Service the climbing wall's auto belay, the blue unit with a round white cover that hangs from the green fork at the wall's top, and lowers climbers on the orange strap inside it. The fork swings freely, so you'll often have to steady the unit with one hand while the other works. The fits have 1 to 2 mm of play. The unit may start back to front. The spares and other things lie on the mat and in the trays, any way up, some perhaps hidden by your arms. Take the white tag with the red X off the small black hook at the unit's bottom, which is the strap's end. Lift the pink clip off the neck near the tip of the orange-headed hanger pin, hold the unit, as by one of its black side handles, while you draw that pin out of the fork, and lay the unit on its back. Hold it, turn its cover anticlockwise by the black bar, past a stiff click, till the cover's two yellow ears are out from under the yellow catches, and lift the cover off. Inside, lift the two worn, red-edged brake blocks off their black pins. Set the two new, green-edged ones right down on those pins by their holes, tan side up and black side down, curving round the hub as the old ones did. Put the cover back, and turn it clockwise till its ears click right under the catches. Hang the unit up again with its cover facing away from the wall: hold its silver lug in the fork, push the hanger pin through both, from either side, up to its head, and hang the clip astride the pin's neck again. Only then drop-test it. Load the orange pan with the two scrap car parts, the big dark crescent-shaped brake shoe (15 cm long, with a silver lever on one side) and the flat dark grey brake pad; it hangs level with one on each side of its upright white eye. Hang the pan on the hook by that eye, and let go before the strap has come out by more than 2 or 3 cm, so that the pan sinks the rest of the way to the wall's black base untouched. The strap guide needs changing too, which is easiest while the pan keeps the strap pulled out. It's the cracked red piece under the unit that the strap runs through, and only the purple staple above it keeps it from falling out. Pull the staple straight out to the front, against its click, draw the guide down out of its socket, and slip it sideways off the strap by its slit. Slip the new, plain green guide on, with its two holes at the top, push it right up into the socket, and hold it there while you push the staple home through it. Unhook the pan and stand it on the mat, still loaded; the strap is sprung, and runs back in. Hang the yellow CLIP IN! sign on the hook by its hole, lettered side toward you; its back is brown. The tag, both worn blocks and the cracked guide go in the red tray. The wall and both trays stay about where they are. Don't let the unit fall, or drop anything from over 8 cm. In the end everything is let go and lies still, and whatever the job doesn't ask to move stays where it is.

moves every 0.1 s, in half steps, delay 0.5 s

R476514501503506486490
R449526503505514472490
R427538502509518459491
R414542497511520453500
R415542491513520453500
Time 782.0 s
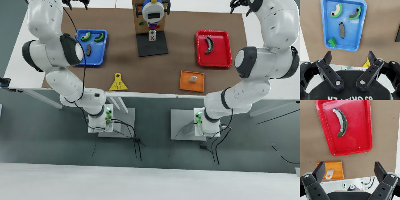C571 R632687450496600491598502480087e616636340 L393690459497599490600504507088e405637349

R423538488517520454500
R455526487514514465500
R459524490518512468500
R458526493520512466500
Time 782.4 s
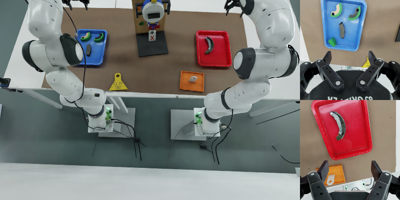C571 R625692452508599492596490473078e613636339 L393690460497599490600504507088e405637349

R466520496517508470500
R452524495522506468500
R444528500526506467500
R454524501523504470500
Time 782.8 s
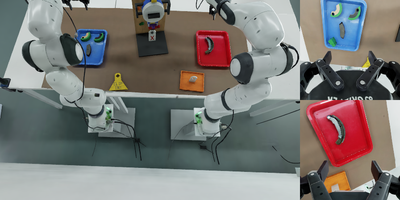C571 R611698452528596495589472464078e610635337 L393690460497599490600504507088e405637349

R445528502525502471500
R443532508528500469500
R452528513525500475500
R442534514527496475500
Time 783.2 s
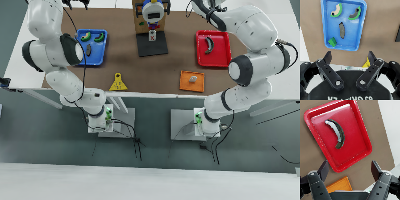C571 R603702451542591500582462457078e607635337 L393690460497599490600504507088e405637349

R436536517531494475500
R444534518528494479500
R436538517530492481500
R432538519532490481500
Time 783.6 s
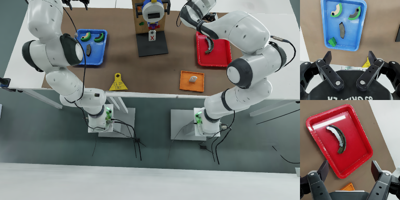C571 R594707450555583509575455451078e605635336 L393690460497599490600504507088e405637349

R440532518530490483500
R432536517532484485500
R426538518536482486500
R438532517531482489500
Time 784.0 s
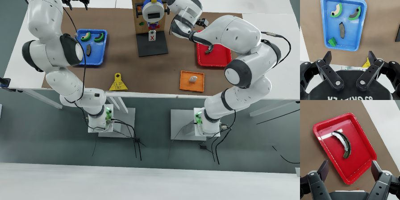C571 R584712450564574520571453447078e602636338 L393690460497599490600504507088e405637349

R432534515531480493500
R428536516533476494500
R438530515529480495500
R430536513528476497500
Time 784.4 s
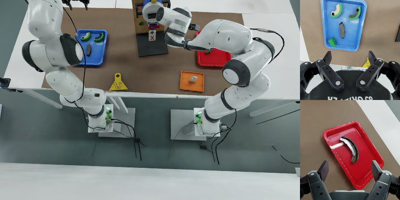C571 R574717452569564534570455444078e599637340 L393690460497599490600504507088e405637349

R424538514528472501500
R434534515524474503500
R430536513524472505500
R422536514526468505500
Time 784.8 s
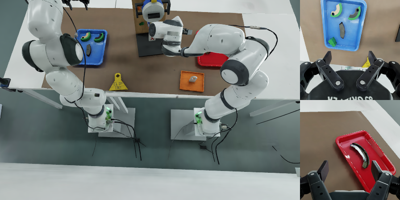C571 R564722452567555550573460445078e597638342 L393690460497599490600504507088e405637349

R434530511522472504500
R429536508521470508500
R423540510521466510500
R434532511517470510500
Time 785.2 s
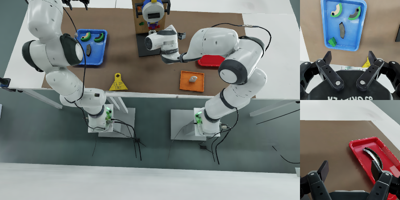C571 R553727453560547564580467450078e594639344 L393690460497599490600504507088e405637349

R431538509513468511500
R421538507513464513500
R433532507511470513500
R429538504506468515500
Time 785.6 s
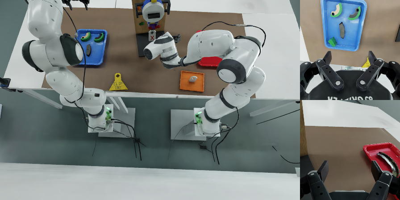C571 R543732454549541577587474459078e593640345 L393690460497599490600504507088e405637349

R421540505506464517500
R433532507505470513500
R437536507502470514500
R439534507500470514500
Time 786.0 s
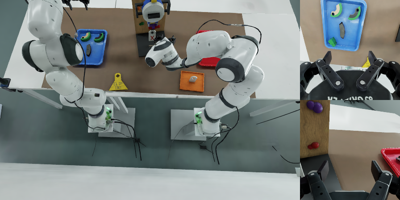C571 R533737455533538587594481472078e592641347 L393690460497599490600504507088e405637349

R441534510500470514500
R461526510499478510500
R467524508499482510500
R467520508499484510500
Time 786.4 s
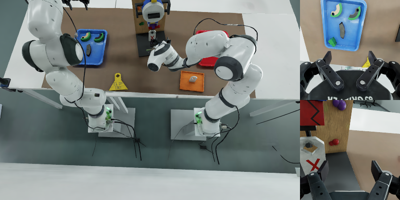C571 R522741455516537592598488488078e591641349 L393690460497599490600504507088e405637349

R467518510499484510500
R469518511499484508500
R472518513499486508500
R474516513497488508500
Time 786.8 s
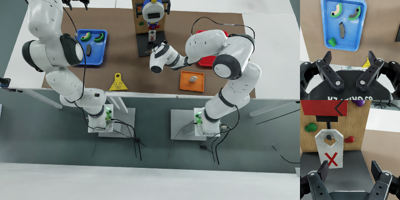C571 R515745455502537593600493501078e590643352 L393690460497599490600504507088e405637349

R474516513497488508500
R472514515497488508500
R476512516499490508500
R480510514499492506500
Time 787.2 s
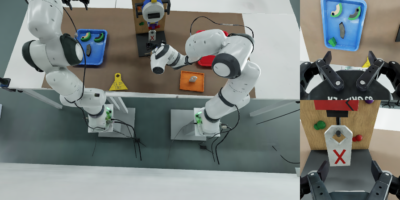C571 R511747455495537593600496508078e590643353 L393690460497599490600504507088e405637349

R484508514500494504500
R487506513498496504500
R489504513
R489504513
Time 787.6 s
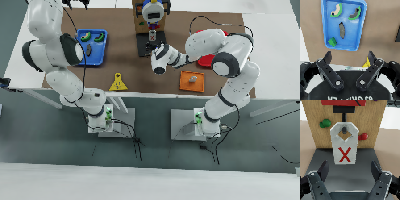C571 R508749455489537592599498512078e590644354 L393690460497599490600504507088e405637349

R493504513
R495506510
R497506506
hold
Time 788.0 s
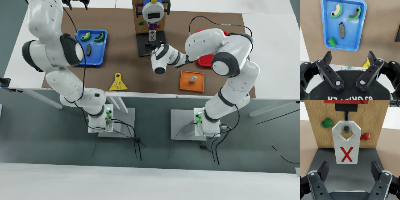C571 R508749455488537592599498513078e590644354 L393690460497599490600504507088e405637349

hold
R498496498
R500496496
R500496496
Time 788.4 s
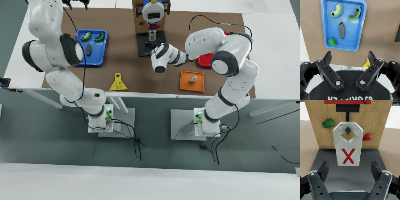C571 R507750457486537592599500515078e590645356 L393690460497599490600504507088e405637349

R500496496
R500496496
R500496496
R500496496
R500496496
R499502512
R495506524
R494510534502500500500
R496514534
R496520534
R497524532
R495522532
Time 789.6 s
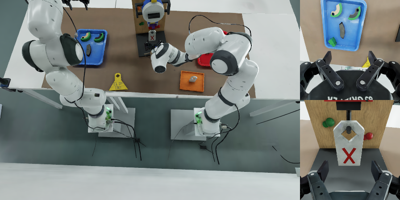C571 R506750457486538592599500515078e589645357 L393690460497599490600504507088e405637349

R495520532
R497518530
R497518528
R497518528
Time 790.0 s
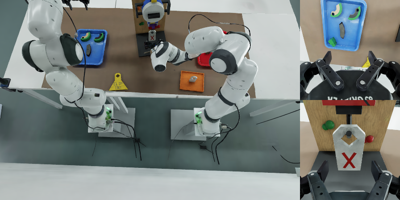C571 R506750460486536592599500515078e589646358 L393690460497599490600504507088e405637349

R498516522
R500514518
R500512516
R500512514
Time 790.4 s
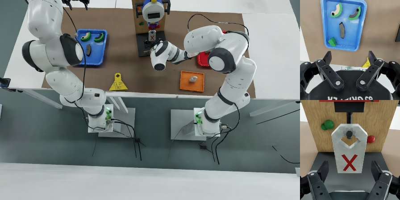C571 R505751463486536592599500515078e588647361 L393690460497599490600504507088e405637349

R501510512
R501512512
R501512510
R499508508
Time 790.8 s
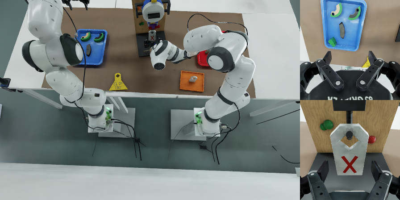C571 R505752464486536592599500515078e588648362 L393690460497599490600504507088e405637349

R500504504500500498460
R498500502500500498460
R498498500502498498460
R500496498502498498460
R500496498500500498460
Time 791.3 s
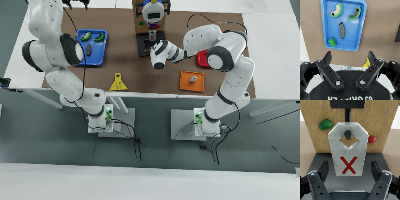C571 R505753465486537592599500515078e588649363 L393690460497599490600504507088e405637349

R502498498500500500460
R502498498500500500460
hold
hold
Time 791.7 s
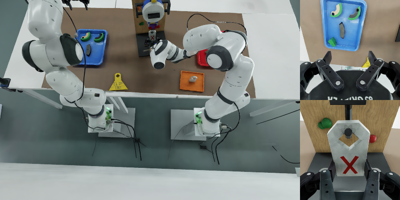C571 R505754466486537592599500515052e588650364 L393690460497599490600504507088e405637349

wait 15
R502494500
R500490502498500502490
R500488498
R501484494
R501484490
R503486486
R504488482
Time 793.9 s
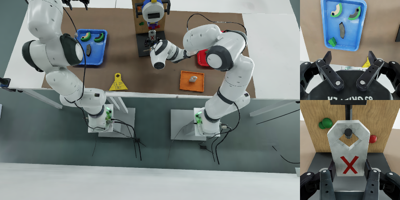C571 R505754466486537592599500516052e588650364 L393690460497599490600504507088e405637349

R504490480
R504490478
R504490478
R504490478
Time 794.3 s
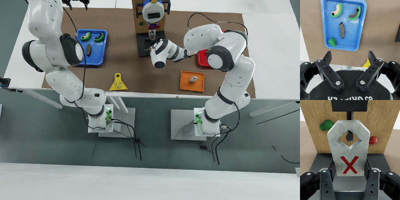C571 R504752466485537592599501516052e588649363 L393690460497599490600504507088e405637349

R506490479
R507492477498506502490
R507492473498506502490
R505492470
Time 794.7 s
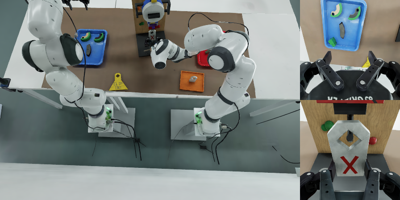C571 R504751464484537592598500517052e589648362 L393690460497599490600504507088e405637349

R505492470
R505492472
R507492473
R507492473
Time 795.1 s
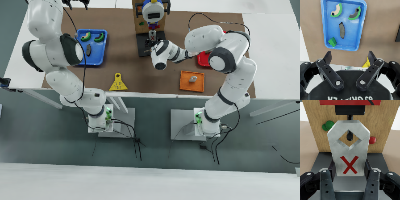C571 R505750462484537591599500517052e589647360 L393690460497599490600504507088e405637349

R507492473
R504490478
R504490484
R503490488502506502490
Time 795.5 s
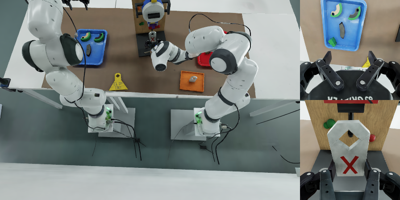C571 R505750459484538591598500517052e589646358 L393690460497599490600504507088e405637349

R503492492502506502490
R503494492500506502490
R501494494
R500494496
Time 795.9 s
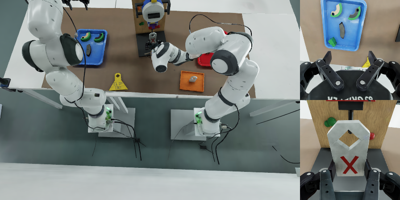C571 R506750457484538591598500518052e590645357 L393690460497599490600504507088e405637349

R502496498
hold
hold
hold
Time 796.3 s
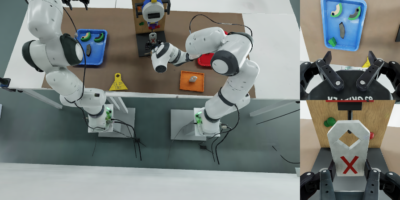C571 R506750456485539591599501516052e590644356 L393690460497599490600504507088e405637349

hold
hold
R505498472
R508496443
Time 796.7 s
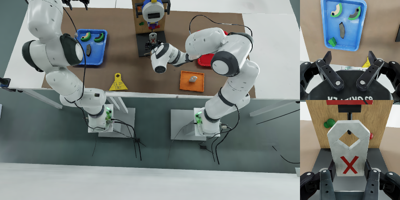C571 R506749456486538591599501515052e590644355 L393690460497599490600504507088e405637349

R528492425500504498490
R545484418498508496490
R569478453497516494490
R585476491495520491490
R594476520495522487490
R573484528495516489490
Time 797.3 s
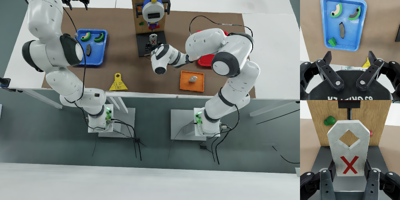C571 R507750452487539591599501514052e590643353 L393690460497599490600504507088e405637349

R573492532493518489490
R575496532489520489490
R583494535487522487490
R563490531491516489490
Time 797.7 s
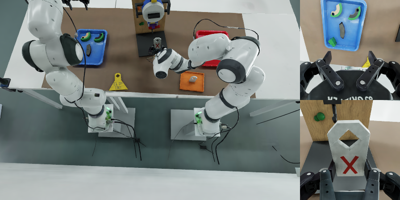C571 R516748445496542591600499505052e593640345 L393690460497599490600504507088e405637349

R565488531491516489490
R571488530489518489490
R581488533487522489490
R563488529491516491490
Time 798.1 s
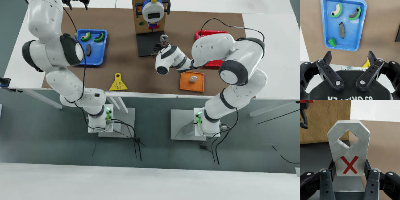C571 R528747449509545589600494493052e595638343 L393690460497599490600504507088e405637349

R565490529489516493490
R572492526487518493490
R582492527483522490490
R562490525487516493490
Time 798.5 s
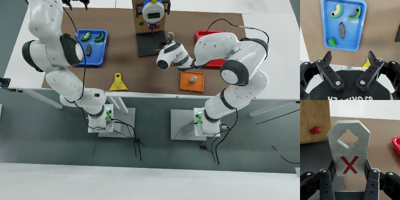C571 R538746452519548586598489484052e597638342 L393690460497599490600504507088e405637349

R564492523487516493490
R570496520483518494490
R582498519481520494490
R560494519484514496490
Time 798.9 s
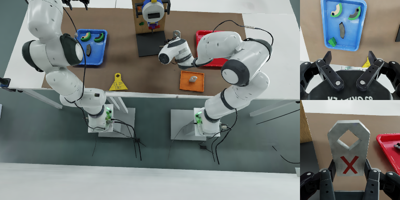C571 R552746455533553578594483472052e598637341 L393690460497599490600504507088e405637349

R563494517484514496490
R567498509480516496490
R578500506478520496490
R584500505476522499490
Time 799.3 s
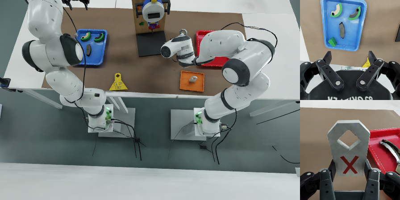C571 R564746456543557570590478462052e600637341 L393690460497599490600504507088e405637349

R588502504474522501490
R582502503476520501490
R583504499475520503490
R581506493473522505490
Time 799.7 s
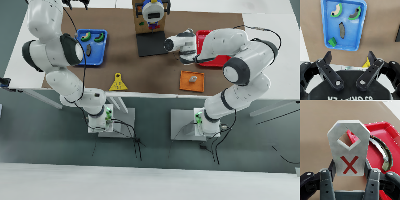C571 R576747455552562559585473455052e601637341 L393690460497599490600504507088e405637349

R571504494475520505490
R572504490473520509490
R574508486473520511490
R561506491477516512490
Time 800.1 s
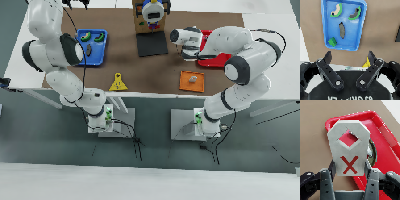C571 R590748453558569543578467447052e603637341 L393690460497599490600504507088e405637349

R566508487476518514490
R569510479472520517490
R552506488478516514490
R554506486478516520490
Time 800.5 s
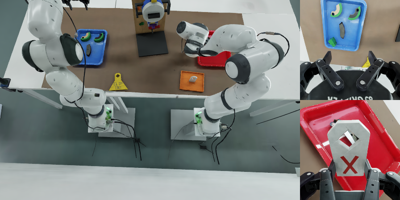C571 R601751448560576524572462441052e605636341 L393690460497599490600504507088e405637349

R555510480477520526490
R557514474474522531490
R561514474476522536490
R557516478478522538490
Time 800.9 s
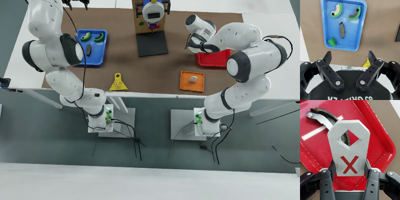C571 R611753443556583507567460438052e607636342 L393690460497599490600504507088e405637349

R549516479482522540490
R542516486485520543490
R537516490489520545490
R536516498495518546490
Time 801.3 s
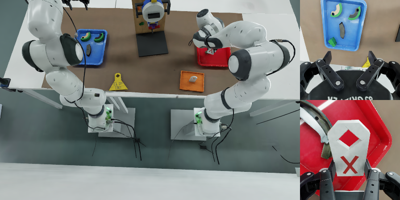C571 R619756437543589489564461434052e609636342 L393690460497599490600504507088e405637349

R536516504499518546490
R533516512503518547490
R531518515505518547490
R530528517507516545490
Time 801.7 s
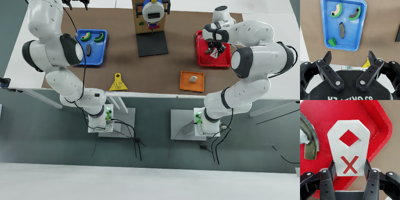C571 R625759430520595476563468429052e613636343 L393690460497599490600504507088e405637349

R530538517507516543490
R526552517505510529490
R522560517502504516490
R516562518501500506490
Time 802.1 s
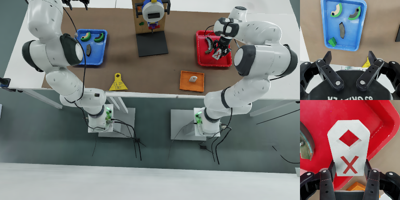C571 R628760428492596474560484421052e616637343 L393690460497599490600504507088e405637349

R514558522
R516548522
R516542522
R514538522
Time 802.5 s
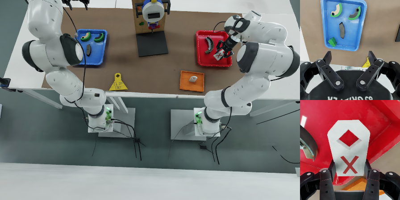C571 R630762428471594480554498416052e619637344 L393690460497599490600504507088e405637349

R514538520
R514534520
R514536520
R514536522
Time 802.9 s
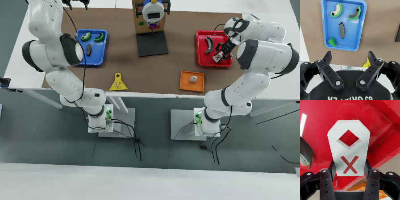C571 R630768428468592479553499415052e620638348 L393690460497599490600504507088e405637349

R514534522
R514530522
R514528522
R514524522
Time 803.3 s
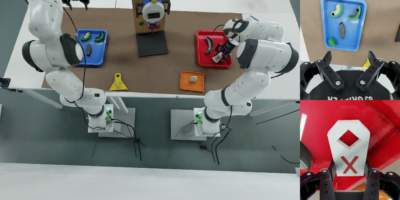C571 R630770428468592479553499415052e620639349 L393690460497599490600504507088e405637349

R512522517
R509514513
R507506511
R505498509
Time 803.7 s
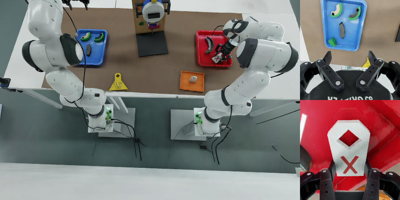C571 R630772428468592479553499415052e620639350 L393690460497599490600504507088e405637349

R503496506
R502494500
R500496496
R501496494
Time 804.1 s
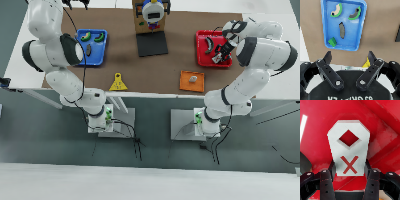C571 R631775429469593480554500416052e621640353 L393690460497599490600504507088e405637349

R501498494
R501498494
R499498494
R499498494
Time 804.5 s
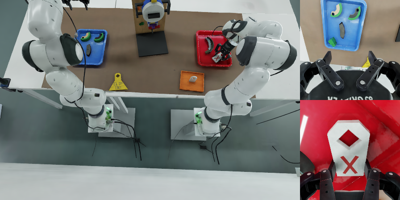C571 R632775431469593480554501416052e621641354 L393690460497599490600504507088e405637349

R499498494
R499498494
R498498496
R498498496
R498498498
hold
R498498498500500500520 L526490499493490491464
R498498498500500500520 L553480498486478482464
R508472505500500500520 L576472500481468474466
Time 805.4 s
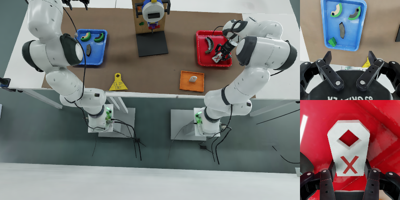C571 R632775431469593480554500416052e621641354 L393690460497599490600504507088e405637349

R517446510500500500516 L586468507477464471483
R526422517 L587468511475464469500
R534408522 L587468513475464469500
R530400517 L579468515475466471500
R527398511 L571468512477468473500
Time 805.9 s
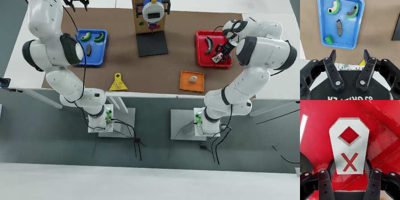C571 R632775430468593480554500416063e621641354 L397688458502599486599500512061e405637351

R522412504 L559472510480472478500
R518412500497498494500 L555472508482474478500
R519412496497500492500 L558472506482474478500
R519416496495500489500 L556472504482476478500
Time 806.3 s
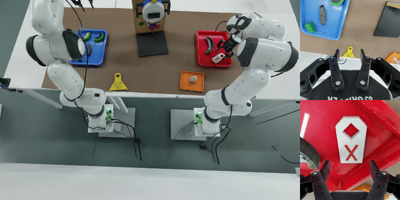C571 R634765433466592480554502416072e621639351 L410684457520595477594487531052e405640358

R519440496495502489500 L564468503481472476500
R519466494495502489500 L572466502477468473500
R519490494495502489500 L578464500475466471500
R519502494495502489500 L582464501475464469500
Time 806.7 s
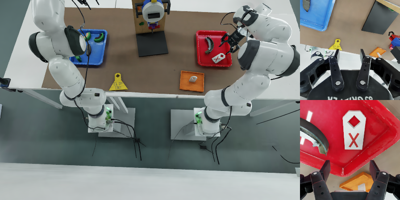C571 R635751434464591481555504416072e620638346 L420681458534590473587480545052e404642364

R519504494495502489500 L583466499473464469500
R519504494495502489500 L585468497473462467500
R514502498497502492500 L585468497473462467500
R508500501 L585466493475460467500
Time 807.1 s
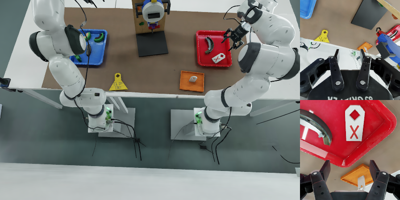C571 R634742434464592482555505416072e620637342 L430676459549582471577475559052e404643365

R504500502 L588464487475460467500
L591462482475460469500
R500498504 L593462478475458469500
R500498504 L593464478475458469500
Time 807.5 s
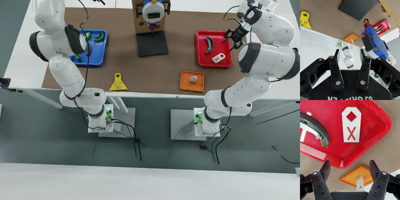C571 R636742434467592480554502416072e620637342 L443671460565570471561473574052e404643365

L593466478473458467500
L591466478473458467500
L587468479473460467500
L585468479473460467500
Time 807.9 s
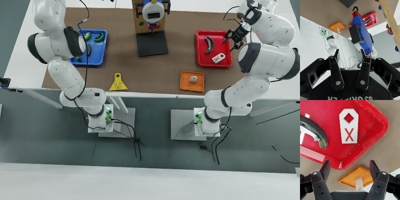C571 R637742433468593480554500416072e620637342 L455666461580556477542475587052e405641360

L579470480475462469500
L568474481477464473500
L556478480480468478500
L536484482486478484500
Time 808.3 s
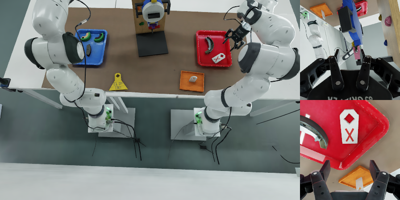C571 R637742434468593480554500416072e620637342 L469661461591540488521481596052e406637351

L528486483488482485500
L523484488487482487500
L523486490487482487500
L523486488489484487500
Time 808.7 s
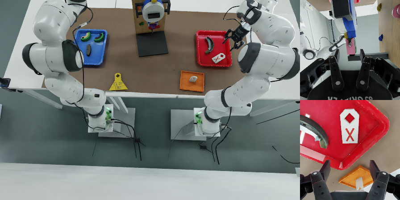C571 R637742434468593480554500416072e619637342 L481656461596527500503489599052e408635342

L524486486491486487500
L521486488491486489500
L519486488491486489500
L517486488491488491500
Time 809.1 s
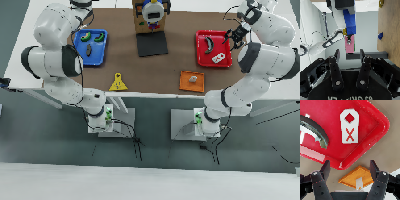C571 R637742434468593480554500416072e619637342 L485655460598521507495494600052e408635337

L511488487493490491500
L507490489493492493500
L503492488495492493500
L503494490494494495500
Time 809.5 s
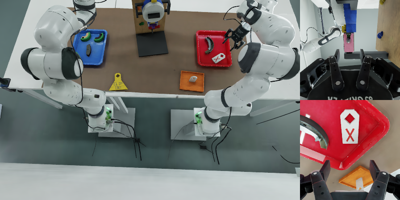C571 R637742434468593480554500416072e619637342 L489654461598517511490498599052e409634335

L503494488496494496500
L503492488496494496500
L501494488496496496500
L501496490
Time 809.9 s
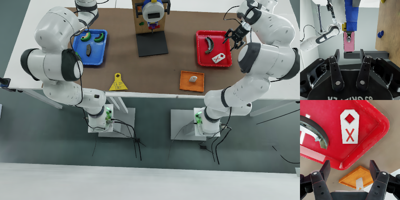C571 R637742434468593480554500416072e619637342 L490653460598516513487500599052e409634334

L499498494
hold
L498500504
L497500506
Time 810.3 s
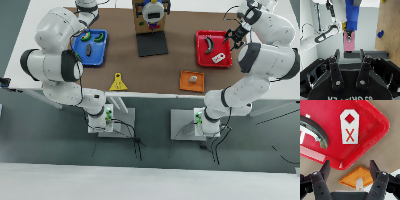C571 R637742434468593480554500416072e619637342 L490653460598515514486501599052e409634333

L499498506
L500500504
hold
hold
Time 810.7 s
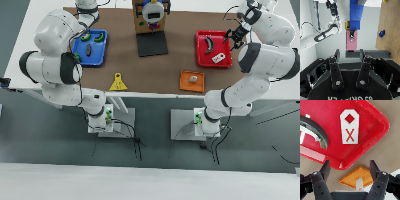C571 R637742434468593480554500416072e619637342 L491652458598514515485502599052e409634331

hold
hold
hold
L517502506
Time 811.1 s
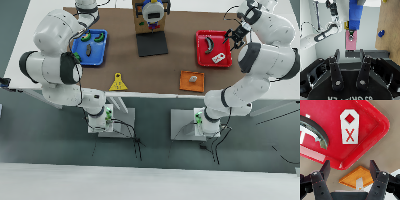C571 R637742434468593480554500416072e619637342 L490652459598514515484502599052e409634331

L529504509502500500500
L535506510
L537506514
L534504516
L529502515
L526500517
L524500517
L524500517
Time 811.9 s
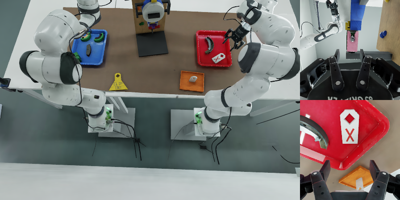C571 R637742434468593480554500416072e619637342 L493653458598514515485503599052e409634331

L522500517
L522498517
L518498516
L514496516
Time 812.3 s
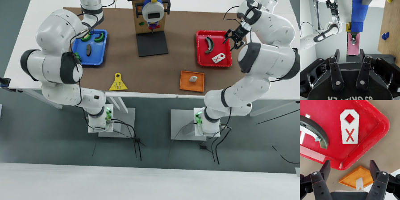C571 R637742434468593480554500416072e619637342 L496654458598514515485503599052e409634332

L510496515
L508496515
L508498515
L508498515
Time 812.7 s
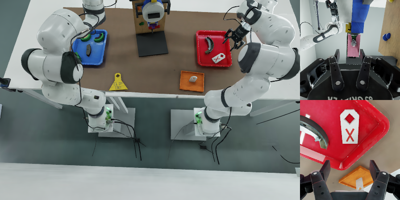C571 R637742434468593480554500416072e619637342 L499654459598514515485503599052e409634333

L507498513
L505498509
L499500506504500500460
L496500504502500500460
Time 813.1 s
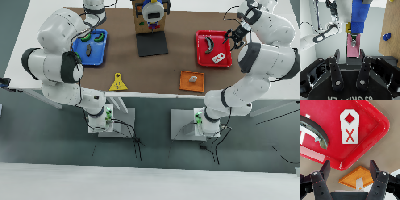C571 R637742434468593480554500416072e619637342 L499654459598514515485503599052e410634333

L496500502502500500460
L496500498500500500467
L498500498500500500470
L498500496500500500470
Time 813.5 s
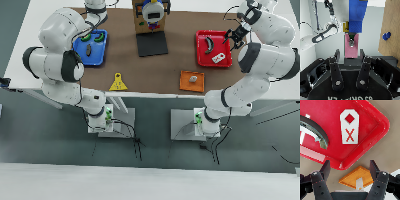C571 R637742434468593480554500416072e619637342 L501654460598514515485502599051e410634334

L498500496500500500470
L498500496
L498500496
L498500496
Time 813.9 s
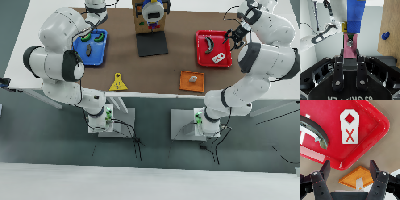C571 R637742434468593480554500416072e619637342 L500654461598514515484501599030e410634335

L498500496
L498500496
L498500496
L498500496
L498500496
L498500496
L498500496
L498500496
L498500496
L498500496
L498500496
L498500496
L498500496
L498500496
hold
L500490498
L500482498
L500474500
L500466500
L502462502
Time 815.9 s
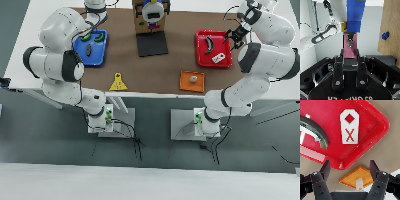C571 R637742434468593480554500416072e619637342 L500654461598514516484501599030e410634335

L504458504
L504458504
L503458506
L503470508494502501490
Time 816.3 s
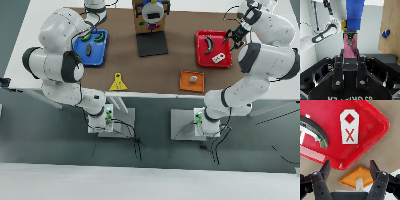C571 R637742434468593480554500416072e619637342 L500652460598514516484500599030e410634334

L503482508494502503490
L503492508494502503490
L503496508494502503490
L503498508494502503490
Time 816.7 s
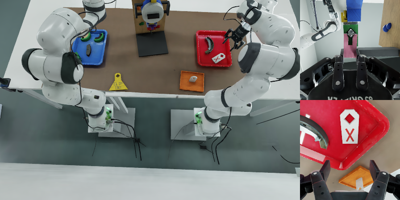C571 R637742434468593480554500416072e619637342 L500647460598513516484499599030e410634332

L503498508494502503490
L503498510496502504490
L501502510
L501504510
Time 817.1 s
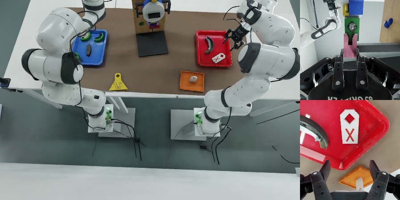C571 R637742434468593480554500416072e619637342 L500645459598512516484499599030e410634332

L503506510
L503506508
L501504506
hold
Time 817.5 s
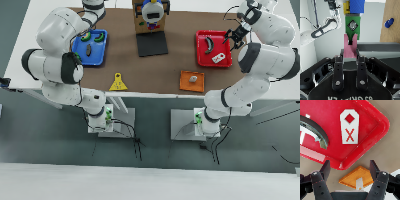C571 R637742434468593480554500416072e619637342 L500644459598512516484501599030e410634332

hold
L498498496
L498498496
L498498496
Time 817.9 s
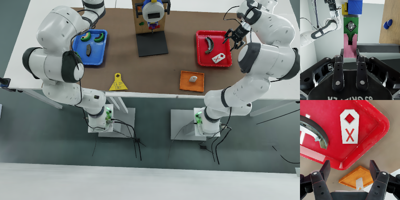C571 R637742434468593480554500416072e619637342 L500644461598514515485502599030e410634334

L498498496
L498498496
L498500496
L498500496
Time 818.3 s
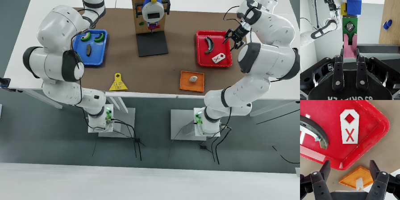C571 R637742434468593480554500416072e619637342 L500644461598514515485502599030e410634335

L498500496
L500500496
L500500496
L500500496
L500500496
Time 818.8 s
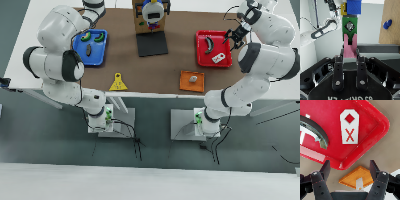C571 R637742434468593480554500416072e619637342 L500644461598513515485501599030e410634335

L500500496
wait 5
L468504495
L441504490
L427504486
L425520472501502506490
L430536456504504515490
L443542454504504515490
L460552445506506519490
L474564441506506523490
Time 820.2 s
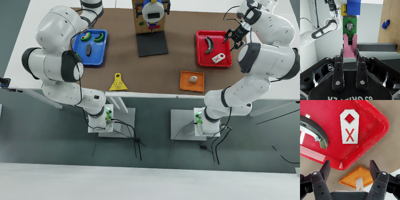C571 R637742434468593480554500416072e619637342 L496644461598514515485502599030e409634333

L483572436507508525490
L487554450506506519490
L489558451506506521490
L488564448508508523490
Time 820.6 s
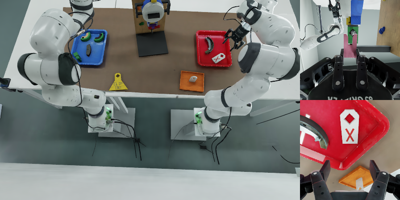C571 R637742434468593480554500416072e619637342 L487648457597519513486501599030e408634329

L488574444507510527490
L491558457506506521490
L488562459508506523490
L484570460507508527490
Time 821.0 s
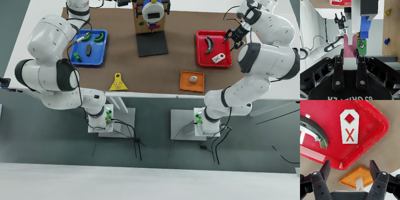C571 R637742434468593480554500416072e619637342 L483658448595531510490497600030e407634322

L482580458509508531490
L487558470508506523490
L487562474508506523490
L482572476509506527490
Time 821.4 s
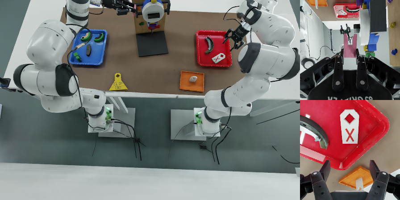C571 R637742434468593480554500416072e619637342 L481668440591542506496494600030e407635318

L478582478511508531490
L476588481510508533490
L475590485512508536490
L477586491512508534490
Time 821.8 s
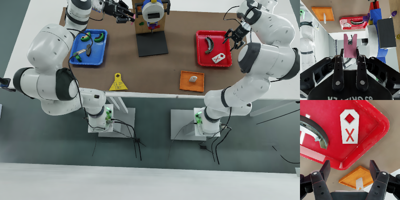C571 R637742434468593480554500416072e619637342 L479678434585553503502492600030e407635314

L474586497512508536490
L472590501512508536490
L473584505510508533490
L473586511510510533490
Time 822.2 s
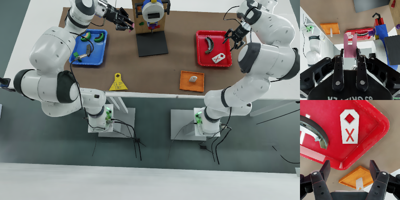C571 R637742434468593480554500416072e619637342 L476690430576565500509491599030e408636312

L470590519510510535490
L471588525510510533490
L474592535508510533490
L473594541506512533490
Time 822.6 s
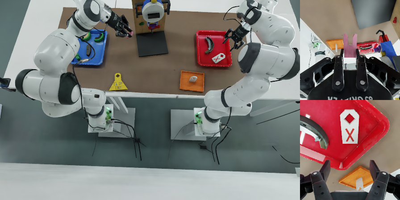C571 R637742434468593480554500416072e619637342 L472704427563578499516489598030e409636312

L475594548506512533490
L476594554505512531490
L476592558505510531490
L475592560505510531490
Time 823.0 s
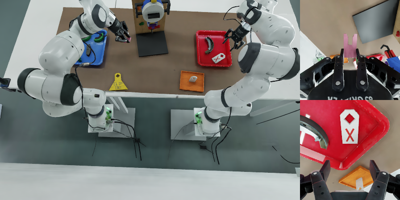C571 R637742434468593480554500416072e619637342 L467716427548588500522488597030e411636313

L486568551502506522490
L490564553502504520490
L487564561504504523490
L484570571505504525490
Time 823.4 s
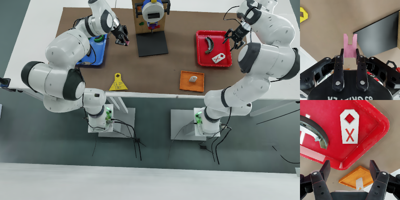C571 R637742434468593480554500416072e619637342 L462729431531595501530489595030e413635319

L495554562502502518490
L497558568500502516490
L494562576502504518490
L489568583504504521490
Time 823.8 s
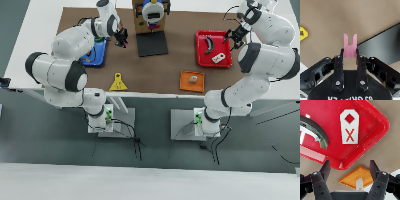C571 R637742434468593480554500416072e619637342 L457741436517598502537492592030e415635327

L500556570500502514490
L503564567501502512490
L503564567501502510490
L501564564503500510490
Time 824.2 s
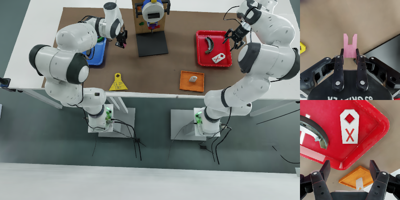C571 R637742434468593480554500416072e619637342 L453748441506600503541495591030e415635335

L508548553
L512546541
L514542536
L513540532
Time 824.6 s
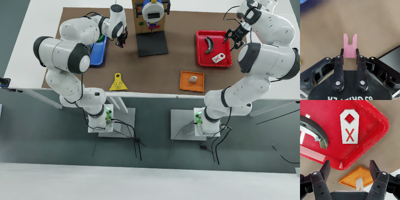C571 R637742434468593480554500416072e619637342 L448758449492600505546499589030e414637348

L511536529500496498490
L511530527
L511528527
L513526528502496496490
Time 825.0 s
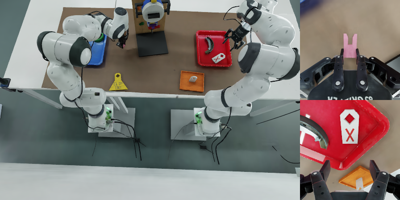C571 R637742434468593480554500416072e619637342 L447766453487599506547501588030e414639356

L513526528502496496490
L513526526500496496490
L514526524500496496490
L516522524501494494490
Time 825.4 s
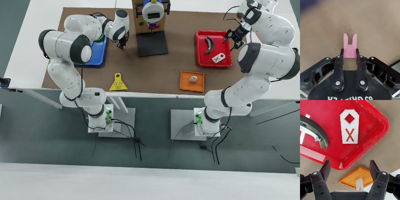C571 R637742434468593480554500416072e619637342 L447770453487599506547501588030e414640359

L516516524503494494490
L516512524502494496490
L514510524502496496490
L514508522
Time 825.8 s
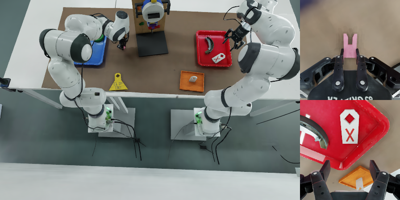C571 R637742434468593480554500416072e619637342 L447772453486599506548501588030e413641361

L514508522
L512508519
L510508515
L507506511
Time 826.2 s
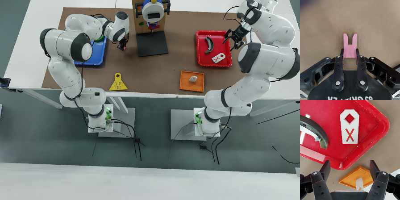C571 R637742434468593480554500416072e619637342 L447774454487599506547501588030e413642362

L504502504
hold
L500496498
L498496496
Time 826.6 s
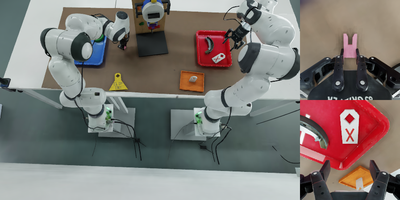C571 R637742434468593480554500416072e619637342 L448774455488599507546500589030e413642364

L498496496
L498496496
L498496496
L498496496
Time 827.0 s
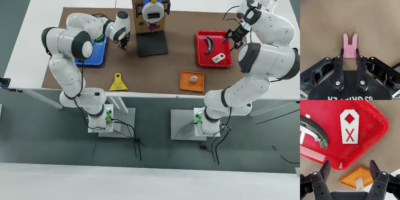C571 R637742434468593480554500416072e619637342 L449775457489599506546500589030e413643366

L498496496
L496496496
L496496498
L494496497
L494496497
L496496498
L496496496
L496498496
L496498496
L497500494
L499500494
L498502496
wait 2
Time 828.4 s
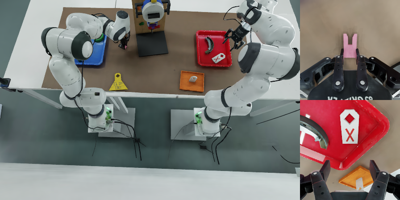C571 R637742434468593480554500416072e619637342 L449775457489599507546499589030e413643365

hold
hold
R480486518504500500473 L502500502
R460472536510502499473 L504502502
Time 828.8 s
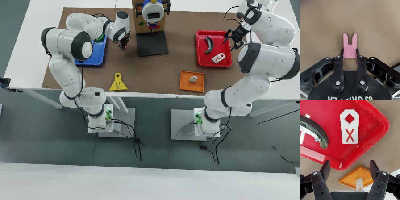C571 R637742434468593480554500416072e619637342 L449775456488599507546499589030e413643365

R444458554514506500474 L506504505
R448460549512506499489 L506504505
R446456550512508499500 L506504505
R446454556512510499500 L506504505
R439452564514510502500 L506504505
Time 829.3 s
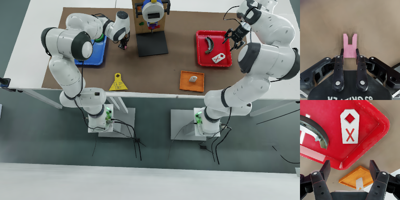C571 R636741434468593481554501416064e619637342 L449775456488599507546500589030e413643365

R450462551510510501500 L506504505
R446460550510510501500 L506504505500500498514
R442458552512510503500 L506504505500500498514
R433450557514510503500 L506504505500500498514
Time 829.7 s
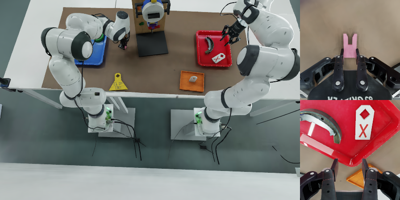C571 R629736441469594488554507416046e617636340 L449775456488599507546500589030e413643365

R447460545510510503500 L506504505500500498507
R428448551511510505500 L510472503
R411438557513512507500 L512440501
R390424565517512510500 L517408494500502500500
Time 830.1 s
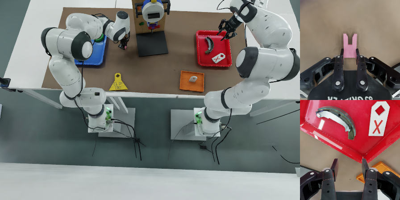C571 R621730447469595495552512415046e616636338 L449775456488599507546499589033e413643365

R376416563517512510500 L516384480500504500500
R386420552515512512500 L520394462506512503500
R401428542513510511500 L522414446512520503500
R414436535511510511500 L524440430513524505500
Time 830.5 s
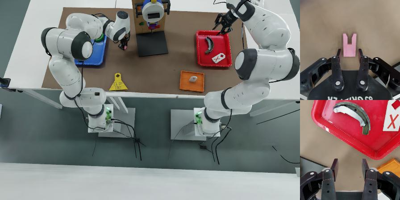C571 R612724454467594502549519415046e615635337 L449774457488599507546499589044e413643364

R441456528507508509500 L513466433510520503500
R441456526505508511500 L511472435512522503500
R433454525505508511500 L511472439516526504500
R423446526507508513500 L515468437518528504500
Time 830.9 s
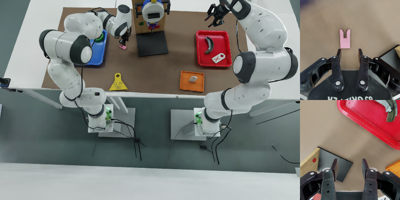C571 R594713462463592512545529415046e613635335 L453761458488599511548496588044e414640357

R435454521505508511500 L508472445515524506500
R432450517505508511500 L504468444517524508500
R430446517507508513500 L504466446519526508500
R420440515506508515500 L508464445521530510500
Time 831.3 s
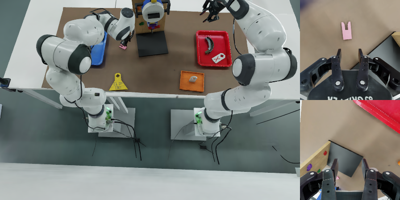C571 R585705465460590517541535416046e611635334 L458755451486597519556492582044e416637346

R434452513505506513500 L501470454517524510500
R433450509505506513500 L499468454519524512500
R431446509504506515500 L501466456521526514500
R421440509504508515500 L505464454521528514500
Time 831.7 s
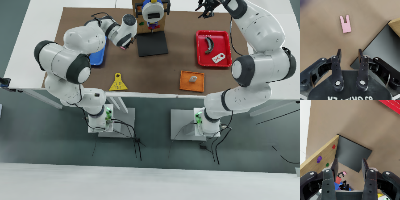C571 R575699467456587522538540417046e611635333 L463752445487595528565487575044e417635336

R437452507503506512500 L500470460517522512500
R433448505502506514500 L500468462517522514500
R429446502502506516500 L500466464518524516500
R423438502502506516500 L504464462520528518500
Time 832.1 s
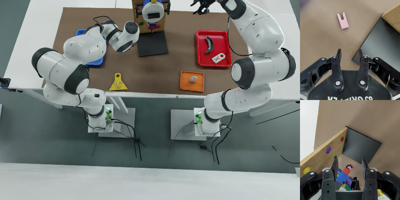C571 R567692468453584525535544418046e610635332 L466748440487593536572484568044e418635328

R436450501500506514500 L500472466516522516500
R434446497500506514500 L497470468518522518500
R430442496500506516500 L499468470518524520500
R424436494502506518500 L503466468520526520500
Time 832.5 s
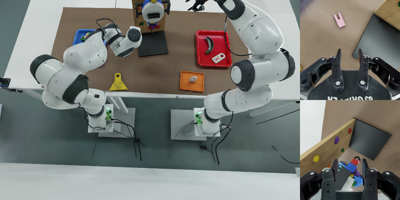C571 R556684468448580529531549419046e609634330 L470744435487588545580483557044e418636318

R438448495500504516500 L499472472516522518500
R437446491500504516500 L497470474516522518500
R435444489500504516500 L497468475516522522500
R425436488500504518500 L499464474518524524500
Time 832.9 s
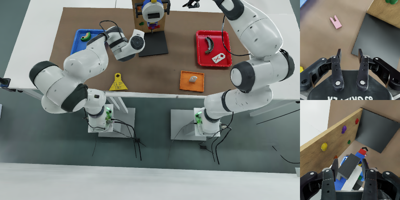C571 R547677466444577531527553419046e608634329 L473740431486583553587485547044e418637311

R437448489498504516500 L494470477516520522500
R437444487498504516500 L494470477516518524500
R435442487498504518500 L492468479515520526500
R425434486500504520500 L494464479517520528500
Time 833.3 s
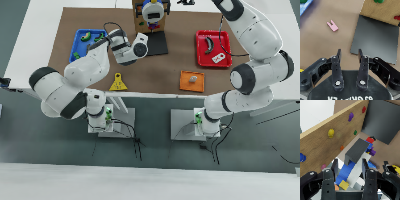C571 R538669465439572533522556420046e608634328 L477736428486578560592488537044e418638306

R439446489498504516500 L490468483515516526500
R458466493499504512500 L494462481517518530500
R478480500497502508500 L500454482520524538500
R487490505495502506500 L506446483523526545500
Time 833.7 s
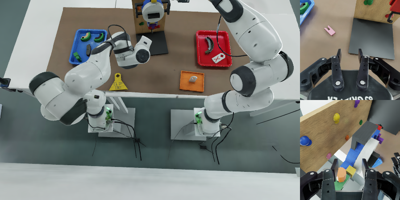C571 R530662462435568535518558421046e607634326 L481733425487573567596493527044e418640301

R491492505495502506500 L512438485525528549500
R491492505495502506500 L515434490527526551500
R491492505495502506500 L515434496525526551500
R491494507 L514436502524524553500
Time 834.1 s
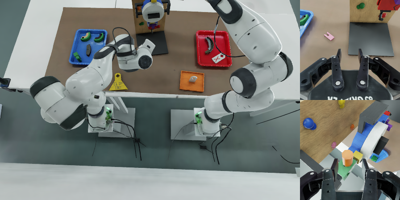C571 R522655459432563536514560421046e607634325 L484729423486567573598501517044e418641297

R493496507 L511436507522522555500
R493498507 L511438513522520555500
R493500507 L512438517520518556500
R495502508 L512440521520516556500
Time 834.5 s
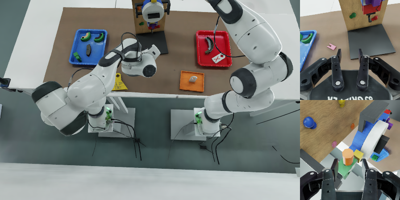C571 R522655459431563536514560421046e607634325 L488724421485557581598518505044e419643293

R497504506 L513440526520516558500
R499504506 L513442528518514558500
L513444530518512560500
L514446534516512560500
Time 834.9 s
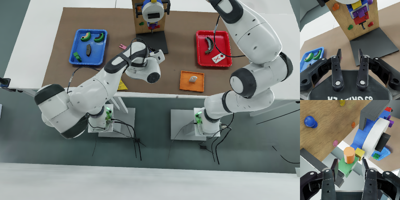C571 R521654459431562536511559420046e607634326 L493716421485543589590543495044e421645290

L516448536514510560500
R500498496 L516450542511508562500
R501500494 L515454544511508562500
R500500496 L517458548509506561500
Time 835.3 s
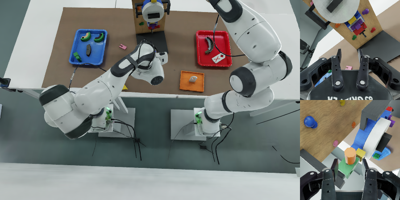C571 R521654460430562536511559420046e606634327 L498708423484530594576565492044e424646290

R502502496 L518462552507504561500
R502502496 L516466552506502557500
R502500496 L515472550503502551500
L511478543501500544500
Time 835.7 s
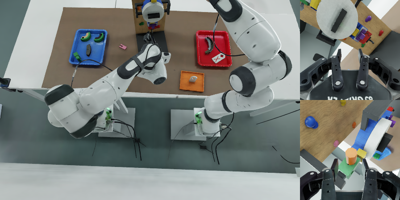C571 R521654461430562536511559420046e606634327 L501700428484518597555583494044e429647291

L505488531499498532500
L503492526499498528500
L504492523499498526500
L502492522499498526500
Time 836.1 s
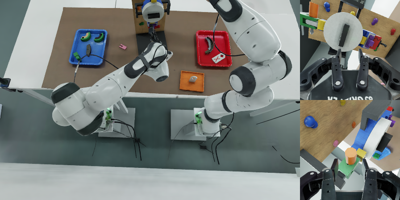C571 R521654461430562535512559420046e606634327 L505693434485507599530595498044e434647294

L501494524499498526500
L499494524499498524500
L499494524499498524500
L498496522498498522500
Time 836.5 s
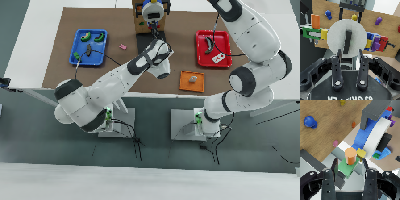C571 R521654460430562535512559420046e606634327 L507690438486503599517599500044e436647297

L496500518498498518500
L495504513497498514500
L495506511497498510500
L495508511497496510500
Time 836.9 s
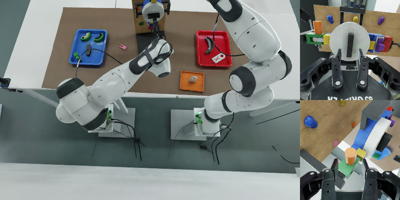C571 R521654460430562535512559420046e606634327 L508688440486500599509600501044e437647298

L493508511497496510500
L495506510497496508500
L495504508
L498502504
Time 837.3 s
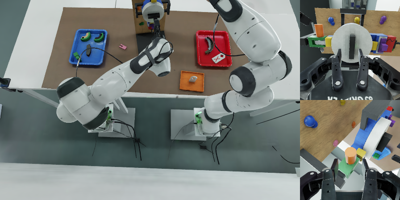C571 R521654460430562535512559420046e606634327 L509686441487498599504600502044e438647299

hold
hold
hold
hold
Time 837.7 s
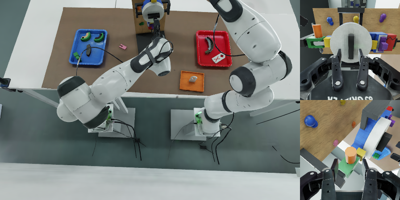C571 R521654460430562535512559420046e606634327 L508687442486499599500600501044e438646300

hold
hold
hold
hold
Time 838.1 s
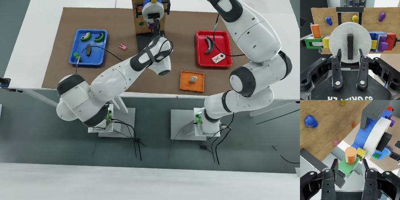C571 R521654460430562535512559420046e606634327 L508688443485500599499600500044e438646301

hold
R491508505496502500500 L496498518
R483514508492502499500 L494498534
R479514510490502499500 L494500538
R472520515492502499500 L496504540
R467522523494502499500 L502506534496504496500
R467526527 L505508531497504494500
R468524531 L507510525497504494500
R474518531 L508512519497504494500
R474514533 L508512517497506494500
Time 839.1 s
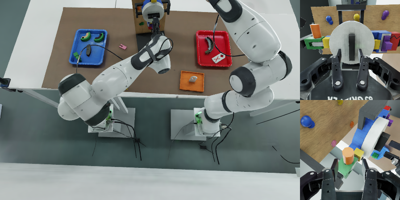C571 R520655459430563534512557419046e606634327 L506686446484498599497600502044e440646303

R472512533 L506510515497506494500
R472510531 L507510513497504494500
R475506529 L507510511497504494500
R479504530 L507510509497504494500
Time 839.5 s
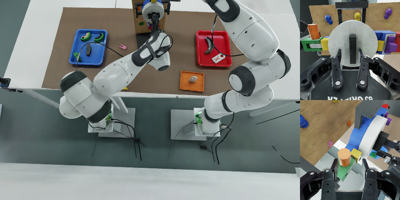C571 R518658459430564532513556418046e606634328 L506686450483497599497600502044e441645305

R481504528 L507510507497504494500
R481502528 L507510507497504494500
R481502528 L507510507497504494500
R481502524 L505510507496504496500
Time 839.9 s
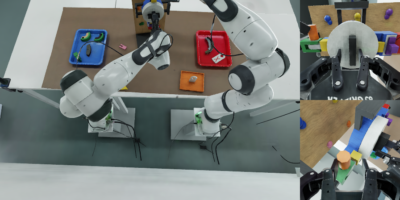C571 R516660460430564532513555418046e606635329 L506686451484497599497600502044e441645306

R486500521500502500460 L504506504498502496460
R493498513500500500460 L502504502498502498460
R497496506500500500460 L502502500500502500460
R502496500500500500470 L502500498500500500475
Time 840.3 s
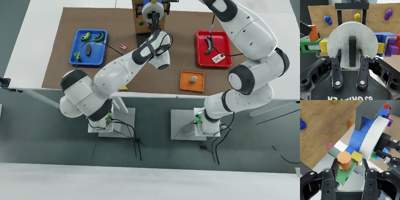C571 R516660461430564533512555418046e605635330 L506686452484498599498600502044e441645307

R502496496500500500474 L500498498500500500483
R503496494500500500474 L500498498500500500483
R503496494500500500474 L500498498500500500483
R503496494
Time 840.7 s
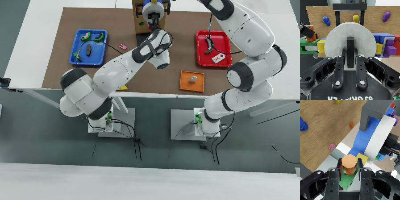C571 R514661464431564533512555418028e605635333 L506688452485500599500600500021e441645308

R503496494
R503496494
R503496494
R503496494
R503496494
R503496494 L500496498
R503496494 L498494498
R503496494 L498490498
R503496494 L498490498
R503496494 L498490498
R502496496 L496492498
R502498496 L496492498
L496492500
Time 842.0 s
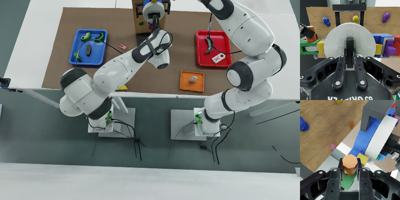C571 R514661464431564533512555418026e605635334 L507687453486500599500600500017e441645308

L496492500
L494494499
L496494500
L496496500
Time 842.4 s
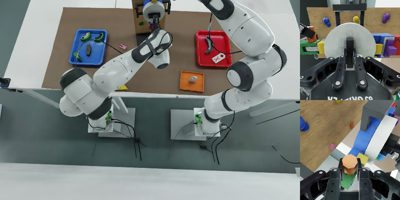C571 R514660464431564533512555418026e605635333 L507687452486500599500600500017e441645308

L496498500
L496498500
L496498500
L496498500
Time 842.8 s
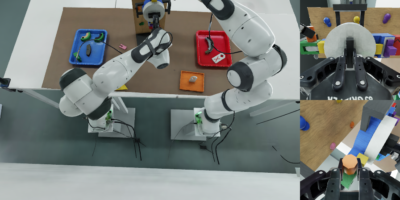C571 R514660464431564533512555418026e605635333 L507686452486500599501600500017e441645308

L496498500
L496498500
L496498500
hold
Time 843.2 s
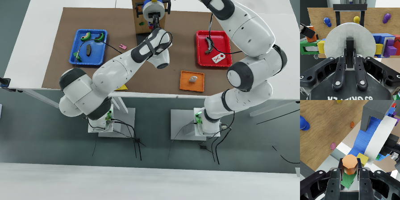C571 R514660464431564533512556418026e605635333 L507686452486500599500600500017e440644308

hold
L496498500
L496498502
L498496502
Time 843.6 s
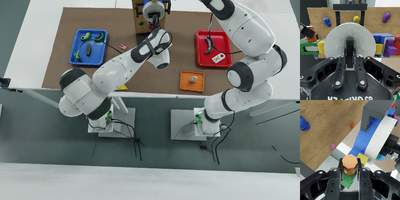C571 R514660463431564533512555418026e605635333 L507686452486500599500600500017e440644308

L498496502
L498496500
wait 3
R498500502 L498498500
R498500502500500498490 L498498498
R504500502496500496490
R510500503490500495490
R516500504490500495490
R521500506492498495490
R525500511500498496490
R527500511506498497490 L496500502
R527500511512498497490
R529500509516498500490
R529500509514500500490
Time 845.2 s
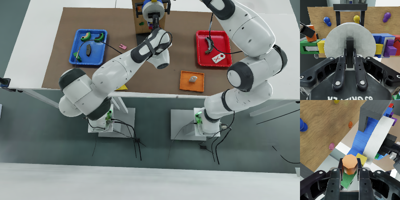C571 R515660463431565532511553416026e605635333 L507686452486500599500600500017e440644307

R531500507510502499490
R531500507500502498490
R529500507494500497490
R529502509488500497490
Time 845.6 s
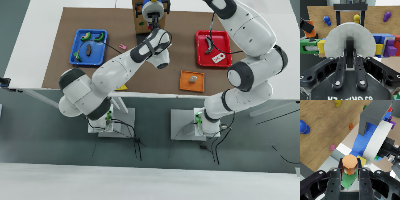C571 R517660464431564533512555417026e605635333 L506686452485500599500600500017e440644307

R529502509484500496490
R533500512486500497490
R533502516490498495490 L496498504
R532502518500498496490 L496498504
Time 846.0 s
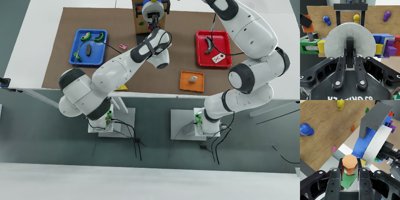C571 R520660464431563535512557419026e606635330 L506686452485500599500600500017e440644307

R526504519506498497490 L498498504
R520504516508498497490 L498498504
R517504514506498499490
R515504514
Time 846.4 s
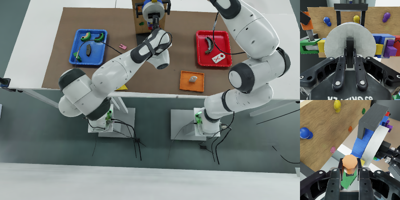C571 R523659463431565532511553416026e606635331 L507686452486500599500600500017e440644307

R511504511 L504498498
R509504511 L506498497
R509504509 L506498497
R507504509 L506498497
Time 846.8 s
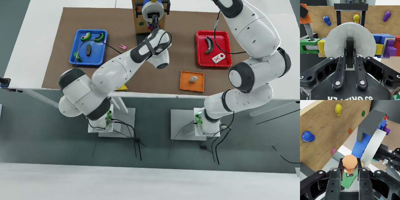C571 R525659464431565532512554417025e607635331 L506686452485500599500600500017e440644307

R505504507 L506498497
R501502506 L506498497
R498502504 L506498497
R496500502 L504498496
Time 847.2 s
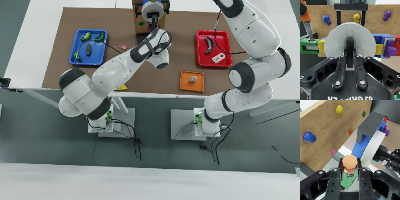C571 R526659465431565532513555417025e607635331 L505686452485500599500600500017e440644307

R496500502 L504498498
L504498498
hold
hold
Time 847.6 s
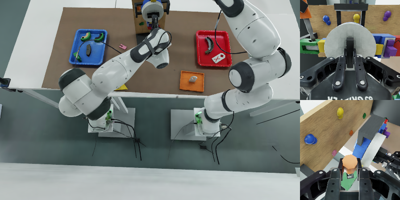C571 R527660465431565533513555418025e607635331 L506687452485500599500600500017e440644307

hold
hold
hold
hold
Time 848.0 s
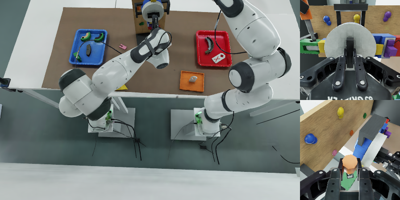C571 R527660465431565533513556418025e607635331 L506686452485500599500600500017e440645307

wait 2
R518500504
R535500508
R555508508500502498490 L502506484
R570516508500504498490 L504512466
R564542499502510496490 L505516456
R553564490503516494490 L502518448
R542580482505520492490 L496520447
R529564477505516492490 L490514459
R525568475505516494490 L485514456
R527570477504518496490 L483514452498494498490
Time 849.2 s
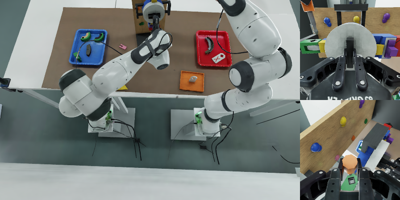C571 R534662469433565536511556418025e607635331 L508687451487500599500600500017e440645306

R530578479504522496490 L480516444496492496490
R524564481504518498490 L479512451498492496490
R524564481502516500490 L473506449493490491490
R524566481500516502490 L468504446489488487490
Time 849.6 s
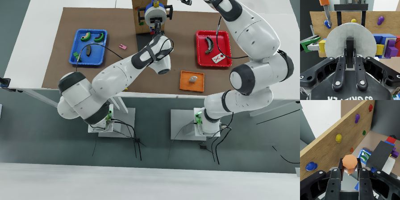C571 R540673470438566542505557418025e607634327 L510689445488500599500600500017e439645303

R526574483500518504490 L464502440484488482490
R518558484500514504490 L467502450487490489490
R516560482498512504490 L469506448485490490490
R516562484495512506490 L468512446483490490490
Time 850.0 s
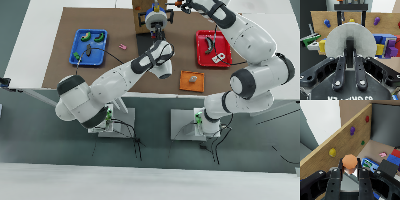C571 R544685469444566549497558419025e607634323 L511691438487502599503600499017e437646300

R518570486493512507490 L466514442479490488490
R511556489495510506490 L467514452483492492490
R511562493491508507490 L469516454481492494490
R510568499489506509490 L467524454479490494490
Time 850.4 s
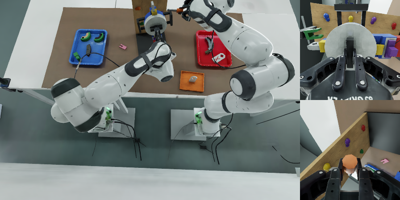C571 R548697468448566554488557418025e607634322 L510690430484509598515599494017e432645296

R512582503485506510490 L467530452477490491490
R509568509489506507490 L470528461480492496490
R509572511485504506490 L472532463478494496490
R507576509483502506490 L472538463476494495490
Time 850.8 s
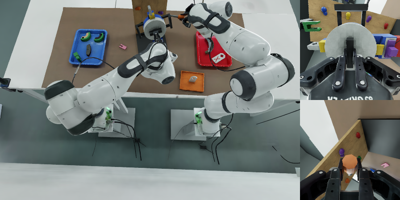C571 R552707466450567555480553417025e607634323 L509689423482518597525596487017e427645294

R509584507479502508490 L470542461472494495490
R505568507483500508490 L471538467476494497490
R503572506479496508490 L473542467476496499490
R504574504477494508490 L473550467474496497490
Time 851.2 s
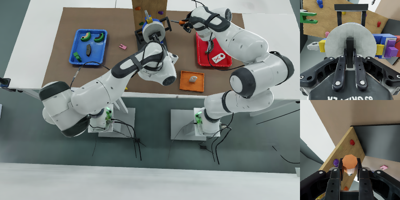C571 R555718465449569552474546415025e607634326 L508690417481527594534592481017e422644293

R506582505473492507490 L474556465470496497490
R505564511477494506490 L475550473474496499490
R509568513474490503490 L477554473472498499490
R510574515470488501490 L479560472470498499490
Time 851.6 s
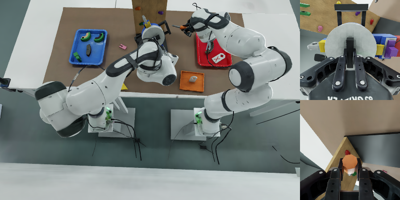C571 R559730465450572548470537412025e607635332 L507693412481537591543587474017e419644292

R513584513466488500490 L481568470466498498490
R508566517474490501490 L482560476472500501490
R508574517474490499490 L485568474468500501490
R509580513472488499490 L487578472464498498490
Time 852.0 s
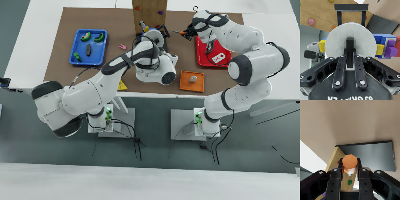C571 R561742463447575539469526409025e607636339 L506696408481547586550580467017e416643292

R509576511472488499490 L489582473462498498490
R507580513478490498490 L493594473456498495490
R504582515484492498490 L497606472451498493490
R499570512490494499490 L503618474445498492490
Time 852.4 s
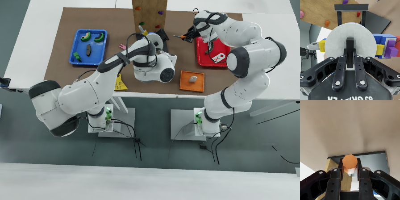C571 R564752463446580527473514405025e608638348 L505700405482556581556573461017e414643293

R497556512494492499490 L507626477441500490490
R497538514498494498490 L510630481439500489490
R498526516 L514632483439500487490
R496516516 L515634490441500490490
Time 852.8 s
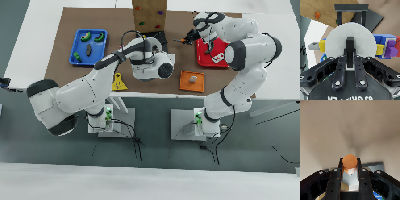C571 R566763463445582518475504403025e609641357 L503705402484567573563564456017e412642294

R494510515 L517634492441500490490
R494506515 L516636500441498490490
R494506515 L517636506439496489490
R494506515 L518634516439496489490
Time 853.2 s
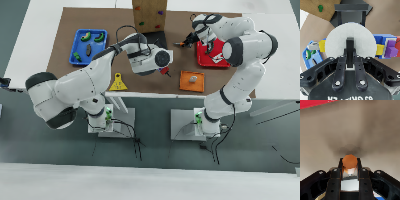C571 R566771462446583514476501403025e609644362 L503716400487582556570547447017e412639301

R495508513 L522630522439494489490
R495508508 L524626521447496490490
R496506504 L525620515455500491490
L524602501466502494490
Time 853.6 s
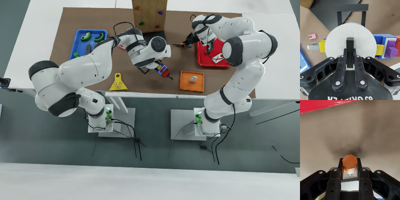C571 R566772463446583514476501403025e609645363 L503728402492593535576529442017e414636312

L522590486474504497490
R503500494 L520582478480506498490
R505500494 L517568476482506500490
R505500494 L513568475484506500490
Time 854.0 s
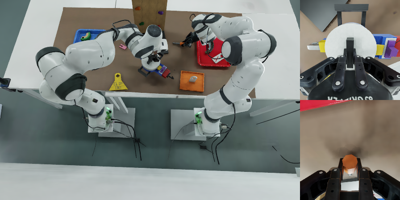C571 R566773465446583514477502403025e608646364 L503741408496599515581512443017e418635326

R505500494 L511568475486506500490
R505500494 L509570475486506500490
R505500494 L507570475486506502490
R503500494 L505572474486506502490
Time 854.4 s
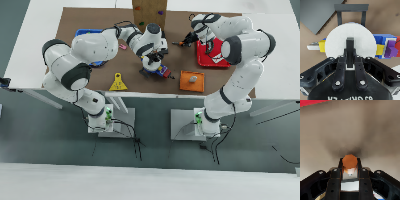C571 R565773465445583514478502403025e608646365 L504749410498600508582506443017e421636335

R501500494 L503572474488506503490
R501500494 L503572476488506503490
R501498494 L501572476490506503490
R501498494 L499568476489506505490
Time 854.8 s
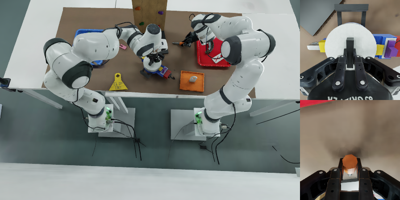C571 R565773465446583514478502403025e608646365 L505751410499600507582505443017e421636337

R498498496 L497562475489506505490
R498498496 L497558475489506505490
R498498496 L497556475491506505490
R498498496 L497554475491506505490
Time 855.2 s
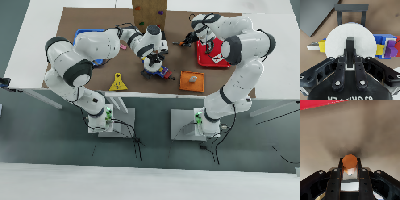C571 R566773465446583514478502402025e608646365 L506753410500600506582504443017e422636339

R498498496 L497554475491506505490
R498498496 L500550478492504503490
R498498496 L504536482492504501490
R500498496 L505520489
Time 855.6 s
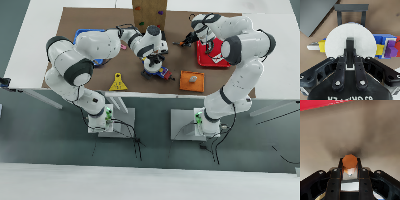C571 R566773465446583514478502402025e608646365 L506755410500600505582503443017e422637340

L503504494
L500506496
L498506496
L498506496
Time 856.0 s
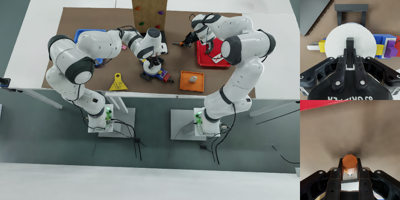C571 R566773465446583513478501402025e608646365 L505760408499600503581503442017e423637342

L498506496
L498506496
L498506496
L498506496
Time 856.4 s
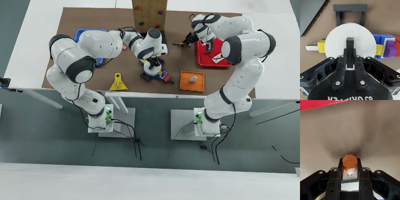C571 R566773464446583513478501402025e608646365 L506761408499600502581502441017e424637343

L498504496
L498504496
L498504496
L498504496
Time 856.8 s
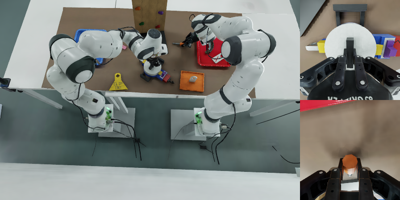C571 R566773464446583513478501402025e608646365 L506761408499600502581502441017e424637343

L498504496
L498504496
L498504496
R500498504500500500516 L498504496
R498498504500500500516 L498504496
R498498504500500500516 L498504496
R498498504500500500511 L498504496
R500500502 L498504496
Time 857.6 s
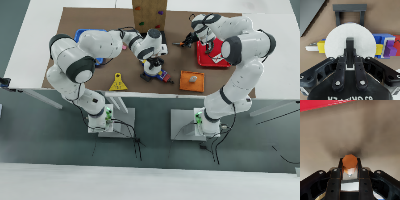C571 R566773464446583513478501402025e608646365 L506761408499600502580502440017e424637343

L498504496
L498504496
L498504496
L498504496
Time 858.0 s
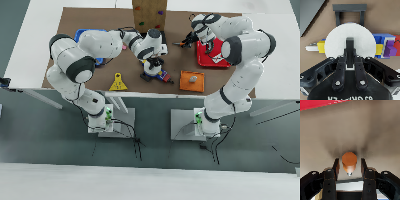C571 R566773464446583513478501402041e608646365 L506761408499600502580502440017e424637343

L498504496
L498504496
R516478498 L498504496
R531454495 L498504496
R545428489500498502500 L498504496
R554410484 L498504496
R524428468497484508500 L498504496
R487458454497472512500 L498504496
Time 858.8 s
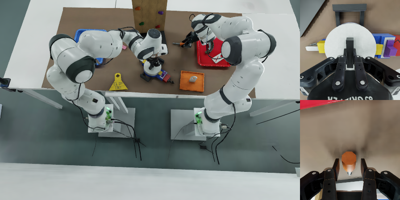C571 R566773464446583513478501402041e608645364 L506761408499600502580502440017e424637343

R451490446495460513500 L498504496
R435512449497454514500 L498504496
R428520456496450516540 L498504496
R423524464496450516540 L498504496
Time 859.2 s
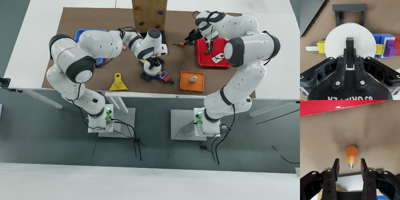C571 R571764464445583512480501402041e610643360 L506761408499600502580502440017e424637343

R423530471496450518540 L498504496
R422532473498450518534 L498504496
R420532475498450520521 L498504496
R420530473496448520508 L498504496
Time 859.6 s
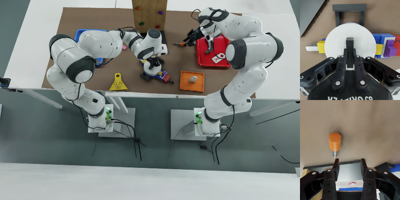C571 R565760455439580499498496400041e610642357 L506761408499600502580502440017e424637343

R418528473496448520500 L498504496
R418528473496448520500 L498504496
R418528475498450520500 L498504496
R418528473496450522500 L498504496
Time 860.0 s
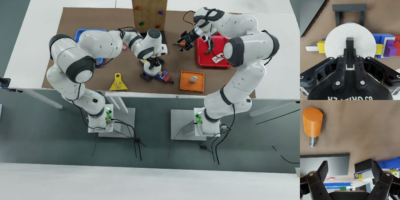C571 R554761447436575481522494403083e609644362 L506761408499600502580502440017e424637343

R422528475496452522500 L498504496
R430526480496458520500 L498504496
R439524487498464518500 L498504496
R458518495498474514500 L498504496
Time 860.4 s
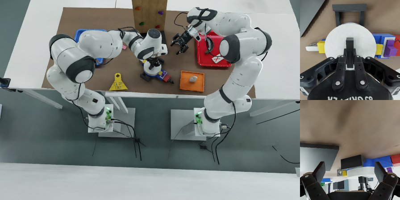C571 R544763441438570465544493410087e608649369 L506761408499600502580502440017e424637343

R464516498498478514500 L498504496
R468512497498480514500 L498504496
R470512497501482512500 L498504496
R470514497501484512500 L498504496
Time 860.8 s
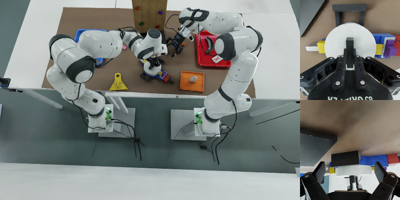C571 R533766434444564447565495424087e604655377 L506761408499600502580502440017e424637343

R470514497499484512500 L498504496
R470514495499484512500 L498504496
R470514497499484512500 L498504496
R472514499499486512500 L498504496
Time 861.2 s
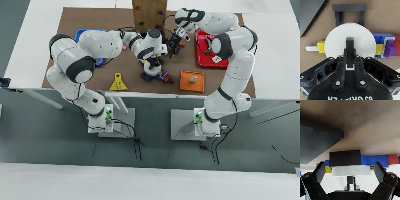C571 R529767433447561441572496431087e602659381 L506761408499600502580502440017e424637343

R478512502499490510500 L498504496
R481512504501492510500 L498504496
R485510504501494508500 L498504496
R487510505501494508500 L498504496
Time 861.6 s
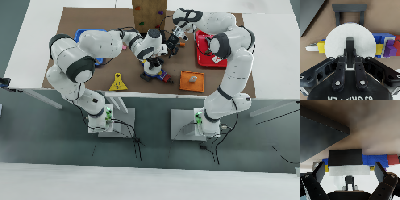C571 R526768431450560438577497436087e601661382 L506761408499600502580502440017e424637343

R488510503501494508500 L498504496
R488510503499494508500 L498504496
R488510503499496506500 L498504496
R490508503 L498504496
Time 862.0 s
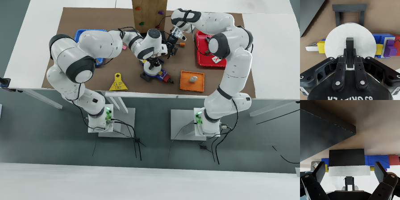C571 R525768430451559436578498438087e600663384 L506761408499600502580502440017e424637343

R494504503 L498504498
L498504496
R500494500 L498504496
R500494500 L498504496
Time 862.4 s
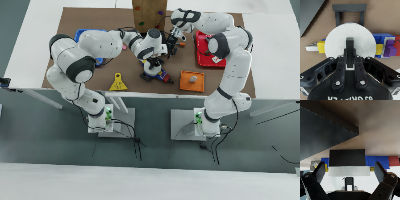C571 R524769431451558435580499439087e600663384 L506761408499600502580502440017e424637343

R500494498 L498504496
R500496498 L498504496
R500496498 L498504496
R500496498 L498504496
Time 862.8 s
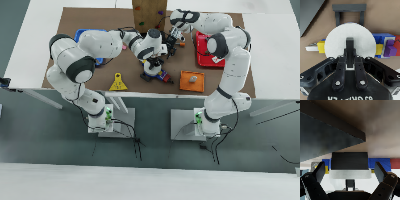C571 R523770431451558434580500440087e600665386 L506761408499600502580502440017e424637343

R500496498 L498504498
R500496498 L498504496
R500496498 L498504496
R493504487 L498504498
R486512478 L498504496
R483518472 L498504496
R482518476 L498504496
R484520480 L498504496
R483518486 L498504496
R485518486504504502500 L498504496
R485518488504506502500 L498504498
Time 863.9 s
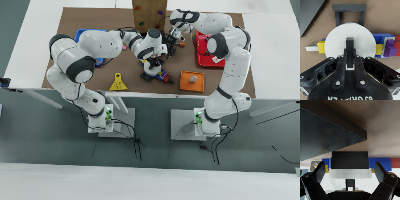C571 R522770430451557434581500441087e599665386 L506761408499600502580502440017e424637343

R485516488504506502500 L498504496
R487516491504504502500 L498504496
R487516491 L498504496
R489512493504504502500 L498504496
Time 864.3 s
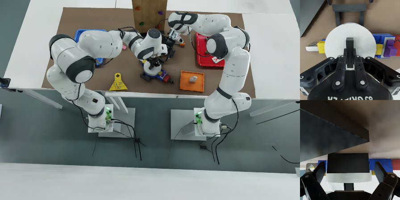C571 R521772427453557433581499442087e598665385 L506761408499600502580502440017e424637343

R490510497504504502500 L498504496
R492510499504506502500 L498504496
R492508501504506502500 L498504496
R494508501504504500500 L498504496
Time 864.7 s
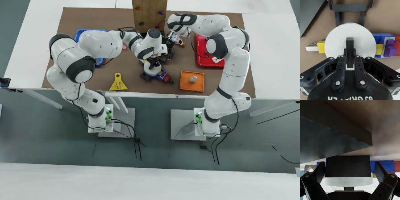C571 R519773425452556433581499442087e598665385 L506761408499600502580502440017e424637343

R494508499504504500500 L498504496
R494506499504504500460 L498504496
R496504498504502500460 L498504496
R500500498502500500460 L498504498
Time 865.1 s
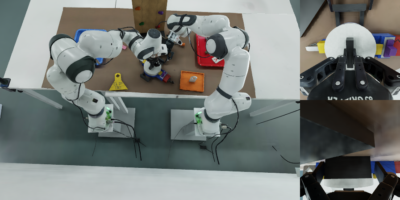C571 R519774424452556433581499442087e598665385 L506761408499600502580502440017e424637343

R500496498502500500460 L498504496
R500496498500500500460 L498504496
R500496498500500500460 L498504496
L498504496
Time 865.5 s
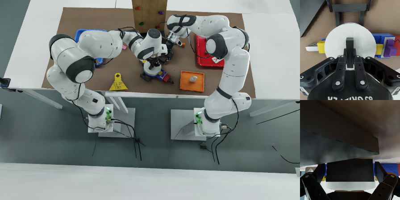C571 R518775425451557434580500440082e598665385 L506761408499600502580502440017e424637343

L498504496
L498504496
L498504496
L498504498
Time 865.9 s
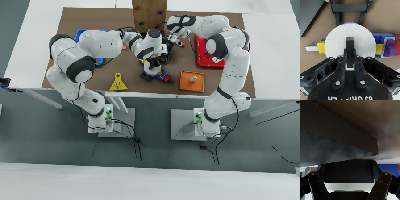C571 R518775425451558435580500440077e598665385 L506761408499600502580502440017e424637343

L498504498
L498504498
L498504498
L498504498
L498504498
L498504498
L498504498
L498504498
L498504498
L498504498
L498504498
L498504498
L498504498500486502490
L498504498500476502490
L498504498500466500490
L498504498500458500490
L500504498500456500490
L500502498500454500490
L500504500500452500490
L498504500500450500490
L498504500500452500490
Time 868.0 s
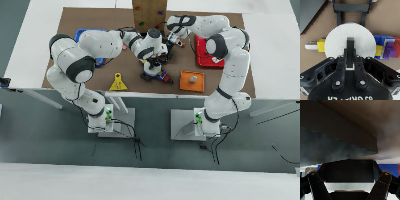C571 R518775425451558435580501440077e598664385 L506761408499600502584502445017e424637343

L498502502500452500490
L498502502502454500490
L498502502502454502490
L498502502502454502490
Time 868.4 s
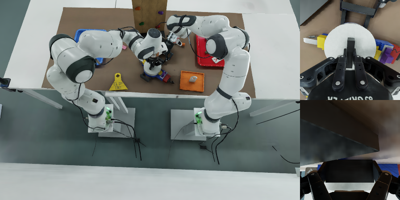C571 R518775424451558435580501440077e598664384 L506761407499600501592502461017e424637343

L498500502502454502490
L498500504502464502490
L498500504502476502490
L498500504502484502490
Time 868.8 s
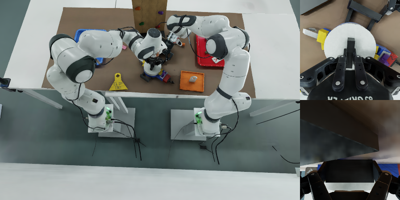C571 R518775424451557435580501440077e598664384 L506761407499600501598501479017e424637343

L498500504502486502490
L498500504502488502490
L498500504502488502490
L498500504502490502490
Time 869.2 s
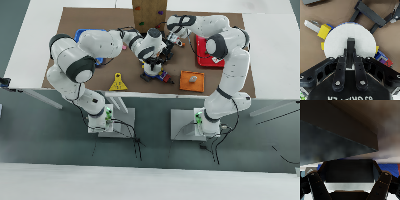C571 R518775424451557435580501440077e598664384 L506761407499600501600501495017e424637344

L498500504502492502490
L498500504502494502490
L498500504
L498500504
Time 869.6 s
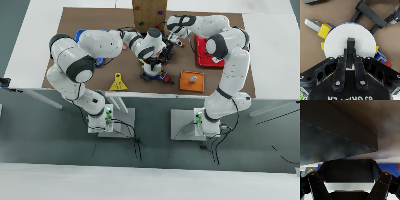C571 R518775424451557435580501440077e598664384 L506761407499600501600501497017e424637344

L498500504
L498502504
L498502504
L498502504
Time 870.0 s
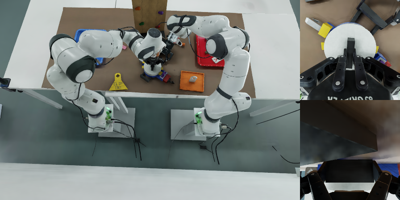C571 R518775424451557435580501440077e598664384 L506761407499600501600501500017e424637344

L498502504
L498502504
L498502504
L498492504
L498482504
L498472504
L498462504
R500502504 L497454506
R500504504 L500446504
R500506504 L500450504
R500506502 L502454502
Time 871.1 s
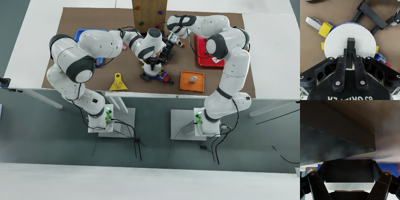C571 R518775424451557434580500440077e598664384 L506761407499600500600501500017e424637344

R500506502 L500458502
R500506502 L498462500
R500506502 L498462500
R500506502 L498462500
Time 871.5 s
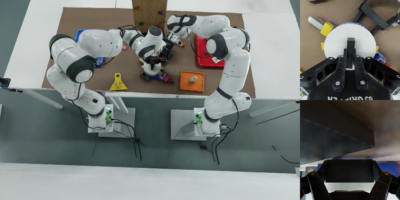C571 R518774424451557434580499440077e598664384 L505759407497600499600503501017e424637344

R500506502 L496464502
R500506502 L494472499
R500506502 L494484499
R500506502 L494496499
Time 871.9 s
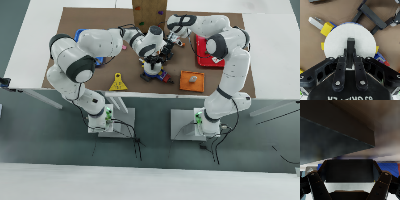C571 R518774424451557434580499440077e598664384 L506758407497600499600503501017e424637343

R500506502 L496508498
R500506502 L496512498
R500506502 L496512500
R500506502 L500508502
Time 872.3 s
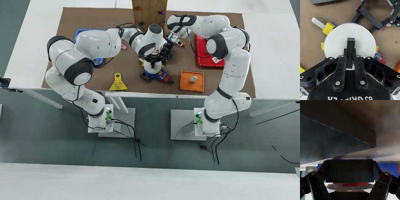C571 R518774424450557434580500440077e598664384 L506753407498600501600502502017e423637341

R500506502 L504504502
R500506502 L506502505
R500506500 L506502505
R502506500 L506502505
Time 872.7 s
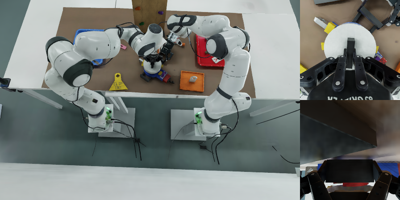C571 R518774424450557434580500440077e598664384 L505753407497600501600503502017e422636339

R502506500 L504504504
R502506500 L502504502
R502506500 L502504502
R500506500
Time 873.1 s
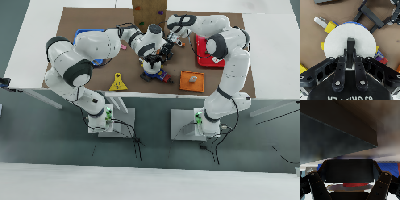C571 R518774424450557434580501440077e598664384 L505753407497600501600503502017e422636339

R500504500
hold
hold
hold
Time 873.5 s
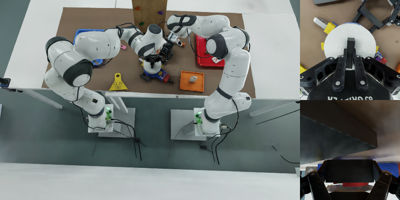C571 R518774424450557435580501440077e598664384 L505753407498600502600502502017e422636339

hold
hold
hold
hold
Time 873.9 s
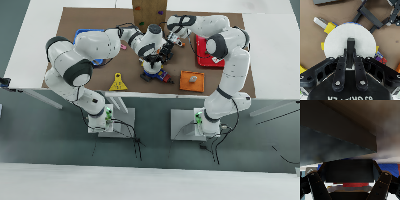C571 R518775424450557435580500440077e598664385 L505754407498600501600502502017e422636339

R500498500500500500514 L489470505
R500498500500500500510 L477442508
R500498500500500500510 L469424509
R511488513500500500509 L440422512500496502490
R519476524 L418430513
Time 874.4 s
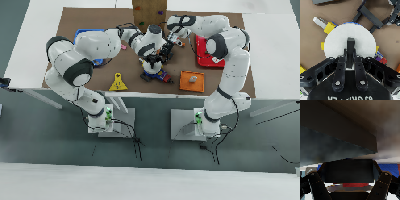C571 R518775424451557435580500440077e598664385 L505754407498600501600502502017e422636340

R530466535 L402440513
R538456538 L392458512502494502490
R544450537 L388474510502494502490
R546448537 L387482506502494504490
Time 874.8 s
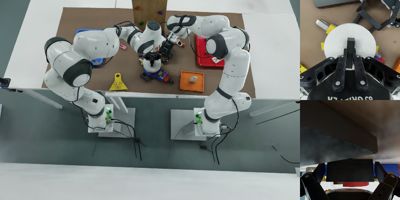C571 R518775425450558435580501440087e598664385 L504750409500600500600500502017e421636338

R557446526494498499500 L387494504502494504490
R569442516494498499500 L389500504500494504490
R578438508494498499500 L391506504500494502490
R586434501 L395514505502494502490
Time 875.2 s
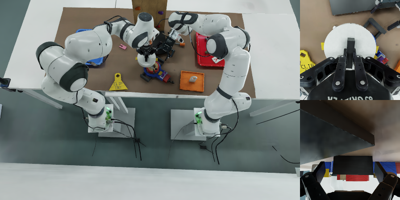C571 R521772430450559437580502439087e599664385 L493742415500600500600500504017e417635332

R589430496 L399522505502494500490
R591428492 L403526506504494500490
R592430490 L407534506
R590432486 L409540506
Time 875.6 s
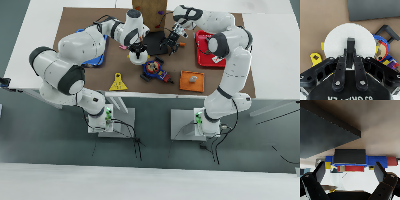C571 R528765436450559436580502439087e602664385 L478742419499600500600501506017e414634328

R590434486 L411544508504496502490
R564450483 L436528501
R566450483 L448532500
R570448481 L458538501
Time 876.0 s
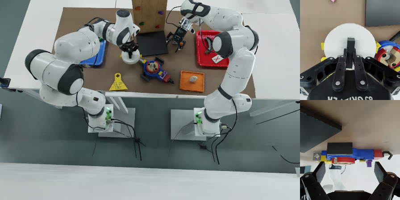C571 R540757439450558436579501439087e606661383 L464747423499600499600501509017e412634326

R580442483 L455548505504500504490
R588436487 L463554504
R592432490 L472558503
R590430490 L482556502
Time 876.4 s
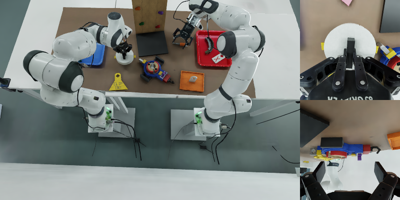C571 R551749440450559436579501439087e610657380 L453753425500600499599500512017e412634327

R590432490 L486544500
R588432489 L488534501501502506490
R581436491 L488522501501502506490
R562450489 L488514501501502506490
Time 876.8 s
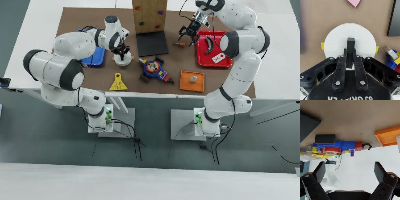C571 R562743440450559436579500439087e613655377 L449759426501600500599499513017e412634329

R551458489 L486510500501502506490
R544462487 L486508500503502506490
R542464486498496504500 L486508500503502506490
R540466486 L486508500503502506490
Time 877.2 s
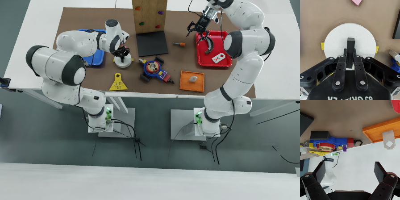C571 R575734441450559436579500439087e616653375 L448766426501600499599499513017e412635334

R538468486 L486508498501502506490
R532472485 L486508498501502506490
R528474485498496504500 L486508498501502506490
R526474485498494502500 L486510498501502506490
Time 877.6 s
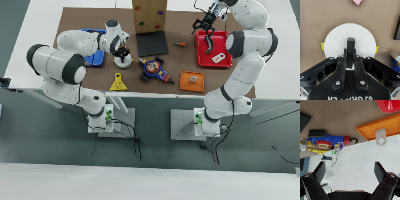C571 R582729442450559436579500438087e618653375 L448767426502600499599499513017e413635335

R526474485498494502500 L490510499501502506490
R526476487498496504500 L492508497
R522480486498496504500 L496506498
R518484486498496504500 L498506498
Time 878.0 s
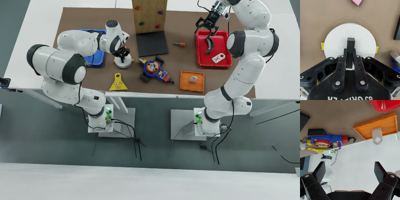C571 R586727442450559436579500438087e619653375 L448767426501600499599499513017e413635335

R514486483498496504500 L498506498
R510486483498496504500 L498506498
R510486483498496504500 L500506496
R509488487 L500504496
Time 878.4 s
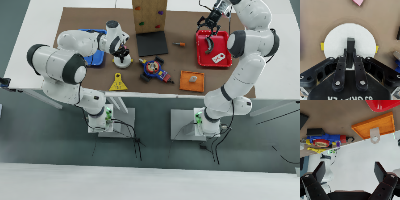C571 R588725442450559436579500439087e620653375 L447767426499600500599501511017e413635335

R507492491 L500504496
R503494494 L500504496
R500496496 L500504496
L500504496
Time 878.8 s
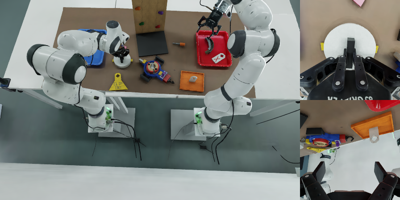C571 R589724441450558436579500439087e620653374 L447768426499600500599501512017e413635335

hold
hold
R498504498
R498504498
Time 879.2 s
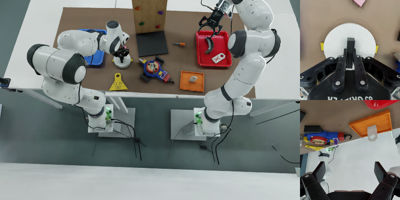C571 R590723440450557435580501440087e620653374 L447768426499600500599501512017e413635335

R498504498
hold
hold
hold
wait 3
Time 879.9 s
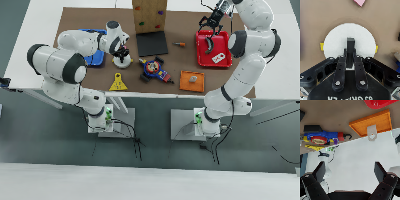C571 R590723440450557435580501440087e620652374 L446768426498600500599501512017e413635335

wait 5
R478510483504494496464 L500502498500500500524
R456518465509490493464 L500502498500500500524
R437526449513486489464 L500502498500500500524
R443520452511488489480 L502496502500500498514
R444520446513486489495 L500476504
R444520444513488489500 L500456504
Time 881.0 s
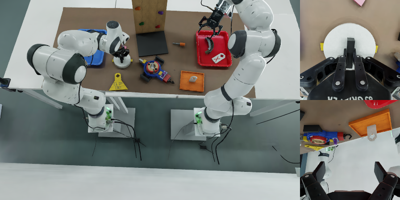C571 R590723440450557435580500440087e620652373 L447768426498600500599502512017e413635335

R440526441515486490500 L502436504
R453522453511490491500 L502432504
R449524454513488491500 L501414506
R444524456513488491500 L501400506
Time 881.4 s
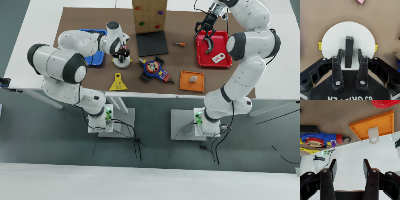C571 R582726434457562434584500445051e616648369 L447769425498600500599502512041e413635335

R435528455515486492500 L499390506
R448522464513488491500 L502402504
R444522464513488491500 L488398497
R439524465513488491500 L477394487
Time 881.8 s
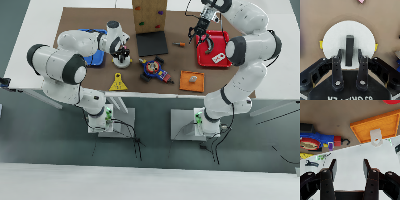C571 R573730427466569436588499452051e612644361 L446767425497600499599503512041e413635334

R431526464515486492500 L466386482503502494500
R443522472513490491500 L471396485503504494500
R438522475513488491500 L470394481503506492500
R434522477515488492500 L464392476503506492500
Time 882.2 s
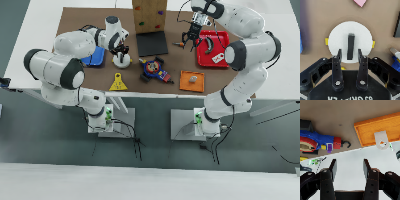C571 R563734420473574438591499459051e608641355 L446758425496600499599504513041e411634328

R424524476517486492500 L459386473503506492500
R440518481513490493500 L468400478503506492500
R435520483513490493500 L466396476503506492500
R431522486515488496500 L465394474503506494500
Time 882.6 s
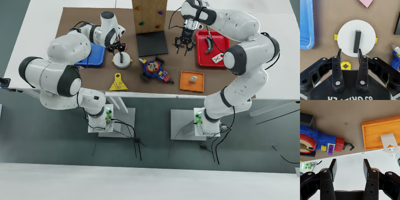C571 R554738415481579441595499468051e605640351 L441749424496600499599505514041e409635320

R421526487517486496500 L459388473503506494500
R435520491513490495500 L466400478505508494500
R428524494513490495500 L478422483505508494500
R422528500514488498500 L487444487504508496500
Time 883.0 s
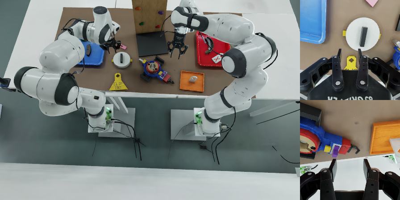C571 R543742411488583446597499477051e602639349 L434739421496600499599504515041e407636312

R411534502514486498500 L495456489502508496500
R423532504510490499500 L497462492502508496500
R417534507510488499500 L497462492502508496500
R410534514510486501500 L497462492502508496500
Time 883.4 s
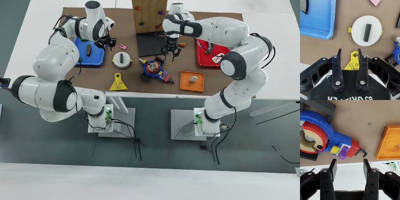C571 R533745407494588453599499487051e599639348 L429730419497600499599503515041e406638305

R401534519512486501500 L497464492502506496500
R409530518508490501500 L499472494
R413528519506492503500 L502484496
R423526522504494502500 L504496498
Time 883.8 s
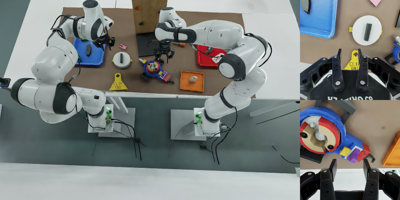C571 R524748405499592461600499497051e597640348 L429728418497600499599503515041e405638303

R431522525504496502500 L506504499
R437520523502498502500 L506508501
R442518520502500502500 L506508501
R448516518500502500500 L506508501
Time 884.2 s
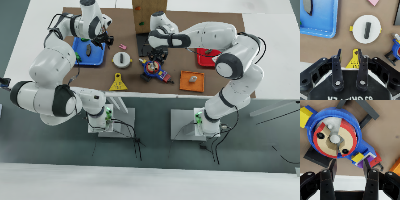C571 R514752405503595469600500508051e593641351 L428724417498600500599502512041e405639301

R452516517500502500500 L506508501
R454516517500502500500 L504508500
R454516517 L504508500
R454516517500504502500 L502506502
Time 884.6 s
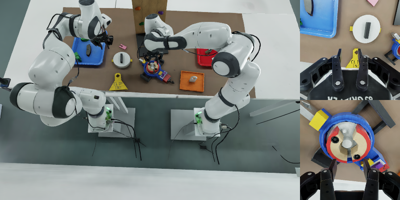C571 R507754406504596472599501514051e590644354 L428723417498600501599502512041e405639300

R460514516 L502504504
R466512514498506502500 L502502504
R470510515498508500500 L502500504
R472508515498508500500 L502500504
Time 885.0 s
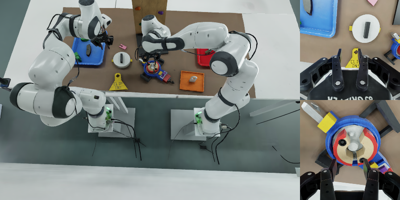C571 R504755406504597475598500518051e588645356 L428723417499600501599501512041e405639300

R474508513498508500500 L502498504
R474510513496508500500 L502498504
R477510512496506500500 L502498504
R483508508 L502498504
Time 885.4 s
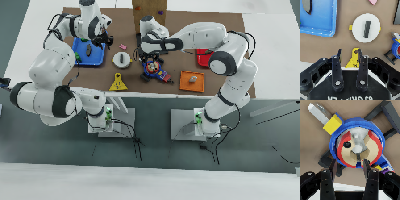C571 R501756407504597476598501520051e587646357 L428724417499600500599501512041e405639300

R491504505 L502498502
hold
R504494496
R509490495
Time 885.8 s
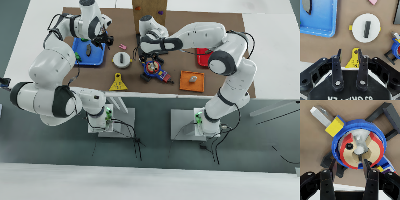C571 R500756408504597476598501518051e587646358 L428724417499600500599501512041e405639300

R509492495
R509494495
R508496497
R508496497
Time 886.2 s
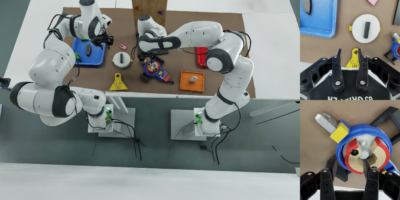C571 R497758409503597474599501516051e585649361 L428724417499600500599501512041e405639300

R508496499
R506496499
R506496499
R506498497
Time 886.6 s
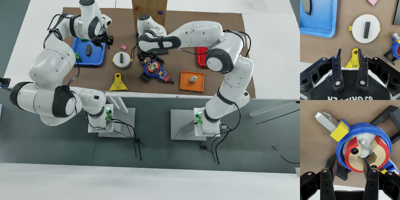C571 R497758409504596474599501516051e585649361 L428724417499600500599501512041e405639300

R506500497
R506502499
R504502500
hold
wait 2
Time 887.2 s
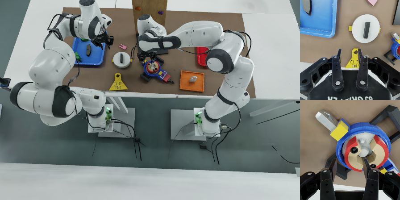C571 R498757408504597474599501517051e585648361 L428724417499600500599501512041e405639300

hold
hold
hold
hold
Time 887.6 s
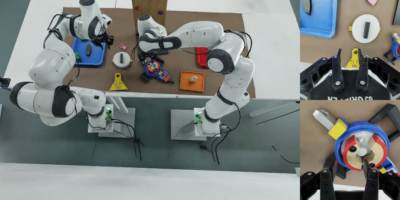C571 R498757408504597474599500517051e586648360 L428724417499600500599501512041e405639300

R496516496
R497528494
R499538492
R497534492
R497532494
R492528497
R492528497
R490528499
R490528499
R490528499
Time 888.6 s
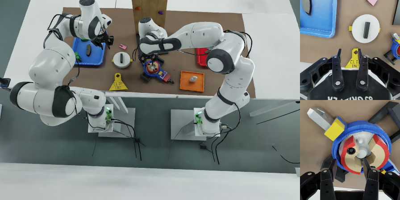C571 R499761407504597474599500516051e586648360 L428724417499600500599501512041e405639300

R488528499
R488524501
R488520503
R485518504
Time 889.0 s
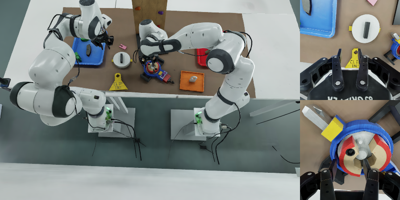C571 R500763406504597474599500516051e586648360 L428724417499600500599501512041e405639300

R485516504
R486516502
R488512503
R489506505500502502460
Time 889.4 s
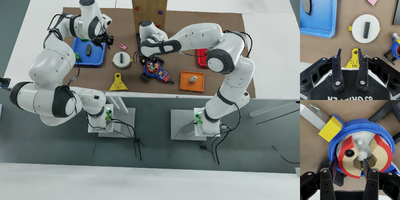C571 R500765405504597474599500516051e586648360 L428724417499600500599501512041e405639300

R491498505500502502460
R495496506500502500460
R502498502500502500465
R502500500500500500469
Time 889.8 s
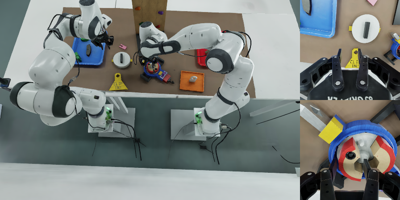C571 R500767405504597475599500517051e585649361 L428724417499600500599501512041e405639300

R502500500500500500469
R502500500500500500469
hold
hold
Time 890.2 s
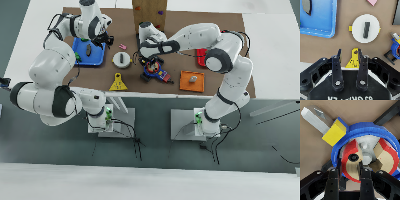C571 R498767406503597475599501516031e585649362 L428724417499600500599501512041e405639300

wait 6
R502482500
R502464500
R502444500
R502424498
R514390503
R528364505
R553380512500504502490
R575408514496504504490
R589442514494504503490
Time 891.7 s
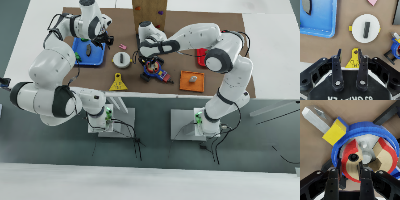C571 R498765406503597475599501516031e585649361 L428724417499600500599501512041e405639300

R572470500494502503490
R573480498494502503490
R575478494494502503490
R585472499496504504490
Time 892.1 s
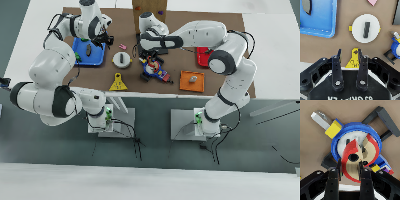C571 R502751411504597477599499514031e588646358 L428724417499600500599501512041e405639300

R569470493496502504490
R573468494496502504490
R575470494495502506490
R585472499495504506490
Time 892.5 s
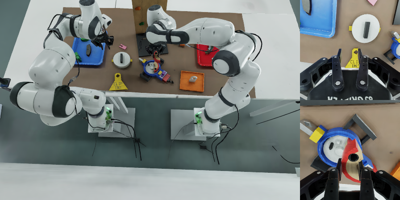C571 R511748417504597477599499512031e592644355 L428724417499600500599501512041e405639300

R567474491495502506490
R569476493495502506490
R571476494495502506490
R581476499495504506490
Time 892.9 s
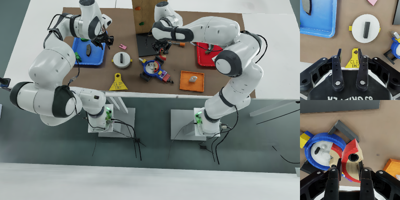C571 R523746423504597477600499510031e595642353 L428724417499600500599501512041e405639300

R563478491495502506490
R565478493495502506490
R567478495495502506490
R576480500495504506490
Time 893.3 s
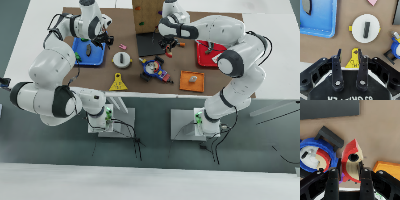C571 R534745428503597477600499508031e598641351 L428724417499600500599501512041e405639300

R561480495495502506490
R565482497495502506490
R567482497495502506490
R576484502497502506490
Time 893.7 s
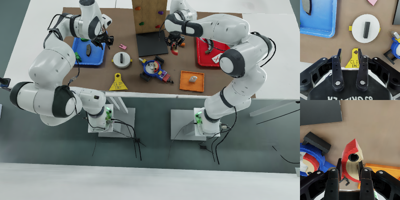C571 R544745432503597477600499505031e600640351 L428724417499600500599501512041e405639300

R559482496
R563484499498502504490
R566486501
R576486506498502504490
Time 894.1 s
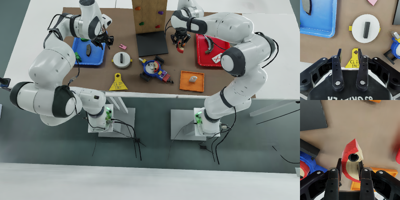C571 R555745437502597476600499503030e602640351 L428724417499600500599501512041e405639300

R560486501
R564490505
R565492509498500502490
R575494516
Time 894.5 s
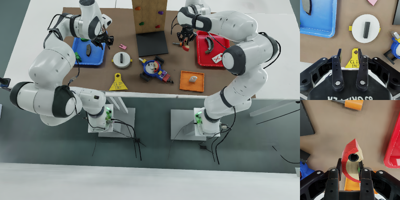C571 R565745442500597476600500500030e605640352 L428724417499600500599501512041e405639300

R557494512
R560498519498500502490
R562502525
R571506534498500502490
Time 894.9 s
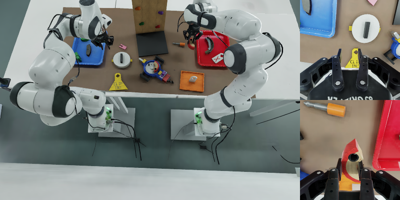C571 R574745445499597476600500497030e606640352 L428724417499600500599501512041e405639300

R553504528
R557508530498500502490
R561508533498500502490
R570510538
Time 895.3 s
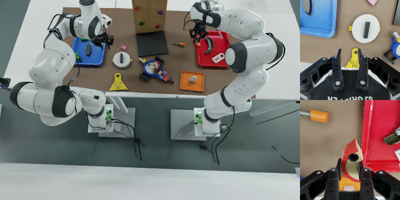C571 R586746448499597476600500495030e609640353 L428724417499600500599501512041e405639300

R553506530498500502490
R555508532
R559510533498500504490
R568512538
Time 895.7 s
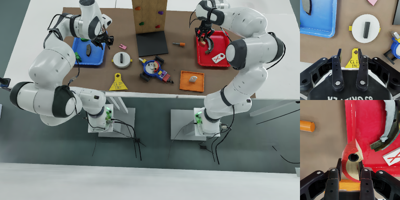C571 R597748453498597476600500492030e611641357 L428724417499600500599501512041e405639300

R553506530498500504490
R557510532
R559512533498500502490
R568514538
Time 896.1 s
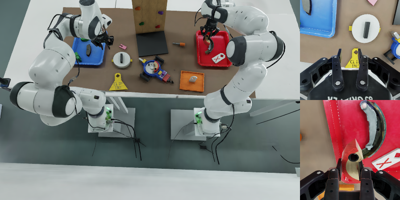C571 R607750458498597476600500490030e613644361 L428724417499600500599501512041e405639300

R551508530
R555510532498500504490
R559512533
R568514538498500504490
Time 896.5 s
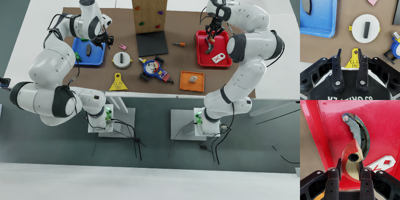C571 R617753462497597476599500488030e615646366 L428724417499600500599501512041e405639300

R551508528
R549518527498500504490
R543522527
R541524527
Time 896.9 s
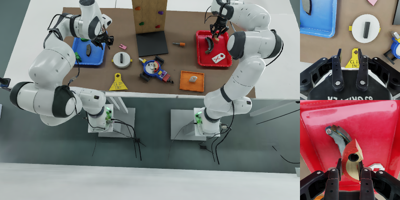C571 R627756467497597476599500486030e618650371 L428724417499600500599501512041e405639300

R530516521
R516518516
R505520511
R497520506500496502490
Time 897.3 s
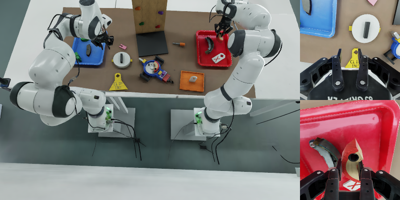C571 R637760472496597476599500484030e621654376 L428724417499600500599501512041e405639300

R497518506
R497514508
R497510506
R497510506
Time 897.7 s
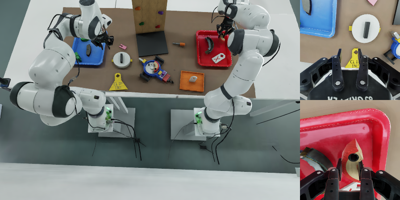C571 R642765474496597475599500483030e623658380 L428724417499600500599501512041e405639300

R497508506
R496508504
R496510504
R496504504
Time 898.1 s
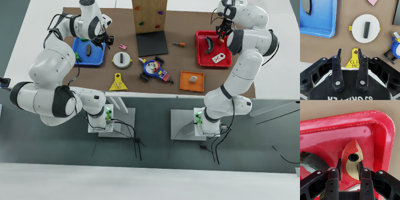C571 R642769474496597475599500483030e624660381 L428724417499600500599501512041e405639300

R496500504
R496496502
R496494502
R496494502
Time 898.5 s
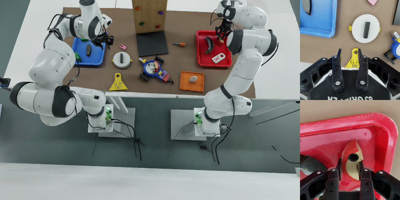C571 R642771474496597475599500483030e624661382 L428724417499600500599501512041e405639300

R496494502
R496494502
R496494500
R496494500
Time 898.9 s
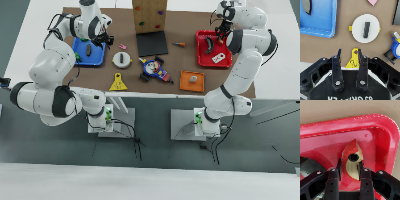C571 R642772475496597475599500483030e624661382 L428724417499600500599501512041e405639300

R496494498
R496494498
R496494498
R496494498
R496494498
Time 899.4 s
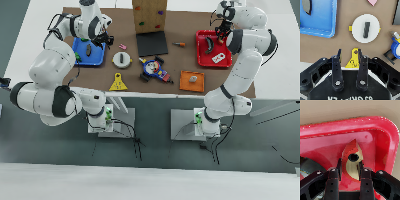C571 R642772475496597475599500484030e624661382 L428724417499600500599501512041e405639300

R498496496
R498498496
R499500494
R499502494
R498502496
hold
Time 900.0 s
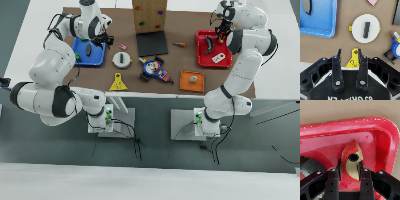C571 R642771475496597476599501485030e624661382 L428724417499600500599501512041e405639300

hold
hold
hold
R502502502
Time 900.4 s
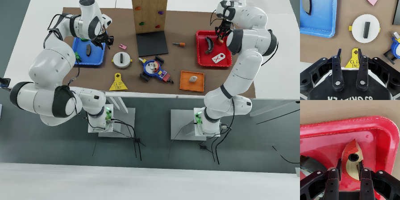C571 R642771475496597476599501485030e624661382 L428724417499600500599501512041e405639300

R504504502
R504504502
R504504502
R504504502500500500520
R504504502500500500520
R504504502500500500520
R504504502500500500515
R502504502
R502504502
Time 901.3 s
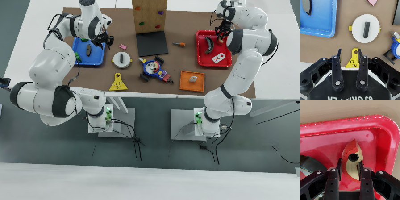C571 R642771475496597476599501485030e624661382 L428724417499600500599501512041e405639300

R500504504
R500504504
R500504504
R500504504
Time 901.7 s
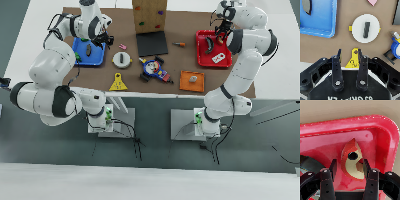C571 R642771475496597476599501485050e624661382 L428724417499600500599501512041e405639300

R500504504
R500504504
R501474510
R502442518
R496412522
R488390519
R460412496498496500500
R433440473500494500500
R413466452500494500500
R425480448
R426486442500498500500
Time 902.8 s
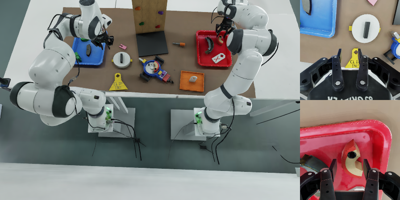C571 R643766478496597477599501485050e624660382 L428724417499600500599501512041e405639300

R426488440502498498500
R418488437502498498500
R432486444
R430484442502498498500
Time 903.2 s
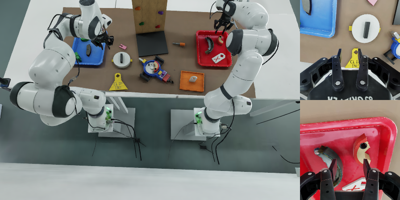C571 R635758478496597477599501489050e621657379 L428724417499600500599501512041e405639300

R428484442504498498500
R420486439504498500500
R435486447
R432486444502500500500
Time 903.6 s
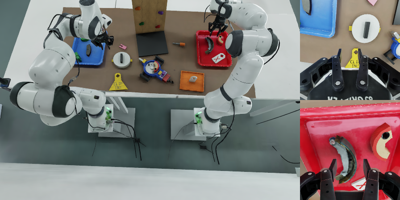C571 R624758472497597476600501492050e618653375 L428724417499600500599501512041e405639300

R428486444502500500500
R418488439502498500500
R431488448
R429486446502500500500
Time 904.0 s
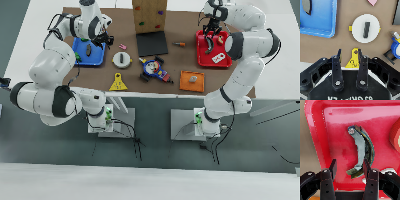C571 R613758466498597477600502496050e615649370 L428724417499600500599501512041e405639300

R428486444502500502500
R418486441502500502500
R433486448
R429486446502500502500
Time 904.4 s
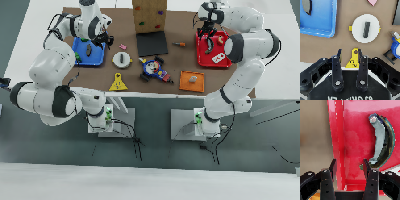C571 R603758461499597477600501499050e612646366 L428724417499600500599501512041e405639300

R427486446
R418488441502500502500
R433488448
R431488446502500502500
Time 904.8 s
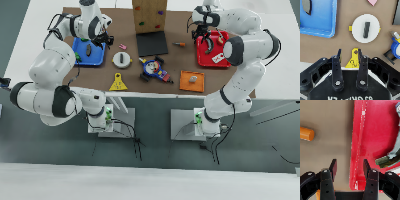C571 R592758455499597476600501502050e609644362 L428724417499600500599501512041e405639300

R429486446500500502500
R422486441
R437486451500502500500
R433488448502500500500
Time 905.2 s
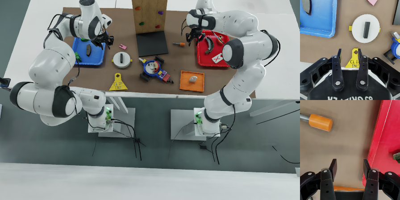C571 R581758449500597476600502505050e607643359 L428724417499600500599501512041e405639300

R429488446
R422488441502500502500
R437488449
R437486449500500500500
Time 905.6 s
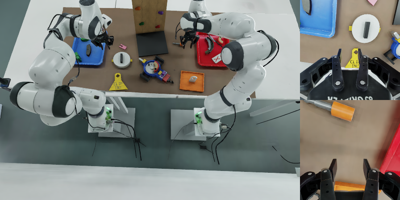C571 R570758444500597476600502508050e605642357 L428724417499600500599501512041e405639300

R433486448500500500500
R424488443500500500500
R437488451
R435490449500500500500
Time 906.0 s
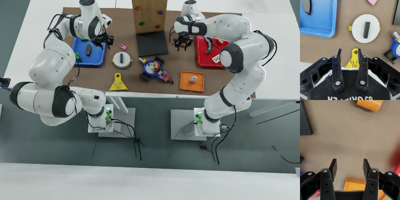C571 R559758438501597475599502511050e603642356 L428724417499600500599501512041e405639300

R433490448
R423490445500500502500
R438492455
R435494455500500500500
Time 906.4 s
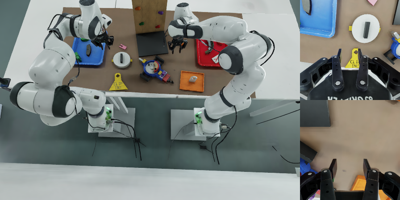C571 R549758432502597475599501515050e600641354 L428724417499600500599501512041e405639300

R429494454498500500500
R421496453
R430496462498500500500
R435498469
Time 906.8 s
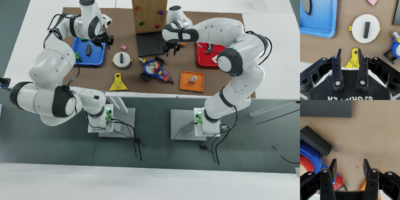C571 R539758426503597476598501518050e598641353 L428724417499600500599501512041e405639300

R442500476
R448500480496502500500
R454500483
R459500486
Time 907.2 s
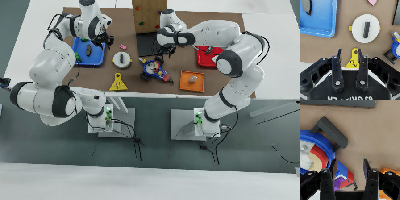C571 R530757420504597476598501520050e596641352 L428724417499600500599501512041e405639300

R465500486
R469500489496502498500
R473498489
R473498487
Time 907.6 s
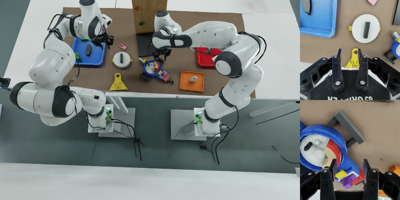C571 R522757415504597476598501522050e594642352 L428724417499600500599501512041e405639300

R475498487
R481498490
R487496493
R490496495
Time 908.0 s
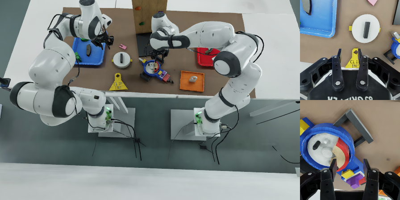C571 R517757414504597476597502523050e593643353 L428724417499600500599501512041e405639300

R492496495
R494496495
R494498495
R494498495
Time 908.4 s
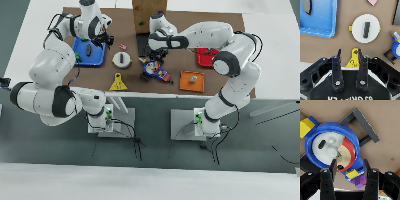C571 R515758413504597476597502523050e592643354 L428724417499600500599501512041e405639300

R496498498
hold
hold
hold
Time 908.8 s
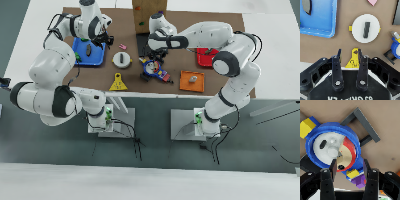C571 R514757412504597475597502522050e592643354 L428724417499600500599501512041e405639300

hold
hold
hold
hold
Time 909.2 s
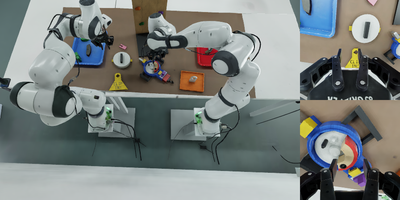C571 R513757412505596474598501521050e591644355 L428724417499600500599501512041e405639300

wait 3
R502506500502506500500
R502510498502514500500
R503524494502514500500
R503534492502510502500
R501538492502506504500
R499538494
R498534496
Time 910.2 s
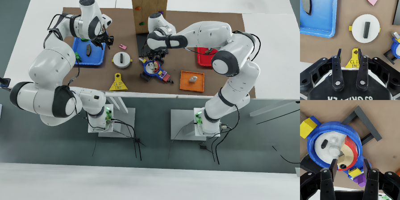C571 R514757412505596474598500520050e591644355 L428724417499600500599501512041e405639300

R496530496
R496530496
R496526498
R496524498
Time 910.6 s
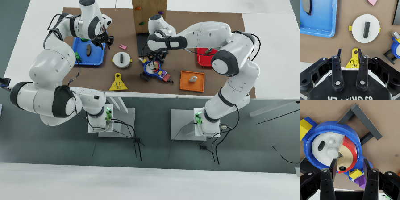C571 R514760411505596474599499516050e591644355 L428724417499600500599501512041e405639300

R496524498
R496520498
R496516498
R496512500
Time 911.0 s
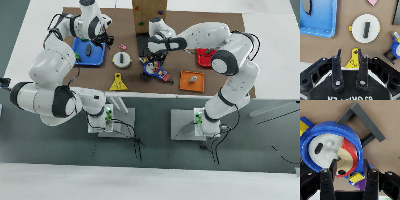C571 R514763410505596473599499516050e590644356 L428724417499600500599501512041e405639300

R496510500
R496510500
R498508500
R500504498502502502460
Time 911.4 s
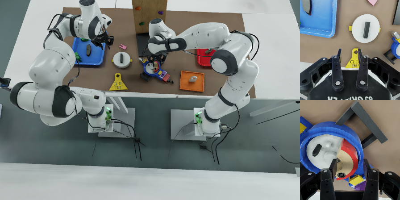C571 R515765410505596473599500516050e590645357 L428724417499600500599501512041e405639300

R500500498500502500460
R500498500500500500460
R500498500500500500465
R500498500500500500469
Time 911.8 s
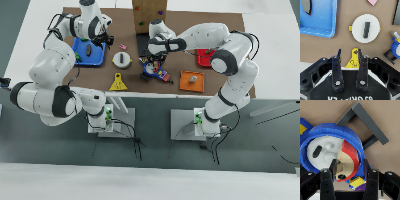C571 R514766410504597474599500515050e590645357 L428724417499600500599501512041e405639300

R500498498500500500469
R500498498500500500469
hold
hold
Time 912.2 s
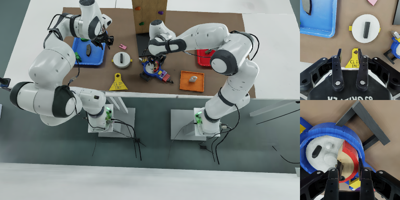C571 R514767410503597475599500515031e590645357 L428724417499600500599501512041e405639300

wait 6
R500480498
R500462498
R500442498
R500422498
R515398508498506500490
R530382517498510500490
R555410532500516498490
R576444544500522498490
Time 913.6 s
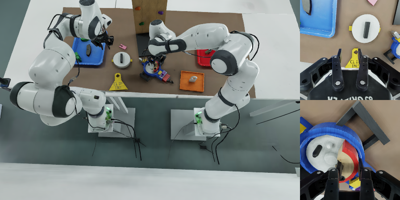C571 R514766410503597475599500515031e590644356 L428724417499600500599501512041e405639300

R587478548500526498490
R571498532498522498490
R574506526498522498490
R574504526498524498490
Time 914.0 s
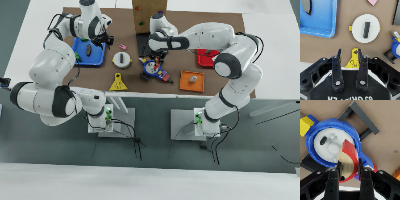C571 R515754411502597476599501512031e593642351 L428724417499600500599501512041e405639300

R581502531500528500490
R566498525502522500490
R570500524502522500490
R574502522502524500490
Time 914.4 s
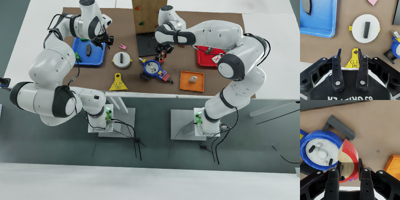C571 R526749419501597477600500501031e597640348 L428724417499600500599501512041e405639300

R584504523502528500490
R569502517502524502490
R573502514502524502490
R577502512502526502490
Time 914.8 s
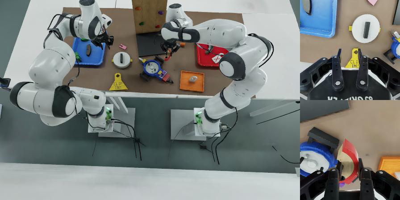C571 R537751424499597477599498489031e599639348 L428724417499600500599501512041e405639300

R587504513502530500490
R569502510502524500490
R574502508502524502490
R576504504502526502490
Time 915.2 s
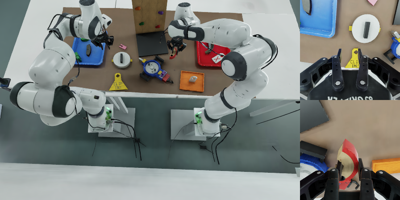C571 R547752427496597477597498477030e602638346 L428724417499600500599501512041e405639300

R588506506500530502490
R570502502500524502490
R574502500502526502490
R577502498502528502490
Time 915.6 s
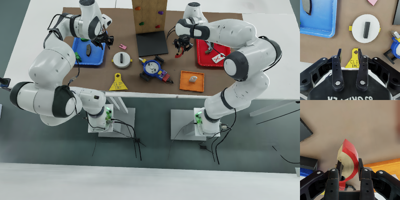C571 R559753430494597478593498464030e604637345 L428724417499600500599501512041e405639300

R587504497502532500490
R569502495502524500490
R571502492502526502490
R576502488502528502490
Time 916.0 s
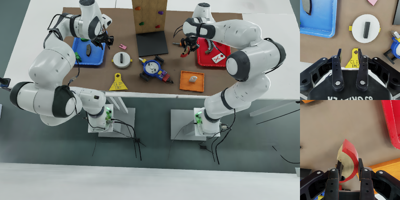C571 R570755432490597478588498452030e607637343 L428724417499600500599501512041e405639300

R588504485502532502490
R568502487502524502490
R570502483502526502490
R572502482502528502490
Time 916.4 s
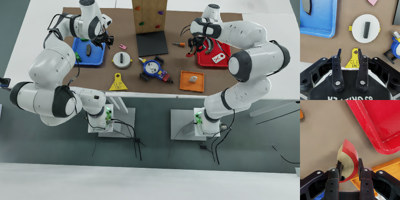C571 R582756432487597480581498441030e609636341 L428724417499600500599501512041e405639300

R581504479502532502490
R587512475502534502490
R581516475504532502490
R571518476504530502490
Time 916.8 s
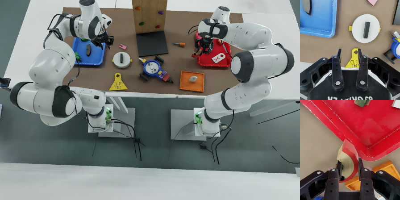C571 R593758431484597482572499430030e611635338 L428724417499600500599501512041e405639300

R544512483502520502490
R523518488502512502490
R509522495502506500490
R504526498
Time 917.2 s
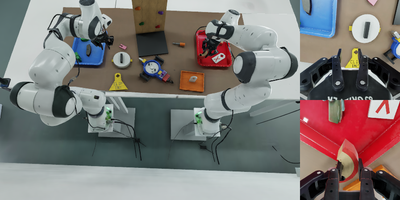C571 R605760428480597485560500420030e613635336 L428724417499600500599501512041e405639300

R504528500
R504524502
R504526504
R503526506
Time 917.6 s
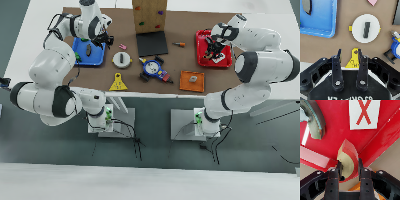C571 R612764426478597487551501414030e614635335 L428724417499600500599501512041e405639300

R503528508
R503530510
R501530510
R501524510
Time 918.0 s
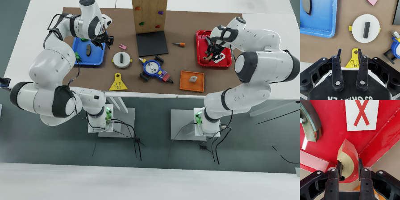C571 R612766425478597488550501414030e614635335 L428724417499600500599501512041e405639300

R501518510
R501514510
R499512510
R499510510
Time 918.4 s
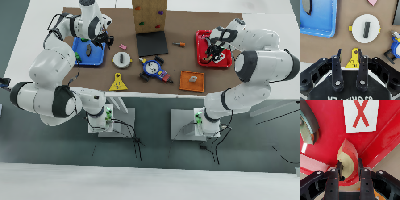C571 R613768425478597489549501413030e614635336 L428724417499600500599501512041e405639300

R501510508
R501508508
R503504508
R503500506
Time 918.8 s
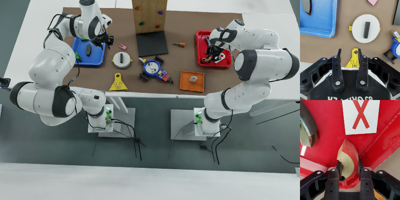C571 R613770425478597489549501413030e614635337 L428724417499600500599501512041e405639300

R504498504
R502496502
hold
R498496498
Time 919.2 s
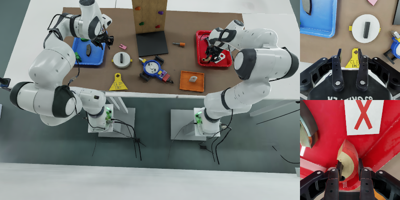C571 R612771425478597488550501414030e614636339 L428724417499600500599501512041e405639300

R498498496
R498498496
R498498496
R498498496
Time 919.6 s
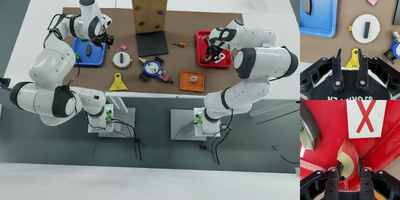C571 R613772426478597489550501414030e614636340 L428724417499600500599501512041e405639300

R498498496
R498498496
R498498496
R498498496
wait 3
R500498498500502500520 L482512522498506502515
R500498498500502500520 L463524542496512502515
R500498498500502500520 L449536561492516501513
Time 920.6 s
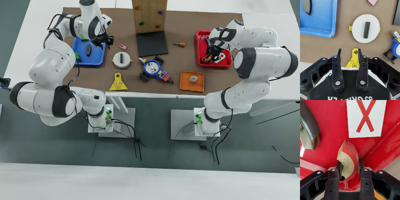C571 R613772426478597488551501414030e614636340 L428724417499600500599501512041e405639300

R500498498500500500515 L460532554492514499500
R504480500 L459534560492514499500
R510464503 L457534566492516499500
R513446505 L450536571492518499500
R513452505 L460528556494514497500
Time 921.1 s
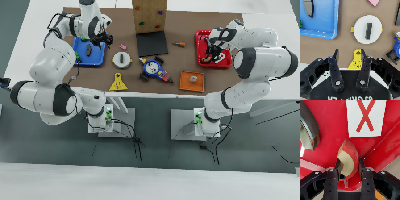C571 R613771426478597488550501414041e614636340 L425725419497600500600503509056e405638303

R518448504 L457530560494514499500
R520448502 L455532562494516499500
R524444503 L448534569492518499500
R522456502 L460526556494512499500
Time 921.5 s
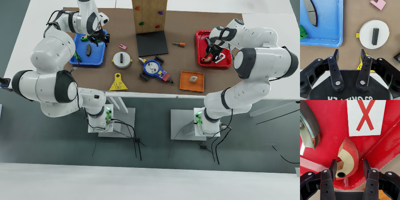C571 R613770426477597487551501414050e614636339 L418730427497600496600503501056e406636313

R522446500 L457530560494514499500
R522438498499500494500 L453532563494516501500
R523424496499500492500 L446536571494518501500
R525438497499500492500 L458528558496512500500
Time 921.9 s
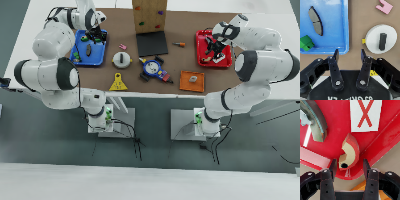C571 R613762427475596488550502414050e614635335 L412735435496600493600503493056e406634325

R523434496501500492500 L455530562494514499500
R523430494499500492500 L453532563494516501500
R523422494499500492500 L444534570494518501500
R523438494499500490500 L456526558496514502500
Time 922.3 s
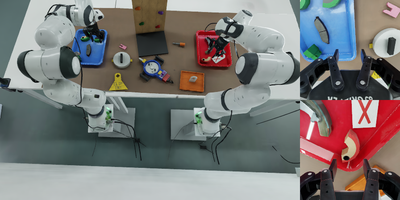C571 R613755428474596488550503414050e614635332 L405740443495599490599503485056e406635336

R523462494499500490500 L453530559494514501500
R521486494499500490500 L451530563494516501500
R521500494499500492500 L444532570492518501500
R521504494499500492500 L456524556494512501500
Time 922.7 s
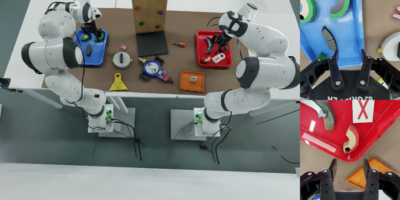C571 R614744428474596488550503414050e614634327 L398744451494599487597503478056e406636347

R521504494499500492500 L454528557492512501500
R517504496499502492500 L452528557492516501500
R510502497 L447528561490518501500
R504502498 L454522551492514501500
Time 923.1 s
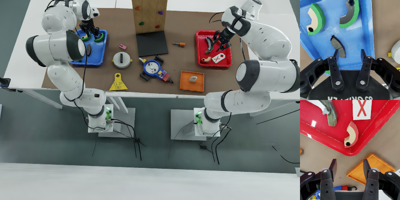C571 R614737428474596489550504414050e614634324 L391749459493599485595502470056e405639357

L459520548492512501500
L463516540492510501500
L468512537494510501500
L470508531494508501500
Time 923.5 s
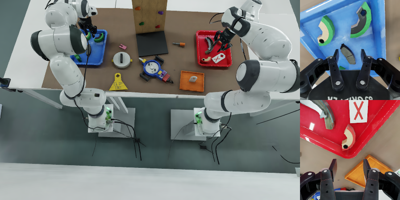C571 R616738428477597488550501414050e614634324 L384754468491598483593502463056e404644368

L475506525494506501500
L478504522496506502500
L480502518496506502500
L482502516496506502500
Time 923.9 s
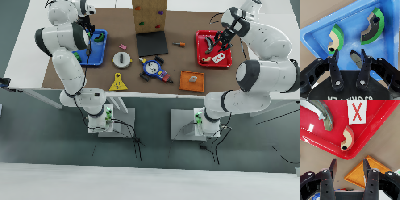C571 R617738428478597488550501413050e614634324 L379759474490598480590501457056e403649376

L482500514496504502500
L482500516
L487500513
L489498507
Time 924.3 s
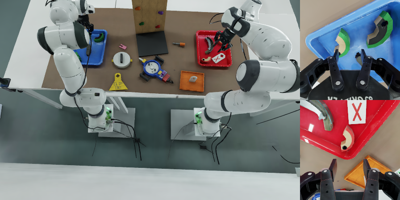C571 R617738428478597488550500413050e614634324 L376761478489597479589500454056e402653381

L492496503
L494494501
L494492499
L494492499
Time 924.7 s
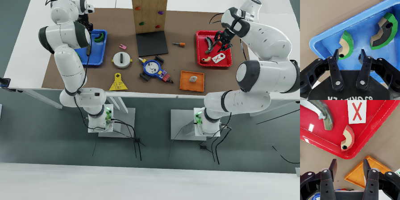C571 R616738428478597488550501413050e614634324 L374762480489597479588500453056e402655383

L496494500
hold
hold
hold
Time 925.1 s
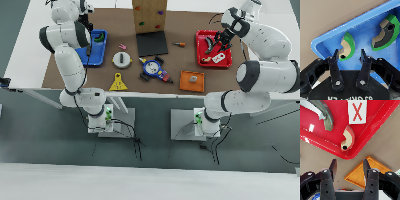C571 R616738428478597488550501413050e614634323 L373762481489597478588500453056e401656384

hold
hold
hold
hold
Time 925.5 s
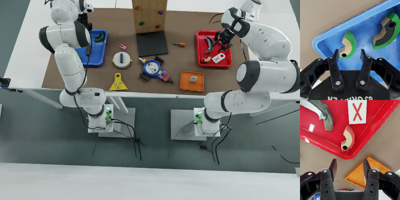C571 R616738428478597488550501413050e614634323 L372761481488597478588500453056e401656384

hold
hold
hold
hold
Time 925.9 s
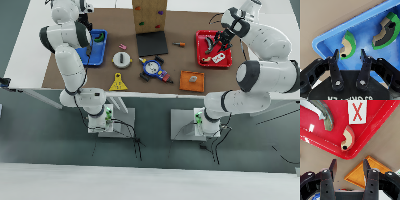C571 R616738428478597488550501413050e614634323 L373761481488597478588500452056e402656384

L498514496500502500500
L497526492500504500500
L495532491
L495538489
L495536491
L495532491
L495528491
L495526491
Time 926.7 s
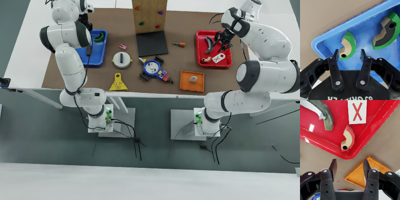C571 R616738428478597488550501413050e614634323 L373762481488597477588500452056e402656384

L495524493
L495524493
L495520493
L496516496
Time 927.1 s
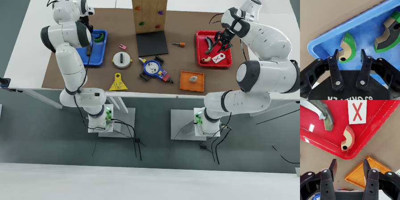C571 R616738428478597488550501413050e614634323 L372767480488596476587499452056e402658386

L496510496
L496508496
L496508496
L496508496
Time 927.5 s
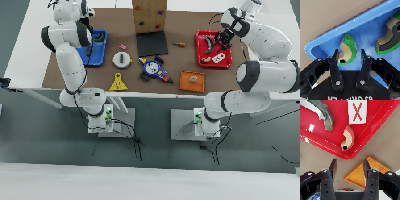C571 R616738428478597488550501413050e614634323 L372769479488596476587499452056e402658386

L497506494504502498460
L499502494502502498460
L499496494502502498460
L501492494500500500463
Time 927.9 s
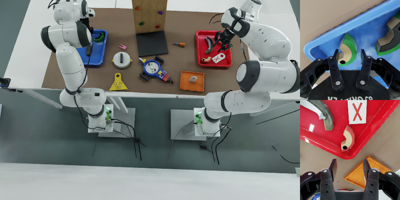C571 R616738428478597488550501413050e614634323 L372770479488596476587499451056e402658386

L502490496500500500465
L504492496500500500465
L504494498500500500465
L504498498
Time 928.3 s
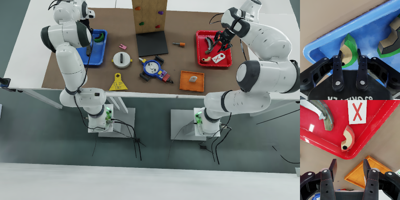C571 R616738428478597488550501413050e614634323 L371772479487597478587500450036e401658386

hold
hold
hold
hold
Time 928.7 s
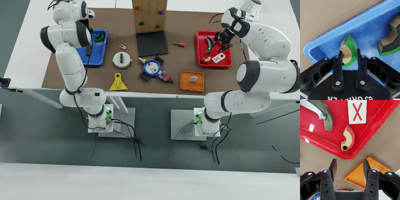C571 R616738428478597488550501413050e614634323 L371771479487597478587500450035e401657385

hold
hold
hold
L500470502
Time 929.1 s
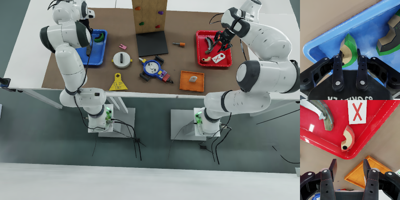C571 R616738428478597488550501413050e614634323 L371771478487597478586500450035e401657385

L500442500
L500412500
L502394500
L524410484500496500490
L548434469500492500490
L561460458498490500490
L574482446498488500490
L581492438498486500490
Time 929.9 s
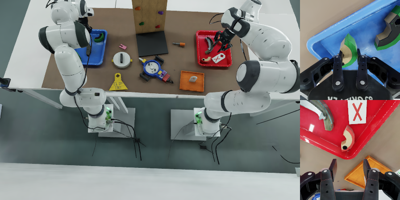C571 R616738428478597488550501413050e614634323 L371764478487597478587500450035e401655383

L584496433498486500490
L566496447500488500490
L566494447500488500490
L570494447502486498490
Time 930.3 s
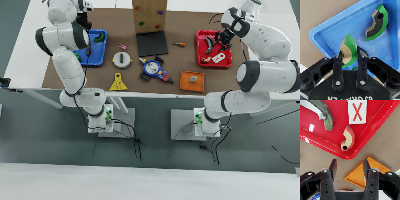C571 R616738428478597488550501413050e614634323 L377753475488597478588500453035e403650377

L578494444502486498490
L567496457504488498490
L571496457504488496490
L577496454504486496490
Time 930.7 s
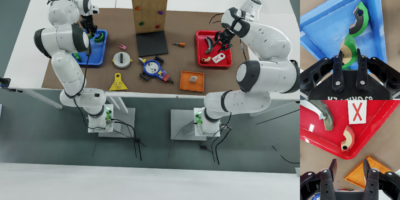C571 R616738428478597488550501413050e614634323 L387753467489596476591500458035e405646371

L586496449505484494490
L575496460505486494490
L579494458505484492490
L583494457503484492490
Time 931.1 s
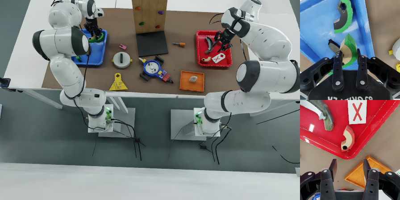C571 R616738428478597488550501413050e614634323 L396752460489596475592501462035e407643365

L594496454503482492490
L578496464503484492490
L583496463503484492490
L587494461505482492490
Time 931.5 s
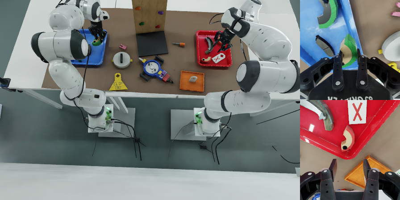C571 R616738428478597488550501413050e614634323 L405752453488596475594502466035e409640359

L595494456505482492490
L581494462503484492490
L585492461503484490490
L587492461503482490490
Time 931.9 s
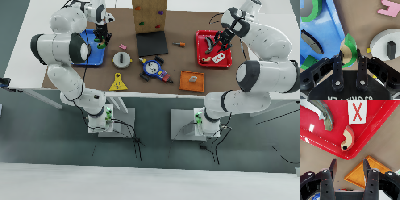C571 R616738428478597488550501413050e614634323 L415752447490596474596503472035e410639355

L597492458503480490490
L582494467503484492490
L584492465503484492490
L590492466503482492490
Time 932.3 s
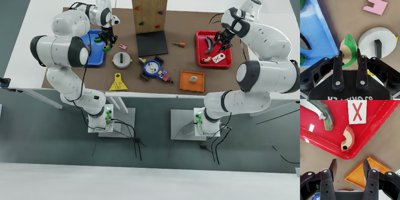C571 R616738428478597488550501413050e614634323 L426751441491596474597503477035e411637351

L599492460503480490490
L584492469503484490490
L586492467501484490490
L590492466501482492490
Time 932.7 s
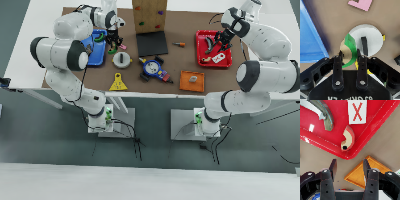C571 R616738428478597488550501413050e614634323 L436751435493596474599503483035e412637347

L601490463501480492490
L586492471501482492490
L588490469501482490490
L592490470501482490490
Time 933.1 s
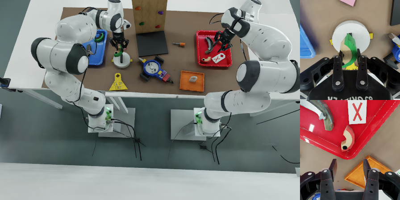C571 R616738428478597488550501413050e614634323 L447751430494597474599503489035e413636345

L602490467501480490490
L586490471501482492490
L590490472499482492490
L595488474499480490490
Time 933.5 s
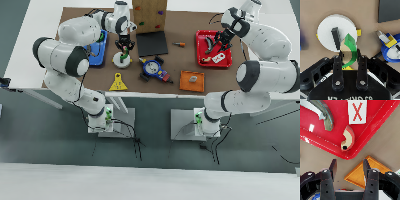C571 R616738428478597488550501413050e614634323 L458750426495597474600504496035e415636344

L607488473499480490490
L591488480499484492490
L596488482497482492490
L604488485497480490490
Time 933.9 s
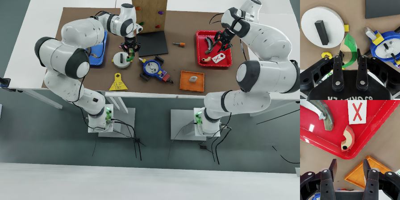C571 R616738428478597488550501413050e614634323 L467750422497597475600503502035e416636343

L618488487497478490490
L604492491495482491490
L608496492493482491490
L615498494493482491490
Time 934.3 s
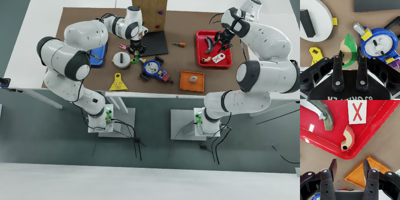C571 R616738428478597488550501413050e614634323 L479750417499597476600503509035e417636342

L625498494493480491490
L609498496493482491490
L601510495493484491490
L591520498493484491490
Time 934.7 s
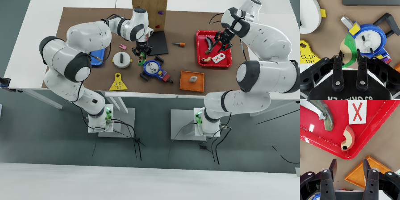C571 R616738428478597488550501413050e614634323 L489748413501598478599503516035e419636342

L585524497491486491490
L575522498491488491490
L560524503493490491490
L550524505493492493490
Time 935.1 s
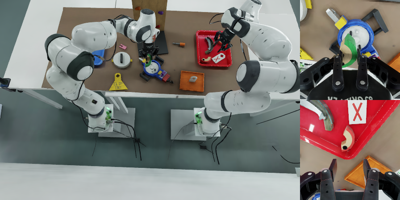C571 R616738428478597488550501413050e614634323 L501748411503598479597502523035e422637345

L542522505493492493490
L538522504493494493490
L538520504495494493490
L536518504495494493490
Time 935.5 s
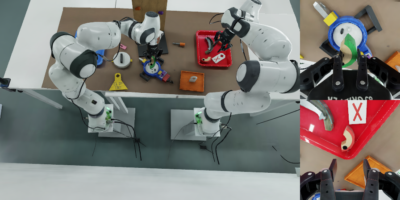C571 R616738428478597488550501413050e614634323 L507751410504598479596501526035e424639348

L534518504495494493490
L532520503495494493490
L532516501495494493490
L530512501495494493490
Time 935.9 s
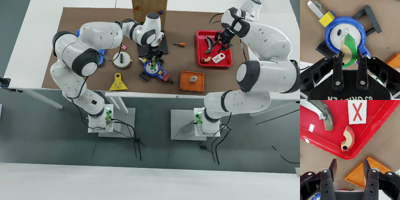C571 R616738428478597488550501413050e614634324 L509754410505597478596501527035e426640351

L530508501495494493490
L528506501495494493490
L528504501495494493490
L528504501495494493490
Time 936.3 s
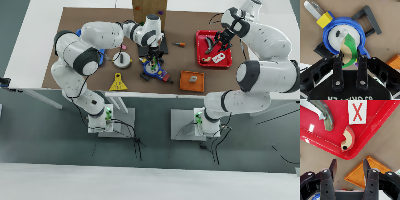C571 R616738428478597488550501413050e614634324 L509756410505597478596501528035e426640352

L526504501496496496490
L520502502
L513500505
L508498505
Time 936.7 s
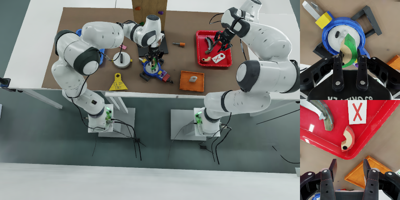C571 R616738428478597488550501413050e614634324 L510757410506597478596501528035e427640353

L502498504
hold
L498498498
L496498498
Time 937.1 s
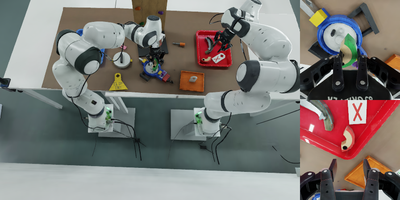C571 R616738428478597488550501413050e614634324 L512758410508597476596499529035e427641353

L496498496
L496498498
L496498498
L496498498
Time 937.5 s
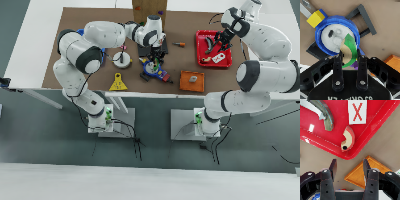C571 R616738428478597488550501413050e614634324 L513758411508597476595499530035e428641354

L496498498
L496498498
L496498498
L496498498
L498498498
L498498500
hold
L498502500500494500490
L498506500500490502490
L498510500498484502490
L498514502498482504490
L498514502500488502490
L498516500500492500490
L500516500
L500518500
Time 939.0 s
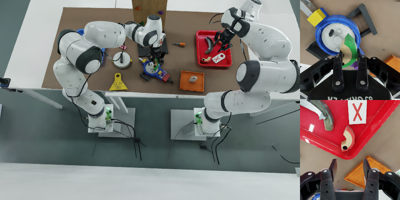C571 R616738428478597488550501413050e614634324 L513758410508597476595500532035e428641354

L500518500
L502518500
L502518500
L502518500
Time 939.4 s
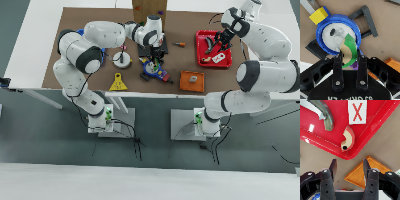C571 R616738428478597488550501413050e614634324 L513758411508597476593502538035e428641354

L502520502
L504524502
L504524502
L506524503
L506522503
L506520503
L504518502
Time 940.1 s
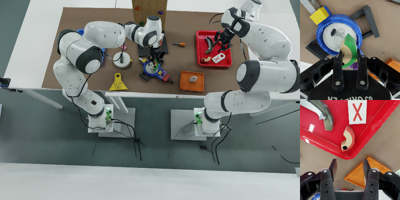C571 R616738428478597488550501413050e614634324 L513759410508597476592502538035e428641355

L504514502
L504512502
L504512502
L504512502
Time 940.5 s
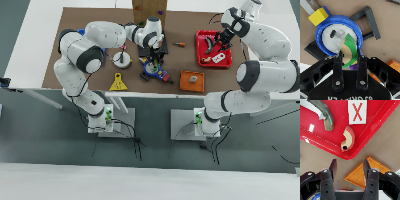C571 R616738428478597488550501413050e614634324 L513761410508597476592502538035e429642355

L502510500
L502508500
hold
hold
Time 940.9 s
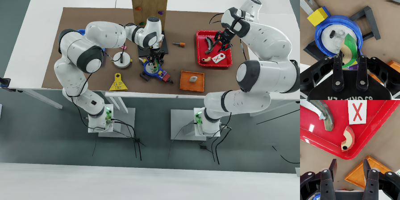C571 R616738428478597488550501413050e614634324 L513761410508597476592502538035e429642356

hold
hold
L500500500
L500502500
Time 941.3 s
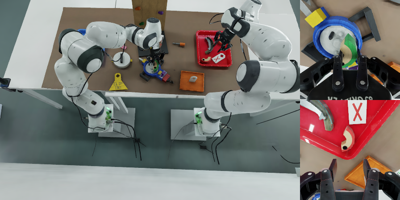C571 R616738428478597488550501413050e614634324 L513763411509597476592501539035e429642356

L500506500
L500508500
L500510500
L500510500
L500514500
L500516500
L500520500
L500522500
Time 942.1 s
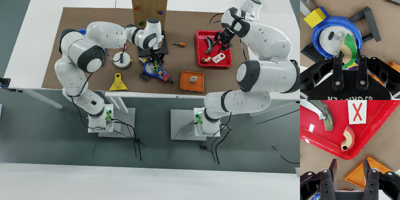C571 R616738428478597488550501413050e614634324 L513764411509597476592501539035e429642356

L500518500
L500512500
L500506500
L500504500
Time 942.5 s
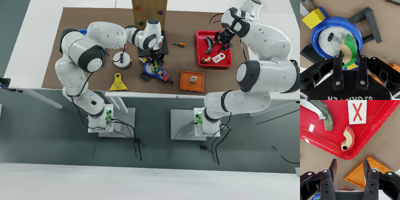C571 R616738428478597488550501413050e614634324 L513765410509597476592501539035e430643357

L500504500
L500504500
L500504500
L500504500
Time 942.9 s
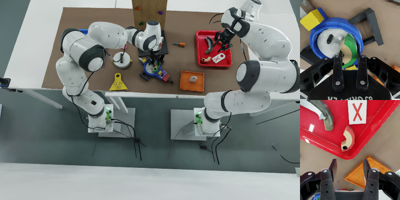C571 R616738428478597488550501413050e614634324 L513767410509597476592501540035e430643358

L500504500
L500504500
L500504500
L500504500
L500504500
L500504500
L500504500
L500504500
L500504500
L500504500
L500504500
L500504500500502500514
L500504500500502502511
L500504500500502502511
L500504502500502502505
L500502504
L498502504
L498502504
L498502504
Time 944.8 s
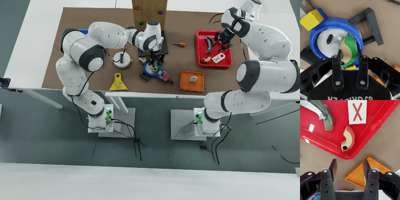C571 R616738428478597488550501413050e614634324 L513768410509597476592501539044e430643358

L498502504
L498502504
L498502504
L497474510
L494444517
L487414525500498500500
L483390530500496500500
L453406525502486498500
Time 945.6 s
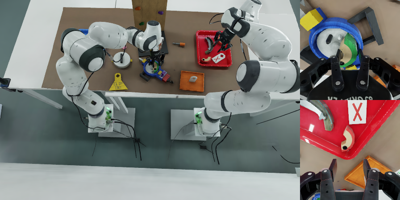C571 R616738428478597488550501413050e614634324 L513768410509597476592501538046e430643358

L421428520502476498500
L400450509502470498500
L390466498500464498500
L390472490498460496500
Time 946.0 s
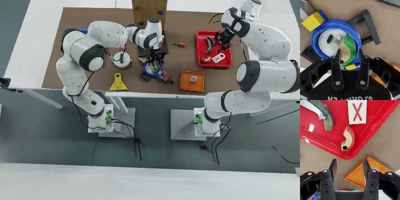C571 R616738428478597488550501413050e614634324 L513764413508597475592502538046e430643358

L394476491500458496500
L425476488503466494500
L429476490505466494509
L426478494505464494509
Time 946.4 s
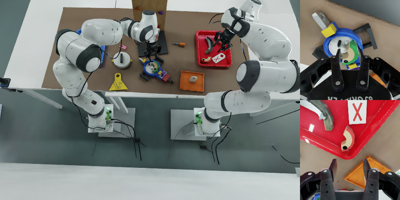C571 R616738428478597488550501413050e614634324 L505757419509597477589503545046e426641355

L413480501503460494509
L432478497503466492500
L430478500503466492500
L427478502505464492500
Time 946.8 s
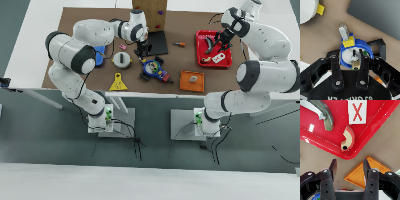C571 R616738428478597488550501413050e614634324 L490757421511597477582504557046e421638350

L417480507505462494500
L437478501505468494500
L435478503505468494500
L435478507505466492500
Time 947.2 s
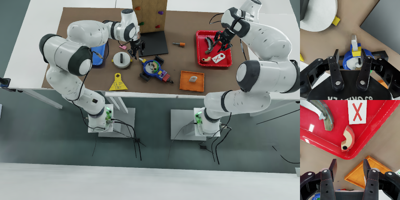C571 R616738428478597488550501413050e614634324 L479758424514597479574504567055e418637347

L422480514505462492500
L441480506505468492500
L439480507505466492500
L438478511505466494500
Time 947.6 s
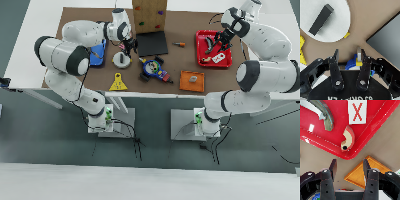C571 R616738428478597488550501413050e614634324 L468759427516597481566504575055e415636345

L428480518505462494500
L445478510505470494500
L442480514505468494500
L440480518505468494500
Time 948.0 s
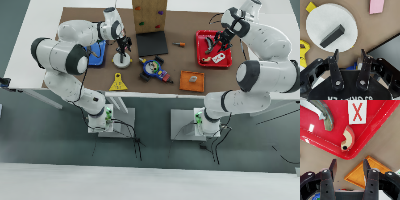C571 R616738428478597488550501413050e614634324 L457760432518597484556504583055e413636345

L431482525505464494500
L448484516505470494500
L447486522505470494500
L444488530505468494500
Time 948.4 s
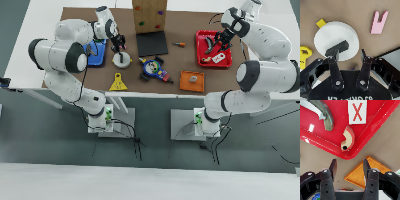C571 R616738428478597488550501413050e614634324 L447760436520597486546503589055e411636345

L435490539505464494500
L452490531503470494500
L452490537503470492500
L451490547503470492500
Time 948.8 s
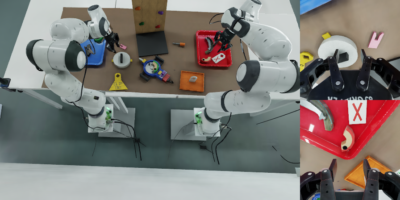C571 R616738428478597488550501413050e614634324 L437760440521597489536503593055e409636345

L442490556503466492500
L457488546503472492500
L454490549503472492500
L454488555503470492500
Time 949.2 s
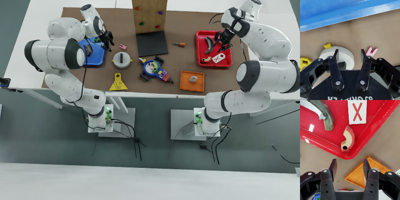C571 R616738428478597488550501413050e614634324 L427761444522597493525502597055e408636347

L443488562503466492500
L458486550503472492500
L456488552503472492500
L454486555503470492500
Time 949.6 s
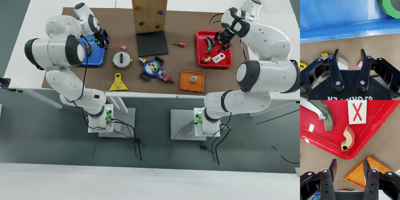C571 R616738428478597488550501413050e614634324 L417762450522597495515502599055e407637351

L449486561505468492500
L460484552505472492500
L465484546503474492500
L473484543503476492500
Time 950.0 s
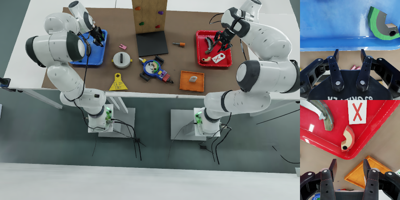C571 R616738428478597488550501413050e614634324 L408763457522597498505501600055e406639356

L478482540503478492500
L480480536503480490500
L485480531503480490500
L489478525503482490500
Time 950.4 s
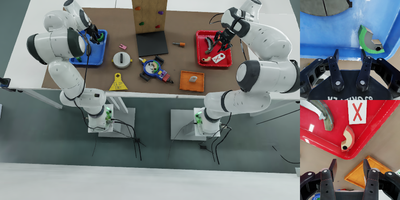C571 R616738428478597488550501413050e614634324 L399764463522598500496501600055e404641361

L492478521503484490500
L496476522503484490500
L496476520503484490500
L496476520503484490500
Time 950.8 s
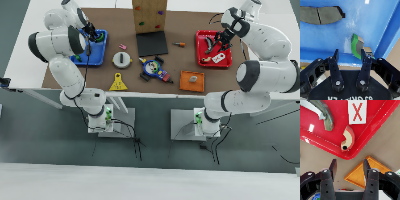C571 R616738428478597488550501413050e614634324 L394764468521598502490500600055e403643365

L498476516503486490500
L503476512503486490500
L507476509501488490500
L509476507501488490500
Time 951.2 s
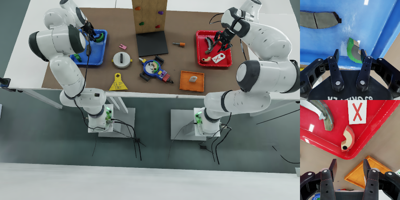C571 R616738428478597488550501413050e614634324 L392765470521598503487500599055e403643366

L509476507503488490500
L509476507503490490500
L508478503501492492500
L506482499501494494500
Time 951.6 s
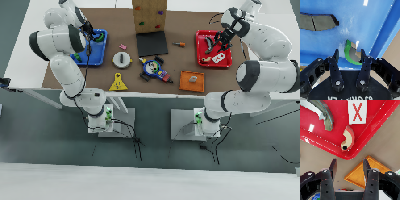C571 R616738428478597488550501413050e614634324 L390765471521598503485500599055e403644367

L506486497
L506490497
L507492495
L505494494
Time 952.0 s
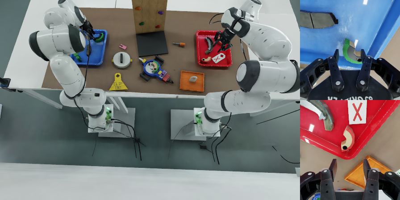C571 R616738428478597488550501413050e614634324 L390764472523597505482499598055e402644368

L503498492
L501500492
L501502492
L501504494
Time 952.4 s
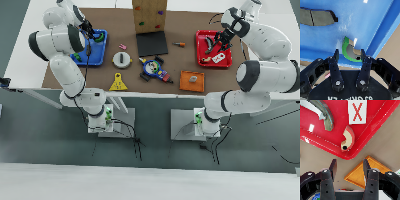C571 R616738428478597488550501413050e614634324 L391762473525597505480500598055e402644367

L501502494
hold
hold
hold
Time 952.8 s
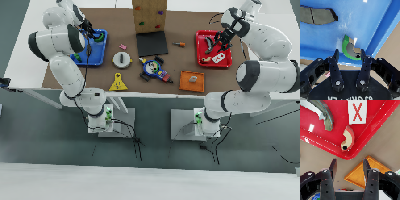C571 R616738428478597488550501413050e614634324 L391761473525597506480500598055e402644367

hold
L498502504
L498502504
L498502504
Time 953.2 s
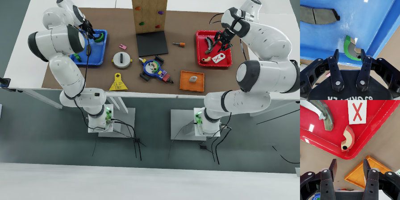C571 R616738428478597488550501413050e614634324 L391762472525597505480500598055e402643366

L498502504
L498502504
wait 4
L504518500
L508530503
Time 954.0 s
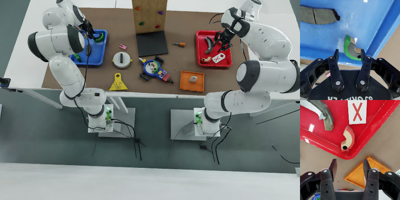C571 R616738428478597488550501413050e614634324 L391761472525597506480500598055e402643366

L510538503
L508536505
L507534509
L507530511
L507528511
L507528511
L507526509
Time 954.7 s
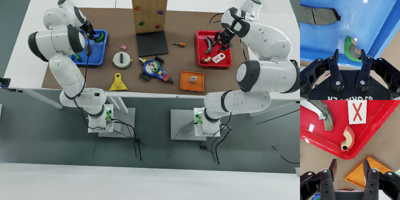C571 R616738428478597488550501413050e614634324 L392764471524597506480499598055e402644366

L507526509
L507524509
L505520511
L503514510
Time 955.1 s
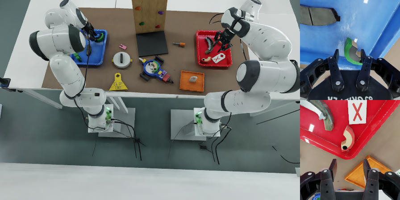C571 R616738428478597488550501413050e614634324 L393767471524597505480500598055e402644368

L503512510
L503510510
L503510510
L503508508
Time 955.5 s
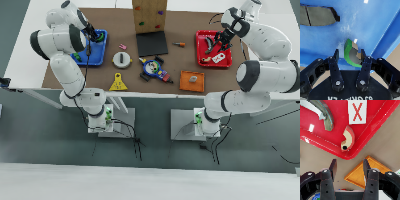C571 R616738428478597488550501413050e614634324 L393770471524597505479500598055e402645369

L501506508500504498460
L501502508500502500460
L501498508500502500460
L499498506500502500464
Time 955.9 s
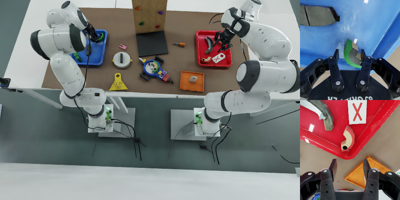C571 R616738428478597488550501413050e614634324 L394770472524597506479500598055e402645370

L500498504500500500466
L498498502500500500466
L498498500500500500466
hold
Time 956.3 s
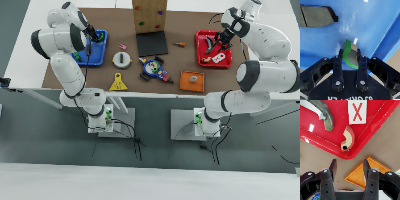C571 R616738428478597488550501413050e614634324 L394772472525597505480500598037e402646370

hold
hold
hold
hold
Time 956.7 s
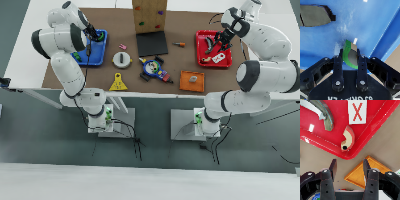C571 R616738428478597488550501413050e614634324 L394772473525597506481499598034e403646371

hold
hold
hold
hold
hold
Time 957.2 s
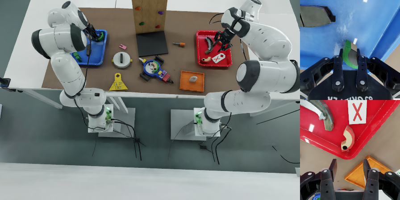C571 R616738428478597488550501413050e614634324 L394772473525597506481499598034e403646371

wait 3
R470494499509492511505 L500470498
R440488496516484522505 L500440498
R444490494516486520505 L500440498
R433490487520484520500 L499422494
R421488483523482525500 L499412490
R437494485520486518500 L497432490
R443494484520488518500 L517438474492498497490
R443496486522488520500 L535448458487498491490
R441496488522488520500 L546454451485498486490
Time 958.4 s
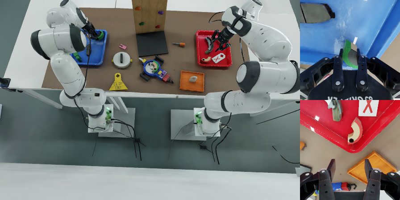C571 R610736428469595491555510417055e614634322 L394766474527596506481499598034e403645369

R441496488522488520500 L558456450486496482490
R439496485522488520500 L570458447486496478490
R439494485522488520500 L577462442484496476490
R455498487518492516500 L560472452488496483490
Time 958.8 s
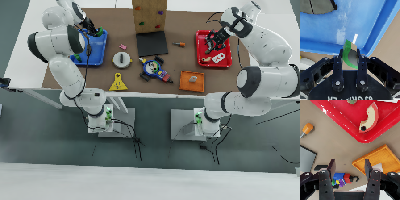C571 R601734427460592495560521423055e613634318 L396757473529595506482499598034e403643365

R455498487518492516500 L560476448488496483490
R451496487518490518500 L565476443486496480490
R445496486520490520500 L576472434484498476490
R457498487517492514500 L558478444488498483490
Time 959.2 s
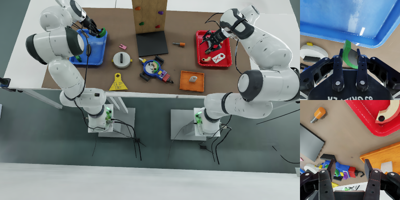C571 R590732427448586500562537431055e614634315 L405750466541591498485509598034e403641361

R457498487517492514500 L558476444488498483490
R451496487516492516500 L563474440486498480490
R445494486518490520500 L574472434484500476490
R459500488514494516500 L556480444488500483490
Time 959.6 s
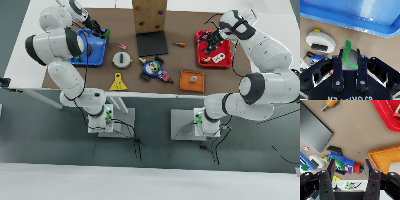C571 R583731426440580503562549439055e615635312 L415747460552585491487518598034e403640360

R459500488514492516500 L559480442488500483490
R453498487516492516500 L563478438488500481490
R445496486518490520500 L572474431486502476490
R459500488515492514500 L555482442490500485490
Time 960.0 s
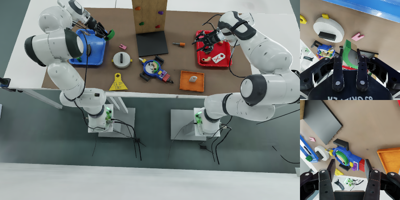C571 R575729425433574504561559447055e616635312 L425743454562577485491526596034e403640358

R459502488515492514500 L557482440490500483490
R455502489516492516500 L561480438488500481490
R447500488516490520500 L570476431486502476490
R459506490513494513500 L555484442490502485490
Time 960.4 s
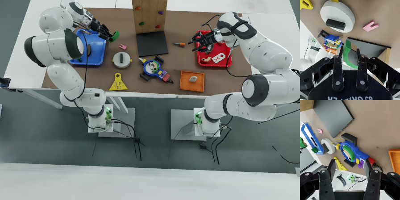C571 R567728424425566505558568455055e617635312 L435739448571568479496533594034e404639357

R459508490511492513500 L557484440490502485490
R455508491512490515500 L561482436488500481490
R447508492514488520500 L570478429486500476490
R458514493508490515500 L555486440490500485490
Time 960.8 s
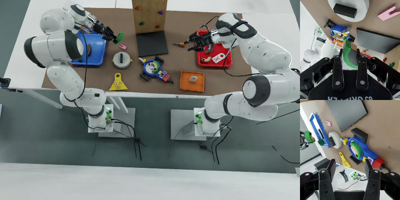C571 R561726423420560505554576463055e618635312 L443735442577559475501538593034e404639355

R456516493508490515500 L555486438490500485490
R452514493508488517500 L561482436488500483490
R445512492510486519500 L570478429486500478490
R456514493506488515500 L555486438490500485490
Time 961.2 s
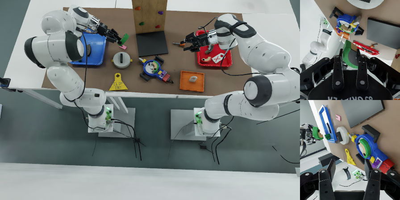C571 R552723422414551505548584475055e619635313 L454731435584545470509543590034e405638354

R454514497506488515500 L557488436490500485490
R450510499508486517500 L559482434490500483490
R442508500512484519500 L568478427488500479490
R453512503508488515500 L553488437490500485490
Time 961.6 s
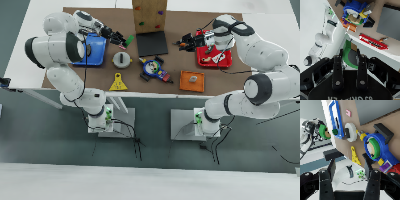C571 R545721421409542504541590484055e619635315 L463727429589532467516546587034e406638353

R453516505508488515500 L555488436490500485490
R449514503508486515500 L559486434488500483490
R441510502510484517500 L568480427488500479490
R453514503507488513500 L555490436490502485490
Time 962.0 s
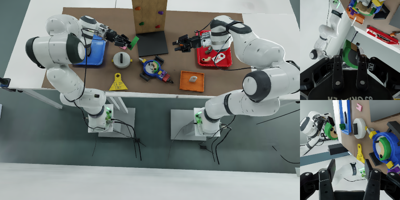C571 R538720419406533500533594493055e618634319 L473723423592519465522548585034e407638353

R439514501510486517500 L531500451492502495490
R426510500516482524500 L512504467
R438514499510484517500 L501504476
R434520501510484517500 L498506478
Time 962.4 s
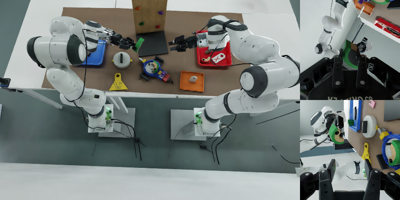C571 R531718418403524496524597502055e616634324 L482719416593506464529548583034e408638352

R433520503510484517500 L498506478495498506490
R434516499512484517500 L498506478495498506490
R450522501507488511500 L500506480
R456522501505488509500 L500504486
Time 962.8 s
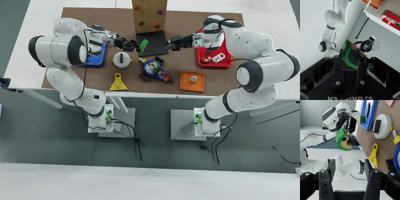C571 R523716417401514490513598512055e613634331 L488718412593499463533548582034e409638352

R462520502503490508500 L500504496
R462518500503490506500
R464520498501492506500 L499502506
R466520498502492504500 L501502506
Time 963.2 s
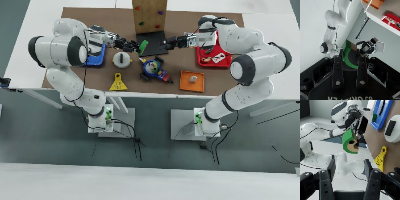C571 R515715417401505484502598520055e609635338 L488718411593499463533548581034e409637351

R468522499502494504500 L502502504
R470522499502494504500
R470522497502494504500
R474524497500494502500
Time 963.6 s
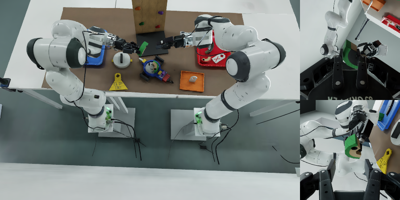C571 R510714417402500479495597524055e606637343 L487719409593500464531549581034e409637349

R480526498
R484526500
R488526501494498497500
R488524499494498497500
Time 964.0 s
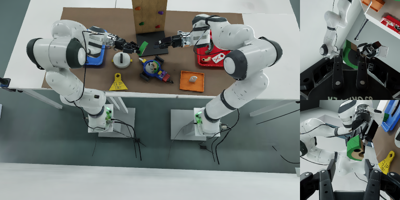C571 R507713416403497476490595528055e604638346 L487719409593501464531550581034e409637348

R488524499494498497500
R490522499
R492516501
R498508502
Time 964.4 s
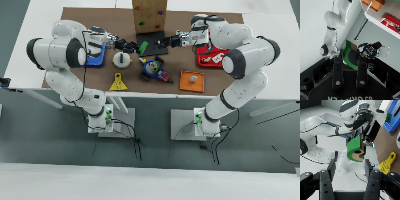C571 R505713416403496475488595529055e603638347 L487719409593501464531550581034e409637348

hold
R504496502
R504494500
R504494498
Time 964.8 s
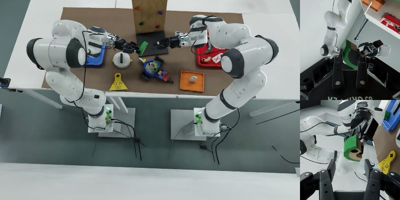C571 R504716416403496474489595528055e602639348 L487719409593501464531550581034e409637348

R502496496
R502496496
R500496496
R500496496
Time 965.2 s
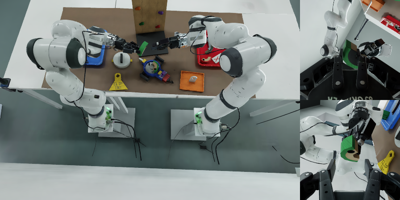C571 R503717416403496474489596527055e601639350 L487719409593501464531550581034e409637349

R502496496
R502496496
R502496498
R502496496
R502496496
R488494497494498499500
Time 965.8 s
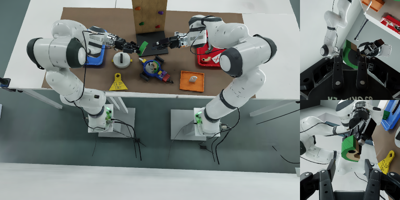C571 R503717416403496474489596527055e601639350 L487719409593501464531550581034e409637349

R474494497490496501500
R460494496490498501500
R454498495
R456504495
R460510500
R463514504
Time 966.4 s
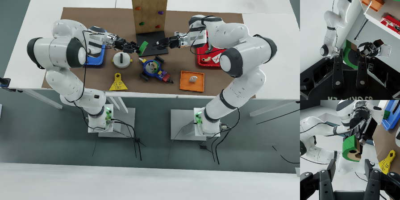C571 R503716416404496474489596525055e601639349 L488719410593501464531550581034e409637349

R467516508
R469516509
R471518511
R471518511
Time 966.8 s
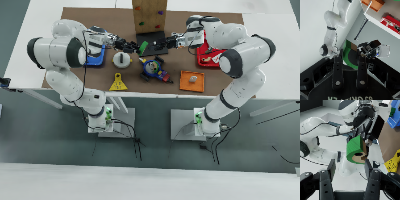C571 R498714414404493473487597521055e600639349 L488719410593501464531550581034e409637349

R471518511
R473518511
R473518511
R473518511
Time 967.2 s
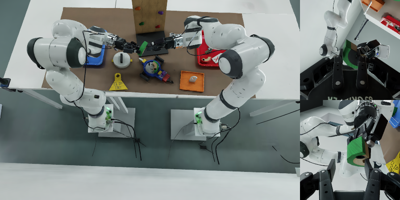C571 R495713412404493472487597521055e600639349 L488719409593501464531550581034e409637349

R475518511
R477516512
R485514508
R497510510500500498460
R505506509500500500460
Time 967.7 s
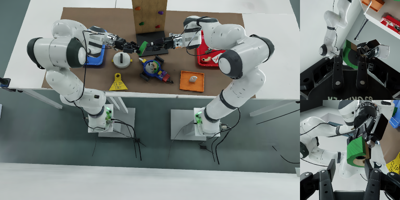C571 R495713412404493473487597521055e599639349 L488719410593501464531550581034e409637349

R510502505502500500460
R510498501502500500460
R510498501502500500460
R510498501502500500460
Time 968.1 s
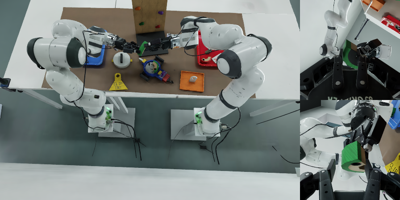C571 R490715413404495473489597522055e598640350 L488719409593500464531550581034e409637349

R510498501
R510498501
R510498501
R510498501
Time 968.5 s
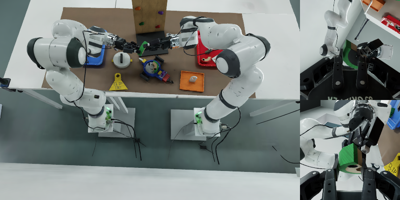C571 R490715413404495473489597521040e597640351 L488719409593500464531550581034e409637349

R510498501
R510500499
R510500499
R508500499 L496502498
R508500499 L496502498
R506500499 L494502497
R506500499 L494502497
R506500499 L494502497
R506500499 L494502497
R506500499 L494502497
R506500499 L494502497
R506500499 L494502497
R506500499 L494502497
R506500499e502498496 L494502497
R506500499e502498498 L494502497
R506500499e502498498 L494502497
R506500499e502498498 L494502497
R506500499 L494502497
R506500499 L494502497
R506500499 L494502497
R506500499 L494502497
R506500499 L494502497
R506500499 L494502497
R506500499 L494502497
R506500499 L494502497
R506500499 L494502497
R506500499 L494502497
R506500499 L494502497
R506500499 L494502497
R506500499 L494502497
R506500499500500500514 L494502497
R506500499500500500513 L494502497
R506500499500500500513 L494502497
R504500496500500500510 L494502497
R494498483 L494500497
R485498474 L494500499
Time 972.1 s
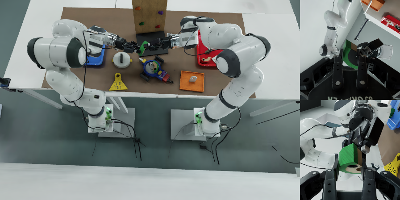C571 R491715414404495473489597522040e598640351 L488719410593501464531550581034e409637349

R482498476 L494500499
R484498482 L496498500
R491498489
R496498498
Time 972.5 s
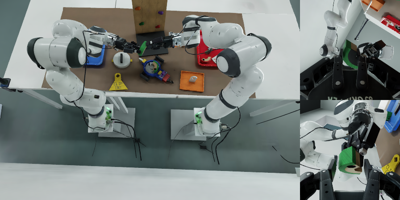C571 R493716417403495475489597522053e598640351 L488719409593501464531550581034e409637349

hold
R502498504
R504498504
R504500504
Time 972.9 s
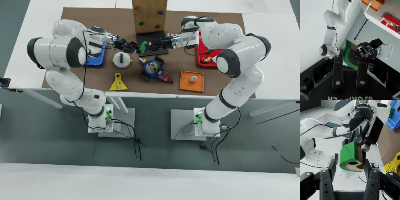C571 R492716414404495473488597522053e598640351 L488719410593501464530550581034e409637349

R504500504
R503502506
R501502506
R502500504
hold
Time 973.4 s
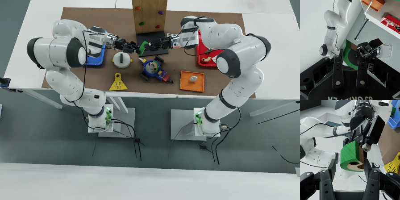C571 R491715413404494472488597522053e598640350 L488719409593500464531550581034e409637349

R500500502500500500460
R500500502500500500460
R500500502500500500460
R500498500500500500460
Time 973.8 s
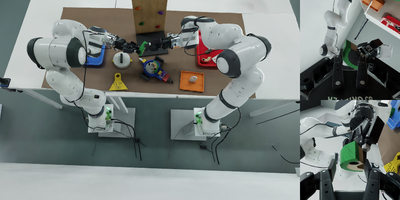C571 R491715413404495473489597522053e598640350 L487719409593500464531550581034e409637349

R500498500500500500460
R500498500500500500460
hold
hold
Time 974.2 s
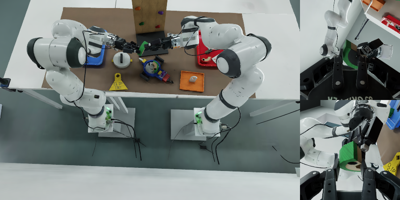C571 R492716414404495473489597522040e598640350 L487719409593500464531550581034e409637349

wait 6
R500500500498500500520
R500500500498500500520
R500500500498500500520
R500500500498500500515
hold
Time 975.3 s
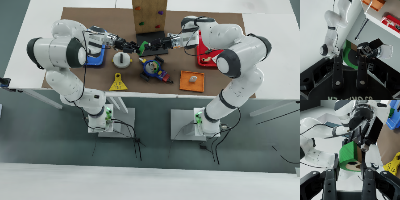C571 R492715414404495473489597522040e598640350 L487718409593500464531550581034e409637349

hold
hold
hold
hold
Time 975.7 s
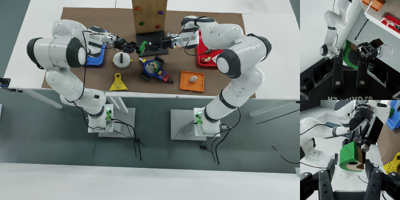C571 R492715414404495473489597522059e598640350 L487719409593501464531550581034e409637349

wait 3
R500500502491504505500
R503500506481508510500
R505498509472512515500
R507498507470514519500
R505498509470512519500
R505500511470512517500
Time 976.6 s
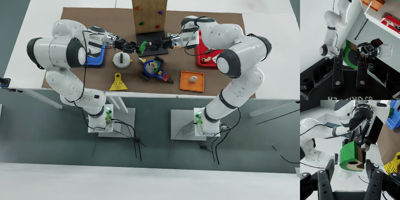C571 R492715414404495473489597521060e598640350 L487719409593501464531550581034e409637349

R501498512472512517500
R497498514474510517500
R495500511476510516500
R495502513476510516500
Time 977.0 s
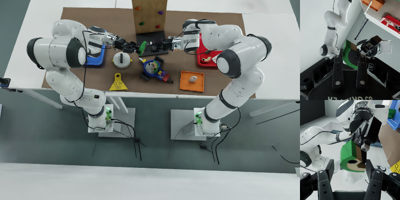C571 R493715414403488480485598510060e598640350 L487719409593501464531550581034e409637349

R494502515478510516500
R494502515478510516500
R495504513485506512500
R495506511491504509500
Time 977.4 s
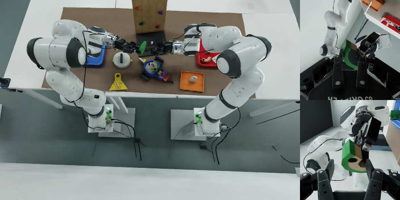C571 R493714414403480488480598498060e598640350 L487719409593501464531550581034e409637349

R495506513495502508500
R495504513497502508500
R495504513497500508500
R495506513497500506500
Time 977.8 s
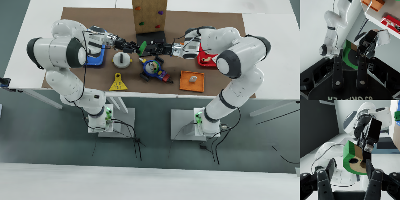C571 R493714415404474496474596488060e598640350 L487719409593501464531550581034e409637349

R495508513
R495506513
R493502509502500502460
R495498506502500500460
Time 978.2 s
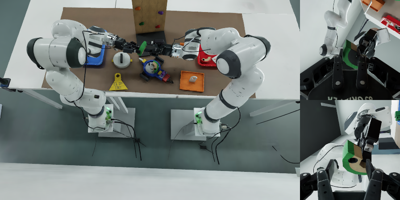C571 R493714415404472497473595486060e597640350 L487719409593501464531550581034e409637349

R496498502502500500460
R500498500502500500460
R500498498502500500466
R500498498502500500466
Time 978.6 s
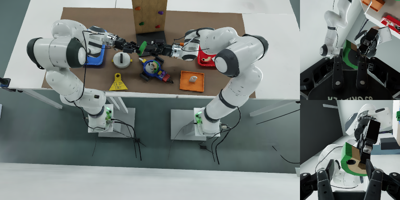C571 R493715416404470498471595485060e596641352 L487719409593501464531550581034e409637349

R500498498502500500466
hold
hold
hold
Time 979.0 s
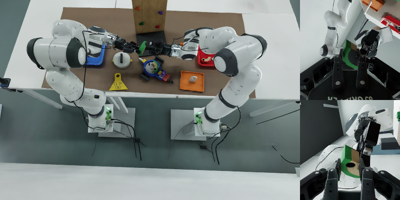C571 R492715417405470498471594485034e596642353 L487719409593501464531550581034e409637349

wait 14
L500502498500500498516
L500502498500500498516
L500502498500500498516
L500502498500500498509
R504502502
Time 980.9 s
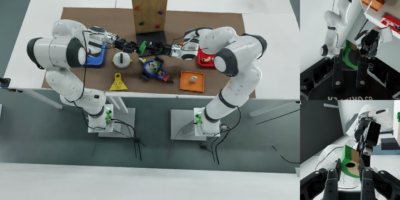C571 R492715417405470498471594486034e596642353 L487719410593501464531550581034e409637349

R504502502
R504502502
R504502502
R504502502
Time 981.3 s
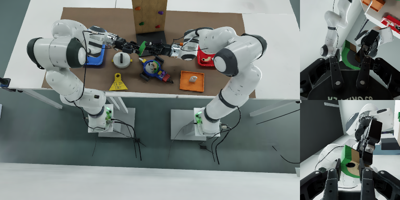C571 R492714416405469497470595487034e596642353 L488718409593501464531550581050e409637349

R504502502
R504502502 L498500504
L472500513
L451500523
L437498527
L445500520
L452500517502506502500
L460500514502508502500
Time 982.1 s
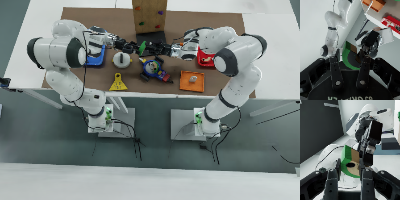C571 R492714417405469497470594486034e596642353 L488719409593501464531550581050e409637349

L464500514502508502500
L464500514502508502500
L466502512502506502500
L469500511502506502500
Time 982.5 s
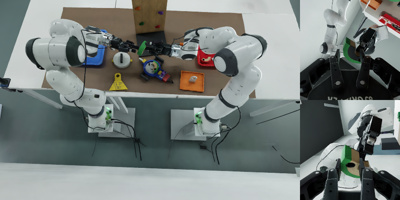C571 R492714417405469497470594486034e596642353 L481719412594499467529550581050e408637350

L471500509502506502500
L473500507502508502500
L473500507502508502500
L479500506502508502500
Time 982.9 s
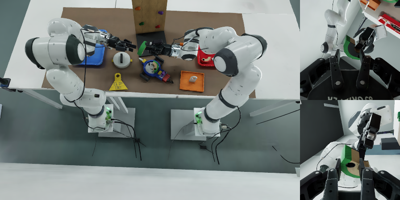C571 R492714417405470497470594485034e596642353 L477719414594500466529550581050e407637351

L483502504502506500500
L486502502502506500500
L488502501502506502500
L488500501502506502500
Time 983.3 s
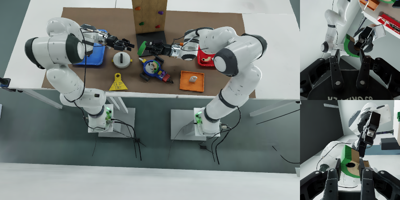C571 R492715417405470498470594485034e596642353 L474719415594500466529550581050e406638352

L488500501502506502500
L490498503
L494500503
hold
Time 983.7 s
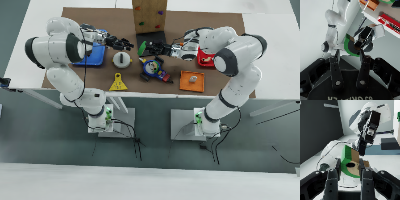C571 R492715417405470498470594485034e596642353 L473719416594499466529550581050e406638353

hold
hold
hold
hold
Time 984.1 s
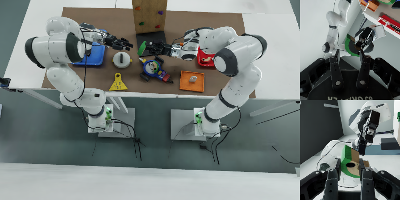C571 R492715417405470498470594485034e596642353 L471719416593500464531550581050e406638354

hold
R493504487495492493490 L472500499
R486508476489484487490 L442502498
R483508472486478484490 L424504500
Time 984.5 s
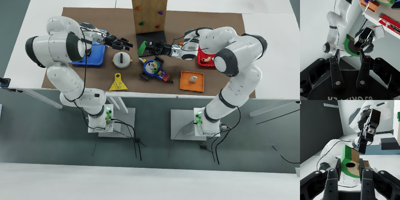C571 R492714417405470497471594486034e596641353 L471719416593500464531550581050e406638355

R479506470484476482490 L411504504
R477506471484474482490 L409506506
R477506475484476484490 L417506505
R474510477484474482490 L417508505
R475514475482474480490 L415508505
R476514479484476480490 L419508505
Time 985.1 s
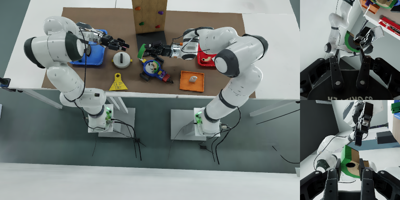C571 R491717412403476491478595479034e596641351 L463719415593501463531550581050e404638355

R476516479484476480490 L417508507
R478518478482476478490 L413508507
R480520480482478478490 L419506507
R480526478481476474490 L445504508
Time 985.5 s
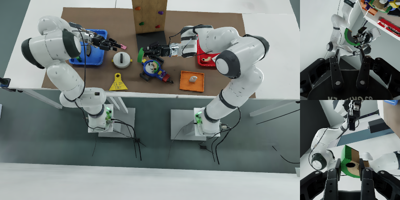C571 R489718406403484480491595469034e597640350 L449720415593501464531550581050e401639356

R482532476481474468490 L473504507
R482538476480474462490 L496502504
R484540478480474460490 L504502502
R486544482480476458490 L504500500
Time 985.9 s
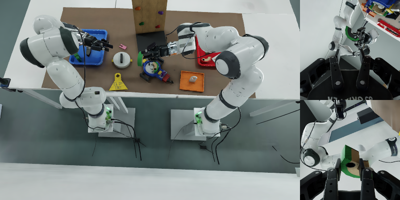C571 R488720402405494469507592461034e596640350 L436721415593501464531551581050e398641360

R490546485481478456490 L504500500
R493550491483482454490 L504500500
R494552495485484454490 L504502500
R496552502487486452490 L506502501
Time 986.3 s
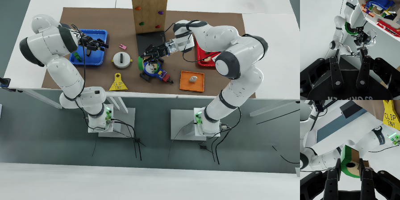C571 R487725397410507457528585455034e596640349 L430721416594501465530551581050e396642362

R497554508487488450490 L504502500
R496554516489492449490
R498554520491494449490
R499554528493496449490
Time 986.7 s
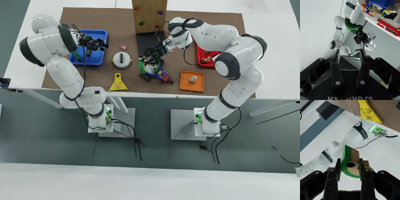C571 R489730393419525447553571454034e595640349 L430721416593500464531550581050e396642362

R501554532495500449490
R502552540499502450490
R501550542502506448490
R501546548503508450490
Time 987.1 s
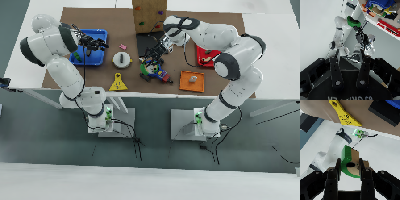C571 R492735393431544442572553454034e594640349 L431721416593500464531550581050e396642362

R500542554505510450490
R499540560509514451490
R499538564511516453490
R496550556510514459490
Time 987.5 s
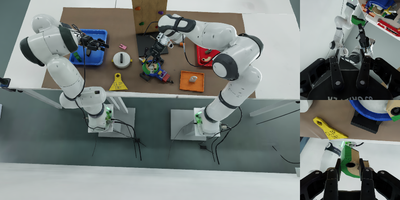C571 R495740397445562444583532454034e592641349 L431721416593500464531550581050e396642362

R493560546506510466490
R492564533503506474490
R489566523498504484490
R488564515495500489490
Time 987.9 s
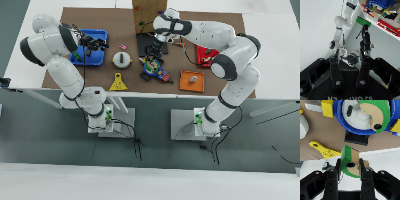C571 R498743405459578452585513449034e590642349 L431721416593500464531550581050e396642362

R489560509495500493490
R489554505495498493490
R488550503496498496490
R488544501496498496490
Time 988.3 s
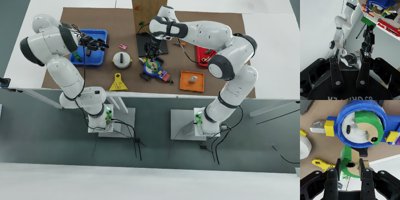C571 R499746411469586460583504444034e588643350 L431721416593500464531550581050e396642362

R488544501494498497490
R490546499494496497490
R490544499494496497490
R490540499494496497490
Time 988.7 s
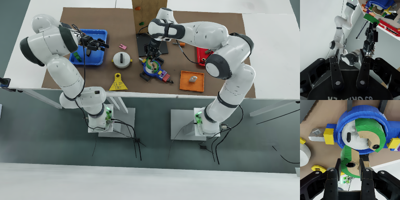C571 R499751412470587461582502443034e586644352 L431721416593500464531550581050e396642362

R490536499494496497490
R490532499494496497490
R488532499494496499490
R488532499494496499490
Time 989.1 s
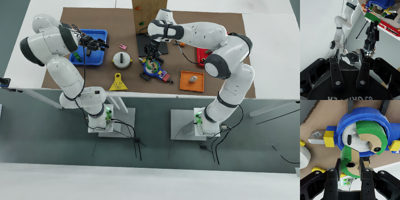C571 R499753413471587461582502442034e585645353 L431721416593500464531550581050e396642362

R488528499
R488520499
R490508499
R494498497
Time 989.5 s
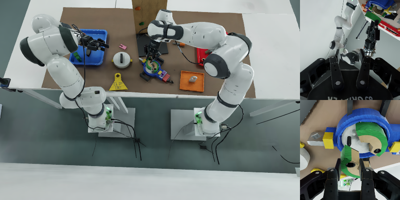C571 R499754413471587461582501442034e584645353 L431721416593500464531550581050e396642362

R497490494
R499486492
R503490494
R505492494
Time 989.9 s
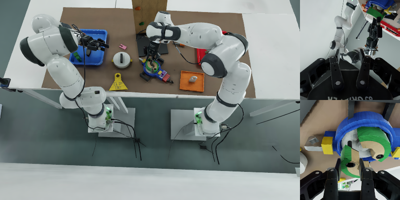C571 R498759413473587460583500444034e582647355 L431721416593500464531550581050e396642362

R506494497
R506494497
R506494497
R506494497
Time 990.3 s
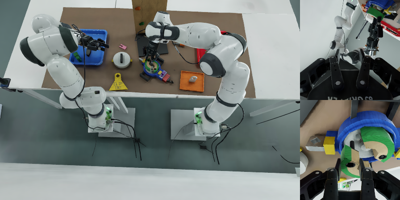C571 R497759413472587459583500444034e581648356 L431721416593501464531550581050e396642362

R506496497
R504496496
R504500496
R503502494
R502502496
hold
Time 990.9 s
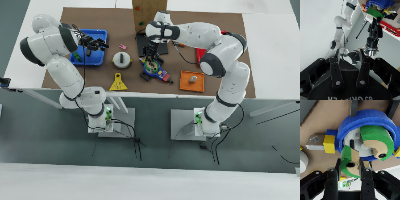C571 R497758413472586458583500444034e581648356 L431721416593501464531550581050e396642362

hold
hold
hold
R500502502502504498490
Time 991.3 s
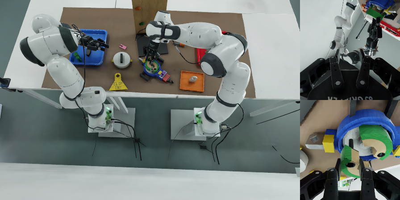C571 R498758413472586458583500444034e582647356 L431721416593501464531550581050e396642362

R500504502503506494490
R500504504503510492490
R501504506503512490490
R501506506503510492490
R502508504503506492490
R502508504503504494490
R500508504505504494490
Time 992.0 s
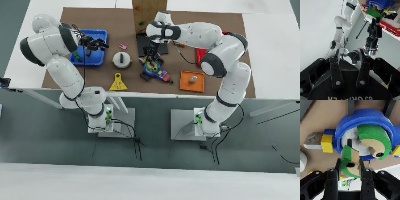C571 R498758412472586458582499443034e582647355 L431721416593501464531550581050e396642362

R500508504505504494490
R499510506505504494490
R500510504505504494490
R500508504503502494490
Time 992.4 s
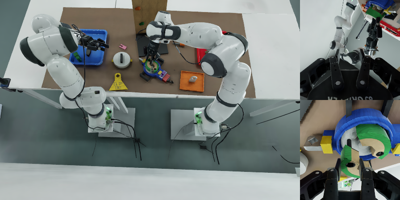C571 R498758412472586458581498441034e582647355 L431721416593501464531550581050e396642362

R502510504
R501512506
R501516506
R501518506
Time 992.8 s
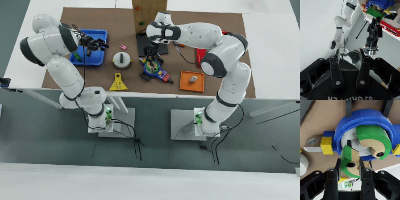C571 R498758412472587459580498440034e582647355 L431721416593501464531550581050e396642362

R501520506
R499522508
R499520508
R497518508
R497518508
R497516508
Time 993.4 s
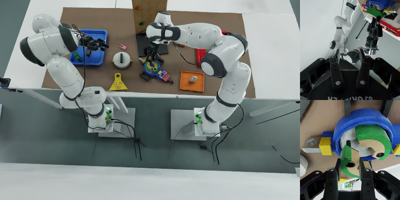C571 R498759412472587459580497440034e582647355 L431721416593501464531550581050e396642362

R497516508
R497516508
R499516508
R499516506
R501512506
R502508504
R502504504
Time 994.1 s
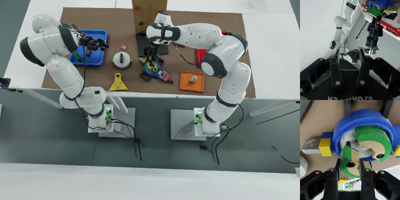C571 R498759412472587459580497439034e582647355 L431721416593501464531550581050e396642362

hold
R502498502
R500494502
R500494502
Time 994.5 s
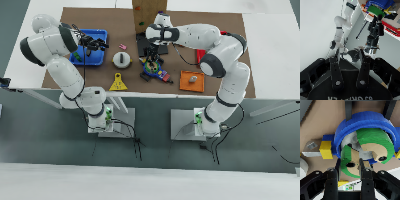C571 R498761413472587460579497439034e581648355 L431721416593501464531550581050e396642362

R500494500
R500494500
R500496498
R500496498
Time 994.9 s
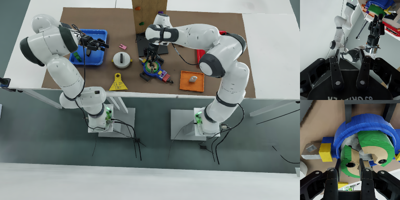C571 R498762413474588460579496439034e581648356 L431721416593501464531550581050e396642362

hold
hold
R500502498
R500504500
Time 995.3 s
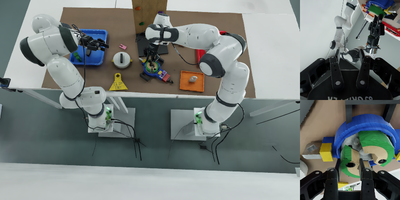C571 R498762413474588460579496439034e581648356 L431721416593501464531550581050e396642362

R500506500
R500510500
R500512500
R500512500
R498516500
R498520500
R498524500
R498528500
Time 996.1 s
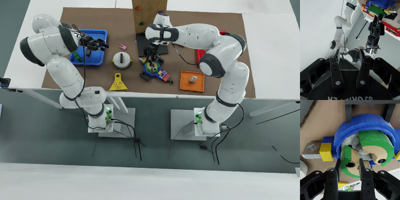C571 R498762413474588460579496439034e581648356 L431721416593501464531550581050e396642362

R498528500
R498522500
R496518500
R496512500
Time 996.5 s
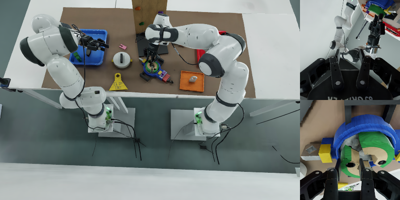C571 R498763413474588460579495439034e580649356 L431721416593501464531550581050e396642362

R496510500
R496510500
R496510500
R496508500
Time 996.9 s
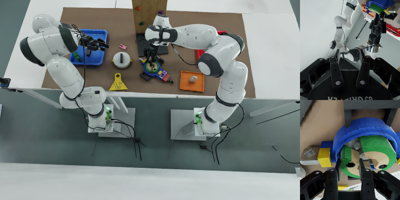C571 R498765413475588459579495439034e579649357 L431721416593501464531550581050e396642362

R496504500
R496504500
R496504500
R496504500
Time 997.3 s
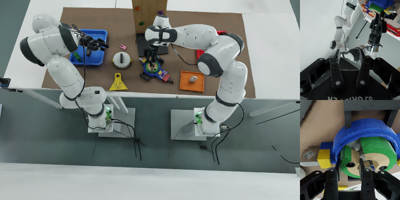C571 R499766413475588459579495440034e579649357 L431721416593501464531550581050e396642362

R498504500
R498504500
R498504500
R498504500
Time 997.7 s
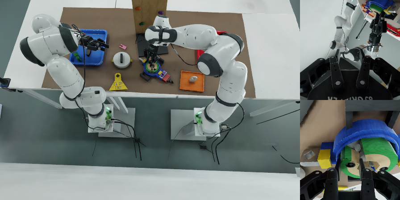C571 R498766413475588459580495440034e579650357 L431721416593501464531550581050e396642362

R498504500
R498504500
R498504500
R498504500
R498504500502502502514 L506510501511510505493
R498504500502502502511 L510520503525520509493
R507478513502502502511 L512528503535530514493
R516450524502502500508 L511532507540536516500
R516448524 L507524509531528513500
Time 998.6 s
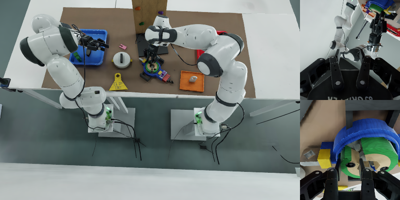C571 R498766413474588459580496440034e579650357 L431721416593501464531550581050e396642362

R543446529498500502500 L505522511529528511500
R569450532 L503524508529528511500
R586456527492496501500 L501526506529528511500
R600464523488496501500 L503526508529528511500
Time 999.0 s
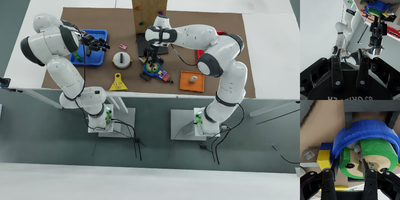C571 R498766413474588460580496440045e579649357 L432724416590508458535543583043e397642362

R609474518488496501500 L505524509529528511500
R609480514488496501500 L505526509529528511500
R608484510486496502500 L505526507531530511500
R604484505483496504500 L505526507531530511500
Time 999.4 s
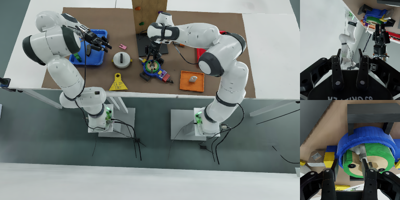C571 R502763419471588462579499438045e581649358 L434727417584520450542534584042e399642362

R602484507483496506500 L505524507529530511500
R597492513477498512540 L505524509531530511500
R591500516472498515540 L505526509531532511500
R576506518472498517540 L503522508529530511500
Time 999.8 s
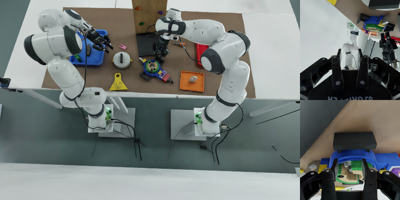C571 R516764425471586458579497439045e585648360 L435730417577532444550525583042e401641362

R528514523469500523529 L505524509531532513500
R479516526465500528517 L507528511535536514500
R435510521467498529500 L507528509535534514500
R412506517471496525500 L508526505533534514500
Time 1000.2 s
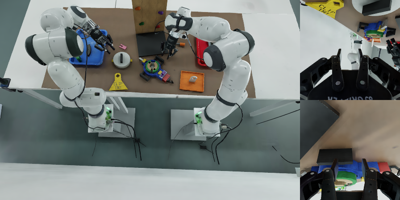C571 R529765427469583454579496439045e588648362 L437734418568543441557517580042e403641360

R400500511477496524500 L506526501529530511500
R429488506482496516500 L506530499531534511500
R463478506489494511500 L506534499535536514500
R489470505491496505500 L508536499538538516500
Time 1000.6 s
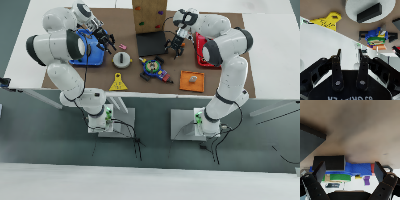C571 R536768430457570444578498437087e589654371 L438738420555559441568509573042e405639357

R501466506492496503500 L510534497540540516500
R504466502492496503500 L511532495540540516500
R504468500492496503500 L511532495538540516500
R502476500494498501500 L508532497538540516500
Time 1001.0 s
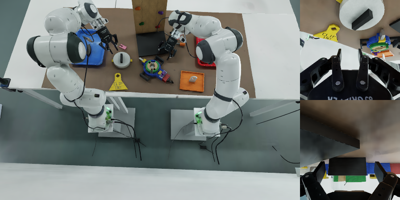C571 R524773431450561439578501437087e585663379 L440741422545570445576503565042e407638354

R502486498 L508534497538540516500
R500494496 L508534499538540516500
R498500496 L508532497538540516500
R498504496 L505522494525530511500
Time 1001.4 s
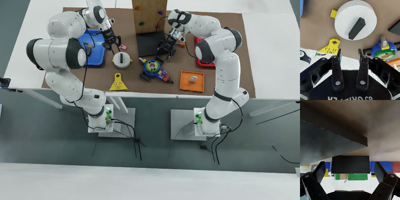C571 R522771432450559437578501438087e585664380 L442746424527586456587498550042e409636347

R500504498 L503520494523528511500
L500518498523528511500
L502520500523528511500
L506518497521528510500
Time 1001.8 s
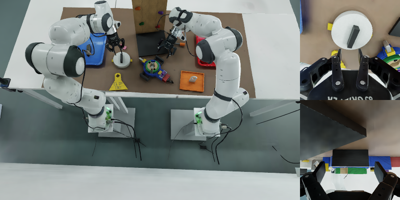C571 R523768432449558436579501438087e586664380 L444751425512595472594498534042e411635339

L506518497521528512500
L506516497521526512500
L506514497517522510500
L505508494511516507500
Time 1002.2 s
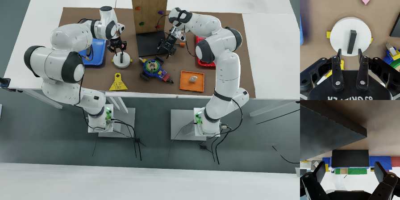C571 R522769432449557435579500438087e586664380 L445754426504599484598499522042e411634334

L501504494506510505500
L499500494502506502500
L500498496
L500498496
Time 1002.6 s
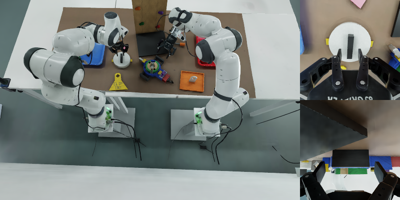C571 R522769432449557436579500438087e586664380 L446757427498600496599503511042e411634331

L500500496
L500500496
hold
hold
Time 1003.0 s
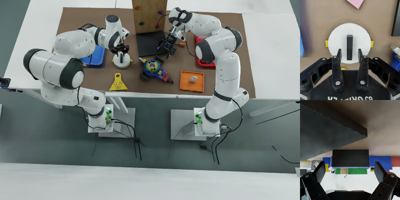C571 R522769432449557436579500438087e586664380 L446758427497600500600503508042e411634330

hold
hold
hold
hold
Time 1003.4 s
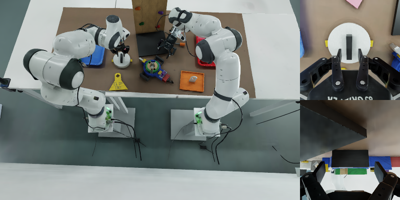C571 R522769432450557435579500439087e586664380 L447758426496600500600504506042e411634329

hold
L498516498
L498528498
L498534500
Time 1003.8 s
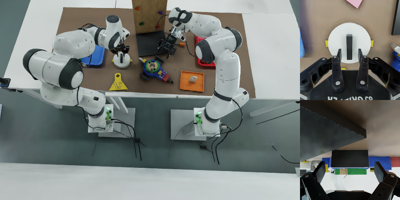C571 R522769432450558435579500439087e586664380 L446758426496600500600504506042e411634329

L502538504
L503538508
L505536513
L506536515
L506536515
L506536515
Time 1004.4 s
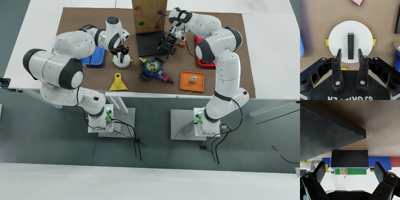C571 R523769432450558435579500439087e586664380 L445760425495600499600505506042e411634329

L506534515
L506534517
L506528517
L506524517
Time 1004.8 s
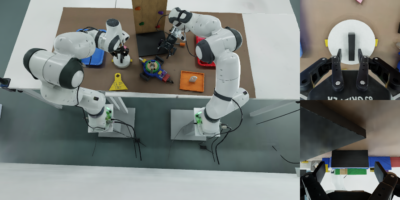C571 R523769432450558435579500439087e586664380 L445763424495600500600505505042e411634330

L506520515
L506518515
L506518515
L504516515
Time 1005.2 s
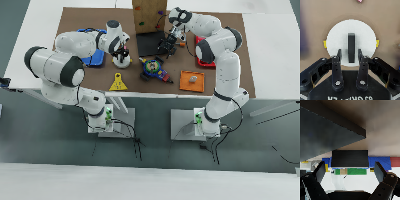C571 R523769432450558435579500439087e586664380 L445765424495600500600505505042e411634332

L503512512500498500460
L503506510500498502460
L501498510500498502460
L501490506500498500476
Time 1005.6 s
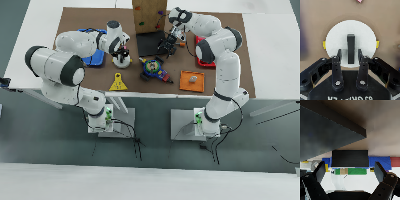C571 R523769432450558436579500439087e586664380 L445766424495600500600505504042e412634333

L500490504500498500483
L500490502500498500483
L500490502500498500483
L500490502
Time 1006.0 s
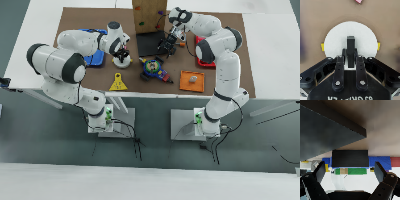C571 R523769432450558436579500439087e586664380 L446768425496600500600504504020e412635336

L500490502
L500490502
L500492500
L500492498
L498494496
L498496496
L498496496
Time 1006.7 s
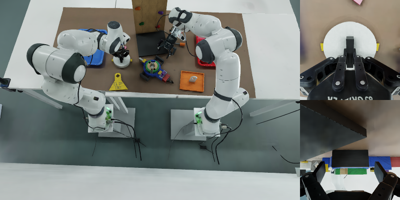C571 R522769432450558436579500439087e586664380 L446768426496600500600504505017e412635336

L498496496
L498496498
L500496498
hold
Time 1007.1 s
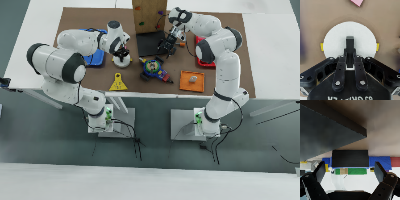C571 R522769432450558436579500439087e586664380 L446768426496600500600504505017e412635336

hold
hold
hold
hold
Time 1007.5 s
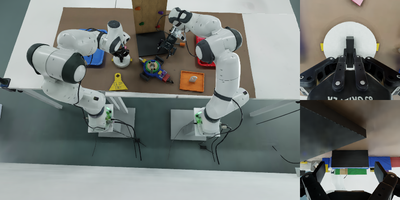C571 R523769432450558436579500439087e586664380 L446767426496600500600504505017e412635336

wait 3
L500474496
L500446496
L502420498
L504402500
L531414491500504496490
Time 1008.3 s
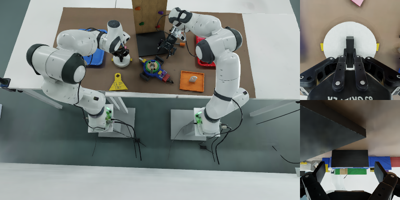C571 R523769432450558436579500439087e586664380 L446767426496600500600504505017e412635335

L560432482500506496490
L571458480499508494490
L587480475497510494490
L595492474497510494490
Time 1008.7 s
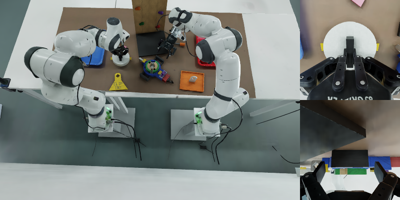C571 R523769432450558436579500439087e586664380 L445760426494600500600506506017e411634331

L604498473497510494490
L583502481497506494490
L584502483495506493490
L590504484495506493490
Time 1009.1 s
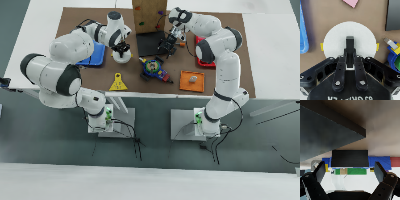C571 R523769432450558436579500439087e586664380 L450749424494600501600506503017e410634323

L605504481495508493490
L588508485493506493490
L592510484493506493490
L596512484493506493490
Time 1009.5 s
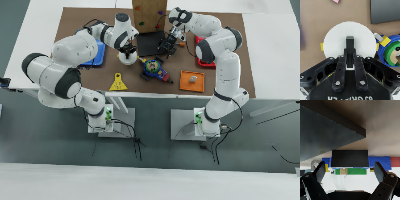C571 R523769432450558436579500439087e586664380 L462747420495600503600505498017e411634322

L609510482493508493490
L590512486492506495490
L592512484491506493490
L596510482491508493490
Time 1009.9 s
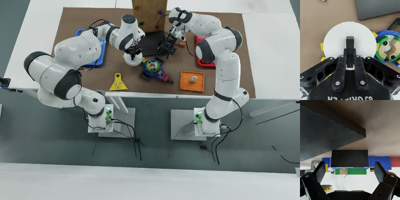C571 R523769432450558436579500439087e586664380 L472745417496600504600504494017e412634323

L609510480493508493490
L590510484492506495490
L586520483492506495490
L578528488492506495490
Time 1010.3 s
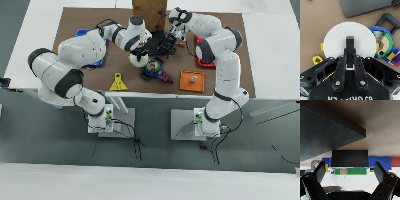C571 R523769432450558436579500439087e586664380 L483744414497600504599503490017e414634326

L576532490492506497490
L567530495494504497490
L552538502494504497490
L537542508
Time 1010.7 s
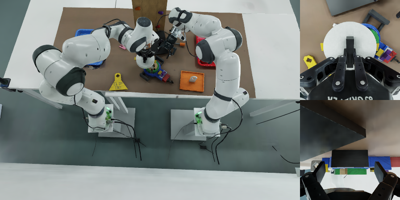C571 R523769432450558436579500439087e586664380 L494743411499600504599501487017e416635329

L529544511
L527544513
L525542513
L523534511
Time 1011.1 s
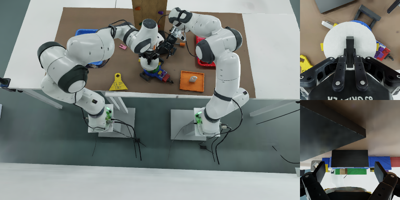C571 R523769432450558436579500439087e586664380 L501745408500600502599500484017e418635332

L521534510
L521536510
L521536510
L519534508
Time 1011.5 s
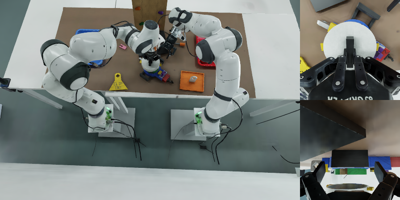C571 R523769432450558436579500439087e586664380 L502748408500600500599500484017e420635335

L519530508
L517528506
L517524506
L517524506
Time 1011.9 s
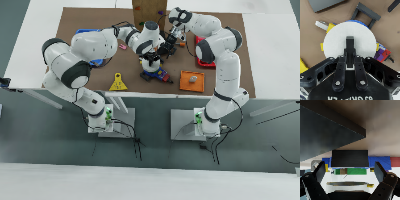C571 R523769432450558436579500439087e586664380 L503750408500600500599500484017e420636337

L515522506
L510518503
L504508504
L502500504
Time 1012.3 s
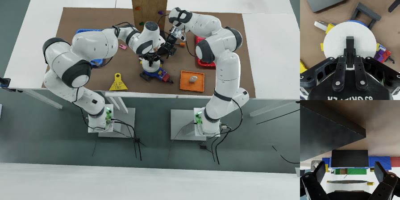C571 R523769432450558436579500439087e586664380 L503751408500600499599500484017e421636338

L500494504
L500492504
L500492504
L498492502
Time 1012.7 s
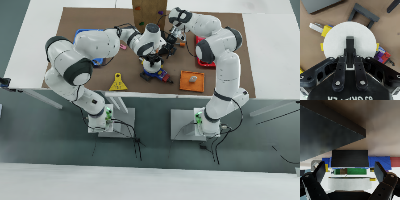C571 R523769432450558436579500439087e586664380 L505755408501600500599499483017e422636340

L498494500
L496496498
L496496498
L496498498
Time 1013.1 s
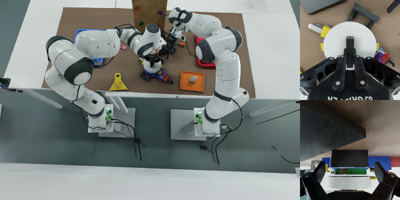C571 R523769432450558436579500439087e586664380 L505755409501600500599499483017e422637341

L496498498
L496498498
L496498498
L496498498
L496498498
L496498498
L498496500
L498498500
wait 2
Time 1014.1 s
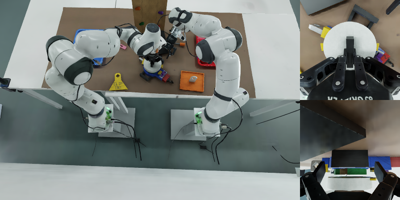C571 R523769432450558436579500439087e586664380 L505755409501600500599499483017e422637341

hold
hold
Le500500500
L500506500e500500500
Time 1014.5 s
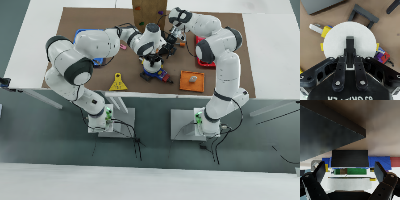C571 R523769432450558436579500439087e586664380 L505754409501600500599499483017e422637341

L500506500e502500502
L500506500e502500502
L500506500
L500506500
L500506500
L500506500
L500506500
L500506500
L498506502
L500506502
L500504502
L502504500
L504502500
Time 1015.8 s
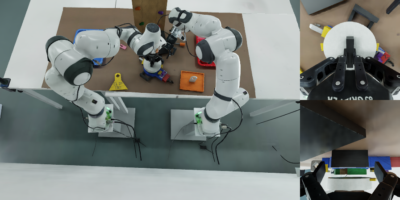C571 R523769432450558436579500439087e586664380 L505754409501600500599499483017e422636340

L504502502
L504502502
L504502502
R491510489 L504504500
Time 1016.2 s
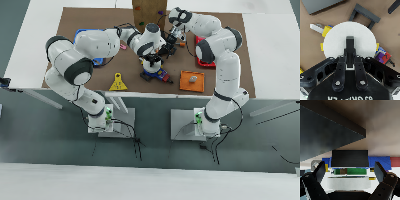C571 R523769432450558436579500439087e586664380 L505755409500600500599500483017e422636340

R482522478 L504506496
R477526471 L503508494
R475526469 L503508492
R477520473 L503508492
R480514480499502506500 L505508490
R482510484499504506500 L505506492
R483506488499504506500 L505504494
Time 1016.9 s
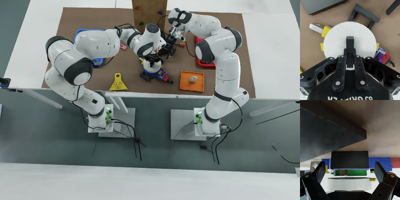C571 R522770430450558436579500439087e585664380 L505755409501600500599499483017e422636340

R485502492499504506500 L504508496
R487498495499504506500 L504510498
R488496497499504506500 L504514498
R488494499497504506500 L504516498
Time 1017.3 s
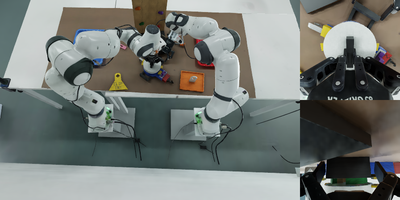C571 R520774427452559435580499440087e583664379 L505756408501600500598500482017e422636340

R488494499497504506500 L504516498
R488494499497504506500 L502516498
R490496497499504506500 L502516498
R494498497 L502516498
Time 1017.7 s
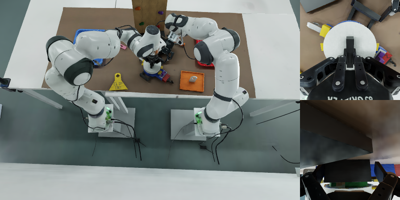C571 R519775426452559435580499440087e583664379 L505757408501600500598499483017e422637341

L504516498
L504516498
R502496502 L504512498
R502496502 L504508498
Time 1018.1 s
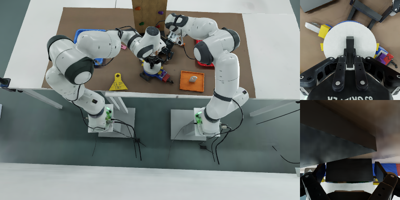C571 R518775426451558435579499439087e583664379 L505759408501600500598499483017e423637342

L502504498
hold
hold
hold
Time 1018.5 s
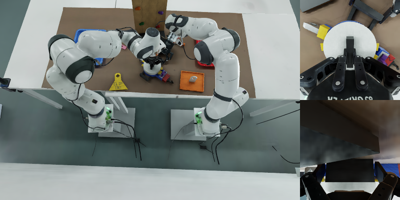C571 R517775425449558436579500438087e583664379 L505761408501600500598499483017e423637343

hold
hold
hold
hold
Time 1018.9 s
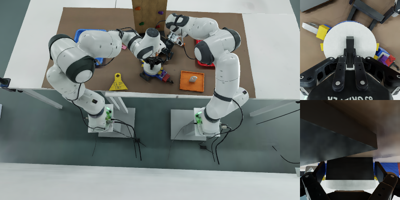C571 R518774425449558436579501438087e584663379 L505762408501600500599499483017e423637343

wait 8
R500502500500500500460
R500502500500500500460
R500502500500500500460
R500500500500500500460
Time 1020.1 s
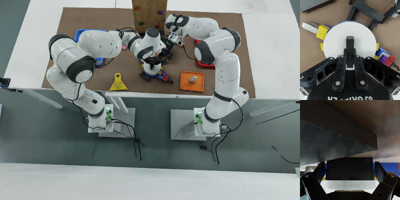C571 R518774425449558436579501438087e584663379 L505762408501600500599499483017e424637343

R500500500500500500460
R500500500500500500460
hold
hold
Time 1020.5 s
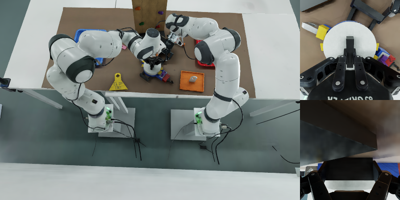C571 R518774425449558436579501438077e584663379 L505762407501600500599499483017e424637343

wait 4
L500500500500510500490
L500500500500520500490
L500500500500530500490
L500500500500538500490
L498500500500542500490
L498500500500542500490
L498500500500542500490
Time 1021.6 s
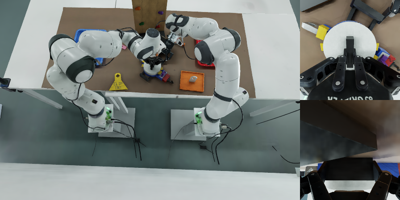C571 R518774425449557436579501438077e584663379 L505762407501600500598499482017e424637343

L498498500500544500490
L496498500500544500490
L496498500500548498490
L496498500500550498490
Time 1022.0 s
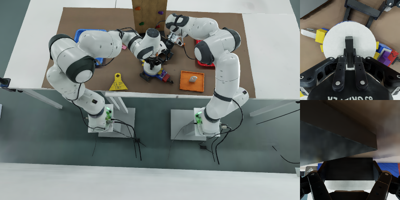C571 R518774425449557436579501438077e584663379 L505762407501600500595500468017e424637343

L496498500500550498481
L496498500500550498479
L496498500500552498478
L496498500500542498477
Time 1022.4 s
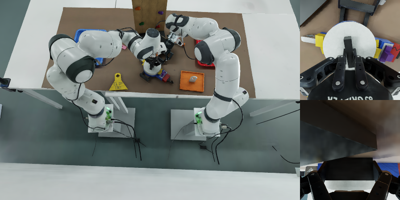C571 R518774425449557436578501438077e584663379 L505762407500600500589500454019e424637343

L496498502500532498476
L496498502500526498475
L496498502500524498475
L496496500500516498490
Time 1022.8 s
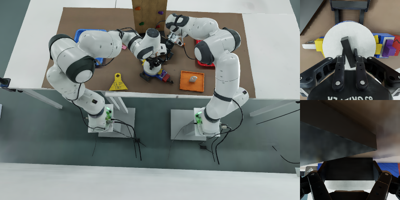C571 R518774425449557436578501438077e584663379 L505762407500600500580500440024e424637343

L496496500500508498490
L496496500500500498490
L498496500500494498490
L498496500500494498490
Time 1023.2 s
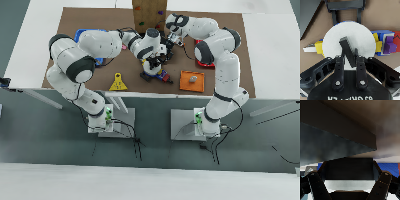C571 R518774425449557436578501438077e584663379 L505762407500600500575500434025e424637343

L498496500
L496496500
L496496500
L496496500
L496496500
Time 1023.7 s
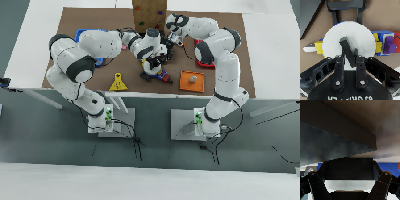C571 R518774425449557436578501438077e584663379 L505762407500600500576500436025e424637343

L496496500
L496496500
L496496500
L496496500
L496496500
L496496500
L496496500
L496496500
L496496500
L496496500
L496496500
L496496500
L498496500500490498490
L498498500500480498490
L498498500498472498490
L498498500498468498477
L498498500498466498478
L498500500498466498479
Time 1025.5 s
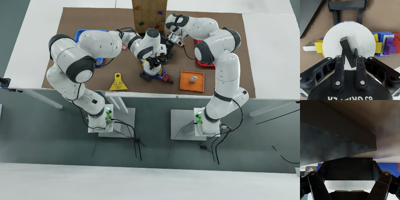C571 R518774425449557436578501438077e584663379 L505762407500600500578500437025e424637343

L498500500498466498480
L498500500498466498481
L498500500498464498482
L498502500498464500483
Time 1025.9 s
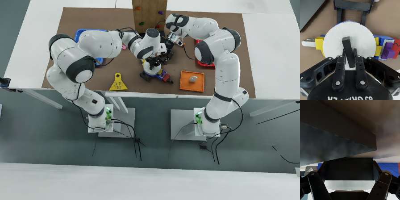C571 R518774425449557436578501438077e584663379 L505762408500600500586500449021e424637343

L498500500498472500490
L498500500498484500490
L498502500498492500490
L498506500
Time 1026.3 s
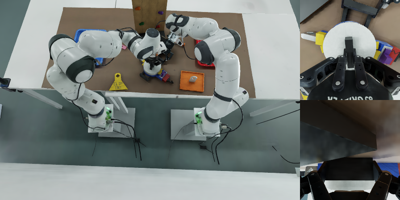C571 R518774425449557436578501438077e583663379 L505762408501600500594499465017e424637343

L498508502
L498510502
L498510502
L498510502
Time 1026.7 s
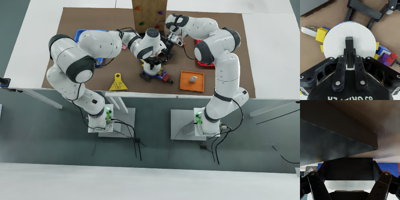C571 R518774425449558436579501438077e583663378 L505762408501600500597499476017e424637343

L498510502
L498510502
L498510500
L498510500
L498510500
L498510500
L498510500
L498510500
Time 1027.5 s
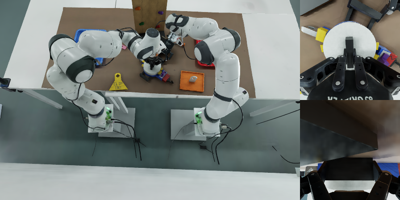C571 R518774425449558436579501438077e583663378 L505762408501600500597499476017e424637343

L498510500
L498510500
L498510500
L498510500
L498510500
L498510500
L498510500
L498510500
L498504502498498498490
L498498504
L498498504
L498498504
L498498504
L498500504
L497502506
L497504506
L497504506
L496504504
L496506504
L496506502
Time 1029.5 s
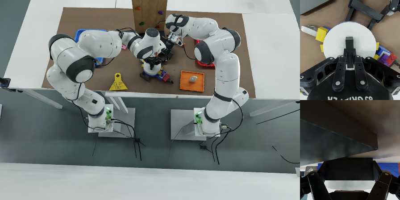C571 R518774425449558436579501438077e583663378 L505762408501600500598499478017e424637343

L498508502
L498508502
L498508502
L498508502
L498508502
L498508502
L498508502
L498508502
L498508502
L498508502
L498508502
L498508502
L498508502
L498508502
L498508502
L498508502
L498508502
L498508502
L498508502
L498508502
L498506502500506498490
L498506502500514498490
L498506502500524498490
L498504502500532498490
L498504502500538498490
L498504502500540498490
L498504502500544500490
L498504502500544500490
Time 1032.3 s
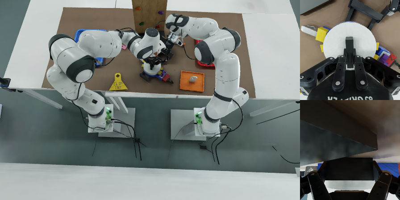C571 R518774425449557436579501438077e583663379 L505762408501600500598498478017e424637344

L498504502500546500490
L498504502500546500490
L498504502500544500490
L498504502500544500490
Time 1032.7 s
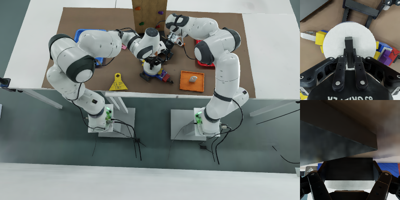C571 R518774425449557436579501438077e584663379 L505762408502600499593498463017e423637344

L498504502500546500490
L498504502500546500490
L498504502500534500490
L498504500500522500490
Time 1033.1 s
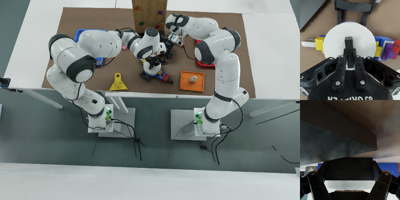C571 R518774425449557436578501438077e584663379 L505762408502600499584498446018e423637344

L498504502500518500490
L498504502500516500490
L498504502500510500490
L498502500500502500490
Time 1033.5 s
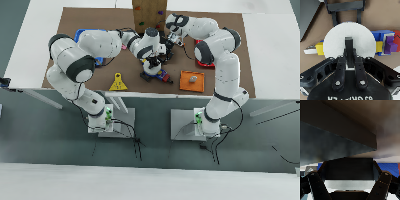C571 R518774425449557436578501438077e584663379 L505762408502600499574498432018e423637344

L498502500500496500490
L498500500500488500490
L498500500500488500490
L498502500500492500490
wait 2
R500500500500500500514
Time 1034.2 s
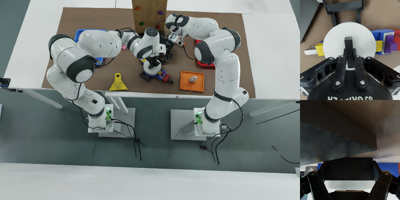C571 R518774425449557436578501438077e584663379 L505762408502600499573498432018e423637344

R500500500500500500510
R500500500500500500510
R500500500500500500509
hold
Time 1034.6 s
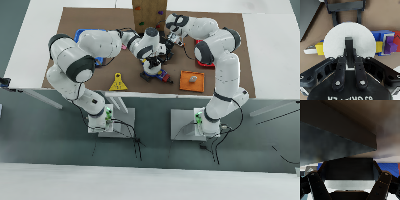C571 R518774425449557436578501438077e584663379 L505762408502600499575498433017e423637344

hold
hold
hold
hold
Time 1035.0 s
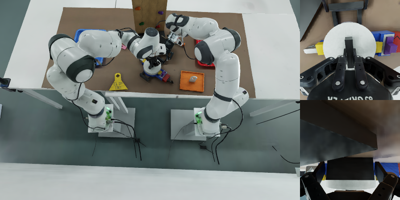C571 R518774426449558436578501438087e584663379 L505762408502600499575498434017e423637344

hold
hold
R514486516
R528468535
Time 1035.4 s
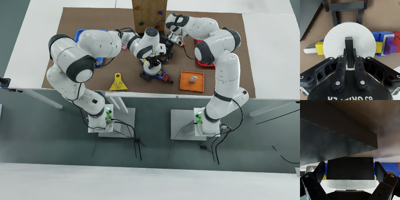C571 R518774426449558436578501438087e584663379 L505762408502600499576498435017e423637344

R542452555
R549440568
R546446575502514498500
R542458577506526497500
R537470570508536497500
R531474564510544497500
R528476559510552499500
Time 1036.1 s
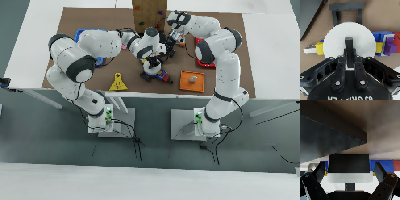C571 R521772429449558436579501438087e585663379 L505762408502600499576498435017e423637344

R531478550508556499500
R540480543506556501460
R546482537506556501460
R555484534504558500460
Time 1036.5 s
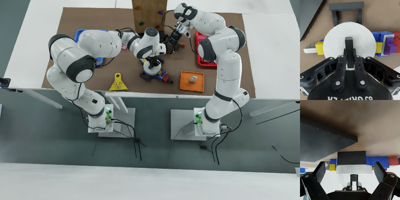C571 R530766442445562444571500430087e589662380 L505762408502600499576498435017e423637344

R559486533504558498475
R563486527502558498490
R566486523502556498500
R570486520502556498500
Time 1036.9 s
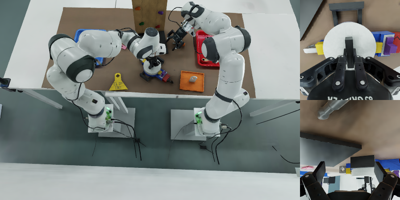C571 R537765451436566461553501415079e592658377 L505762408502600499576498435017e423637344

R575486516502556496500
R575486510502554496500
R568486503502548498500
R557486498502542498500
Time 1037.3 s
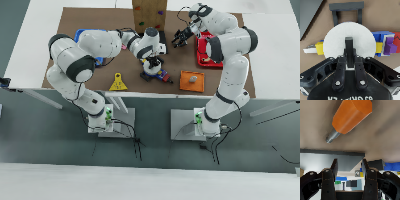C571 R547766458431569479529500404046e596653372 L505762408502600499576498435017e423637344

R535486496502530500500
R527486495502526502500
R523488496504524502500
R524490499504524502500
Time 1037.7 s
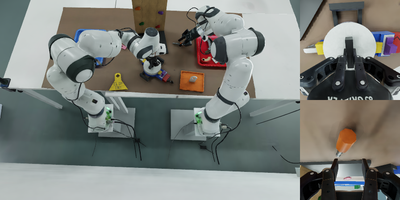C571 R559766462431572497504500400046e599649368 L505762408502600499576498435017e423637344

R525488497504522502500
R521486496502520502500
R519486496502520502500
R518486498504518502500
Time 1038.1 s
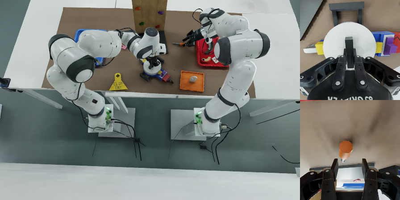C571 R566766462433574505491499400046e601646364 L505762408502600499576498435017e423637344

R518486498504518502500
R512486497504516502500
R506484497504512502500
R500484496504510502500
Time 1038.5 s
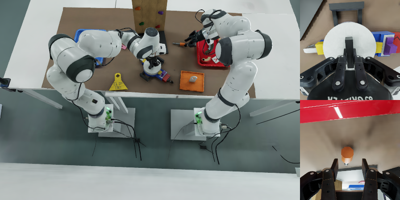C571 R570767462434575510484499401046e602645363 L505762408502600499576498435017e423637344

R500484496504510502500
R498486496504510502500
R498486496504508504500
R497488494504506504500
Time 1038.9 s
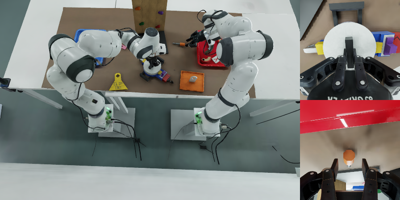C571 R573767463435575513480499402046e603645362 L505762408502600499576498435017e423637344

R497490494
R498494498
hold
hold
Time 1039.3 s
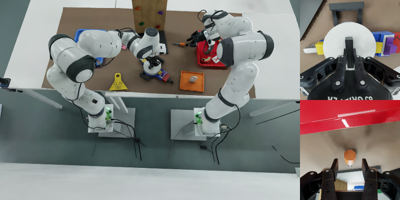C571 R573767463436575514478500402046e603644361 L505762408502600499576498435017e423637344

R502504502
R502506502
R502506502
R502504502
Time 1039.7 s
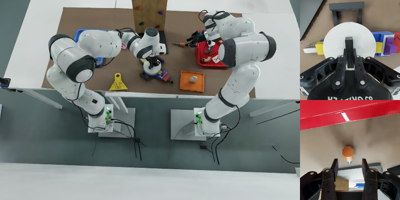C571 R572765462435574517475500403046e604643359 L505762408502600499576498435017e423637344

R502504504
R500504504
R500504504
R500504502
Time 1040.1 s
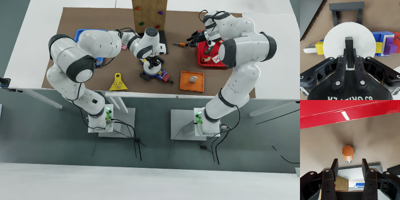C571 R572765462435574517476501403046e604643359 L505762408502600499576498435017e423637344

R491516507
R483526508
R481532510
R481536512
R482534514
R484526516
R484522516
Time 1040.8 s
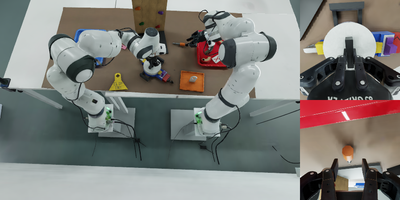C571 R572765462434573517476501403046e604643359 L505762408502600499576498435017e423637344

R484520518
R486518517
R486518517
R488518517
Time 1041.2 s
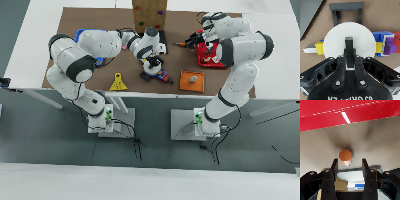C571 R570768461434573517476501403046e602644361 L505762408502600499576498435017e423637344

R490514515
R492512515
R495508513
R495508513
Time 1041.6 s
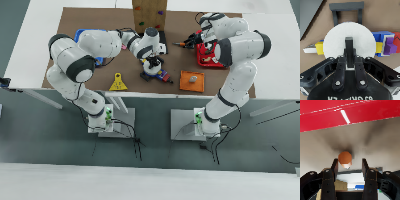C571 R568771462434574517476500403046e601645362 L505762408502600499576498435017e423637344

R495508513
R495508513
R497506512500500498460
R499506508500500498460
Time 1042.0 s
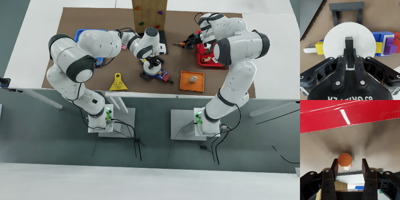C571 R567772462434574517476500403046e600646363 L505762408502600499576498435017e423637344

R501504506498500500460
R502500502498500500470
R504500498498500502475
R504500496498500502475
R502500496498500502475
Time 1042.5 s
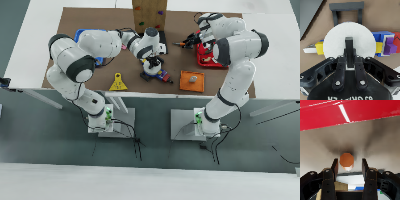C571 R566773463435574517476501403038e600646364 L505762408502600499576498435017e423637344

R500500496
R500500496
R498500496
R498500496
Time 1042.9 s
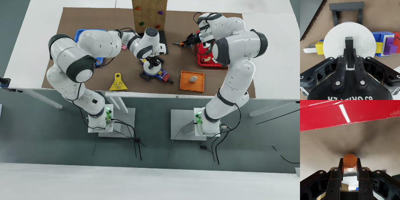C571 R566773464435574517476502403024e599647365 L505762408502600499576498435017e423637344

R498498496
R498498496
hold
hold
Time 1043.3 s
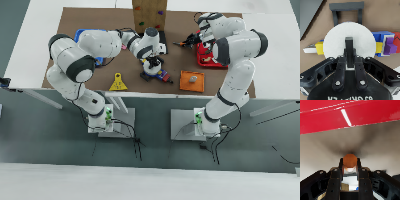C571 R567773464435574517476501403024e600647365 L505762408502600499576498435017e423637344

hold
hold
R500470498 L498472500
R500440498 L498442500
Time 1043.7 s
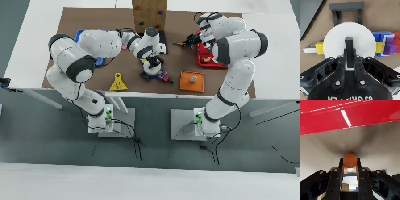C571 R567773464435574517476501403024e600647365 L505762408502600499576498435017e423637344

R500410498 L498410502
R500384498 L498380502504506502490
R492370501508498503490 L501376510513510507490
R486370502511496505490 L502378520523516511490
R479380504511494507490 L501390524529518513490
R477388508513492507490 L497404530533518516490
R475394511513490507490 L494410534534514518490
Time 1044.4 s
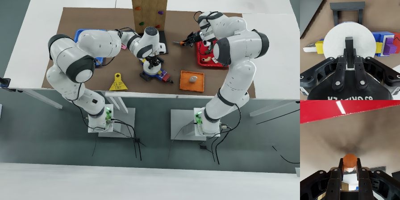C571 R567769465436575515476499403024e601646363 L505761408502600497578497437017e423637343

R474394515515490508490 L494412536534512518490
R479416510511492505490 L495416532529510515490
R481412510513492505490 L494414534529510515490
R479408508513490505490 L492410535533510516490
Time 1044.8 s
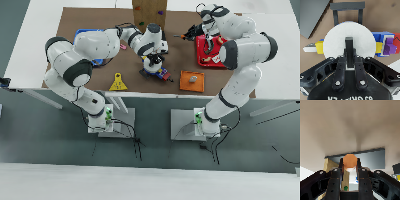C571 R565752467433573517478503402024e604642356 L506752408499600503574503433017e422636339

R477396510515490506490 L494406540534510518490
R481410504513492505490 L494410534531508513490
R484406500515490506490 L494408536531510513490
R482402498515490506490 L492404537534510516490
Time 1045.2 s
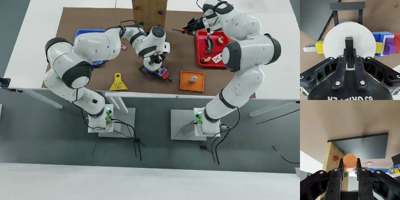C571 R561740470430569518482508402024e606640353 L506749410493599513570514430017e422636337

R482392500517488506490 L490402541538510518490
R486410497514490503490 L492404535533508516490
R487408495516490504490 L494402536533508516490
R485404492516490504490 L492400539536510516490
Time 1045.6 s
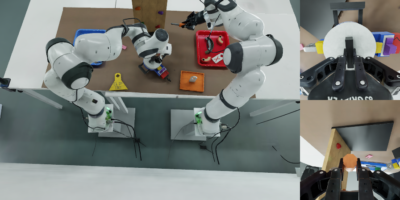C571 R558729473427566519486513402024e607639351 L506747412489597522566524429017e422636337

R483394492518488504490 L491398543538510516490
R485410490516490504490 L492402539535508514490
R487406489516490504490 L492400539535508514490
R488402485518488504490 L491396541538508516490
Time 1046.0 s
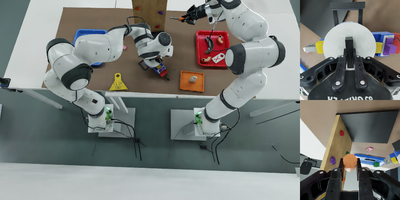C571 R555718475425563520490519402024e608638349 L506744414485594531561533428017e422636336

R486392484520488502490 L491390543540508516490
R488410485518490502490 L494396538537506514490
R488408481518488502490 L494394540537508514490
R486404476518488502490 L493392542538508516490
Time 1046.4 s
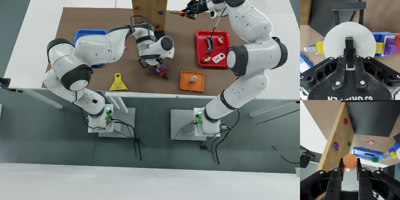C571 R553706476423560520494525403024e609638347 L507742417482590540555543429017e423636336

R486394476520486502490 L493388546542508517490
R488412479518490502490 L491392541539506514490
R489410475518490500490 L494392540539506514490
R489406471520488500490 L493390542539508514490
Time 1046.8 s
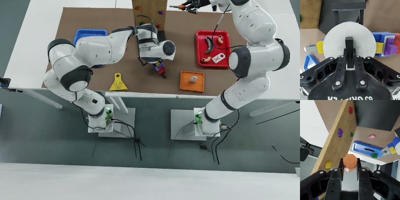C571 R551694476421558521498531405024e610637344 L507739419479585549550552431017e423636335

R488396466522486500490 L495386544542508517490
R491412471518490500490 L496392540539506514490
R481412468518490500490 L495388542541508514490
R471414467518490500490 L497384544544510517490
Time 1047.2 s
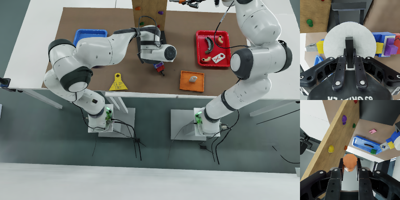C571 R550682474420556520502537407024e611636342 L507736421477579557544561434017e423636335

R469424468516490500490 L495388544544508517490
R455442469512494499490 L495384544548510517490
R445460472508496501490 L497382546552512520490
R456474477506498501490 L497378548556514522490
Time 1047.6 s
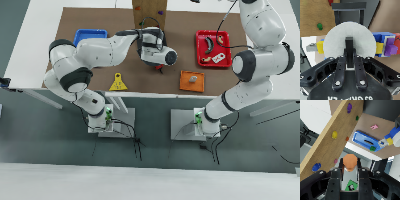C571 R548671472419555520507543410024e612636339 L507732424476572566537569438017e423636334

R473480487506502501490 L499376550558514522490
R492480495506504501490 L501374548558514522490
R502480498506504501490 L501372548558514522490
R504482498506504501490 L503370549558514522490
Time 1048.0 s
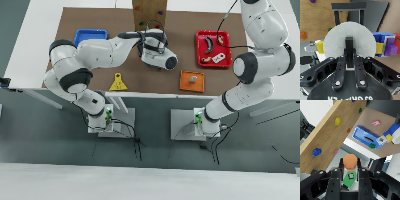C571 R543663469418554520511548413024e613635338 L507727427476561575528579445017e424636334

R504482498506504501490 L503368547558514522490
R503482494506504501490 L503366549560514521490
R501486492 L505364549560514521490
R499492490 L504370559553510514490
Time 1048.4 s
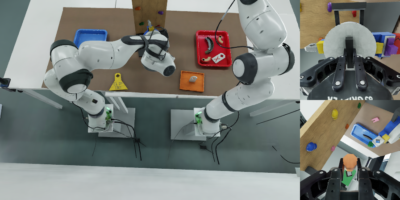C571 R538662467418554518513548413024e612635338 L507722431478544587515590459017e424636334

R499502492 L503378561543506509490
R501508494 L503384561536504506490
R500508498 L503388551532502503490
R500506500 L507390547530500501490
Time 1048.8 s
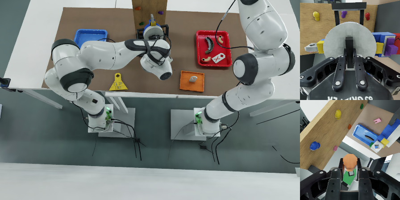C571 R538660468418554521511550414024e612635337 L507716437482525595502597475017e425636335

L511390545528500499490
L513390544526500499490
L513390544526500499490
L513392544524500499490
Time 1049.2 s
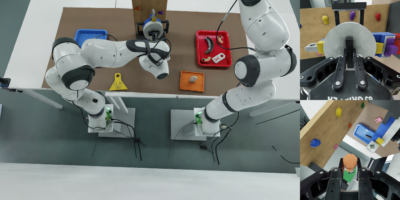C571 R538659467418553521511551415024e613635335 L506713443485515598495599484017e425637337

L513392544524502499490
L513394546524502499490
L514394540524502499490
L512394534524502501490
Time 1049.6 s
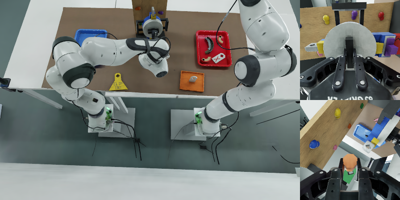C571 R538660467418553521511551414024e613635335 L505712446485514598495599485017e425637339

L515396528524502501490
L516396524526502501490
L516394524526502501490
L514394524526502501490
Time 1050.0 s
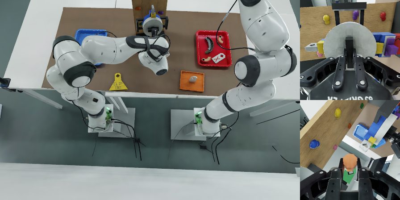C571 R538660467418553521511551414024e613635335 L505712449485514598496599485017e425637340

L508406519522500500490
L503432508516498502490
L498460498510498503490
L497480492
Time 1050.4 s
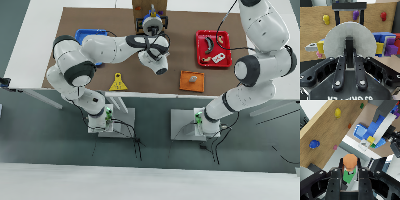C571 R538660467418553521511551414024e613635335 L506711450485513598496599486017e425637341

L497494490
L495500493
L492504495
L492506497
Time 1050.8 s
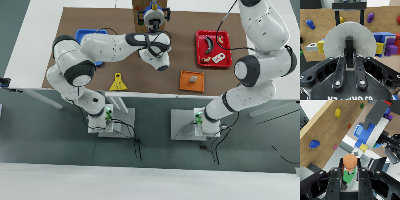C571 R538660467418553521511551414024e613635335 L507700454485505599497600495017e425637341

L492506497
L496502498
hold
hold
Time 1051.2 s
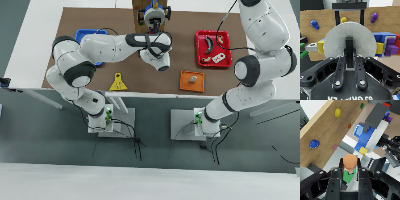C571 R538660467418553521511551415024e613635335 L508698453485503599496600497017e425637340

hold
hold
hold
hold
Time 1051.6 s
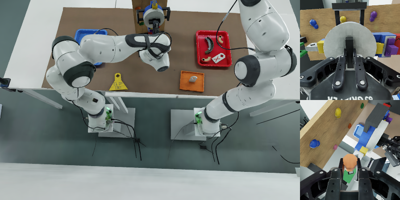C571 R538660467418553521511551415024e613635335 L507699453485503599495600496017e425637340

hold
hold
hold
hold
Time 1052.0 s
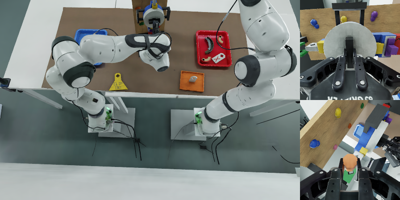C571 R538660467418553521511551415024e613635335 L507698453485502599495600497017e425637339

hold
R494500499500500498490 L500500500500500498490
R488500497501498494490 L500496500502500496490
R483502494501498492490 L500494500505502494490
R481502494501500488490 L500490500509502493490
R480504498499500490490 L500482500509502493490
R480502500499502494490 L498474500507500495490
R482504502 L498468500506500497490
R483506504498504496490 L498462500504500496490
R483506504498504496490 L496462500
R483508504496504496490 L496464502
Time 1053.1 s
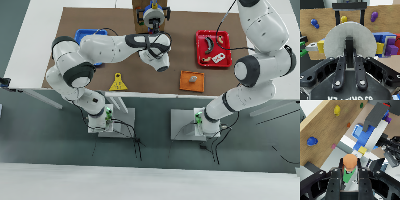C571 R536659465419555520514552416024e613635335 L507698453485502599496600497017e425637339

R487508505496504496490 L496476502
R493508507496504496490 L496480504
R497508510498504498490 L493484505
R499508510498504498490 L493486505
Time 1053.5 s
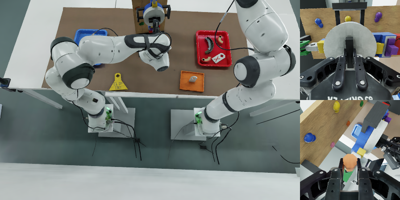C571 R533659464419556520515552416024e612635335 L507694453486500599497600500017e424637338

R499508510498504498490 L491486505
R499508508 L491484505
R499508508 L492484503
R499506506 L494488503
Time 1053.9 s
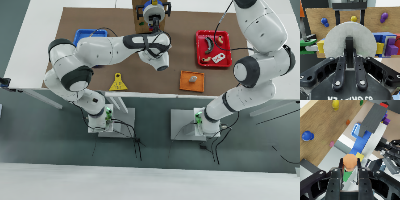C571 R531659464420556520515552416024e612635335 L507690452486498599498600502017e423636335

R500504504 L494494503
L495498506
L495502506
L495502506
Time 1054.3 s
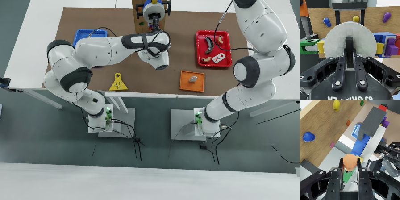C571 R531659464420556521514552416024e612635335 L507688452487497599498600502017e423636334

L495502506
L497500506
L497498506
L499498506
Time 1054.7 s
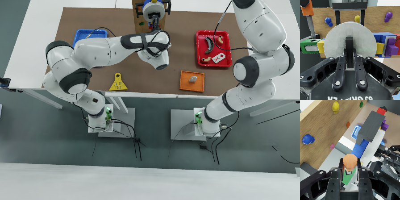C571 R531660465420557521514551415024e612635336 L506686452487497599498600503017e422636332

L502498504
hold
hold
hold
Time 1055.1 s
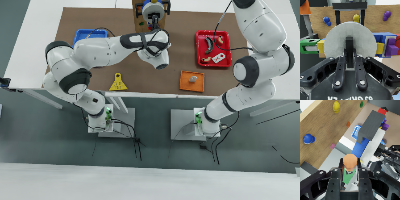C571 R531660465420557521514551415024e612635336 L506687452486499599498600500017e422636332

hold
hold
hold
hold
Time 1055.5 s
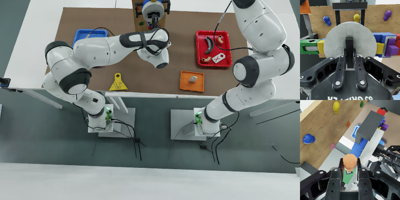C571 R531660465420557521514551415024e612635336 L506686453486500599498600500017e422636332

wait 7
R498500500
R496500500
R496500500
hold
R492500499
R488500497
R484500496
R482500498
R482500500
R483500504
R483498504
R482500502
R480500502
R480500500
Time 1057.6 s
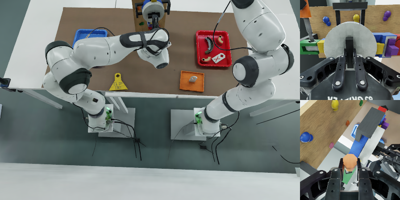C571 R529660464420557520515551415024e611635336 L506686453486500599498600500017e422636332

R486500500
R490500501
R494500501
R494500501
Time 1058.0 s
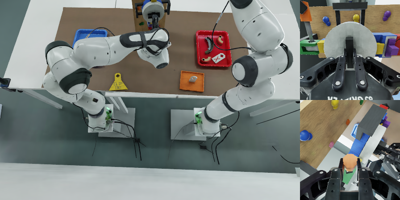C571 R527660464420557520515551415024e611635336 L506687453486500599498600500017e422636332

R494500501
R494500501
R496500502
hold
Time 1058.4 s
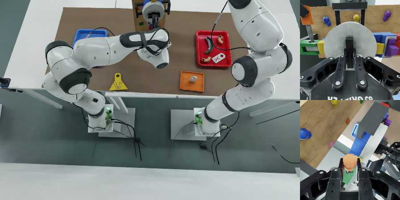C571 R525660464420557520515551415024e610635337 L506686453486500599498600500017e422636332

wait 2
R496502500494500499490 L502502500
R490504497490500501490
R486502497490498501490
R484502496494498499490
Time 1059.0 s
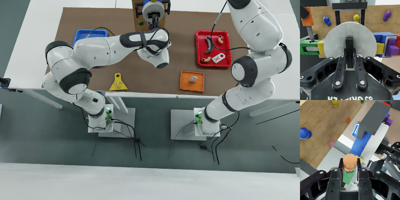C571 R525660465420557521514551415024e610635337 L506686453486500599498600500017e422636332

R486498497500496500490
R487498495506498501490
R490498495506498501490
R494498495506498501490
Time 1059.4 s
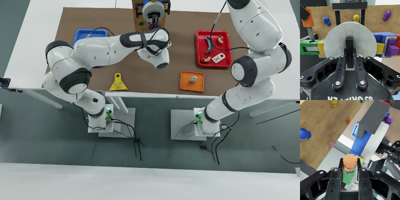C571 R524660465420557521513550414024e610635337 L506686453485500599498600500017e422636333

R500502496
R504502496
R504502496
R504502496
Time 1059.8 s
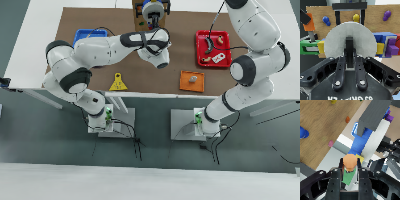C571 R521660465420557520513549414024e609635338 L506687453485500599498600500017e422636333

R504502496
R503502494
R503504494
R503504494
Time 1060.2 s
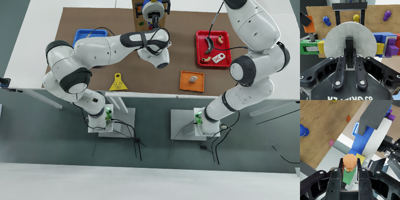C571 R520660465420557521513550414024e609635338 L506686453485500599498600500017e422636333

R503504494
R503504494
R503504494
R503502494
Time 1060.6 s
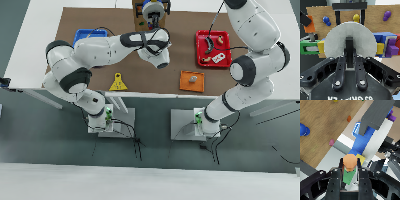C571 R521660465420557521514551415024e609635338 L506686453485500599498600500017e422636333

R497502494504500502490
R490502495510500503490
R485502494508500503490
R481502492
R477500491496498502490
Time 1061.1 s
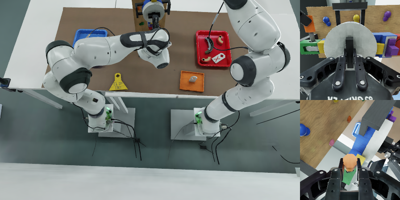C571 R521660465420557521514551415024e609635337 L506686453485500599498600500017e422636333

R473500491490498501490
R473500491490496501490
R473500491490496501490
R475500491492496501490
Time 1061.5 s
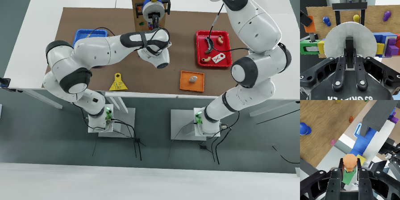C571 R521660465420555524513555417024e610635336 L506686453485500599498600500017e422636333

R475500491492496501490
R475500491492496501490
R475500491492496501490
R475498493492496499490
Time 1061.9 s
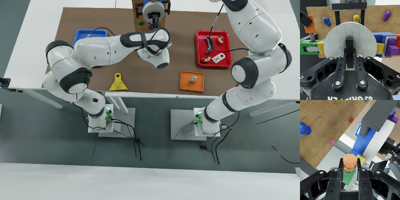C571 R521660464420555524513554417024e610635336 L506686453485500599498600500017e422636333

R477498493494496499490
R478498496496494500490
R486498500
R486498500
R486498500
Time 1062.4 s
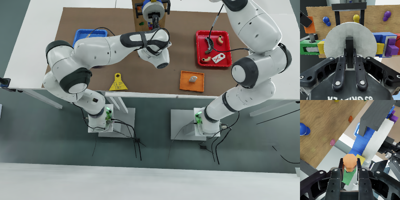C571 R520660464420555524512553416024e610635336 L506686453485500599498600500017e422636333

R486498500
R486498500
R486498500
R486498500
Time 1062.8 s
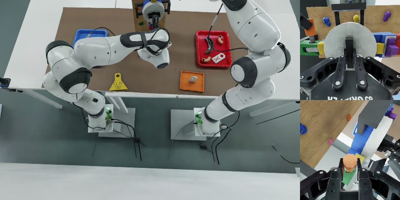C571 R519660464420556522513551415024e609635337 L506686453485500599498600500017e422636333

R486498498
R486498498
R486498498
R486498498
R486498498
R486498498
R486498498
R486498498
R494498499500498498490
R500498500 L498500502502500500490
R504496500500498496490
R504496500
R504498500
R504498500
R504498500
R506498501494498495490
R510498501487498495490
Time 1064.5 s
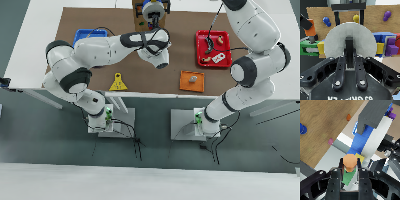C571 R519660464420556522513551415024e609635337 L506687453486499599497600500017e422636333

R512498501489498495490
R514496503493498493490
R516496504505500494490
R518496504512500497490
R518496504514500498490
R518496504512500497490
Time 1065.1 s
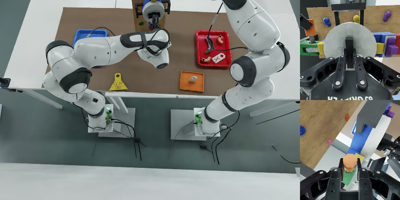C571 R519660463420557519513548413024e609635338 L506687453486499599498600501017e422636333

R518498502510502497490
R518498502510502497490
R518498502510502497490
R518498502508502497490
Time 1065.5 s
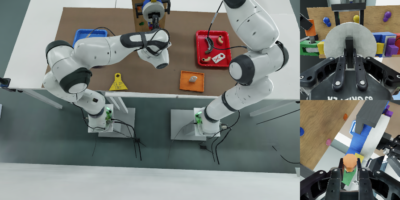C571 R519660464420557518514547413024e608636339 L506687453486499599498600501017e422636333

R518498500506504497490
R518498500506504499490
R518498500
R518498500
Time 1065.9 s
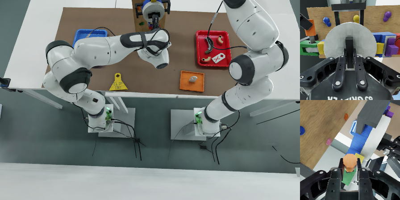C571 R519660464420557518515548414024e608636339 L506687453486499599498600501017e422636333

R514498502
R510498503
R508498503
R506500503
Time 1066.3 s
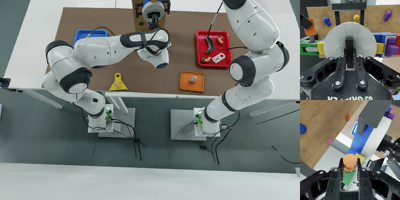C571 R519660464420557520515551415024e608636338 L506687453486499599498600501017e422636333

R506500503
R506500503
R506500503
R504500502
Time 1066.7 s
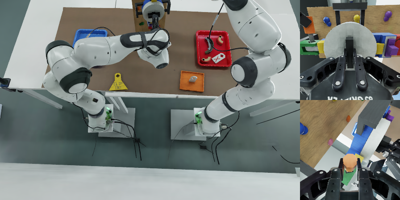C571 R521660464421557522514552416024e609635336 L506686453486499599498600501017e422636333

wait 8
R496500502492500499490
R490500499486500498490
R486500500486500498490
R482500502490500499490
R477500506502498498490 L498504504
R471500505510498499490 L498504504
R471500505510498499490 L498504504
R471500505508500501490 L498504504
R474500503
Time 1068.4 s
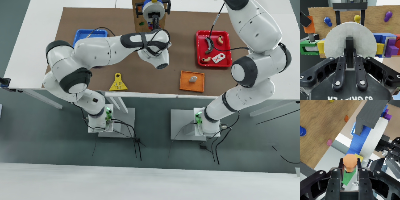C571 R521660463421557520514549414024e610635336 L506686453486498599498600501017e422636333

R474500503
R474500501
R476500501
R476498501
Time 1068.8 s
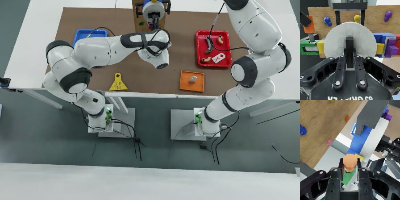C571 R521660463421557520514550415024e609635337 L506686453486498599498600501017e422636333

R478498500 L504500498
R484500498 L504500496
R486500498 L506500497
R488500499 L506500497
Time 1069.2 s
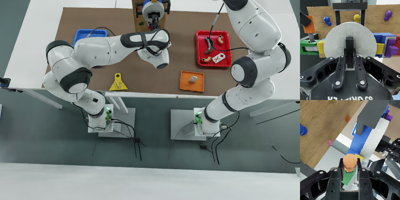C571 R520660463421557521514551415024e609635337 L506686453485498599498600501017e422636333

R488500499 L504500496
R488500497 L504500496
R488500497 L504500496
R488500497 L504500496
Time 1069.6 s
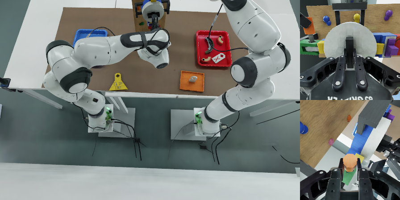C571 R519660464421557522513552416024e609635336 L505687453485499599498600501017e422636333

R488500497 L504500496
R488500497 L504500498
R488500497 L504500498
R488500497
R488500497
R488500497
R488500497
R488500497
R488500499
R488500499
R490500499
R490500499
R490500499506498501490
R496498502512500503490 L496500504
R496498502512500503490 L496500504
R496500500508502503490 L496500504
R502500498
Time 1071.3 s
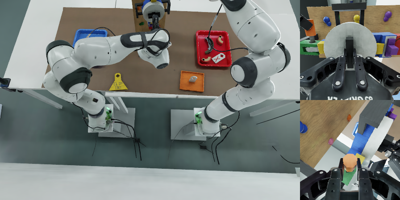C571 R518660463421557522514552416024e609635336 L506687453486499599498600501017e422636333

R496500496496502502490
R491500493490502501490
R489498493488502501490
R489498493488500501490
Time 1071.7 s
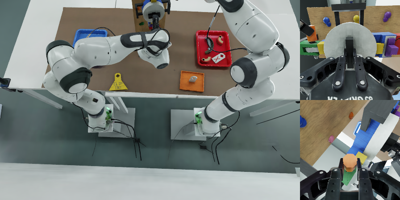C571 R515660463420556524515556418024e608635336 L506687453486499599498600501017e422636333

R489498495490500501490
R489498495492498499490
R489498495492498499490
R489498495492498499490
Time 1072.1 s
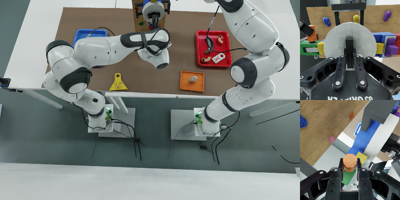C571 R515660464421556524514556418024e608635336 L506687453485499599498600500017e422636333

R489498495492498499490
R489498495492498499490
R489498495494498499490
R489498495494498499490
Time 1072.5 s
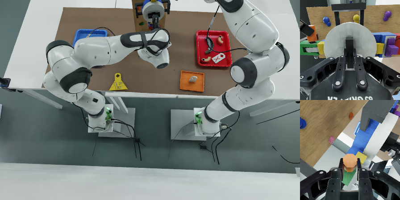C571 R515660463421556524513555417024e608635336 L506687453485499599498600501017e422636333

R489498495494498499490
R489498495494498499490
R489498495494498499490
R489498495494498499490
R489498495494498499490
R489498495494498499490
R489498495494498499490
R489498495494498499490
R489498495494498499490
R494498495496498498490 L500498500502500498490
R500498496498500498490 L500498500502502498490
R506496497500500496490
R506498497
R504498496
R504498496
R504498496
R508498497492500495490
R510498497487500495490
R512498497487500495490
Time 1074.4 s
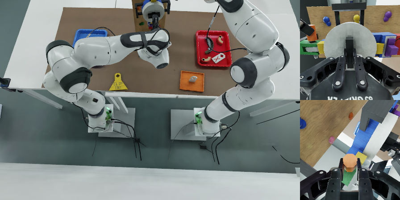C571 R515660463421556524513554417024e608635336 L506687453486499599499600501017e422636333

R514498500488498497490
R516498500498498498490
R518498502506498499490
R518498502506498499490
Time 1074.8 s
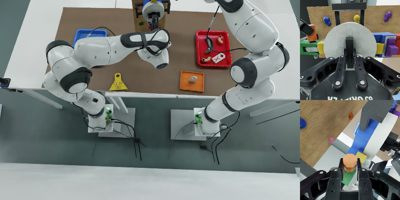C571 R515660463421556524513554417024e608635336 L506687453486498599499600501017e422636333

R518498500
R518498500
R518498500
R518498500
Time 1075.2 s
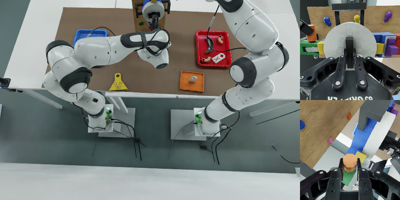C571 R515660463421557523513552416024e608635337 L506687453486498599499600502017e422636333

R518498500
R518498500
R518498500
R516498500 L496498498
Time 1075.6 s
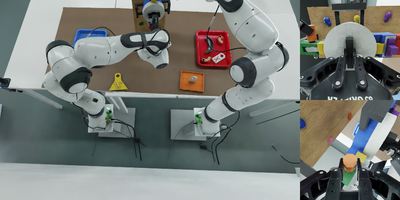C571 R515660463421557523514554417024e608635337 L506687453486498599499600501017e422636333

R516498500 L496498498
R514498500 L496498498
R512500499 L494498499
R510500501 L494500499
R506500501 L494500499
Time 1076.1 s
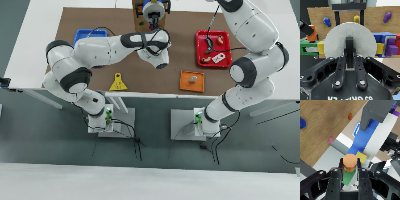C571 R515660463421557523515554417024e608635337 L506687453487498599499600501017e422636333

L494500499
L494500499
L494500499
L494500501
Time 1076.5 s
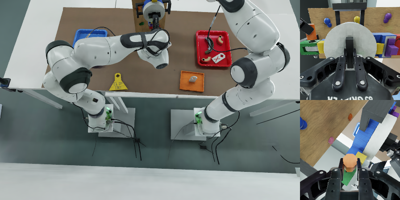C571 R517660463421557524514554417024e609635336 L507686453487498599499600501017e422636333

L496500502
L496500502
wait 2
R494500497492500501490 L500498500
R489500495482500500490
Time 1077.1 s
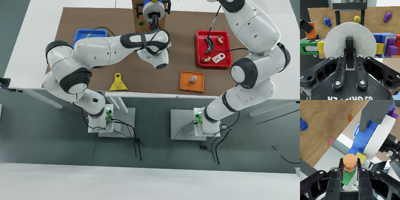C571 R517660463421557524514554417024e609635336 L506687453487498599498600501017e422636333

R483500494482500500490 L502498500
R478498496486498498490
R472498499500498500490
R466498498510498501490
R466498500510498501490
R468498499508498501490
R472498497 L506500501
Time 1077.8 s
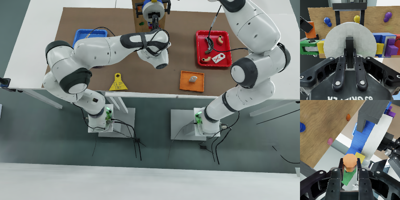C571 R518660463421557523513551415024e609635336 L506686453487498599498600502017e422636333

R476498497 L506500499
R476500497 L506500499
R476500497 L506500499
R478500496 L508500499
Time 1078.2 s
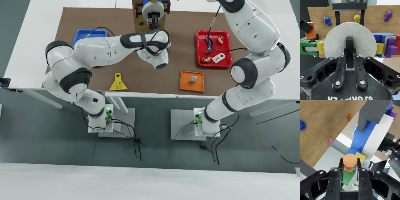C571 R516660463421557524513553416024e609635336 L506686453486498599498600502017e422636333

R482500498 L508498499
R486500498 L508500501
R486500498 L508500501
R492500501 L506500501
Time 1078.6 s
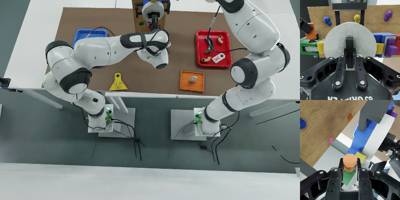C571 R516660463421557524514554417024e609635336 L506686453486498599498600502017e422636333

R496500502 L506500503
R496500502 L506500503
R496500502 L506500503
R496500502 L506500503
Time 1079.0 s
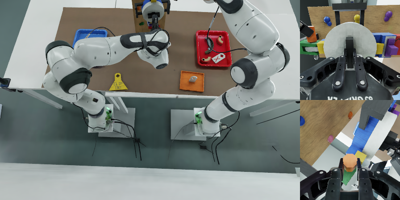C571 R514660462421557524514555418024e608635336 L506686453486498599498600502017e422636333

R496500502 L504500502
R496500502 L504500502
R496500502
R496500502
R496500502
R496500502
R496500502
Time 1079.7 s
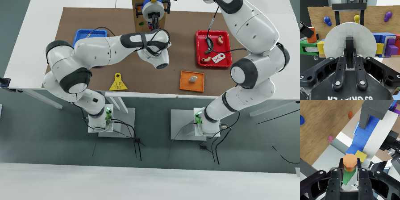C571 R514660462421556524514555418024e608635336 L506686453486498599499600502017e422636333

R496500502
R496500500
R496500500
R496500500
R496500500
R496500500
R496500500498500502520
R496500500498500502520
R496500500498500502520
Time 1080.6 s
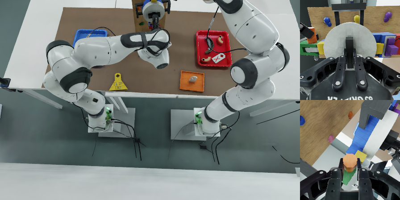C571 R514660462421556525514555418024e608635336 L506686453486498599498600501017e422636333

R500502502498500500514
R513500511
R521498514 L494500497
R519496514 L494500497
R515496510 L494500497
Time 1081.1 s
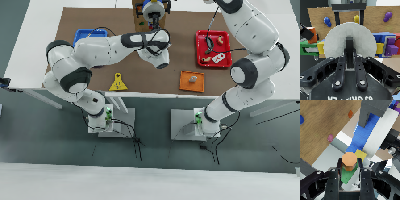C571 R512660462421556524514555417036e608635336 L507686453486499599498600501017e423636333

R510496505 L494500497
R504498500 L494500497
L496500498
L496500498
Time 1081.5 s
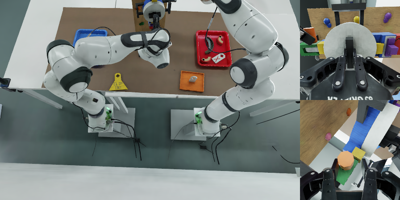C571 R512660461420556523514554417044e608635336 L507686453486499599498600501017e423636334

R519488494 L496502496
R535478490 L496504496500502498490
R546470487 L496506496
R540474484 L496504496
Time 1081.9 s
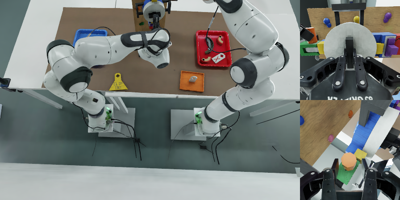C571 R513659462421556524513554417044e608635336 L507686453486499599498600501017e423636334

R536476480 L494502495
R533480475 L494502495
R533484475 L494502495
R531486477 L494502495
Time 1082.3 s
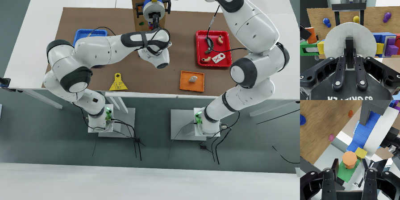C571 R515658463420556523513554417044e608635336 L507687453486499599498600501017e423636334

R531488477 L494502495
R529490477 L496502498
R528490479 L496502498
R528490479
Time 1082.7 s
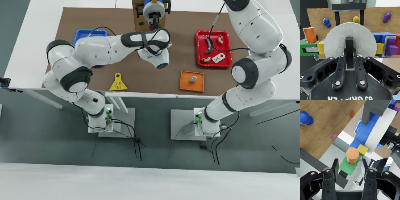C571 R519654462420555523513554417044e610635335 L507687453487499599498600501017e423636334

R524494481
R518496480
R514500481
R512502483
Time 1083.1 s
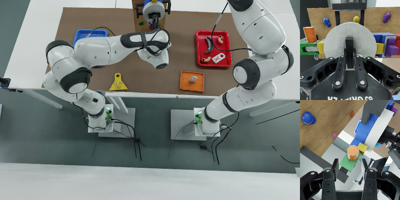C571 R522652462420555523513554417044e611635334 L507687453487499599499600501017e422636333

R512502483
R512502483
R510500483
R508502485
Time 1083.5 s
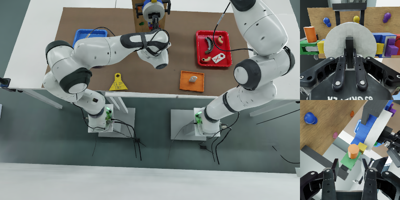C571 R524651461420555523513554417044e612635333 L506687453487499599499600501017e422636333

R505504489
R501506492
R498506496
R496504502
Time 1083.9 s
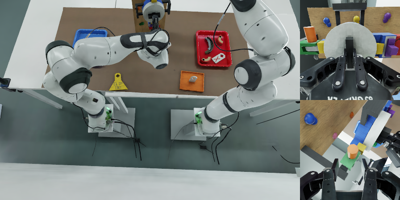C571 R524651461421556524513554417044e612635333 L506687453487499599499600501017e422636333

R496500504
R496498504
R496498504
R497498506
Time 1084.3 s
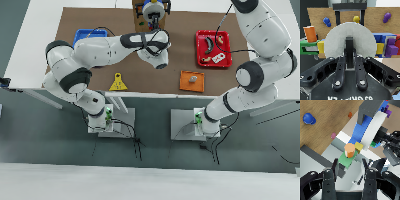C571 R526651459421556523514554417044e613634331 L506687453487499599499600501017e422636333

R497498506
R499498506
R499498506
R497498506
R498498504
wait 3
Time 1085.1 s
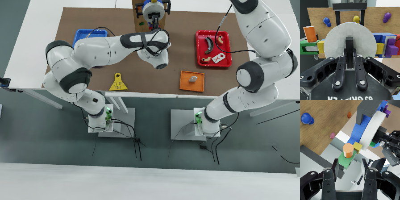C571 R525651458421556523514554417044e613634331 L506687453487499599499600501017e422636333

R523518509 L500502500500500502524
R547534515 L500502500500500502524
R570550520 L500502500500500502524
R561544515 L500502500500500502514
R561544509 L504506480
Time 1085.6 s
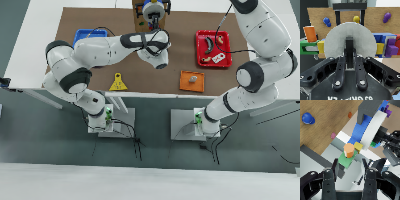C571 R525651459421556524513554417044e613634331 L506687453487499599499600501017e422636333

R562542503 L506508462
R570548502497496506500 L508508443
R576550502497496508500 L506512426496500502500
R578550500497496510500 L501516416
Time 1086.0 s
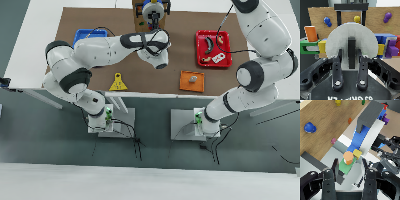C571 R529654461422557525513554417044e614634331 L506687453487498599499600502040e422636333

R578548500497494510500 L497516415494500503500
R553530494497494510500 L493514437496500504500
R551530495499494510500 L481526454487502507500
R552532500499496508500 L469544467477504510500
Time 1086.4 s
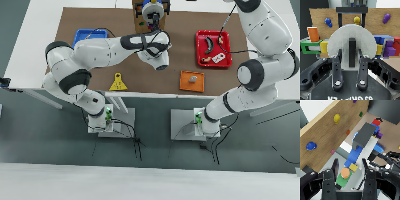C571 R541663465424559526514554417044e615634331 L508687450488498599499600501041e422636331

R562542503499496508500 L463558472469506511500
R548530501497496510500 L470544479475506509500
R550534505497496510500 L468542478475506509500
R553538510499496510500 L469550474473508509500
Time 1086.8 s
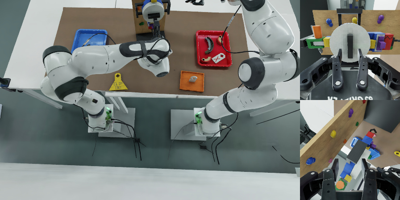C571 R552671467424559526514554417044e616635331 L508688440488500599500600500041e420635325

R563546515499496508500 L467560474467510510500
R570554520499496508500 L462562476467510510511
R574554522497496510500 L460562476465510510511
R572554522499496510500 L460562476465510510510
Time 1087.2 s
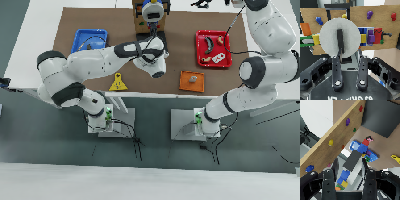C571 R561677468424559526514554417044e617635332 L504694438490511599496599489041e417635319

R548536517499496510500 L474544477475508509500
R548534519499496508500 L474544481475508507500
R550536520499496508500 L474550481473510509500
R562540523501496508500 L470560483467510510500
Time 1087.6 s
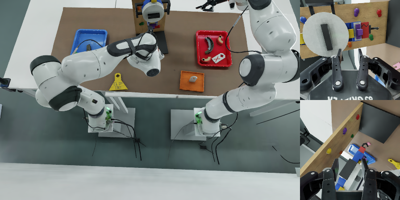C571 R571684469424559526514554417044e618635333 L499702437493525597492596474047e414636315

R548528521501496510500 L475546485475508507500
R552530524501496510500 L475546485475510507500
R555532528501496508500 L475550485473510507500
R565538531501496508500 L469558487467512508500
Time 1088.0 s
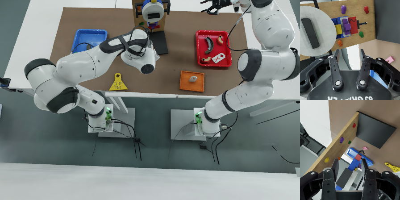C571 R581692471424560525514553417044e617635337 L494708436494537593487592462052e410636313

R549526527501498508500 L459568491461512510500
R530514523501498508500 L452576495457514511500
R508498517501498508500 L466560494467512508500
R497488514501496508500 L468566499465512508500
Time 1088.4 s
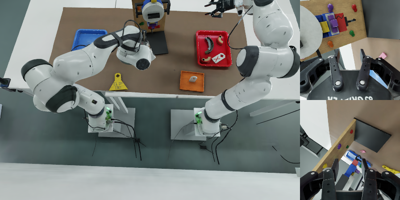C571 R590699473423559525514553417044e617636341 L489715436496549587483586451052e408636313

R495486511501496508500 L470574501461514510500
R497486510501496508500 L480566500465512508500
R501494510501498506500 L477574510463514508500
R505500509 L476584514459514508500
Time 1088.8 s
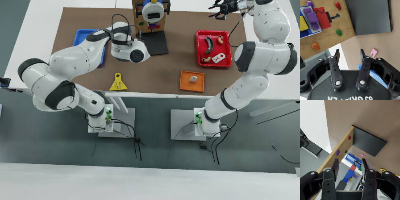C571 R597704475424560524514553416044e617637346 L481723437496563577477575438052e406635315

R504502504 L485576512465512508500
R502502502 L482580520463512508500
L481582526461514508500
R498496498 L489568529465512508500
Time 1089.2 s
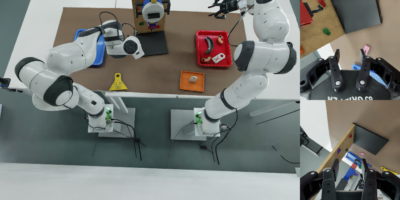C571 R596703475422558524514553417044e616638347 L474730439496574567472563428052e404635318

R498496498 L482570538465512508500
R498498498 L479574544463512510500
R498498496 L482568540467512510500
R498498496 L479570546464512512500
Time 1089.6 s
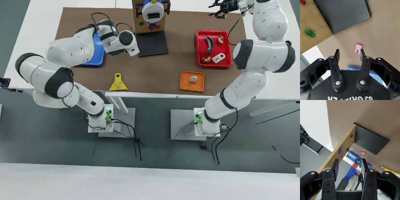C571 R597703477421557524514554417044e616638349 L467739440495585553466549419052e404634324

R498498496 L479570546464512512500
R498498496 L481568546464510512500
R498498496 L494554540475508509500
R498498496 L498548536479508508500
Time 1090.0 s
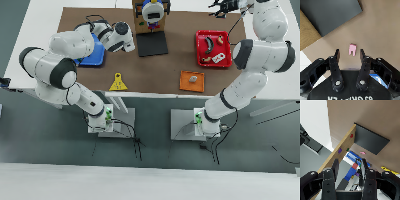C571 R597703477421557524514554417044e616638349 L460748444495592538461534414052e406634332

R498498496 L499544530479508506500
R498498496 L497540526479508506500
R498498496 L495536526481506506500
R498498496 L497534526483506506500
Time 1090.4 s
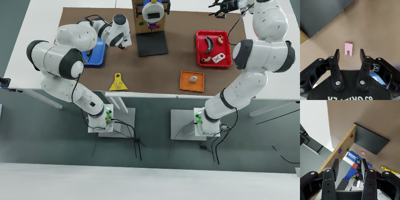C571 R597703477421557524514554417044e616638349 L454755449492597524457518412052e410635341

R498498496 L497534524485504504500
R498498496 L498534522485504504500
R498498496 L498534522486504502500
L498532520486506502500
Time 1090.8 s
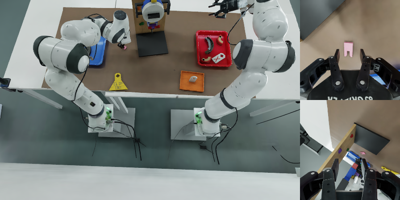C571 R597703477421557524514554417044e616638349 L452760452491598516454510412052e414637347

L500528518488504503500
L502524514492504503500
L507522513492504501500
L507520509494504501500
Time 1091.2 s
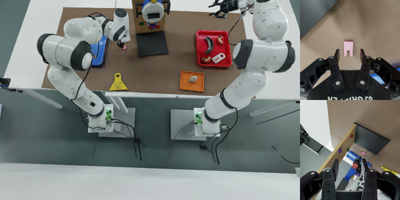C571 R597703477421557524514554417044e616638349 L450762454489599512453505412052e416638351

L507520509494502501500
L507520509494502501500
L507518509494502501500
L505514507
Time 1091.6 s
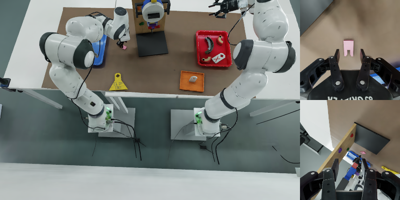C571 R597702476421557524514554417044e616638349 L449763455488599509452503412052e418639353

L504508504
hold
L502496498
L500494496
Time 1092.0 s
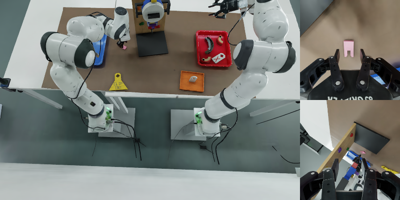C571 R597703476421556524514554417044e616638348 L449764455488599508452501412052e418639355

L501494494
L501496494
L501496494
L501496494
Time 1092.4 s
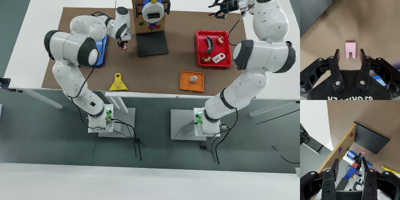C571 R597703476421556523514554417044e616638348 L450767457487599506451499413052e420641357

L501496494
L501496494
L501496494
L499512494
L498524496
L496534496500502500500
L496540500
L497542506
L499540510
L499540512
L498540514
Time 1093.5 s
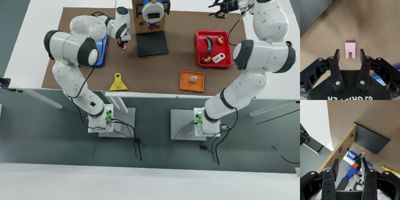C571 R597703476421557524513554417044e616638348 L450767456487599506451499413052e420641357

L498538514
L498536514
L497534514
L497530514
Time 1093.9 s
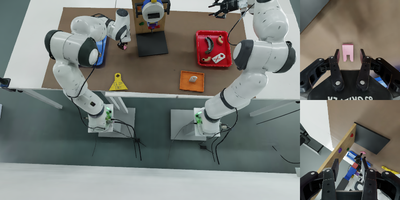C571 R597703476421557524514554417044e616638348 L449770455487599505451498413052e421641358

L497526514
L497524514
L497522514
L497520514
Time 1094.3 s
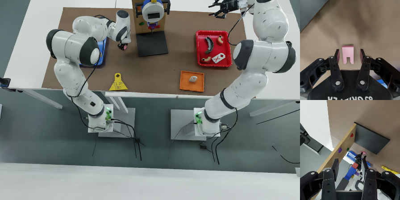C571 R597703476421557524514554417044e616638348 L449772455487599505451498413052e421642359

L497520510
L499514506
L502508502
L504500500500500498460
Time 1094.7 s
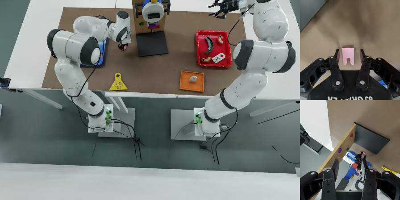C571 R597703476421557524514554417044e616638348 L449773455487599505451498413052e422642360

L504496500500500498460
L502494500500500500460
L498498498500500500467
L498498498500500500470
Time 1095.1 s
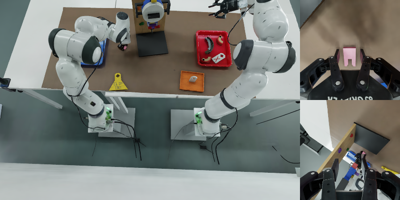C571 R597703476421557524514554417044e616638348 L449776457487599506451499413052e423643361

L498498498500500500470
L498498498500500500470
hold
hold
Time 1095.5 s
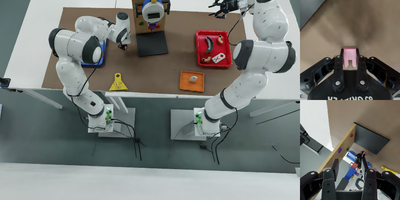C571 R597703476421557524514554417044e616638348 L449776457488599507451500413030e423643362

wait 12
L500468498
L502440500
L500412498
L500394500
L512382481499498492490
L524378466496494483490
L541380440493490471490
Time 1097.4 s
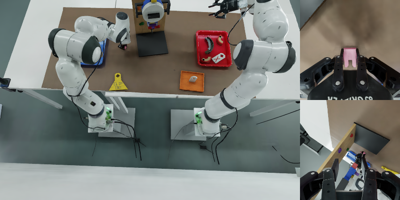C571 R597703476421557524514554417044e616638348 L449775457488599507451500413030e422642361

L549382423492488463490
L552382411492486459490
L552382407491486457490
L552378413491486453490
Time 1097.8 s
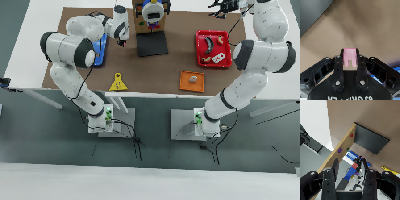C571 R597703476421557524514554417044e616638348 L450761455491599506451501413030e417639353

L555374419491486453490
L555374434491484451490
L554374444491484451490
L553374457489484451490
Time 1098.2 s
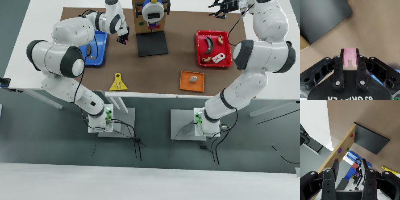C571 R597703476421557524514554417044e616638348 L457743445509600503458506410030e409635340

L552374467489484449490
L553374480488484448490
L551372489488484448490
L550370501487486450490
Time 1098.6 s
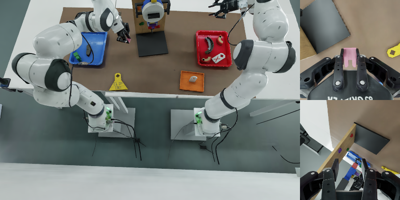C571 R597703476421557524514554417044e616638348 L466724434534594501468512406030e400635325

L551364514487486450490
L551360530485486450490
L550360540485484450490
L547360553485484450490
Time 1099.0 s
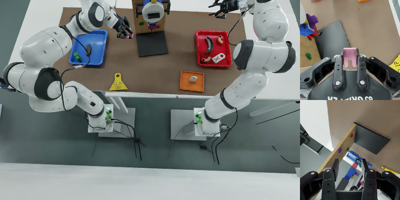C571 R597703476421557524514554417044e616638348 L473706430557582501480516403030e393636317

L545362563485484450490
L545364581485484450490
L546368598485484452490
L546374616487484454490
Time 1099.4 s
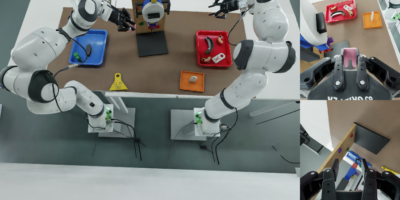C571 R597703476421557524514554417044e616638348 L479687431576565504491516402030e388637316

L548380628487486456490
L557400625490488463490
L566418616493490471490
L565450586496494483490
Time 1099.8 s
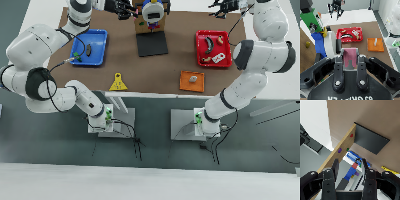C571 R597703476421557524514554417044e616638348 L484666437591541507503511401030e387637318

L558474561499498492490
L548488541
L539492532
L537494528
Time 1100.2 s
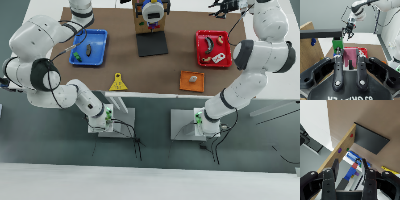C571 R597703476421557524514554417044e616638348 L488649451597519513513502401030e390636326

L537494528
L535494528
L531494528
L527494527
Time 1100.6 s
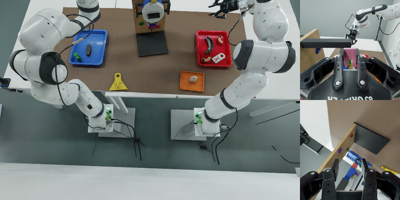C571 R597703476421557524514554417044e616638348 L494646457598514514514500401030e395635332

L523494527
L523494527
L521496524
L514500520
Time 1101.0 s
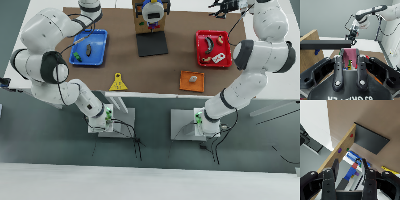C571 R597703476421557524514554417044e616638348 L496646457598513514514499401030e396635333

L507500513
L500500504
L494498497
L495498493
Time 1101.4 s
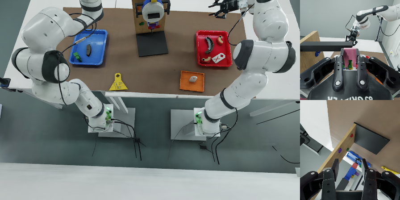C571 R597703476421557524514554417044e616638348 L498645458598513514514500401030e397635334

L495498491
L495498491
L497498492
L497498492
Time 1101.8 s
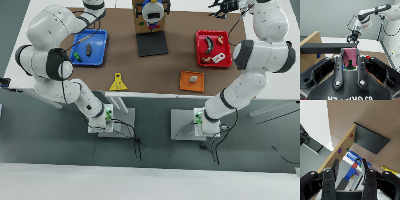C571 R597703476421557524514554417044e616638348 L500645461598514515515500401030e400635337

L497498492
L497498492
L497498492
L497500492
L497502492
L499504494
L499504494
L500504496
L500502496
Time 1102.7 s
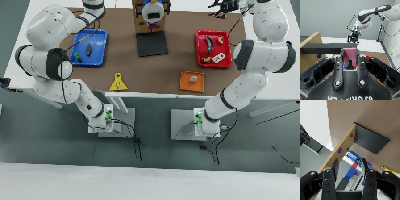C571 R597703476421557524514554417044e616638348 L499645461598513515515501401030e400635337

hold
hold
hold
hold
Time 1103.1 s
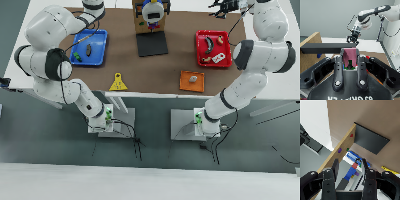C571 R597703476421557524514554417044e616638348 L499645461598513515515500401030e399635336

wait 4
L500502502
L502504502502498498490
L502504504502498496490
L504506504
L504506504501498494490
L503504506501498494490
L503504506501498492490
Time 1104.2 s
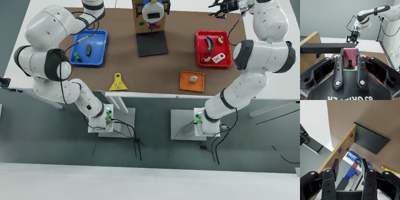C571 R597703476421557524514554417044e616638348 L499645460598513515515500401030e399635336

L503504506501498492490
L503504506501498494490
L505506509501498494490
L503510508
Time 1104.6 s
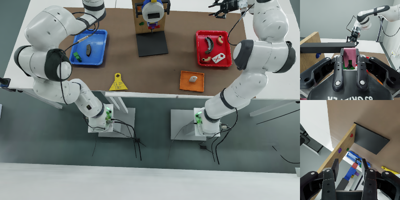C571 R597703476421557524514554417044e616638348 L499646460598511515515501401030e399635336

L503516508
L503520508
L503522508
L501518508
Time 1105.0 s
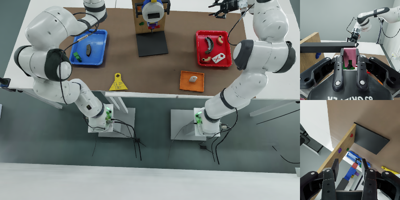C571 R597703476421557524514554417044e616638348 L500646460599508515515501401030e399635336

L501522508
L501526510
L501524510
L501526510
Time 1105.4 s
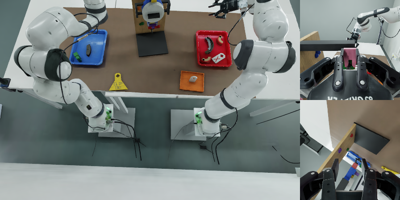C571 R597703476421557524514554417044e616638348 L500648460599507515515501401030e399635336

L501528510
L501526510
L501522510
L503514510
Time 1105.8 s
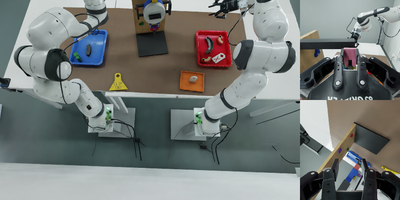C571 R597703476421557524514554417044e616638348 L500649460599506515515501401030e399635336

L503508510
L503506510
L503506510
L503506510
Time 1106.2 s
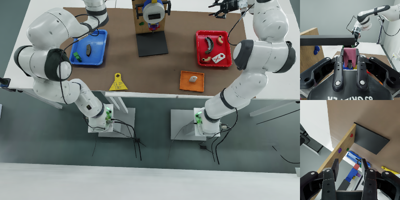C571 R597703476421557524514554417044e616638348 L500652460599507516515501401030e399635336

L503506510
L503504510
L503502508
L503498506
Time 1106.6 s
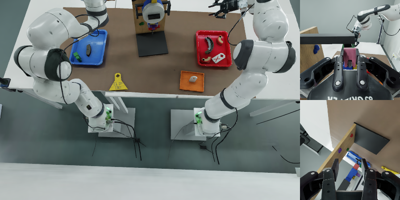C571 R597703476421557524514554417044e616638348 L500653460599507516516501401030e399635336

L504498504
L504496504
L502496504
L502496504
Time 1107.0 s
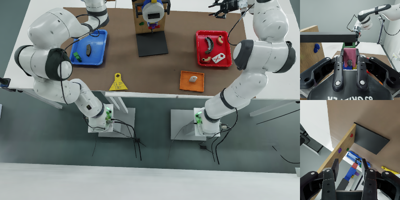C571 R597703476421557524514554417044e616638348 L500654460599506516516500401030e399635337

hold
hold
hold
hold
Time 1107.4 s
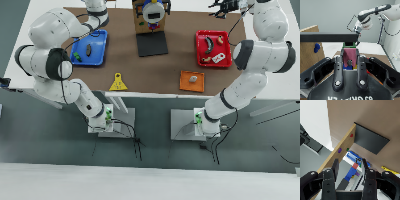C571 R597703476421557524514554417044e616638348 L500654461599506516516501401030e400635337

hold
hold
hold
hold
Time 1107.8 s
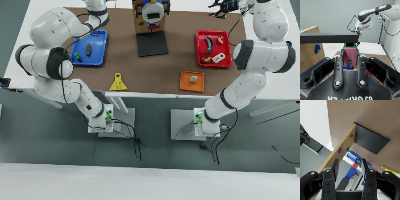C571 R597703476421557524514554417044e616638348 L500653461599506516516501401030e400635337

hold
hold
hold
hold
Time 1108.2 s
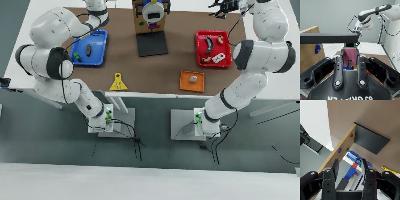C571 R597703476421557524514554417044e616638348 L500653461599506516516501401030e400635337

hold
hold
hold
hold
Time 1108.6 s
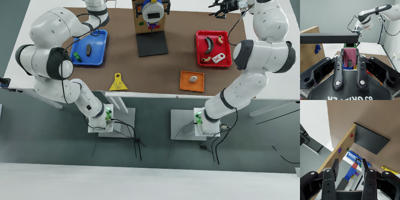C571 R597703476421557524514554417044e616638348 L500653461599506516516501401030e400635337

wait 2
R505526494499490490479 L500502498500500500516
R507552487498480478479 L500502498500500500516
R512574483499472468479 L471502493500500500516
R512586485500466464494 L441502490500500500509
R509568495499474472500 L441502488
R512568497499474474500 L426510474
R519572494499472474500 L418520461
R519564494498474478500 L424522458
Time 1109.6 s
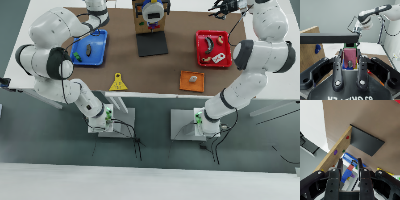C571 R598706474424562520521552417026e616638349 L500653461599506516516501401041e400635337

R521564494498474480500 L427536448
R523562492496472479500 L434550441
R525566491496470477500 L437564433
R519550496496476483500 L452552440
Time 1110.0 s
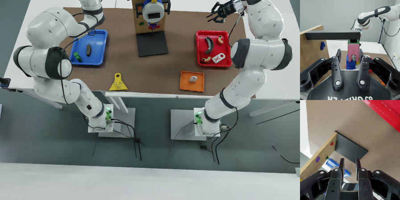C571 R599716471433573510539547420023e614639352 L493654463598507516516501401045e398635336

R519550496496476483500 L450552438
R523552494496474483500 L448554438506500499500
R527558493496472481500 L441562435506500499500
R521548496496476485500 L452546444508500499500
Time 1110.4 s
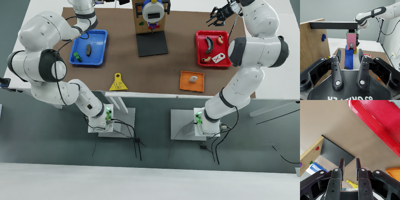C571 R602725469440580502552541425023e613641355 L483659459598507516516499401045e393635332

R523548496496476485500 L450546440508502499500
R525550495496472485500 L448550440508502499500
R531554491494470483500 L440558437508502499500
R525544495495476487500 L451546446508500499500
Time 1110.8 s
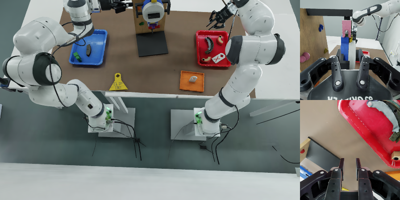C571 R605732467448585495563534431023e611642359 L476668454598507516517498401045e389636328

R525544497493474487500 L452546442508500499500
R529546495494472485500 L450548440508500499500
R533550494494468485500 L445556436508500499500
R526542497495474489500 L454542445508500497500
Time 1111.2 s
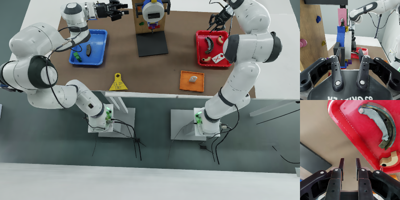C571 R608738466456589488573528438023e610644362 L469676449598508516516498401045e385637324

R528542499495474489500 L454542445508500497500
R532542497493472487500 L452546442508500499500
R536544498494468485500 L446554440508500499500
R528536499493474489500 L455540449510500499500
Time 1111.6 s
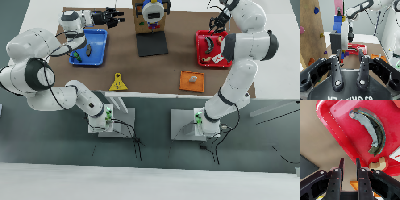C571 R612744464464592482581521446023e609646366 L462685444598508516516497401045e383638321

R528536503495472489500 L455540447510500497500
R534536504495470489500 L454544445510500497500
R540540502493466489500 L448552440508500497500
R532534503495474491500 L459538449508498497500
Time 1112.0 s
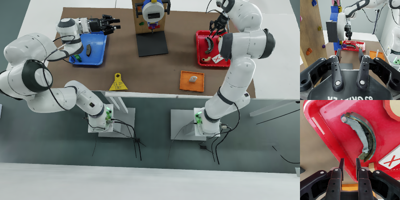C571 R616749463472593477588515455023e607648369 L455693438598508515516497401046e381639319

R532534505495472491500 L457540451508498499500
R537536508495470489500 L457544449510498499500
R539536508495468489500 L451548446510500499500
R533532510497474492500 L461540455510498497500
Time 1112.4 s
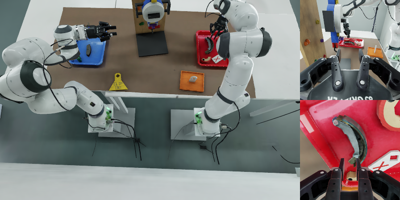C571 R620753463481594472594509467023e606650371 L448702433599508515515497401046e380640317

R523526511499482494500 L466536460508498499500
R515520512500488496500 L472534465508500499500
R511514511500492498500 L473534469508500501500
R509512509500492498500 L475532473508500501500
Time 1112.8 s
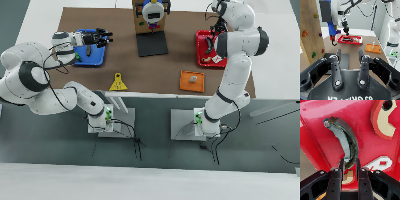C571 R625757462489594468598505479023e605653374 L441709428599508515515497401046e379640315

R507510509500494498500 L478530478508500501500
R507512509500494498500 L484528480508500501500
R507512507 L486528482506500503500
R505510507 L488526483506500503500
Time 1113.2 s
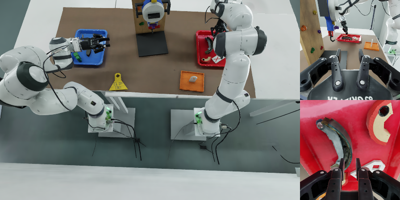C571 R627759463493594467599502485023e605654376 L436715423599506516516498401046e378641314

R504506504 L488524483506500503500
L486524482506500503500
L488520485508500501500
R502496498 L491516487508500501500
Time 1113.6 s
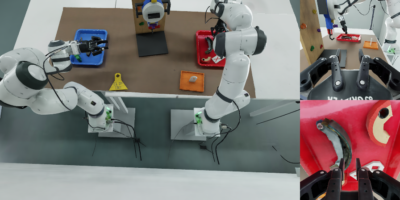C571 R628760463494594467599502487023e604654376 L433717421599506516516498401046e377641315

R502496496 L495514489508500501500
R500496496 L499512490506500503500
R500498496 L499510490506500503500
R498498496 L499510490506500503500
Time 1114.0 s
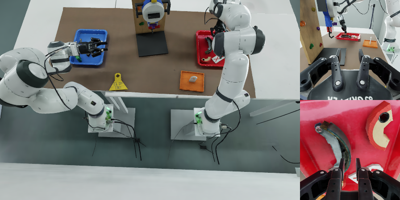C571 R628761464495594467599501488023e604655377 L432719420599506515516498401046e378641315

R496498496 L499508492
R496498496 L501506494
R496498496 L502504496
R496498496
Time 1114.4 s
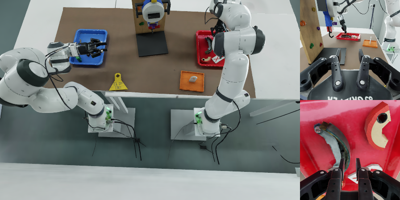C571 R629761464495594467599501488023e604655377 L431720419599506516516498401046e378640316

R498498496
R498498496
R498498496
R498498496
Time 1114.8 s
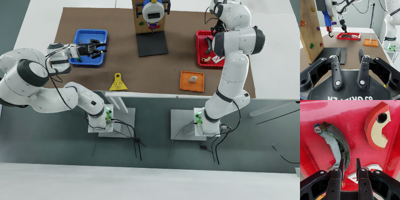C571 R629761464495594467599501488023e604655377 L430721418599506516516501401046e378640316

R498498496
R498498496
R498498496
R496498496
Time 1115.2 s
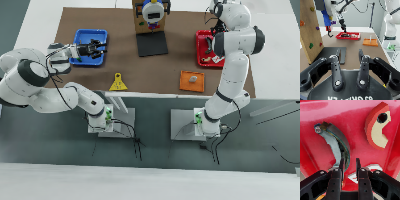C571 R629761464495594467599501488023e604655377 L431722418599506516516501401046e379640316

R497514492
R495524487
R497530488
R497532492
R498530496
R498524500
R498522502
R498520504
R498520504
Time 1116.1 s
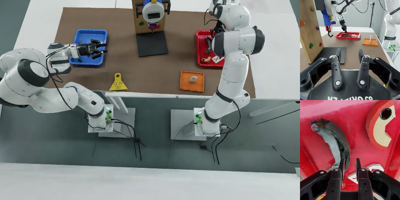C571 R628764462495594465599501488023e604655377 L431722418599506516516501401046e379640316

R498520504
R496520504
R495516508
R495510510
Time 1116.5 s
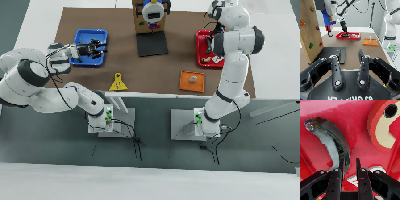C571 R628767460496594465599500488023e603655377 L431722418599506516516501401046e379640316

R497508512
R497506512
R497506512
R497506510
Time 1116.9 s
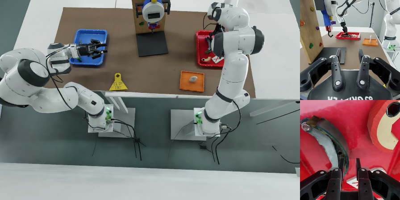C571 R629769459496594465599500488023e603655377 L431722418599506516516501401046e379640316

R495506506502502502477
R496504504500502502477
R496504504500502502477
R500504502500500502492
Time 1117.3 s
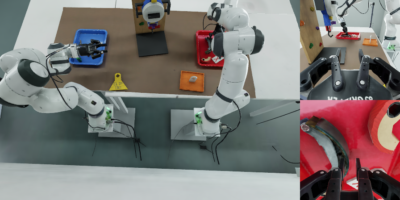C571 R629769459496594466599500489023e603655377 L431722418599506516516501401046e379640316

R500504502500500502493
R500504502500500502493
R500504502
R500504502
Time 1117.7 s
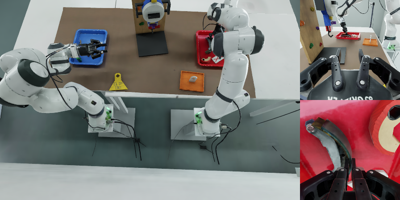C571 R628770460495594467599501488007e603655377 L431722418599506516516501401046e379640316

R500504502
R500504502
R500504502
R500504502
R500504502
R500504502
R500504502
R500504502
R500504502
R500504502
R500504502
R500504502
R500504502
R500504502
R500504502
R500474502
R500444502
R500414502
R500386500
R474378479500488502493
R450384458500474504493
R434408441500462504493
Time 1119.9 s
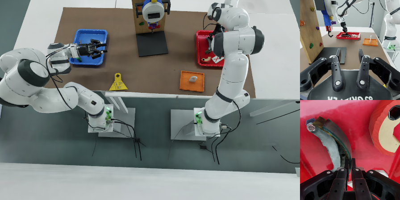C571 R628770460495594467599501488007e603655377 L431722418599506516516501401046e379640316

R425430428500456502493
R438450427498462502493
R444460423498460502493
R450464422500458502493
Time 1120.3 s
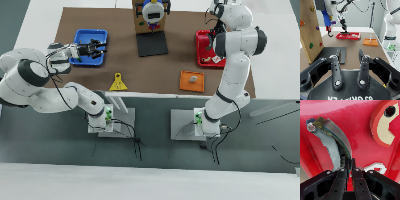C571 R626759461492595468599505491007e604652374 L431722418599506516516501401046e379640316

R461468431502464500493
R459468429504462500493
R458468427504458500493
R467470434504462498493
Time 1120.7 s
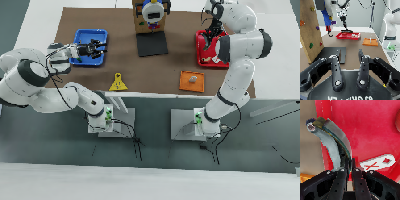C571 R613751455494594468599509510007e603646365 L431722418599507516516501401046e379640316

R465470430506460499493
R464470426506456497493
R475472437506464497492
R473472431506460497493
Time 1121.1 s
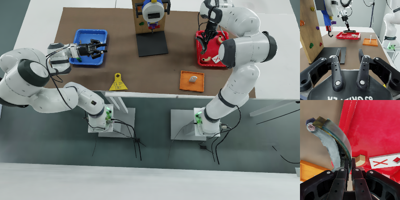C571 R604749446497594466595513528007e604642357 L431722418599507516516501401046e379640316

R474472427508454497493
R486474442508464497493
R483474436509460495493
R483474432509454495493
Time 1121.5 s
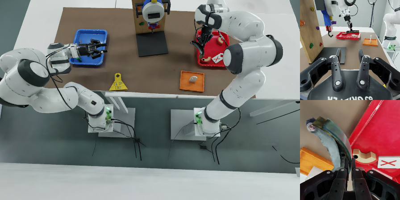C571 R596748437502594466588514546007e606639349 L431722418599507516516501401046e379640316

R482476424511448493493
R481476417511444493493
R485478416513444493493
R491478419513444491493
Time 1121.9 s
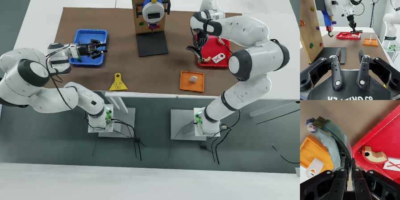C571 R590747428508595468577515562007e609636341 L431722418599506516516501401046e379640316

R500480424515444492493
R506482426515444490493
R509490433517444490493
R511496437517444490493
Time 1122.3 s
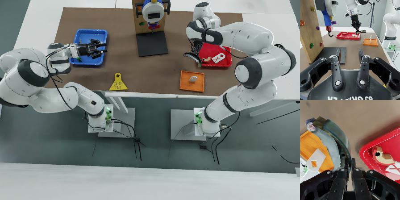C571 R584746418516595472560513579007e614635333 L431722418599506516516501401046e379640316

R513518455515458492493
R517532472513470493493
R519538490511480495493
R518526502511488495493
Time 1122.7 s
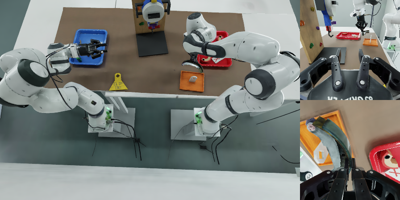C571 R581746406526595481536509593007e620634323 L431722418599506516516501401046e379640316

R515518510509492495493
R514514516509494495493
R512514517509496495493
R514514520509496495493
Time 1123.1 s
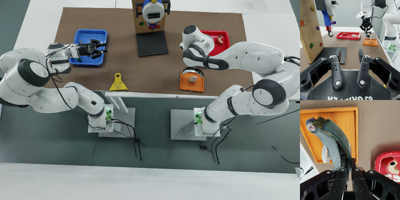C571 R580751397531595490517505598007e624635317 L431722418599506516516501401046e379640316

R514514522507498493493
R516514522507498493493
R516514524507498493493
R515516526507500493493
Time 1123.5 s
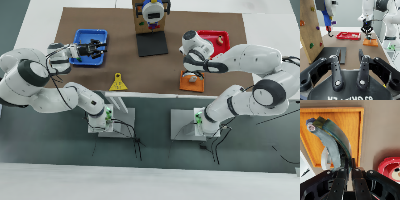C571 R581756395530595491514504599007e624635317 L431722418599506516516501401046e379640316

R515510526507500493493
R517504526507500493493
R517498526507500493493
R518496524509500493493
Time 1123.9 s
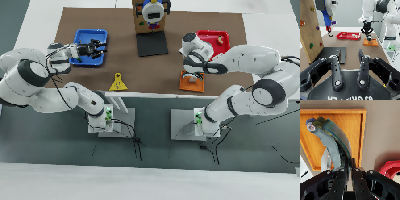C571 R580759395530595492513504599007e624635317 L431722418599506516516501401046e379640316

R518494524509500493493
R516494524509500493493
R512494519507500495493
R506496515
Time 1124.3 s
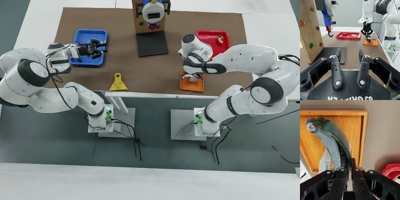C571 R580761395530595492513505599007e623635319 L431722418599506516516501401046e379640316

R503496508
R501496506
R500498504
R498498504
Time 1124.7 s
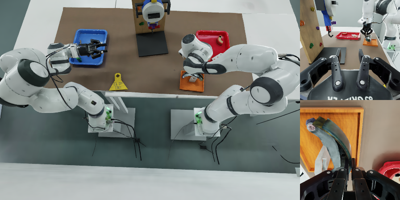C571 R582761397532595494512502599007e623635319 L431722418599506516516501401046e379640316

hold
hold
hold
hold
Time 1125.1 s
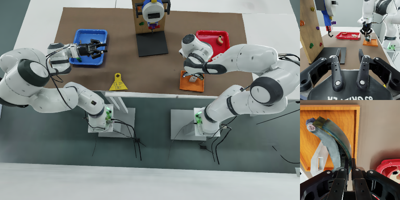C571 R582761398533594496512500599007e623635319 L431722418599506516516501401046e379640316

hold
hold
hold
hold
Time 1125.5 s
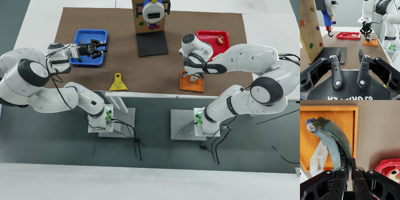C571 R582761398533594496512500599007e623635319 L431722418599506516516501401046e379640316

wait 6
R504508496502498500493
R507518495504494500493
R509526495504494500493
R507534495
R505534494
R504528496
R504526498
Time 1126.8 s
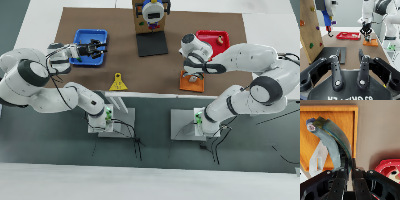C571 R582761398533594496512500599007e622635319 L431722418599506516516501401046e379640316

R504524500
R504526500
R504528500
R504524498
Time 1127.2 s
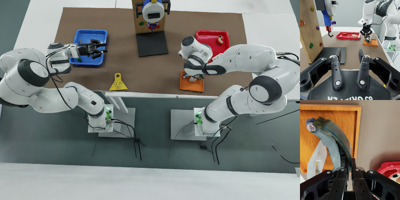C571 R583764398533594497510499600007e621635320 L431722418599506516516501401046e379640316

R504518498
R504512498
R504508498
R504508498
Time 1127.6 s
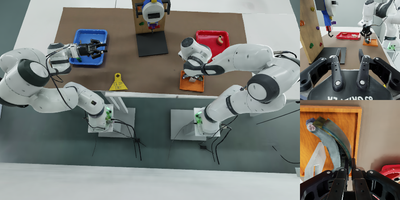C571 R583766398533594497510499600007e620634322 L431722418599506516516501401046e379640316

R504506498
R504504496
hold
hold
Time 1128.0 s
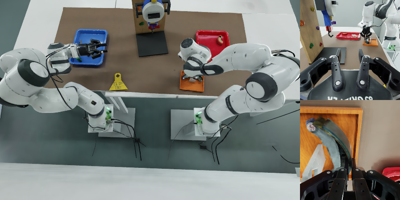C571 R583768398534594497510500600007e619634323 L431722418599506516516501401046e379640316

hold
R500498498500500500514 L487510511489494509515
R500498498500500500510 L474520521476488519515
R500468498500500500510 L465526526467484527514
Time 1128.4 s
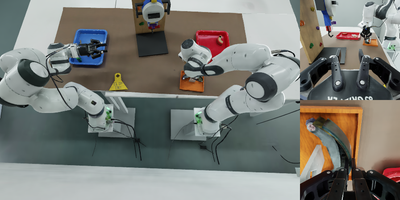C571 R583769398533594498510499600007e619634323 L431722418599506516516501401046e379640316

R500438498 L459526526465484530500
R500410498 L456526519462484532500
R501390494 L454528515462484534500
R499382490 L457526511464486532500
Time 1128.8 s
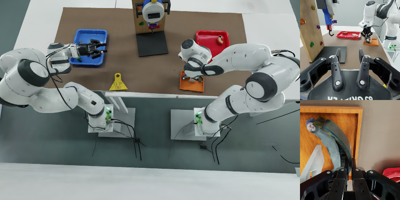C571 R583769398533594498510499600011e619634322 L430723419598509517518498402053e379640316

R498382486 L459522510467488529500
R494396481493498505500 L465518504471490525500
R490400479491498505500 L465520504473490525500
R490402479491498505500 L465524504473490525500
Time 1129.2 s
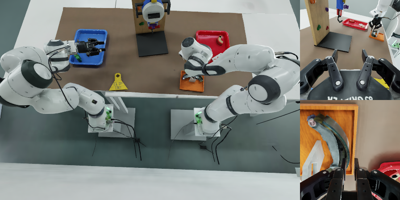C571 R584763399534594499510497599017e622635319 L425728426594526524529483406061e382639315

R488398479489498505500 L463526504471490525500
R488426479489498505500 L457532507467488529500
R486454478489498505500 L452540513462488534500
R488480477487498505500 L448546518458486538500
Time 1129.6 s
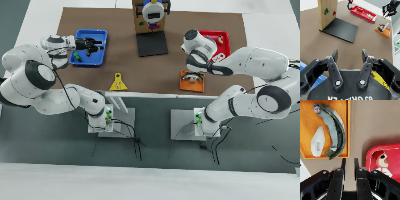C571 R585747400535594502510494599017e629637311 L420731430588541525539472412061e385638314

R489492475488498503500 L445550522456486537500
R488494477488498503500 L443554524453484539500
R488494477488498503500 L439558524453484539500
R490492483490500503500 L439558524453484539500
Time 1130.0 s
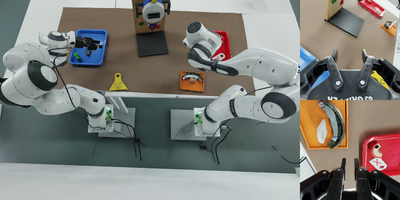C571 R585734400534594503510493599017e632638306 L416733432581553525548465419061e387638315

R493494491494500501500 L437556523453484539500
R496496498 L437556523452484537500
L435554525452482537500
L435554523452484537500
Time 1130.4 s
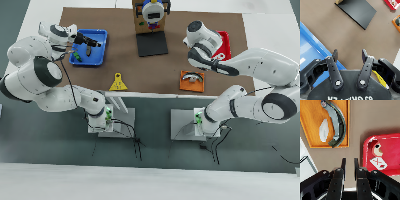C571 R584733399534594502510495599017e633638306 L410738436569569520561459432061e391636320

L436554519450484537500
L436552517450484537500
L436550517448484537500
L434550517448482537500
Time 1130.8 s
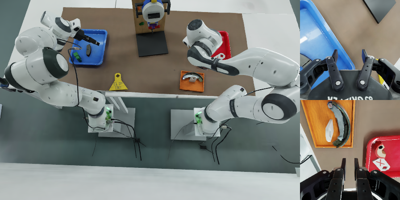C571 R583732397533594499510498600017e632638306 L404743441555583511574458447061e396635330

L432550519448482537500
L432550519448482537500
L430550519448482537500
L430548519448482537500
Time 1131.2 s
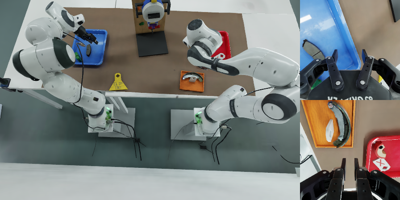C571 R583732397533594499510498600017e632638306 L398749446541591498585461463061e400636343

L428548518448482537500
L441536510461488528500
L441534508463488526500
L441530502463488526500
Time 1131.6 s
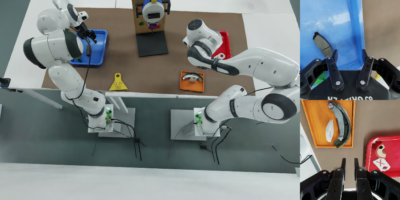C571 R583732397533594499510498600017e632638306 L392754451528594482593469480061e404640358

L440524497463488524500
L446520494472492519500
L448520494474492517500
L451518491474492517500
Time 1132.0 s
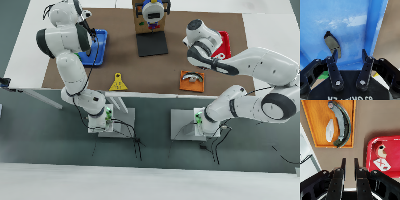C571 R584733397533594498510499600017e632638306 L387759455517593466598480492061e408647373

L451516489474492517500
L451516489474492517500
L451518489474492517500
L451518489474492517500
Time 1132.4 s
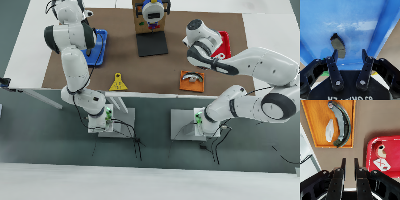C571 R583733397533594498510498600017e632638306 L384761458511590457599487499061e410654381

L453516487478494514500
L458512483483496510500
L460510480485496508500
L462504476485496506500
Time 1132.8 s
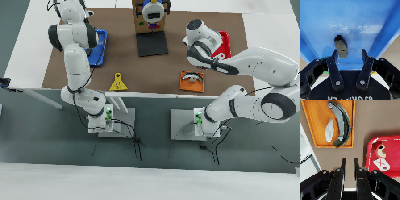C571 R583732398533594498510498600017e632638306 L382763459508587452600493503061e410658386

L463504474485496506500
L464504476487498507500
L472506483489498505500
L483508490494498501500
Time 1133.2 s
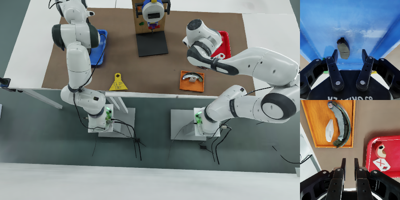C571 R583732398533594498510498600017e632638306 L381764461505585448600497505061e411662390

L494504495
hold
hold
L504496500
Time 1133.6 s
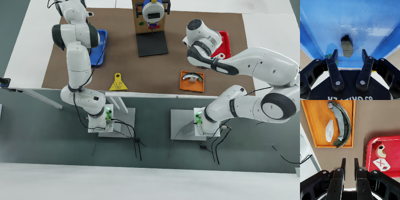C571 R583733397533594498510498600017e632638306 L378764459504583445600499506061e410663391

hold
hold
hold
hold
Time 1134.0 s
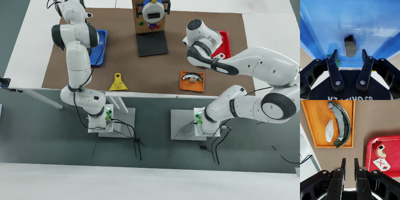C571 R583733397533594498510498599017e632638306 L376765458504582443600499507061e408665392

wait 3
L501512488
L502522480
L503528476
L503532474
L504532478
L506524483
L506520485
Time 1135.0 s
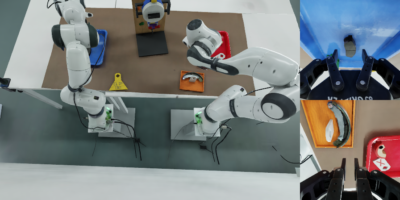C571 R583733397533594498510498599017e632638306 L376765458504582443600499507061e409665392

L506518485
L506516485
L506516485
L506514485
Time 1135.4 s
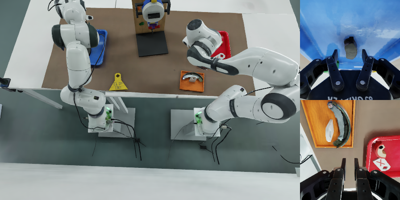C571 R583733397533594498510498599017e632638306 L376769455505581441600500507061e409665392

L507510489
L507506491
L507502493
L507502493
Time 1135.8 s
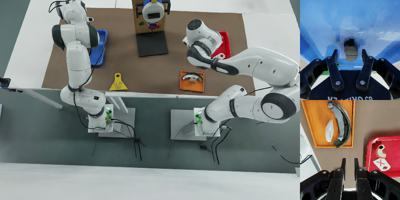C571 R583733397533594498510498599017e632638306 L376772454504581441600500507061e409665392

L505502492
L505500492
L503498494
hold
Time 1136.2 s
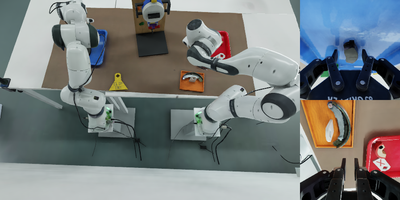C571 R583733398533594498510498599017e632638306 L376773453505581441600500507061e409664392

L500500500500500500460
L500502502500500500460
L498504502500500502460
L498504504500500502460
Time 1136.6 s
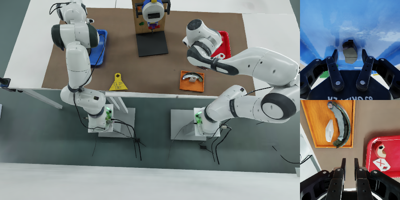C571 R583733398533594498510498599017e632638306 L376773452504582443600499507061e409663391

L498502504500500502465
L498502504500500500465
L498502504500500500465
L498502504
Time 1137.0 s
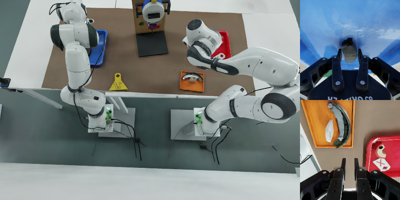C571 R583733398533594498510498599017e632638306 L377773452505582443600499507038e409662390

L498502504
L498502504
L498502504
L498502504
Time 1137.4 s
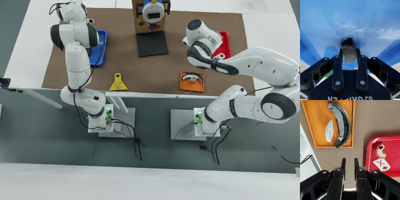C571 R583733398533594498510498599017e632638306 L377773452504582443600499506035e409662390

L498502504
L498502504
L498502504
L498502504
L498502504
L498502504
L498502504
L498502504
L498502504
L498502502
L500502502
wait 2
R505494529 L500484500
R512488558 L500464500
R519482585 L500446500
R518484574 L503446494
R519484583 L505434487
R521482589 L506422481
R521478599 L508412479
R519480581 L509420477
R519480583 L528424467496494498490
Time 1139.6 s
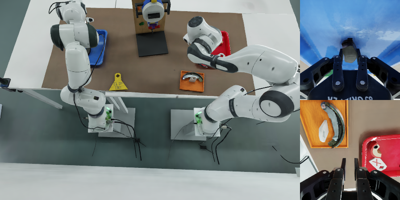C571 R584731403532595499511497599017e630637308 L376771454504583444600500506035e409662390

R521478587 L549428457496490500490
R524476597 L566428451496486500490
R522478579 L563438453496490498490
R521478583 L578446444498488496490
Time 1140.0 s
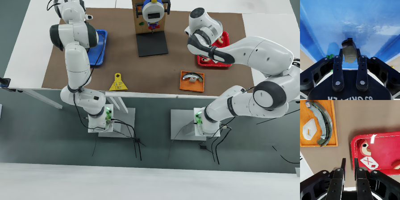C571 R586730414532595499511497599017e625635315 L376766455503583444600500506035e409661389

R521478587 L591452436498484496490
R522474597 L606454427499480494490
R518478578 L592460434499484494490
R512484554 L598460434499482492490
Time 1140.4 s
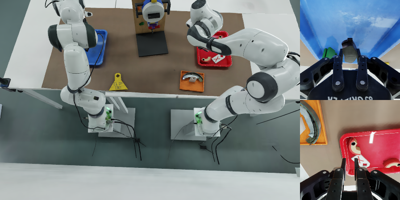C571 R588728425532595499511498599017e620634322 L379759454504583444600501509035e409659387

R505490527 L602460433501480490490
R503490512 L612460432501478490490
R502488504 L593464438501482490490
R504488502 L595464438503482492490
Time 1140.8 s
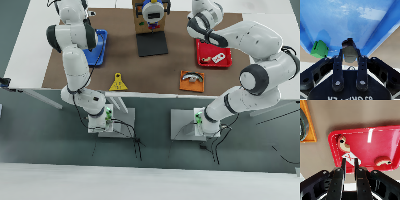C571 R591725437533594499511497599017e615634329 L388755451506582444599503515035e411655382

R502492498 L599466436503480492490
R503496494 L612466432503478492490
R499500492 L593468440503482490490
R497502492 L593468436503482490490
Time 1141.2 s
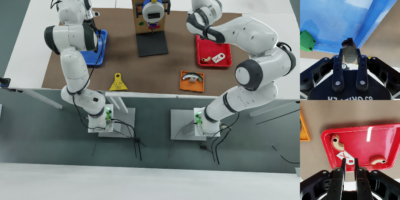C571 R592725442534594499510497599017e613635333 L398753446510582444598503522035e412650377

R497502494 L598466434501480490490
R498500496 L608466431501478490490
L591468437501484492490
L593468436503484492490
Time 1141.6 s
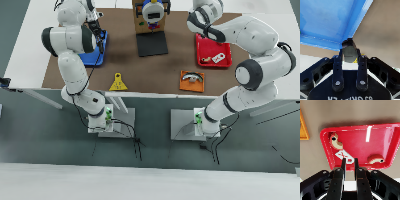C571 R593724443534594500509497600017e613635333 L408751443513582445596504528035e413647372

L598468434503482492490
L608466429501478490490
L588470435501482490490
L588470433501482492490
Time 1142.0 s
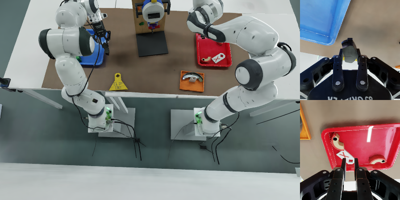C571 R592724442533594498510498599017e613635333 L420749438518582446593503536035e413644366

L592470432501480492490
L605468427501478492490
L586470435501482492490
L588470431501482492490
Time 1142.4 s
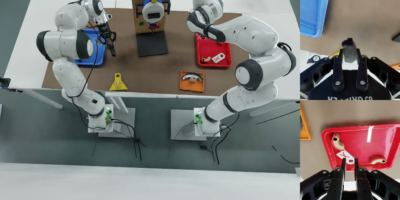C571 R592724442533594498510498599017e613635333 L431747434521583448590503543035e413641361

L590470431501480490490
L601470426501478490490
L582470432499484492490
L582470430499484492490
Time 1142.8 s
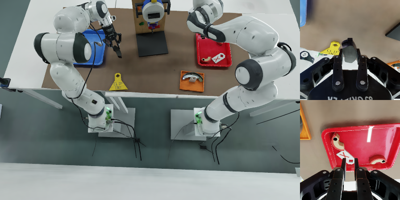C571 R592724442533594498510498599017e613635333 L442746430525583450587503549035e413639356

L588470431499482492490
L598472428501478492490
L578474432501482492490
L580474430499482492490
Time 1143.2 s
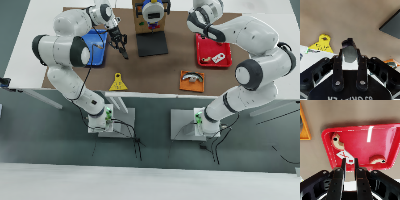C571 R592724442533594498510498599017e613635333 L453745426529583453583502556035e412638352

L582472428499480492490
L592472428499478492490
L572474433499482494490
L574474432499482494490
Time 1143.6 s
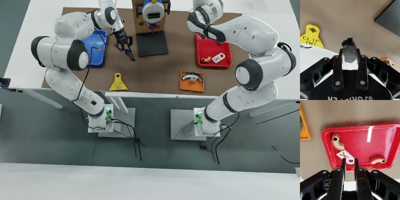C571 R592724442533594498510498599017e613635333 L463745422532583455579502561035e412637348

L578474430499480494490
L588474427499478492490
L568476433499484492490
L568476431499484494490
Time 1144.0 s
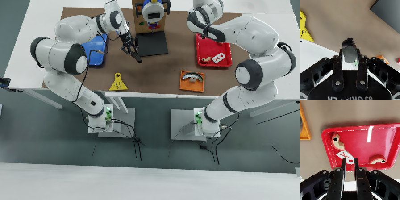C571 R592724442533594498510498599017e613635333 L476744417536584459574501567035e412636345

L572476431499480494490
L584476429499478494490
L563476434499482494490
L564478432499482494490
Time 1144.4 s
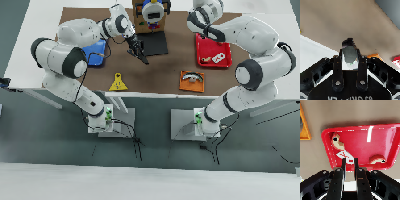C571 R592724442533594498510498599017e613635333 L488744413539584462569501573035e413636342

L565478435499480494490
L576478432499478494490
L557478436497484494490
L561480436497484494490
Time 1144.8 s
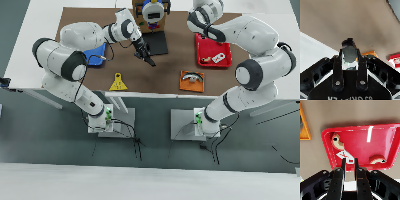C571 R592724442533594498510498599017e613635333 L499744408542584465563501578035e414635341

L565484439497480494490
L575486438498478496490
L558488444496482496490
L562492444496484496490
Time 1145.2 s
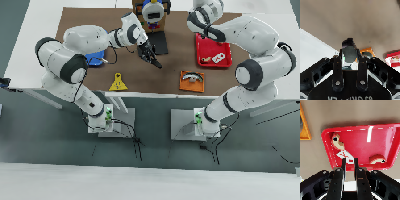C571 R592724442533594498510498599017e613635333 L508744405545584469558500582035e415635339

L566496447496482496490
L578500446496478496490
L564498451496484498490
L568496451494484497490
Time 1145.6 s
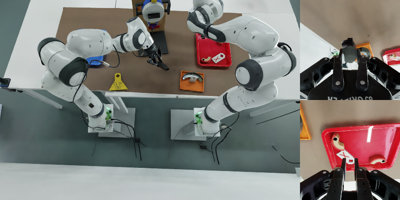C571 R592724442533594498510498599017e613635333 L520743399548583473551499586035e417635338

L575494454494482495490
L590494453496478496490
L571492459496484496490
L575494456494484495490
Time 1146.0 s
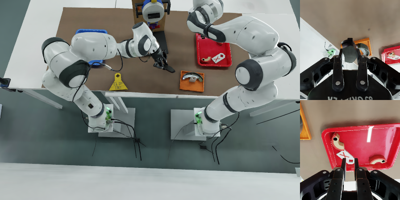C571 R592724442533594498510498599017e613635333 L530744393550584477544498590035e420636338

L577496458494482495490
L587496457496480496490
L571496461496484496490
L573498460496484498490
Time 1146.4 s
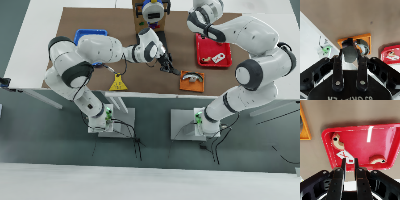C571 R592724442533594498510498599017e613635333 L540745389551584481537498593035e423637339

L575498460498484498490
L585498457498482498490
L566496463500486498490
L568504463500486500490
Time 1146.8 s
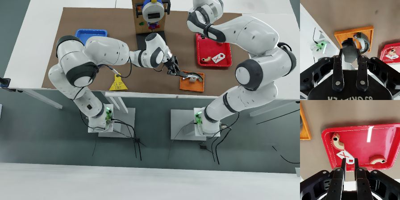C571 R592724442533594498510498599017e613635333 L551746384554583484530499595035e429638341

L570510465500484500490
L574512464500484498490
L562528468500488498490
L543538476500492498490
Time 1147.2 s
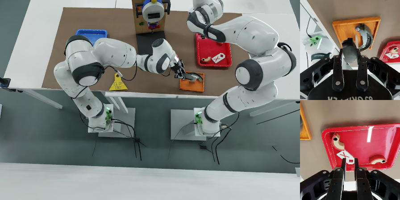C571 R592724442533594498510498599017e613635333 L562748379555582488522499598035e435641343

L526542487500494500490
L515526494
L511516493
L507506491
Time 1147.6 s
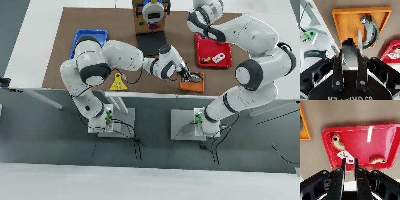C571 R592724442533594498510498599017e613635333 L572751375556583492515500599035e442644345

L505504489
L505502487
L506502485
L505500487
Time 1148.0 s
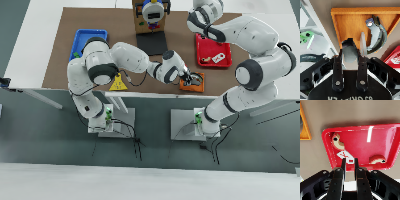C571 R592724442533594498510498599017e613635333 L576760374555583493513500599035e448648348

L505500487
L505500489
L503494488
L503488490
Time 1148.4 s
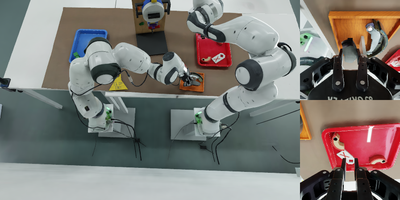C571 R592724442533594498510498599017e613635333 L576763374555583493512500599035e450650349

L503482490
L503480492
L503478492
L501480492
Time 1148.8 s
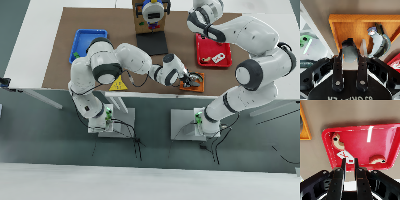C571 R592724442533594498510498599017e613635333 L576766374555583494511500599035e451651350

L497484494
L494488495
L492490497
L492492499
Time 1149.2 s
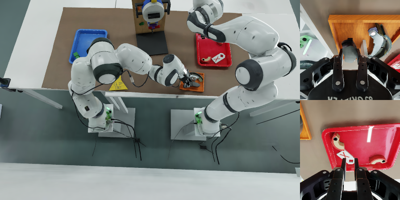C571 R592724442533594498510498599017e613635333 L577767374555583494512500599035e452652350

L490496497
L490500497
L488504497
L490504497
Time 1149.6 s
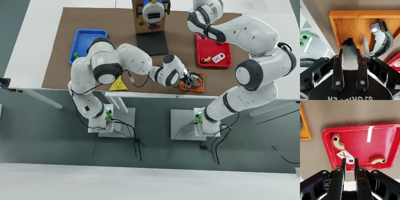C571 R592724442533594498510498599017e613635333 L578765373556582493512500599035e452651350

L492502497
hold
hold
hold
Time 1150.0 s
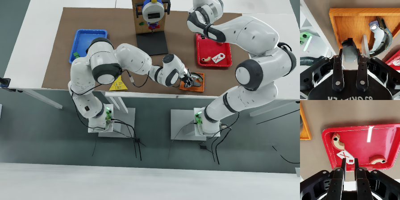C571 R592724442533594498510498599017e613635333 L578764373557582494512499599035e451651350

hold
hold
hold
hold
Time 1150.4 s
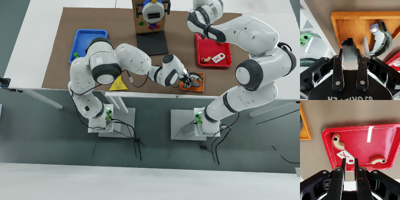C571 R592724442533594498510498599017e613635333 L576765373556582494512499599035e451650349

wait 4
L502506502500498502490
L502512502499498506490
L502520502499498506490
L506526503499498508490
L510528501
L512532499
L516532502
L516536502
L518538502
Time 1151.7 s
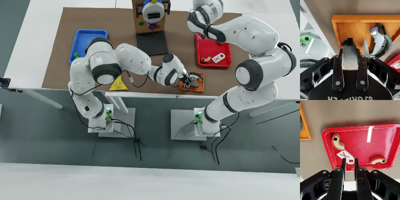C571 R592724442533594498510498599017e613635333 L575766373555583493512501599035e451650349

L518538504
L520532504
L521526506
L523520507504498496490
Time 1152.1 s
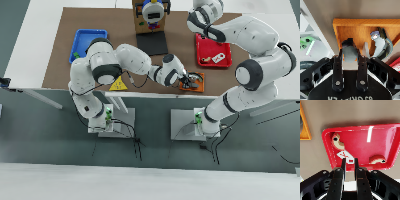C571 R592724442533594498510498599017e613635333 L574768373553584492512502599035e451651349

L525516507506498497490
L523516507504498496490
L524516505
L522514502
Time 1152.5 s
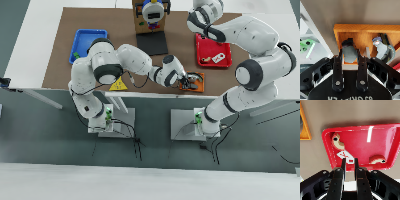C571 R592724442533594498510498599017e613635333 L574771372552585491512503599035e452652350

L520512502
L514506502
L508502501
hold
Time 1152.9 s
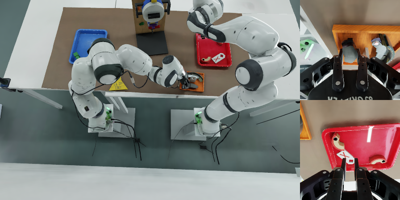C571 R592724442533594498510498599017e613635333 L574771373553585492511502599035e453652350

L496498498
L494498497
L494498497
L494498499
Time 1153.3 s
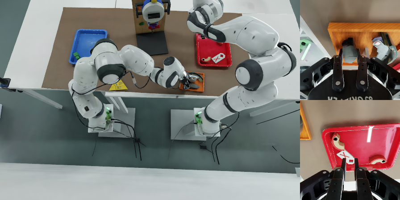C571 R592724442533594498510498599017e613635333 L577773373554584493511501599035e455654351

L494498499
L494498499
L494498499
L494498499
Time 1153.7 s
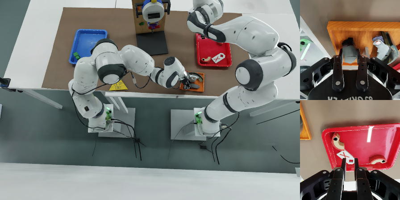C571 R592724442533594498510498599017e613635333 L577773373554584493511501599035e455655351

L494498499502500502514
L494498499502500502510
L494498499500500502510
L494500499
L492504499
L492504501
L492504499
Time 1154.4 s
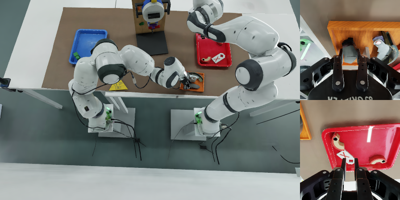C571 R592724442533594498510498599017e613635333 L577773373554584494511501599037e455655351

L492504499
L494504499
L494504499
L494504499
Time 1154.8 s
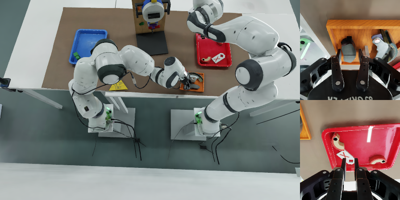C571 R592724442533594498510498599017e613635333 L578773373554584494511501599044e455654351

L496472500
L496442500
L498412500
L500388498
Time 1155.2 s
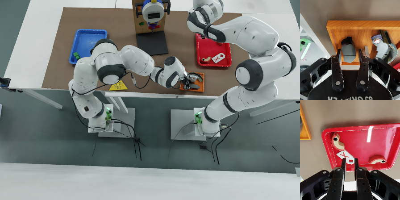C571 R592724442533594498510498599017e613635333 L577773373553584493511501599044e455654351

L473402505504500500500
L444426514506498505500
L434456515505498507500
L424478518505498509500
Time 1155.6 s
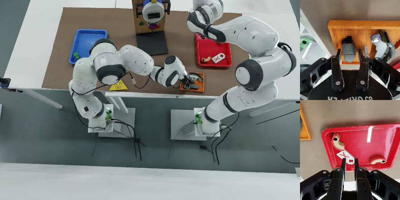C571 R592724442533594498510498599017e613635333 L576770373552585493511502599044e454653349

L420490517505498511500
L413496521505498511500
L438494515505498507500
L436492515505498507500
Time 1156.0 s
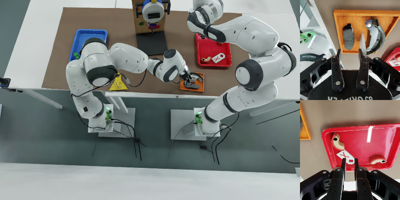C571 R592724442533594498510498599017e613635333 L572757374551586493510502600044e446646345

L430490517505498509500
L419492521505498511500
L438488519505500507500
L435488521505500507534
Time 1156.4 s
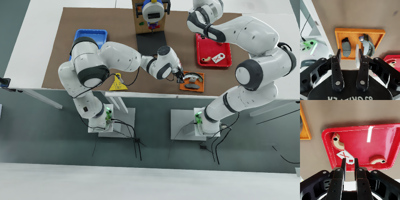C571 R592724442533594498510498599017e613635333 L560756378546589495507501600044e438642342

L431488521505498509534
L421490524505498511533
L442488520505498509519
L439486522505500509506
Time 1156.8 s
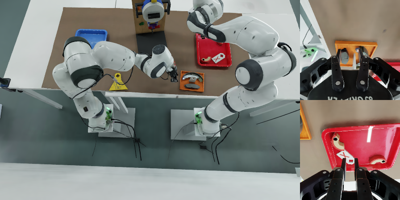C571 R592724442533594498510498599017e613635333 L548757380541591497505501600044e432639340

L433486521505500509500
L423488526505498511500
L443488522505498507500
L439486524505498509500
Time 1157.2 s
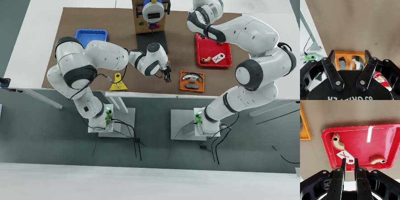C571 R592724442533594498510498599017e613635333 L537758384535593499503500600076e426637338

L435486523505498511500
L425488528507498513500
L445486524507500509500
L441484524505500509500
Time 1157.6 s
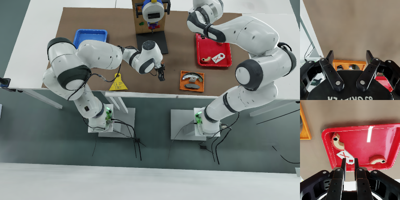C571 R592724442533594498510498599017e613635333 L525758386530596499501501600079e421636336

L435486525505500511500
L424486530505498513500
L445484526505498509500
L443484528505498509500
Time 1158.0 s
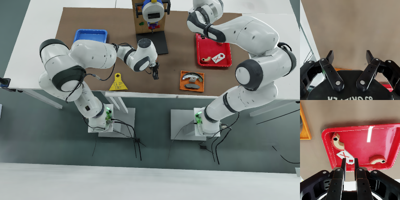C571 R592724442533594498510498599017e613635333 L514759389523597500498500600079e416635334

L437486527505498511500
L426488532505498513500
L447486528507500509500
L442484530507498509500
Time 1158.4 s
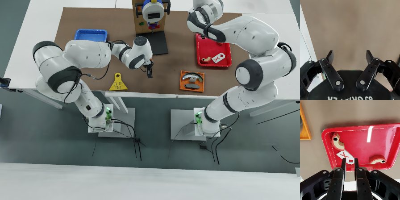C571 R592724442533594498510498599017e613635333 L502759392516599500496501600079e411634332

L436484529505498511500
L426486534504496515500
L444484530505498511500
L444484532505498511500
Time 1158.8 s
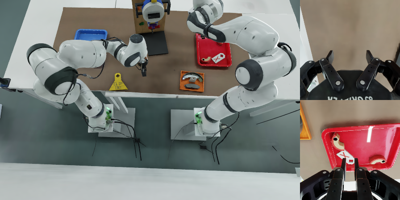C571 R592724442533594498510498599017e613635333 L491760395509600499493501600079e408634329

L438486534505498511500
L426486536504498515500
L444486532505500511500
L442486532505498511500
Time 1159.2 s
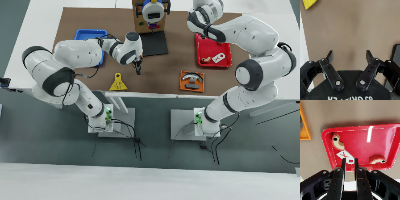C571 R592724442533594498510498599017e613635333 L480760398502600499490502599079e405634327

L438486534505498513500
L425486538504498515500
L444486534505498511500
L442486536503498510500
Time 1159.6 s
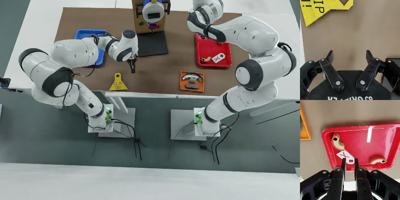C571 R592724442533594498510498599017e613635333 L470760400495600497487502599079e404634326

L436486535503498512500
L423488540502498514500
L446486536503500510500
L444486538503500510500
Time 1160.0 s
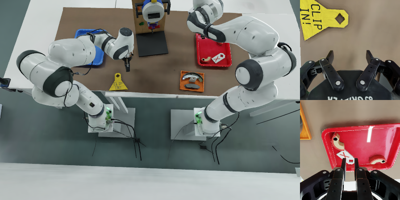C571 R592724442533594498510498599017e613635333 L457760403487599496482502598079e403634325

L437486539502500514500
L425488544500498516500
L445488540501498512500
L445488544501498512500
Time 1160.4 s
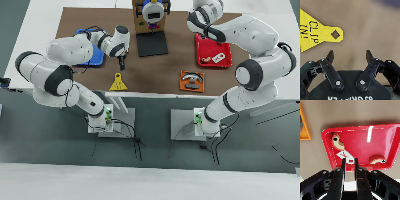C571 R592724442533594498510498599017e613635333 L446761406480598493478502598079e403634325

L440490548500498514500
L428492555498498518500
L448492553498498514500
L446496554498498514500
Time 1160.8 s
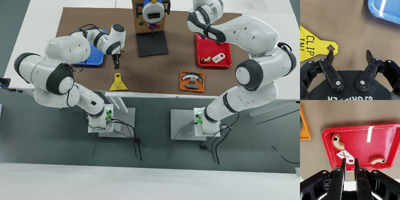C571 R592724442533594498510498599017e613635333 L434761408474596491474502597079e403634325

L441498558496498516500
L427500560494496519500
L448500557496498516500
L445500560496496516500
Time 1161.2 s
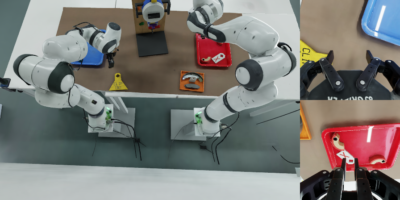C571 R592724442533594498510498599017e613635333 L423760410468594488470501595079e403634325

L439500562494496517500
L425500564494496519500
L445502558494498515500
L441504560494496515500
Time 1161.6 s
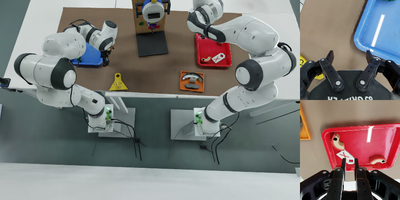C571 R592724442533594498510498599017e613635333 L412760412462591485466501594079e404634327

L435504559494496517500
L423502564494496519500
L443504560495498513500
L441504560495496513500
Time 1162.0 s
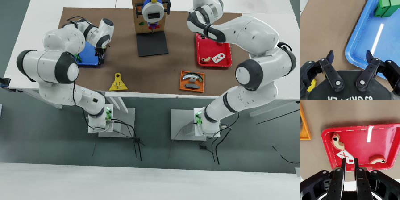C571 R592724442533594498510498599017e613635333 L401760415456587480462501592079e405634333

L433504561492496515500
L427504562492496517500
L441506560492498515500
L447508559493498513500
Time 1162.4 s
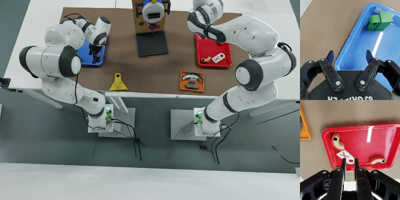C571 R592724442533594498510498599017e613635333 L390760418450583476457501590079e406635338

L456508558495500511500
L460508556495500511500
L464508552495500510500
L471508549497502508500
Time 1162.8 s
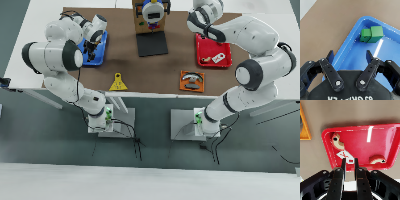C571 R592724442533594498510498599017e613635333 L379759421446579470453501588079e407636345

L477508548497502508500
L479506546497504506500
L481506546497504506500
L481506546497504506500
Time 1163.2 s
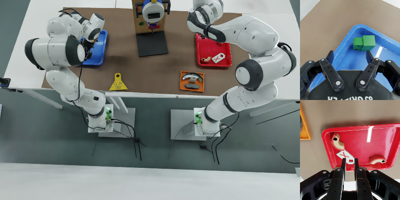C571 R592724442533594498510498599017e613635333 L372760423443575466449500586079e407637351

L481508546497504506500
L487508543498504504500
L493508542498506504500
L498508540498506502500
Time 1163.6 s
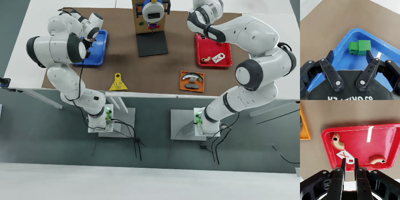C571 R592724442533594498510498599017e613635333 L368760425442573464448500585079e407638354

L500508540498506502500
L500508540498506502500
L500508540498506502500
L500508534498506502500
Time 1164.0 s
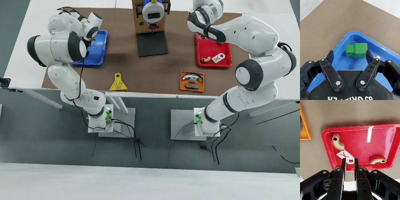C571 R592724442533594498510498599017e613635333 L366760425441572463447499585079e407639355

L503508525
L502506514
L502502504
hold
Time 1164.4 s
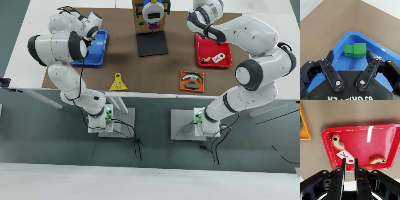C571 R592724442533594498510498599017e613635333 L365760427440571463447499585079e407639357

L498494496
L500492496
L500494496
L502494496
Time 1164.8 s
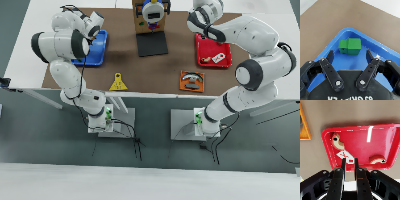C571 R592724442533594498510498599017e613635333 L365761431439570464448499586079e408641361

L503494494
L503494494
L503494494
L503496494
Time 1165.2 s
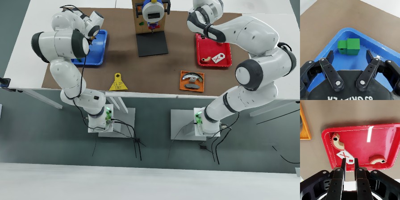C571 R592724442533594498510498599017e613635333 L365762431439570463449500586079e408641361

L503500492
L503502492
L503504492
L501504494
L500502498
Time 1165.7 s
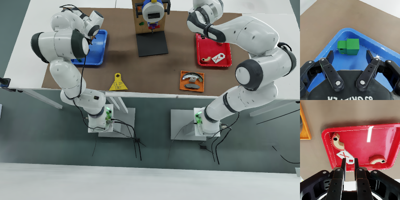C571 R592724442533594498510498599017e613635333 L365761431439570464449500586079e408641361

hold
hold
hold
L490512497
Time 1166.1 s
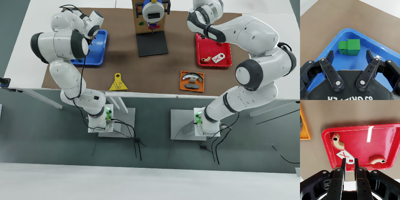C571 R592724442533594498510498599017e613635333 L365761431439570464449500586079e408640360

L483522492
L479528490
L475530491
L476528495
L478524498
L480524502
L480524502
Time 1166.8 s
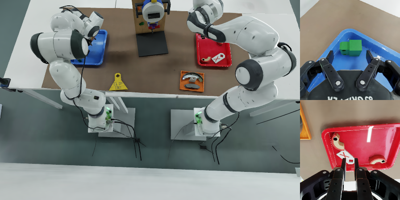C571 R592724442533594498510498599017e613635333 L365762429439570463449501586079e408640360

L482524502
L481524504
L481524504
L485520506
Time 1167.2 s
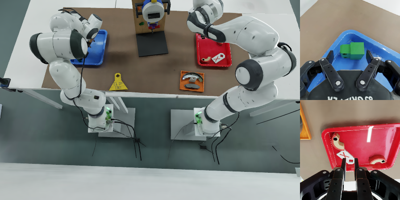C571 R592724442533594498510498599017e613635333 L362764427439570463449501586079e407640360

L487518507
L489516509
L489516511
L489516511
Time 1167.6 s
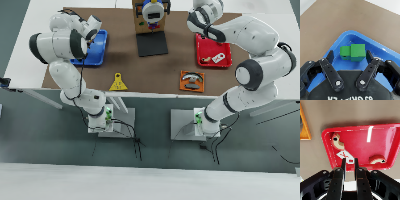C571 R592724442533594498510498599017e613635333 L361765426439570463450501586079e407640360

L489516511
L491514509504500502460
L493514505502500502460
L498510504500500500460
L500504502500500500460
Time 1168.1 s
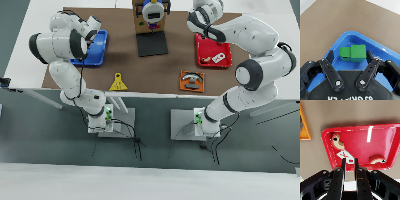C571 R592724442533594498510498599017e613635333 L361766426439571463450501586079e407640360

L500504502500500500460
L500504502500500500460
L500504502500500500460
L500504502
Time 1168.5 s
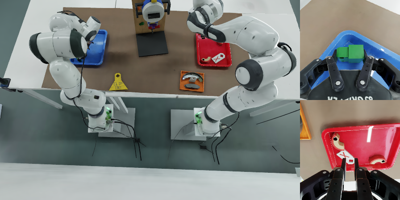C571 R592724442533594498510498599017e613635333 L359767427439571465450500586059e407641361

L500504502
L500504502
L500504502
L500504502
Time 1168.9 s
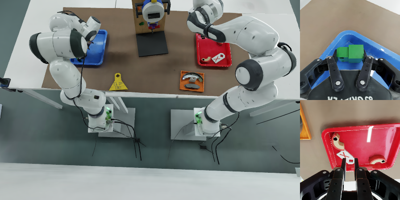C571 R592724442533594498510498599017e613635333 L359767427439571465450500586058e407641361

L500504502
L500504502
L500504502
L500504502
L500504502
L500504502
L500504502
L500504502
L500504502
L500504502
L500504502
L500504502
R506480535 L500474502
R515460568 L500444502
R518446592 L500420502
R519446605 L502400500
R515458598492500497500 L505392494
R510468596490500497500 L538404482498512498490
R506472595488500499500 L569422473496522498490
R502472593488500499500 L590438464496528498490
R502470591490500501500 L601452457494530497490
R500470589490500501500 L600460452496530500490
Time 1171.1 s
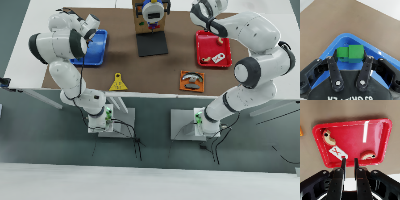C571 R596715451532595503510494599017e612635336 L358763428438570465449498586058e406640359

R501472587490500503500 L596464452496530500490
R498482570490500503500 L571466457498524500490
R492496551490500503500 L571466459498522502490
R488508533490500503500 L574466464500520502490
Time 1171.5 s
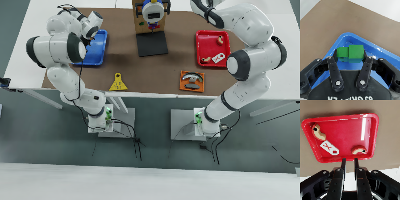C571 R599708463534594503510494599017e607637344 L366756429436571470456498590058e407638353

R486514519490500503500 L586468465500520502490
R487514513490498503500 L572466468502516502490
R487512511490498503500 L574466466500516500490
R491508513494498503500 L579466462500514500490
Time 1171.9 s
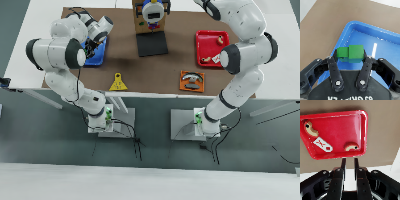C571 R601702472534594502510494599017e603640352 L380757426433571478469500595058e409636347

R492504515 L589468461500514500490
R495500511 L573468460500510500490
R495496506 L577468460498510500490
R496494500 L579468460498510500490
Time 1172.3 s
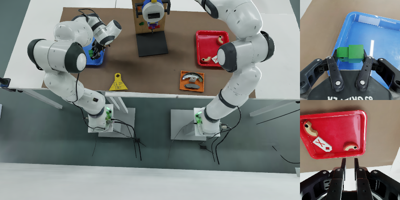C571 R601703474534594500510496599017e601642356 L392757425431571486479500598058e411636345

R498494498 L589470461498510500490
R498496496 L572468466498508500490
R501500494 L576468468498508500490
R501500494 L581470473496508500490
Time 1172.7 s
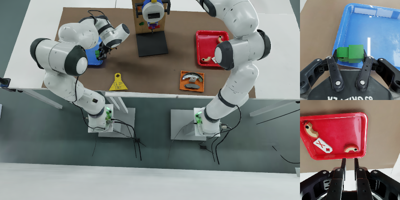C571 R600705476534594498510499600017e600643359 L403757425429570493488499599058e413636344

R501500494 L591470474496508500490
R501500494 L577472476496504502490
R501500494 L581474479496504504490
R501500494 L587478481496506504490
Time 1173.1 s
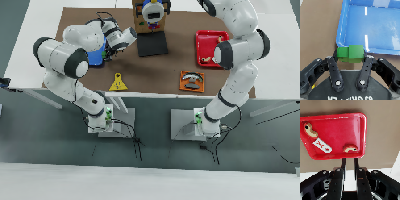C571 R600704476533594498510498600017e599644359 L415758423429571499496498600058e415636343

R501500494 L597482480496506502490
R501500494 L579480480494504501490
R501500494 L581480479494504503490
R501500494 L585478481494504503490
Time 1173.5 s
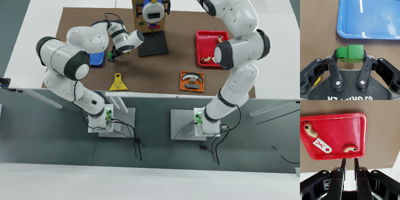C571 R600704476533594498510498600017e599644359 L425757422430571504503497600058e417636342

L597478480496506504490
L581476481496504504490
L583476479494504503490
L585476481494504503490
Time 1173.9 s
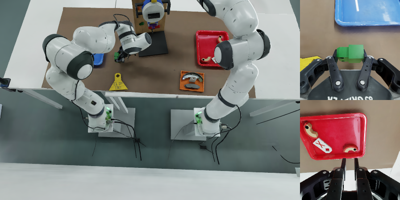C571 R600704476533594498510498600017e600644359 L439758421431571509510497599058e421637345

R500502504 L592476482494504501490
R500500504 L577476480496502504490
R499500506 L581476479496502504490
R499500506 L585476479496504504490
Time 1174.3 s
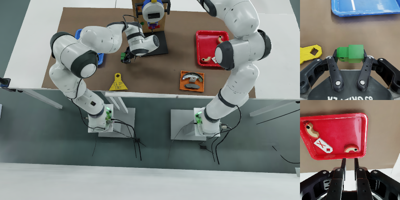C571 R600704475533594498509499600017e600643358 L451758421431571513516497599058e425639349

R499500506 L594474482496506504490
R499500506 L578472484496504504490
R499500506 L580472487496504504490
R500500504 L584472489496506504490
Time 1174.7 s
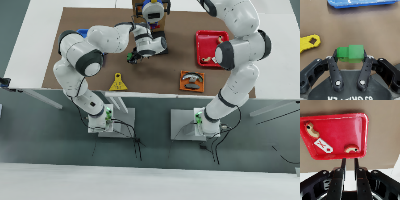C571 R600704475533594498509499600017e600643358 L462759421432571516521497598058e430641352

L592470490497508506490
L576468490497506506490
L579468493499506506490
L583468497499508506490
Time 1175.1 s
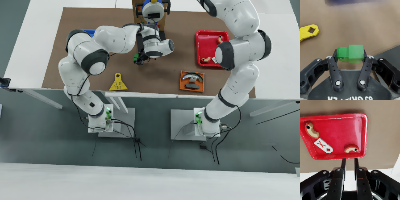C571 R600704475533594498509499600017e600643358 L473760421433572519525498597058e435644356

L593466498499510506490
L577464496499508506490
L579464496499508506490e548532499
L583464497499508506490e553536498
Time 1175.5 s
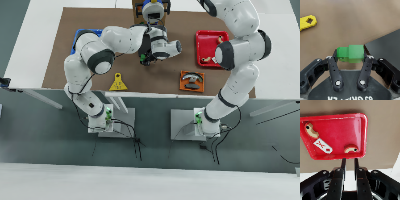C571 R600704475533594499509498600017e600643358 L487761420434572521529499596058e441649359

L593462500499510506490
L575460498497510506490
L578462500495510506490
L580462505495510508490
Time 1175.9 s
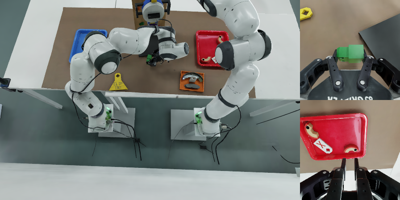C571 R600704475533594499510498600017e600643358 L499761420435572524533498594058e448654362

L590460506495512508490
L574460504495510508490
L578466500495510506490
L578470500495510506490
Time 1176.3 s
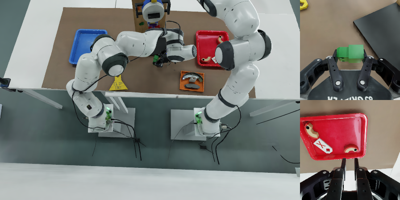C571 R600704475533594499510498600017e600643358 L511762419436572527536497593058e455660362

L578470502493510505490
L562466503493508505490
L540478500493506505490
L522486500493504505490
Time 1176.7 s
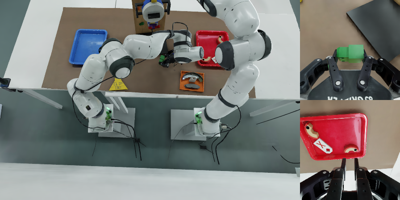C571 R600704475533594499510498600017e600643358 L523762420437571530540496591058e463667363

L510488501495504506490
L506484503495504506490
L506476501495504506490
L508472501496504504490
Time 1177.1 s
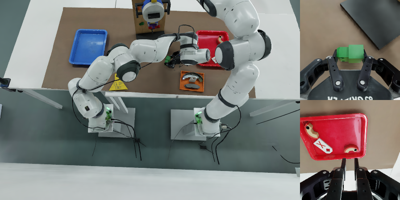C571 R599704475533594499510498600017e600643358 L533765420438571533544496590058e469676363

L506478499494502503490
L506484499494502501490
L506484499494502501490
L506490499494504501490
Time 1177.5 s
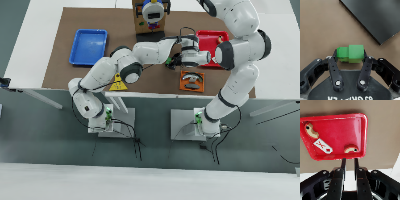C571 R599704475533594498510498600017e600643358 L535769420437571533544497590058e472681363

L506494499494504501490
L506494499494504501490
L506494499494504501490
L506494499494504501490
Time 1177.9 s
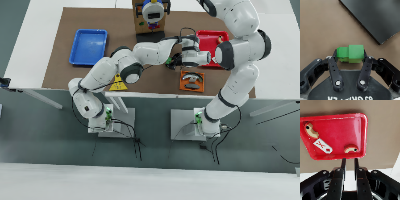C571 R600704476533594499510498600017e600643358 L535769420437570533544497590058e472681363

L506494499494504501490
L506494499494504501490
L506494499494502501490
L506494499494502501490
L506494499494502501490
L506494499494502501490
L506494499494502501490
L506494499494502501490
L506494499494502501490
L506494499494502501490
L504498500498502502490
L500500500500500500490
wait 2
L500500500498500500520
L500500500498500500520
L500500500498500500520
L500496500498500500513
L500482498
L502470498
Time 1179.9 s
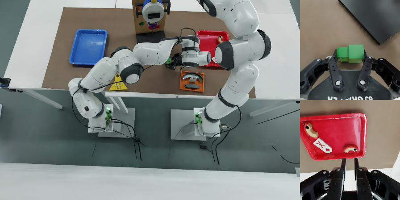C571 R600704476533594499510498600017e600643358 L535769420437570534544497590058e472681363

L502468498
L500472498
L496480496
L495490493
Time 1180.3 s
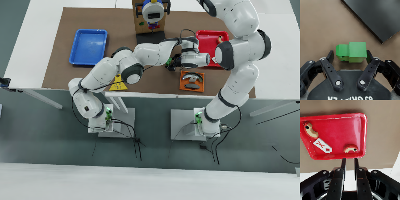C571 R600704476533594499510498600017e600643358 L534773420437570533544497590078e473683363

L493498491
L512484483
L533464475
L550442469
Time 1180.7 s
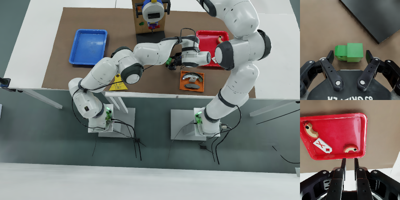C571 R600704476533594499510498600017e600643358 L536770421438571534544495590078e472682363

L562432465
L551456473
L507478487498494500500
L464492498498490500500
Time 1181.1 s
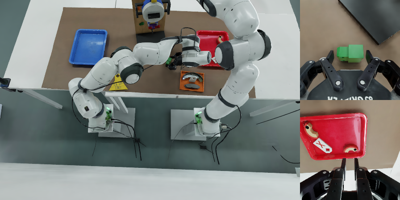C571 R600704476533594499510498600017e600643358 L535769420437570534544496590078e472681362

L435494507498486500500
L411486504498484498500
L400478497498482496500
L396476491499484494500
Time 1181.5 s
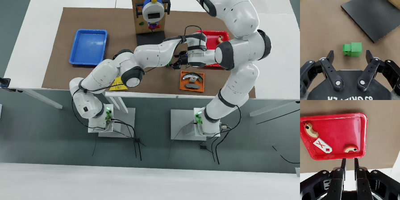C571 R600704476533594499510498600017e600643358 L541756415437570535545496589078e474682359

R496512479496510498540 L393478486501484494500
R494526459493520493540 L393480484501484494500e420398481
R490536443489528491540 L393484484501484494500e422406475
R489544434487532491540 L393484486503486494500
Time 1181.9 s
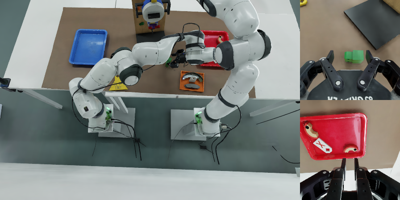C571 R600704476533594499510498600017e600643358 L534754417434568531541498591078e471677360

R489548432487532491531 L393484488503484494500
R491548431487532491519 L395486489503484492500
R492546429487532491506 L394486491501484492500
R492546427487532491500 L396486491501484492500
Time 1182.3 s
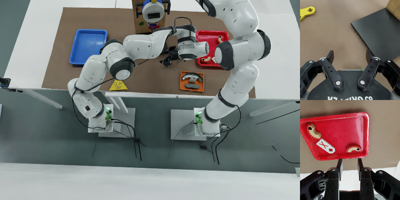C571 R599705473534594495515500599036e599643358 L520749417432569526535499594078e462665360

R490546426487532493500 L399486489501484492500
R488546426487534493500 L399486489501484490500
R484548424487534495500 L401486487503484490500
R480550423486534497500 L401486487503484490500
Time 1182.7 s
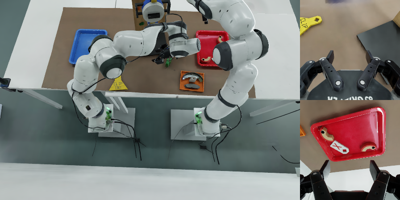C571 R597711464537591483531505595073e598644359 L505744417430568523529498596078e452655358

R478550423486536497500 L403486487501484490500
R478550421486536498500 L403486487501484490500
R478550421486536498500 L405486490501484490500
R478550421484536498500 L405486490501486490500
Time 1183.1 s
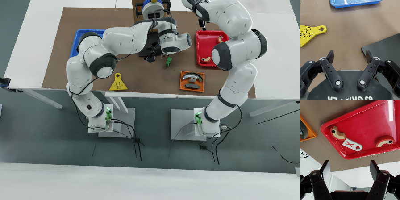C571 R596717454540587471547507588074e597644359 L490740418429568518523498597078e443648354

R478548421484536496500 L407486490499486490500
R476548421484536496500 L409486488499488490500
R476548421486536497500 L409486490497488490500
R476548421486536497500 L409486490497488490500
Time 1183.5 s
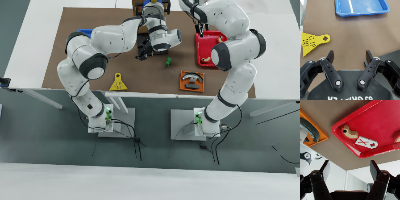C571 R594723445539583460561509578074e596644359 L476736418427567514516497599078e434642350

R477548419486536497500 L409486490499488490500
R477546419484536496500 L411486490499488490500
R475546417484536498500 L411486490499488490500
R475546419484536498500 L410484492499490490500
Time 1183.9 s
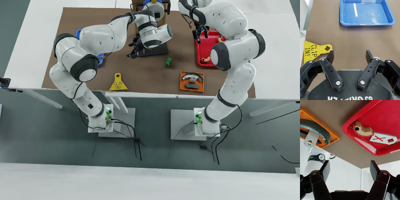C571 R593729435534578448574511566074e595645359 L461732418426567509509496600078e426638345

R475546419484536496500 L410484494501490490500
R475544417484538496500 L408482496501490490500
R475544419486538497500 L408482496503490492500
R473548413484540496500 L436488499503496492500
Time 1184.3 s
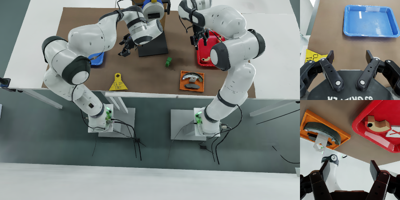C571 R591736425529574439585510552074e595645360 L447728418426567504502497600078e419636340

R472552408485542494500 L464496500503500494500
R472546421488536497500 L485502504504504496500
R472548423490536497500 L497506506504504496500
R472546427490536497500 L499506508504504496500
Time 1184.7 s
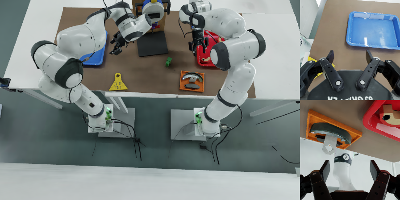C571 R589742415521568429593509536074e596645360 L433724417427568497495498600078e412635334

R472544429492536497500 L499506510504504496500
R476532445496528502500 L497504508504504498500
R477528451498526502500 L498500504
R477522455498524502500
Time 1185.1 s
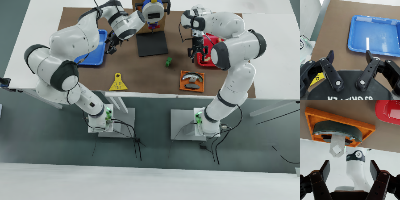C571 R587748405511561421598506519074e596645360 L427722416428569495491499600078e409634331

R474520457498522502500
R476518459498520504500
R476516461500520504500
R478514465500518504500
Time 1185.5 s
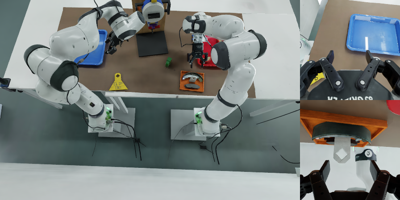C571 R585754397503556417600502505074e596645360 L427723417429570497493497600078e408634331

R479514468502518504500
R479512468502518504500
R479512470502518504500
R479506474502514504500
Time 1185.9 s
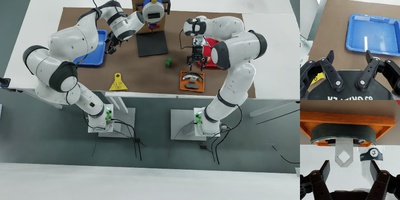C571 R584756393498554416600500498074e596645360 L426723417429570498493497600078e408634330

R480504478504512504500
R480500482503510506500
R480500484503510506500
R480500484503510506500
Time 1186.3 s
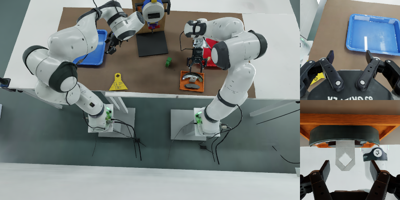C571 R584759390495552415600498494074e597645360 L427723417429570498494497600078e407634330

R482500484503510506500
R486498484504508504500
R491496489504506504500
R495494493
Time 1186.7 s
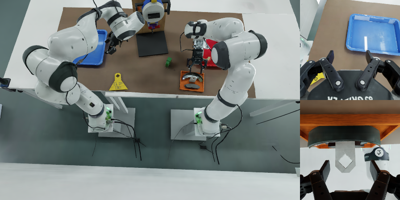C571 R584759389494552415600498492074e597645360 L427723417429570498494497600078e407634330

R498496498
hold
hold
R502504504
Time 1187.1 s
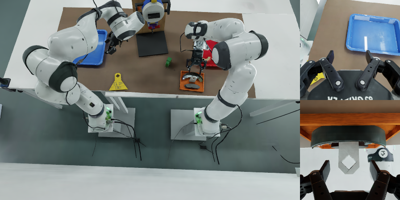C571 R582760388491552415599499489074e597644359 L427723417429570498494497600078e407634330

R500504502
R500504502
R500504502
R500504502
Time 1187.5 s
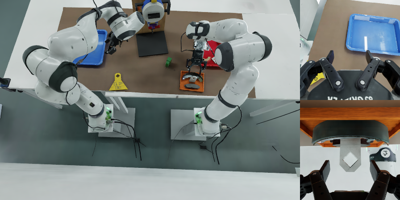C571 R581759387489554416599501487074e599642357 L427723417429570498494497600078e407634330

R500504502
R500504502
R502504504
R499512490
R498518480
R497522474
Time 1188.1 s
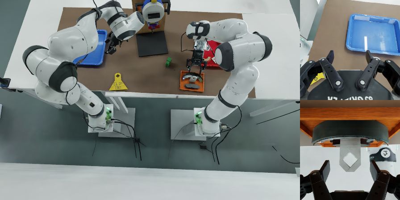C571 R581759387488554416599501487074e599642357 L427723417429570498494497600078e407634330

R497520470
R497516472
R496512477
R496508479
R496506481
R496506481
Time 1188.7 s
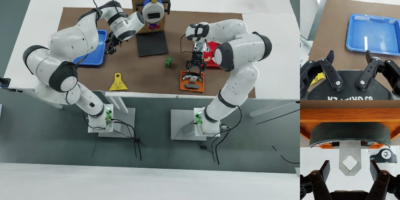C571 R581761384489553416599501487074e599643357 L427723417429570498494497600078e408634330

R494504481
R494502481
R496500485
R495496489
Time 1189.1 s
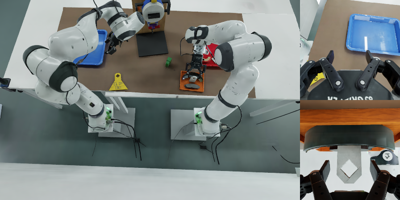C571 R581763382489552416599500487074e599643357 L427723417429570498494497600078e408634330

R495494491
R495494493
R495494493
R497494494
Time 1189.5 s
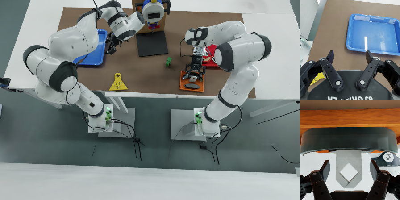C571 R581765380489552415599500487074e599643357 L427723417429570498494497600078e408634330

R497492494504498502460
R500492496502500500460
R502494498502500500460
R504496500500500500460
R504500500500500500460
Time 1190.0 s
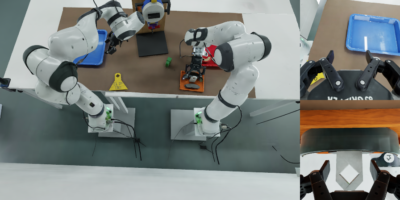C571 R580765379489552415599500487074e599642356 L427723417429570498494497600078e408634330

R504498500498500500460
R502498500498500500460
hold
hold
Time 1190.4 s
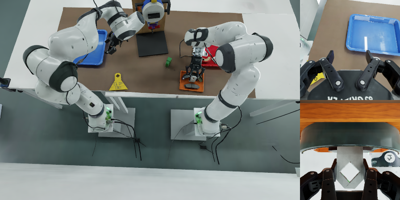C571 R580764379489553416599501488045e599642355 L427723417429570498493497600078e408634330

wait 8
R500470500
R500440500
R500412500
R502390504
R496396502506486499490
R494410495506474497490
R487438489506462497490
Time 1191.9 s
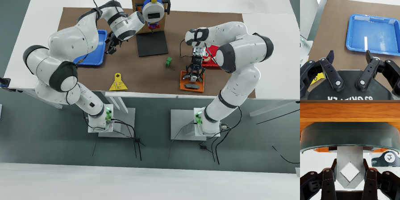C571 R580764378488553416599501487045e600641354 L427723417429570498493497600078e408634330

R481462486504456496490
R479478486505452494490
R481484488502450496490
R483484492502448498490
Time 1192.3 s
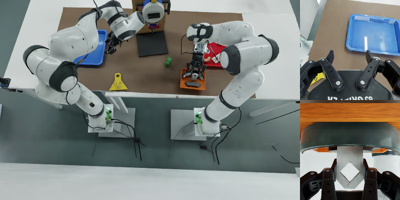C571 R579753378489551415599502489045e603639350 L427723417429570498493497600078e408634330

R484484498502448498490
R484484502502448498490
R483486506500450498490
R481486508500450498490
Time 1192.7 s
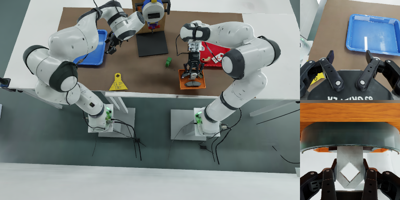C571 R576748375506553415600501508045e603638346 L427723417429570498493497600078e408634330

R481488512498448498490
R478490516498448498490
R476490518498448496490
R474490519498448496490
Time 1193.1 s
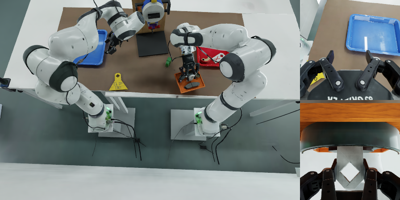C571 R572747372525554420595501531045e599638345 L427723417429570498493497600078e408634330

R474490521498448496490
R473488525498448496490
R471488527500448496490
R471488529500448498490
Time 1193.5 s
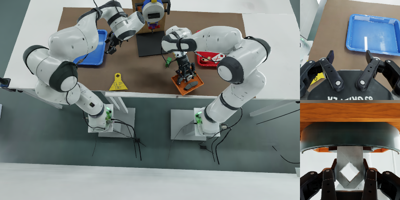C571 R569746371543555428586501552045e596639344 L427723417429570498493497600078e408634330

R468486531500448498490
R466486533498450496490
R466486533498450496490
R464486536498450496490
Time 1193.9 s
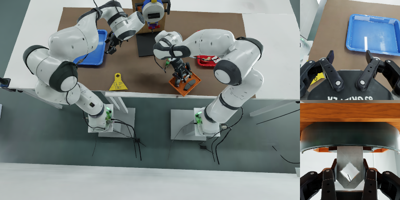C571 R566746371559554440571501570045e591639343 L427723417429570498493497600078e408634330

R462488536500448496490
R462486538500448496490
R459486540500448496490
R457488542500448496490
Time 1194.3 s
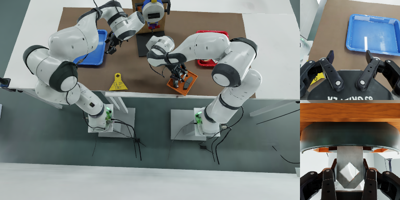C571 R562745373571555456553501585045e588640342 L427723417429570498493497600078e408634330

R455488543500448498490
R453490547500448498490
R450492549502448500490
R448494551502448500490
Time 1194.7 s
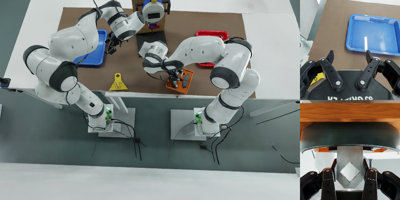C571 R558744376579554473532501595045e585641340 L427723417429570498493497600078e408634330

R448494551502448500490
R448494553502446500490
R448494553502446500490
R448494553502446500490
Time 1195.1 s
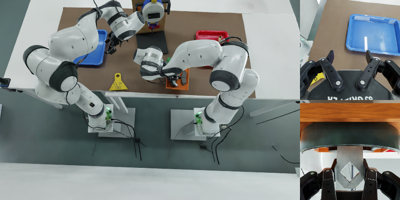C571 R554743380584553492509501600045e583641339 L427723417429570498493497600078e408634330

R450494553502446500490
R452494553502446500490
R452490553502446500490
R452488553502444500490
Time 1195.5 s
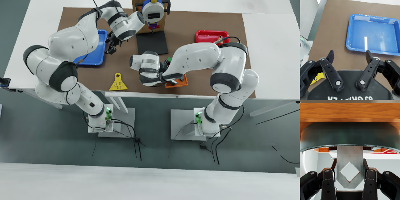C571 R549742386584553511486500599045e582641337 L427723417429570498493497600078e408634330

R452484555502444502490
R452480555502444502490
R454474555502444502490
R454472555502442502490
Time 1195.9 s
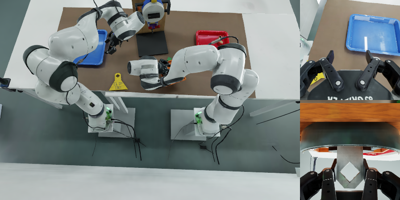C571 R543743393579553530464501593045e581641336 L427723417429570498493497600078e408634330

R452470555502442504490
R452472557500442504490
R453472559500444502490
R455470565502444502490
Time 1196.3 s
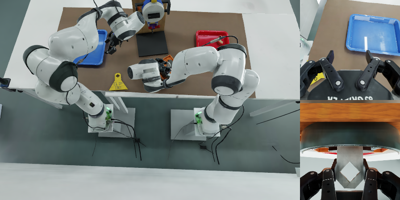C571 R537744401571553547444501583045e582641335 L427723417429570498493497600078e408634330

R452470567502444502490
R452472567502444502490
R451470565502444502490
R449470565502444502490
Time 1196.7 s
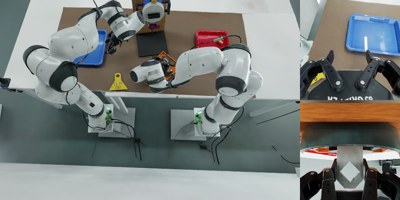C571 R530743409557553562426501567045e586639334 L427723417429570498493497600078e408634330

R447468565502444502490
R445466566502444500490
R445466566502444500490
R445466566502444500490
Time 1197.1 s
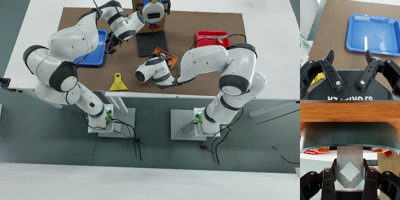C571 R525743419541554574412501548045e589638334 L427723417429570498493497600078e408634330

R443466564502444500490
R443466566502446500490
R441466566502448500490
R446466549504460500490
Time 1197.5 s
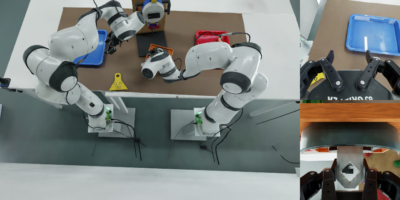C571 R519743430522554581404500526045e592637335 L427723417429570498493497600078e408634330

R448472549504470500490
R447482545504476500490
R445488544502478500490
R448490539502482500490
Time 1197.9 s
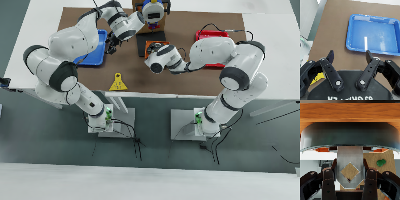C571 R514742441503554584400500503045e594637338 L427723417429570498493497600078e408634330

R452490535502484500490
R454488531502486500490
R457486529502486500490
R459484528502486500490
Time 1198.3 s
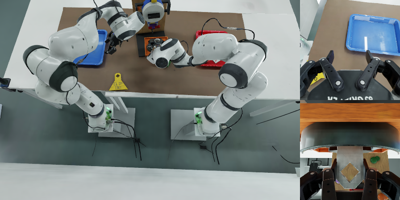C571 R513740447494554584400500493045e594638340 L427723417429570498493497600078e408634330

R459484528502486500490
R459484526502486500490
R459486524502486502490
R462486518502486502490
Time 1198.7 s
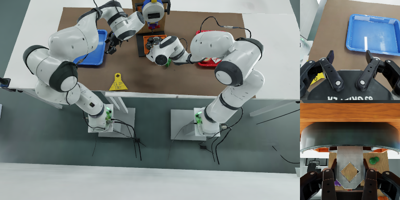C571 R511741452494554584400500492045e592639343 L427723417429570498493497600078e408634330

R462484512502486502490
R463484508502486500490
R463482506502486500490
R463482506502486502490
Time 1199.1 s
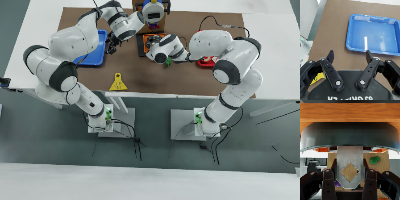C571 R510741455494554584400501492045e590640344 L427723417429570498493497600078e408634330

R463482506502486502490
R469484507502488502490
R479490506502494500490
R490498503
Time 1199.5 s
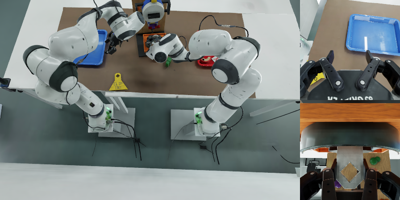C571 R510741456494554584400501492045e590640345 L427723417429570498493497600078e408634330

R494502499
R498502496
R500500498
hold
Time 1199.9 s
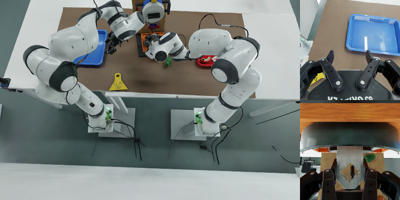C571 R507739457489553584401500487045e590641345 L427723417429570498493497600078e408634330

R504498500
R504498498
hold
hold
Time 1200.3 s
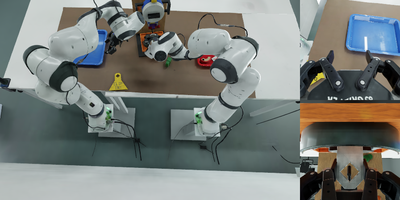C571 R505739457488553584401500486045e589641346 L427723417429570498493497600078e408634330

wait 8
R501496506
R501494512
R500494518
R497494524
R495494526
R493498527
R491502529
R489508531
R487510531
R484514533496496498490
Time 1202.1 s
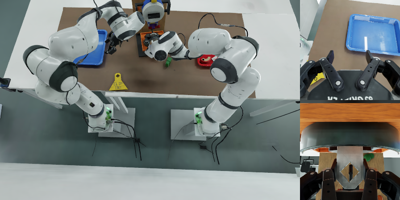C571 R506739458489553584401500487045e589641346 L427723417429570498493497600078e408634330

R482516532496496498490
R482518532496496498490
R482520532496496498490
R483522530494494499490
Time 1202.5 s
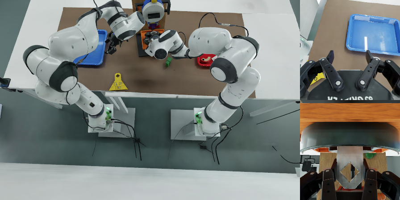C571 R507737460489552585401499488045e589641346 L427723417429570498493497600078e408634330

R483522530494494499490
R483524528494494499490
R485526525496496500490
R484528520
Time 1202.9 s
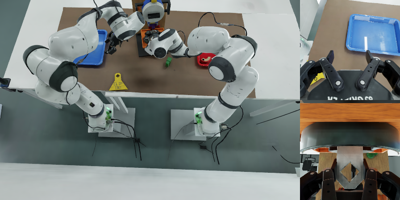C571 R506737464490551585401500488045e588642348 L427723417429570498493497600078e408634330

R484526516
R484526514
R487528513
R487524513
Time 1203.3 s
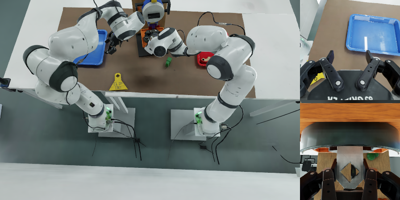C571 R506739466490552585401500488045e586643350 L427723417429570498493497600078e408634330

R487520513
R487516513
R487514513
R487512511
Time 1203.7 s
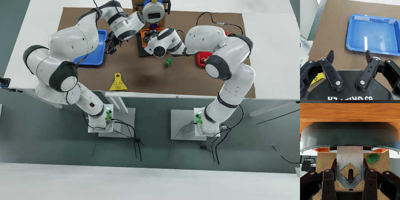C571 R506741467490552585401502488045e585644351 L427723417429570498493497600078e408634330

R489512509
R491512507
R496512502
R498510498
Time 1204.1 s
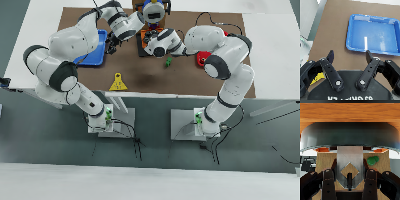C571 R506742467490553585401502487045e584645352 L427723417429570498493497600078e408634330

R501508494
R501506494
R501504494
R502502496
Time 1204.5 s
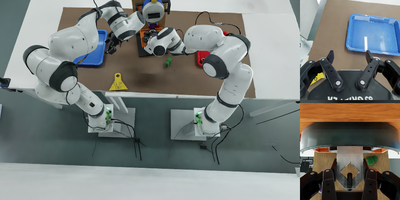C571 R504743469489553584401500486045e583645353 L427723417429570498493497600078e408634330

R502500496
R504498498
R504498498
R504498498
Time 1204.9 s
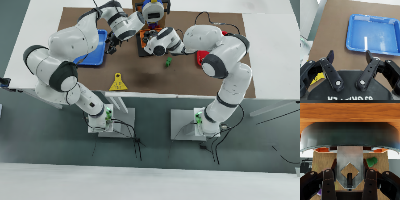C571 R504744469488553584401500486045e583646354 L427723417429570498493497600078e408634330

R502498496
R502498496
R502498496
R502496498
R502496498
R502496498
R502496498
R502496498
R502496498
R502496498
R502496498500500500540
R502496498500500500540
R502496498500500500540
R502498498500500500534
R504510496498500498521
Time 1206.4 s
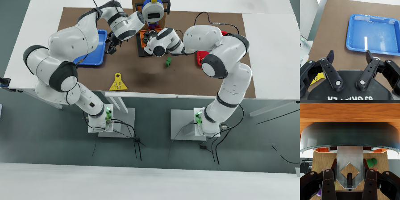C571 R504744469488554584401500486045e583646354 L427723417429570498493497600078e408634330

R504518496498500496508
R504520496
R502514498
R500510502
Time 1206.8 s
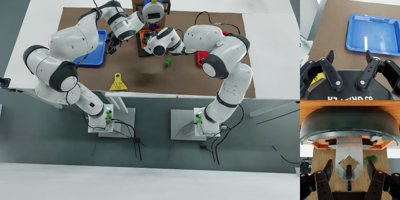C571 R503742469488553584401500486070e583646353 L427723417429570498493497600078e408634330

R498504504
R497504506
R497504506
R496504504
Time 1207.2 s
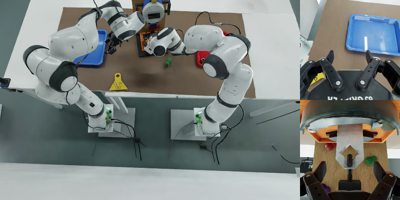C571 R504743468488553584401500486085e584645353 L427723417429570498493497600078e408634330

R498492484
R500478464
R506466446
R514454431
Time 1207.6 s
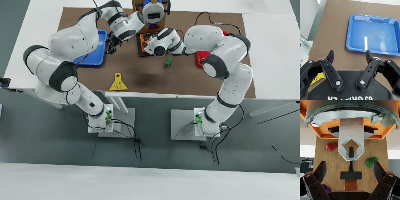C571 R505744468489553584401501486085e584645353 L427723417429570498493497600078e408634330

R523444422
R529440417
R529454435
R527470453
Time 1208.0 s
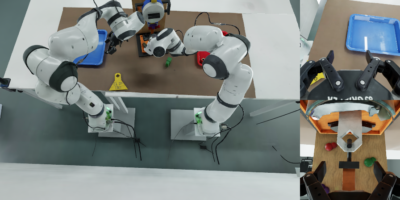C571 R503743467488553584401502485085e584645352 L427723417429570498493497600078e408634330

R523484470
R518492482
R514494485
R511494487
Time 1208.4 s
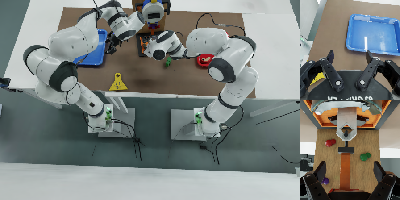C571 R503737458488552584401502485085e588642347 L427723417429570498493497600078e408634330

R509492489
R509490491
R507492495
R506496499
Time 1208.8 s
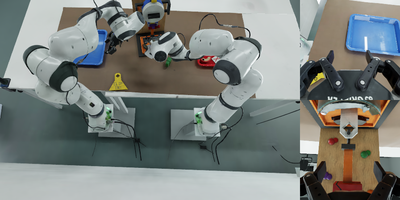C571 R505736455488552584401502485085e591640344 L427723417429570498493497600078e408634330

hold
R502504502
R498504504
R496502502
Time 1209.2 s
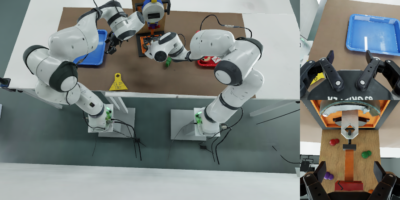C571 R506735454489553584401501486085e592639343 L427723417429570498493497600078e408634330

R496502502
R496502504
R496502504
R496502504
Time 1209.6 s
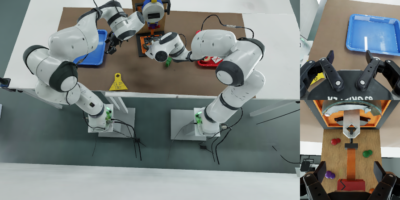C571 R507734453489553584401501486085e593639342 L427723417429570498493497600078e408634330

R496502504
R523508507492514503467
R551514510485528504467
R573518512481538506467
R585520509479542506483
R590522506479544506500
R593520500479544508500
R589520496477544508500
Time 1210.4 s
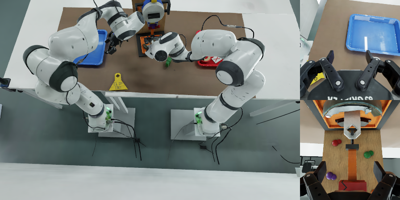C571 R508735454492555583400500490076e593639342 L427723417429570498493497600078e408634330

R587520491475542509500
R584520485475542509500
R580522483473540509500
R575526476473540511500
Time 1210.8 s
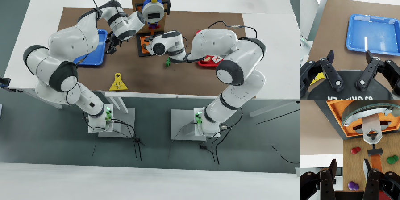C571 R520739456508565576401497513051e594639343 L427723417429570498493497600078e408634330

R569528473470538513500
R564530471470536513500
R560532468468536513500
R552530465468534515500
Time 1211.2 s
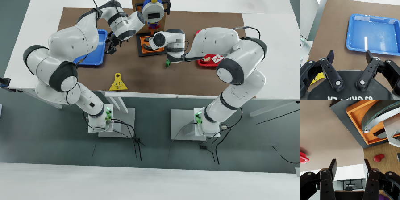C571 R532744455521575562407497536051e595639343 L427723417429570498493497600078e408634330

R546530465468534517500
R536528466468532519500
R532528467468532519500
R522526468468530521500
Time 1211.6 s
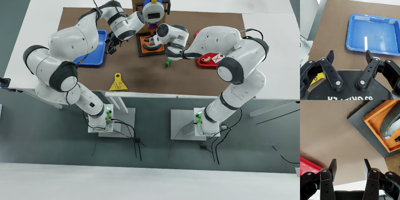C571 R542750451527586543416499555051e596639344 L427723417429570498493497600078e408634330

R513526469467530523500
R503522472467528525500 L527498511507512507462
R497522475467528525500 L554494522512524515462
R497516490478518516500 L552494522512522515464
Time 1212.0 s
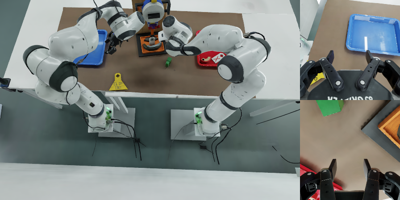C571 R548755445523595521427503568051e597639345 L427723417429570498493497600078e408634330

R492514495478518516500 L565494535518530520481
R485512494476520521500 L573494546521534524500
R476508495471522527500 L587494554523540529500
R476504501471522529500 L598496557525542529500
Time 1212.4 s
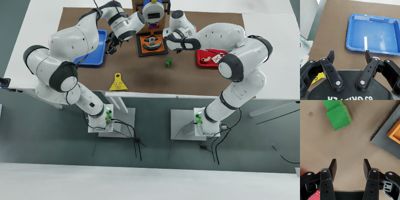C571 R549758438511599500437507578051e598639346 L428723417428570499495496600068e408634330

R471500507470522531500 L604498558523544529500
R467496510472522533500 L604498558521544528500
R462490518472520535500 L604496558521544528500
R457484522474520537500 L605496556521544526500
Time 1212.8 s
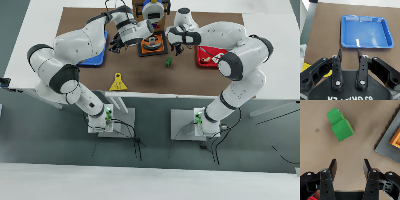C571 R547759434497599487444509582051e598639347 L436721418424563514510490599040e411634330

R455478529476520538500 L605494554519544526500
R454474533478520540500 L607494552519546526500
R455468539480518540500 L607494552519546524500
R459464544482518540500 L609496550518548524500
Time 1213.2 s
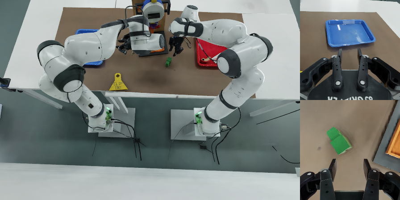C571 R542758432476594474452512587051e599640350 L449720423422550537533484593040e416635333

R462460552483518542500 L609498548518550524500
R463456558485518543500 L610498546515550526500
R467450565487518543500 L608500544513550526500
R468448571489518543500 L606500542513550526500
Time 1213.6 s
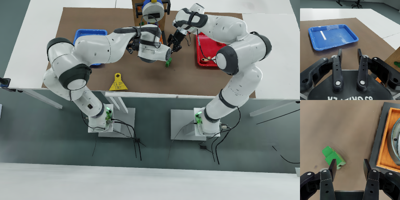C571 R534753434453582468458511590051e599641354 L462718429427536557555482582040e422636337

R478466554491512529500 L579504531508538521500
R480466556493510527500 L576504526508538521500
R475460560493512531500 L580502527510540521500
R478466552493510527500 L570504524508536519500
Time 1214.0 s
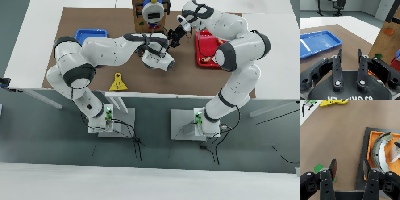C571 R528744440431565468465508593051e600643358 L476716435438523575573482565040e427637339

R482466556493510527500 L572506522508536519500
R484468557493510527500 L572506520508538519500
R484468555493510527500 L572506520508536519500
R490484541494506517500 L555508514504528517500
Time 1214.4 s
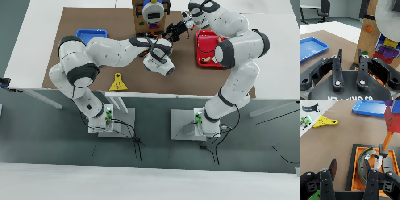C571 R524736448417550473471504596051e600645362 L486715439451514586585486550040e429638341

R490488537494504515500 L549510513502524514500
R490490533495504513500 L547510515502524514500
R489490531495504513500 L545510515504522515500
R491494529495504511500 L541512514503520512500
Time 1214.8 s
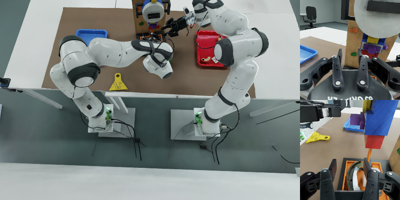C571 R521727455409535479477501597051e601647365 L495713442464507593593490536040e430639341

R493496525495502510500 L536514516503518512500
R493498523495502510500 L534514516503518510500
R493500523495502510500 L533512516503518510500
R494500521495502508500 L533514516501518510500
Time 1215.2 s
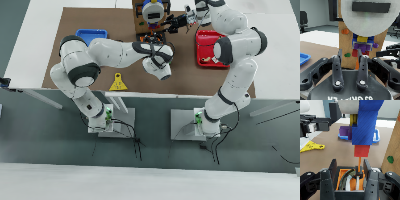C571 R520723460405526482481499598051e601648367 L500712443473503596596493527040e430639341

R496502520495502508500 L531514513501516510500
R496506516495500506500 L525514513501512510500
R498510514 L521514510501510508500
R499514512 L519514510499510508500
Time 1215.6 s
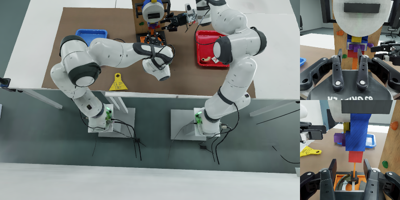C571 R518720463404521484483498599051e601649368 L503712444478501598598496522040e430639342

R499514510 L517514510499510508500
R497514510 L517514510499510508500
R497514508 L517514510501510508500
R497512508 L513512507501506506500
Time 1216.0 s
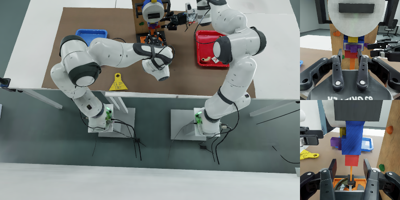C571 R518718464403518486485497599051e601649369 L505712445481500598598497519040e430639342

R499510506 L510510503
R500504504 L508506501
L506500499
R500496500 L506496499
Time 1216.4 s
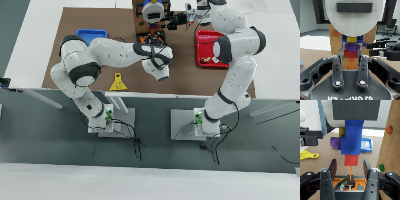C571 R518719464403517485485497599051e601650370 L506712445483500599599498517040e431639342

R500494498 L504494498
R500496498 L502494500
R500498496 L500494502
R500498496 L500496502
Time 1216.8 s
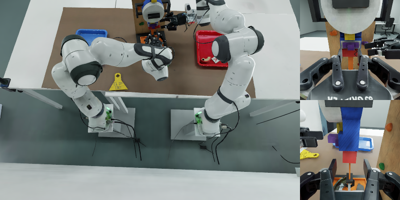C571 R518721465403516484484499599051e601651372 L507714446485499599599501515040e431639343

R500498496
R500498496
R500498496
R500498496
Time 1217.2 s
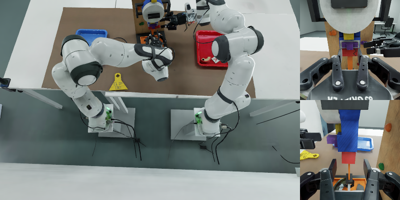C571 R518720466403516484484499599051e601651372 L507714446486499599599501514040e432639343

R500498496
R481502492 L496500516
R467504490 L495500528
R457506489 L494500534
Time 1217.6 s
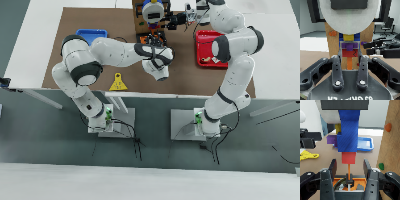C571 R518720466403516484484499599051e601651372 L507714446486499599599500514040e432639343

R456510493 L496504536
R460514500 L500508534
R472516503 L503510530
R477516506500504496500 L503510528
R479516508500506496500 L503508526
R479516508500506496500 L503508525
R479516508 L502508522
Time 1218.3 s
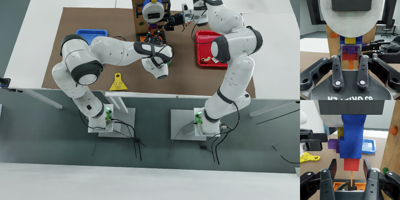C571 R512720463403515483482499598051e599651371 L506713450485498599599500515040e431640344

R479516506 L502508522
R479516506 L502508522
R485516508 L504508519
R489516509 L504510515
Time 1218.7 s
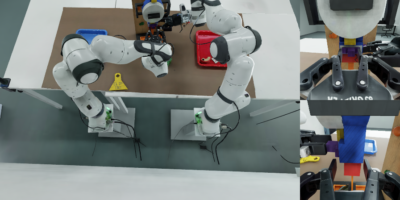C571 R509720463403516483482500598051e598651371 L506713452484498599599500516040e432640345

R493516509 L505510513
R493516511 L505510511
R495516511 L505508511
R493514507 L503506510
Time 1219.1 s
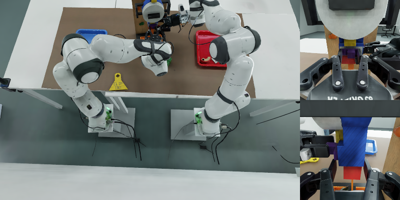C571 R507720462403516483483500598051e598651371 L505713454484498599599500516040e432640345

R496512504500502500460 L501504506498502500460
R498508502500500500460 L502502502498502500460
R500504502500500500460 L502500498498500500462
R502500502502500500464 L500498498500500500479
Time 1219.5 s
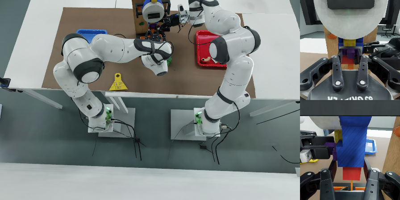C571 R506720463403517484483500599051e597651371 L506713455485498599599500515040e432640346

R502500500502498500469 L500498498500500500481
R502500500502498500469 L500498498500500500481
R502500500502498500469 L498498498500500500481
hold
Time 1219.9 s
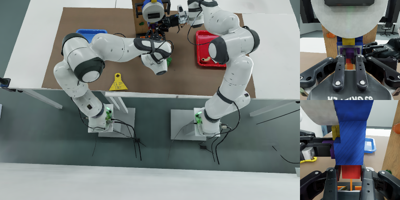C571 R505722463403517485485500599033e597652371 L506714456486499599599500514020e432640346

hold
hold
hold
hold
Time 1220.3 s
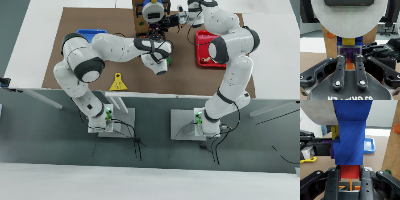C571 R505722463403517485485500599031e597652371 L506714456486499599599500514019e432640347

hold
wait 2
R500500502 L500500496502498500490
L501500492504496500490
R500500504 L503500490500492500490
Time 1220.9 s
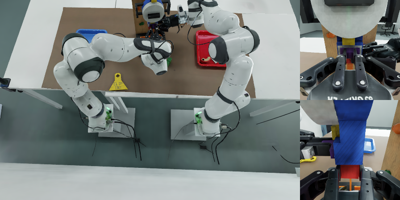C571 R505722463403517485485499599031e597652371 L506714456486499599599501514019e432640347

R499500506 L503500486498490500490
R499500508 L504498484494492497490
R499500510 L502498482492496497490
R499500510 L502500480492502497490
R499500508 L501500476494508497490
R499500508 L499500472498510498490
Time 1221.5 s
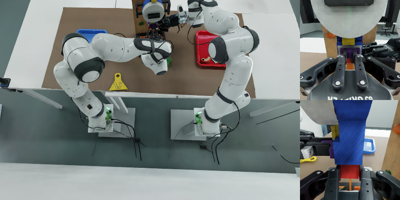C571 R505722464403517484484499599031e597652372 L506714456485499599599501515019e432640347

R499500508 L499502468502512500490
R499500508 L500504466508510501490
R499500508 L500504466512506499490
R499500506 L501504468512500497490
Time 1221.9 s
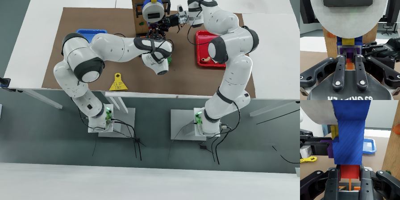C571 R505722464403516484483499599031e597653372 L506714456485501599599501515019e432640346

R499500506 L504506466512496497490
R499500506 L505504470508492497490
L507504473505488494490
L507502475499488494490
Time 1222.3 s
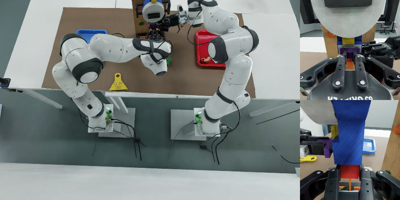C571 R505722464403517483483499599031e597653372 L506714454487501599599502513019e431640345

L507500477493488493490
L504498478491494493490
L502498478489498495490
R498502496 L496500477490504497490
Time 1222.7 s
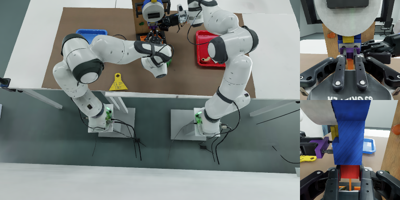C571 R505722464403517484483499599031e596653373 L507714452487497599599503513019e432640345

R499502494 L492498477492508497490
R499502492 L491502475498508498490
R499502490 L489504475504506500490
R500502486 L489502475506500501490
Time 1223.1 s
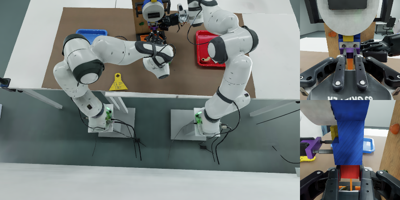C571 R505722465403517484484499599031e596653373 L508714450484500599599501516019e433640345

R500502484 L493502475506498499490
R500502484 L496496467506496499490
R502502484 L494498461506496497490
R500502484 L492502459504496496490
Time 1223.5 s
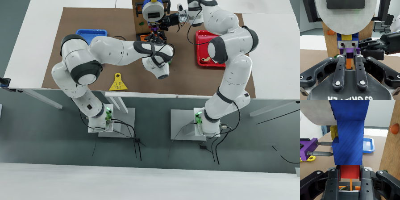C571 R505722465403517485484499599031e596653373 L509714448487502599599501513019e431639343

R500502484 L488506464504496496490
R502502484 L483506468502494496490
R502500484 L481506470502494496490
R502500486 L479506468500494496490
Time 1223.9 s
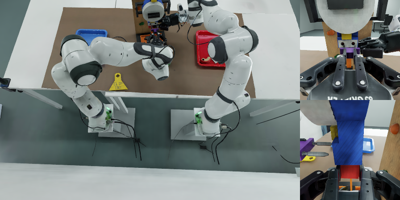C571 R505722465403517485484499599031e596653373 L509714446487501599599502513019e431639343

R502498486 L480506464501494494490
R501494490 L480504464501492494490
R501488494 L479502470503492494490
R502486498 L479502476503494494490
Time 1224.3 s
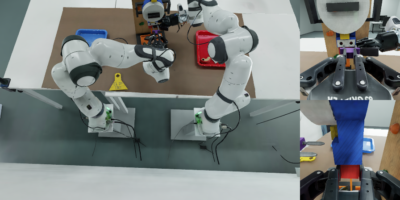C571 R505722465403517484484499599031e596653373 L511713443489500599599502511019e431639342

R502488500 L476502479500494496490
R502490502 L476504483501494494490
R500494502 L476504483501494494490
L476502483501494494490
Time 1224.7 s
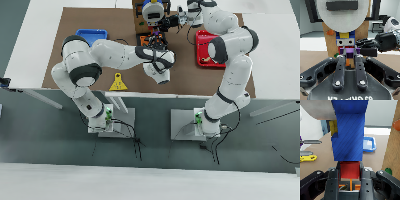C571 R505724464403518484484501599031e596653372 L511714440488500599599502512019e432639342

L480500484502496496490
L485498488
L490496495
L494496499
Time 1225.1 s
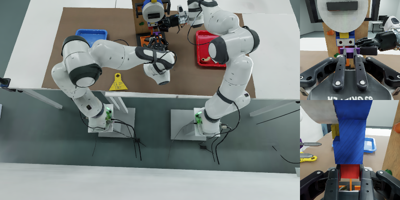C571 R506722463403518484484500599031e597652371 L511714440488500599599502512019e432639341

L496498504
hold
hold
L504504500
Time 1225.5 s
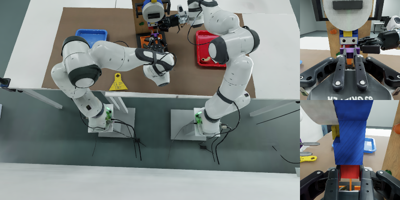C571 R506722463403517484484499599031e597652371 L509715437486499599599501514019e432639341

L504504500
L504504500
L504504500
L504504500
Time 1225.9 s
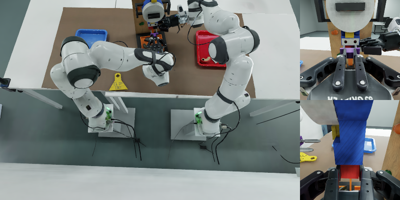C571 R506722463403517484484499599031e597652371 L508714438486499599599500514019e431639340

L504502502
L502502502
L502502502
L502502502
L502502502
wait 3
R500514502
R502526502
R502538502
R500544502
R500546502
R500546502
R500530502
R500516502
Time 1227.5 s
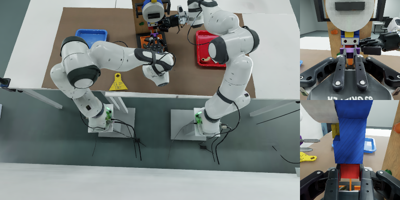C571 R505723463403517484484499599031e597652372 L508714437486499599599500514019e431639340

R500504502
hold
R513498505
R525498507
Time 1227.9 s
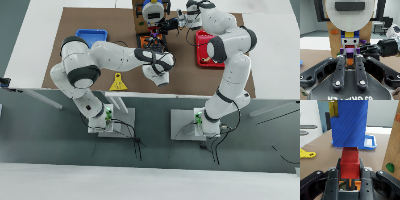C571 R505730463403517484484499599031e596654374 L508714437486499599599500514019e431639340

R537498508
R546500507
R546502505
R542506505
R538508502
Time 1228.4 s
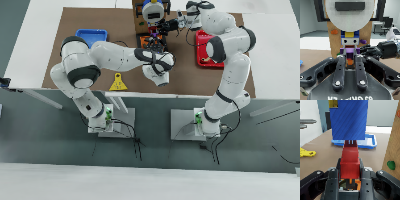C571 R506731463403517484484500599031e596655375 L508714437486499599599500514019e431639340

R528510499
R526510497499498494490
R527510495499498494490
R527510493499498494490
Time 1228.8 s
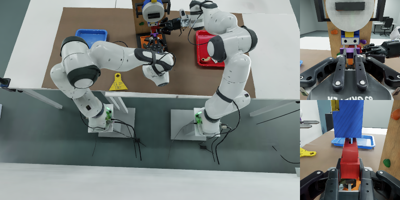C571 R511730465402515485485499599031e597655375 L508714437486499599599500514019e431639340

R527510491499496494490
R523510488499496494490
R518510486499494494490
R514512485499494494490
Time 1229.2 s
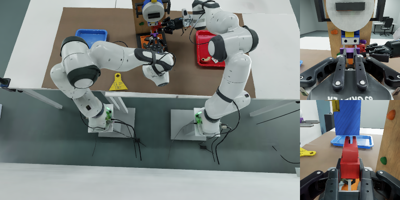C571 R514730466402515486486499599031e598655376 L508714437486499599599500514019e431639340

R510512483499494494490
R510512485499494494490
R510512485499494494490
R510512485499494494490
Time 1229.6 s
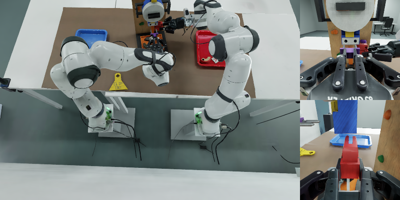C571 R517730467402514487487499599031e599655376 L508714438486499599599500514019e431639340

R507510489499496494490
R505506492
R503502494
hold
R498496498
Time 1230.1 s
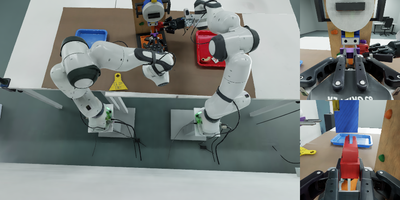C571 R518730467402515486485499599031e599655376 L508714438486499599599500514019e431639340

R498496498
R498496500
R498496500
R500496500
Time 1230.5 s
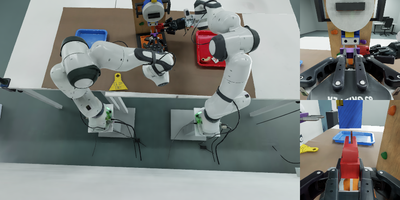C571 R519732466403517484484499599031e599655376 L508714438486499599599500514019e431639340

R500496500
R500496500
hold
hold
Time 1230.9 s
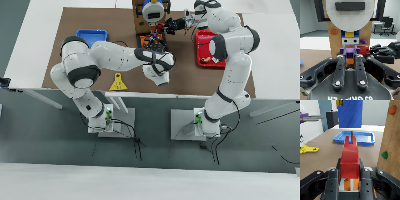C571 R518732466403517484484500599031e599655376 L508714438486499599599500514019e431639340

hold
hold
hold
hold
hold
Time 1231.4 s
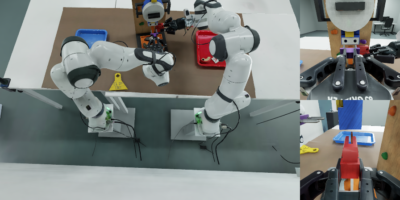C571 R518731465403517484484500599031e599655376 L508714438486499599599500514019e431639340

hold
hold
hold
hold
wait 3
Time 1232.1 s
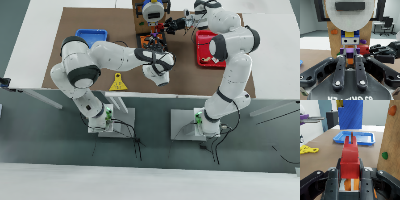C571 R518731465403517484484500599031e600655376 L508714438486499599599500514019e431639340

hold
R530500503
R559502508
R577500510502500498490
R593504500503500488490
R596508486503500476490
R575504478503498476490
R569506473503500468490
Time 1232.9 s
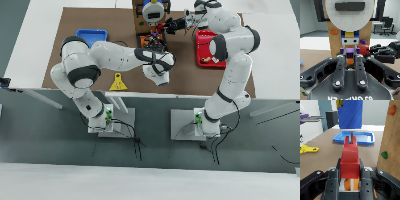C571 R520732466403518485484500599031e600655376 L508714438486499599599500514019e431639340

R571512472504502462490
R555512478503502468490
R559514476502504466490
R567520475502504460490
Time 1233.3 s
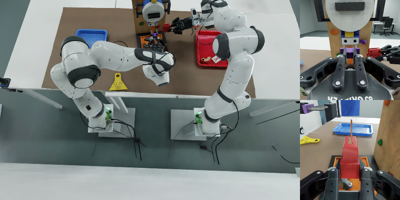C571 R533734467405526486485500599031e604653374 L508714438486499599599500514019e431639340

R555518480501502468490
R559516476502502466490
R567518475502502462490
R555516480501504468490
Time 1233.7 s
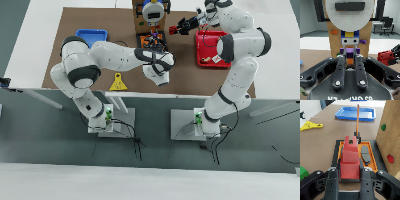C571 R545736464411543487485500599031e606648368 L508714438486499599599500514019e431639340

R559514478504504466490
R567518475504504462490
R557516478501502470490
R561514476501502468490
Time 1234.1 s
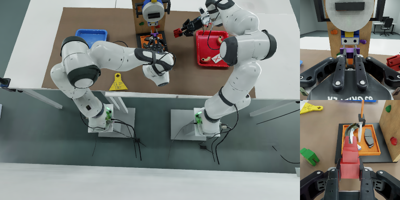C571 R555739461421560488486501599031e607644362 L508714438486499599599500514019e431639340

R569518475502504462490
R556516480501504468490
R559514476503504468490
R567516473504502464490
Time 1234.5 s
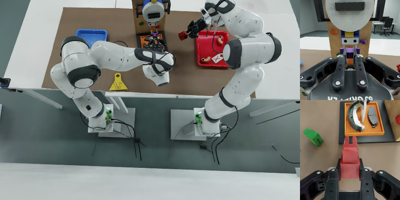C571 R565743458434574491488502599031e608641356 L508714438486499599599500514019e431639340

R557514478503502470490
R561514476501504468490
R571518476502504462490
R559516478501504470490
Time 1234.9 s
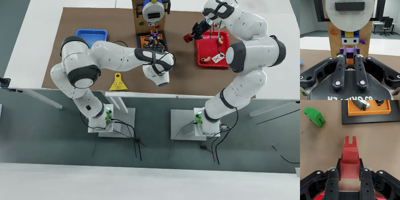C571 R576745456449585493489502599031e609639351 L508714438486499599599500514019e431639340

R561516476503504468490
R571518476504504462490
R559514478503504470490
R561516476503504468490
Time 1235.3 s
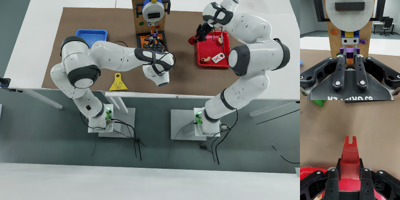C571 R586748453466594495490502600031e611637346 L509714438486499599599500514019e431639340

R571518476502504464490
R558516480501504470490
R559522478503504470490
R560526480503504470490
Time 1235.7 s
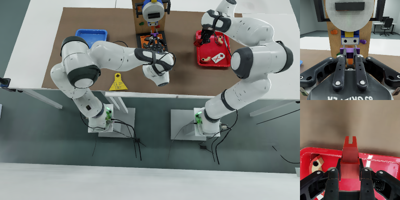C571 R597751450485599497492502600031e612636342 L509714438486499599599500514019e431639340

R556526482503504472490
R540534486502502482490
R525536491501502490490
R519536496
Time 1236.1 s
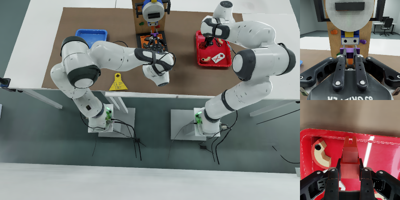C571 R607753447502600499493501600031e613636340 L509714438486499599599500514019e431639340

R516536500
R518530504
R517530508
R517532510496504496490
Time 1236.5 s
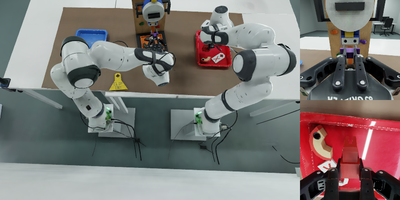C571 R613758445515599501494500600031e613636339 L509714438486499599599500514019e431639340

R515534512496502496490
R515532512496502496490
R515532514496502496490
R515532512498504496490
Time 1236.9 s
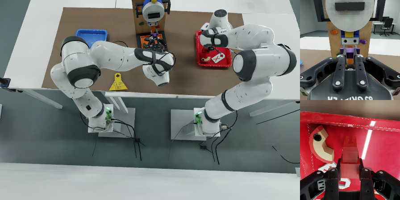C571 R613761443515599502493499600031e613636339 L509714438486499599599500514019e431639340

R515528512
R515524512
R517520512496502496490
R517518512496502496490
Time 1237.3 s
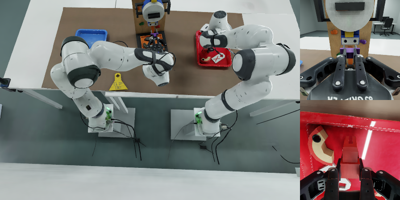C571 R613763443515599501493500600031e613636340 L508714438486499599599500514019e431639340

R517516512496502496490
R517516512496502496490
R515514512
R513510513
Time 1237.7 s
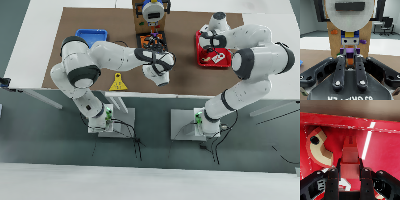C571 R613765443515599502494499600031e612636342 L508714438486499599599500514019e431639340

R507504513
R501500508
R500496504
R498496498
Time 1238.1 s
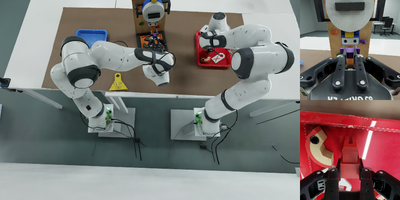C571 R614766443516599501494500600031e612636343 L508714438486499599599500514019e431639340

R496496496
R497496494
R497496494
R497496494
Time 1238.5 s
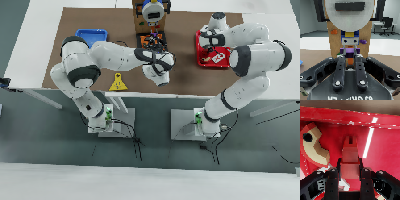C571 R615767445517599500495501600031e611637345 L508714438486499599599500514019e431639340

R497496494
R497496494
R499496494
R499496494
R501496494
R501496494
R501496494
R499496494
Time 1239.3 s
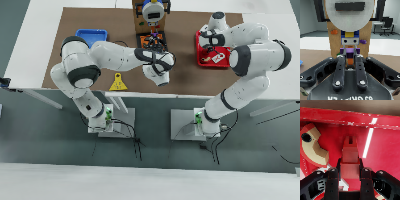C571 R615767445517598500495501600031e611637346 L508714438486499599599500514019e431639340

R499498494
R499498494
R500500496
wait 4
R500500502500500500520 L470502495
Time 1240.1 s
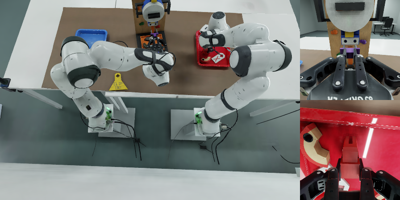C571 R615767445517599500495501600031e611637345 L508714438486499599599500514019e431639340

R500500502500500500520 L441502492
R500500502500500500520 L423500488
R496478502500500500515 L403492483
R492456501 L394486478
R490442501 L398486477499502494490
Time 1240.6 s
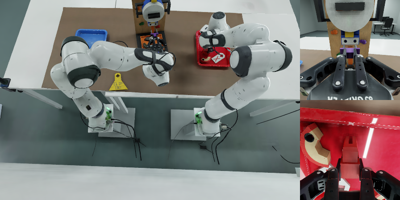C571 R615767445517599500495501600031e611637345 L508714438486499599599500514019e431639340

R486430502 L396490477497504492490
R482424502 L394492478497504492490
R482430502 L399494481497504492490
R459438506502490498500 L427494484499504492490
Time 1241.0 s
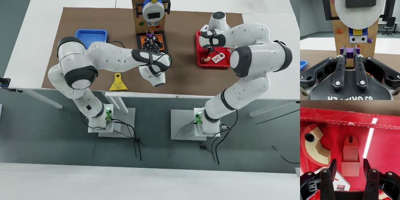C571 R615766444517599500495501600051e612637344 L500716437484498599599503516019e427637338

R439444507502480498500 L457494489499506492490
R423452508502474500500 L479496492499506492490
R413458505502468500500 L488500497497506492490
R411464504502464500500 L492502499497504492490
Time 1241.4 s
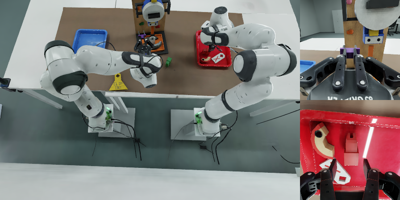C571 R614756444517599500495501600051e614636338 L486715435483498599599504517019e418635331

R411468502500464500500 L492500499497504492490
R410474496500462500500 L492498499499504494490
R408480492498462500500 L494496497
R413486490498464500500 L496496496
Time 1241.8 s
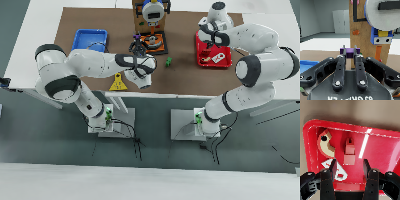C571 R605747444517599503487499599051e614635333 L480714433484498599599503517019e413634327

R411494486498462500500 L498496496
R407500482496462500500
R413502483496464500500
R410510478496462502500 L504502498
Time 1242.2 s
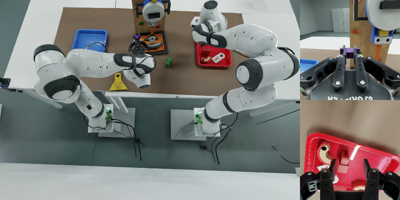C571 R592743444516598508469498595051e614634331 L479715434485499599599501515019e412634326

R410516474496462502500 L504504500
R412520474498464502500 L504504500
R411530470498464502500 L502504500
R409538468498462504500 L502502502
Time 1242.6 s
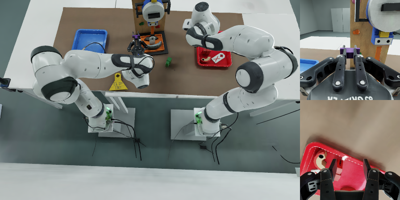C571 R579742441515598510453498588051e613634330 L478714433486499599599500514019e410634325

R409544470498462504500
R411550468498462504500
R409556468498464504500
R413560470496466504500
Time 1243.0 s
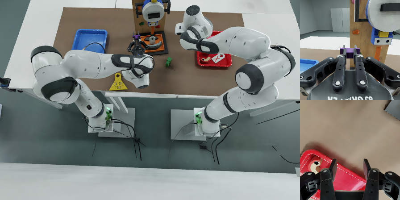C571 R567742436515598512438500578051e611634330 L479714433486499599599500514019e410634325

R432552481496474504500
R439550485496478504500
R447546490498480504500
R449546490498480504500
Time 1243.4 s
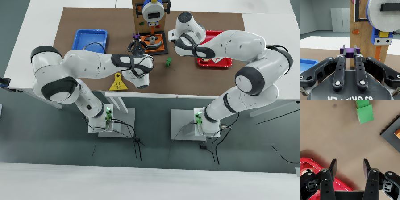C571 R555745430513598514425500566051e610634329 L479714433486499599599500514019e410634325

R453544491498482504500
R456540493498486504500
R462536498498488504500
R464534500498488504500
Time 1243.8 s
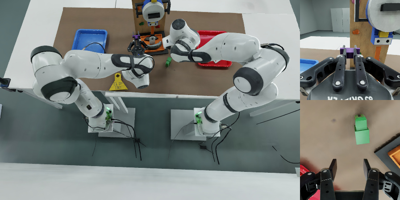C571 R547750425512598515417501556051e608634330 L479714433486499599599500514019e410634325

R466534500498488504500
R466534500498488504500
R466534498498490504500
R470530501498492504500
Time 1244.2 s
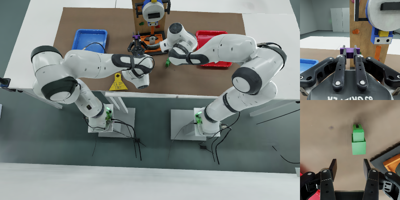C571 R543753422511598516414501550051e607635331 L479714433486499599599500514019e410634325

R473528505498494504500
R477524508498494504500
R479524508
R479524508
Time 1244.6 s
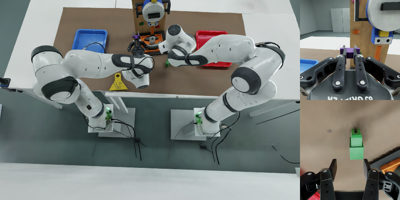C571 R541755421510598516412501547051e606635332 L479714433486499599599500514019e410634325

R479524508
R481522506
R485516504
R489508505
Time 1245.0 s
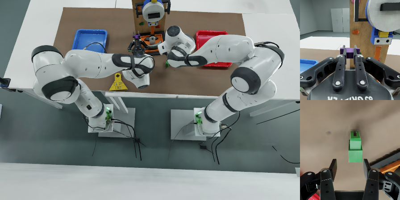C571 R540755420510598516411501545051e605635332 L479714433486499599599500514019e410634326

R493498505
R497492506
R502492504
R502496500
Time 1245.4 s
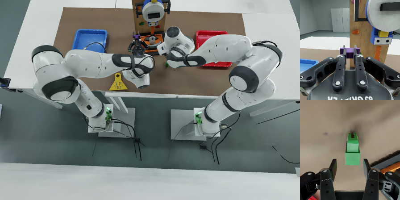C571 R538758421509598517410501543051e604635334 L479714433486499599599500514019e410634326

R504498496
R503498494
R503498494
R505498494
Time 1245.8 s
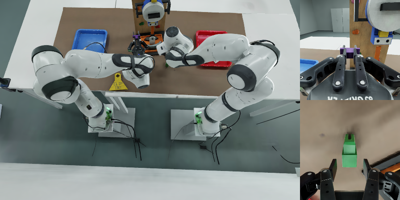C571 R537759422507598516410500543051e603636335 L479714433486499599599500514019e410634326

R504498496
R504498496
R504498496
R504498496
R502498498
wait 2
R502514500
R504526502
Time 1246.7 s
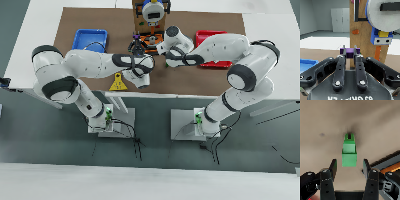C571 R537758422508598515410500543051e603636335 L479714433486499599599500514019e410634326

R504534504
R503540508
R499542512
R497538514
R495538513
R494536515
R496534516
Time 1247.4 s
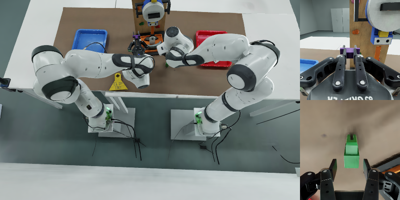C571 R538760421508599515410501544051e602636335 L479714433486499599599500514019e410634326

R496532516
R498530514
R498526514
R498520514
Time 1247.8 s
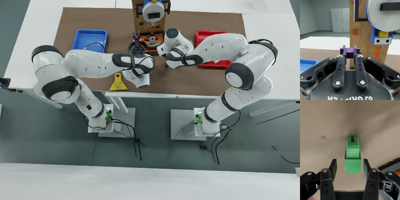C571 R538763421509599514410502544051e601636337 L479714433486499599599500514019e410634326

R497518514
R497516514
R497516514
R497516514
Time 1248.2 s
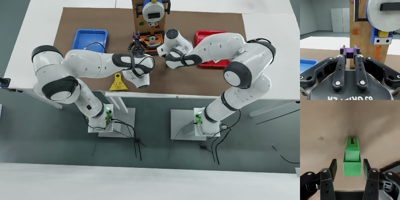C571 R538766421508599513410502544051e600636338 L479714433486499599599500514019e410634326

R499514512504500498460
R501512508504500498460
R500506504502500498460
R500500502502500500465
R500500500500500500469
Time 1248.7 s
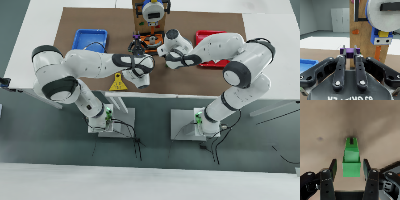C571 R538766422508599514410501544051e600637339 L479714433486499599599500514019e410634326

R500500500500500500469
R500500500500500500469
hold
hold
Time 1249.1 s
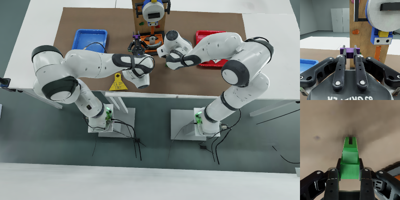C571 R538768423508599515410500544031e599637340 L479714433486499599599500514019e410634326

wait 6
R498470498
R498440498
R500410498
R502384496
R504384502491506511490
R501396508482512522490
R500422518472516533490
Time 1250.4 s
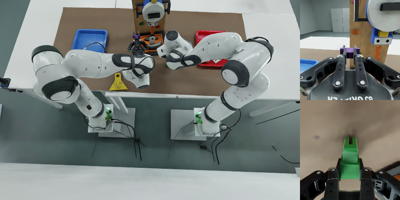C571 R538768423508598516410500544031e599637340 L479714433486499599599500514019e410634326

R499442528470518537490
R494456534467518541490
R488464535467518541490
R484468538467516543490
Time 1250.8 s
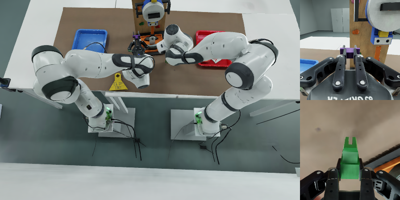C571 R537757426506599515411499546031e602636337 L479714433486499599599500514019e410634326

R477470544465516542490
R475470546465516544490
R471468549467516545490
R469466549469516547490
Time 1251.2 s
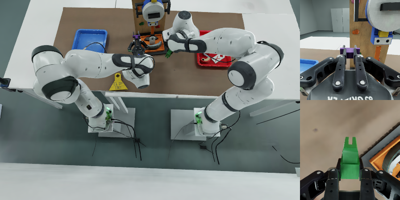C571 R538749431489599503418489557031e605636337 L479714433486499599599500514019e410634326

R467462549469516547490
R467460549469516549490
R466456551470516551490
R466454553470516551490
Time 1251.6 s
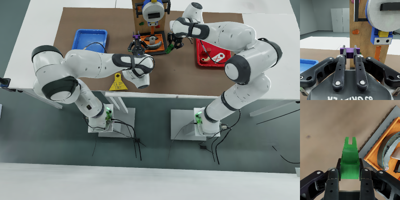C571 R538747437469595491429484568031e603637342 L479714433486499599599500514019e410634326

R468452555472516551490
R466450555472516553490
R466448557474516554490
R468446557474516556490
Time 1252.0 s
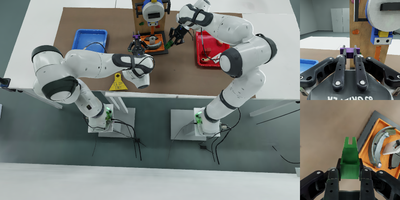C571 R537745444450585482441482579031e601640350 L479714433486499599599500514019e410634326

R467444559476518556490
R469442561476518556490
R471438561478518556490
R471436561478518556490
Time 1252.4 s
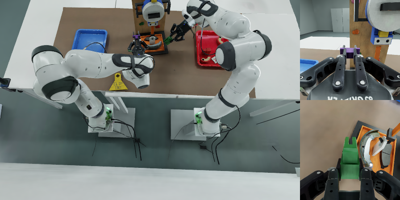C571 R536743451432569477455485588031e600644359 L479714433486499599599500514019e410634326

R471434561478520556490
R456436552481516548490
R445438540486512541490
R440438530490508533490
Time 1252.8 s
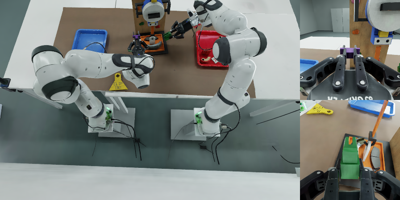C571 R534741458416550478469491595031e600649368 L479714433486499599599500514019e410634326

R442436520497504528490
R448438514500502522490
R456440513502502520490
R462444516504502519490
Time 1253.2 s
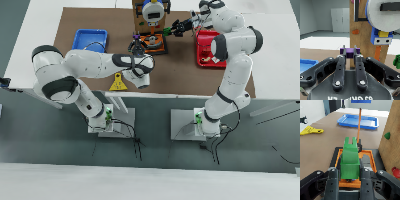C571 R532739465406531483481498598031e601653374 L479714433486499599599500514019e410634326

R462446516504504517490
R462450516504504517490
R460450516504504515490
R464452516504504515490
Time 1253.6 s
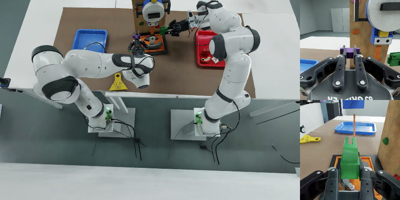C571 R527738465405525483483501599031e600655376 L479714433486499599599500514019e410634326

R470452519504504515490
R476452519504504515490
R480452520504504515490
R480452520504504515490
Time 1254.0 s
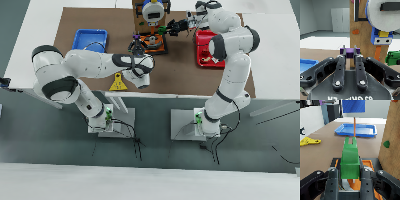C571 R524737465404523483483501598031e599655376 L479714433486499599599500514019e410634326

R480452520504504515490
R484460516503504512490
R491472509503502508490
R498484504501500506490
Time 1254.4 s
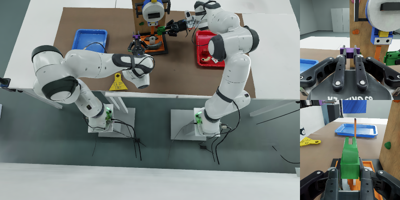C571 R522737464404523482482501598031e599655376 L479714433486499599599500514019e410634326

R502492498
R504496496
R504498496
R502498496
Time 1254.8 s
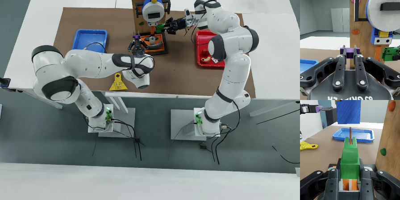C571 R520733467403520485484499599031e598655376 L479714433486499599599500514019e410634326

hold
R498502496
hold
hold
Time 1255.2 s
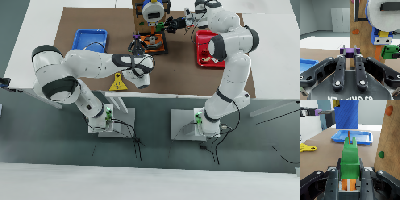C571 R519731467403518485485499599031e599655376 L479714433486499599599500514019e410634326

hold
hold
hold
L530500503
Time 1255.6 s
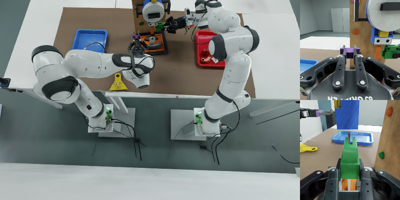C571 R520731467403517485484499599031e599655376 L479714433486499599599500514019e410634326

L559500508
L577500514502500500490
L596508523
L601520529
L599530533500496500490
L577532531
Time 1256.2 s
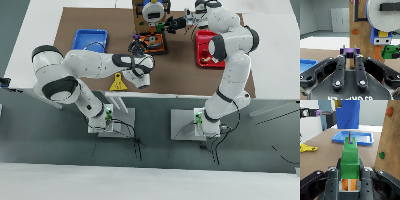C571 R520731467403517485484498599031e599655376 L480713433486499599599500514019e411634326

L565532529
L557528526500496502490
L554522524
L548520521
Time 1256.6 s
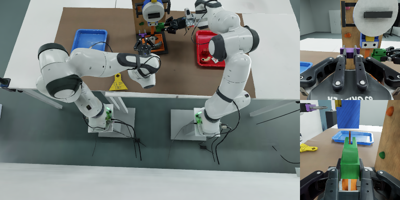C571 R520731467403517485484498599031e599655376 L491710433488497599599499512019e416635329

L544520521
L538522520
L534522520
L534522520502498500490
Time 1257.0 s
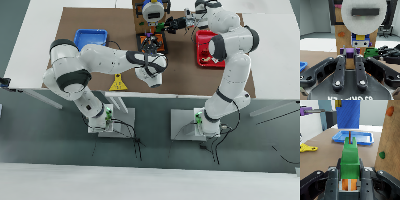C571 R520731467403517485484498599031e599655376 L499711435487497599599500513019e423636335

L532522520
L530524519
L526524519
L522522518
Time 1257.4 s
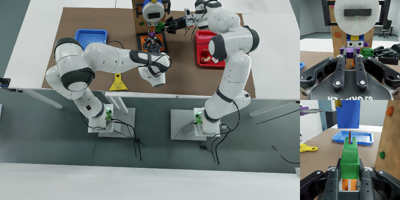C571 R520731467403517485484498599031e599655376 L504711436487497599599500513019e426637337

L518520518
L516520518
L514520516
L511516513
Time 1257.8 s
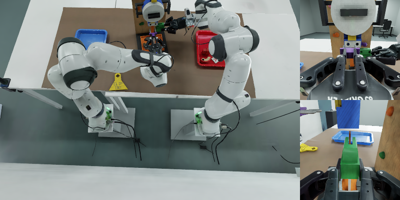C571 R520731467403517485484498599031e599655376 L506711436487496599599500513019e428638338

L507510511
L503502508
L500496504
L498492504
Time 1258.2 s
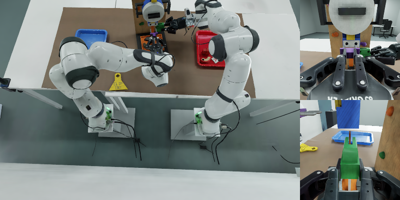C571 R520731467403517485484498599031e599655376 L507712437487496599599500513019e430638339

L496494504
L494494501
L494496501
L494496499
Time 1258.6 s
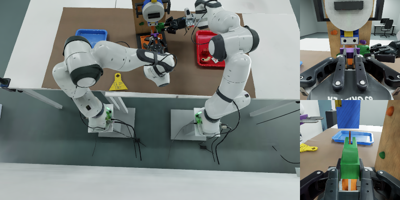C571 R520731467403517485484498599031e599655376 L509715438486497599599501514019e433640342

L496498498
L496498498
L496498496
L496498496
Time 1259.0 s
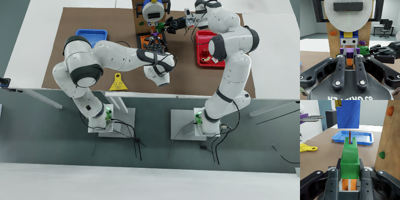C571 R520731467403517485484498599031e599655376 L509714438486496599599500514019e433640342

L496498496
L496500496
L496502498
L498502498
hold
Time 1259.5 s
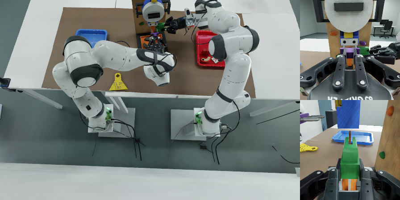C571 R520731467403517485484498599031e599655376 L509714439486496599599500514019e433640342

hold
hold
hold
hold
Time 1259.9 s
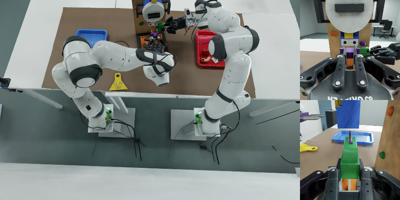C571 R520731467403517485484498599031e599655376 L509714438486496599599500514019e432639341

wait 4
R496498500
R490496499
R486494497502498502490
R482494498
R482496498
R482496500
R480498500
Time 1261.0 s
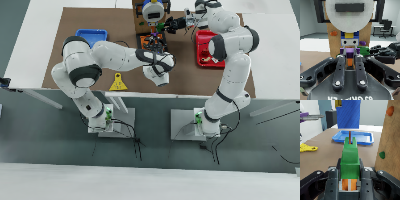C571 R519731467403517485484498599031e599655376 L509714438486496599599500514019e432639341

R480498502
R479500504
R479500504
R483502506
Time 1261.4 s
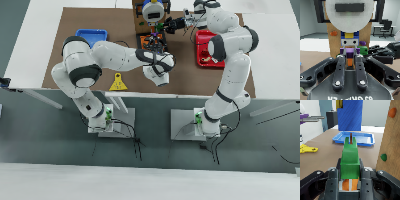C571 R517731466403517484483498599031e598655376 L509714438486496599599500514019e432639341

R487502507
R489502505
R489502505
R489502505
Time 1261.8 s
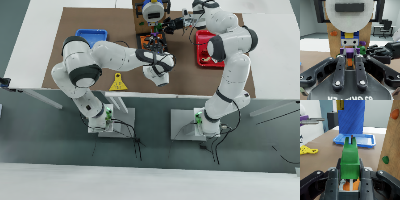C571 R515730465403516483483498598031e597655376 L509714438486496599599500514019e432639341

R489502505
R491502505
R494502503
R500502504
R504502504
R506502505
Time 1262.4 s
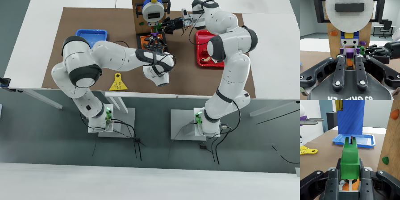C571 R514730465403516484483498599031e597655376 L509714438486496599599500514019e432639341

R506502505
R506500505
R504502502
hold
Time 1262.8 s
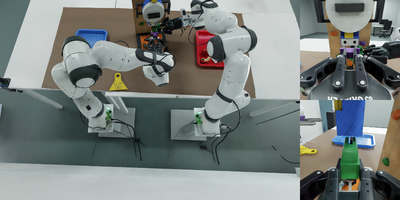C571 R512730465403517484483497599031e597655376 L509714438486496599599500514019e432639341

hold
hold
hold
R488502497
R478502496
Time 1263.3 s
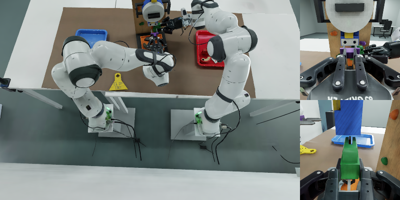C571 R513730466403517484484497599031e597655376 L509714438487496599599500514019e432639341

R468502495
R464502496
R460502498
R458502497
R468504499
R478504502
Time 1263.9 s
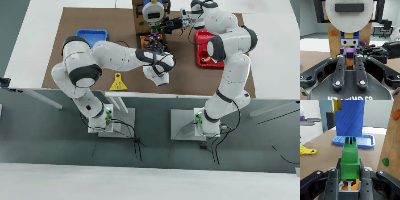C571 R512730465403516484483497599031e597655376 L509714438486496599599500514019e432639341

R486500502 L499502512
R490494503 L498502522
R492490503 L497500530
R492486503 L496500534
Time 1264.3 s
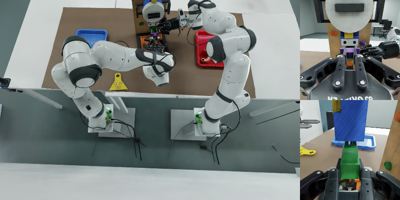C571 R507730464403517484483496598031e596655375 L509714438486496599599500514019e432639341

R494484501 L497502532
R494482501 L497504530
R494480499 L500504520
R494476497 L502506514
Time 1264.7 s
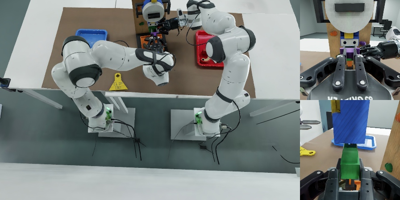C571 R506730464403517483483496598031e595655375 L508714440487496599599500513019e432639341

R496470498 L505506509
R496464498 L506506505
R498468496 L506506505
R498466496 L506506505
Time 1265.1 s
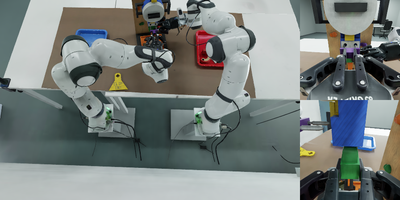C571 R506729465403517484483496598031e595655375 L507713444486496599599499514019e431639342

R501466494 L506506505
R501468494 L504506504
R501468494 L502504502
R501464494
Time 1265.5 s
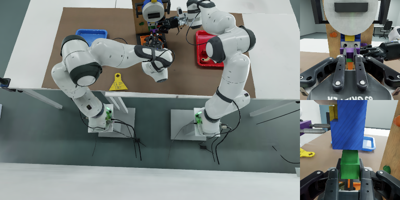C571 R506728465403517484483496598031e595655375 L507713444486496599599499514019e431639343

R501466494 L502498496
R501470492 L500496496
R501476492 L500496496
R503482492 L498496496
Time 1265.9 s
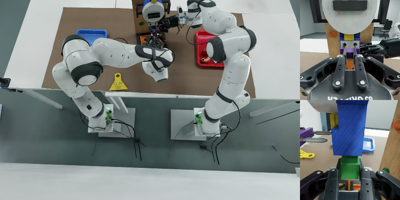C571 R506725465403516484483496598031e596655374 L507714445486496599599500514019e432640343

R503484492 L498496498
R503484492 L496496498
R503486492 L496496500
R503490492 L496496500
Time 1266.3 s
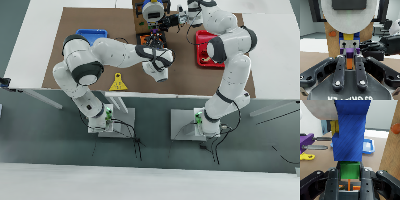C571 R505723465403516484483496598031e596654374 L508714445487496599599500513019e433640344

R503496492 L496496498
R503498492 L498496498
R503498494 L498496498
R503498494 L498496498
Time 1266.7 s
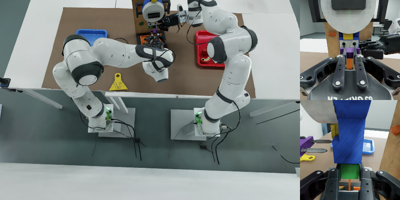C571 R505722465403516484483497599031e596654373 L508714445487496599599500513019e433640343

R500498496 L496496498
L498498498
hold
hold
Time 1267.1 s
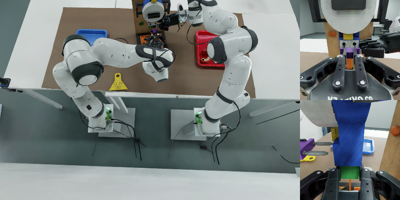C571 R506721465403517484483497599031e596653372 L508714445487496599599500513019e433640343

hold
hold
hold
hold
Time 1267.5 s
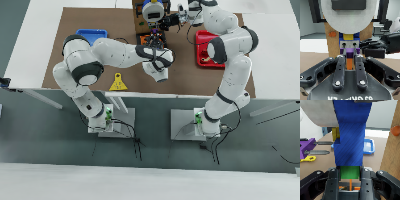C571 R506721465403517484483498599031e596653372 L508714445486496599599500514019e433640343

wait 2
L498500502502500500490
L495502506
L497504508
L497506512
L497506514
L498506514
L500506514
L502506514
L502506516
L502506518
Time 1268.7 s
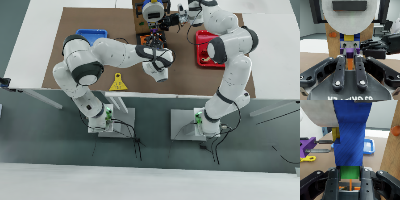C571 R506721465403517484483498599031e596653372 L507714445486495599599500514019e433640343

L502506520
L504506521
L504506523
L506508523
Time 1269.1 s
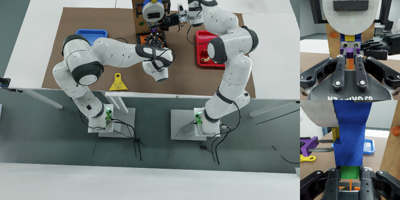C571 R506721465403517484483498599031e596653372 L507714446485495599599500515019e432640344

L506508523
L505508525
L505508525
L505508525
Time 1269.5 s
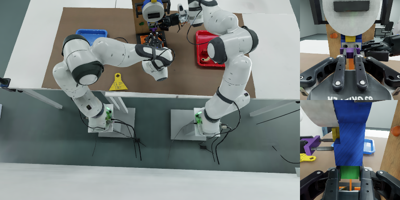C571 R506721465403517484483498599031e596653372 L506713447485495599599500515019e432640344

L505508525
L505508525
L505508525
R498500496 L506508523
R499500494 L506508521
R499500494 L506508519
R499500494 L506508519
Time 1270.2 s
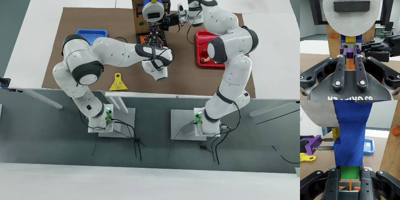C571 R506721465403517484484497599031e596653372 L506713448486494599599500515019e432640344

R499500494 L506508519
R499500494 L506508519
R499500494 L506508519
R499500494 L506508519
R499500494 L504508519
R499500494 L504508519
R499500494 L504508519
R499500494 L504508519
R499500494 L504508519
R499500494 L504508519
R499500494 L504508519
R499500494 L504508519
R499500494 L505508511
R499500494 L506508505
R499500494 L506508501
R499500494 L507508495
R499500494 L509508489
R499500494 L510508483
R499500494 L508508483
L506508485
L503508486
L501508488
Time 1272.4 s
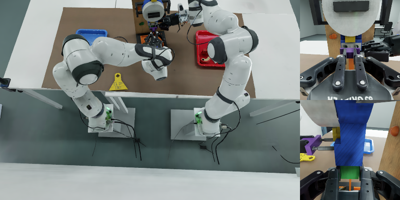C571 R506721465403517485484497599031e596653372 L506713448486494599599501514019e432640344

L501508488
L501508490
R504500504 L499508490
R503500506 L497508492
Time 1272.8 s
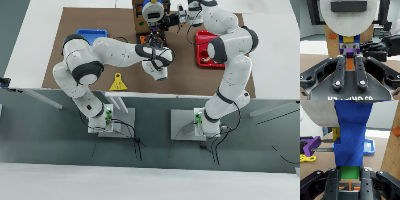C571 R506721464403517484483498599031e596653372 L507713447487494599599501513019e432640344

R503500508 L495508493
R503500508 L494508495
R503500508 L496506496
R503500508 L498504498
R503500508
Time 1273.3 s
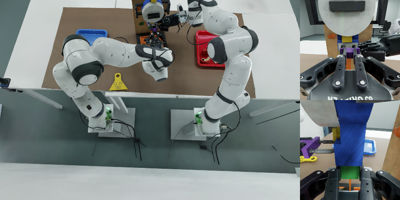C571 R505721463403516483482498598031e596653372 L508713447488494599599500513019e432640344

R503500508
R503500508
R503500508
R503500508
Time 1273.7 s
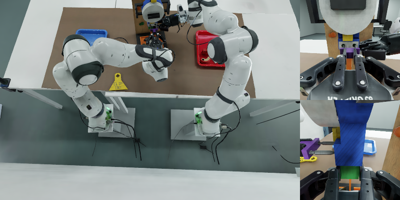C571 R505721463403516483482498598031e596653372 L508714446487495599599500513019e432640344

R503500508
R503500508
R503500506
R503498506
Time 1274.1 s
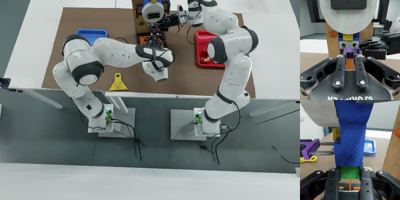C571 R505721463403516483482498598031e596653372 L507714446487495599599500513019e433640344

R502498504
hold
hold
hold
hold
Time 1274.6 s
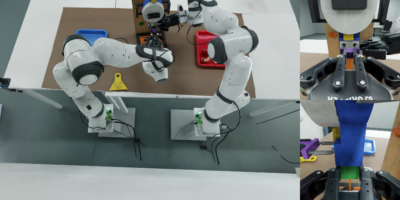C571 R506721464403517483483497598031e596653372 L507714446487495599599500514019e433640344

hold
L500502502
L502504504
L501504506
L501504508
L501502510
L501502512
L498500514
L498500518
L498498520
L497498524
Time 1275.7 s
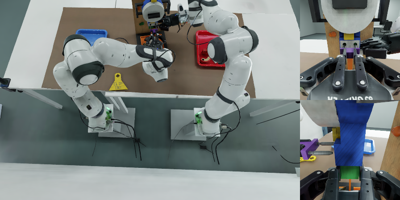C571 R506721464403517484483497599031e596652372 L507715446486495599599500514019e433640344

L499496524
L501494526
L503492526
L503492528
L503494526
L505496525
L506496523
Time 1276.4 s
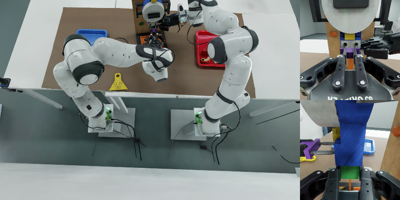C571 R506721464403517484483497599031e596652372 L507715447486495599599500514019e433640344

L506496523
L506496523
L506496523
L506498523
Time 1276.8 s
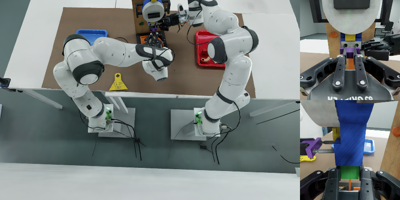C571 R506721464403517484483497599031e596652372 L506714447485495599599499515019e433640344

L504498521
R497502494 L504498517
R495504489 L503500512
R493504487 L501500510
R493504487 L501500510
R493504487 L501500510
R493504487 L501500510
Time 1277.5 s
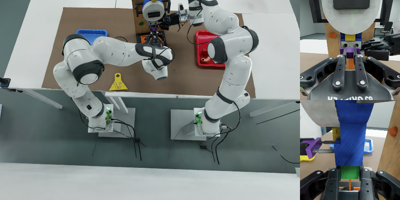C571 R506721466403517485485497599031e596652372 L507714449486495599599499514019e433640345

R493504487 L501500510
R493504487 L501500510
R493504487 L501500510
R493504487 L501500508
R495504489
R497504492 L499502492
R499504494 L501500488
L501500488
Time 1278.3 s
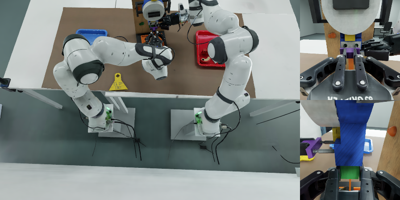C571 R506721466403518486485497599031e596652372 L507714449487495599599499513019e433640345

L501500488
L501500488
L501500488
L501500488
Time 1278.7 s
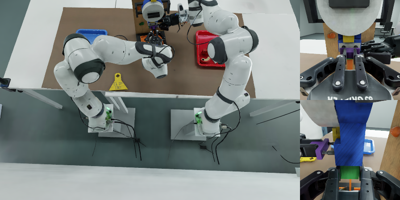C571 R506721465403517484483498599031e596652372 L507714452486495599599499514019e433641346

L501498488
L501498488
L501498490
R500500504 L501498490
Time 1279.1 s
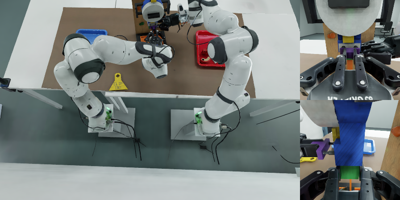C571 R506721464403517484483498599031e596652372 L507714452486495599599500514019e433641346

R501500506 L501498492
R501500506 L501498494
R501500506 L500498496
R499500506 L500498496
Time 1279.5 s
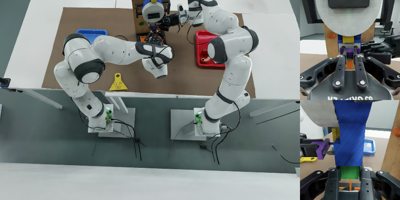C571 R506721464403516483483498598031e596652372 L507714451486495599599500514019e433641346

R499500506 L498498496
R500500504 L500498504502496500490
R500500502 L498498514502494500490
L498498518500492500490
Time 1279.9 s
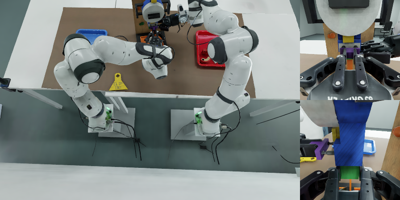C571 R506721464403516483483497598031e596652372 L507714451487495599599500513019e433641346

R500500500 L498496522498490500490
R500500498 L497496526494492499490
R502500496 L495496530492496499490
R502500496 L494496534494502499490
R503500494 L492496535494506497490
R501500494 L490498539498508498490
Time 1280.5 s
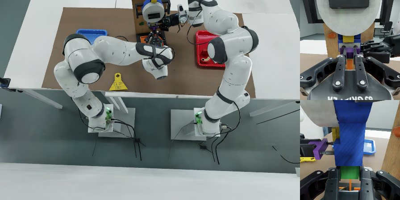C571 R506721464403516483483497598031e596652372 L507714450486495599599500514019e433641345

R501500492 L488498541504510500490
R499500492 L488500541510508501490
R499500492 L490500541512506501490
R499500492 L489500543510500499490
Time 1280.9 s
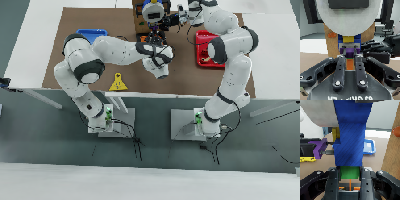C571 R506721464403516483483497598031e596652372 L507714450485496599599501515019e433640345

R499500492 L491498543508494497490
R501500492 L491498547504494496490
R501500492 L491496549502494496490
R501500492 L493496549502494496490
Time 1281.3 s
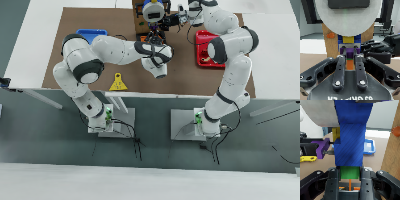C571 R506721464403516484483497598031e596652372 L507714452488496599599501512019e432640345

R501500492 L493498549502494496490
R501500494 L493498549502494496490
R501500494 L493498549502494496490
R500500496 L491498549502494496490
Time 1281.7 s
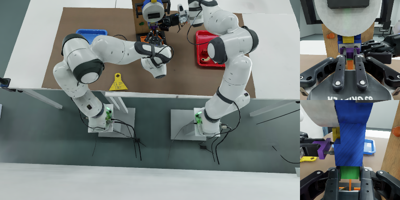C571 R506721464403517484483497598031e596652372 L507714452488495599599502512019e432640345

L491498547502496496490
L493498542
L497500530
L498500520
L496500518
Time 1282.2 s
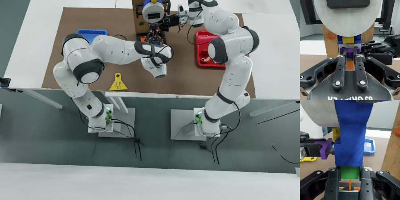C571 R506721463403517484483497599031e596652371 L507714452488495599599502512019e432640346

L496500518
L496500518
L496500518
L496500518
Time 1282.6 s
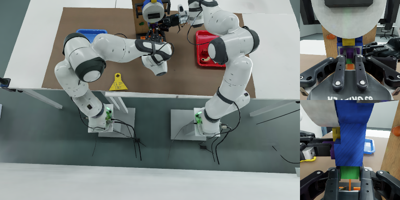C571 R506721463403517485484497599031e596652371 L506713456486496599599501514019e433641347

L496500518
L496500518
L496500518
L496500518
L496500518
L496500518
L496500518
L496500518
L496500518
R500502498 L497500514
R500502500500500500490 L499502508
L500502504500500500490
L500504500
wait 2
R500502500500500500520
R500502500500500500520
R500502500500500500520
R502504504500502500515
R505504513
R506504515 L500502496
R504502515 L500502496
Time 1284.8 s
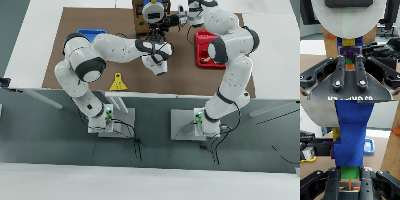C571 R506721463403517485484497599033e596652371 L506713456486496599599501514019e433641347

R504502515 L500502496
R504504515 L500502496
R505502513 L500502496
R503504510 L500502496
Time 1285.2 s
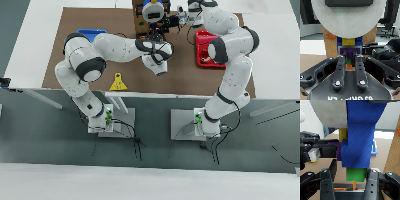C571 R505721461403516483483498598051e596652371 L506714456486496599599501514019e434641347

R501510506 L500502496
R525514507 L500502496500500500520
R551514508 L500502496500500500520
R575514510 L505502468500500500520
R590510506 L508502441500500500511
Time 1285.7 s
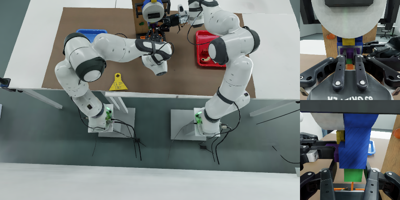C571 R506720463402516485484496599051e596651370 L506714456486496599599501514019e434641347

R596510488498494500500 L508504422
R598512472500490498500 L503508414498498498500
R584512463500490496500 L496508425
R582510451500490496500 L484532460487496495500
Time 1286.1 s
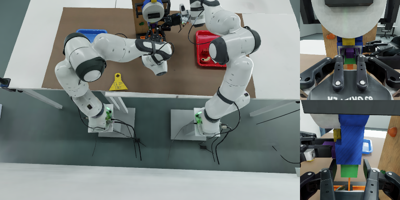C571 R509720465402517487487496599051e597651370 L506714456486496599599501514033e434641347

R583506443500490496500 L477554491479494494500
R585506439500490496500 L474572513473494493500
R589506437500492498500 L477586528467494492500
R593506438498492498500 L478596536465496492500
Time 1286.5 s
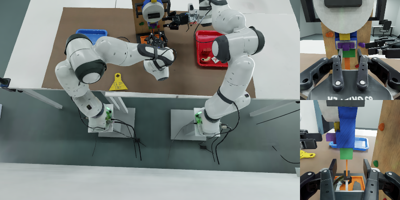C571 R523720468402515489489497599051e601651371 L510715447487495599599501513039e435641346

R591506437498492498500 L482596540464496494500
R591506437498492498500 L487596543464494494535
R591506437500492498500 L493596544465494492535
R589506437500492498500 L497594542464494494533
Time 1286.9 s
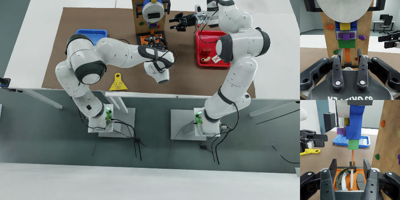C571 R535721464402516488488497599051e605649369 L510722445487503599599501513039e435641346

R589506437500492498500 L499594542464496494520
R589504437498492498500 L499594544466496494507
R589504439498492498500 L499590542466496494500
R589504439498492498500 L501562532474496497500
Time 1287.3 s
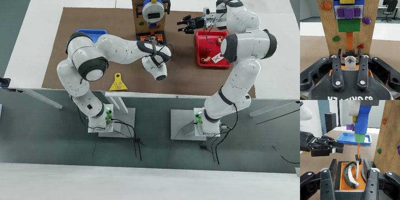C571 R549721459402516489488497599051e609646366 L507736450487519597599501513047e436643350

R589504439500492498500 L504534521482498498500
R583504441500492498500 L507512509490498499500
R562504450498492498500 L508500501492500499500
R551504453498490498500 L506498501494500501500
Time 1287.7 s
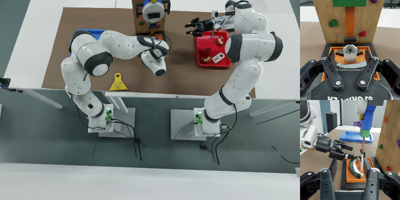C571 R563721454402516489488497599051e613645363 L506751456487534593599500513074e438646356

R543504456498490498500 L506496501494500501500
R539506458498490498500 L502496500
R539504460498490498500
R534504461498492498500
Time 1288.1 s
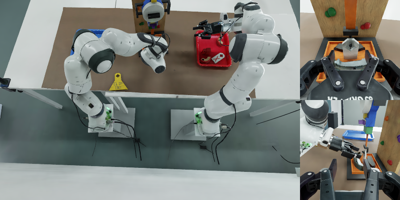C571 R576721449402516489489496599051e617644361 L506757459487539591599499514074e440648360

R530504463498492498500 L496498500
R528504465498492498500 L496498500
R526504465498490498500 L498496498
R524504464498490498500 L498496498
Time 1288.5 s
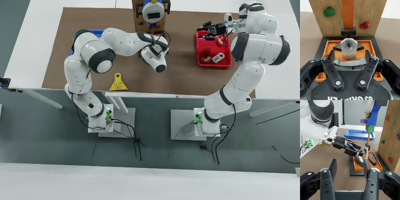C571 R582721447402516489488496599051e618644361 L507757459487541590599500514074e440648360

R524504466498490498500 L498496498
R517504470498492498500 L498496498
R513504471498492498500 L498496498
R511504471498490498500 L498496498
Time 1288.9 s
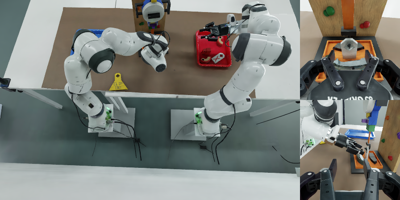C571 R586721446402516489488496599051e619644361 L506757459487542590599500514074e440648360

R509504471498490498500 L498496498
R509504473498490498500
R508502481498494498500
R505502489
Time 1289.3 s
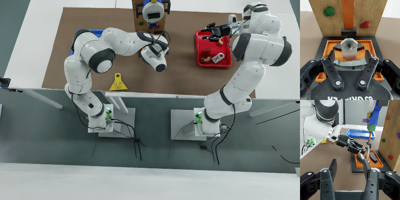C571 R588721445402516489488496599051e620644360 L506757459487542590599500514074e440648360

R503500494
L498502498
L498502498
hold
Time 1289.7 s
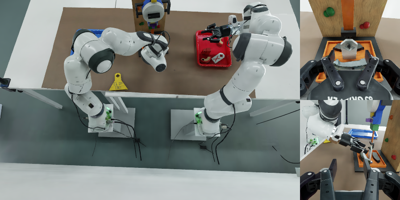C571 R588722442402517486486497599051e620644360 L506757459487542590599500514074e439648360

hold
hold
hold
hold
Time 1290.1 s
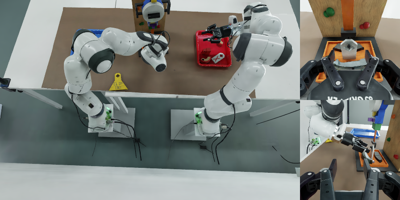C571 R589722441403517485484497599051e620643360 L506757459487542590599500514074e439648360

hold
L496504516
L493510527
L494514534
L498516538
L506518539
L510518535
L516518538
L518520540
L520522542
L520524542
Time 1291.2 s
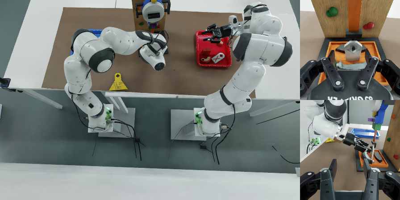C571 R589722441403517485484497599051e620643360 L503757461485543589599501516074e439648360

L520526542
L520524538
L520520534
L521518530
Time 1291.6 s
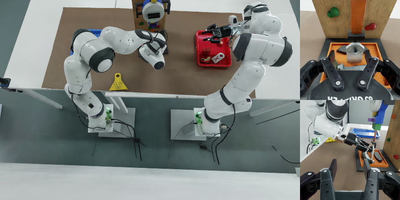C571 R589722441403517485484497599051e620643360 L502758463485543589599500517074e439648360

L521516528
L521516528
L521516528
L518518524502502498460
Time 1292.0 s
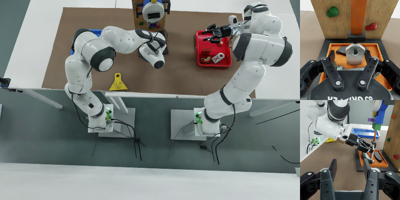C571 R589722441403517485484497599051e620643360 L502759465485543589599501517074e440649362

L512516515500500498460
L509510507500500498460
L506500501500500498460
L500496496500500498460
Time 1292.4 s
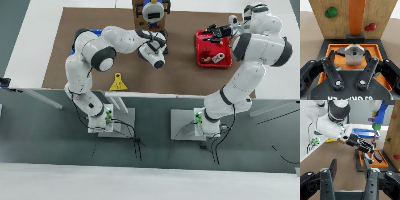C571 R589722441403517485484497599051e620643360 L503759466486542589599501516074e440649362

L501496494500500498460
L499496494500500498460
L499496494
L499496494
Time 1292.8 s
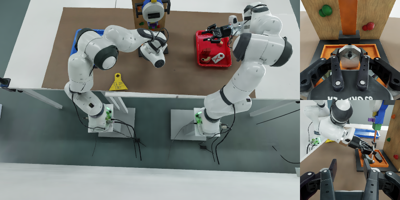C571 R589722441403517485484497599051e620643360 L504761469486542590599501515046e441652365

L499496494
L499496494
L499496494
L499498494
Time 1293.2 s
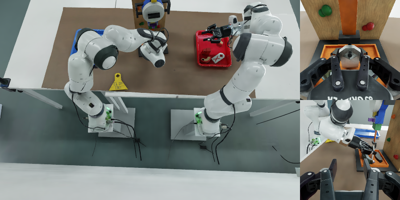C571 R589722441403517485484497599051e620643360 L505761469486542590599501515045e441652365

L499498494
L498498496
L496498496
L496498496
L496498496
L496498498
L496498498
L496498498
L496498498
L496498500
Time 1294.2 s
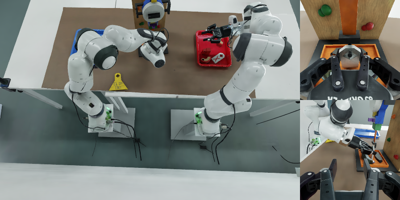C571 R589722441403517485484497599051e620643360 L505761469487542590599500514045e441652365

hold
hold
hold
hold
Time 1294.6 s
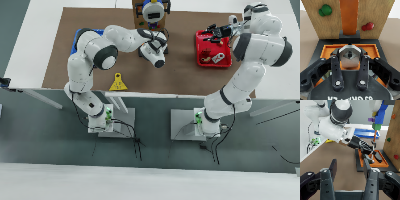C571 R589722441403517485484497599051e620643360 L505761469487542590599500515045e441652365

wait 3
L498484502
L498470500
L496458500
L496444500
L496434502
L496426504500500504490
L495424506
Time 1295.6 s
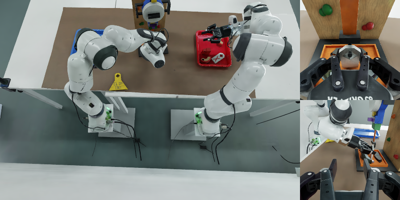C571 R589722441403517485484497599051e620643360 L505761468487542590599500514045e441651365

L493424505
L493432505
L493438505
L497440508
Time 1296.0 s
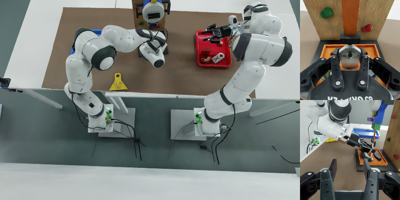C571 R589722441403517485484497599051e620643360 L505758467488543590599498514045e439649363

L499440508
L499442510
L499444510
L499448506
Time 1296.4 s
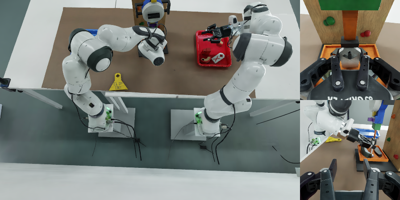C571 R589722441403517485484497599051e620643360 L504752467489543589599499513045e437647360

L500450502
L500454498
L501456494
L503458492
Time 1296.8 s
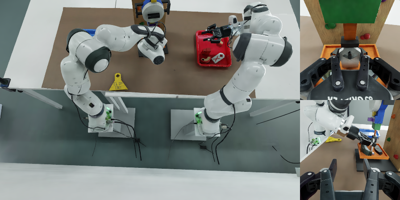C571 R589722441403517485484497599051e620643360 L504748467489543589599499513045e435645358

L505460489
L507460487
L507460487
L507460487
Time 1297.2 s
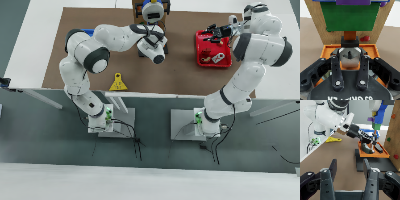C571 R589722441403517485484497599051e620643360 L504746467488543589599499514045e434645357

L505460487
L506462485501498506490
L506462483501498506490
L508462481501498506490
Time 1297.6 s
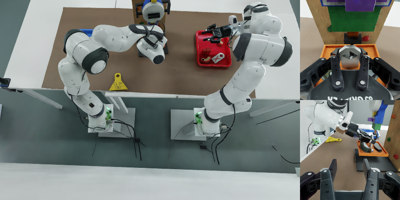C571 R589722441403517485484497599051e620643360 L504744465489544589599498513045e433644356

L506460481503498506490
L506460483503498506490
L504460482503498506490
L504460482503498506490
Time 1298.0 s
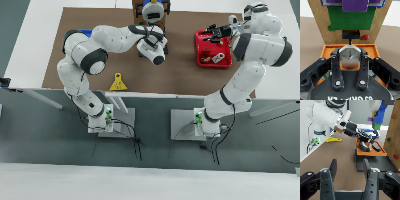C571 R589722441403517485484497599051e620643360 L504744463489544589599498513045e433643355

L504460482505496507490
L503460488505496507490
L503460492505496507490
L502462498505496507490
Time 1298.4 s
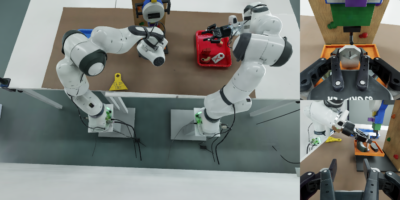C571 R589722441403517485484497599051e620643360 L505744460490545589599498513045e432642353

L500462500505496507490
L500462502503496506490
L502462500503496506490
L504466500504498504490
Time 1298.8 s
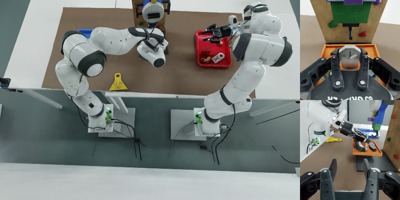C571 R589722441403517485484497599051e620643360 L505743457490545589599498512045e432642352

L508474503
L508486505
L506498505
L503506506
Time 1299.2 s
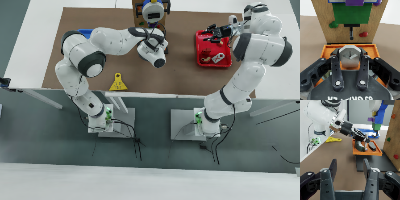C571 R589722441403517485484497599051e620643360 L505742457488545589599499514045e432642352

L503508506
L503508506
L504508504
L504508504
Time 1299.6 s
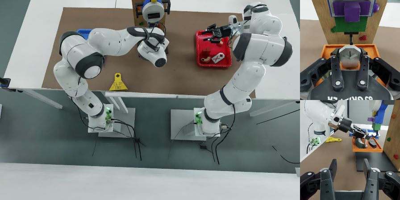C571 R589722441403517485484497599051e620643360 L505738456487543590599500514045e431641350

L504508504
L504506504
L502506504
L502502504
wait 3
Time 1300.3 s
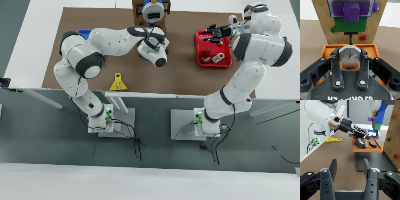C571 R589722441403517485484497599051e620643360 L505738457487543589599501514045e431641350

hold
hold
hold
hold
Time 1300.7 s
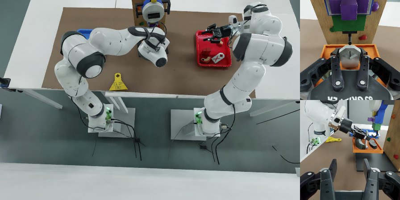C571 R589722441403517485484497599051e620643360 L506739457487543589599501514045e431641351

L501500474
L506500448
L510500425
L510498405
L523498400502510500490
L535496401502518500490
L527494420502516498490
L534494429504520496490
L545498435504526496490
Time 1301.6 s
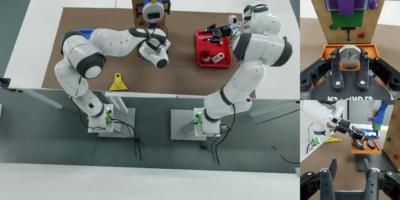C571 R589722441403517485484497599051e620643360 L508740453487544589599501514045e432641350

L549498441505528494490
L559502438505534494490
L565504435503536494490
L559504438503532494490
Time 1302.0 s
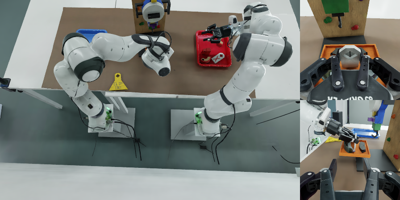C571 R589722441403517485484497599051e620643360 L515741441492545589600503507045e432641347

L563506436503534494490
L569508435503536494490
L565512439503534494490
L569516437501534494490
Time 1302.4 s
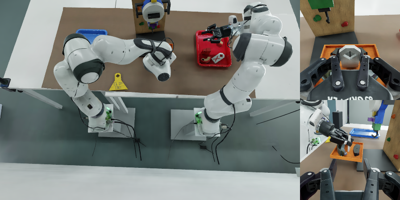C571 R589722441403517485484497599051e620643360 L523742434503544590600503495045e433640346

L574520434501534494490
L569522439499532494490
L575522438499534494490
L583520437499534494490
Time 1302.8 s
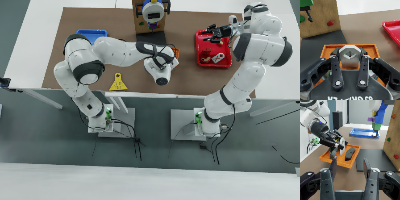C571 R589722441403517485484497599051e620643360 L532743428516544588598503481045e433640345

L581518442499532494490
L587518439499534494490
L590520435497536494490
L583520441496532496490
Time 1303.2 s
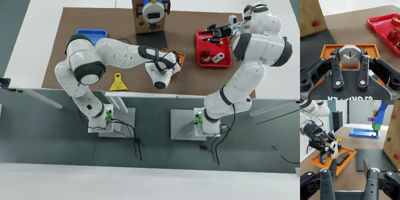C571 R589722441403517485484497599051e620643360 L542745419531543585593503465045e435641345

L585522437494534495490
L588522435494536495490
L581520438494532495490
L583522437494534495490
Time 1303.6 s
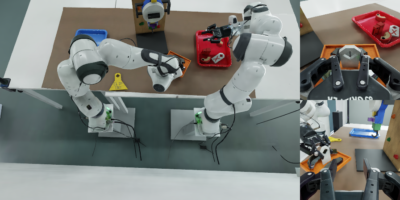C571 R589722441403517485484497599051e620643360 L552746412543543580587504451045e438642346

L588524431494536495490
L577524436494532495490
L566538445492526495490
L556546452492522495490
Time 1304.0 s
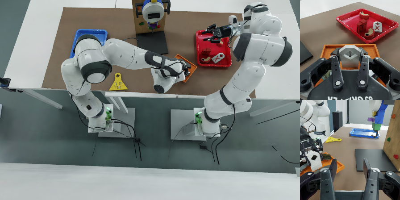C571 R589722441403517485484497599051e620643360 L563748405555543572578504438045e441645348

L541544460492516495490
L530546469492512495490
L521542474492510495490
L517536478494508495490
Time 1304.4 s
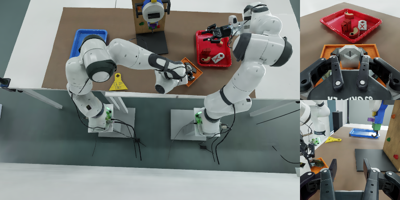C571 R589722441403517485485497599051e620643360 L573750398564543563568505427045e446648351

L512528479495506493490
L512522481495504493490
L510520481495504493490
L512520481495504493490
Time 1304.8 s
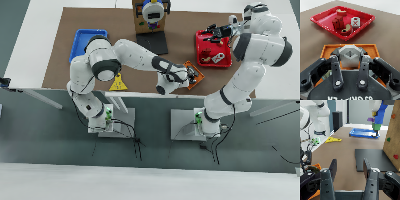C571 R589722441403517485485497599051e620643360 L578756395568543560564505424045e450651353

L512518479495504493490
L512518479495504493490
L512518479497504494490
L512514479497504494490
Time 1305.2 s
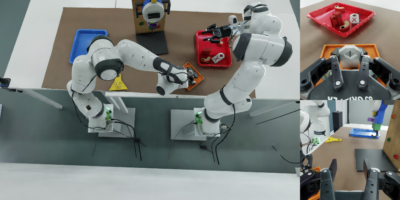C571 R589722441403517485485497599051e620643360 L578761395568544558563504423045e452653355

L510510479497504494490e505508509
L510508479495506493490e503506508
L508508479495506493490
L506508483494504495490
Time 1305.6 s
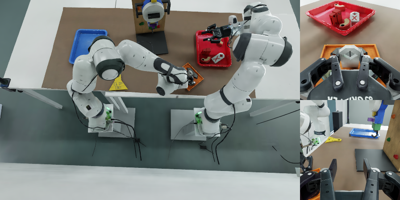C571 R589722441403517485485497599051e620643360 L578763395568544558563504423045e453654356

L506508485494504495490
L503506486494504495490
L503506490
L498504496
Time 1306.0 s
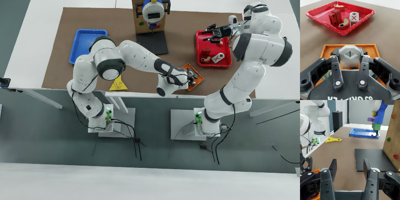C571 R589722441403517485485497599051e620643360 L579764394569543559563504423045e453655356

L498502498
hold
hold
hold
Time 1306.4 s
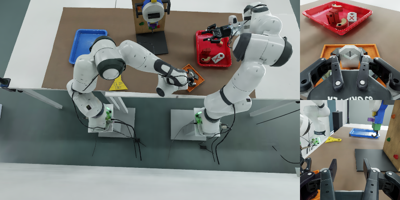C571 R589722441403517485485497599051e620643360 L580764393570543557562502422045e454655357

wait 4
L498500498500500502530
L498500498500500502530
L498500498500500502530
L496502498500500502521
L492508499500500502509
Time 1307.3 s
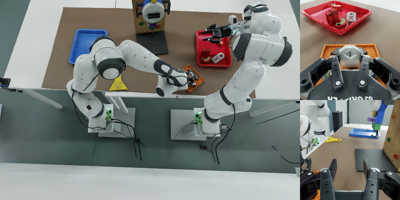C571 R589722441403517485485497599051e620643360 L580764393571543556562501421045e454655357

L492510501
L492510501
L492510501
L492508501
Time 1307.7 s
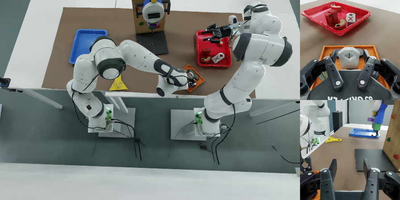C571 R589722441403517485485497599051e620643360 L581764392571542556562500421071e454655357

L492508501
L494506503
L496502504
L477486485
L459472467
L457470467
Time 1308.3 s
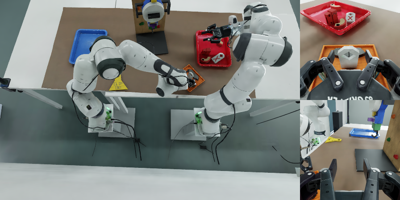C571 R589722441403517485485497599051e620643360 L580764392571543556561500421075e454655357

L442456461500496498500
L430448460500494498500
L437454467498492498500
L434462499500484502500
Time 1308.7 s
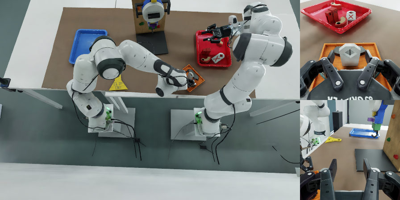C571 R589722441403517485485497599051e620643360 L579765392571544556561501421075e453655356

L430470533501476506500
L427478558503472508500
L442484554503478508500
L441486560505476511500
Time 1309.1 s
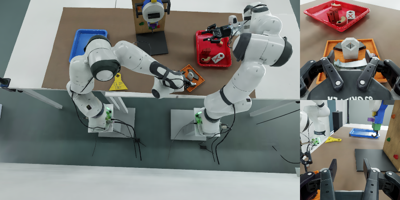C571 R589722441403517485485497599051e620643360 L572761387571544555560503420075e448650352

L439486564505474513500
L434484571507472513500
L448484557507478511500
L442484556505476511496
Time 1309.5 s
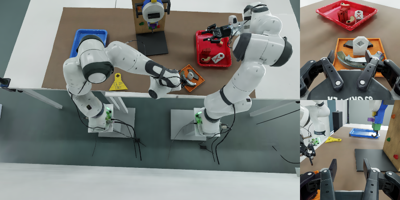C571 R589722441403517485485497599051e620643360 L563758391565545561567504426075e443645348

L437486558505474513500
L429486565504472515500
L442486550505478511500
L436486549503478512500
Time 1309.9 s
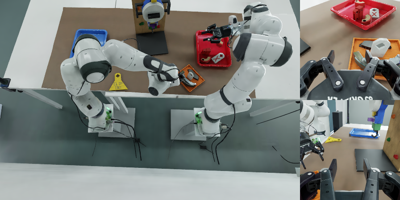C571 R589722441403517485485497599051e620643360 L555757401555548569574510434075e440644348

L430488551502476514500
L419488558502472516500
L435488545503478512500
L429490541500476514500
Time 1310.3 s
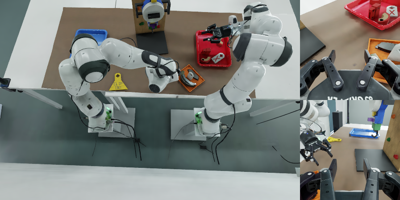C571 R589722441403517485485497599051e620643360 L547756410544549575580515443071e438643348

L423492540498474516500
L413492545496472518500
L430492535497478514500
L424494532496478516500
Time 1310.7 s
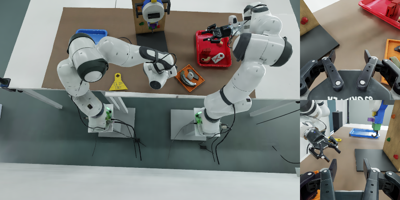C571 R589722441403517485485497599051e620643360 L539756418533551579585520452071e436642348

L418496529494476517500
L408498532494474519500
L425496524494480515500
L421498522492480515500
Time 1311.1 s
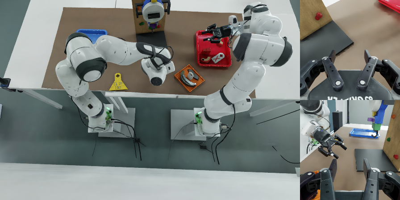C571 R589722441403517485485497599051e620643360 L529756425520554582589526461071e434641348

L413500519490478517500
L401500519488474519500
L420498513490478515500
L419498509488478515500
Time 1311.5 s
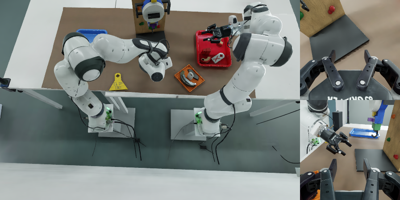C571 R589722441403517485485497599051e620643360 L518756431507557582590532470071e432641348

L413500505486478515500
L403502506484476516500
L421500502486480515500
L418500497484480514500
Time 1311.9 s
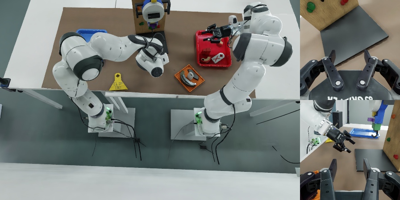C571 R589722441403517485485497599051e620643360 L506758436494561579590537478071e430640348

L414502493480478514500
L403504489478476516500
L397506487474474513500
L395506481472474513500
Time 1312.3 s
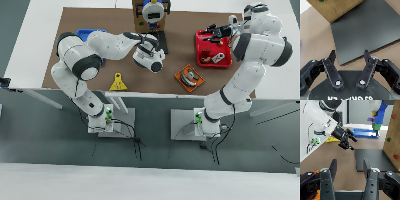C571 R589722441403517485485497599051e620643360 L494759439482564574590542486071e428639347

L402506475473476511500
L403506469471476511500
L404508461467476508500
L416508463469478507500
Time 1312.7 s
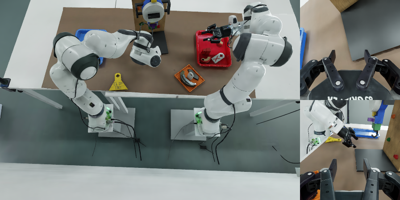C571 R589722441403517485485497599051e620643360 L482760439470569566588547492071e426639347

L416508457467478504500
L417508449464478502500
L431506452468482501500
L434506445466480496500
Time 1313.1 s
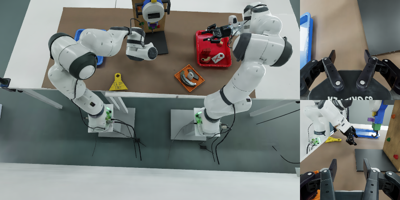C571 R589722441403517485485497599051e620643360 L467762438458575551586551496071e423638346

L433506434460478494500
L450502444468484495500
L452502438465484490500
L453504429461482486500
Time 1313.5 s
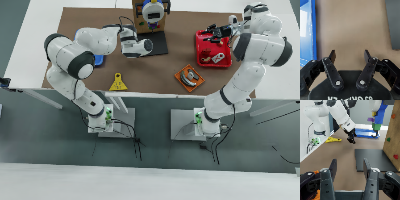C571 R589722441403517485485497599051e620643360 L455765433451581533585552498071e421637346

L457504419456480481500
L457502415454478477500
L469498416457480471500
L481496417459480467500
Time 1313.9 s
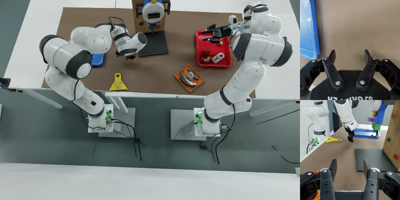C571 R589722441403517485485497599051e620643360 L445767427451586515587550499071e418637344

L495492419462482464500
L505490420462482460500
L508488441473488469500
L514488447477490471500
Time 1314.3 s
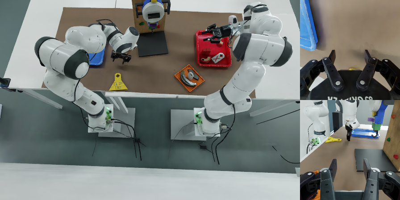C571 R589722441403517485485497599051e620643360 L438769417458590491591542499071e415636343

L520488450479490472500
L522488450479490470500
L516488462484494476500
L514486467486494478500
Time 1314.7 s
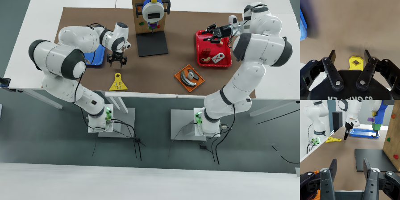C571 R589722441403517485485497599051e620643360 L435769407475592470596527502071e412635340

L518486468488494481500
L520486468488494479500
L518486468488494479500
L516486467486492478500
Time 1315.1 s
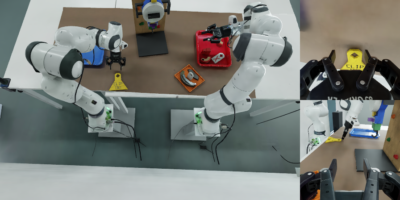C571 R589722441403517485485497599051e620643360 L436769401487591461599516504071e410635339

L516486467488492479500
L515488475490494483500
L514488481493498487500
L516488486495498489500
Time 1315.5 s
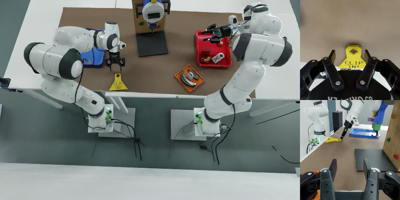C571 R589722441403517485485497599051e620643360 L437768398495590456599509506071e409635339

L517488488497498492500
L515488488497498492500
L515488488497498492500
L513488489499500494500
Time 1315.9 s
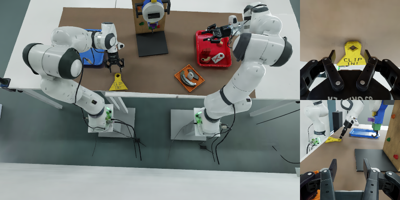C571 R589722441403517485485497599051e620643360 L437768396501588452600504509071e408635339

L507492493
L504496496
hold
hold
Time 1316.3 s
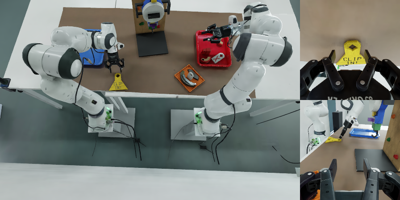C571 R589722441403517485485497599051e620643360 L438768395503587451600502509071e408635338

hold
hold
hold
L503516494
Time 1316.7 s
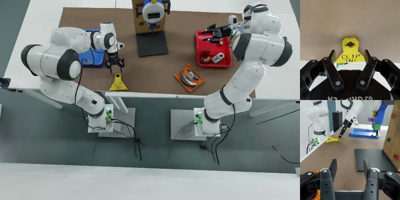C571 R589722441403517485485497599051e620643360 L439766394505587451600500509071e407635337

L503526486
L504534484
L505536489
L505536492
L506530497
L508530499
L508530499
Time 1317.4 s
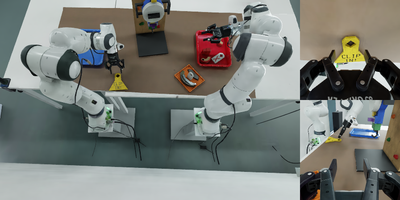C571 R589722441403517485485497599051e620643360 L439767393505586450600500509071e407635337

L508530501
L508530501
L508528501
L508526505
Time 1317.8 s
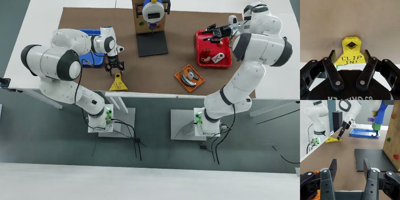C571 R589722441403517485485497599051e620643360 L439771390505586450600499510071e407635337

L507522507
L507520509
L507520509
L507520509
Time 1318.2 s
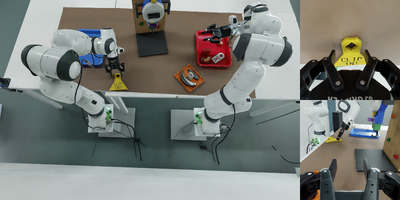C571 R589722441403517485485497599051e620643360 L439772388505587450600499510071e407635337

L505518509
L503512506
L501506506
L501500506500500500460
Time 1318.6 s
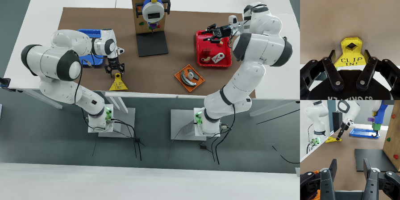C571 R589722441403517485485497599051e620643360 L439773388505587450600499510071e407635337

L501500506500500500460
L500500504500500500460
L500500500500500500460
L500500500500500500460
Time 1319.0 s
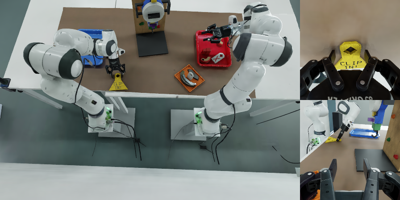C571 R589722441403517485485497599051e620643360 L440775388505587451600500509071e408635339

L500500500500500500460
L500500500500500500460
hold
hold
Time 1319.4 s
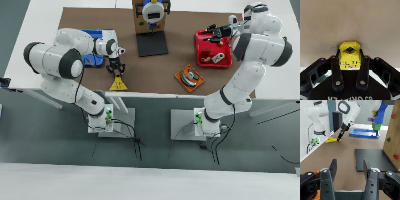C571 R589722441403517485485497599051e620643360 L440775390505587451600500509046e409635339

hold
hold
hold
Le500500500
Le500500500
Le500500500
Le500500500
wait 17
L500470500
L500440500
L500410500
L498386498
L489382513511498513490
L479390526519498526490
L469410541528498541490
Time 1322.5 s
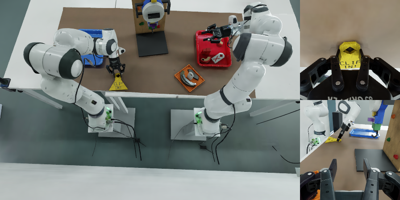C571 R589722441403517485485497599051e620643360 L440774390505587451600500509046e408635338

L465426548533498548490
L466436555535498550490
L465442559537496550490
L471442565539496548490
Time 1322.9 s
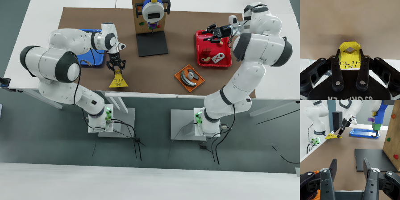C571 R589722441403517485485497599051e620643360 L442765392506586450600498508046e406634335

L474444570543496547490
L482446576546498543490
L489448581548498539490
L501452587552498536490
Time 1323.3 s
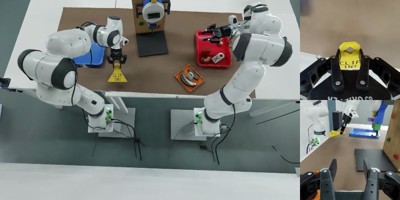C571 R589722441403517485485497599051e620643360 L442755400487593465598517509046e406634329

L510456590555498532490
L525458589555500528490
L533458588558502524490
L521464569542500517490
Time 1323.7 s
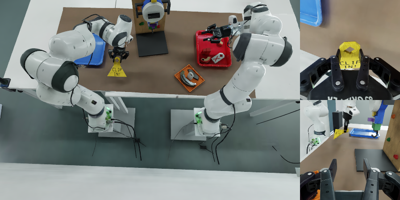C571 R589722441403517485485497599051e620643360 L442749409468593484593534513046e408634328

L527464565543500513490
L533460570547502511490
L526462561541502509490
L538462556542504507490
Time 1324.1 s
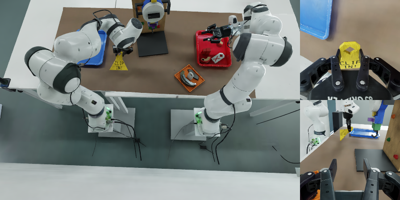C571 R589722441403517485485497599051e620643360 L447745420456590508589542520046e411634329

L548462558546504503490
L542462555542504503490
L553464550544506501490
L563462549545506497490
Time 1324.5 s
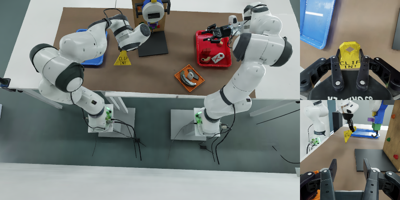C571 R589722441403517485485497599051e620643360 L454743428453585525588541525046e414634331

L559464547543506497490
L568466542541508492490
L572466540543510491490
L570466538541510490490
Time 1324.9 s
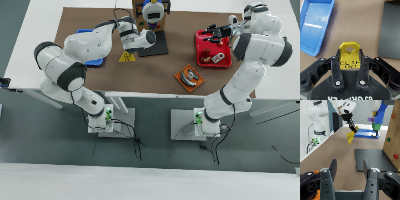C571 R589722441403517485485497599051e620643360 L463741434455579541589536528046e416635333

L575468532540510488490
L581470529540512486490
L584470527538512484490
L586472525538512482490
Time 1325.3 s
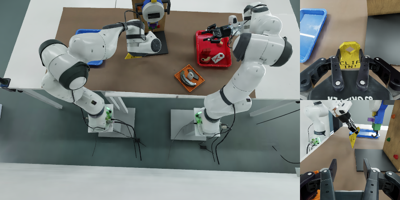C571 R589722441403517485485497599051e620643360 L475740437461573556592528528046e419635335

L588472524536514482490
L586472523534514482490
L560472525528508485490
L542472543525506489490
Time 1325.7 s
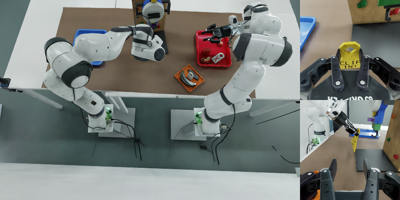C571 R589722441403517485485497599051e620643360 L488740439470565570595518524046e422636338

L528470557523504490490
L521468565521502490490
L514468560519502492490
L503468561517500494490
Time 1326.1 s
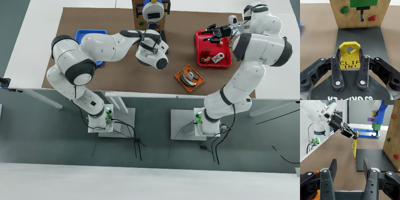C571 R589722441403517485485497599051e620643360 L502741438481558579598508517046e425637342

L496466558515498496490
L492464555513498495490
L490464555513498495490
L490464553513500495490
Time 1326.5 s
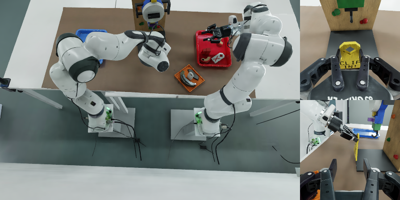C571 R589722441403517485485497599051e620643360 L507742441486554583599503514046e428639346

L490464553513500495490
L488464551512500497490
L491464545512500497490
L492464539514500498490
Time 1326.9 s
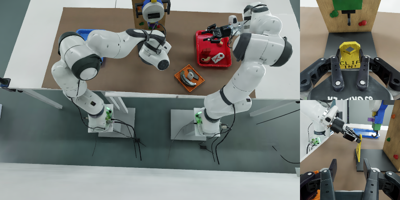C571 R589722441403517485485497599051e620643360 L508743445487554583599503514046e429640348

L492462535514500498490
L492462533512500497490
L492462533512498497490
L492460533512498497490
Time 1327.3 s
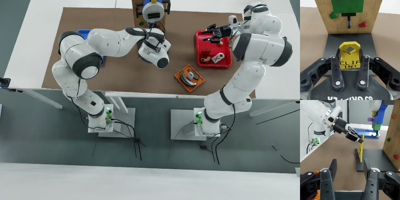C571 R589722441403517485485497599051e620643360 L508743448487554583599502514046e429640350

L491466529512498497490
L490476519508498499490
L491484507
L494490499
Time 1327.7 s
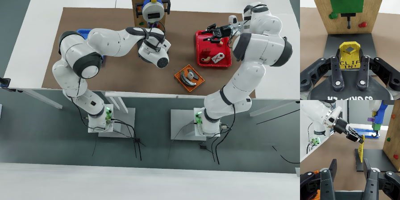C571 R589722441403517485485497599051e620643360 L508743448487554583599502514046e429640350

L496492496
L496492496
L497494494
L499494494
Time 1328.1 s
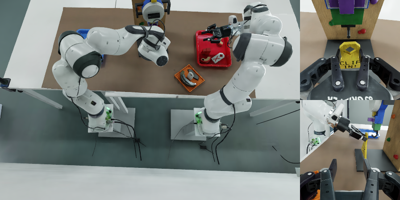C571 R589722441403517485485497599051e620643360 L507740453488551585599500514046e429640350

L499496494
L499498494
L499500494
L497502494
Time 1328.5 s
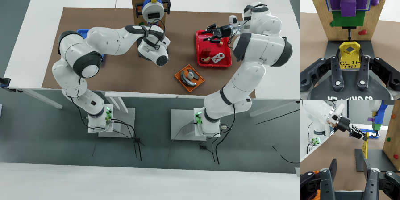C571 R589722441403517485485497599051e620643360 L507739453487550586599500515046e429640350

L497502494
L496502496
L496502498
hold
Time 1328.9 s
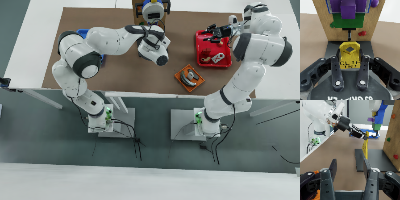C571 R589722441403517485485497599051e620643360 L507738453487549586599500515046e429640350

hold
hold
hold
hold
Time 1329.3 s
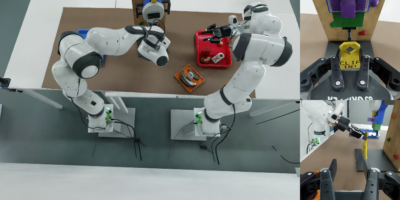C571 R589722441403517485485497599051e620643360 L507738453487549586599500515046e429640350

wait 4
L499498508
L496496516500502500490
L495494524
L495494530498504502490
L496494534
L502496534498506502490
L506498537498506502490
L510498537498508502490
L512500538498508502490
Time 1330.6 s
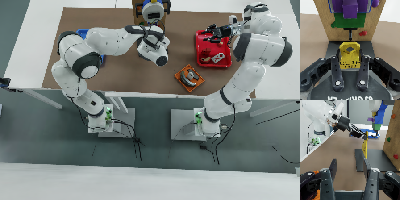C571 R589722441403517485485497599051e620643360 L506738453487549586599500515046e428640350

L512502540498508502490
L512506540496508504490
L514510540496506504490
L516516540496506504490
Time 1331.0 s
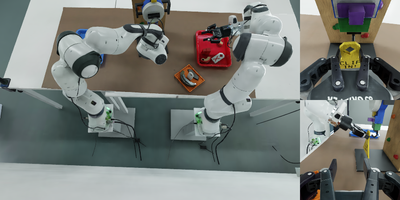C571 R589722441403517485485497599051e620643360 L504737456486549586599500516046e428640350

L518520542496506502490
L518526540496508502490
L518532540496508502490
L518530536496506502490
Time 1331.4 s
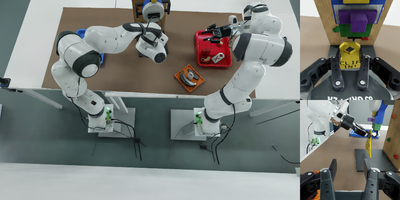C571 R589722441403517485485497599051e620643360 L503736458486548587599500516046e428640350

L521532532496504502490
L523532527496504500490
L521530526496504500490
L519526524
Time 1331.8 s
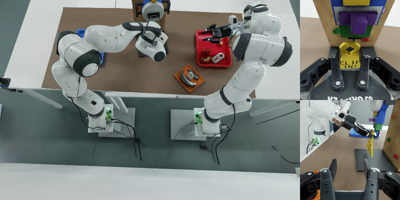C571 R589722441403517485485497599051e620643360 L502737460486548587599500515046e428640351

L519522524
L519518524
L519518524
L519518524
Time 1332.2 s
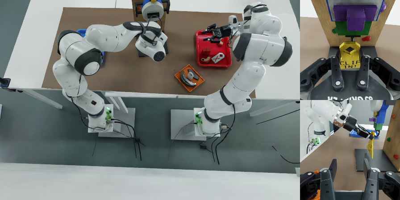C571 R589722441403517485485497599051e620643360 L502739461486548586599501515046e428641353

L518518522
L512516517
L507510511
L504502504
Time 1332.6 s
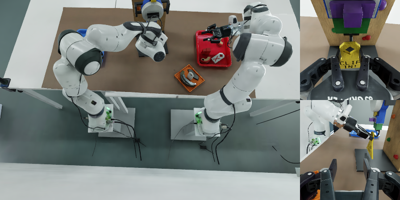C571 R589722441403517485485497599051e620643360 L502739461486548586599502515046e429641354

L500496498
L498492496
L496492496
L496492496
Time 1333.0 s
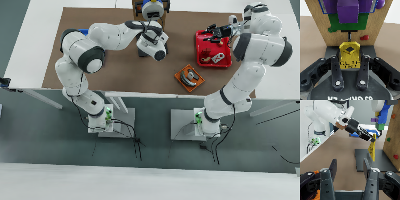C571 R589722441403517485485497599051e620643360 L505742464488549586599501514046e430643356

L496492496
L496492496
L496492496
L496492496
L496494496
L497496494
L497500494
L497502494
L497502494
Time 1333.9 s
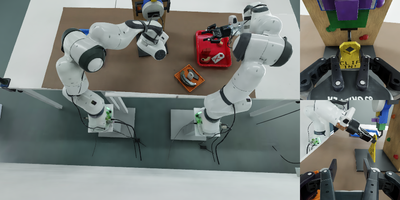C571 R589722441403517485485497599051e620643360 L505742465488550586599501513046e431643358

L497502494
L498502496
hold
hold
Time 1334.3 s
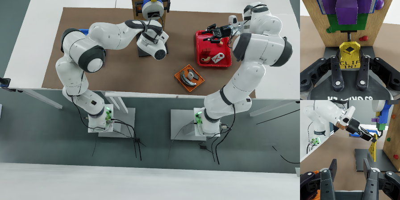C571 R589722441403517485485497599051e620643360 L505741465488549586599501513046e430643357

hold
hold
L500498496
L501494494502500502490
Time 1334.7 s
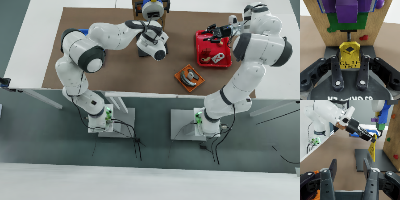C571 R589722441403517485485497599051e620643360 L505742464488549586599501513046e430643357

L501492490504500502490
L501490488506500505490
L499486488508500505490
L499484488508498505490
L499482490508498503490
L499480492506498503490
L497480494
L496480496
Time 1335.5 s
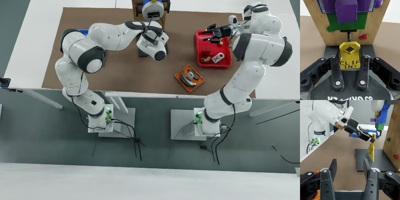C571 R589722441403517485485497599051e620643360 L505741463489549586599502512046e430643356

L494484497
L494490497
L494494495
L496498498
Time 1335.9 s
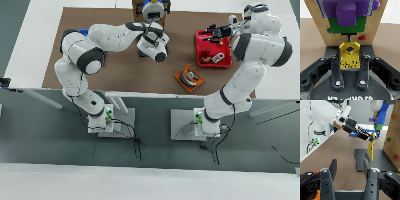C571 R589722441403517485485497599051e620643360 L506740462488548587599502512046e430642355

L496498498
L498498498
hold
hold
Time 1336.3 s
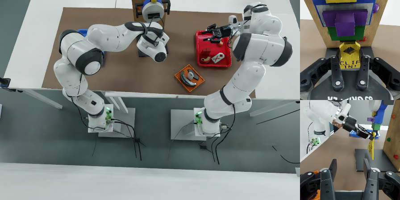C571 R589722441403517485485497599051e620643360 L506738462489547588599502512046e429642354

hold
hold
hold
hold
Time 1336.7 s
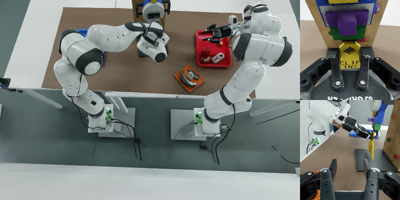C571 R589722441403517485485497599051e620643360 L505737461488546588599503512046e429641353

hold
hold
hold
hold
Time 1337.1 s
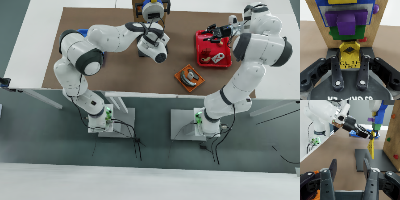C571 R589722441403517485485497599051e620643360 L505737461487546588599503513046e429641353

L500500504
L499500508
L499502512
L498502516
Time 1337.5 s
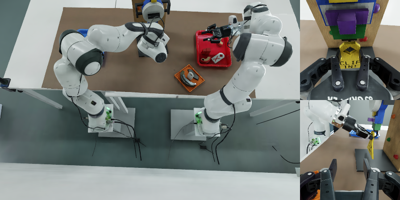C571 R589722441403517485485497599051e620643360 L505737461487546588599503513046e429641353

L498504518
L500506520
L502508520
L504512523
L506516521
L508520519
L510526517
L510530517
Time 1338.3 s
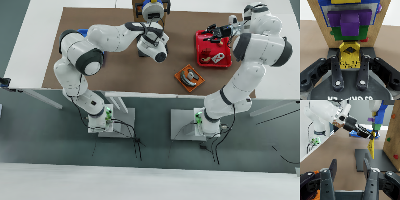C571 R589722441403517485485497599051e620643360 L504737462486546588599503514046e429641353

L512526517
L512522517
L512516517
L512512517
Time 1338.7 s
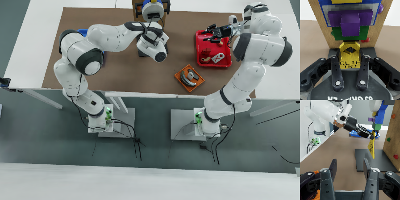C571 R589722441403517485485497599051e620643360 L503738462486546588599503514046e429642354

L512512519
L512512519
L512512517
L513510513
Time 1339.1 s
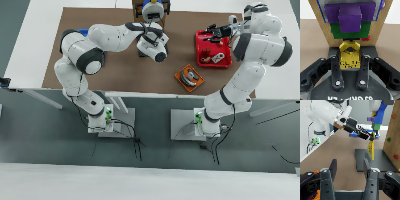C571 R589722441403517485485497599051e620643360 L503740462485547587599504514046e430642355

L509506509
L506502505
hold
hold
L498498498
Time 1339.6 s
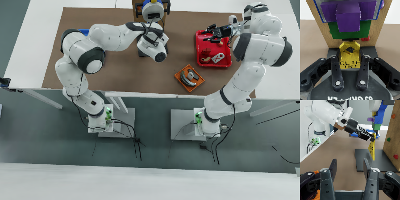C571 R589722441403517485485497599051e620643360 L504741464486546588599504513046e430643356

L498498498
L498498498
L496498498
L496498498
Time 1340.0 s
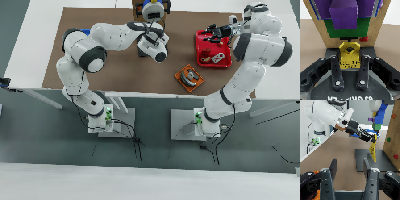C571 R589722441403517485485497599051e620643360 L505742465487546588599503513046e431643357

L496498498
L496498496
L498498496
L498498496
L496498496
L496498496
L496498496
L496498496
L496498496
L496498496
L496498496
L496498498
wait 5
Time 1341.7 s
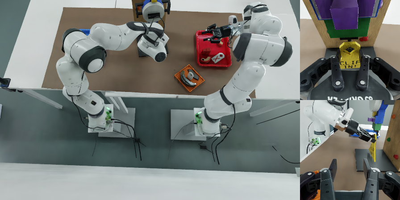C571 R589722441403517485485497599051e620643360 L505742465487546588599503513046e431643357

L500502500500500500526
L500502500500500500526
L500500500500500500526
L500500500500500500519
L500500500500500500505
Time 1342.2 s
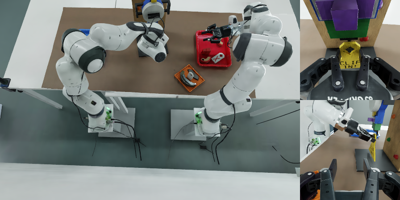C571 R589722441403517485485497599051e620643360 L505741464487546588599503513046e431643357

hold
hold
hold
hold
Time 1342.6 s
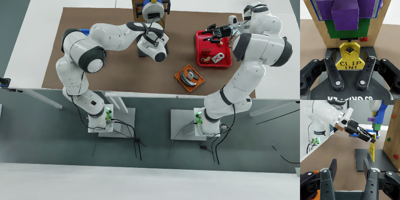C571 R589722441403517485485497599051e620643360 L505741464487546588599503513069e431643357

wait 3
L505488474
L508474447
L508474447
L506464430
L502458422
L499466436
L472466441500496504500
L443466448499496506500
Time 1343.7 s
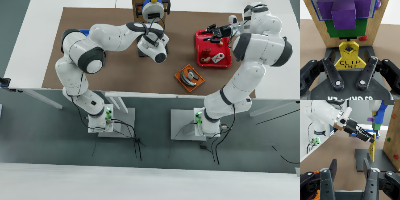C571 R589722441403517485485497599051e620643360 L506740462488546588599503512072e430642355

L431470452499496506500
L418470457497498506500
L409470464
L401472471
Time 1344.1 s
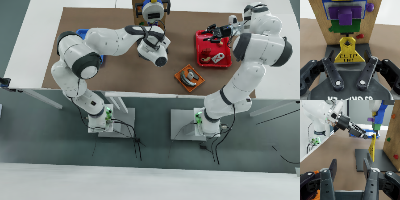C571 R589722441403517485485497599051e620643360 L508735453490546588599500511072e428639348

L420478477
L420478477
L420478475
L416478475
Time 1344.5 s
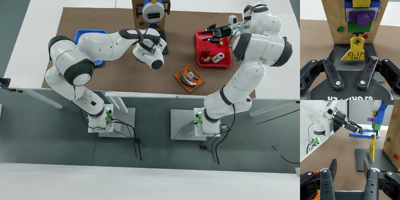C571 R589722441403517485485497599051e620643360 L499731447488545589599501513072e422637339

L430478478
L436478479
L446478480
L452482483
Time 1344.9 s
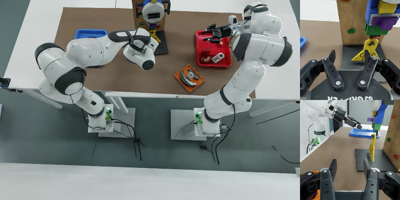C571 R589722441403517485485497599051e620643360 L487728444488545589599501513072e415635329

L457484485
L465484488
L471486491
L477486493
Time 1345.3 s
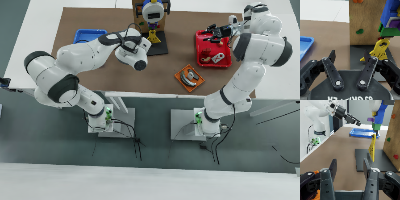C571 R589722441403517485485497599051e620643360 L476726442488545588599501513072e409635321

L479486494
L479486494
L479486494
L484486496
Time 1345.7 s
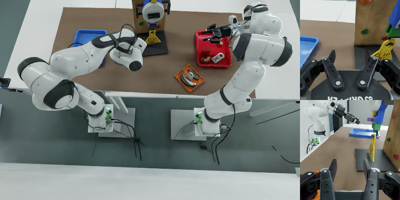C571 R589722441403517485485497599051e620643360 L470725440487545588599501513072e405635315

L490488497
L494488497
L498490500
L498490500
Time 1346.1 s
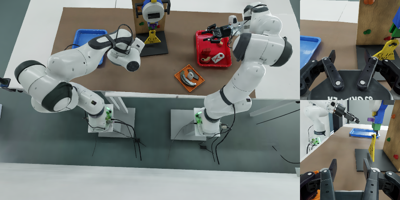C571 R589722441403517485485497599051e620643360 L467724440487546588599501514072e404636312

L498490500
L498490500
L500492500
L502496500
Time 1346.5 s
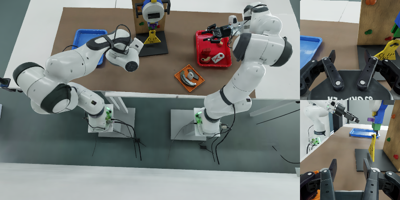C571 R589722441403517485485497599051e620643360 L466724439487545588599501514072e403636311

hold
hold
hold
hold
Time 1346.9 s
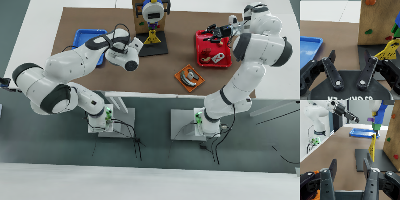C571 R589722441403517485485497599051e620643360 L465723439487546588599503513072e402636310

hold
hold
hold
hold
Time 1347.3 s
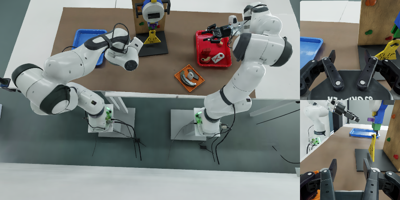C571 R589722441403517485485497599051e620643360 L465722439487546588599503513072e402636310

hold
hold
hold
hold
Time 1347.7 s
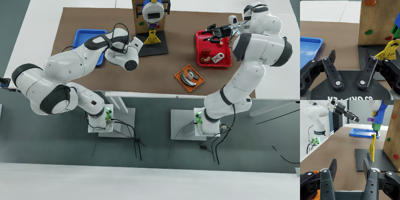C571 R589722441403517485485497599051e620643360 L465722439487546588599503513072e402636310

hold
hold
hold
hold
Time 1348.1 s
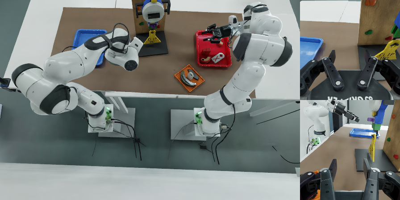C571 R589722441403517485485497599051e620643360 L465722439487546588599503513072e402636310

hold
hold
hold
hold
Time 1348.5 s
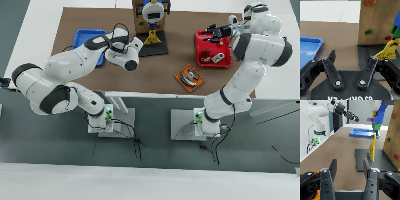C571 R589722441403517485485497599051e620643360 L466722439488546588599503512072e402636310

done
